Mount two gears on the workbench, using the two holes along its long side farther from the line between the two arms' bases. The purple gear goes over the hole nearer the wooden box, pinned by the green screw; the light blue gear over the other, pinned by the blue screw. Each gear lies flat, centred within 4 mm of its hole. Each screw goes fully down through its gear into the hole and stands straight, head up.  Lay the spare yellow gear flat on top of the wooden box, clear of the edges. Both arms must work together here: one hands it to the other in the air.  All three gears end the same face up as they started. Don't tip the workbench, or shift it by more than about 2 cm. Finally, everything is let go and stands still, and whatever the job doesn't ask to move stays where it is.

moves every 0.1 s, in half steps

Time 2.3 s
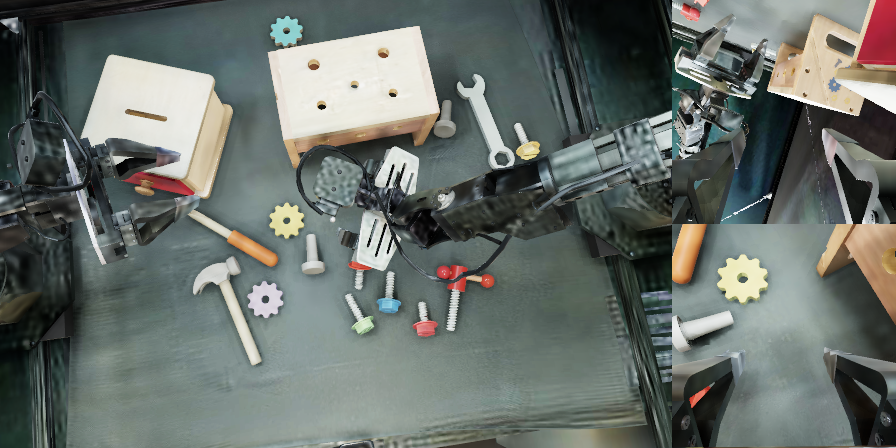C580 R505666287451584523468507405064 L458634288588531536456528585064

R496496493500494497500 L495490504
R491492486500490497500 L490480506501498502500
R481486471500480494500 L481452508
R470476458499472493500 L475428508500498497500
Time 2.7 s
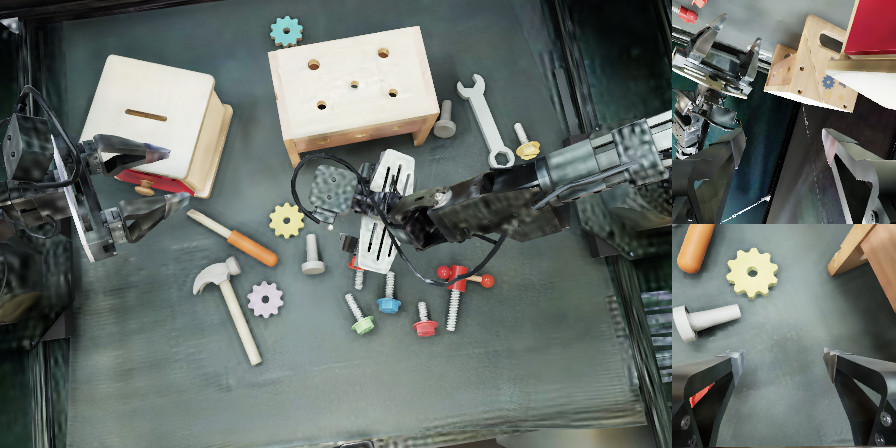C580 R505666285453586520475509404064 L456632289587533537454527585064

R472478464498478494500 L484432509
R472478461496478495500 L482428510
R471476454496474495500 L476422509500500497500
R471476454496474495500 L474418509
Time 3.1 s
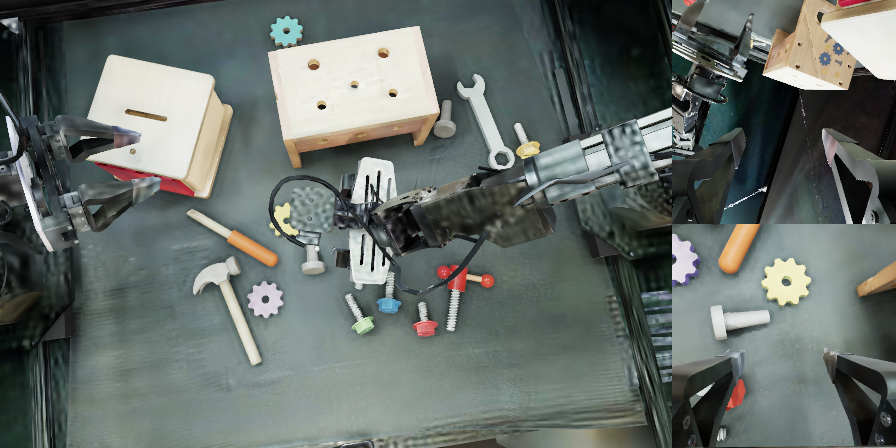C580 R501663280455589513491510401064 L451622290587533537453529584064

R463476447498470494500 L471416509
R458476441496464493500 L470412507
R466478453496474495500 L478432505
R461484454495472494500 L488446502500504494500
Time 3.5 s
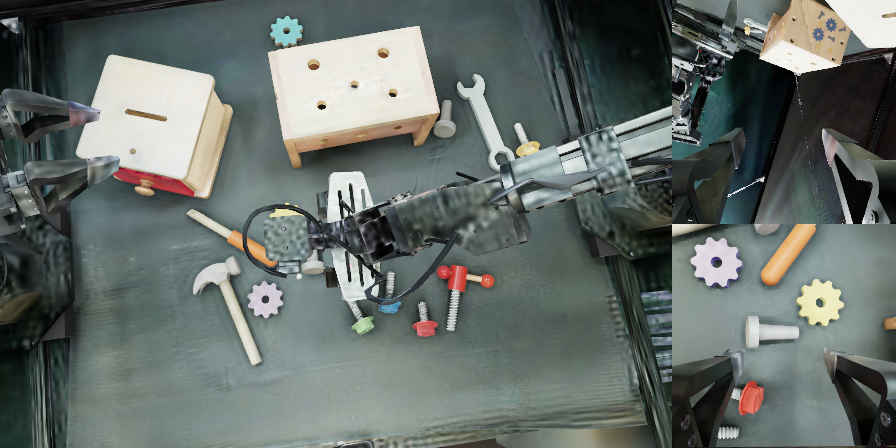C580 R496662272460592503513509401064 L445610292586533538453528584064

R452488449496466493500 L495456497503506495500
R441490445497460490500 L497464500500504494500
R439490447497460490500 L500474500
R438488448495460491500 L504478499
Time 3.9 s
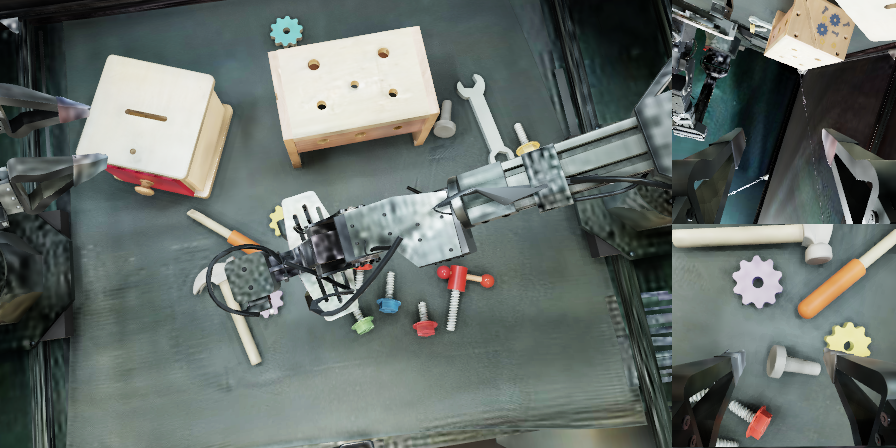C580 R489663265467594495535507407064 L444608292587533536454529584064

R438488448495460491500 L506478500
R455484465496476495500 L504480499
R460484471496478495500 L506482500
R459484470496476495500 L504486499
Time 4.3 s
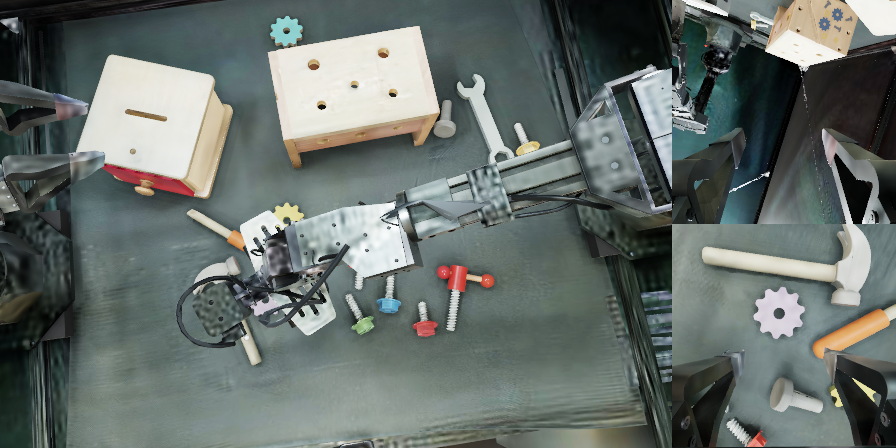C580 R481664258476596488555503416064 L444606292588531536455529585064

R457484471496476495500 L503492500
R470480480496486501500 L502496499
R477486485497490503500
R478490487497492503500
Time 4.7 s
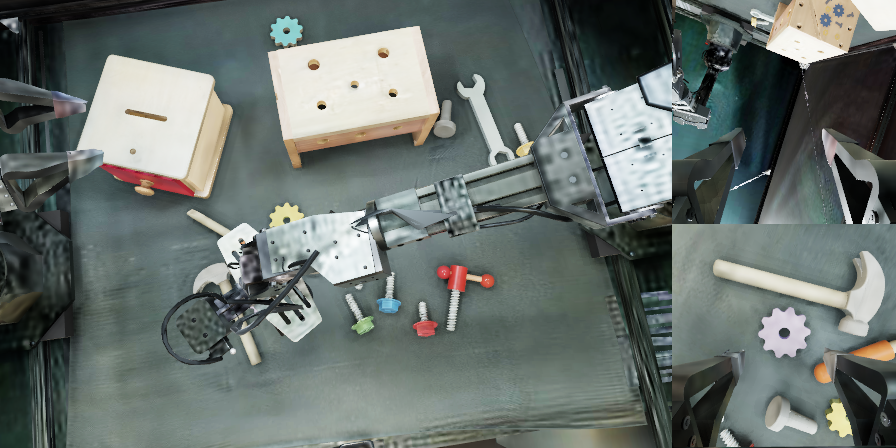C580 R477666255481597485563500422064 L444605292588531536455528585064

R480494488497492503500
R483494489497492503500
R481488490495494504500
R485488492497498505500
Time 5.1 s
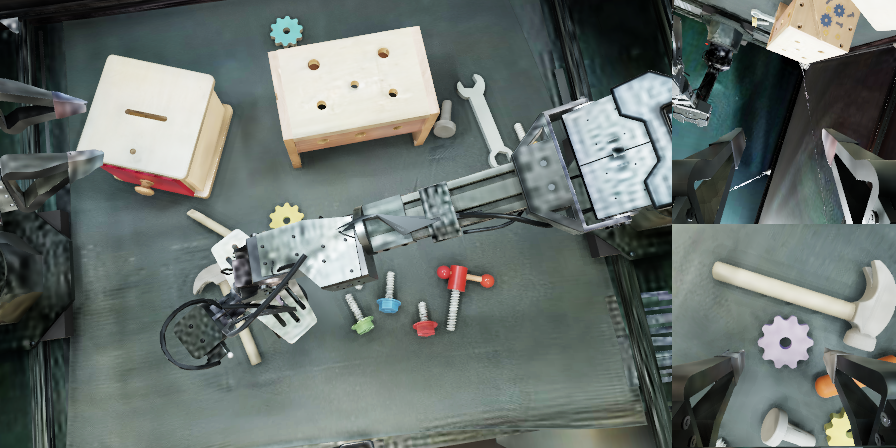C580 R476668254483597484566499425064 L444605292588531536455528585064

R486488496497500505500
R489490496
R489488496
R490484498
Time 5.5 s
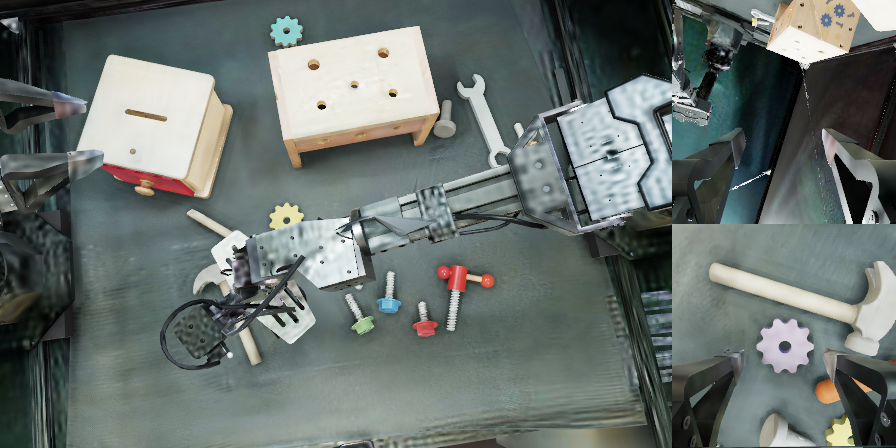C580 R476670254483597484565499424064 L444605292588531536455528585064

R490482498
R490480498
R490480498
R490480498
R492480496
R490480498
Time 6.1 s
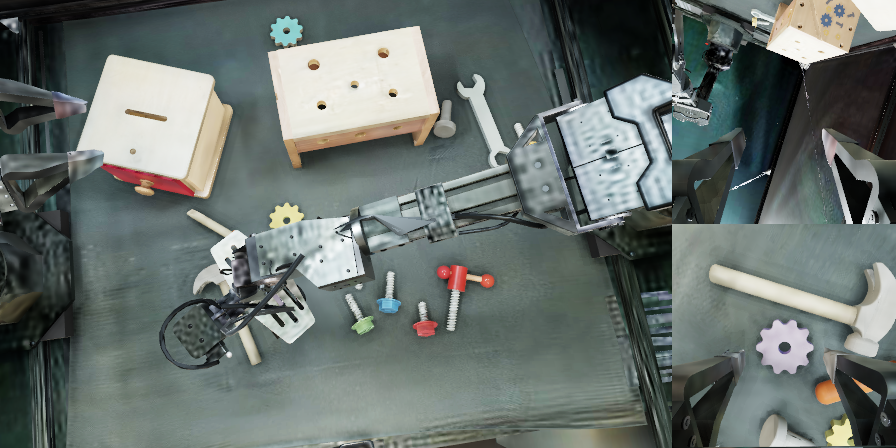C580 R475669254483597483565499424064 L444605292588531536455528585064

R493484498
R496488498
R497488497
R497488497
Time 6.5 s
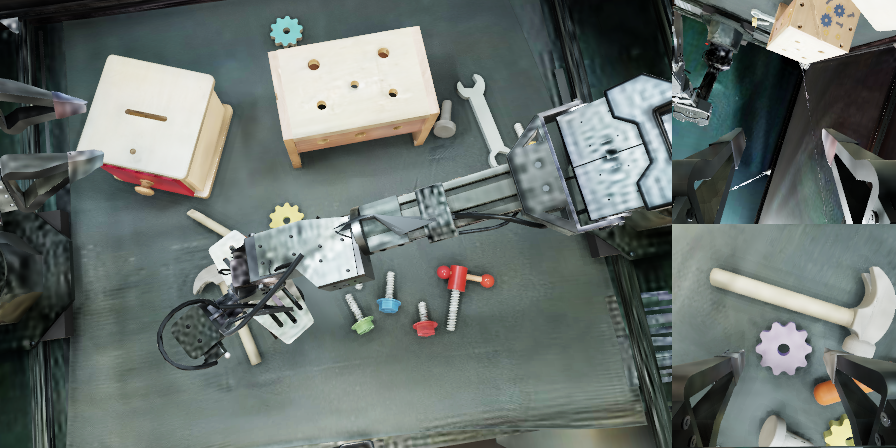C580 R475669253482597483566499424064 L444605292588531536455528585064

R498490501
R498492501
R499496498
hold
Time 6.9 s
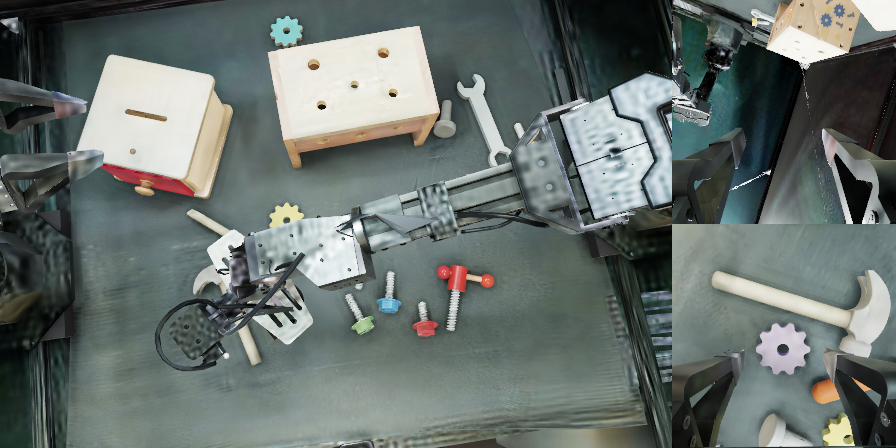C580 R474668253481597483566499425064 L444605292588531536455528585064

hold
R502510499502498499500
R503518495
R503524495
R505530496
R507536496502498499500
R512542498
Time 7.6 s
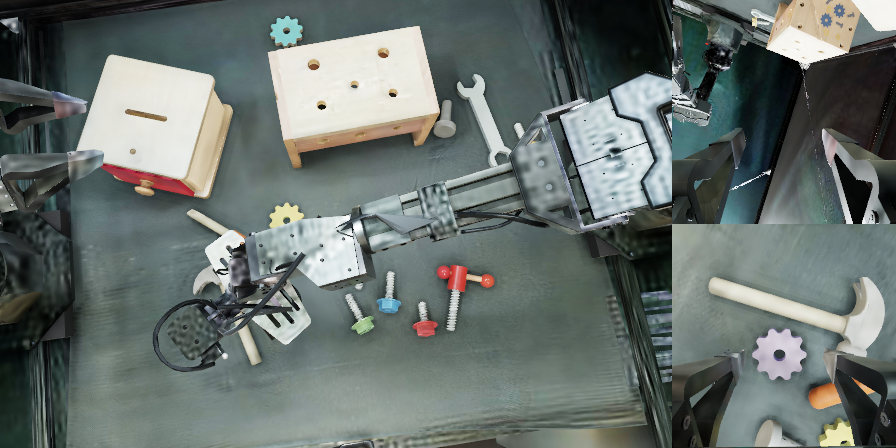C580 R473668253479596482566501425064 L444605292588531536455528585064

R513542497503498495500
R513542497502498493500
R513546497502498493500
R515546496502498493500
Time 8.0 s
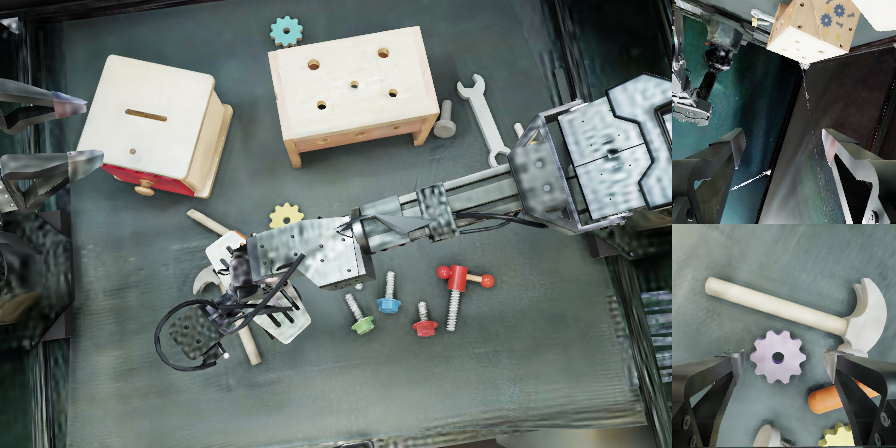C580 R473669253477596482566502425064 L444605292588531536455528585064

R515542496502498493500
R516540497504498492500
R517538496502498490500
R514536498504498492500
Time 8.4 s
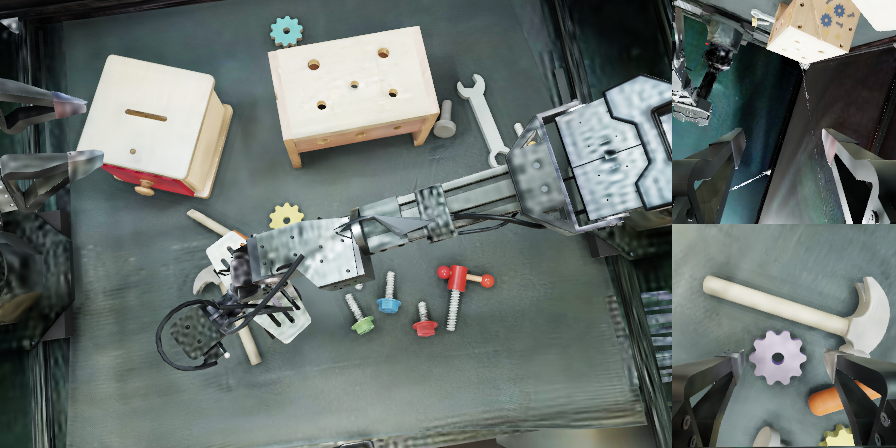C580 R473671253478596482566501425064 L444605292588531536455528585064

R515534496502498493500
R510524494
R507514496
R506510498
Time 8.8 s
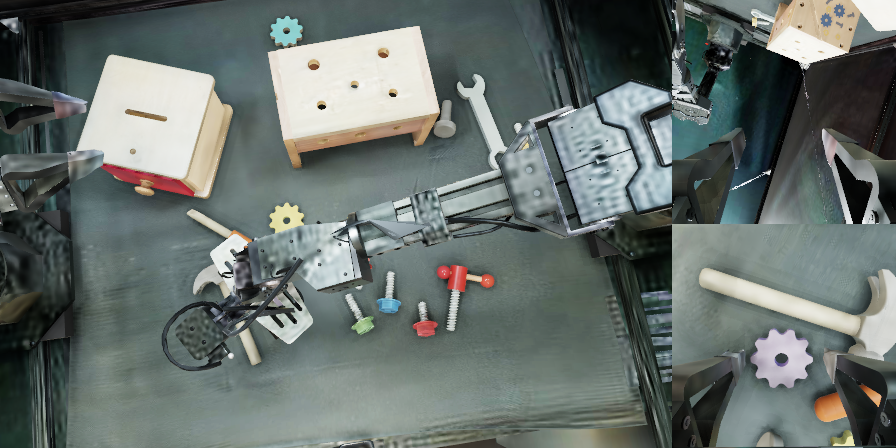C580 R474673253480597483567500425064 L444605292588531536455528585064

R504508499
R503504500
hold
hold
hold
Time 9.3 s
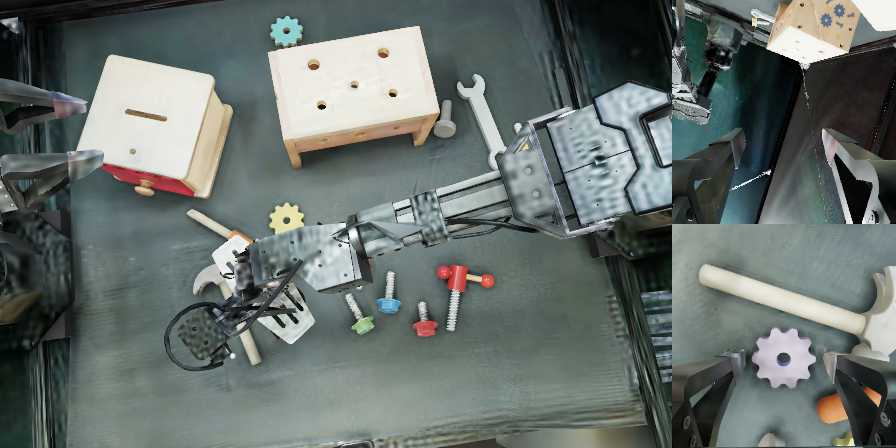C580 R474674253481597483567500426064 L444605292588531536455528585064

R500500500500500500460
R500500500500500500460
R500500500500500500460
R500500500500500500460
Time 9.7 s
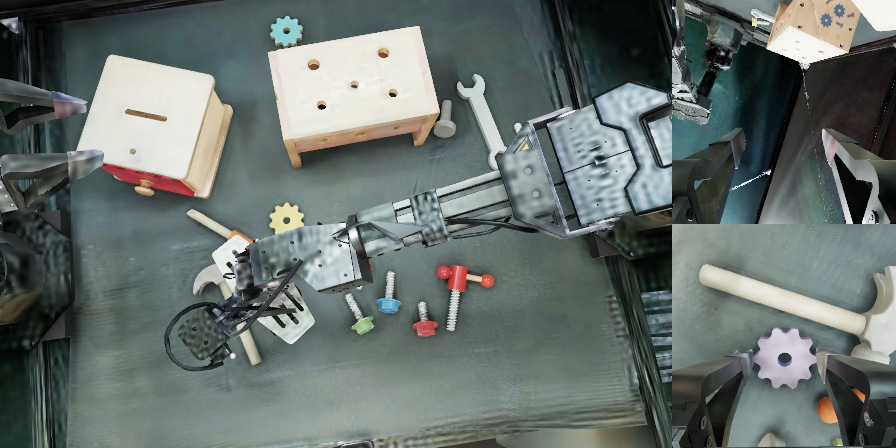C580 R474674253481597483567500426050 L444605292588531536455528585064

R500500500500500500460
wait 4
R500490500
R500480500
R503456519500496500490
R507432536500494500490
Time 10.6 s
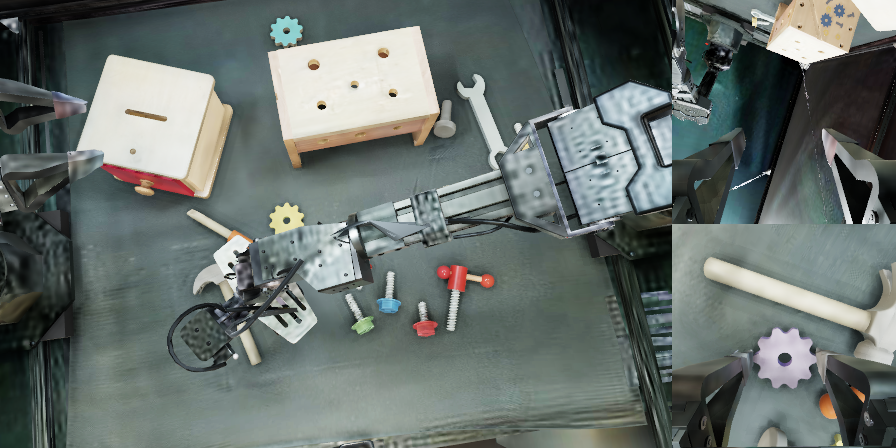C580 R476673253484597483569499427050 L444605292588531536455528585064

R508408572498490504490
R510398602498488504490
R514398622498488504490
R518402624498486504490
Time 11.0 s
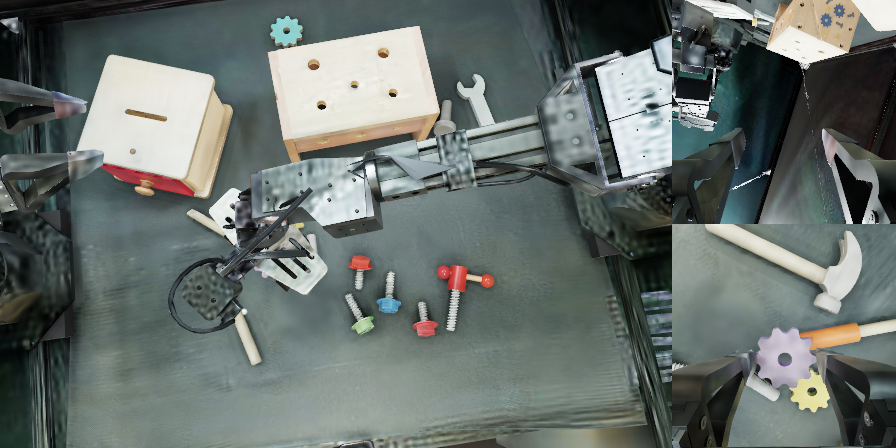C580 R479660269485597481576499435050 L444605292588531536455528585064

R521402618498484504490
R523404614498484504490
R523406614497486503490
R523404614497484503490
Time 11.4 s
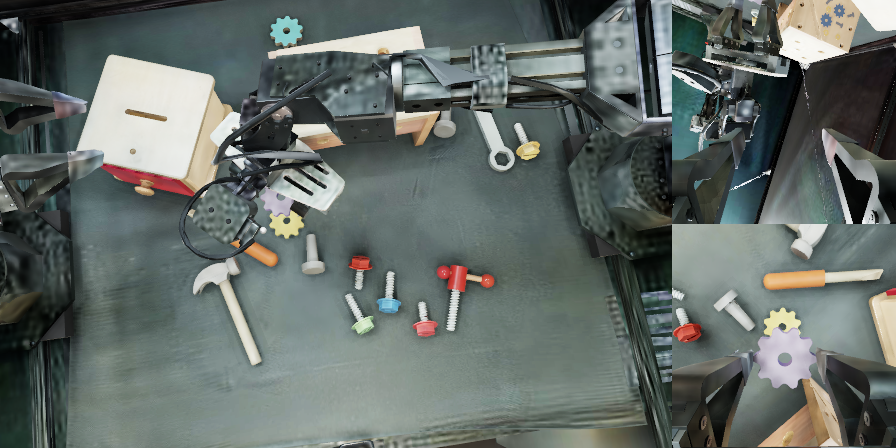C580 R483647288488597479584498446050 L444605292588531536455528585064

R517414604498486504490
R515422592500490506490
R513434583500490506490
R507446555500494506490
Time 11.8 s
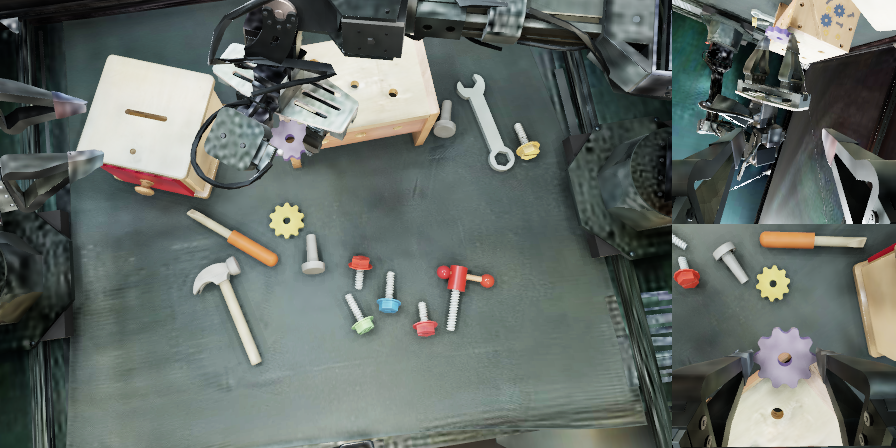C580 R486639301491597477588498453050 L444605292588531536455528585064

R508460559500496506490
R511466572500492506490
R516468584500490506490
R511472569500496506490
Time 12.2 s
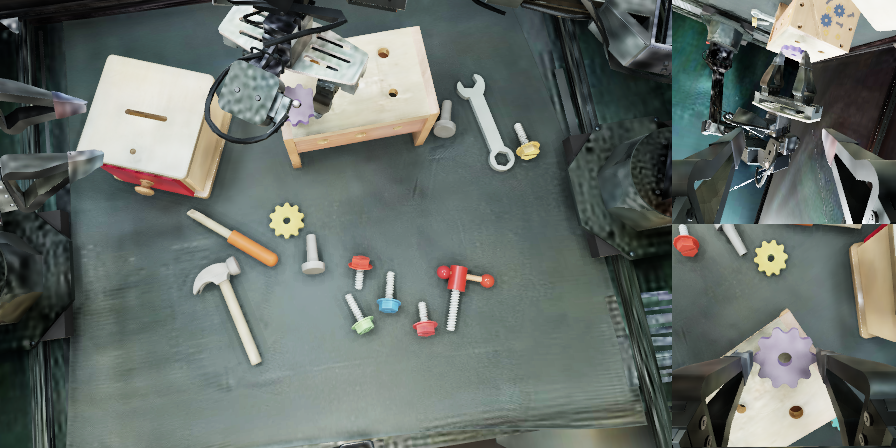C580 R489635313491597477591498459050 L444605292588531536455528585064

R509484563501498504490
R510490555500496503490
R510496555500496503490
R510500555498498501490
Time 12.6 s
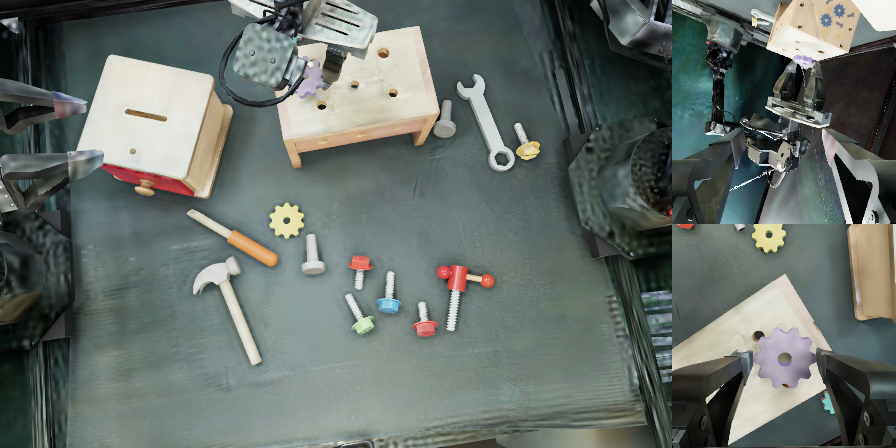C580 R491635320491597477593500463050 L444605292588531536455528585064

R506500545
R504504533
R503508526498500501490
R502510521
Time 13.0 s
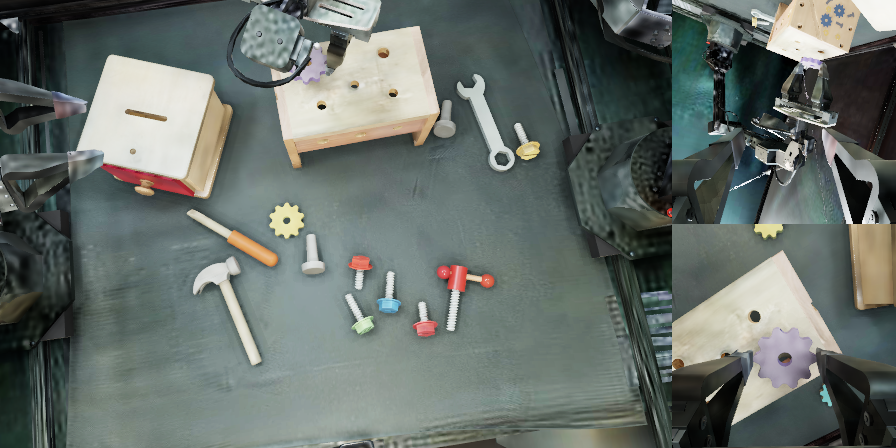C580 R492636325491597476593500465050 L444605292588531536455528585064

R504512520
R507518520
R507514518
R509514516
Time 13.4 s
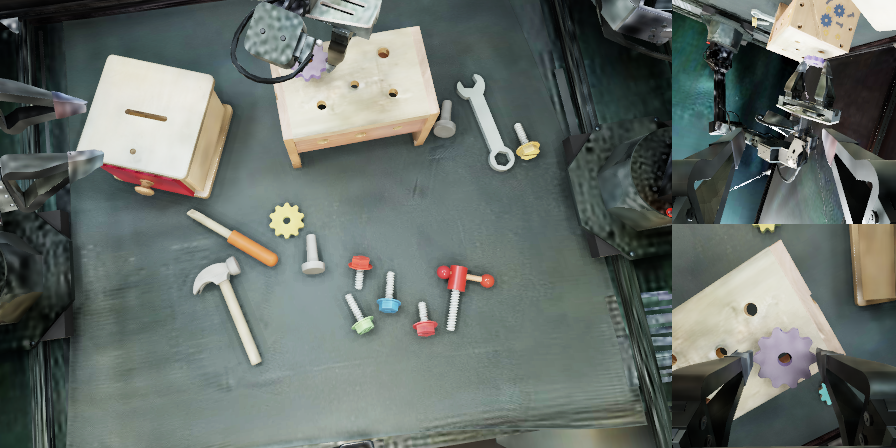C580 R492637327491597476594500465050 L444605292588531536455528585064

R506514513
R505508512
R506508510
R506506510
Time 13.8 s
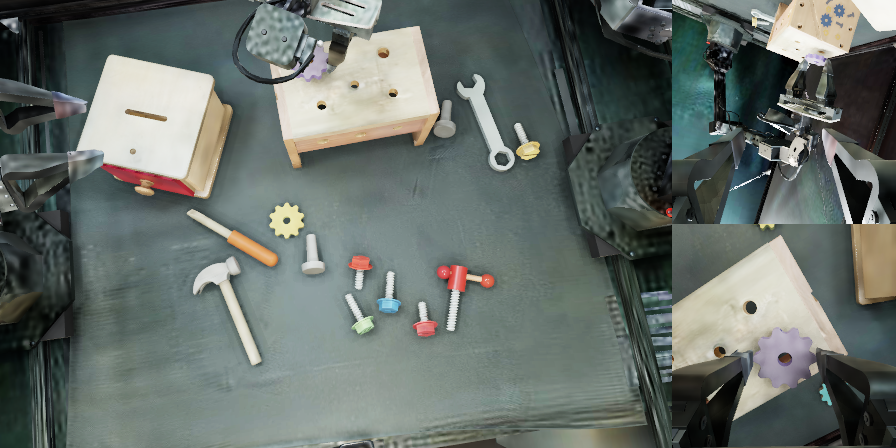C580 R492638327491597476594500465050 L444605292588531536455528585064

R505504509
R505504509
R503504510
R504504507
R502502506
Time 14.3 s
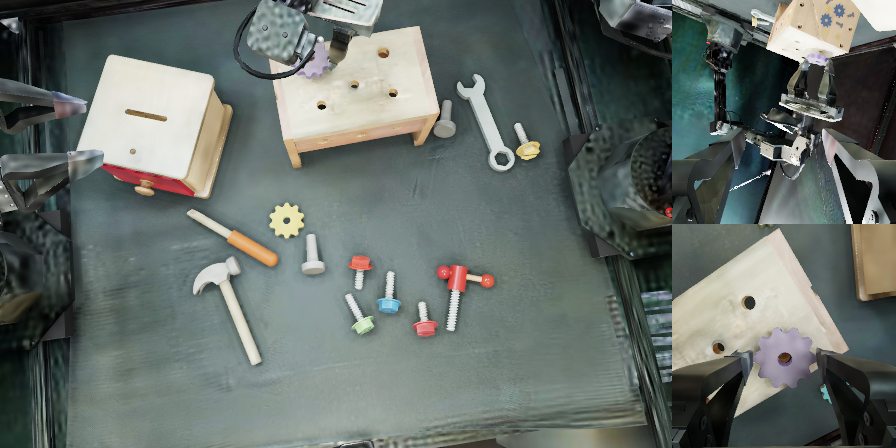C580 R493639329491597476593500464050 L444605292588531536455528585064

hold
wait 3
R501504502501498502490
R503506500
R503510500
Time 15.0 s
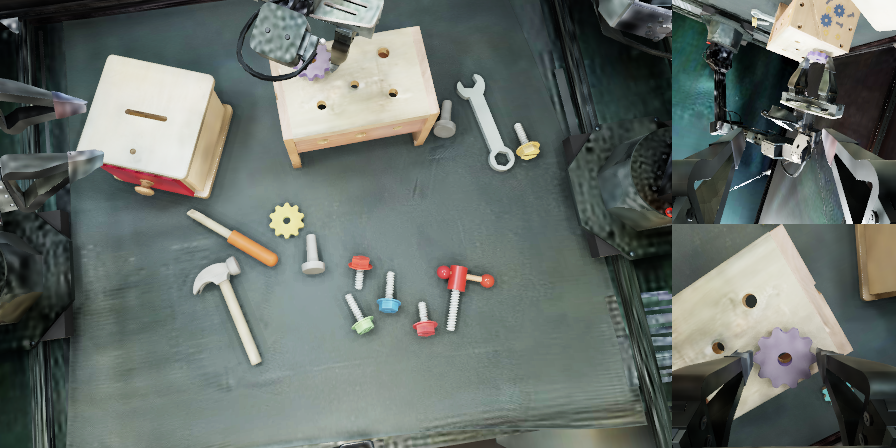C580 R493640329491597475593499464050 L444605292588531536455528585064

R504510502503500503490
R503506503
R501500502
R501500502
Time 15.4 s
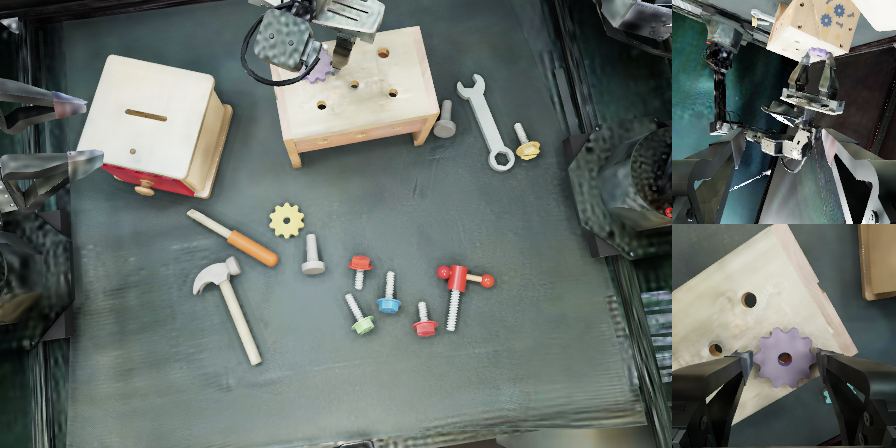C580 R493642329491597476593500464050 L444605292588531536455528585064

hold
hold
hold
hold
R501498502501500502514
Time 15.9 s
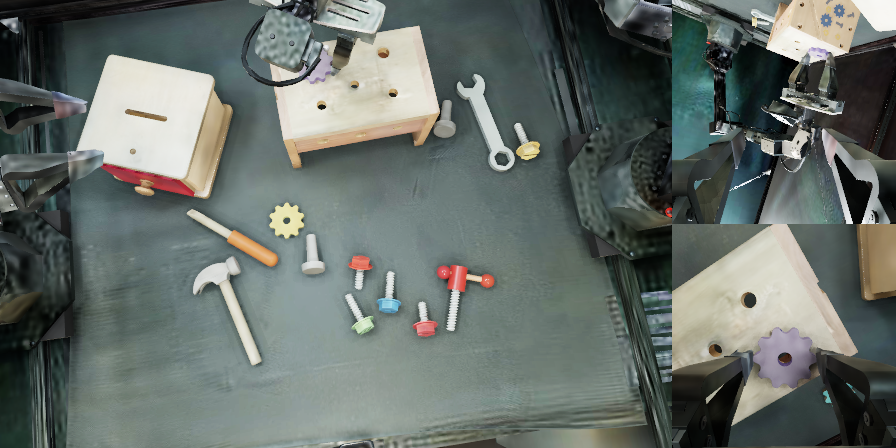C580 R493642329490597476593501464050 L444605292588531536455528585064

R501498502501500502514
R501500502500500500511
R498494501
R498494501
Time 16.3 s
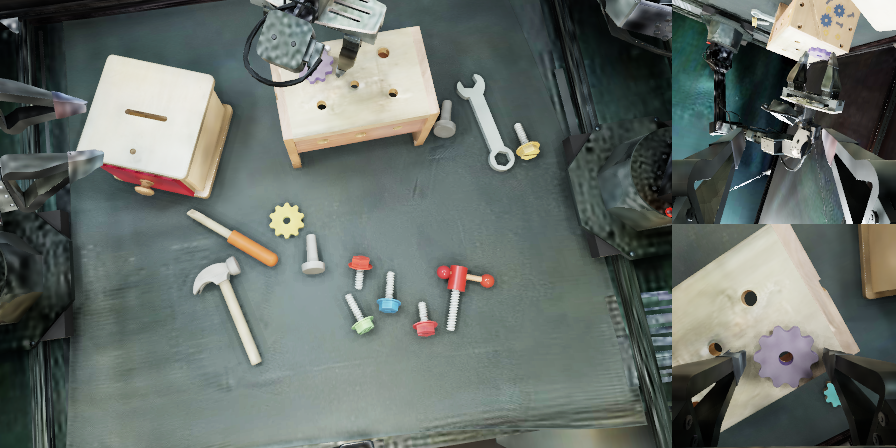C580 R494643329490597476593501464062 L444605292588531536455528585064

R497494500
R499496498
R499496498
hold
R497488500
R497478503
R488468523498510504500
R479464544495518504500
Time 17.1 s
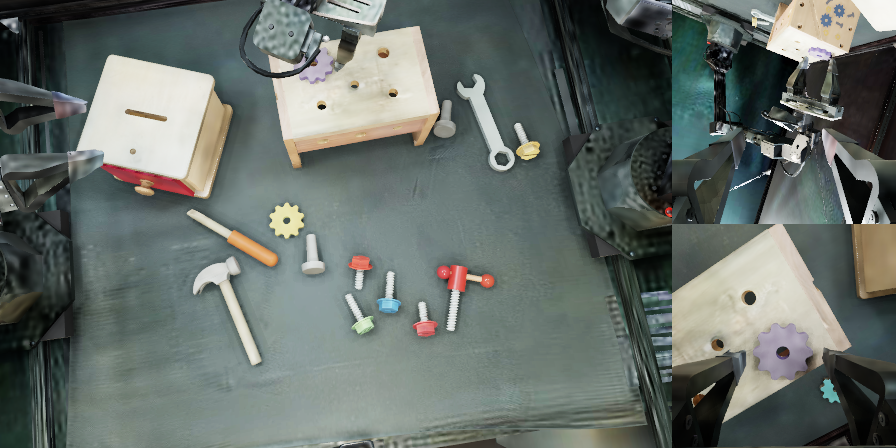C580 R493638331488596476593502462062 L444605292588531536455528585064

R473478567492526506500
R472496579490530506500
R474502572490528506500
R473520567490530506500
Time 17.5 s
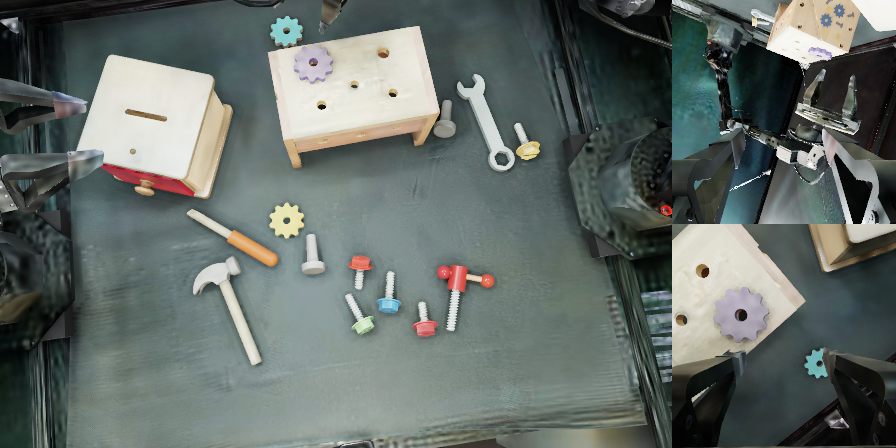C580 R489636343480594473585503447062 L444605292588531536455528585064

R469536563488532507500
R473536549490526506500
R476548543491526508500
R476560536491528508500
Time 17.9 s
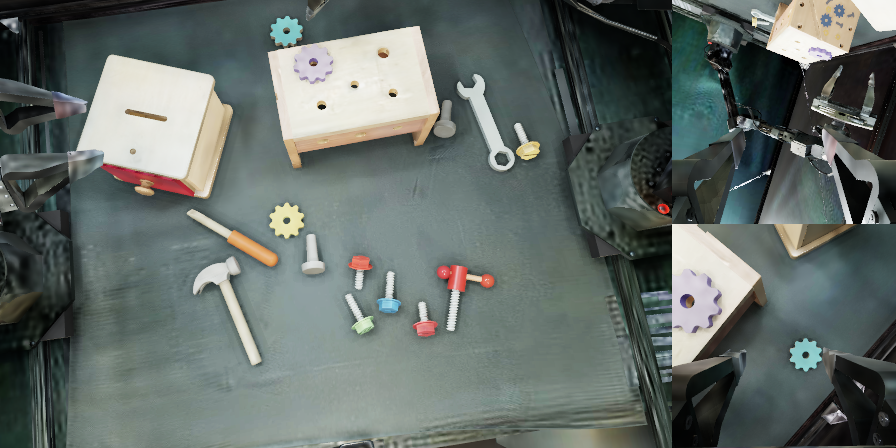C580 R485642352471592472575504434062 L444605292588531536455528585064

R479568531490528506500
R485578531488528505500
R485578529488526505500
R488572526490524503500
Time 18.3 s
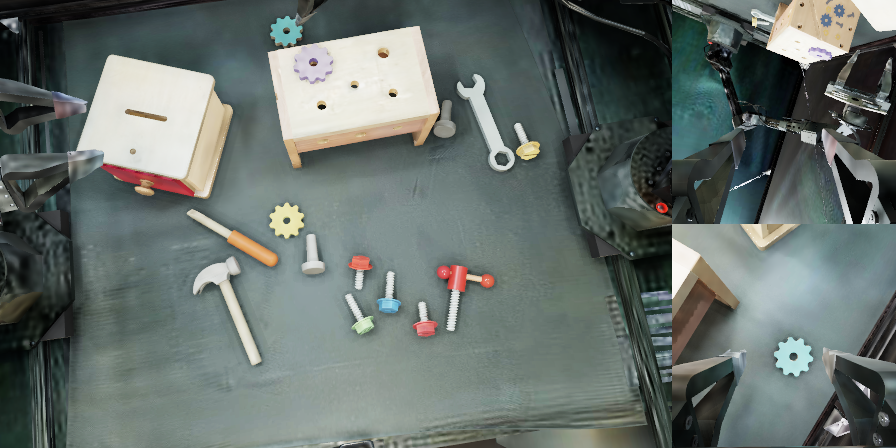C580 R481652356463589472565503424062 L444605292588531536455528585064

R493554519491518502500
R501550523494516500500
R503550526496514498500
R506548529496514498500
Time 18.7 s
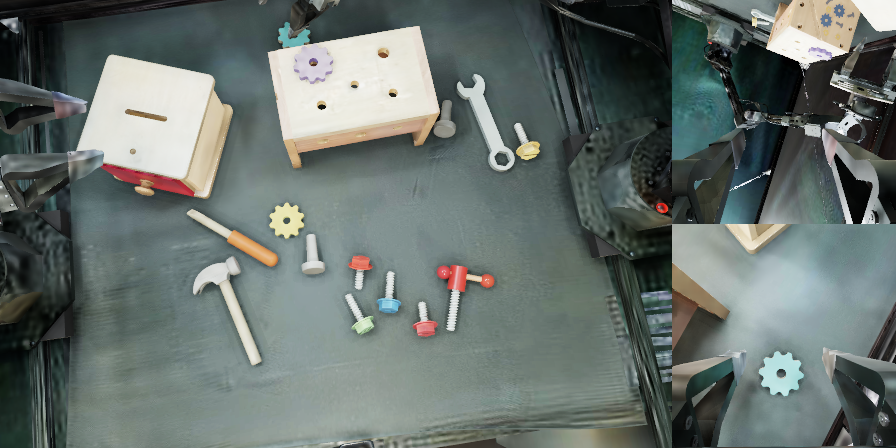C580 R479658356460587471562502421062 L444605292588531536455528585064

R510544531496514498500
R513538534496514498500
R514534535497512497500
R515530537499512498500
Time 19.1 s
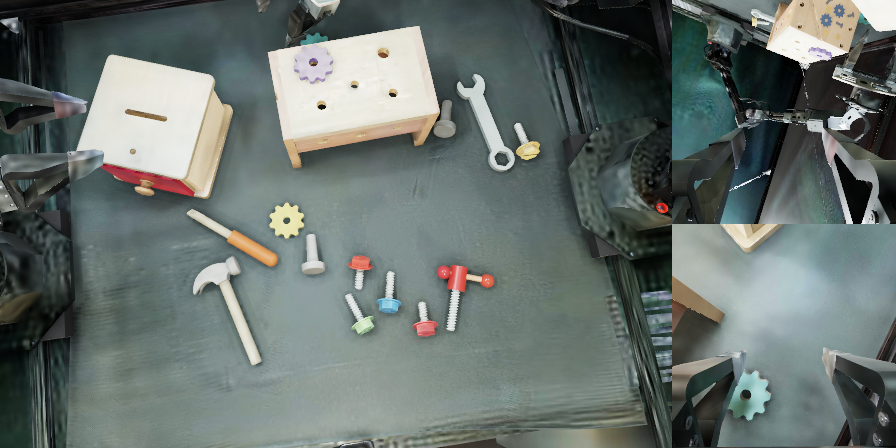C580 R478662355459587471560501420062 L444605292588531536455528585064

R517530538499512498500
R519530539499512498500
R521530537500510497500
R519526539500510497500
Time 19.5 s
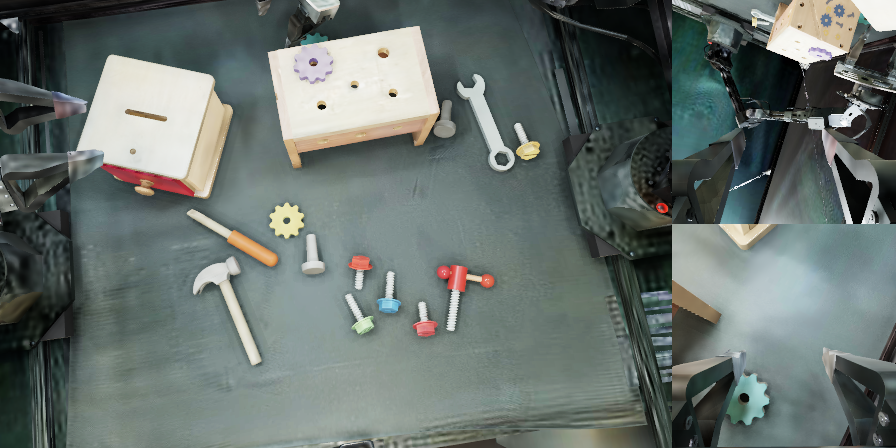C580 R477664355459586471559501419062 L444605292588531536455528585064

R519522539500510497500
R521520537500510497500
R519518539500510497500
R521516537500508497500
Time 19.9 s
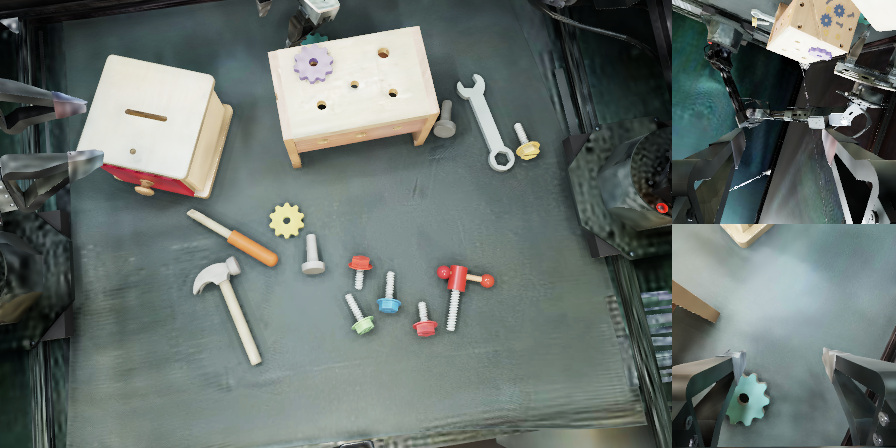C580 R477665355459586471559501419062 L444605292588531536455528585064

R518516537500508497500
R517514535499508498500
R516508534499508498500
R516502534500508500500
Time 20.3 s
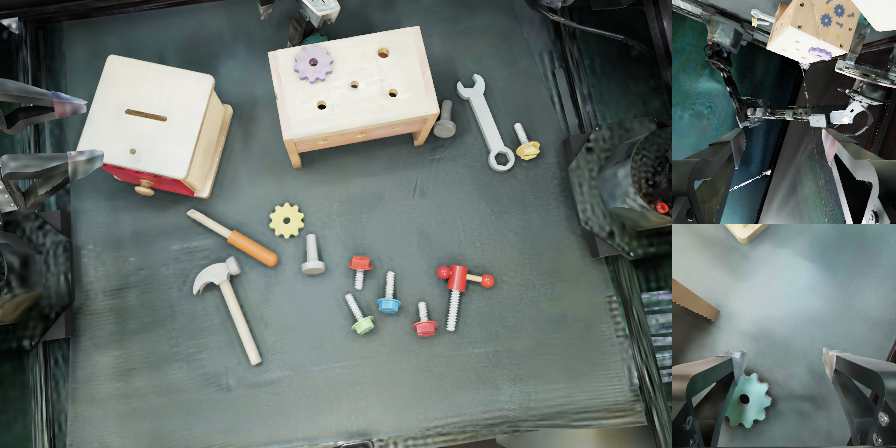C580 R478666355460586470559500419062 L444605292588531536455528585064

R516502534502508499500
R514502535502508499500
R514500535500508500500
R516500534500508500500
R514500535500508500500
R514502535502508499500
R514500535502508499500
R514500535500508500500
R513500534500508500500
R517496533498504501500
R520494530497498503500
R531490524494486505500
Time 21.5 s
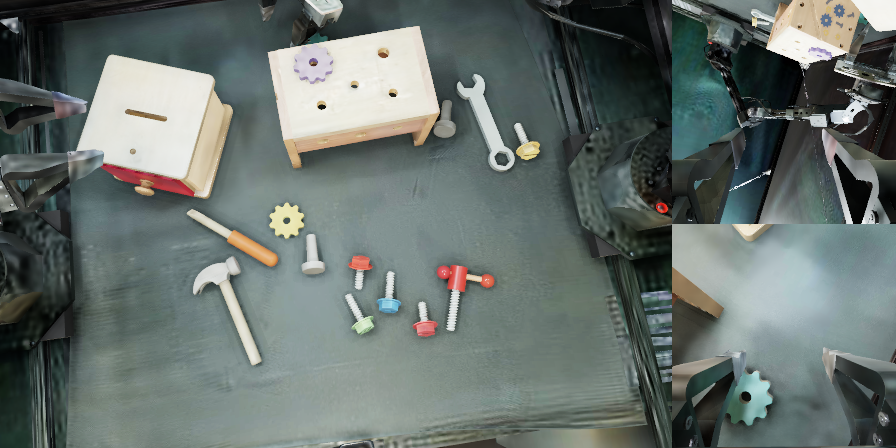C580 R479666355460586469561499421062 L444605292588531536455528585064

R537486519489476509500
R540482513486470512500
R540480511486468512500
R538478507485466513500
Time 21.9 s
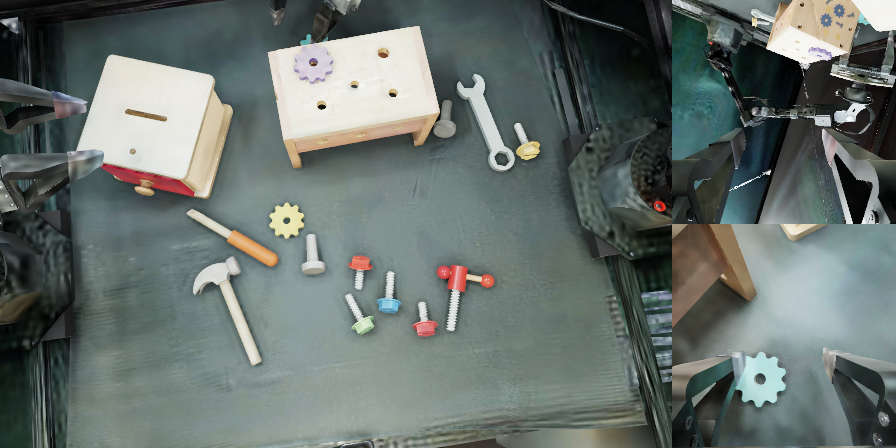C580 R484665353464581454576497435062 L444605292588531536455528585064

R535476502486464514500
R533476499486464514500
R529478494486466512500
R519482497491478508500
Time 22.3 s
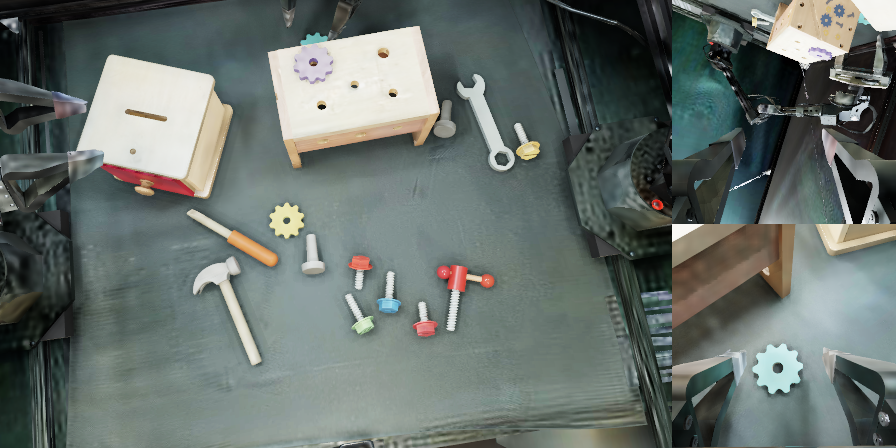C580 R490663353470574440589499454062 L444605292588531536455528585064

R510494497494486505500
R502502493497490505500
R494506474497484505500
R484502459497482505500
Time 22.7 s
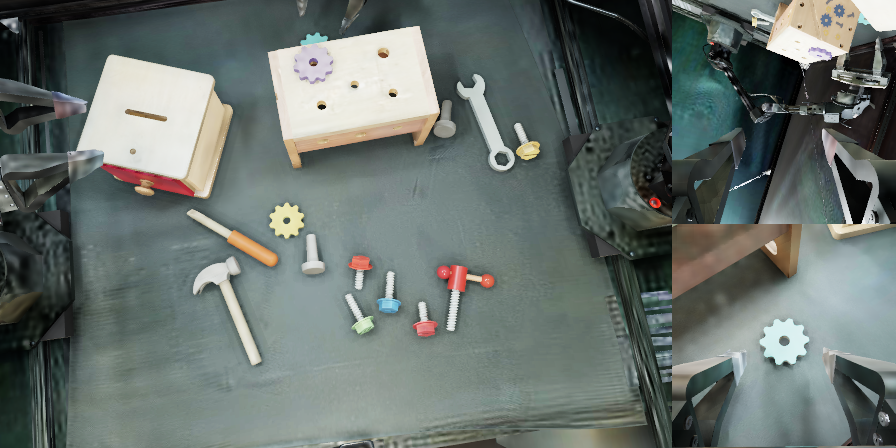C580 R495665358470572438590499455062 L444605292588531536455528585064

R480504454497484505500
R478504456498486504500
R480504457497488503500
R480502457497488503500
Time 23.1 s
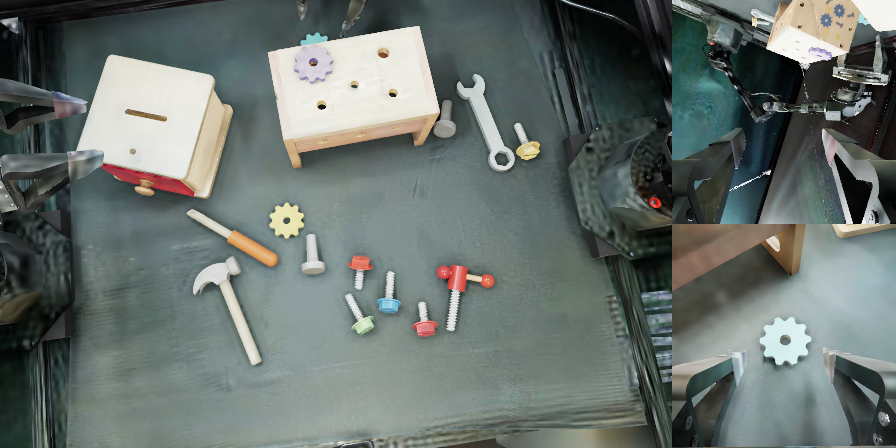C580 R495666358470572437590500457062 L444605292588531536455528585064

R480498457497488503500
R480494457498488501500
R478494456498488501500
R480494457498488501500
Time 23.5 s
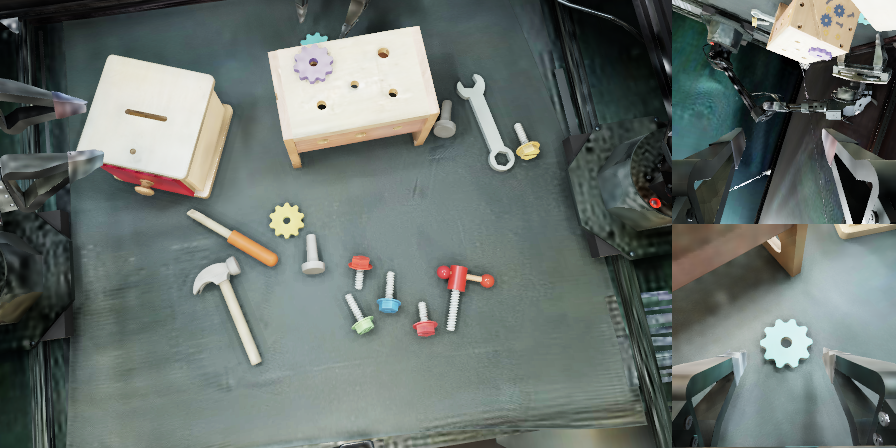C580 R495667357471572436591499458062 L444605292588531536455528585064

R482492463500490503500
R487494475500492503500
R494494490
R500496500
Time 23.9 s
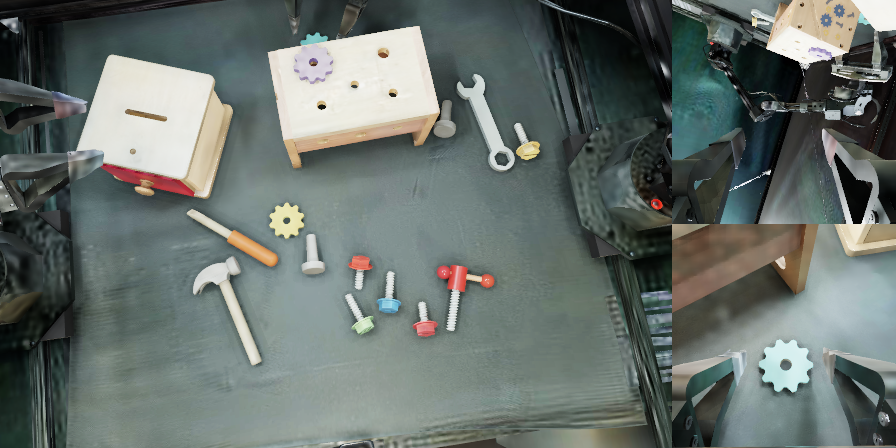C580 R493666352473571435592500462062 L444605292588531536455528585064

hold
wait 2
R499508498
R499516496500502500500
R498524494
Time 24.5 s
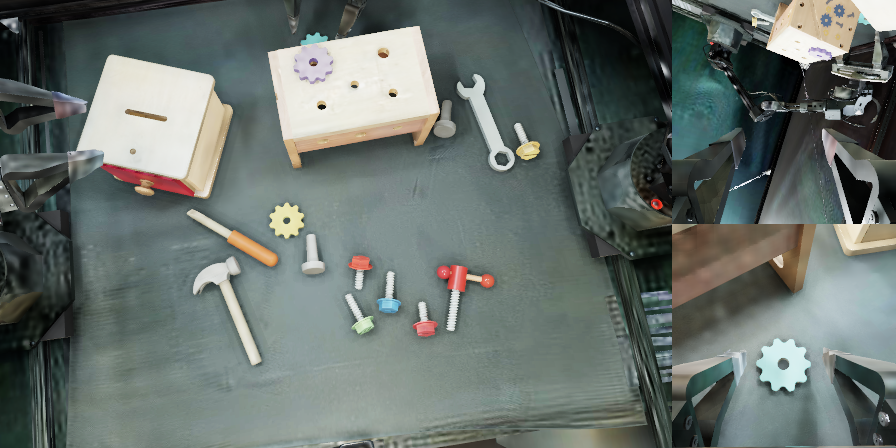C580 R492667353472571436592501462062 L444605292588531536455528585064

R501528492
R502528490
R504530489
R502526490
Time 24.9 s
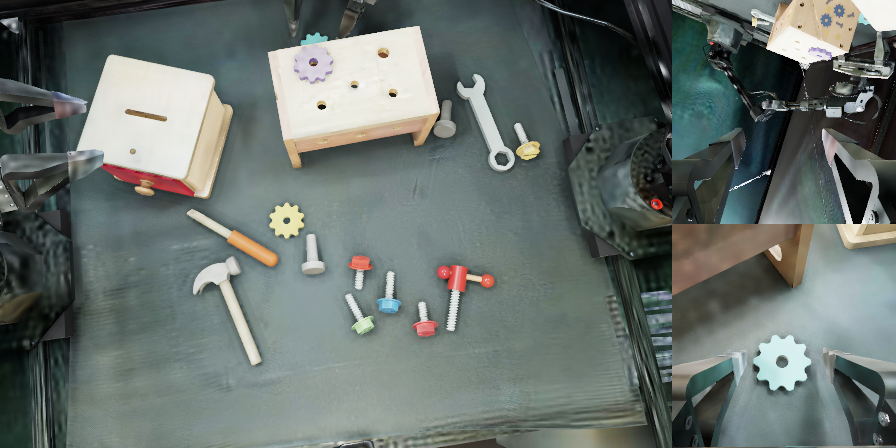C580 R492669353472571436592502461062 L444605292588531536455528585064

R502528490
R501526492
R501522492
R501516492
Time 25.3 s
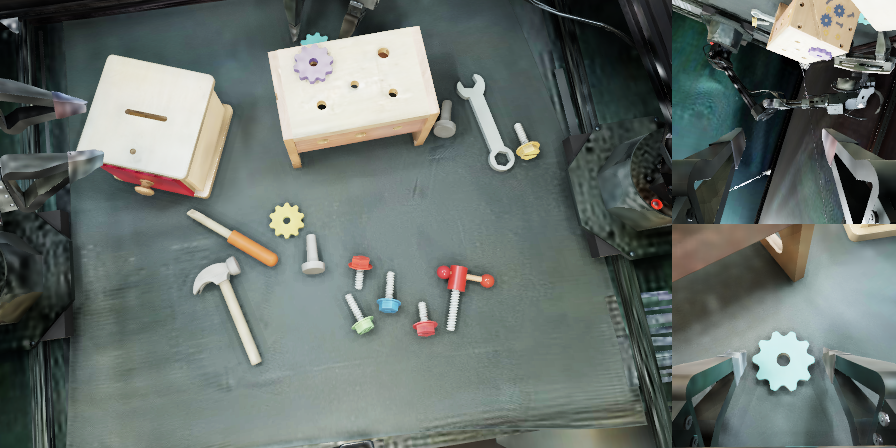C580 R492672353472571436592501461062 L444605292588531536455528585064

R501510492
R499508493
R499508493
R501508492
R500506494
R502506496
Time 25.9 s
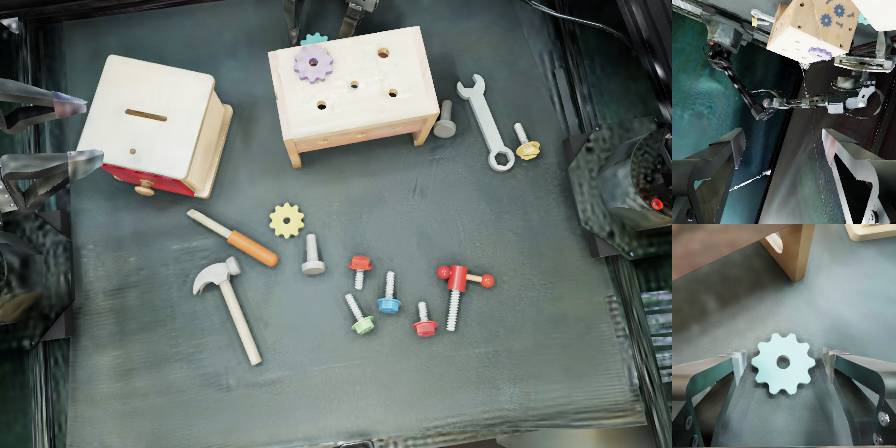C580 R492673352472571435592501461062 L444605292588531536455528585064

R503504497
R503504497
hold
hold
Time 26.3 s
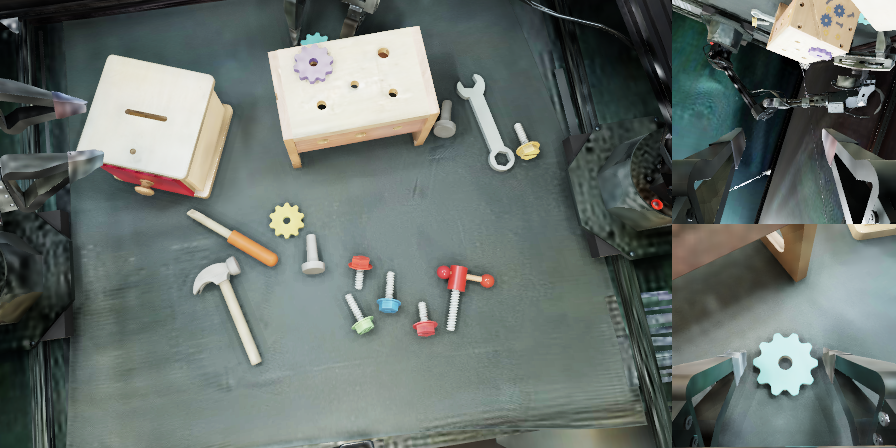C580 R492673352473571435592500461062 L444605292588531536455528585064

hold
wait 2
R498498501502502499460
R498498501502502499460
R500498500502500499460
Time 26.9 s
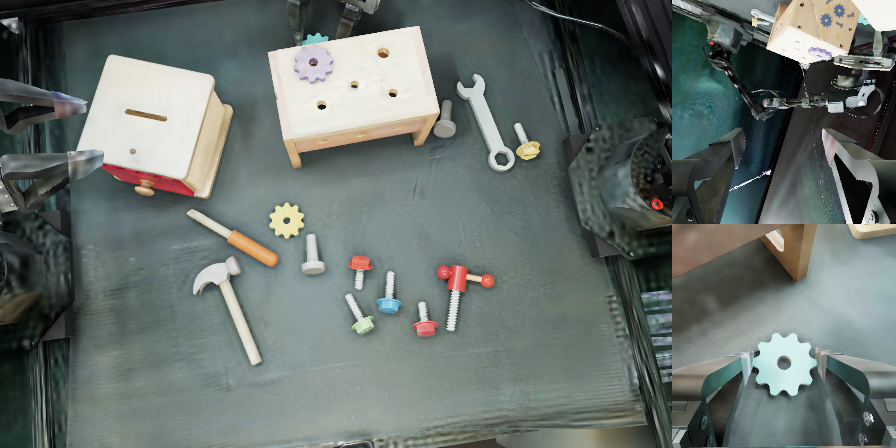C580 R492673352473571435592500461050 L444605292588531536455528585064

R501498502500500500460
R500498500500500500460
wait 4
R500488500
R498480501
R503452500500506500490
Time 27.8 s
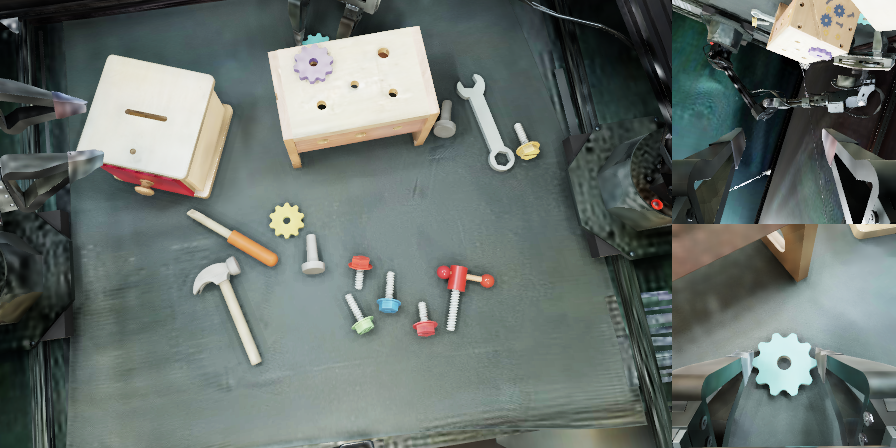C580 R493673351473571435592499461050 L444605292588531536455528585064

R504422502501510502490
R510388499503518503490
R516374500503524503490
R521366500501530504490
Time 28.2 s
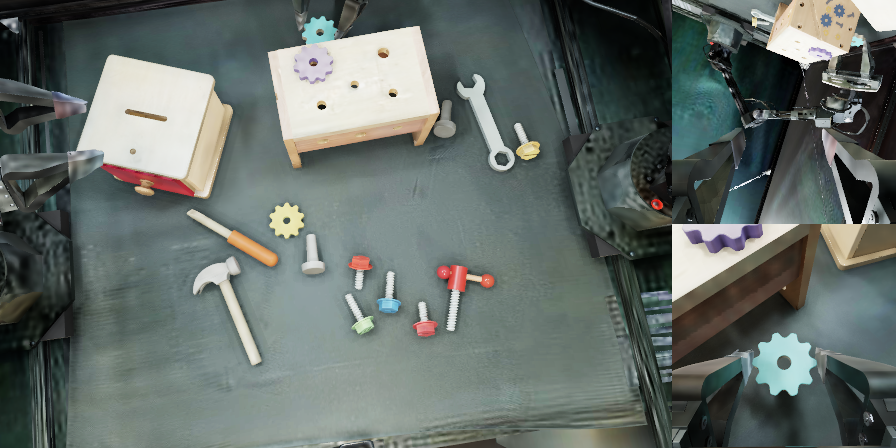C580 R494659350469572438589498454050 L444605292588531536455528585064

R527366501501532504490
R536386490501534504490
R543404477501534504490
R547438460500530503490
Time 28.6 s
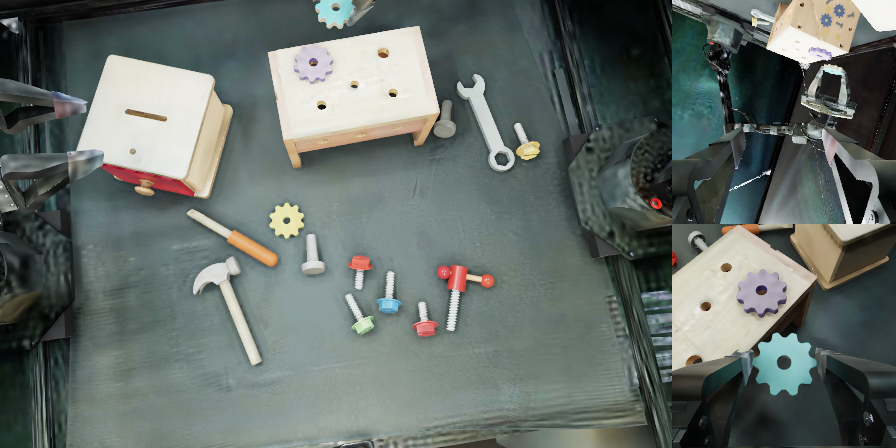C580 R501638345456572446577499436050 L444605292588531536455528585064

R549462453500526503490
R547480453500522503490
R531488469500516503490
R525496477500514503490
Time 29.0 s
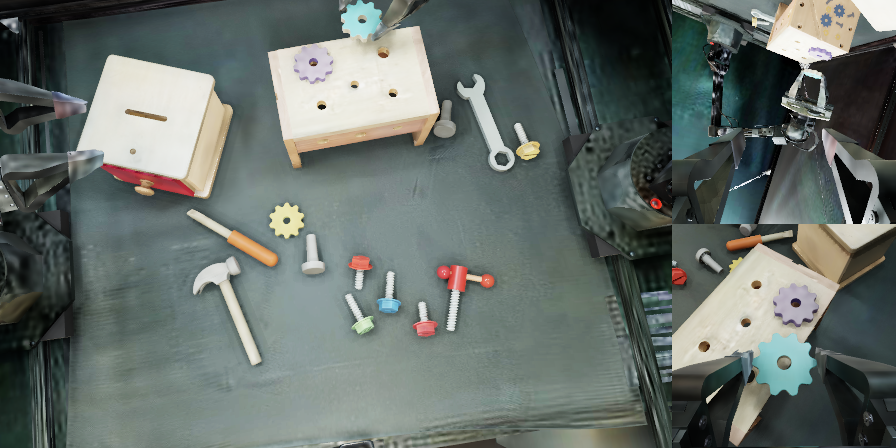C580 R508634339449572452569501428050 L444605292588531536455528585064

R525502477498512501490
R525502477498512501490
R520502478497510500490
R516504484497508500490
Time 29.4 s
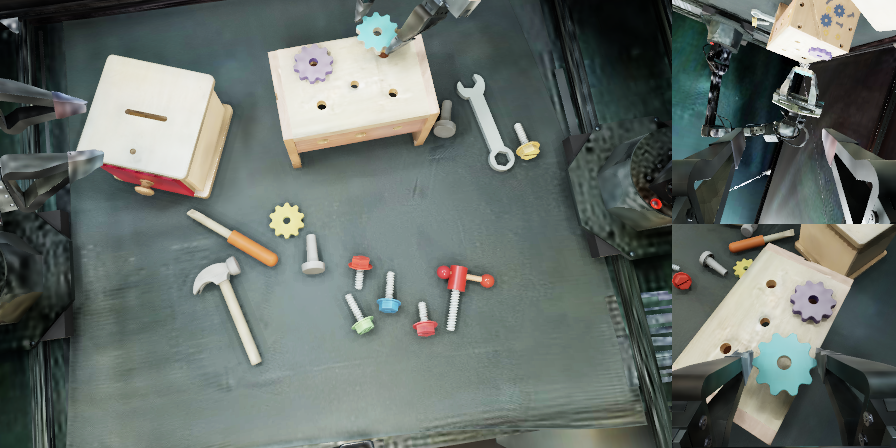C580 R513634334446572456564501423050 L444605292588531536455528585064

R509508492
R506512498
R506516500
R505516503
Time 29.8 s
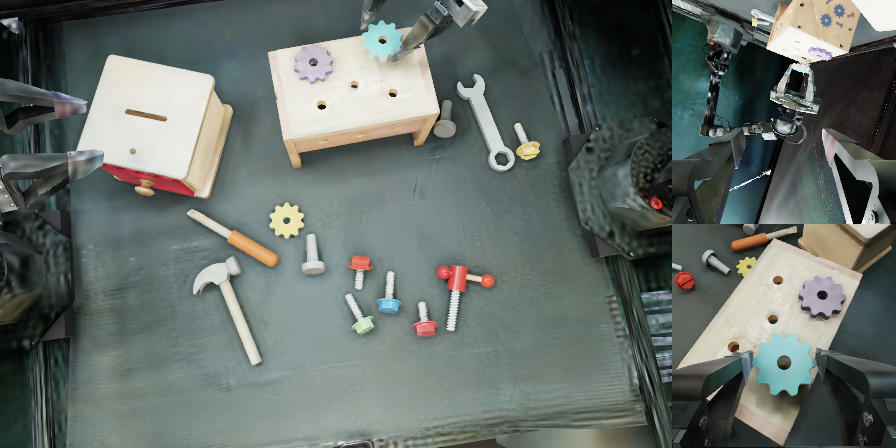C580 R514636333446572456563500423050 L444605292588531536455528585064

R504512505
R502510506
R502510509
R501508507
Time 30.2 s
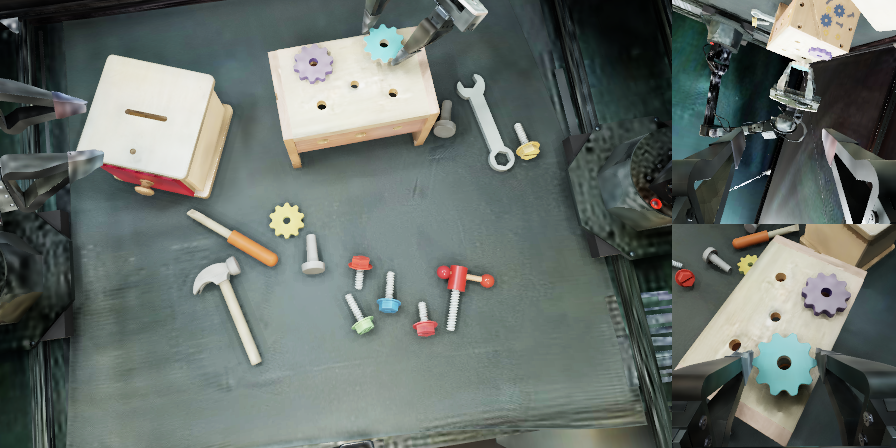C580 R515637332446572455564500423050 L444605292588531536455528585064

R502508509
R499506508
R501506510
R501506510
R501506510
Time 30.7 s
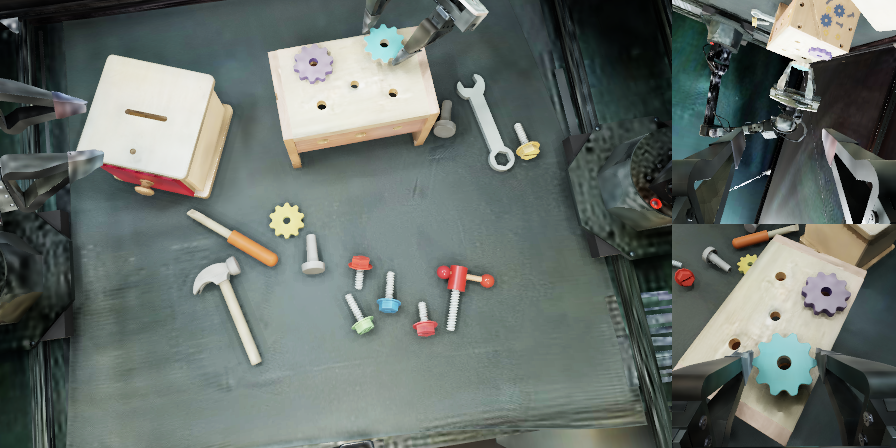C580 R515637332446571456564500423050 L444605292588531536455528585064

R499504508
R498506504
R500506503
R501504502
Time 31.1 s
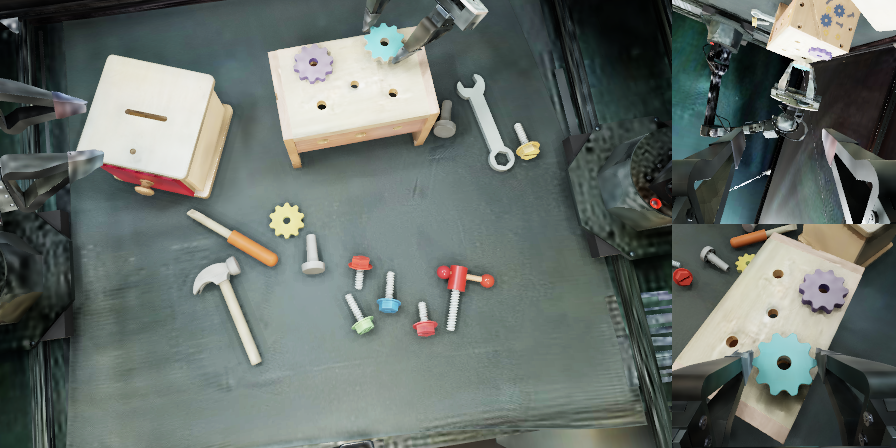C580 R515638333445571456563500422050 L444605292588531536455528585064

hold
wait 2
R500506500
R502510499
R502514499
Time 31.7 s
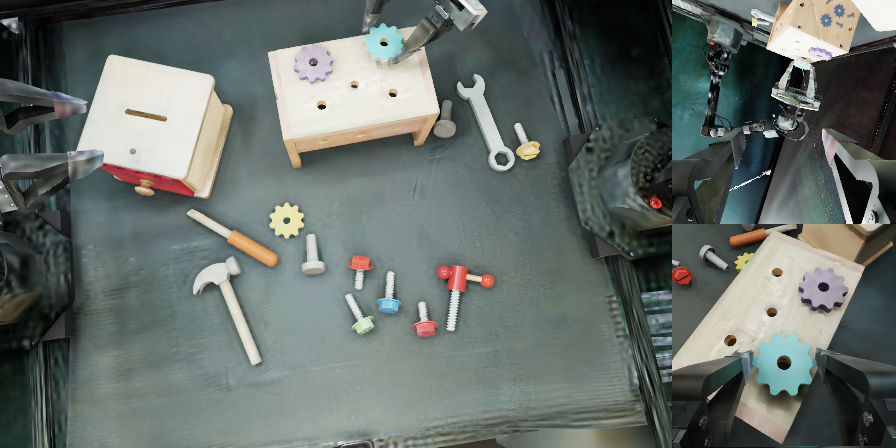C580 R515638333445571456563500423050 L444605292588531536455528585064

R503518497
R503518497
R503516497
R502514499
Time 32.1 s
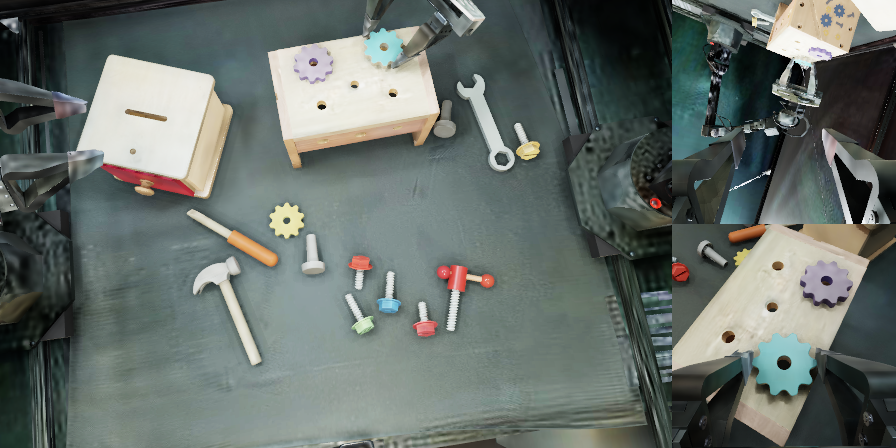C580 R515641333445571456563500423050 L444605292588531536455528585064

R502508499
R502506499
R503504497
R503504497
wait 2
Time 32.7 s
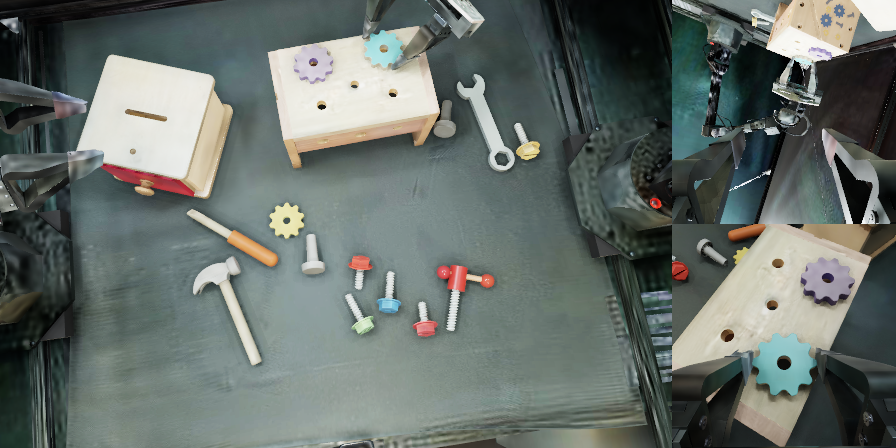C580 R515642333445571456563500423050 L444605292588531536455528585064

hold
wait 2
R500500500500500500515 L506506495503502503482
R501500502500500500515 L512508493505506506482
R502500499500500500512 L527520480510514518490
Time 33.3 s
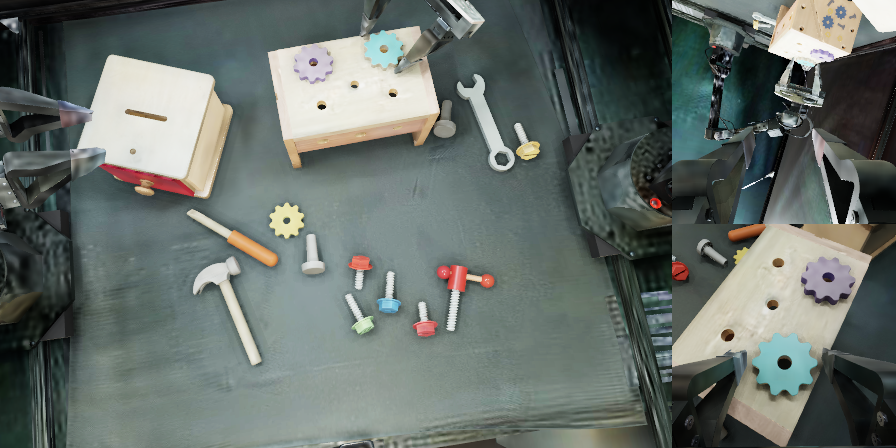C580 R515642333445571456563500422061 L445606291588532535456527586047

L538530473513520525500
R500490500 L548530467519526529500
R502482499 L550528466522528529500
R511468483 L549530469522528529500
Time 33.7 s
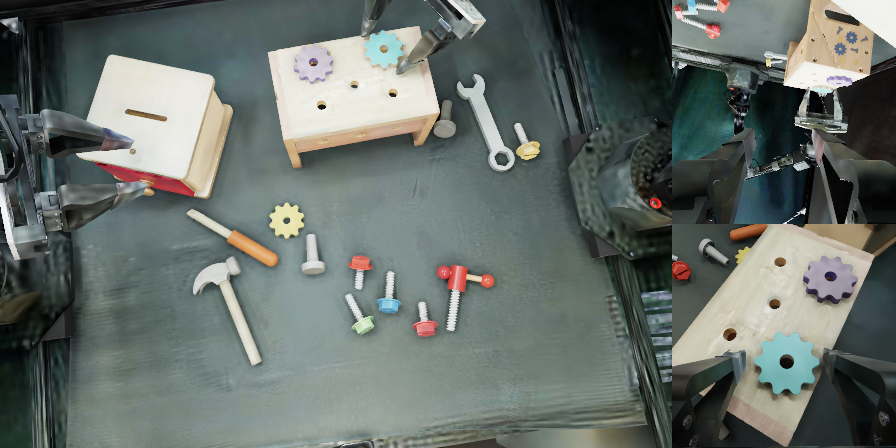C580 R516641333446571455563499422062 L453614285585546525467511594047

R521454466 L551528467522528529500
R533456446 L546524471518524524500
R540468432 L541522474517522523500
R540476427 L536516478514518520500
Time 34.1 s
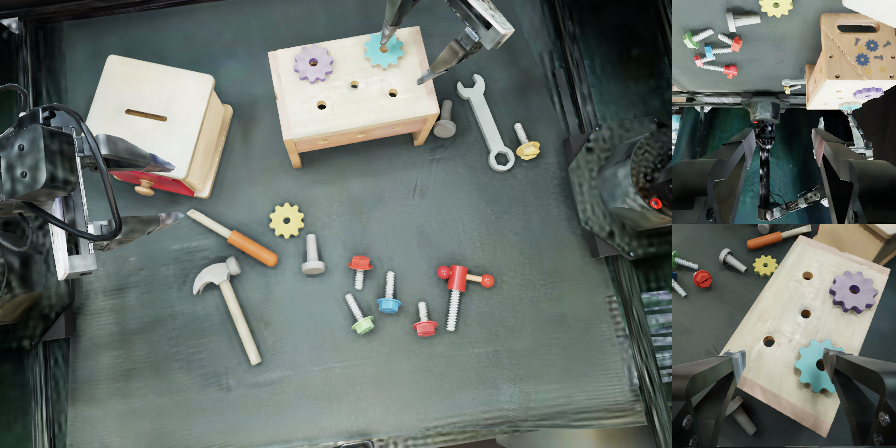C580 R522635325445571456562500422062 L461620279579558517480497598047

R539478425 L533514477513518518500
R542482425 L535514476513518518500
R542482425 L535516476513518518500
R542482423 L536514478513518518500
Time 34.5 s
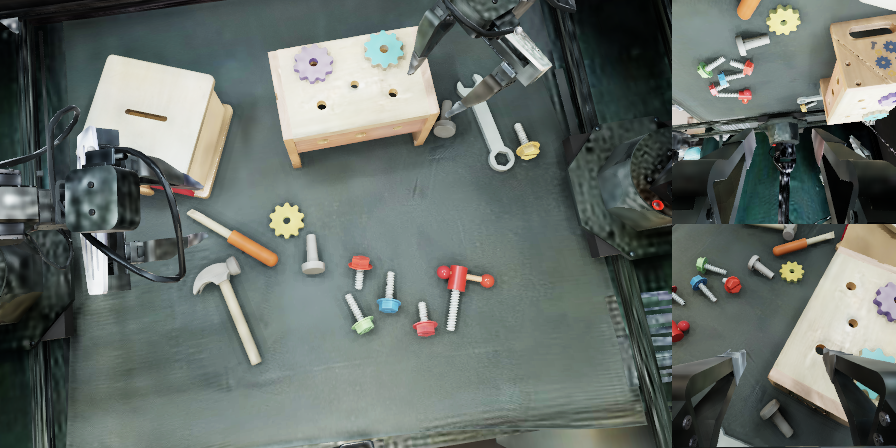C580 R530632313445571456562501422062 L466625275573567513492489599047

R542484423 L536514478513518518500
R543484424 L536514478511518517500
R545486426 L535514476514520517500
R543488427 L535512476514518517500
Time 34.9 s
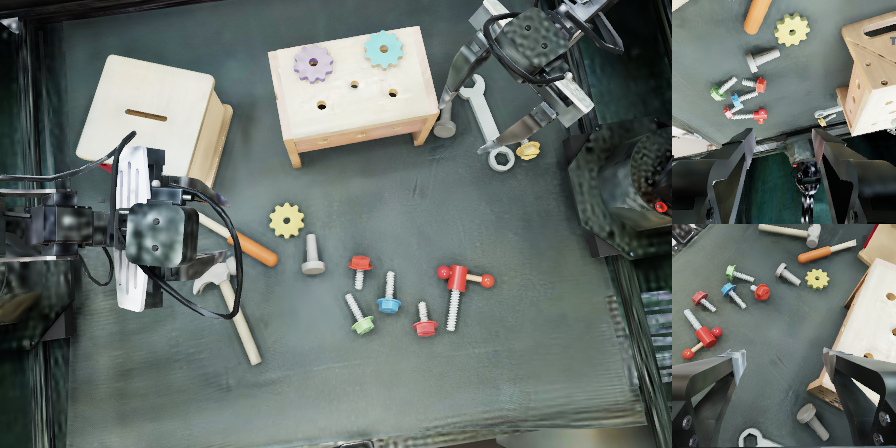C580 R538629300444571457562501422062 L472630271565575511505482598047

R543490427 L535512476513518518500
R545490426 L535512476511518517500
R545490426 L536514478511520517500
R543490427 L535512476511520517500
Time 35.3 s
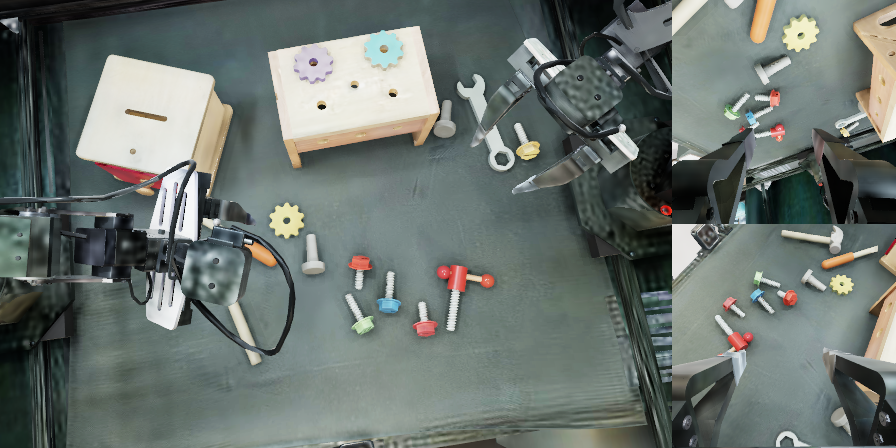C580 R545626289444571457562501422062 L477634267557582509517477596047

R544490429500498497500 L535512476513518518500
R544490429 L538512473513518518500
R543492433 L536510475513518515500
R543492433 L541512474514522520500
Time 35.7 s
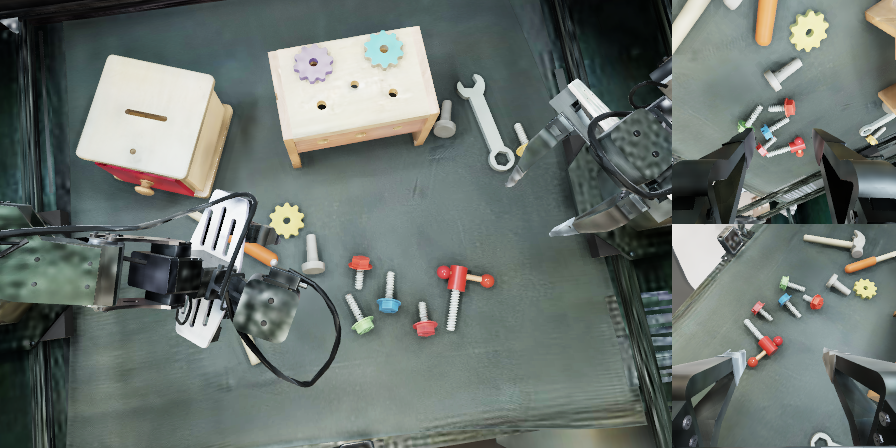C580 R554624276444571457562501421062 L483640263545589510533474591047

R541492434 L547516468515526524500
R531494447 L550522466516526526500
R518498466 L551520465516526526500
R504502486 L550520463516526526500
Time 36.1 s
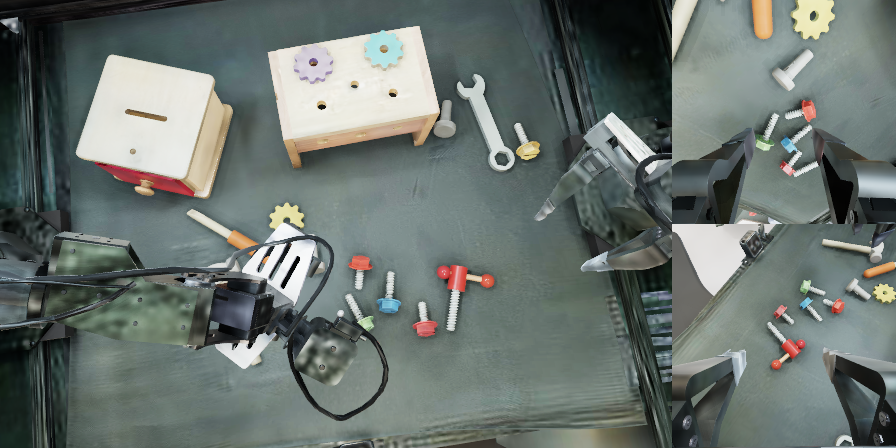C580 R560622267445571456563501422062 L490646258531594512550473582047

R498504494 L550518463518528527500
R496504495 L550518466518528527500
R497504497 L550516466516526526500
R497502497 L553516466516526526500
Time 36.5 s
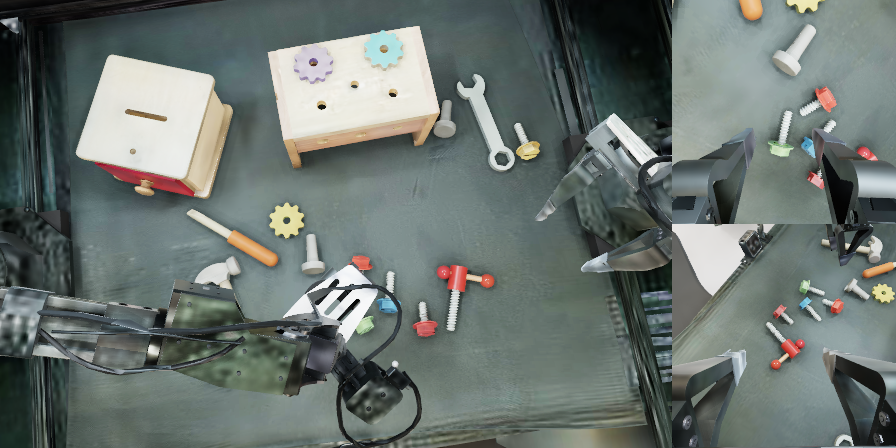C580 R560622267444571456563502422062 L499654252515597518568477569047

R496502495 L551514465516526526500
R496502495 L547510468517524523500
R497500497 L539504472513520518500
L533496477510516512500
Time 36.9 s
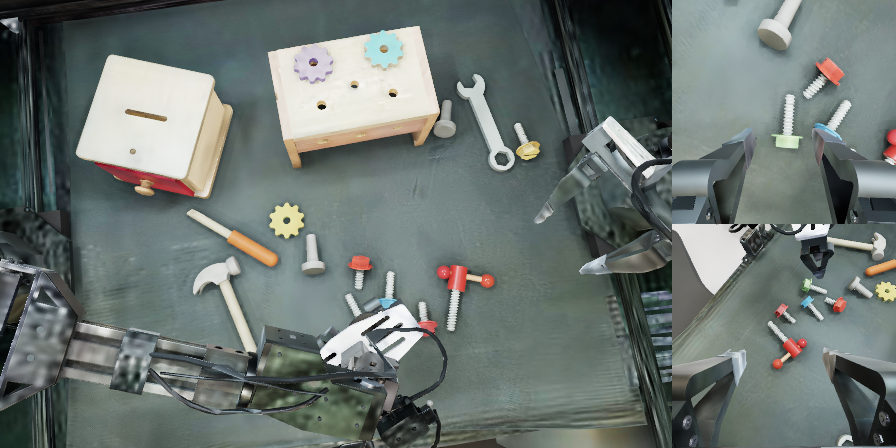C580 R560623267445571456563501422062 L506661246500597526581484556047

L527496485506510508500
L520494493504506502500
L516490494502504499500
R498496501 L513484497502504499500
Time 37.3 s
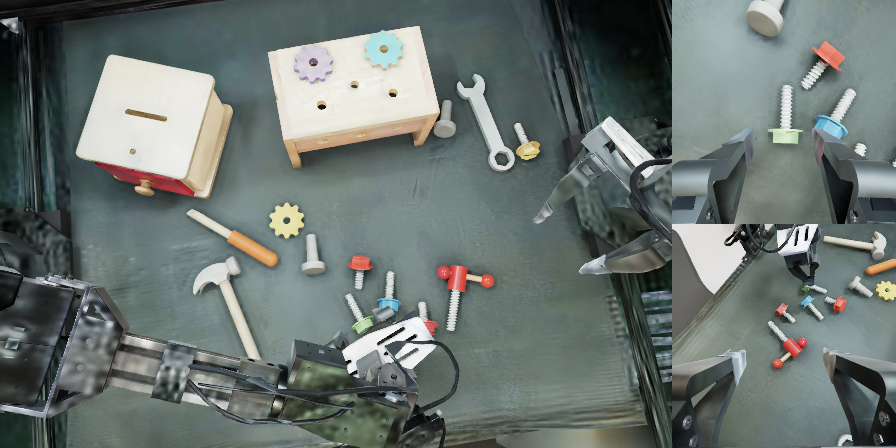C580 R560623267445571456563500422062 L509665244496595529585488551047

L513484497
L512478495
L510480497
L510482497
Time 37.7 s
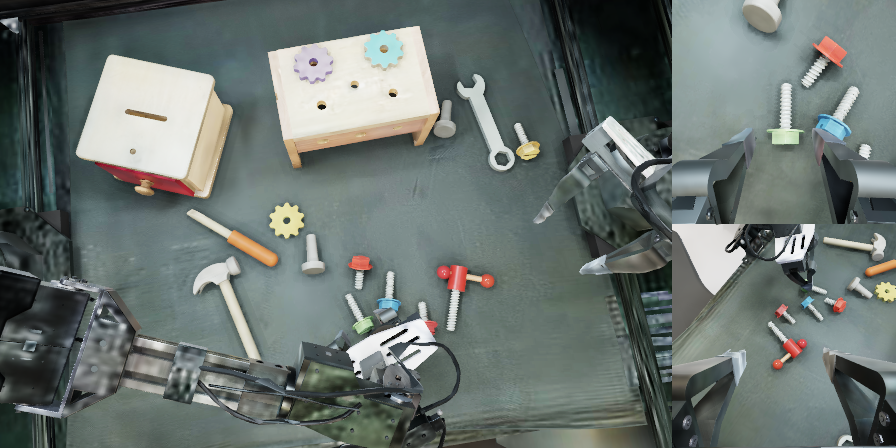C580 R560623267445571456563500422062 L510668244494595530586489550047

L509480498500502494500
L509474498499502493500
L509470498499502493500
L509470498499500493500
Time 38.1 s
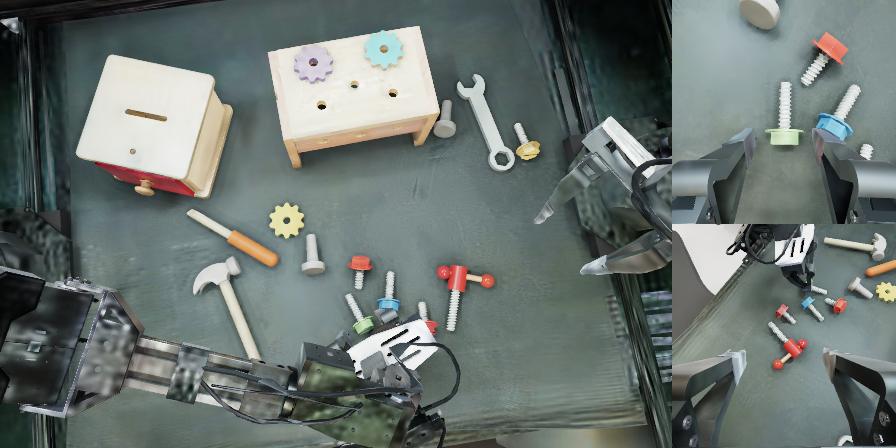C580 R560622267445571456563500422062 L510669244495595530586489550047

L506470498
L506468498
L506470498
L506472498
L504478499
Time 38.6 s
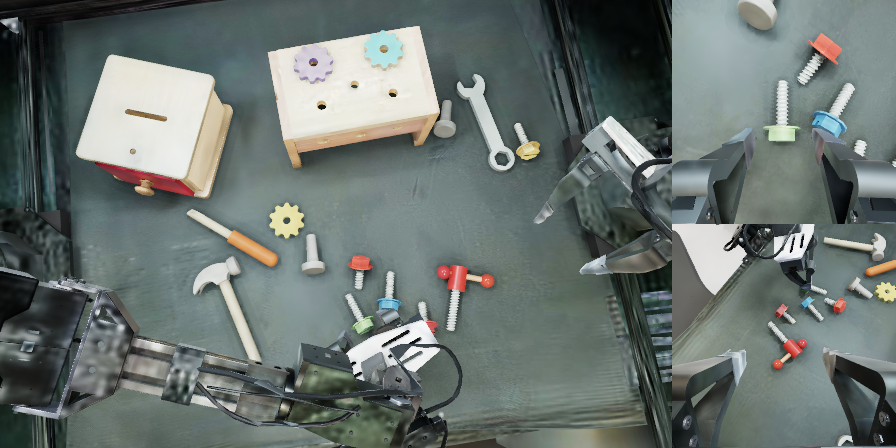C580 R560622267445571456563501422062 L511667244497595530586487550047

L503486500
L501492502
hold
hold
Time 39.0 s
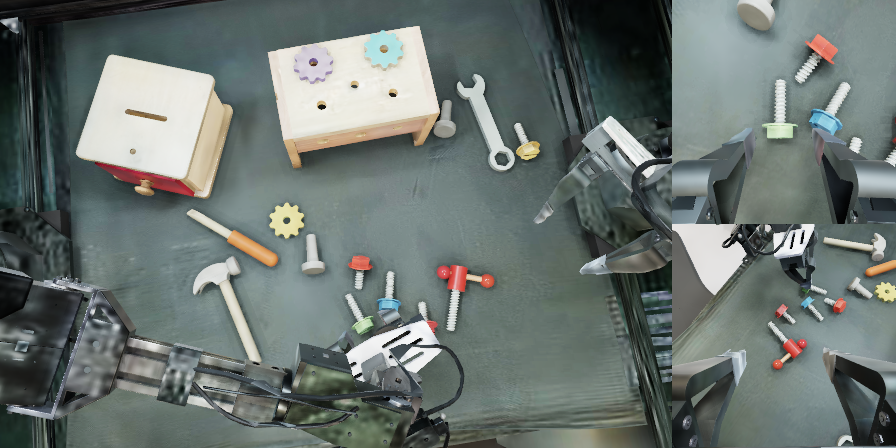C580 R560622267445571456563501422062 L511666244497595530586487550047

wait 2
L502510496500500503500
L504518489
L504528489
L499542490
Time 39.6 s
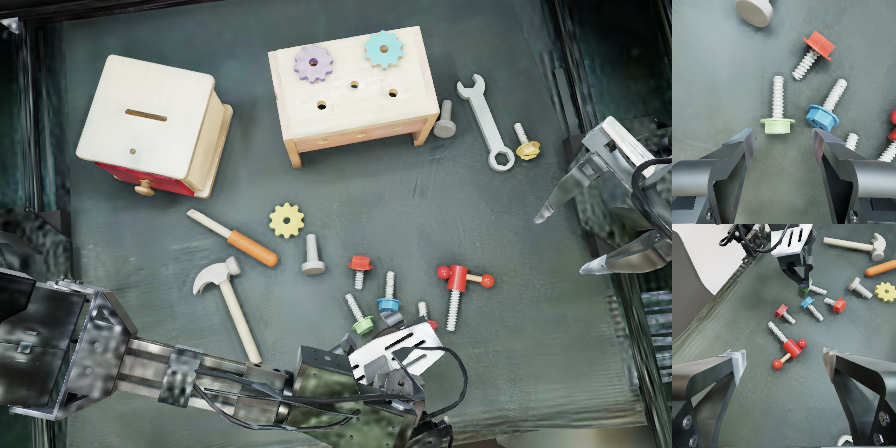C580 R560622267445571456563501422062 L512665243498595530586486550047

L499542490
L499542493501502504500
L498538494
L496538495
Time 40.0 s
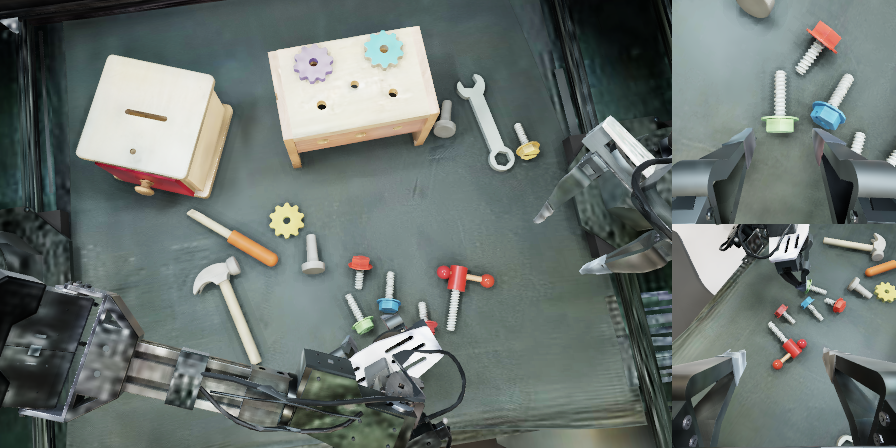C580 R560622267445571456563501422062 L512668242498595530586486549047

L497538500
L497536500
L493534501502500506500
L493530501502500506500
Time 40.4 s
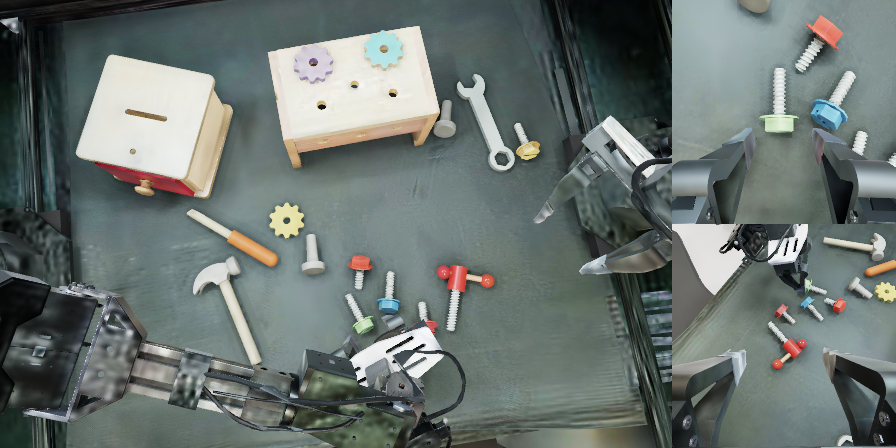C580 R560622267445571456563501422062 L513669242499595530586486549047

L493528501502500506500
L493528501502500506500
L493526501502500506500
L496516498
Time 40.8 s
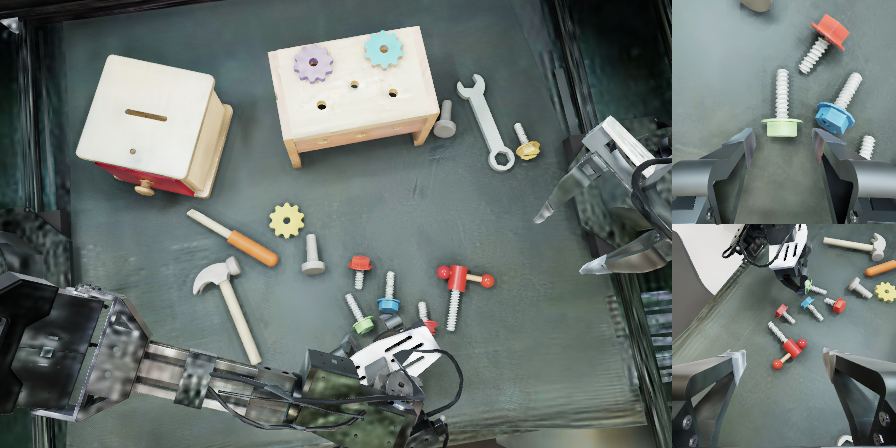C580 R560622267445571456563501422062 L512672242497595531586487549047

L497510500
L499504498
hold
hold
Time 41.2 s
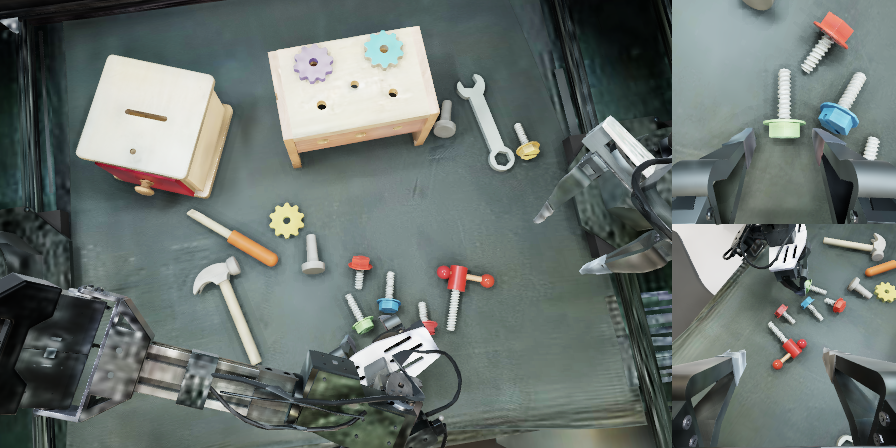C580 R560622267445571456563501422062 L512673242496595531586487549047

L500500500500500500460
L500500500500500500460
L500500500500500500467
L502500499500500500477
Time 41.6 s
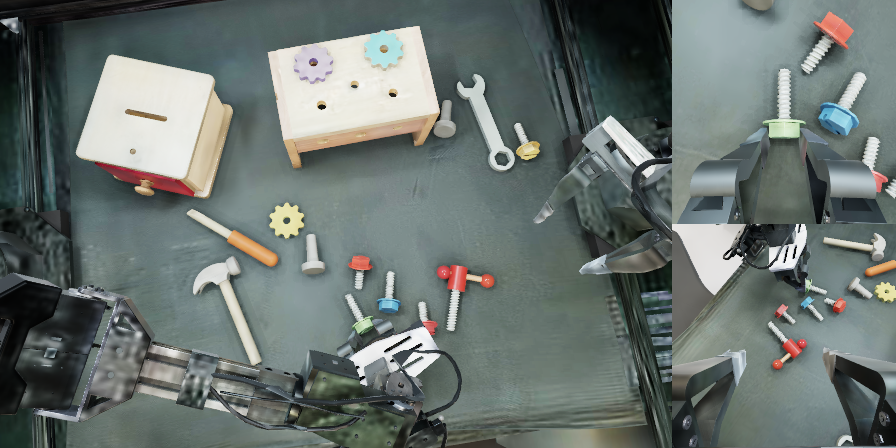C580 R560622267445571456563501422062 L512673242496595531586487549023

L500500500498500501477
L500500500498500501477
hold
hold
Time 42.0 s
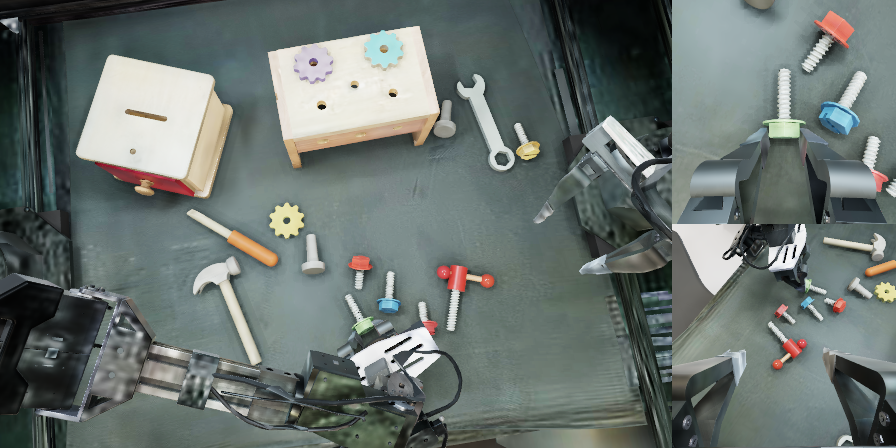C580 R560622267445571456563501422062 L512673242496595531586488549023

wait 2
L500490503
L501482502
L499460517493500495490
L499440533487498490490
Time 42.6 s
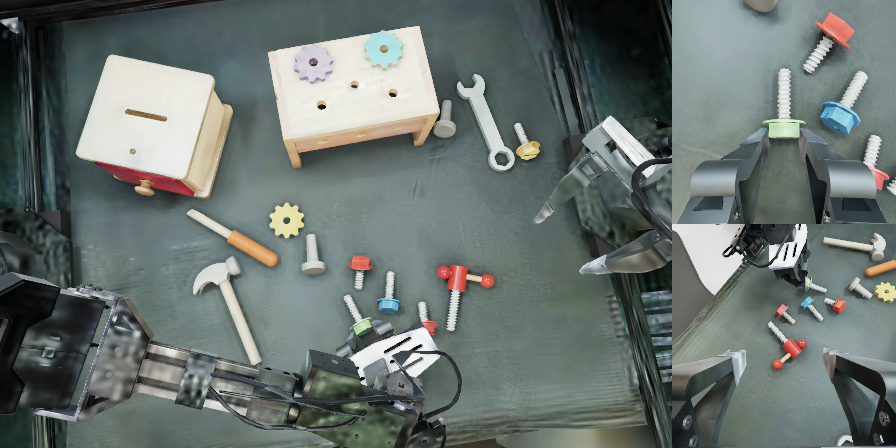C580 R560622267445571456563501422062 L511671242496596529587489549023

L494420565476494481490
L491412594469492476490
L487412608464490473490
L484416608462488474490
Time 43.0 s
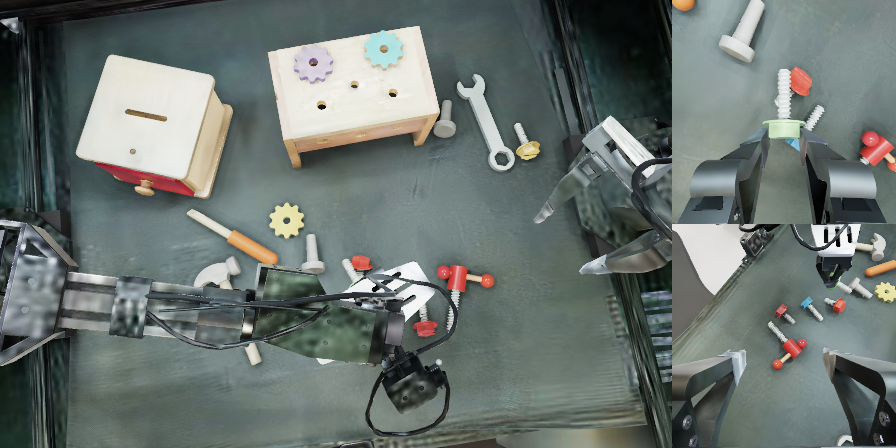C580 R560622267445571456563501422062 L510657257508599511584487554023

L481420602461488473490
L480422598461490473490
L481422595462490474490
L480422598462490474490
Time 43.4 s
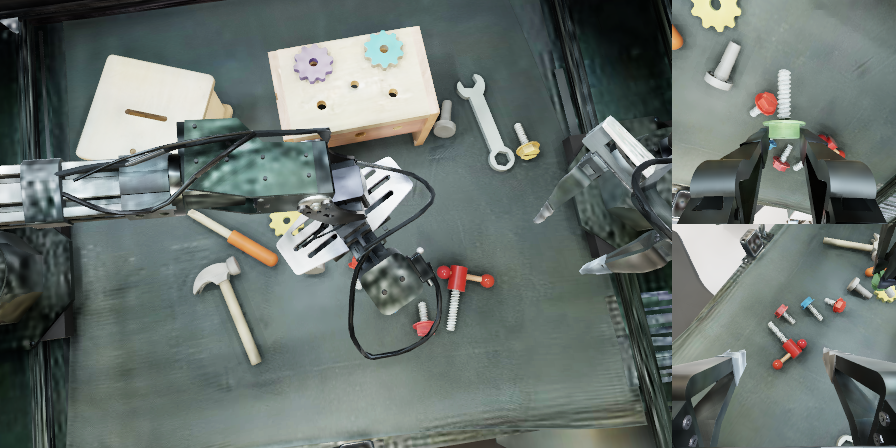C580 R560622267445571456563501422062 L508644275523597489579488560023

L481420595461490473490
L481422595461488473490
L481422592460488474490
L482422591460490474490
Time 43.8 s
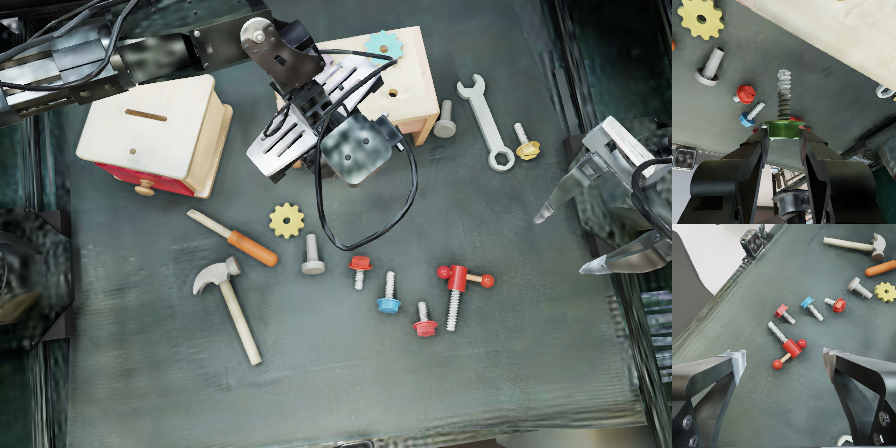C580 R560622267445571456563501422062 L505632292538587470574491567023

L486430585465492474490
L486444580469494476490
L489462567472494482490
L489474567472494482490
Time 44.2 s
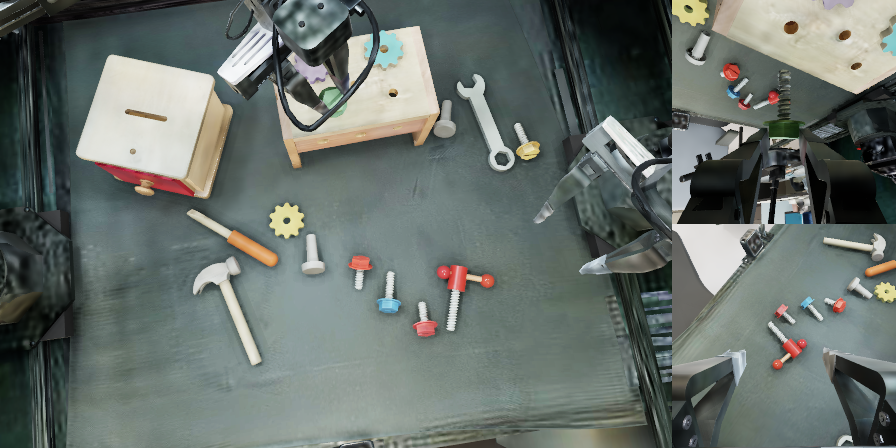C580 R560622267445571456563501422062 L502623307551575458570493571023

L487482571472496482490
L482488575472496482490
L487492550480496488490
L489496540484496490490
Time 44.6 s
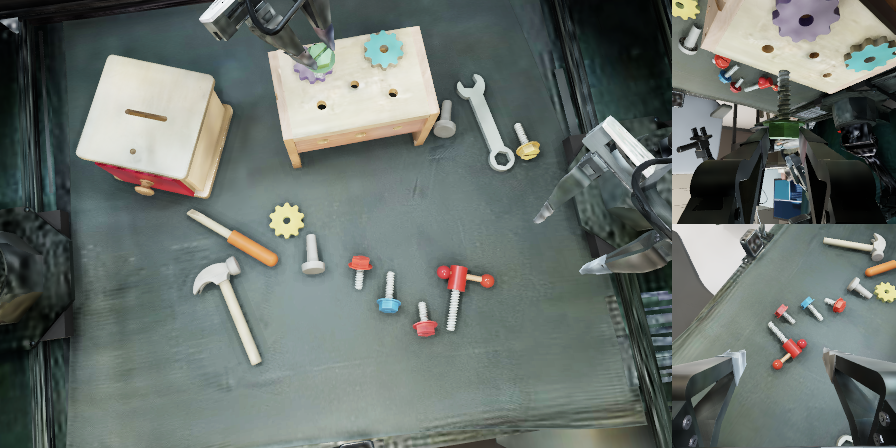C580 R560622267445571456563501422062 L498621318557566451567497574023

L493498535485498489490
L491500539484498490490
L489500540487496490490
L492500531488498492490
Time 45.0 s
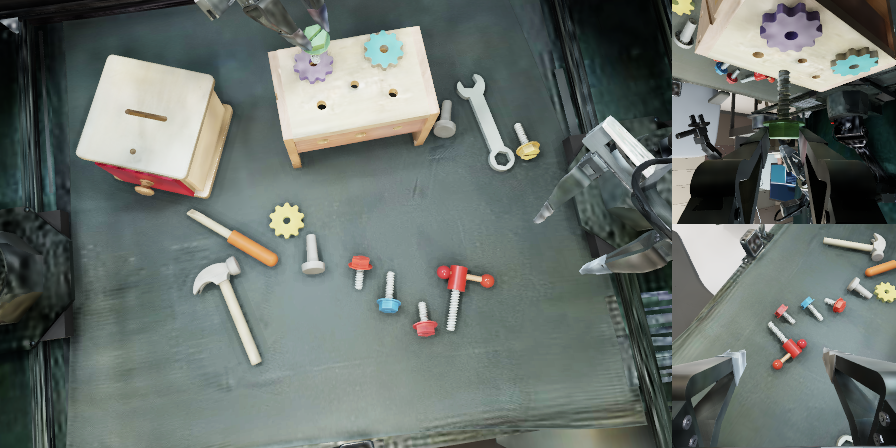C580 R560622267445571456563501422062 L497621324561559447566499575023

L494504518492500494490
L496510511493500495490
L496510511495500497490
L495512512495498497490
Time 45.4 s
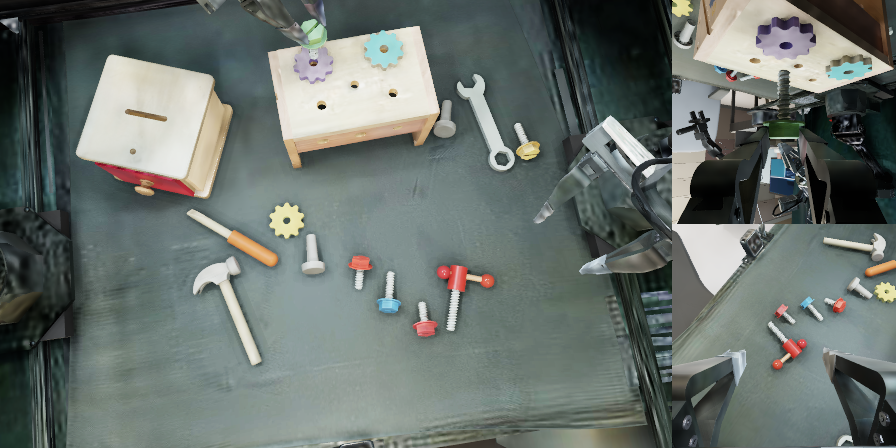C580 R560622267445571456563501422062 L496622327562556445566499575023

L493512511495498497490
L494512508
L495514504
L496514501
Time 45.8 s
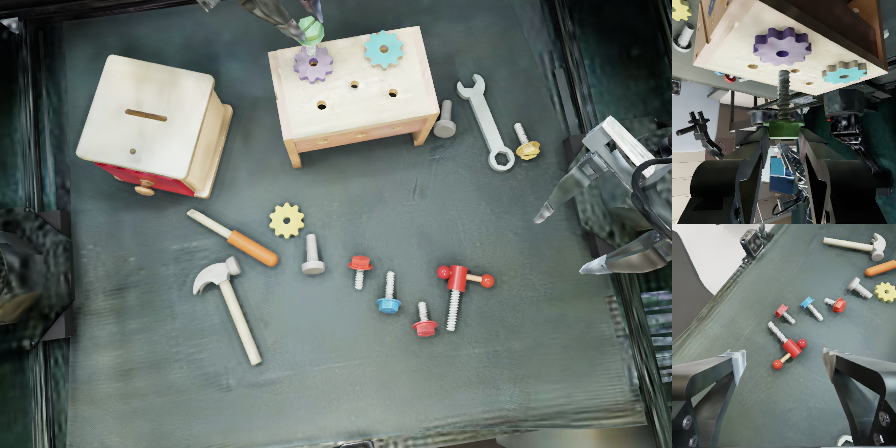C580 R560622267445571456563501422062 L495623328563556446566498575023

L499510498
L499508498
L499506498
L499506498
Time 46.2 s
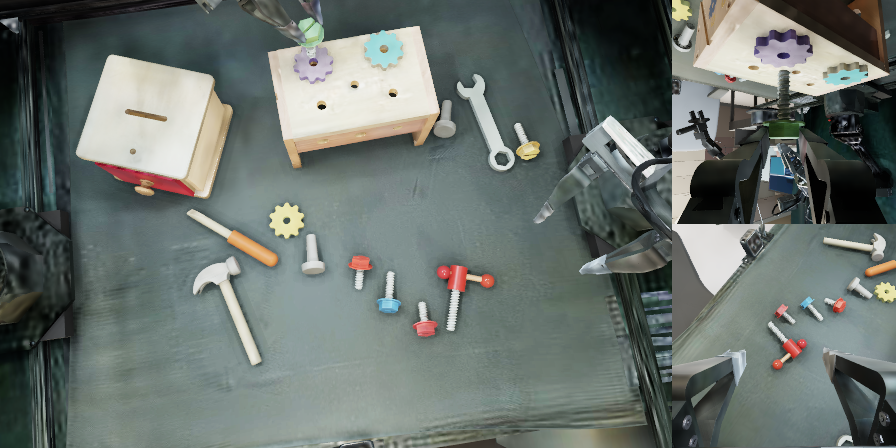C580 R560622267445571456563501422062 L495624328563555445566499575023

L498506501
hold
hold
hold
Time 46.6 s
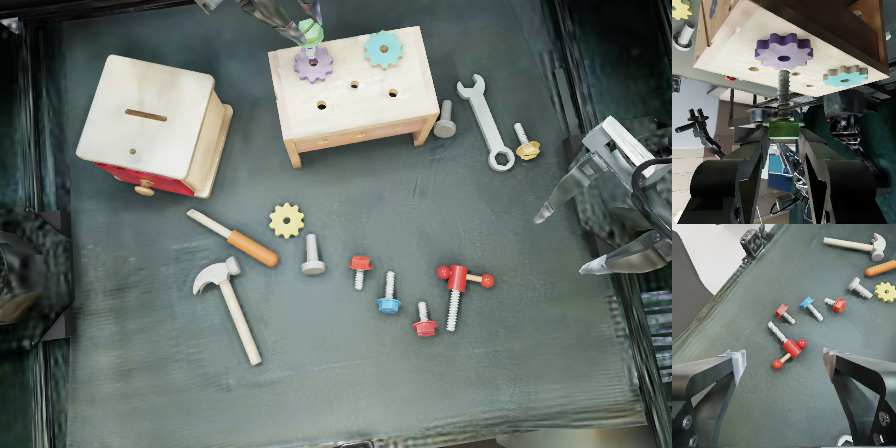C580 R560622267445571456563501422062 L495624328563554445566500575023

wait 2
L500502497
L503506495
L503510495
L505512496
L505510496
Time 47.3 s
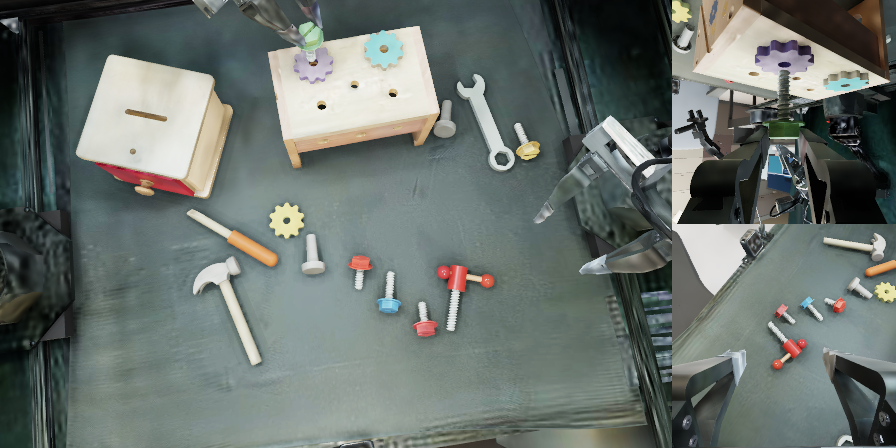C580 R560622267445571456563501422062 L495626328563554445566500576023

L505508496
L503506495
L503504495
L503500495
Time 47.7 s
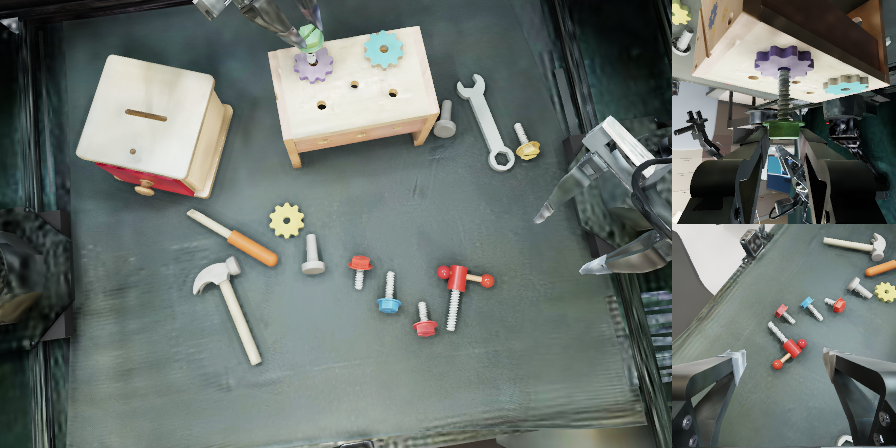C580 R560622267445571456563501422062 L495627328564554445565500576023

L503500495
L503500495
L503498495
L503498495
L502498496
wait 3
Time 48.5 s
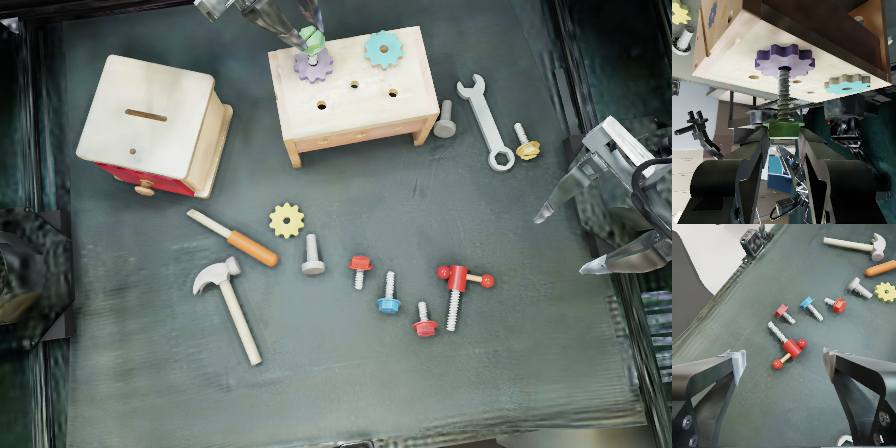C580 R560622267445571456563501422062 L495627327563554445566500575023

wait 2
L501504502
L500506500
L500506500
L500510500
L502506499
L500504500
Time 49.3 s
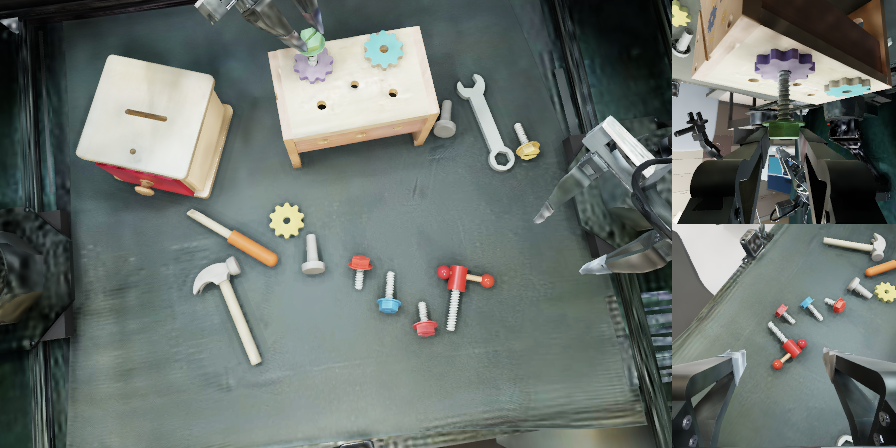C580 R560622267445571456563501422062 L495628327563554445566500576023

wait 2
L500504500
L500506500
L500506500
L500506500
hold
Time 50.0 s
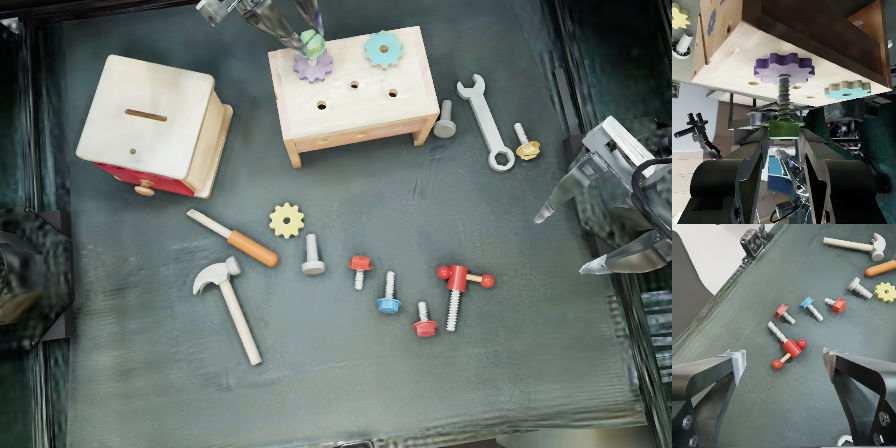C580 R560622267445571456563501422063 L495629328563554445566500575023

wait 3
L500502500
L501506502
L500514503
L500518503
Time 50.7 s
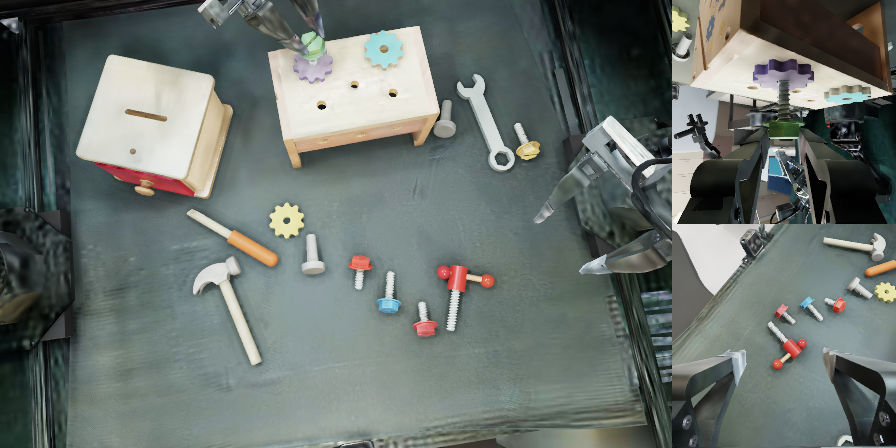C580 R560622267445571456563501422063 L495631328563554445566500575023

L501526502
L500528503501500502490
L500524500
L500520500
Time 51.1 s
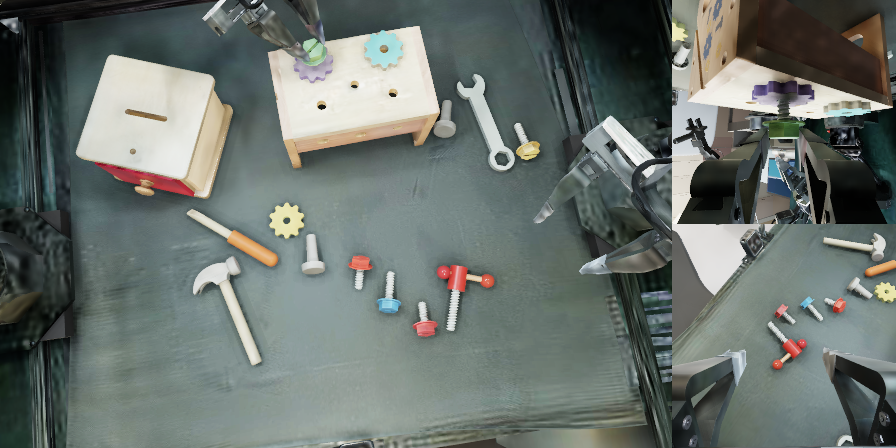C580 R560622267445571456563501422063 L495634328563555445566500575023

L500520500
L500518500
L502518499
L500516497
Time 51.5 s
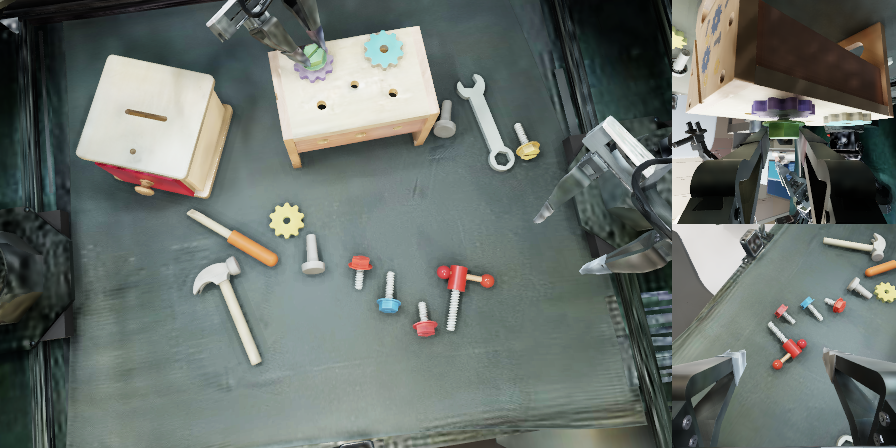C580 R560622267445571456563501422063 L495637328563555445566500575023

L500514497
L499508498
hold
hold
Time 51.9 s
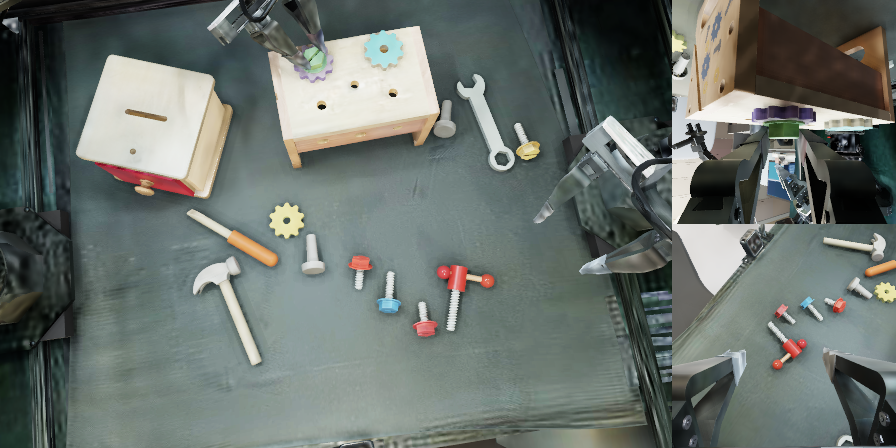C580 R560622267445571456563501422063 L495639328563555445566500575023

hold
hold
R495504497503498500476 L500502500501500502524
R488510495509496498476 L500502500501500502524
R477522488518488493486 L500500500503500500519
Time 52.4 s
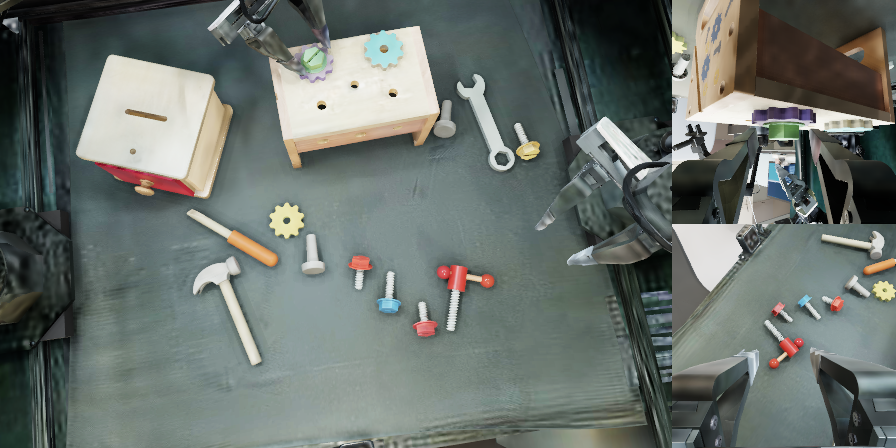C580 R559623267445572458563502422041 L495639328563555445566500575042

R468528480524482488500
R459536477528480487500 L499488498
R455540475532478486500 L499476496
R454540473534478487500 L491458476504494505500
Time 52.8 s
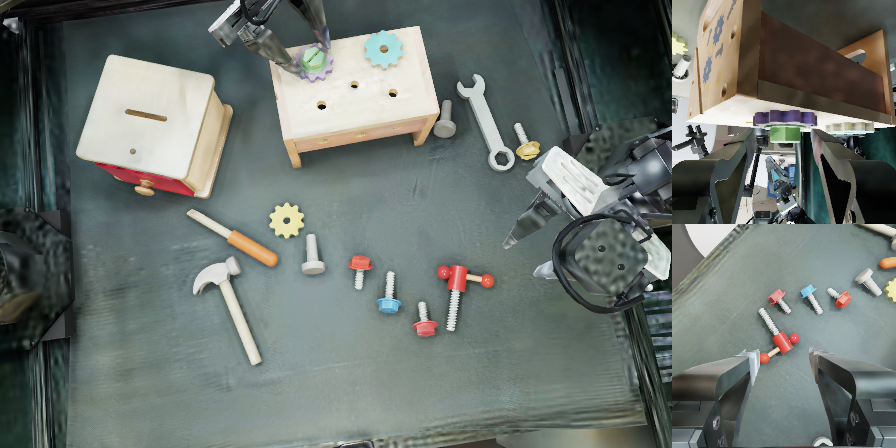C580 R551631263459585467573509432039 L495639327562556445565501576045

R454538473534476487500 L482440457505490509500
R470522480520484493500 L487446463507492505500
R476516487516488494500 L482458457508492506500
R476518487518488493500 L473468447507486512500
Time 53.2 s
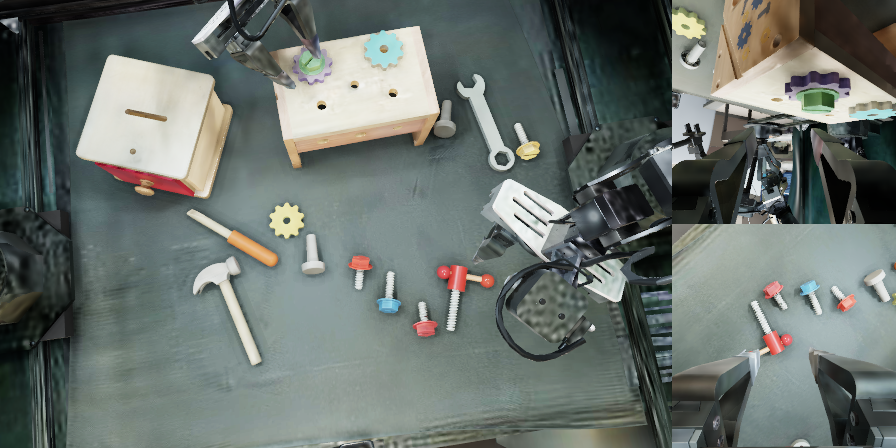C580 R545637261467591476580513442039 L492633319562561450561503579045

R473520484519486492500 L467462436509484514500
R483512486513490494500 L478470453508490509500
R483512486515490496500 L477474451508490509500
R479516484516488494500 L470476446507486512500
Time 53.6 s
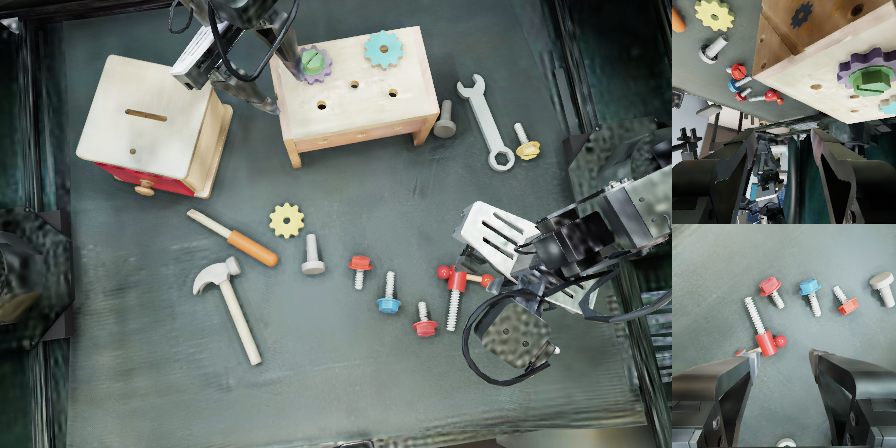C580 R541641259474595484584515448039 L487629310560567457555505584045

R473520481520484493500 L467468433509484514500
R483510486515488496500 L478476456508490509500
R481508484515488496500 L477478454508490509500
R476512484516488494500 L470480449506484513500
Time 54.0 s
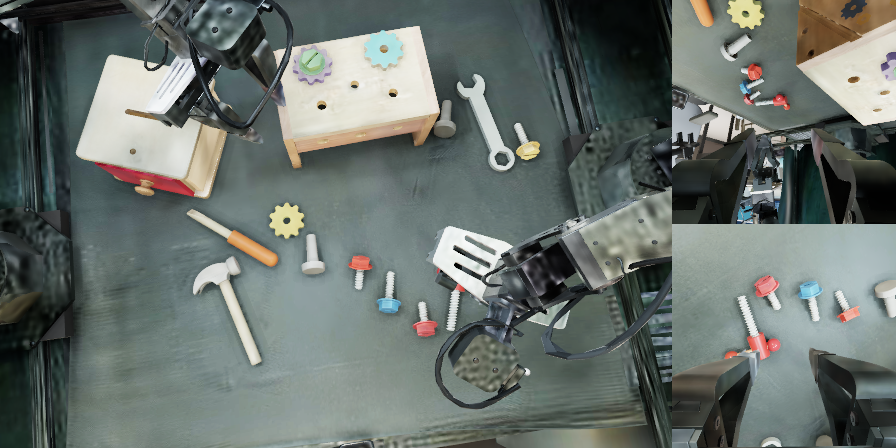C580 R537645257480598492589515456039 L483625300558573464548506588045

R473518484519486495500 L467472436509484514500
R483510486513490497500 L480480451508490509500
R483510486515488496500 L478484453508490509500
R479510484516486494500 L473482449506486513500
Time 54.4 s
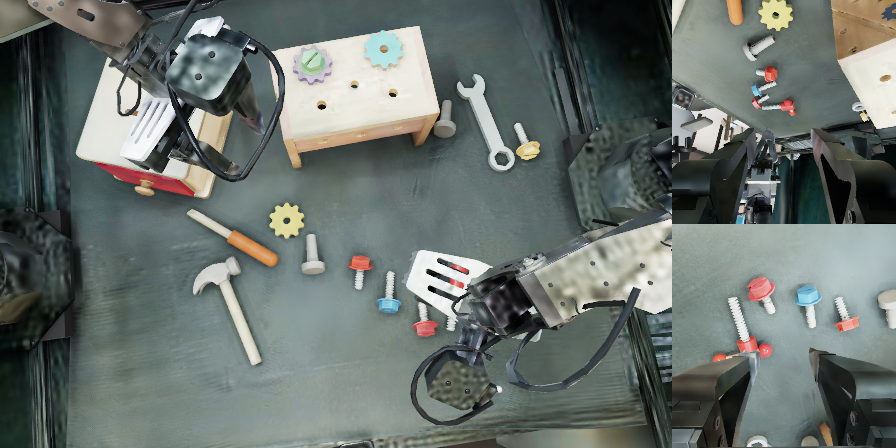C580 R533649255485599501592514463039 L478621289554579471540506591045

R475514482520484493500 L468476438509486516500
R483506486515488496500 L478484456508492509500
R480506486515488496500 L478484456508490509500
R477510485516484494500 L474484454507484512500
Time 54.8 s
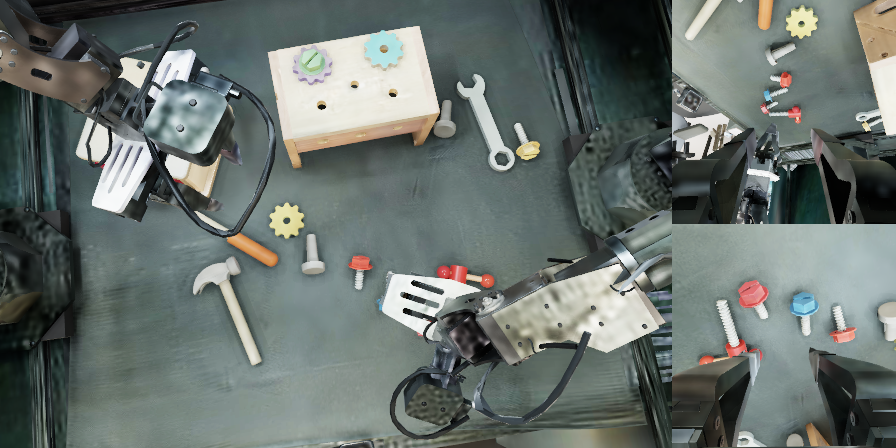C580 R529653253490599510595513470039 L474617280550584478532506594045

R472514482520482493500 L471476438510484515500
R483504486513488497500 L481486456506492510500
R483504486513488497500 L479486460506492510500
R479508484516486497500 L474484457509486514500
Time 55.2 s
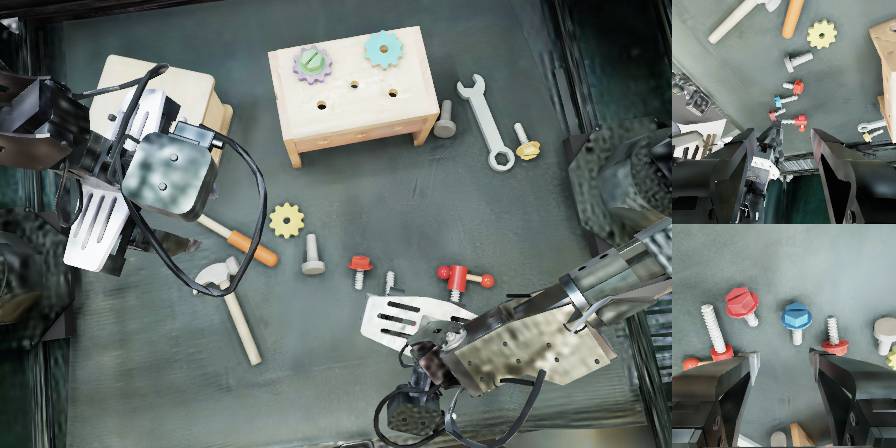C580 R525657252494598520597511477039 L469614270545588484525505597045

R476514484519484495500 L471478441510486515500
R486504486512488498500 L485484458508494509500
R491500489506492500500 L490480469508492506500
R492502491504492502500 L491480476508488506500
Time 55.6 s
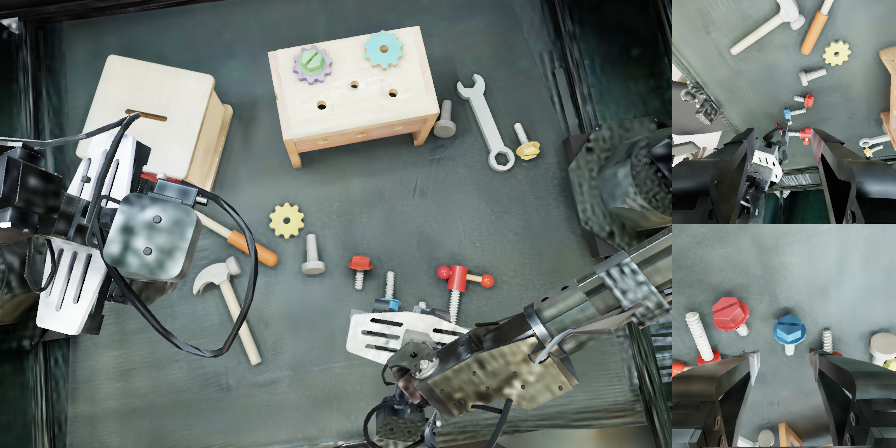C580 R522661250496596526598509482039 L465612261539591488519505598045

R494504492503492500500 L491476468507490505500
R495500491503494500500 L494478471507494505500
R495496491 L497482481505492503500
R495492491501494504500 L500484487505494503500
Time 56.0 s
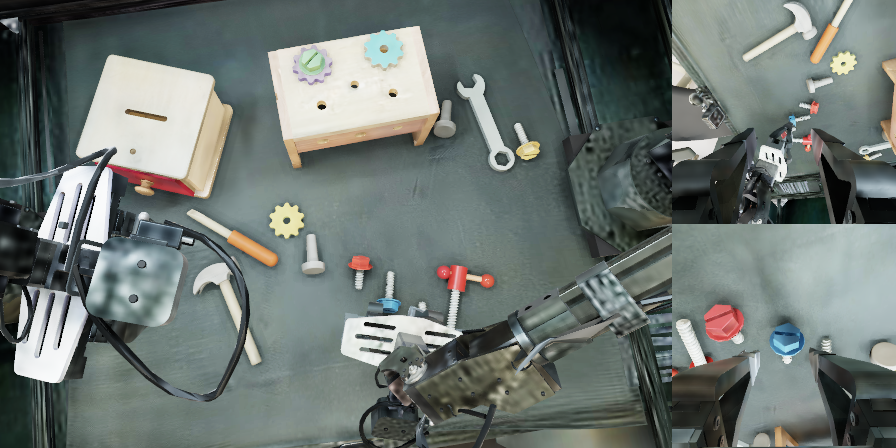C580 R521664250497596528598508484039 L461610255535593492515503599045

R498490491501494504500 L502486490506494500500
R499488493500496503500 L504488492506494500500
R499488493 L505488490504494499500
R499488493 L504486492
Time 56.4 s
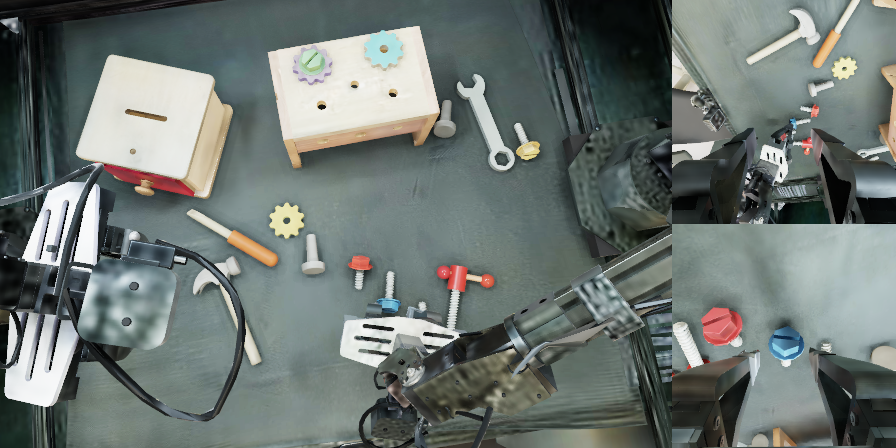C580 R521666250497596529599508485039 L460609252533594495512502599045

R498488494498496504500 L504488492503496500500
R498486494498496504500 L506488498
R500484494 L510492502
R502484496 L512494505
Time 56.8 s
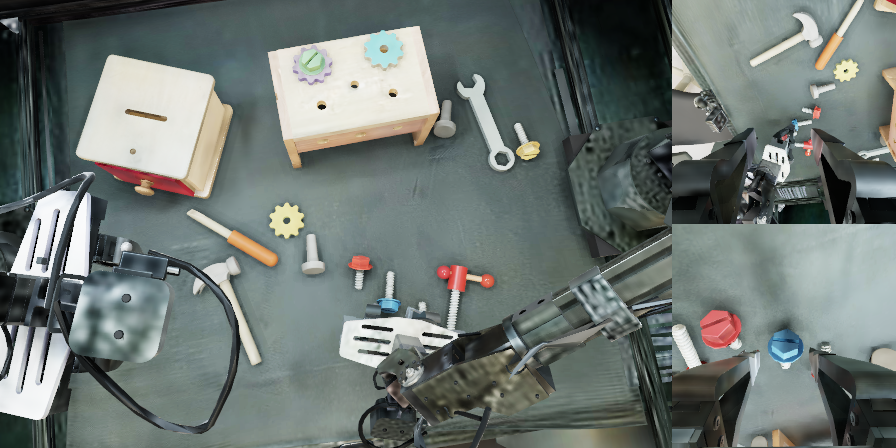C580 R520666250497596529599508486039 L459608250532595495511501599045

R502484496 L512494505
R502484496 L512494505
R502484496 L512494505
R502486496 L511498504
R502488499 L507502502
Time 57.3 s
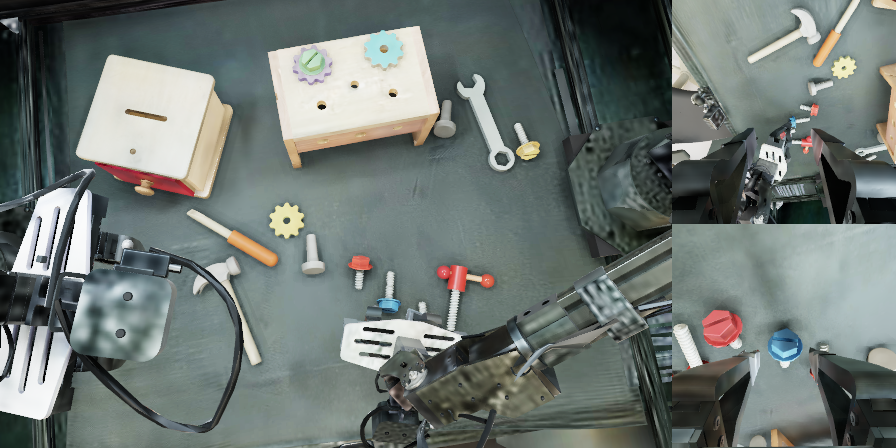C580 R520665249496596529599509487039 L460607251533594496511501599045

R501494502 L504500502
hold
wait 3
R498510501
R500518506501502502500
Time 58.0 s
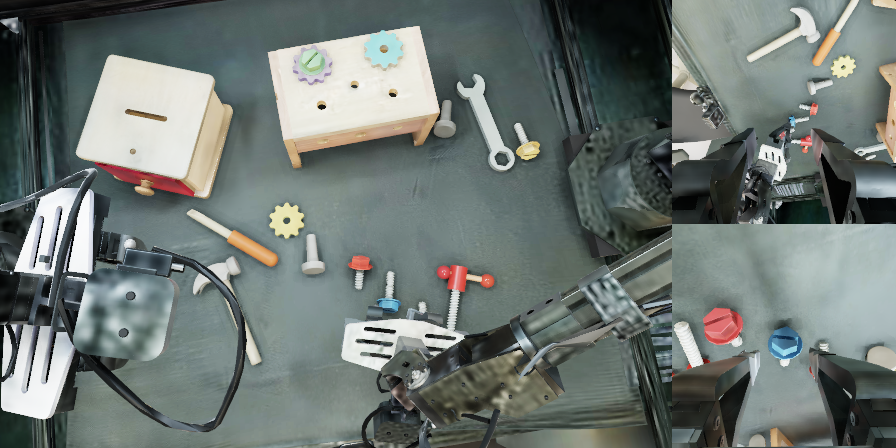C580 R521665249495596528599509487039 L460607251533594496510500599045

R500524506
R498528504
R498530504
R501532504
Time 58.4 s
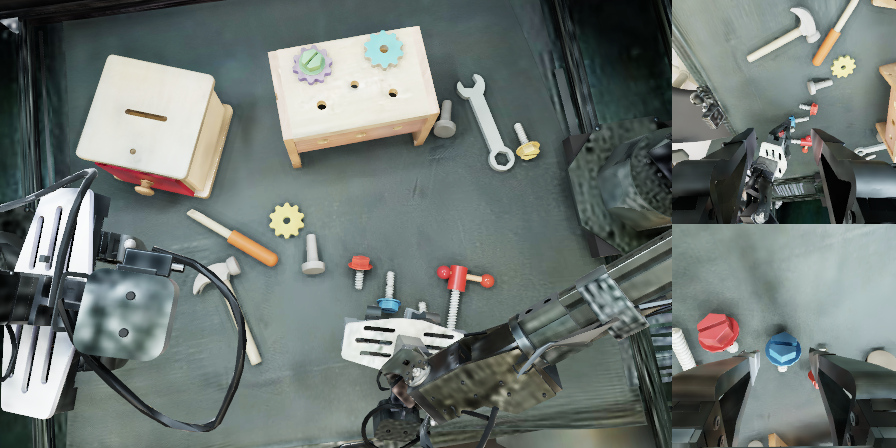C580 R520667249493596528599511488039 L460607251533594496510500599045

R502528506
R500528506
R498530504
R500528506
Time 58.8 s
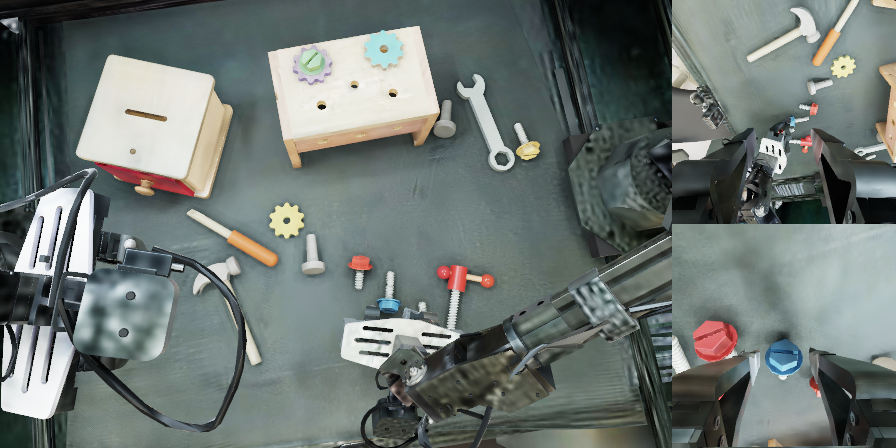C580 R520669249493596528599511488039 L460607251533594496510500599045

R500520506
R500516506
R500516506
R500516506
R500516506
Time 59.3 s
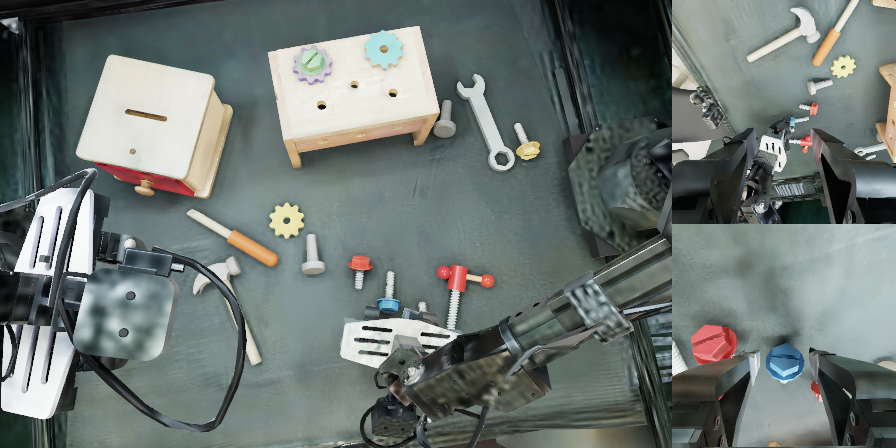C580 R520671249494596529599510487039 L460607251533594496510500599045

R498510504
R497504503
hold
hold
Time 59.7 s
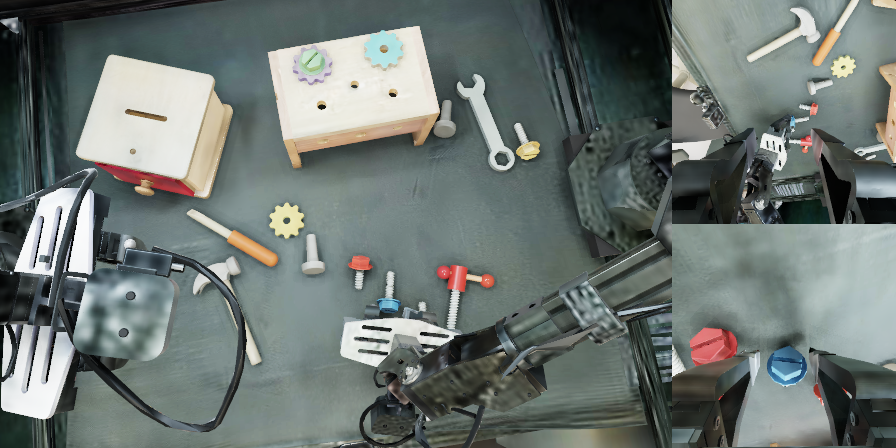C580 R520672250495596529599509487039 L460607251533594496510500599045

hold
hold
hold
hold
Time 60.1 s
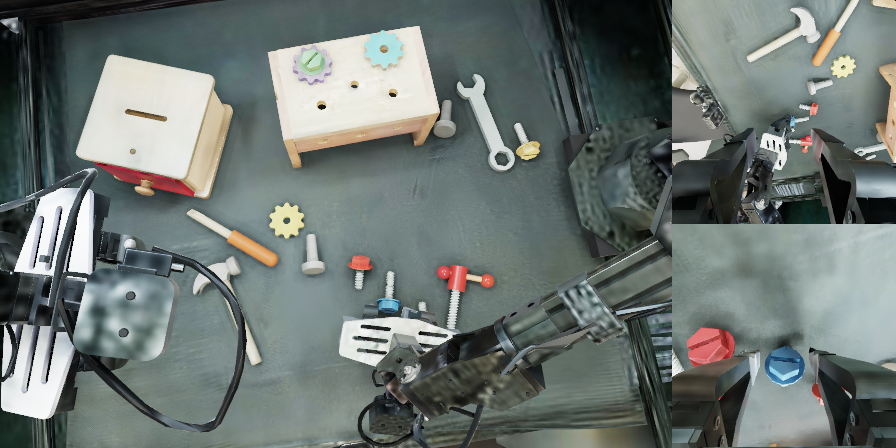C580 R520672250495596529599510487039 L460607251533594496510500599045

hold
hold
R503500500500500500461
R502500499500500500461
R502500499500500500476
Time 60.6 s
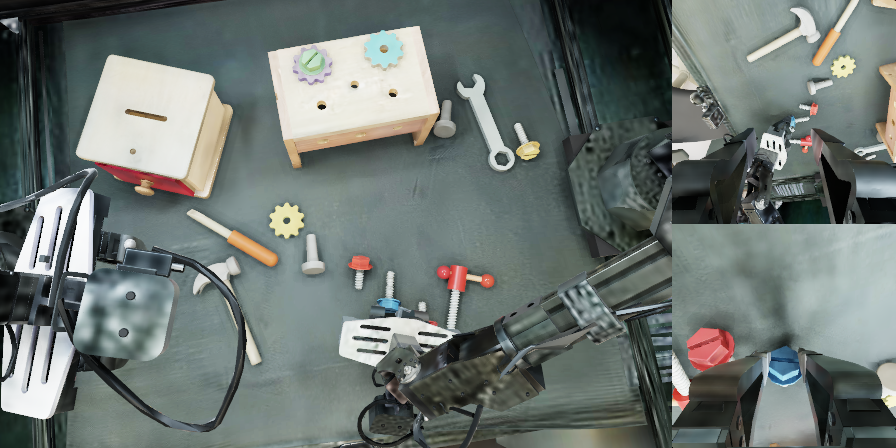C580 R520672250495596529599510486022 L460607251533594496510500599045

R502500499500500500479
R503500500500498500479
R500500500500500500479
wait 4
R501490502
R500482500
R498460513495502504490
R495442522488506507490
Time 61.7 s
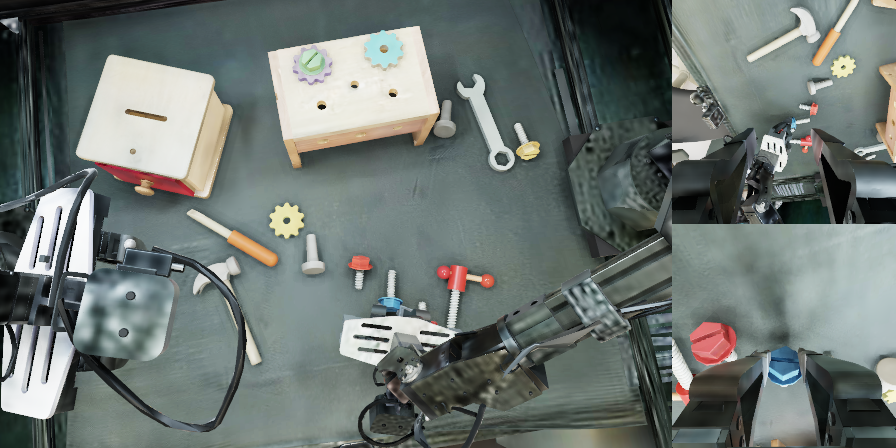C580 R520669250494596528598510485021 L460607251533594496510500599045

R492430546478512514490
R493432566472516516490
R492432577469520519490
R495434578467520520490
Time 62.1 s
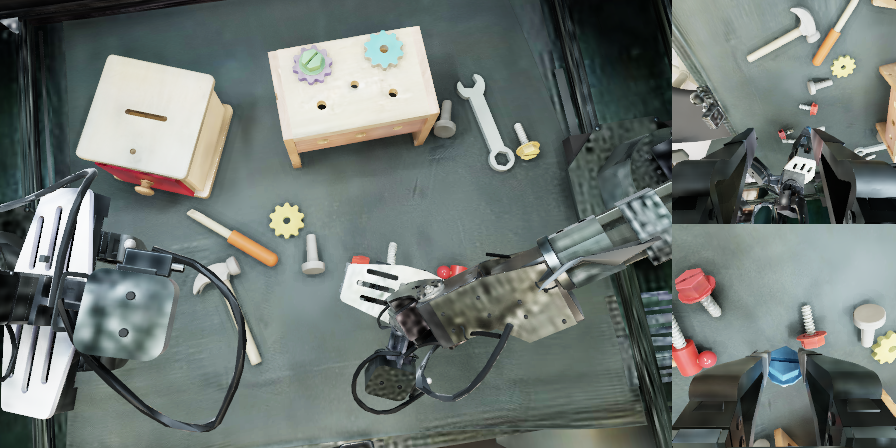C580 R518658261487598513595516473021 L460607251533594496510500599045

R495436578467520520490
R495438575466520521490
R496440576466520521490
R496440576466522521490
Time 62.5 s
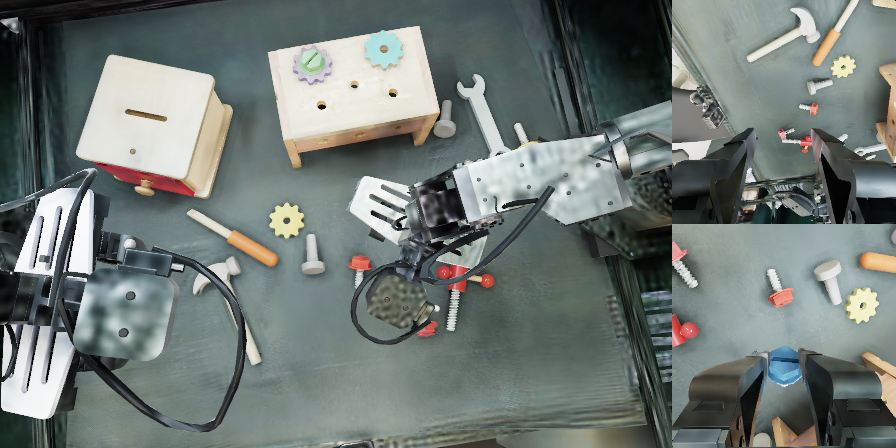C580 R517648274477597497590520460021 L460607251533594496510500599045

R495440575467522520490
R497440574466522518490
R497442574464524520490
R495442575464524520490
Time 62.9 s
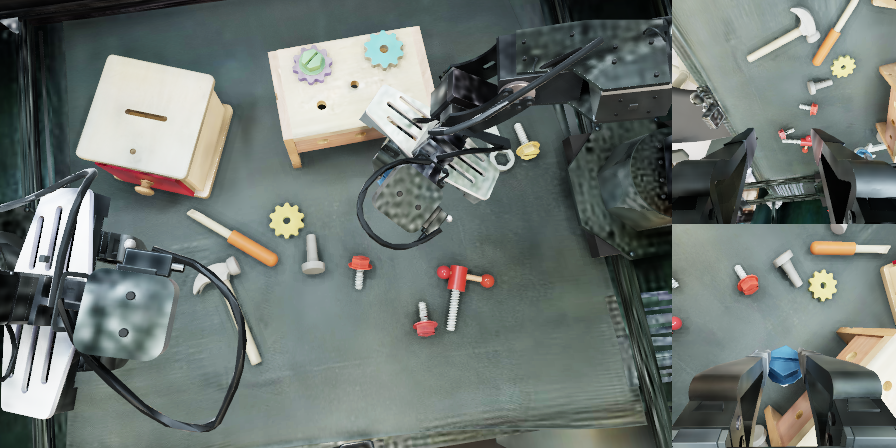C580 R516636289462591481580521443021 L460607251533594496510500599045

R494442573466522518490
R495442572466522518490
R494442573464522520490
R489440577464522522490
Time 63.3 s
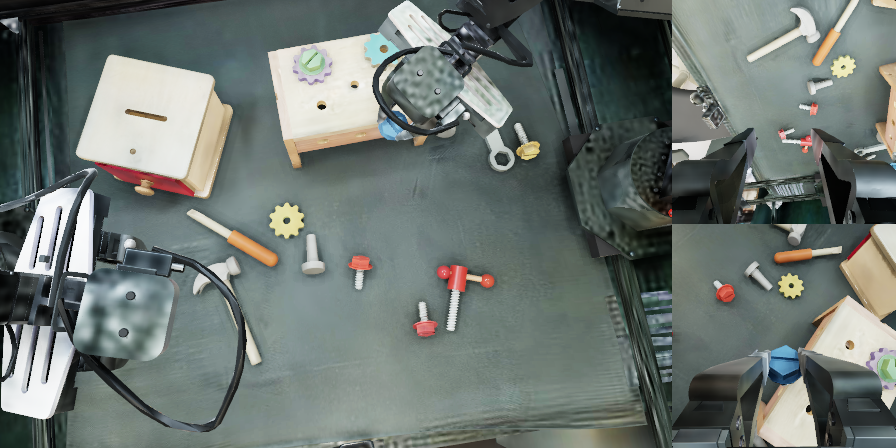C580 R516627303450581469569516430021 L460607251533594496510500599045

R486450580466522521490
R486462580467520520490
R487478558475514513490
R486484561476514515490
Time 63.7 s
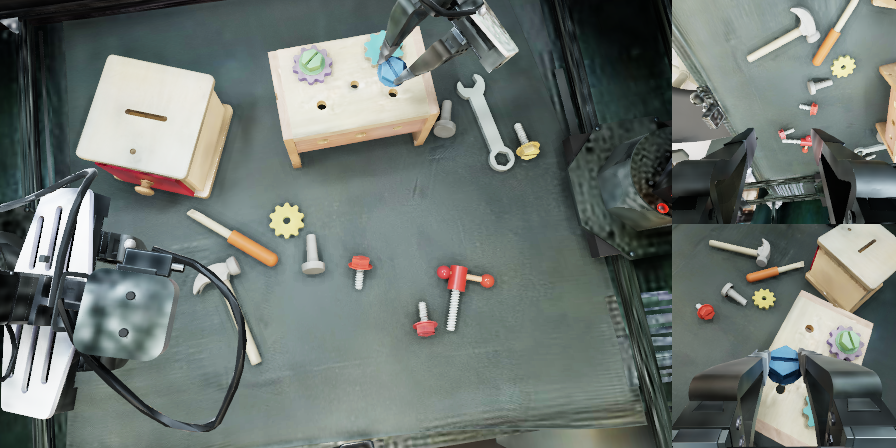C580 R515621316438569463559510420021 L460607251533594496510500599045

R485488563474514516490
R486490561478514514490
R489494559479514512490
R492498546483510511490
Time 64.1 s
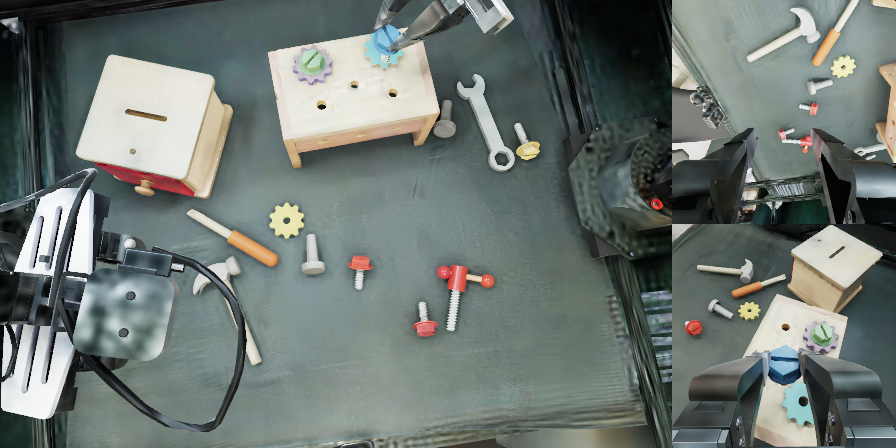C580 R514620326430560460552504415021 L460607251533594496510500599045

R492500541485508510490
R494498539486506509490
R494498524491504505490
R496502517494502505490
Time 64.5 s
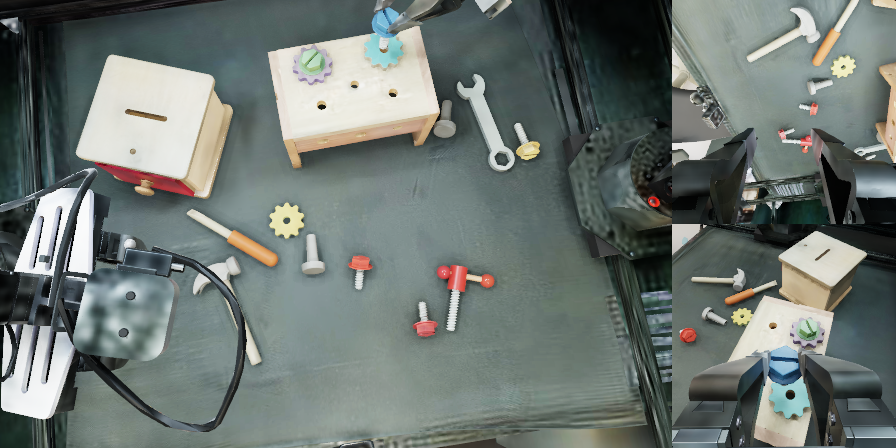C580 R514620331427555459549500413021 L460607251533594496510500599045

R496508511
R499512514
R500514513497502503490
R501514510494502502490
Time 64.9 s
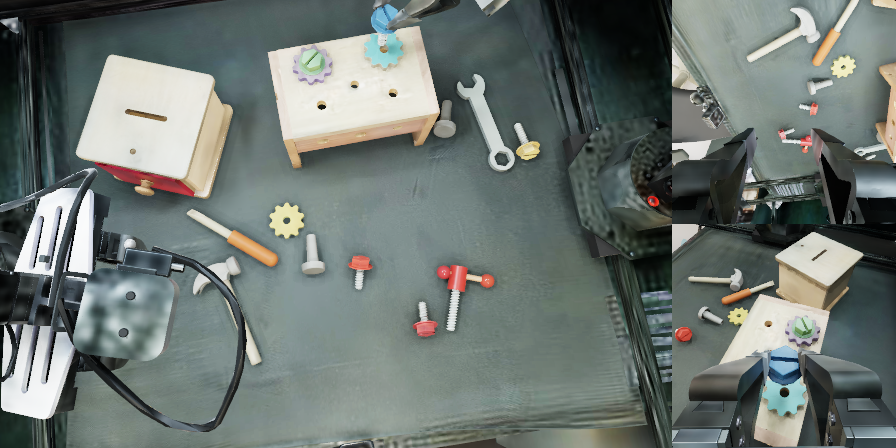C580 R514621333426554459549501413021 L460607251533594496510500599045

R502514509
R504516505
R503514503
R501510502
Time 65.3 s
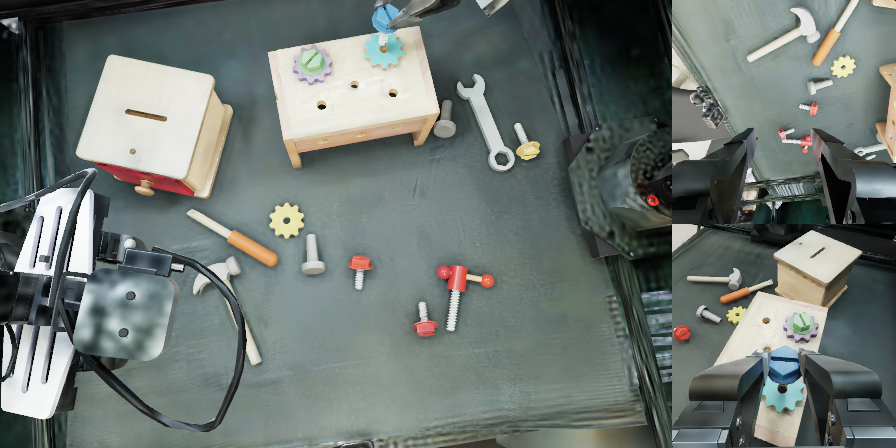C580 R515623334426553459549501413021 L460607251533594496510500599045

R500508500
R500506500
R500508500
R500504500
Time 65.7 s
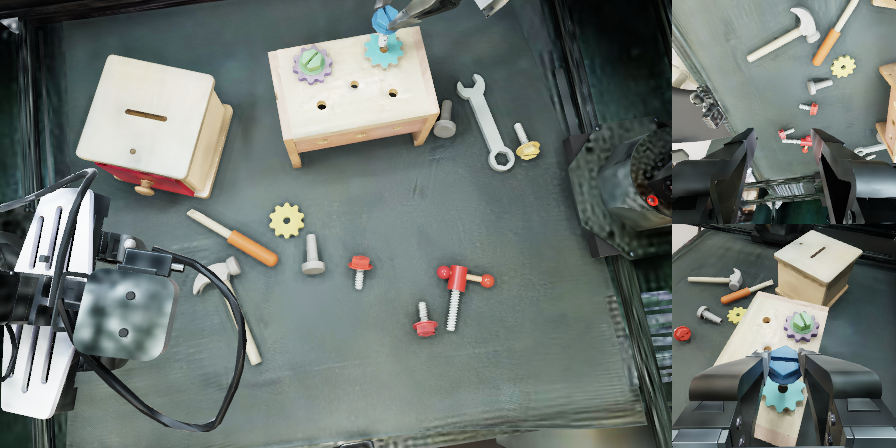C580 R515624334426553459549500413021 L460607251533594496510500599045

hold
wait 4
R501502502
R504504502
R504506502
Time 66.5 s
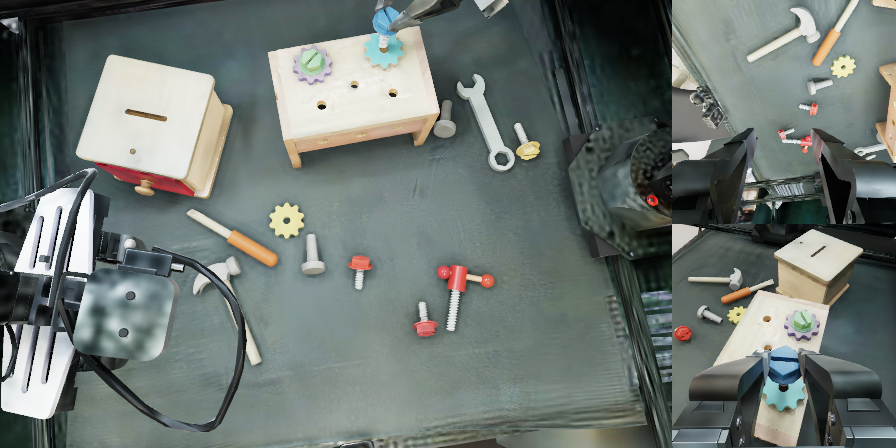C580 R515624334426553458549499413021 L460607251533594496510500599045

R506510500
R503510500
R501508502
R500504500
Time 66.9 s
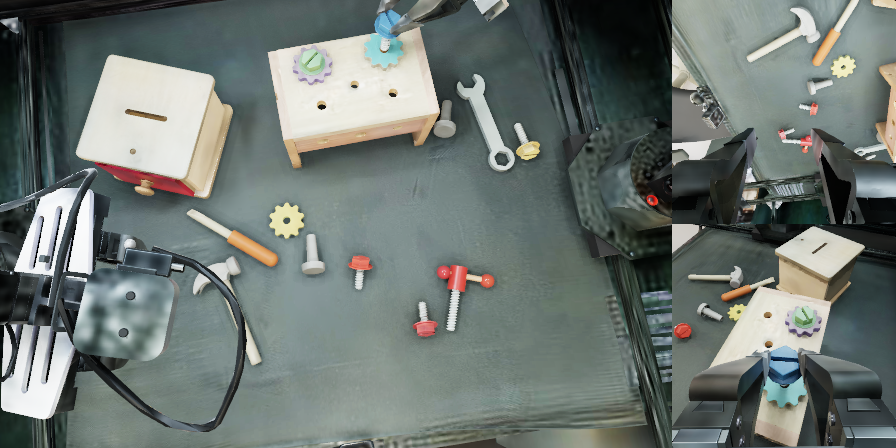C580 R516626334426552458549499413021 L460607251533594496510500599045

hold
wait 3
R500502500
R500506500
R500508500
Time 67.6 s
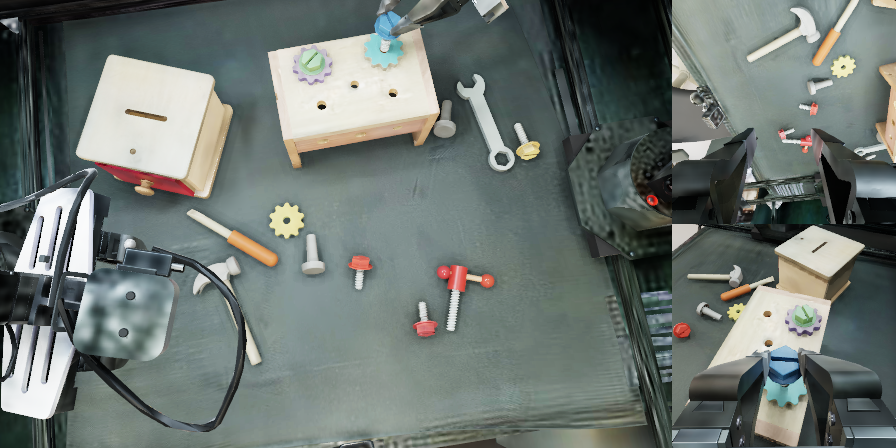C580 R516626334426552458548499413021 L460607251533594496510500599045

R500510500
R500508500
R500504500
hold
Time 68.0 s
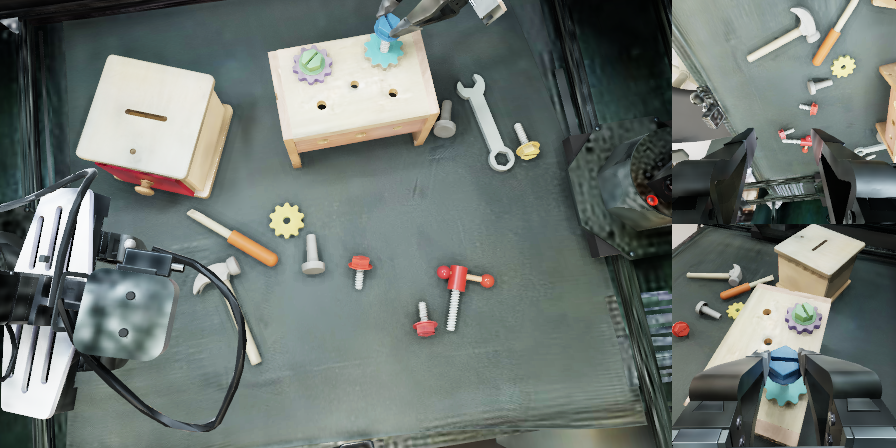C580 R516627334426552458548499413021 L460607251533594496510500599045

hold
R502504499
R502508499
R502514499
R502520499
R500528500
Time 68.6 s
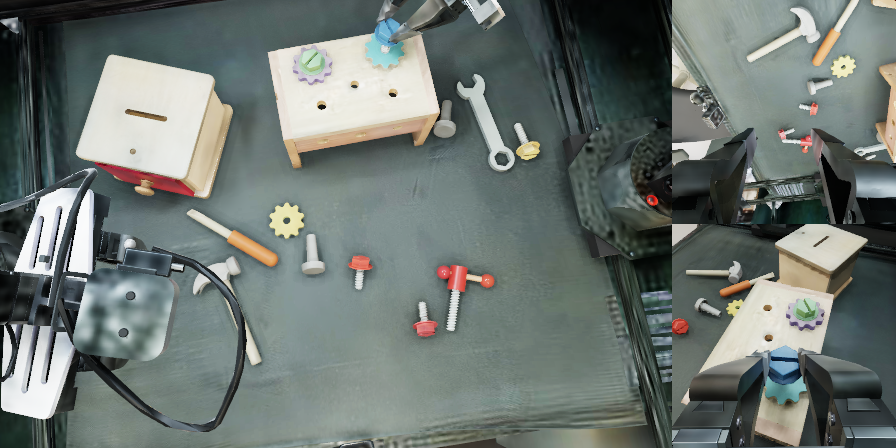C580 R516630334426552458549500413021 L460607251533594496510500599045

R499530498502500499490
R499524498
R499522496
R499520496
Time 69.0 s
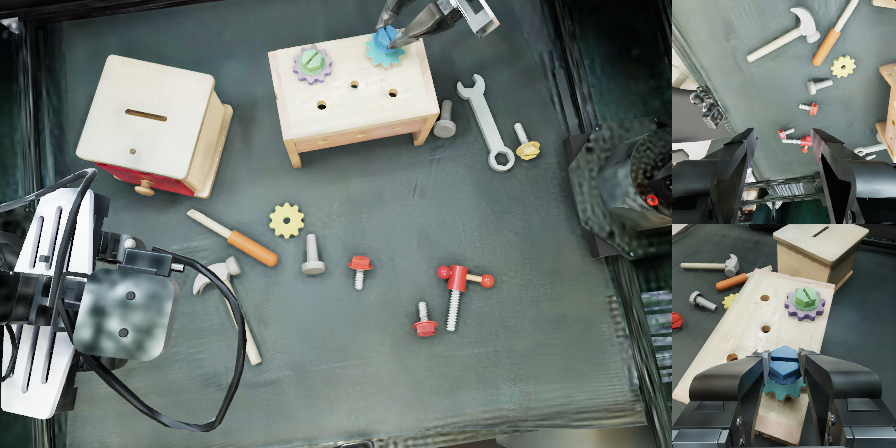C580 R516634334426553459548500412021 L460607251533594496510500599045

R497518497502500499490
R498518494
R498516494
R498514491
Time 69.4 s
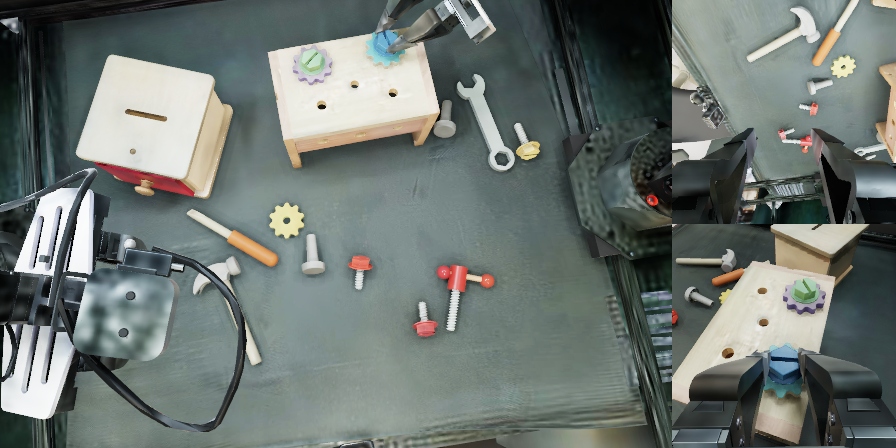C580 R516637334425553460547500412021 L460607251533594496510500599045

R499514493
R499510493
R498506491
R496502493
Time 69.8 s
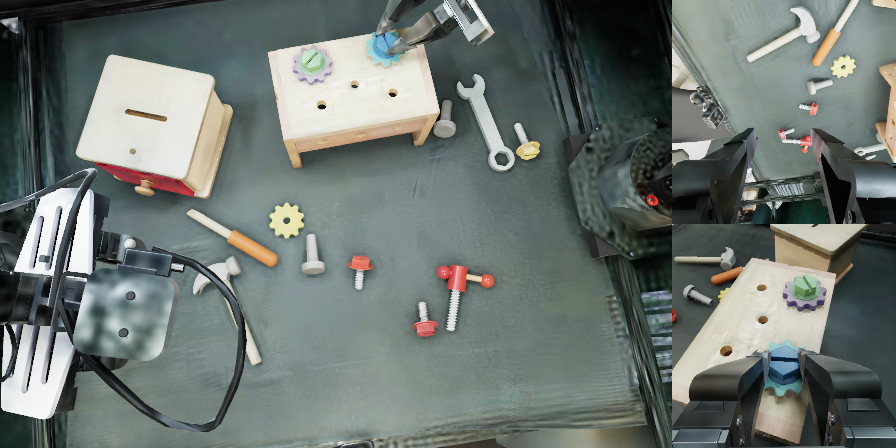C580 R516638334425553460547500412021 L460607251533594496510500599045

R499504493
R499504493
R499504493
R499504493
R499504493
R499502493
R499502496
R499502496
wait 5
R500502500502498499540
R501502502502500499540
R500498503500500500535
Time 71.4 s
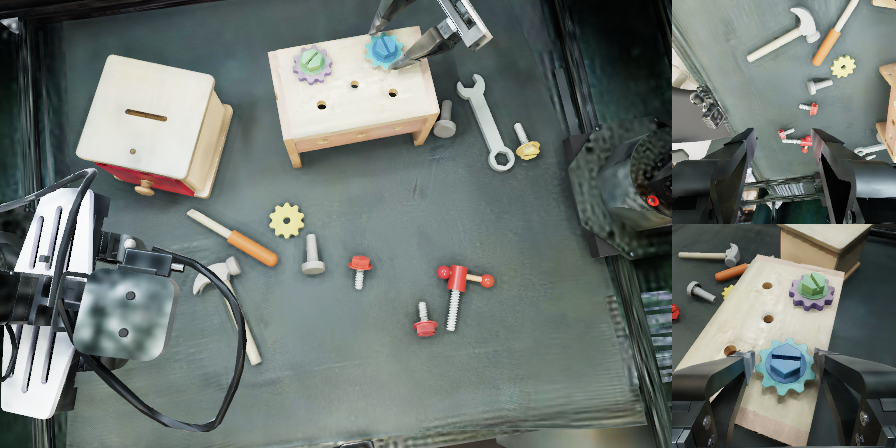C580 R516639333427555459549500413053 L460607251533594496510500599045

R500494506501502502516
R501494507
R501494507
R501492507
R500492506
R501494504
R501494504
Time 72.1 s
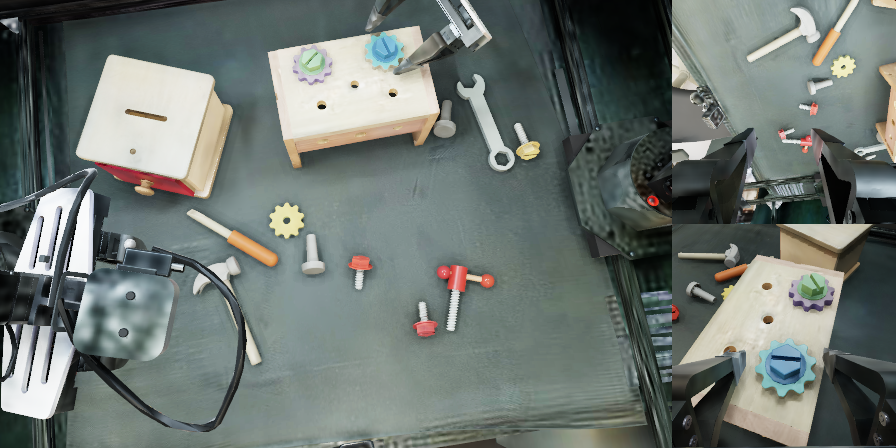C580 R516639333427554459549500413062 L460607251533594496510500599045

R500486503
R498476501
R492470499501506492500
R483466501503510485500
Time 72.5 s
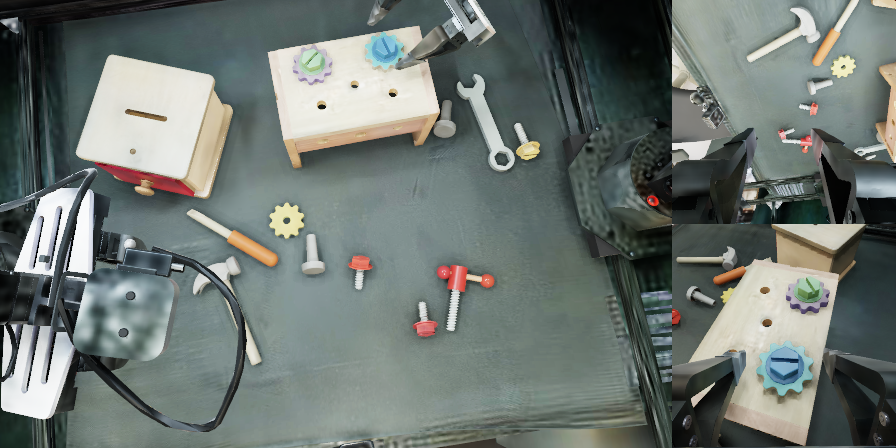C580 R516636333427557461545498411062 L460607251533594496510500599045

R469472497508514478500
R458480491511516473500
R454484489513518468500
R453484490514520467500
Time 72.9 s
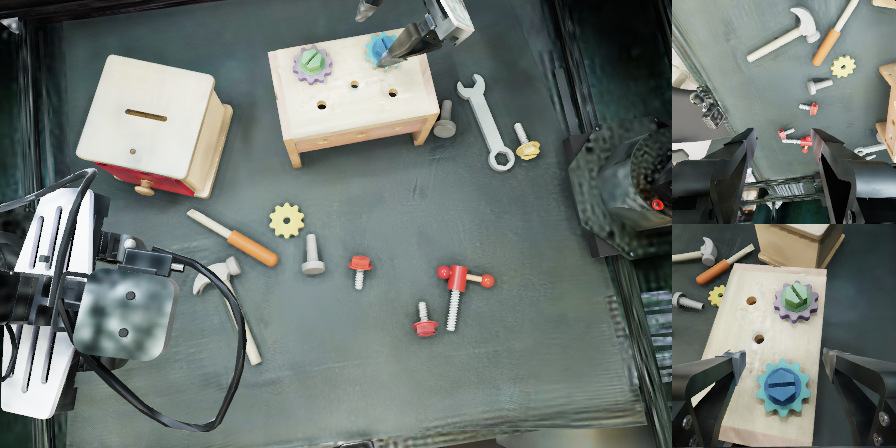C580 R510634332435571472532492406062 L460607251533594496510500599045

R452482493515520469500
R452482496517520470500
R452486496514520470500
R453494497514520467500
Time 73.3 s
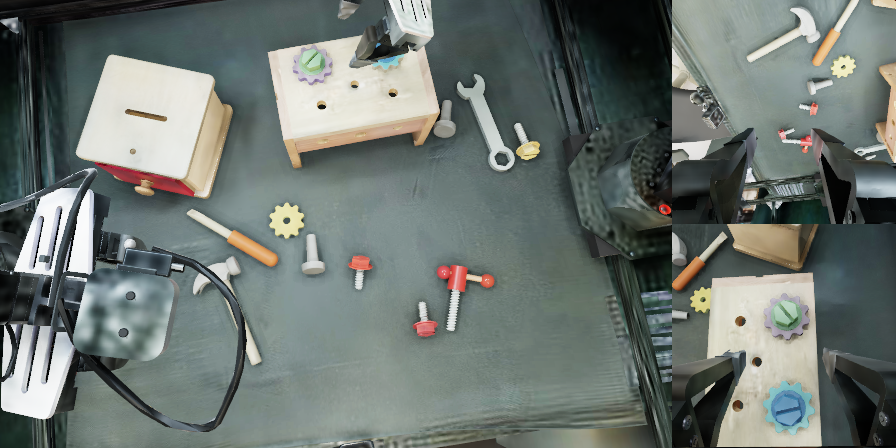C580 R503631331448584485515492401062 L460607251533594496510500599045

R452492496514520467500
R451492494514520467500
R455494496513518468500
R458496496512516471500
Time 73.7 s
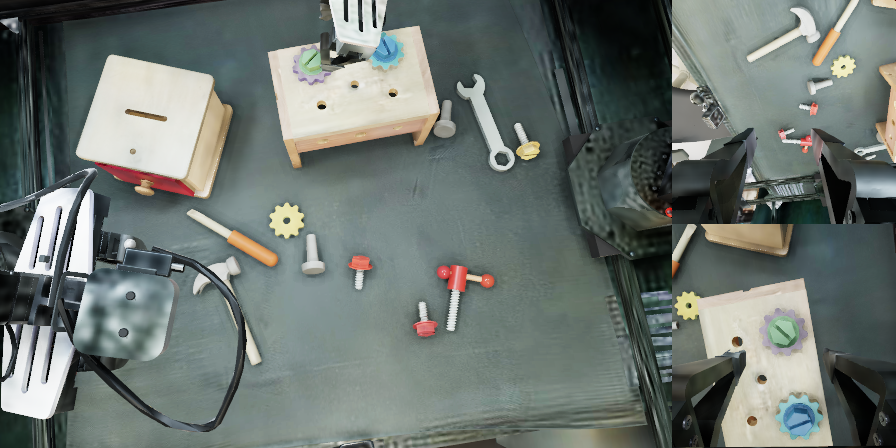C580 R497631330465594496499495400062 L460607251533594496510500599045

R467496499510512481500
R476504499508506488500
R482508500506504495500
R483512499505502496500
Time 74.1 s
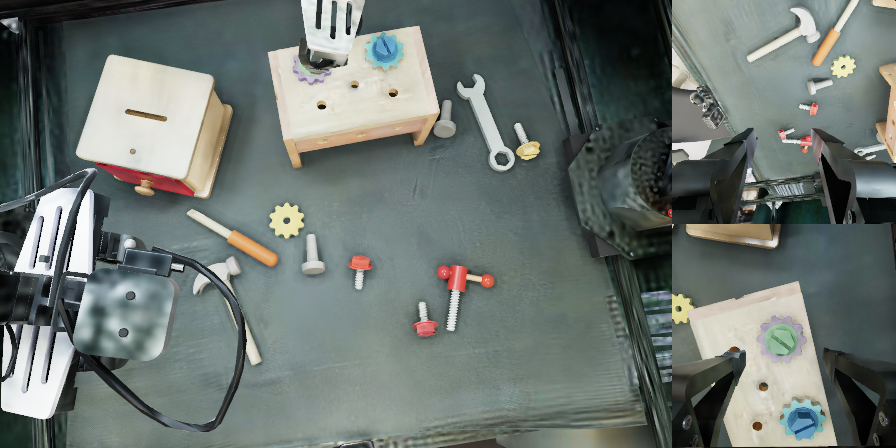C580 R494632330474596500494498400062 L460607251533594496510500599045

R483510499505502496500
R485506497
R487506498
R489508496
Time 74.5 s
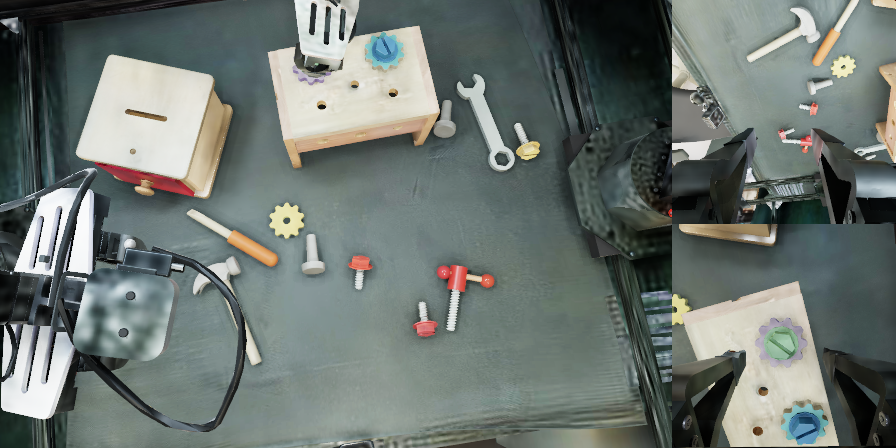C580 R494634330476597501492499400062 L460607251533594496510500599045

R487506498
R492506496
R493506495
R493504495
R493504495
R493504495
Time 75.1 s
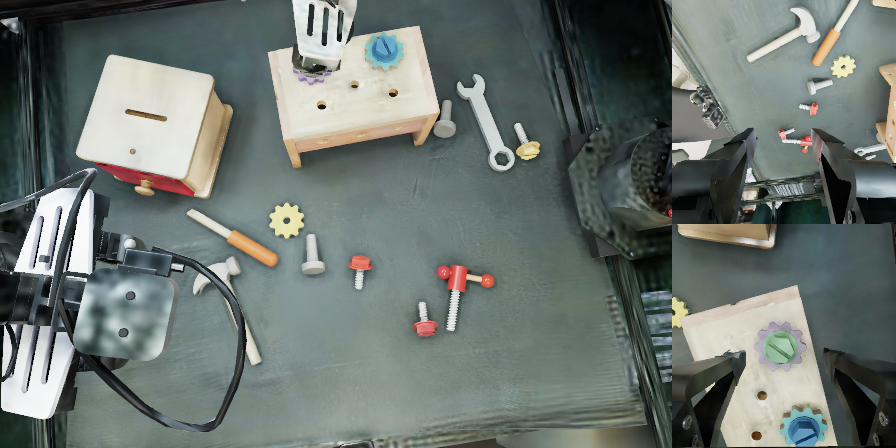C580 R493635330475597501493500400062 L460607251533594496510500599045

R495504494
R497502497
hold
hold
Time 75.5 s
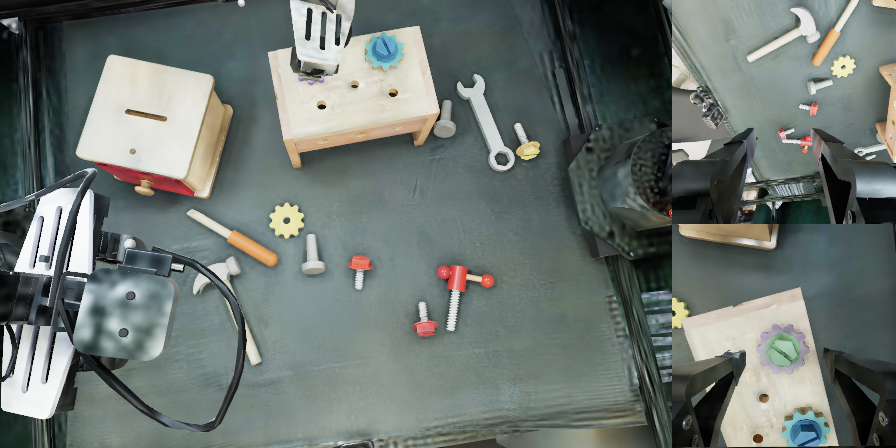C580 R492635330475597502493500400062 L460607251533594496510500599045

hold
R502510499
R503518497
R503526497
R503528497
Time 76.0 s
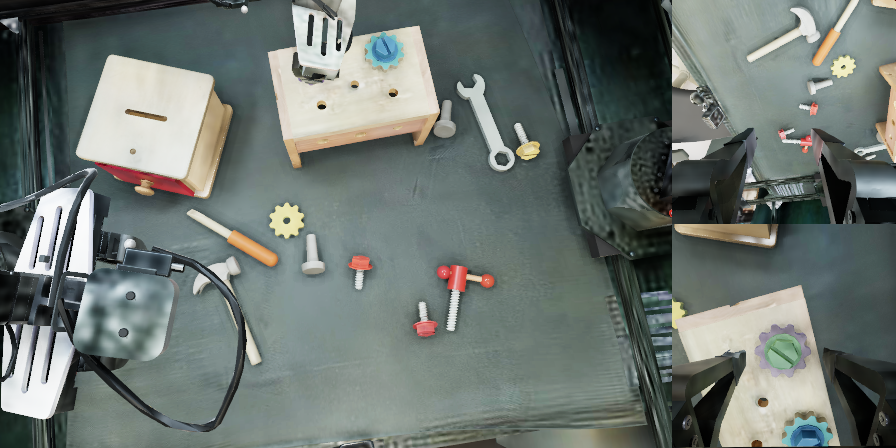C580 R493638330475597502493500400062 L460607251533594496510500599045

R502524496
R500522497
R498520501
R498514501
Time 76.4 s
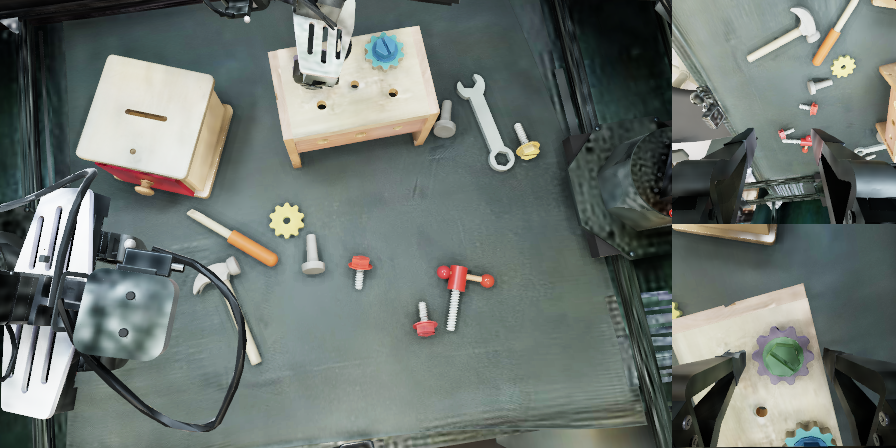C580 R493641330475597502493500400062 L460607251533594496510500599045

R502506506
R503502510
R505502512498502501500
R505502512
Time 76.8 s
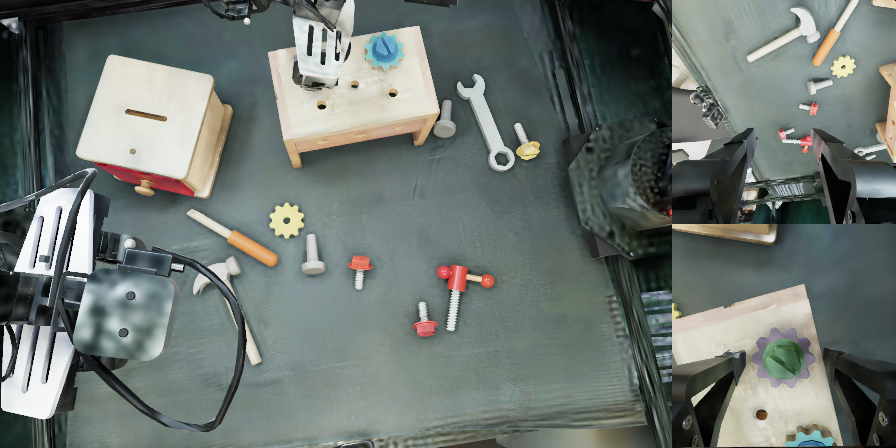C580 R492642330474597502493500400062 L460607251533594496510500599045

R506502513
R505498512
R505498509
R504498507
R504498507
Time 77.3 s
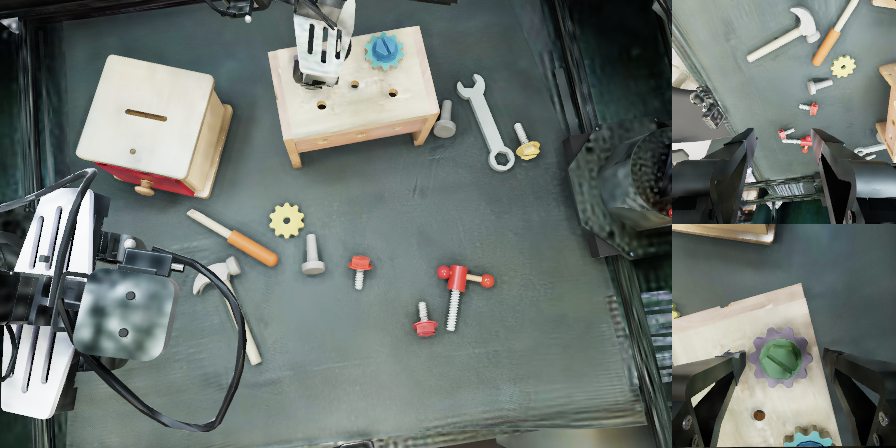C580 R493642330474597502492500400062 L460607251533594496510500599045

R505498509
R504498507
R503498503
hold
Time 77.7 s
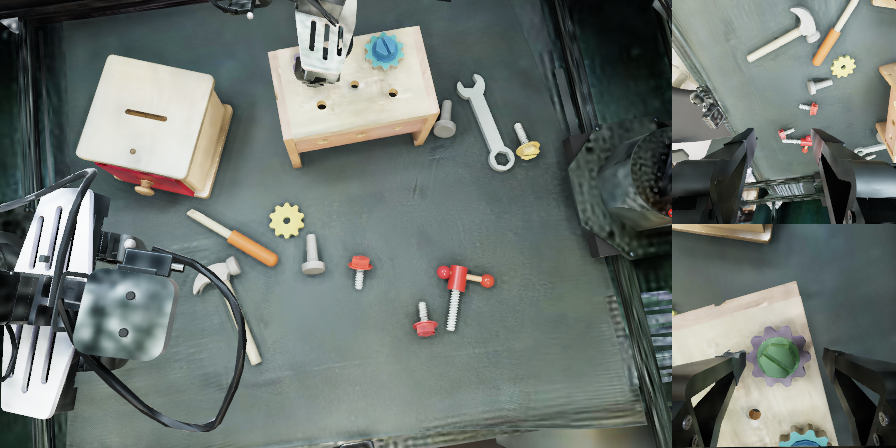C580 R493642331474597502492500400062 L460607251533594496510500599045

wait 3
L490500498
L481500496500502500500
L451498492502506499500
L427500488500510500500
L443500488500508500500
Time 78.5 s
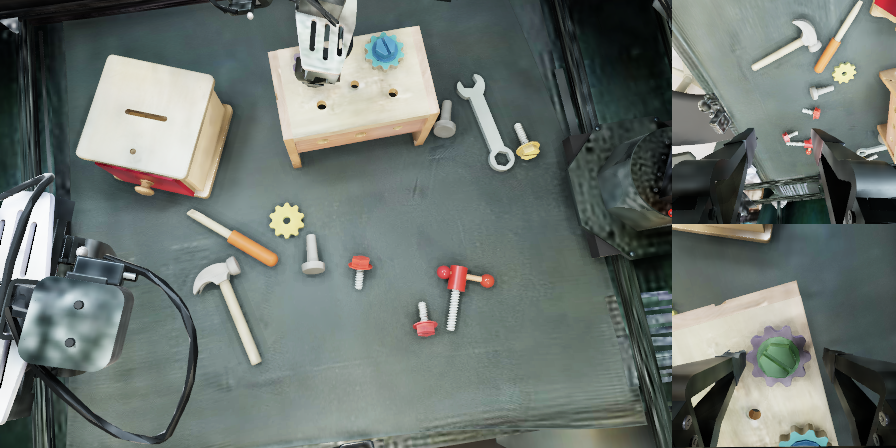C580 R493643331475597502492500400062 L453606250534594495513500599045

R500488497 L441504489501508502500
R500480494 L432508487500510503500
R497458487 L437506490500508503500
R490440479503502503500 L452508493
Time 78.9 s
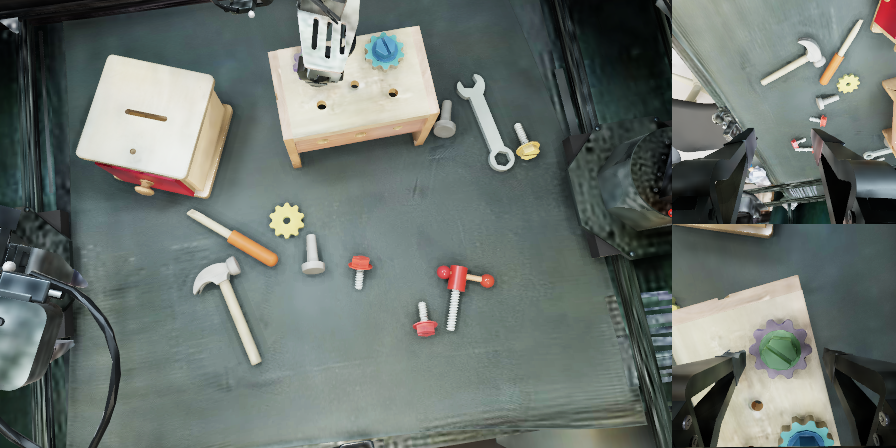C580 R494640331476597501492499400062 L443606248534594494517500598045

R484434456505508509500 L475510495
R479442431506512513500 L486508496
R478452430506510513500 L494508500
R482470426505510512500 L496508498
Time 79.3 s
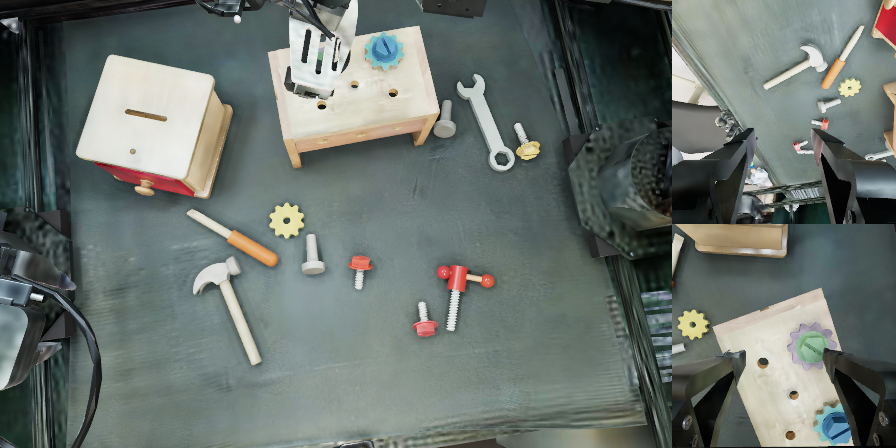C580 R492632321471596506484501401062 L441606248534594494518500598045

R485480424505514512500 L496506498
R484480416505516512500 L496506498
R488488439504508507500 L497506500
R488498439505508509500
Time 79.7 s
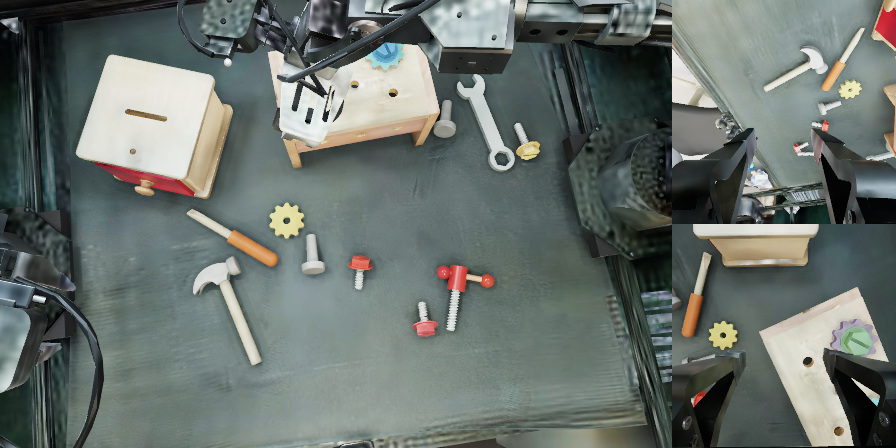C580 R489629309467594510475501403062 L441607248533594494518500598045

R489508434506514510500
R486508425506516513500
R485530424506514513500
R487548438507514515500
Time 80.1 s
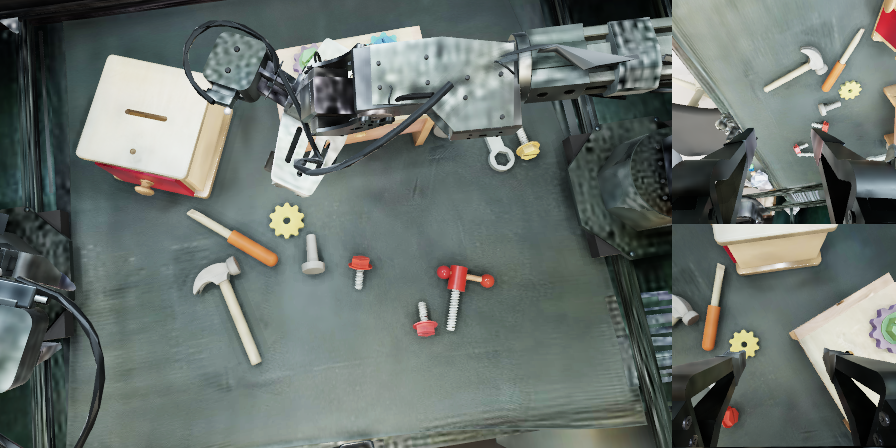C580 R488632300463591516465502406062 L441607248533594494518500598045

R489556449507514512500
R490568451507514512500
R491578455508514509500
R491586455508512509500
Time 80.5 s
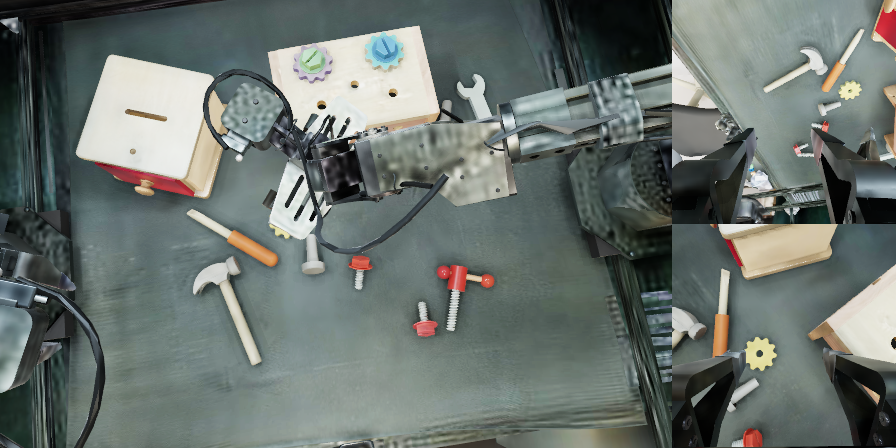C580 R486643291456587524452500412062 L441607248533594494518500598045

R494562468507506505500
R496562467507506505500
R495566470507508505500
R496572464507508505500
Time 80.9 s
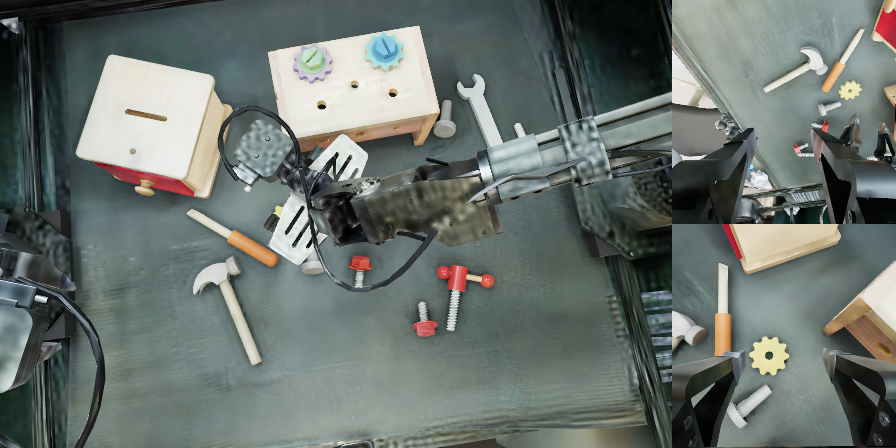C580 R485651287455584528446500416062 L441607248533594494518500598045

R497560469505504503500
R499552474
R500544482504500502500
R500542484
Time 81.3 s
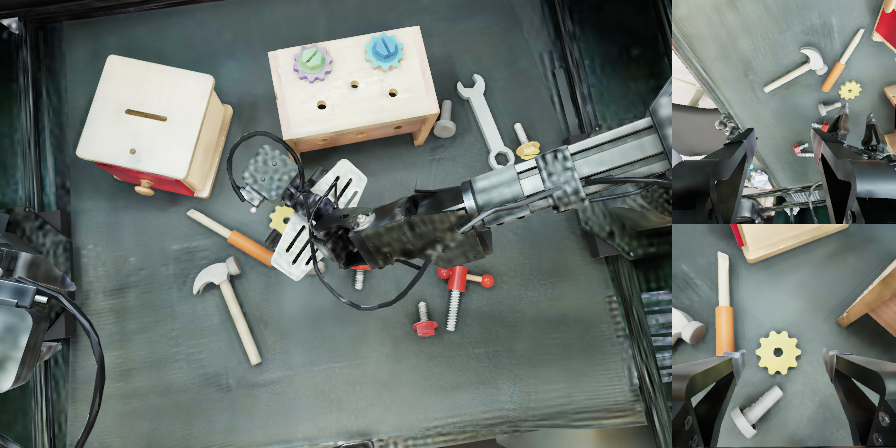C580 R485659284453583531443499418062 L441607248533594494518500598045

R500538484
R501534486503498497500
R502530487502500499500
R502526487
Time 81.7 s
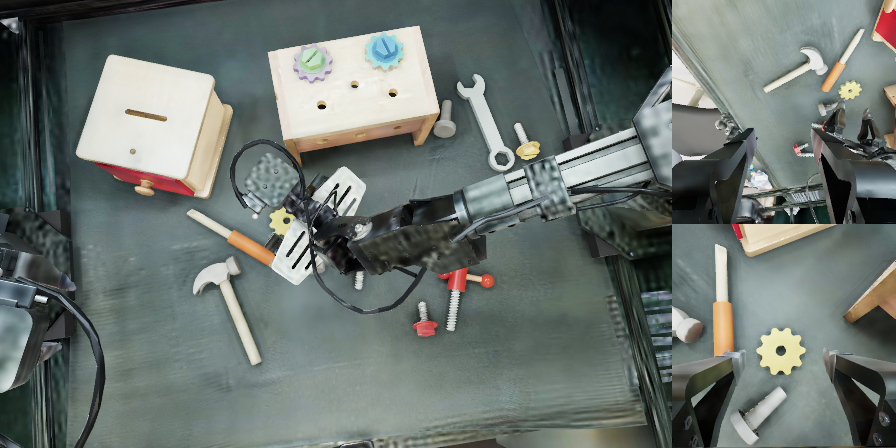C580 R484662283453582532442499418062 L441607248533594494518500598045

R502526490
R502530490
R504526492
R504520492
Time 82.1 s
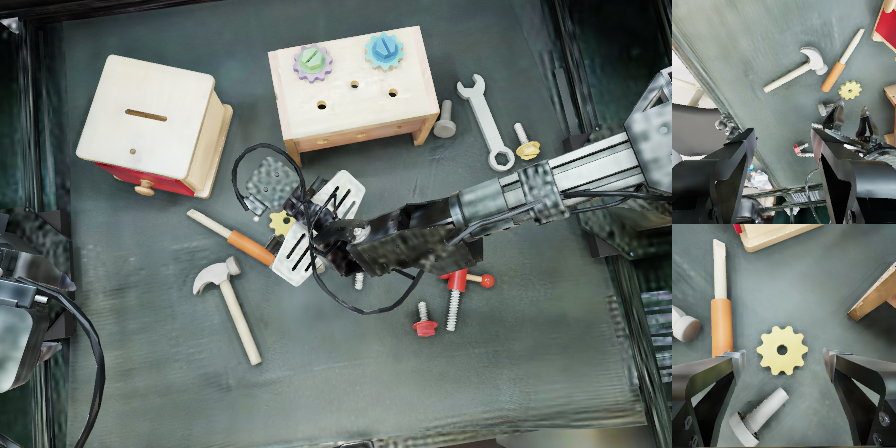C580 R484664283453582532442499418062 L441607248533594494518500598045

R504516492
R504516492
R505516493
R502510493
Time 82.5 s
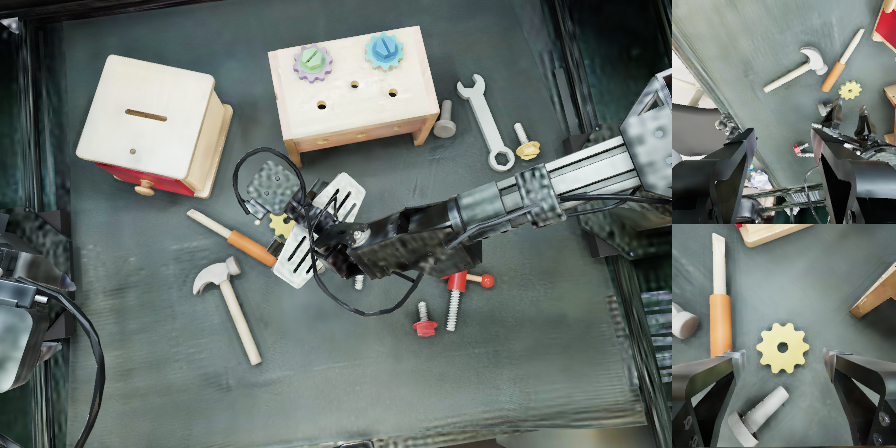C580 R484666282453582532443500418062 L441607248533594494518500598045

R500506494
R500504497
R500500500
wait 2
R502508499
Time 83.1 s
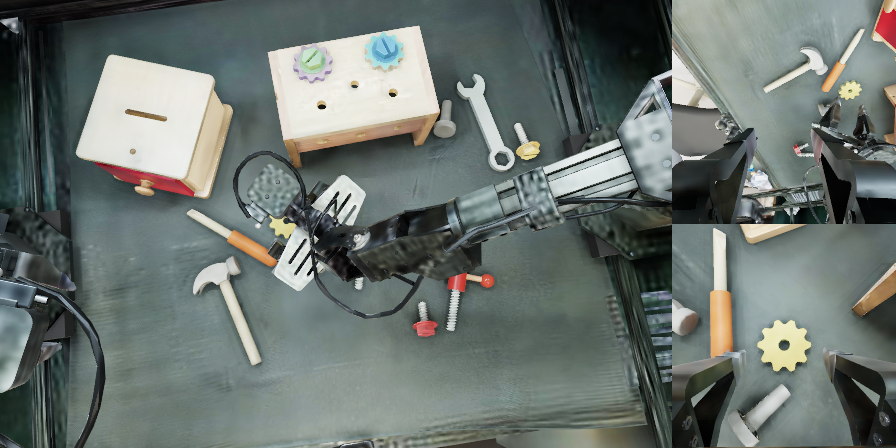C580 R485666282453582532443500418062 L441607248533594494518500598045

R503520500
R503524500
R503524500503500500500
R500520500
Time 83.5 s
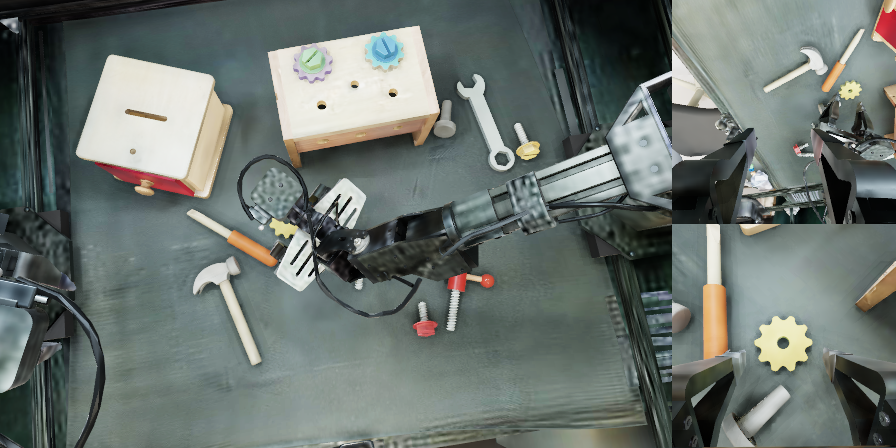C580 R485670282453582533443500418062 L441607248533594494518500598045

R502518499
R500514500
R500514500
R497516500
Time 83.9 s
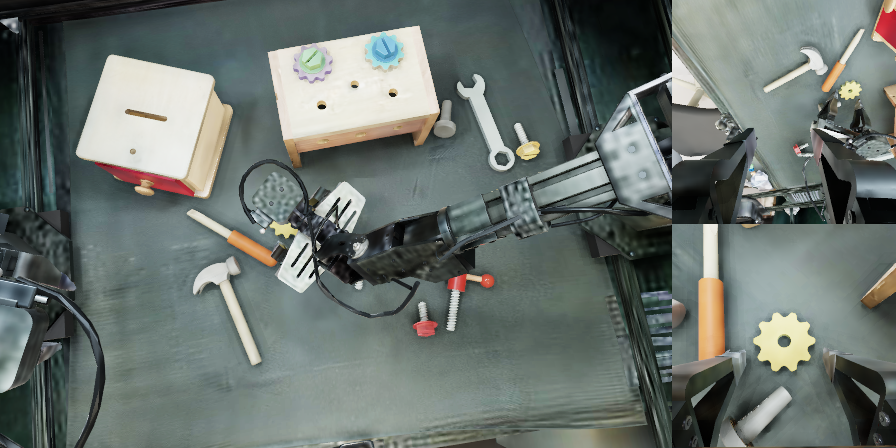C580 R485673281453582533443501418062 L441607248533594494518500598045

R499512498
R499504498
hold
hold
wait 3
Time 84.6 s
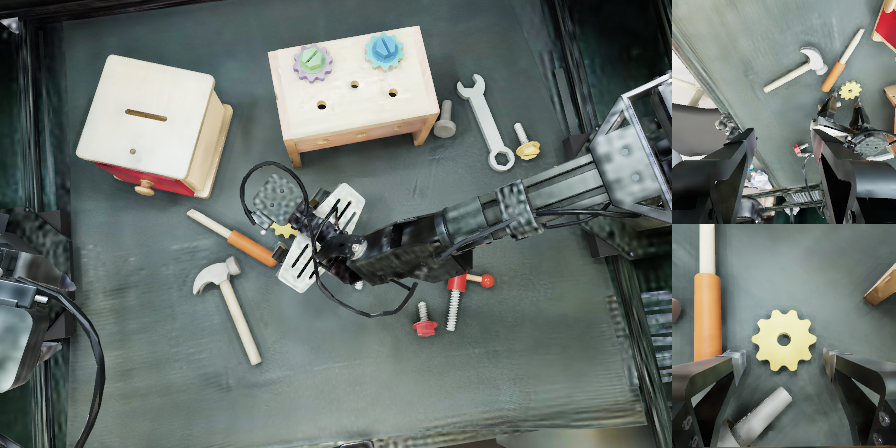C580 R485674281453582533443501418062 L441607248533594494518500598045

R498498501498500501460
R498498501498500501460
R498498501500500500460
R500498503500500500460
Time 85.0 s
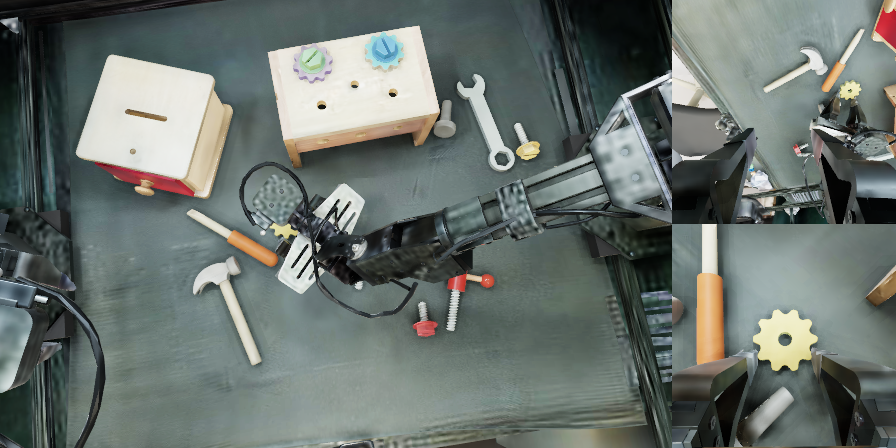C580 R485674281453582533443500418043 L441607248533594494518500598045

R500498503500500500460
R498498501500500500460
R501500502
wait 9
R500490500 L507504502500500494518
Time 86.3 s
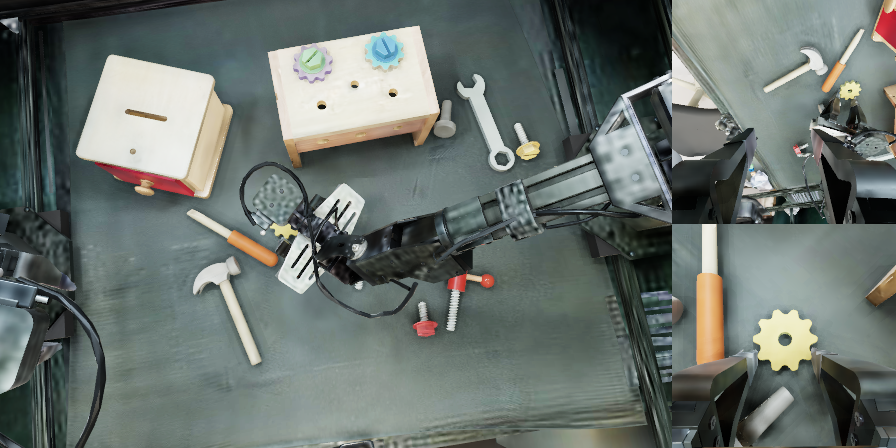C580 R485674281453582533443500418043 L441607248533594494518500598049

R500480503 L514508507498498491518
R506462498498492501490 L531518515495492478510
R508442494498484501490 L545528525493486470500
R518434493500474503490 L557536533492482462500
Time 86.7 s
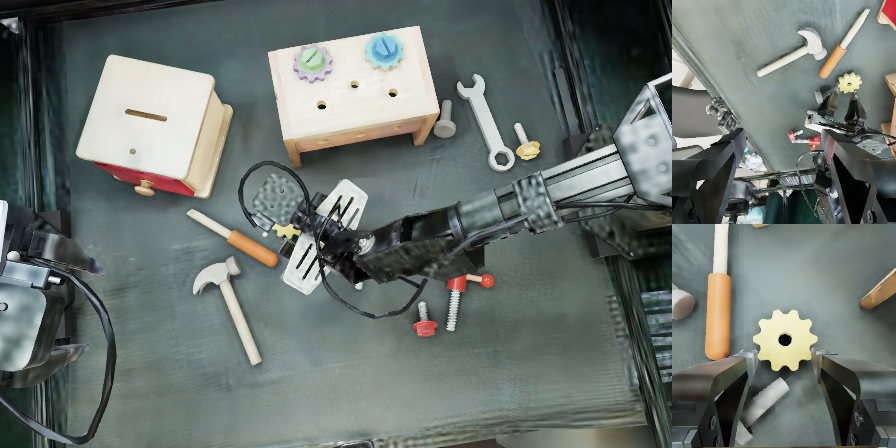C580 R486670281453583531448502415043 L445610249542590493515501599062

R525440492497466503490 L561538535492484460500
R517458496497476503490 L543526526495488473500
R517462499497478503490 L544526528497488474500
R523460496498472501490 L551532530497488471500
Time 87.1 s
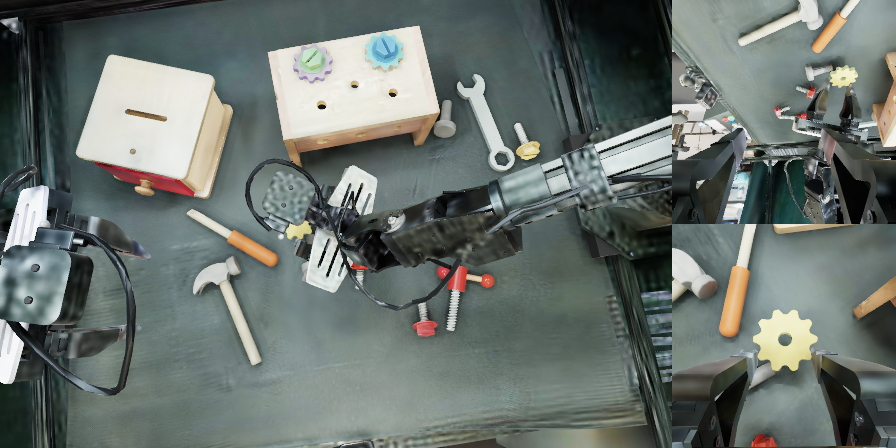C580 R490661279448583521466502406043 L455617254560579494507502600062

R522464495497474503490 L549530530498488473500
R520464496497476503490 L551534533499488474500
R522464495497474503490 L555538534498488473500
R520464496497474503490 L557538536499488474500
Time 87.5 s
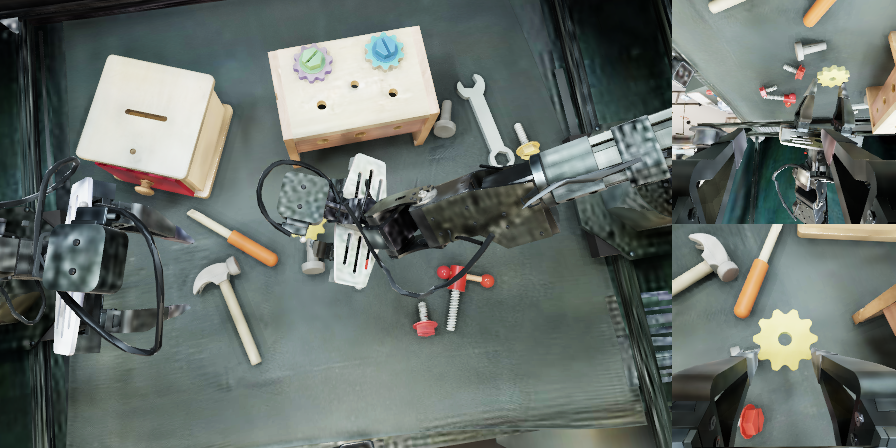C580 R495655278445583511484502401043 L465624259573569498501502600062

R519464495496476501490 L558536538501488473500
R519464495496476501490 L561538538502488475500
R520466493496478501490 L559538539502488475500
R519468495496478501490 L559538542503488476500
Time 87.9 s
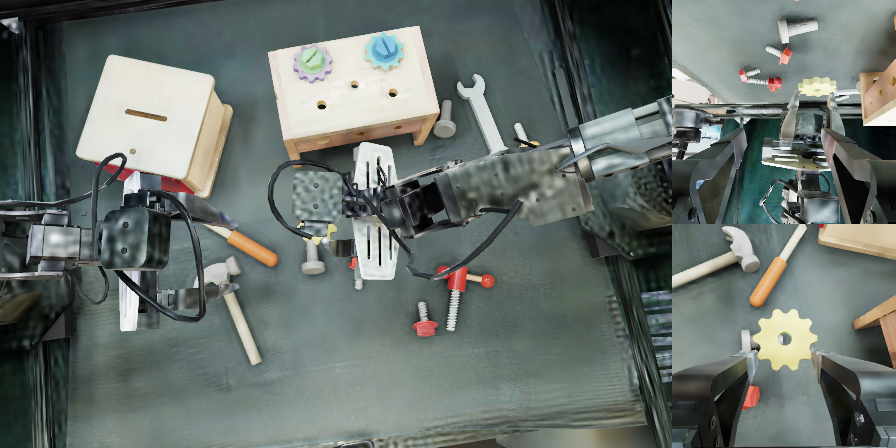C580 R498650277444583502499502400043 L474630264581559502496502600062

R516470494496480501490 L555536540503488476500
R515476496496484501490 L549530537503490479500
R512484498496490501490 L536522527503492485500
R509490498496494501490 L531516524502492487500
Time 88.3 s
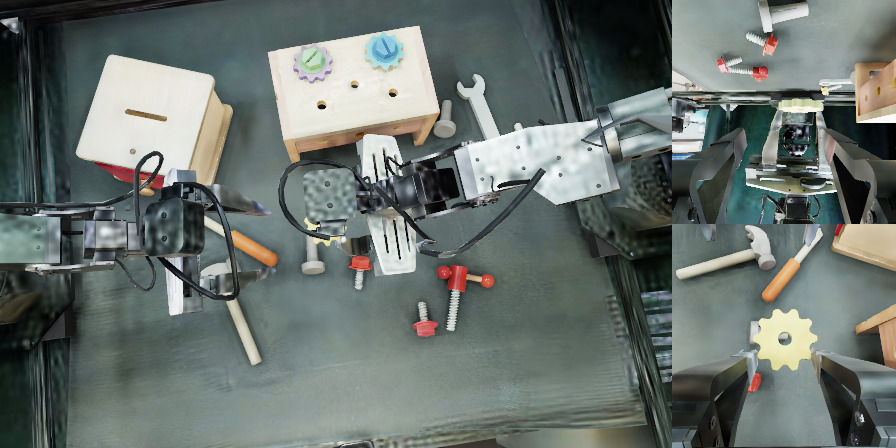C580 R501645277444582494513502401043 L483637269587549508491501600062

R503490497496496501490 L527512522504494489500
R503494500497496500490 L522508520502494490500
R502496499 L520504520502494493500
R500496500 L517500517502494493500
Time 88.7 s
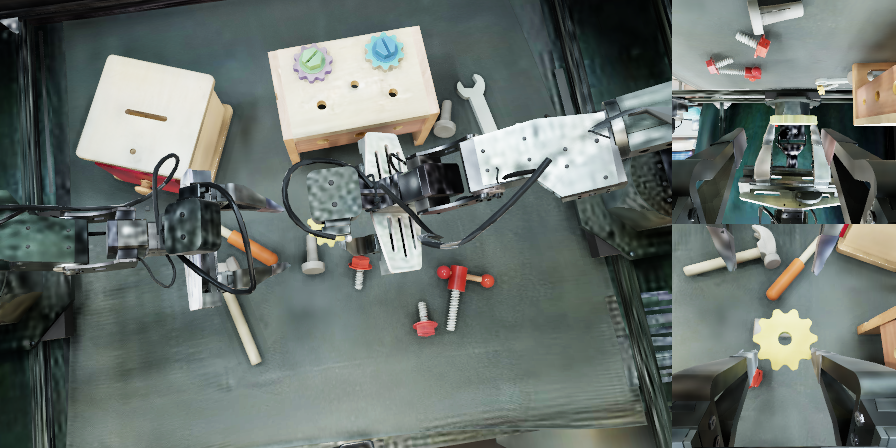C580 R502644276444583492515501401043 L486641271588547510489500599062

R500496500498498501490 L518496519502494493500
L519490516501496492500
L520488514501496492500
L520488514502494493500
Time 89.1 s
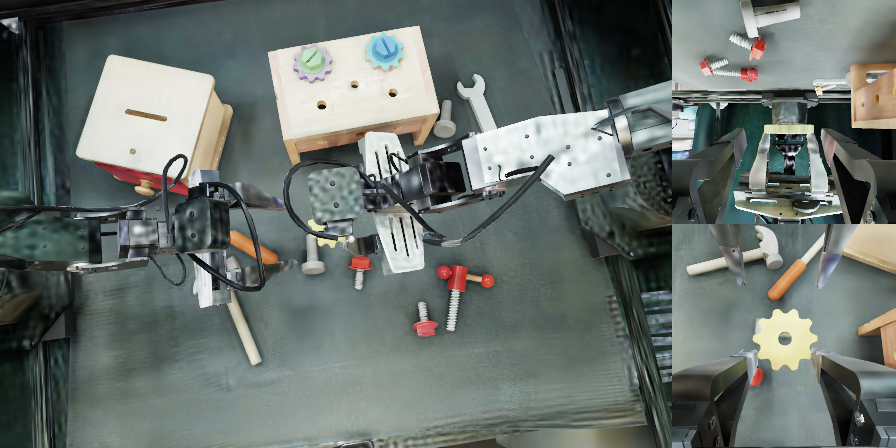C580 R502643276444582491517501401043 L488643272588546511488499599062

L519486513500494494500
L513484510500496494500
L509482508500498494500
L508482506500500494500
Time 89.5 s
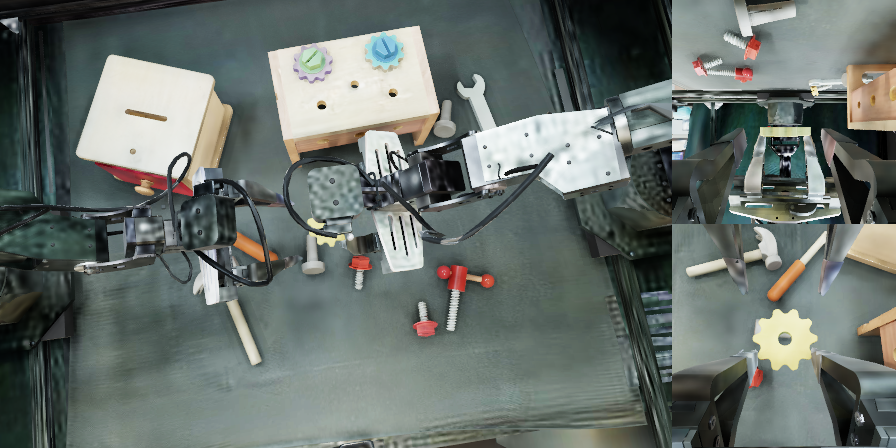C580 R502643276444582491516500401043 L489643273588545513486499599062

L508482506500500494500
L507482505500498494500
L505484506
L504488505
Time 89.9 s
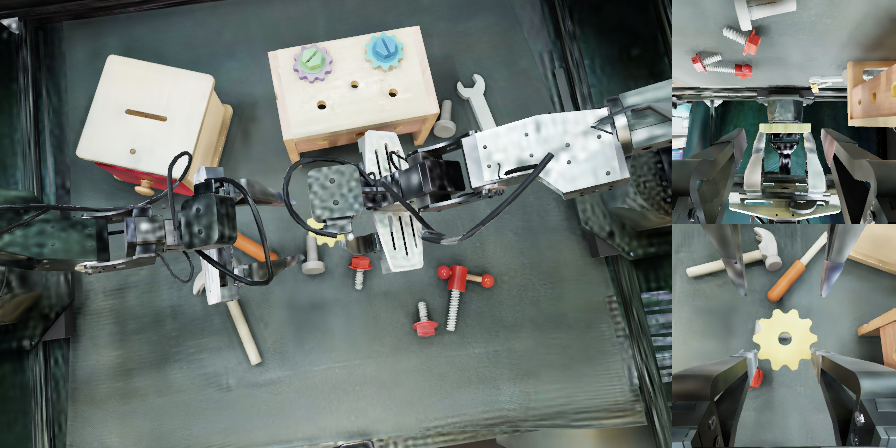C580 R502643276444582491516500401043 L490642273589544513486499599062

L503490503
L501492502
L500496503
hold
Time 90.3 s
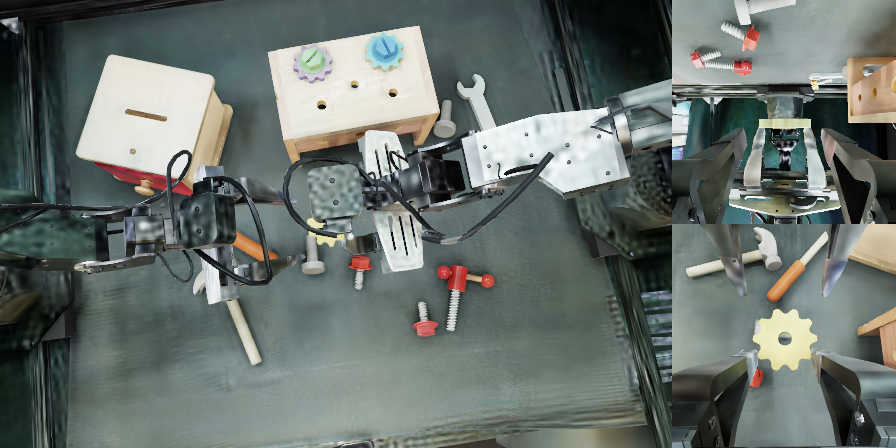C580 R502643276444582491516500401043 L490641274589543513486499599062

hold
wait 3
L507500502
L515502506
L521504506502500499500
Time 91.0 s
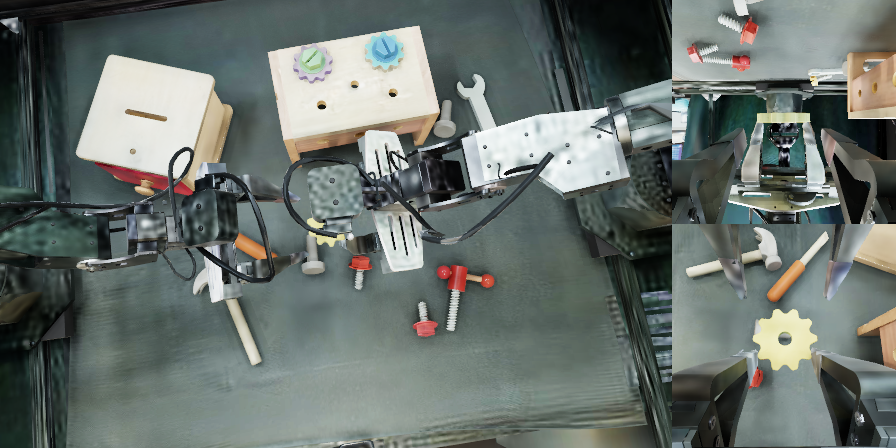C580 R502643276444582491516500401043 L492640274590542514485499599062

L519510504
L518510503
L517512501
L511510501
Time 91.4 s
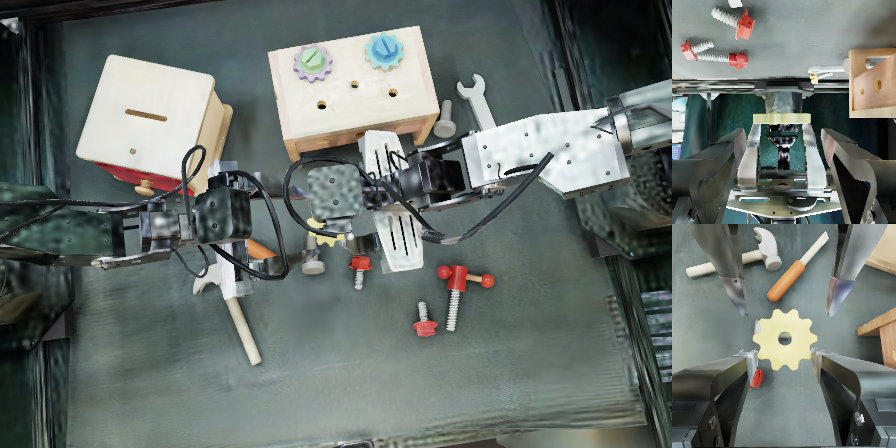C580 R502643276444582491516500401043 L495640275590541514485499599062

L511510501
L513510502
L510508502
L506510500
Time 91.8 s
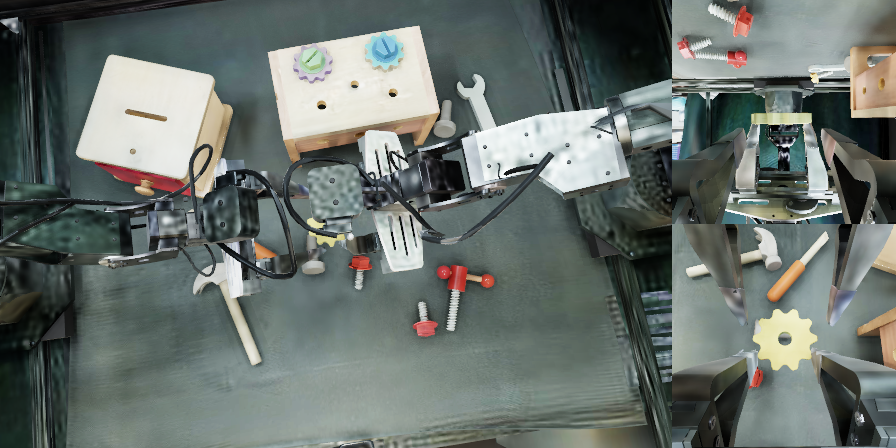C580 R502643276444582491516500401043 L497640275590541514485499599062

L502510499
L502510499
L502508499
L499510498
L499508498
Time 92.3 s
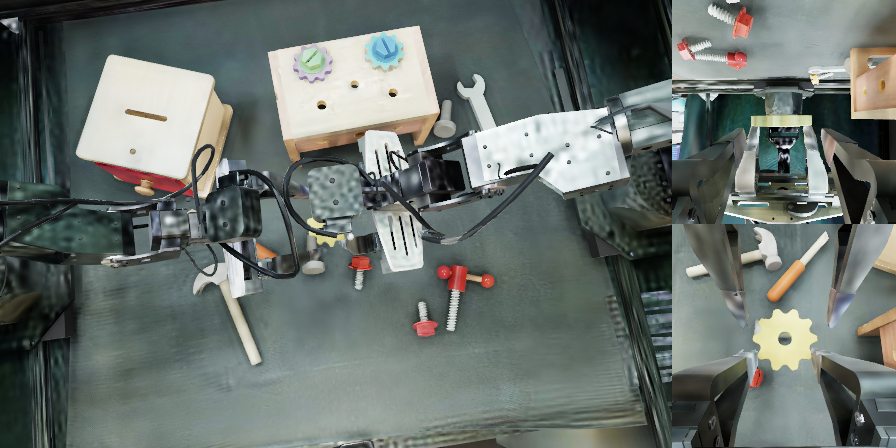C580 R502643276444582491516500401043 L497641275590542514485499599062

L499506498
L499504498
hold
hold
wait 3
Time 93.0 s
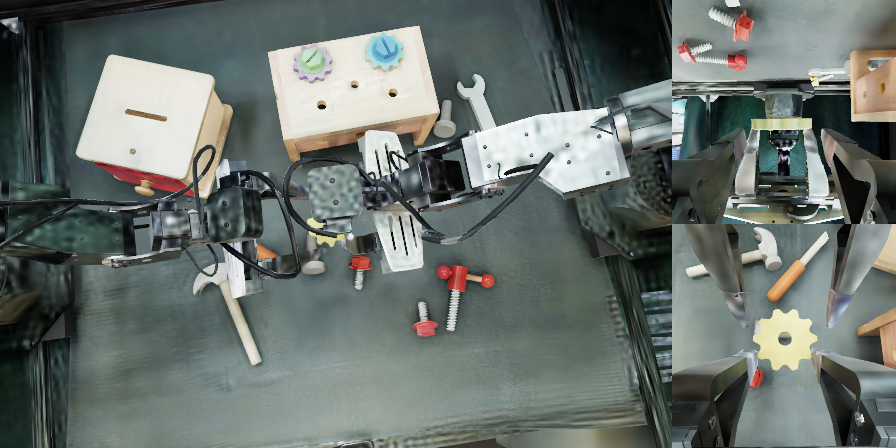C580 R502643276444582491516500401043 L497641275590542514485499599062

L500500500500500500460
L500500500500500500460
L500500500500500500460
R502500496 L500500503500500500470
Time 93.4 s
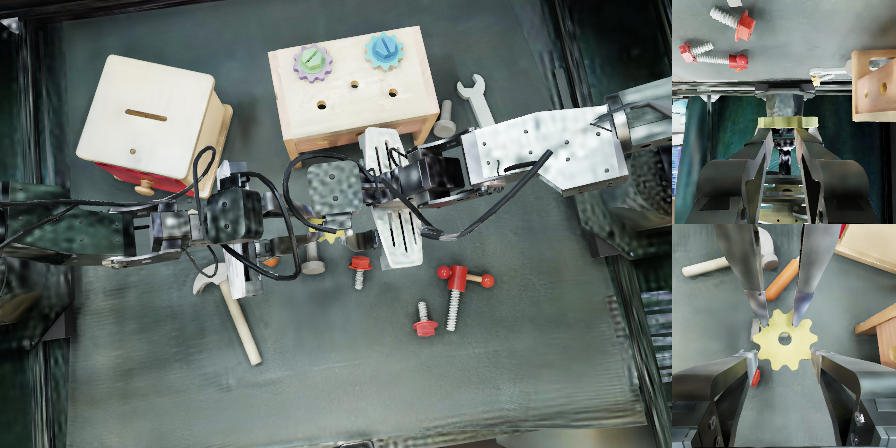C580 R502643277444582492515500401043 L497641275590542513486499599010

R500500494 L500500503500500500483
R500498494
hold
hold
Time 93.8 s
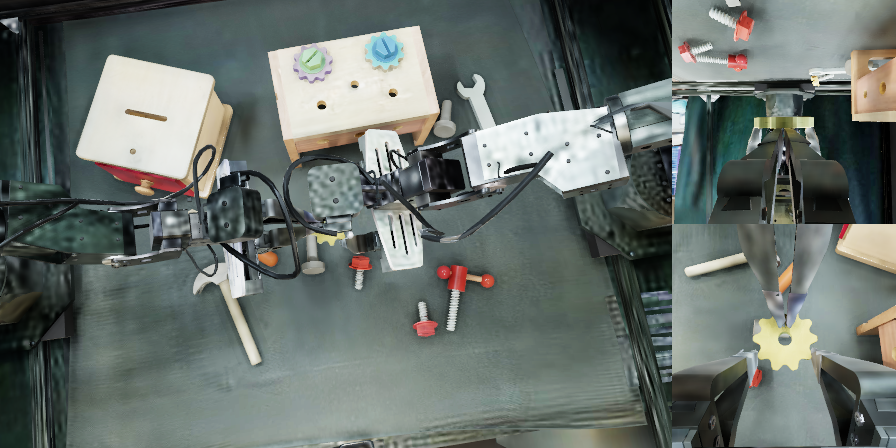C580 R502643277444582491516500401043 L497641275590542514486499599000

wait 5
L500498500500500500540
L500498500500500500540
L500498500500500500540
L502496496499500498533
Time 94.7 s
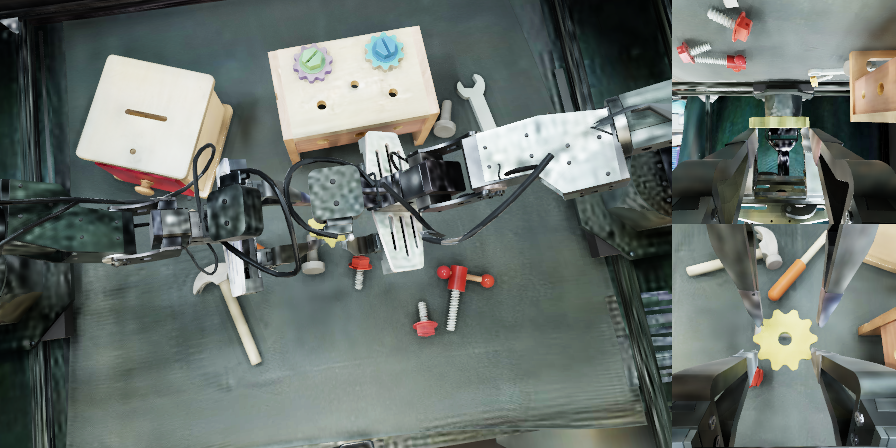C580 R502643276444582491516500401043 L497641276589543514485499599049

L502498496500500500520
L500498497500500500508
hold
L502496496
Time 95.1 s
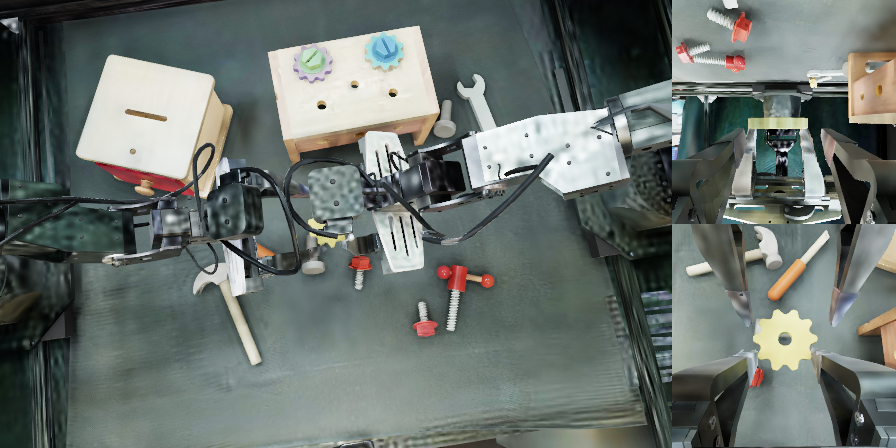C580 R502643276444582491516500401043 L497642276589543514485499599062

L503500497
L505504493
L505508493
L505514493
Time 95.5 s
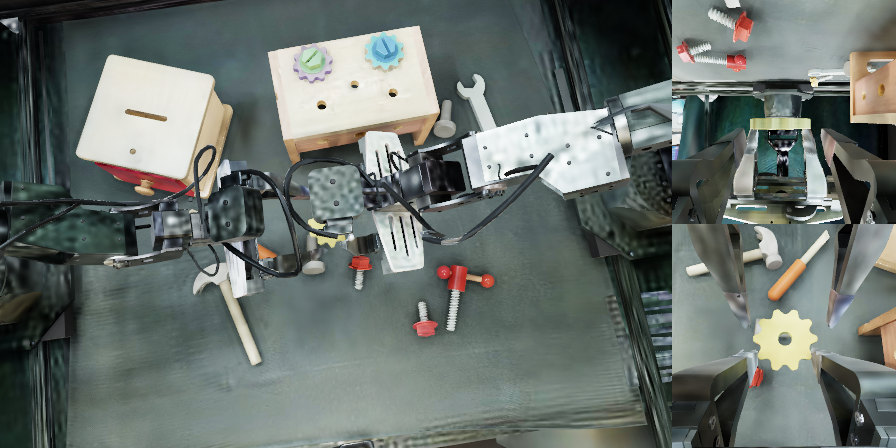C580 R502643276444582491516500401043 L497642275590542514485499599062

L503512495
L502508496
L500506500
L500506497
L500506497
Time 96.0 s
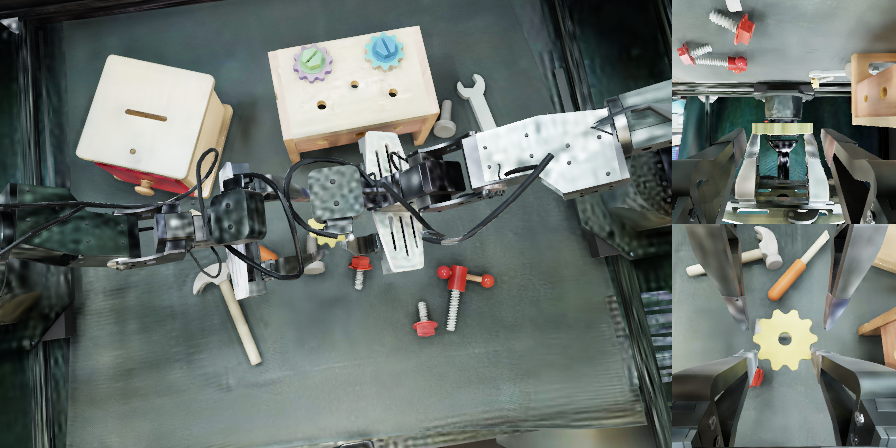C580 R502643276444582491516500401043 L498643275590542514485499599062

L500504500
hold
hold
hold
L500502500498502501460
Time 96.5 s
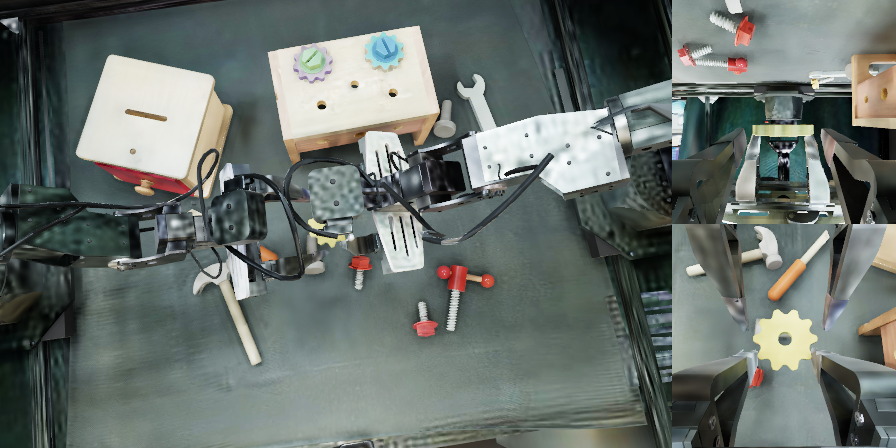C580 R502643276444582491516500401043 L498643275589542514485499599062

L500502500498502501460
L500500503498500501460
L498498501500500500460
L498500501500500500460
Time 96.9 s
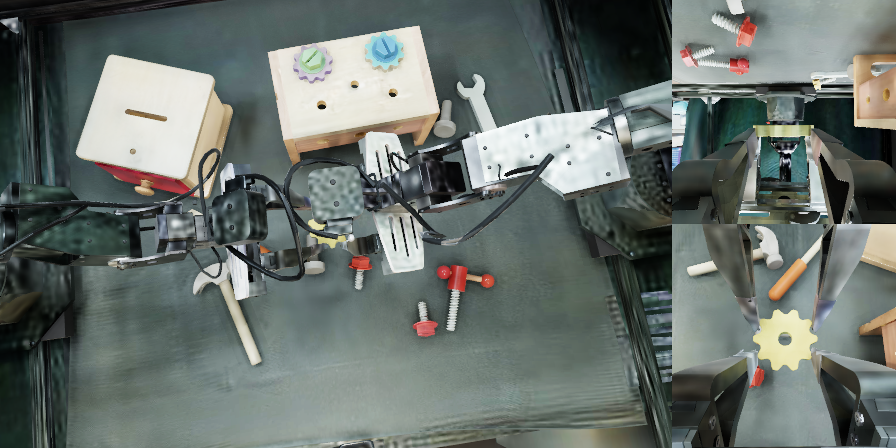C580 R502644276444582491516500401043 L498643275589543513486499599043

L498500501499498498460
hold
hold
hold
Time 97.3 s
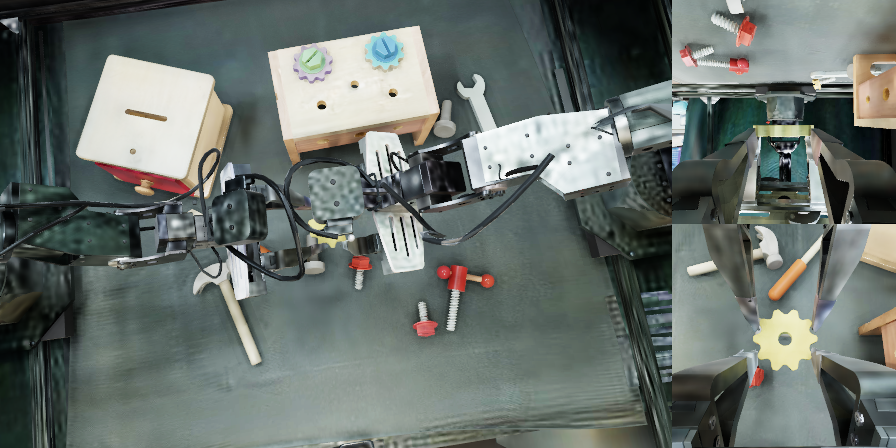C580 R502643276444582491516500401043 L498643275590543513486499599043

hold
R498500501500500500522
R498500501500500500522
R498502501500500500518
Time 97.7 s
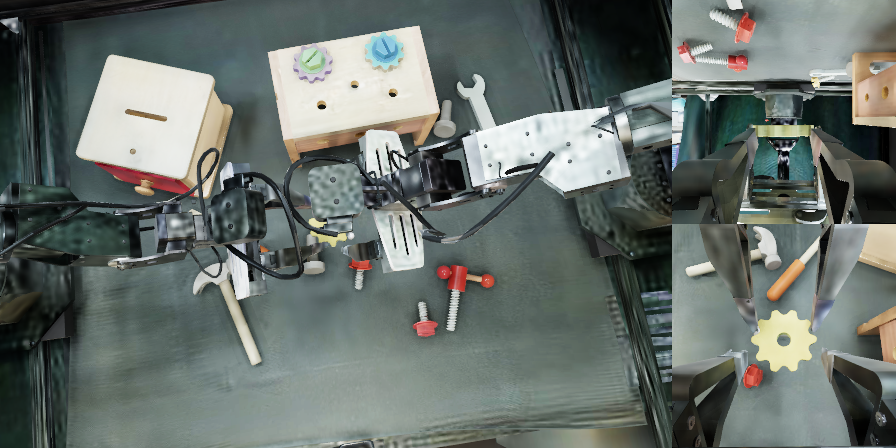C580 R502643277444582491516500401061 L498643275590541514485500599043

hold
R500502497 L499504498
L499504498
R500502497
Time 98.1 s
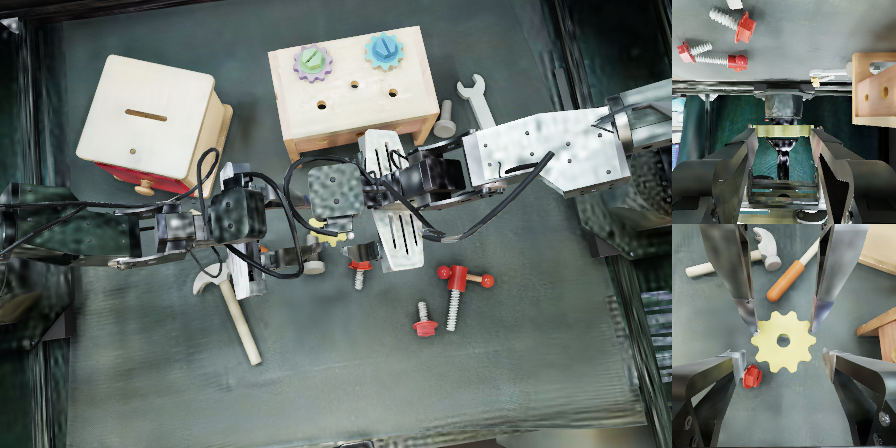C580 R502643277443582491516500401062 L498643275590542514485500599043

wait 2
R511500501
R520496502 L497500500
R544482505 L481500503501498502490
R562470508 L468498506500494500490
R555472509 L450488521500484500490
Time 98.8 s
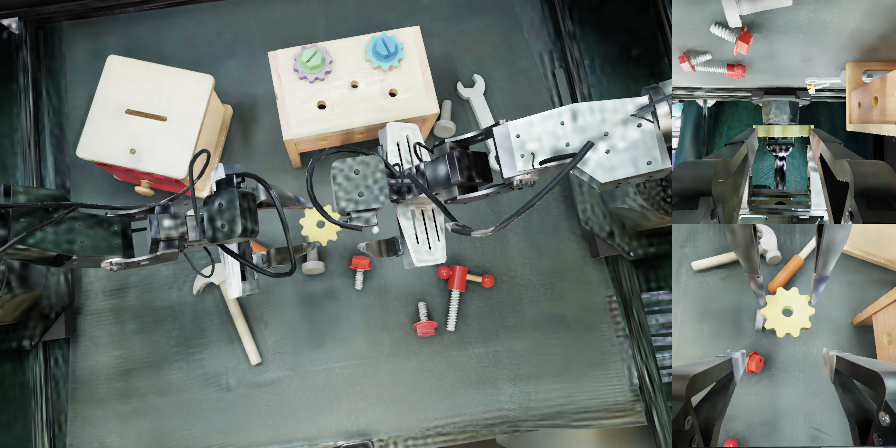C580 R508639277443582491516500401062 L494644276588544516482500598043

R542480506 L438482532500476497490
R531490505 L442482533499476496490
R521498503 L440484537497474497490
R513504502 L435484544499470498490
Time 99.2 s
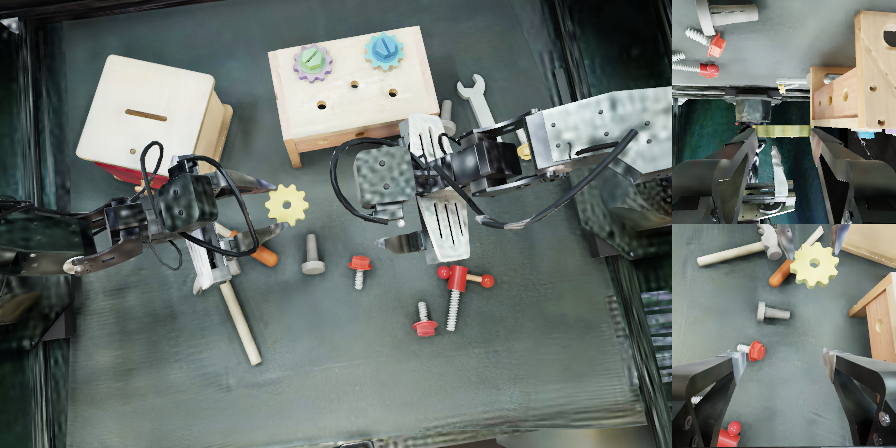C580 R512636278443582491516500401062 L483642282585544529468499595043

R508508501 L434484545499470498490
R506506500 L431486545499468498490
R507506499 L429486547499468498490
R506506500 L431488545499468498490
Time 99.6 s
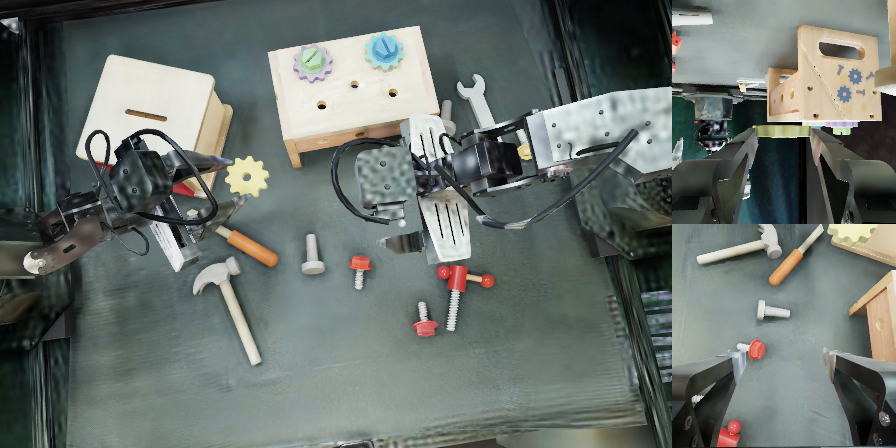C580 R512636278443582491516500401062 L472640289579544543453499588043

R506506500 L432490547499468498490
L431492548500468500490
L429492549500470500490
L429492549500468500490
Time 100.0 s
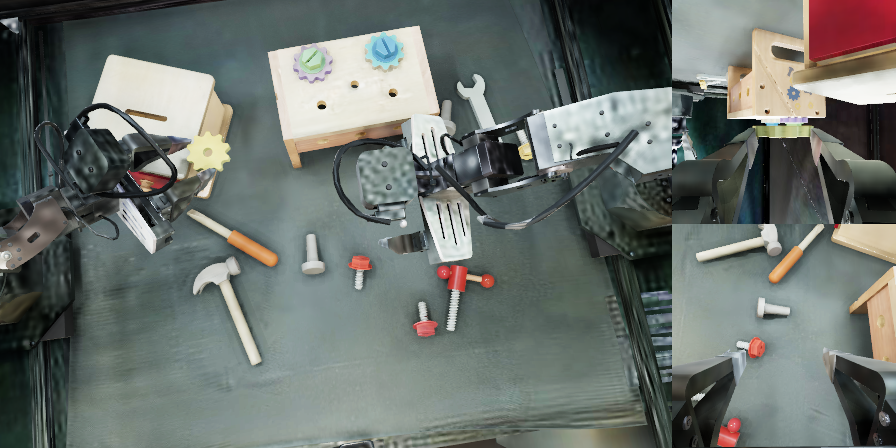C580 R513637278444582491516500401062 L459638297569543558436499577043

L425492553498466501490
L426494552498468501490
L432496547498470501490
L440500540498474501490
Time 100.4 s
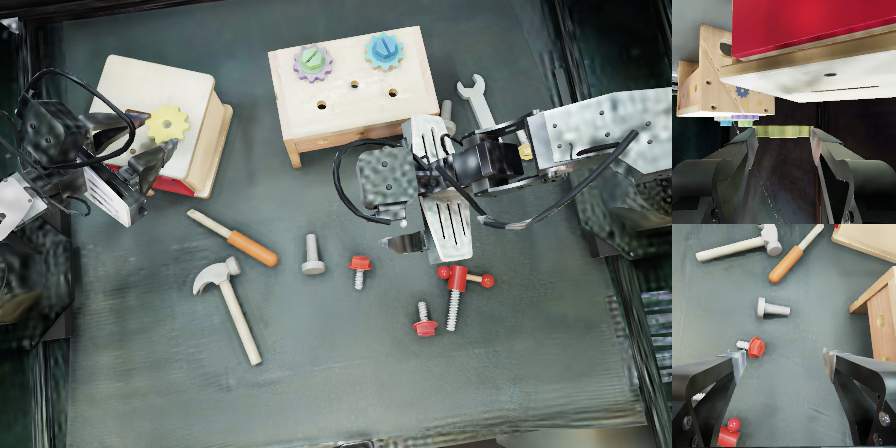C580 R513637278444582491516500401062 L447637305558544569423500564043

L450500534500478503490
L459500529501482502490
L470500523501486502490
L477508517501490502490
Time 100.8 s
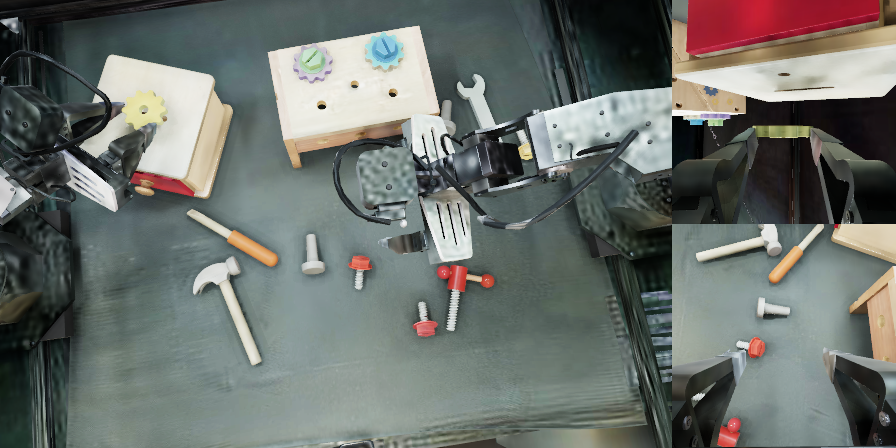C580 R513637278444582491516500401062 L441637309551544574418500557043

L483512514500492503490
L485514513500494503490
L486512512501494502490
L488512510
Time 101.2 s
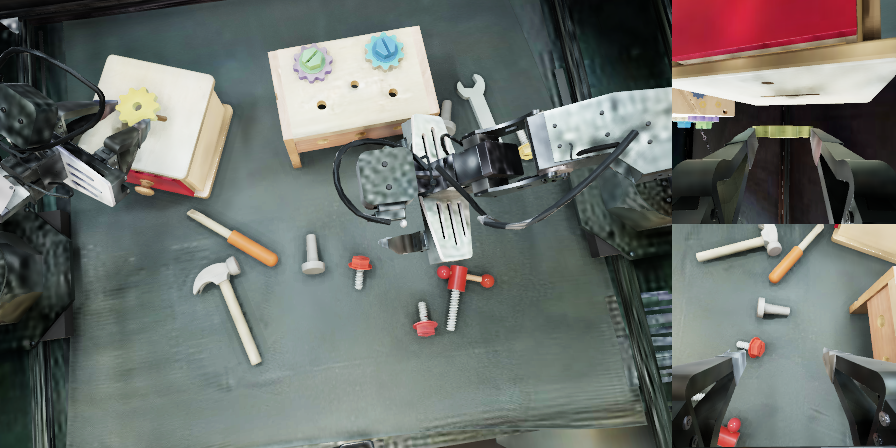C580 R513637278444582491516500401062 L438638311548544576415500553043

L492514506
L495518507
L497514505
L498508504
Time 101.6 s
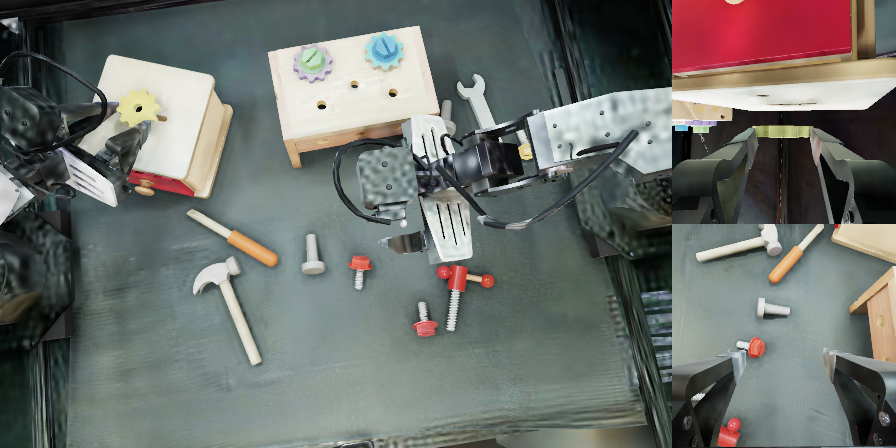C580 R513637278444582491516500401062 L437640311548544576415500553043

L498504504
L498504504
L498504504
L498504504
L497504503
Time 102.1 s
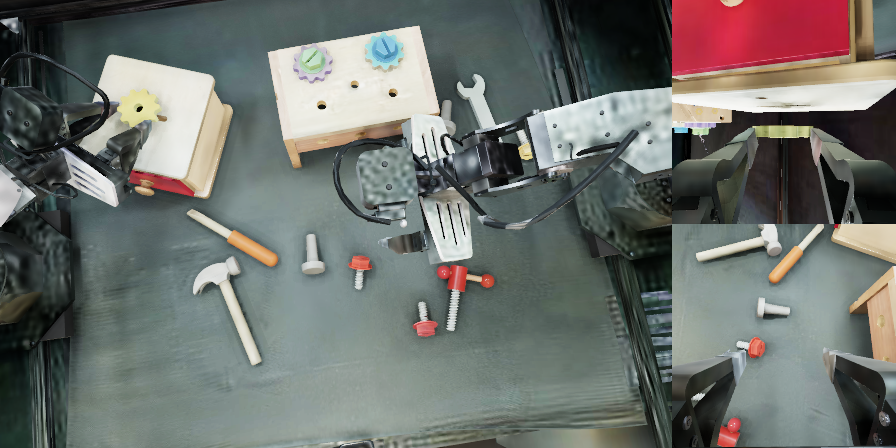C580 R513637278444582491516500401062 L437641311547544576415499553043

hold
hold
hold
hold
L501504502
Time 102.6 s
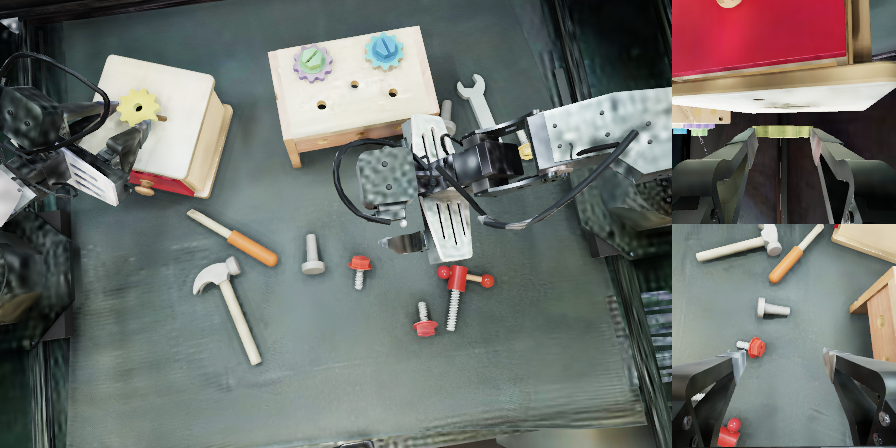C580 R513637278444582491516500401062 L437641312547544577415499553043

L501510502
L500514503
L498516501
L497516503
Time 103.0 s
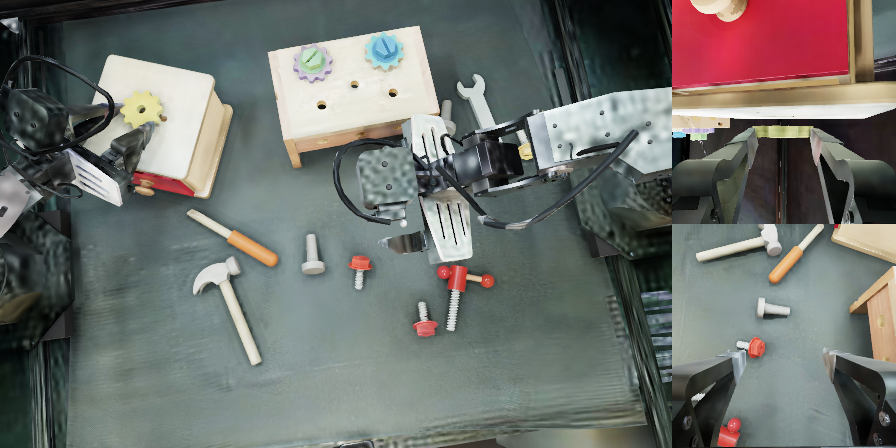C580 R513637278444582491516500401062 L437643312547544576415500553043

L498514501
L498512501
L500506500
hold
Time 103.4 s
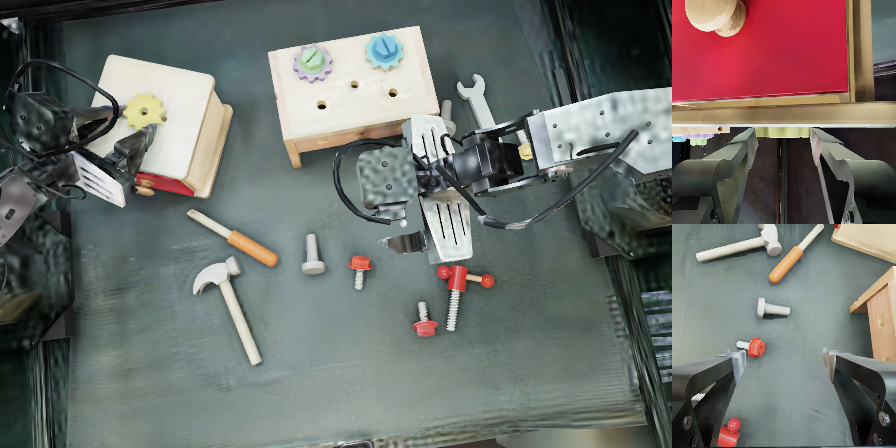C580 R513637278444582491516500401062 L437645312547544576415499553043

hold
hold
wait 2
L499500498500500500521
L500500500500500500521
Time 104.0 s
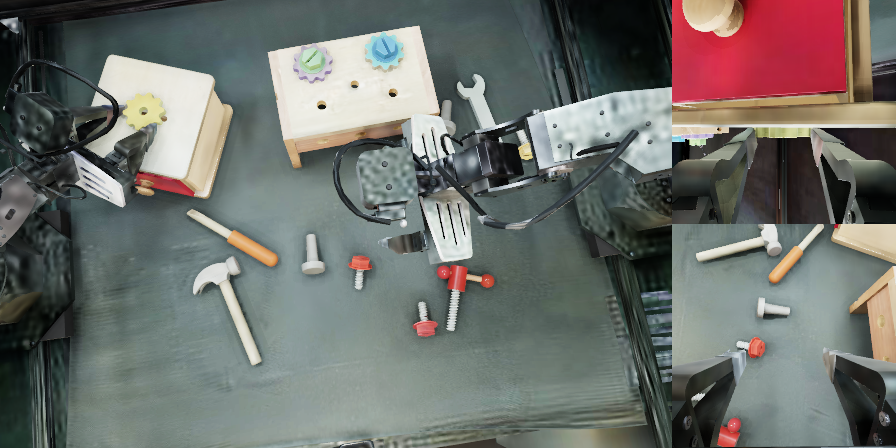C580 R513637278444582491516500401062 L437645312547544577415499553052

L500500500500500500517
hold
hold
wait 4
L499486498
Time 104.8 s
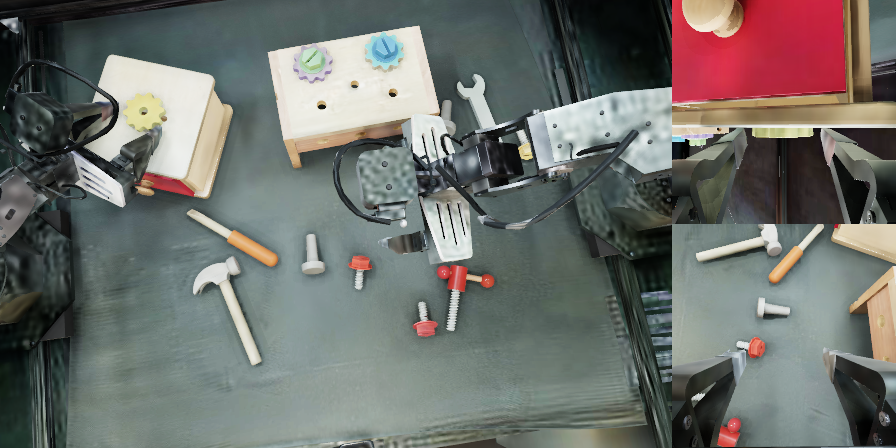C580 R513637278444582491516500401062 L437645312547544577415498552062

L499474498
L497448490
L497430481500500494500
L501434476499500493500
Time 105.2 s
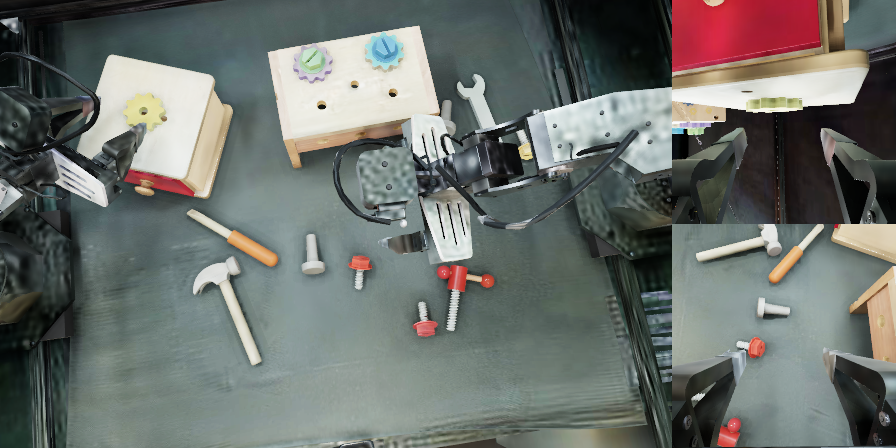C580 R513637278444582491516500401062 L434638311545544577415496552062

L501450476498500494500
L504470486498500494500
L508482494
L510486499
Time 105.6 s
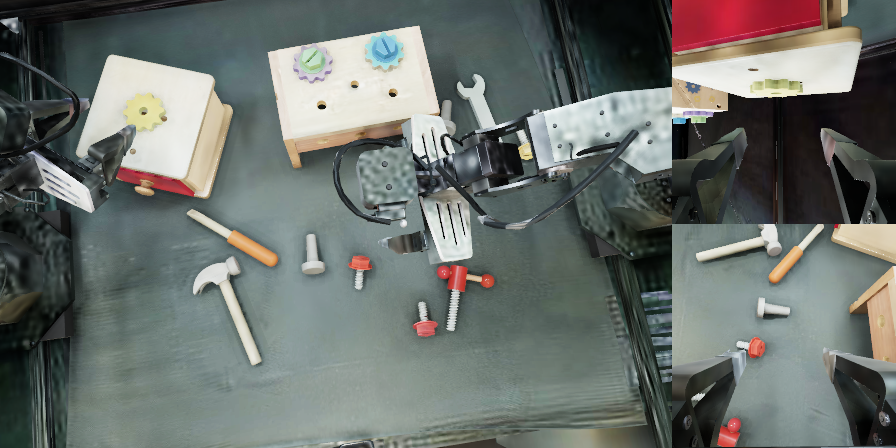C580 R513637278444582491516500401062 L433634308545544577414498551062

L512486498
L510486499
L512486498
L509490498
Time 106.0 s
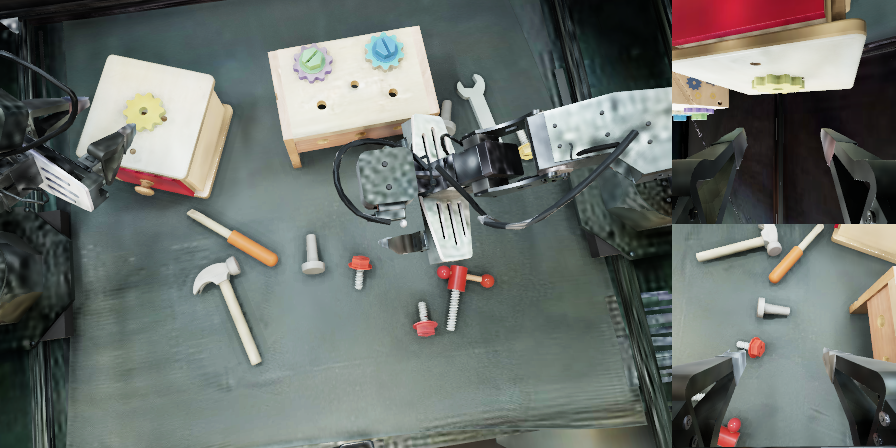C580 R513637278444582491516500401062 L433633308546544577414499552062

L506496498
L504498499
hold
hold
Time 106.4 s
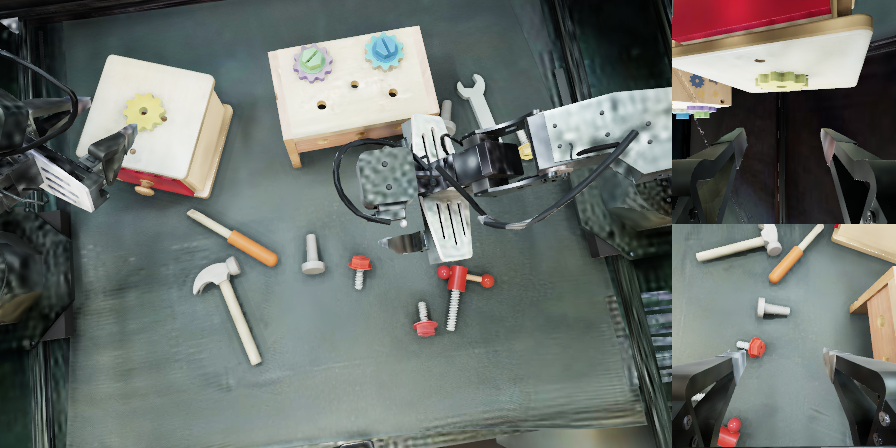C580 R513637278444582491516500401062 L434633308547544577415499552062

hold
hold
hold
hold
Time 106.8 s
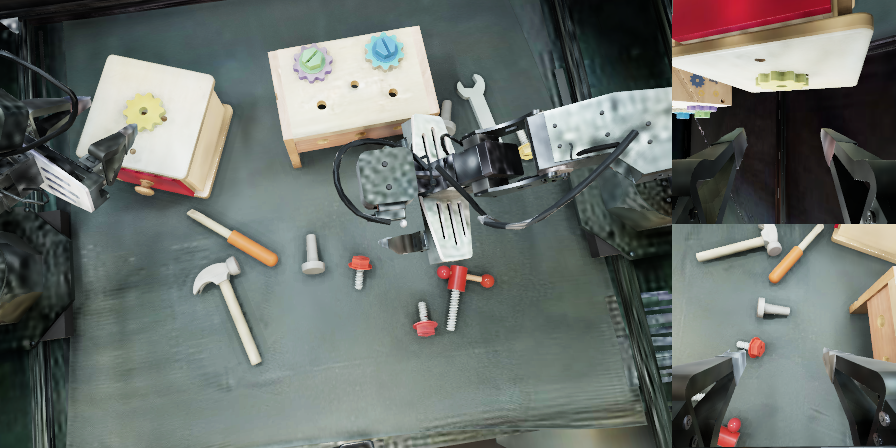C580 R513637278444582491516500401062 L434633308547543577415499552062

hold
hold
hold
hold
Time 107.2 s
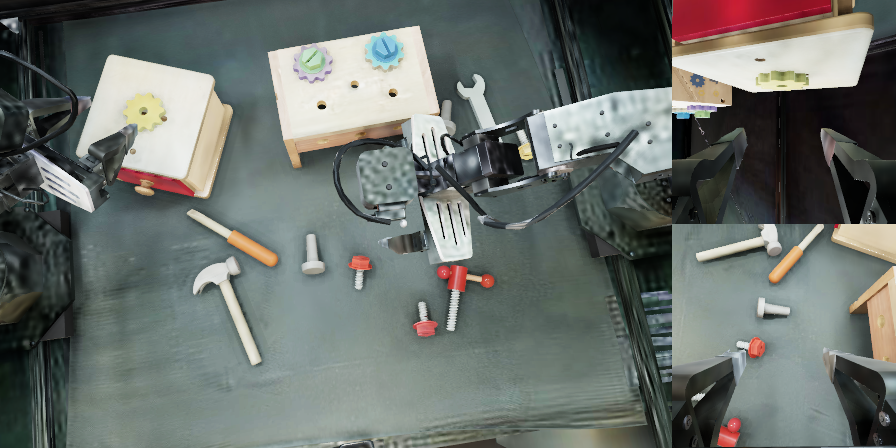C580 R513637278444582491516500401062 L434633308547543577415499552062

hold
hold
hold
hold
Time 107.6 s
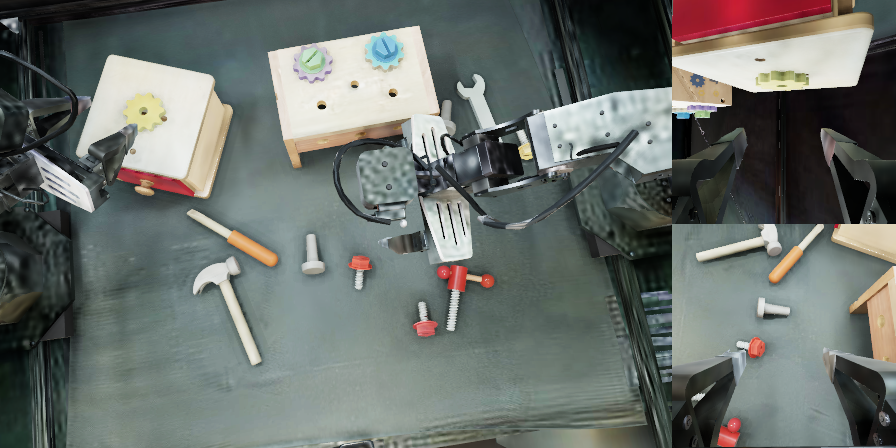C580 R513637278444582491516500401062 L434633308547543577415499552062

done
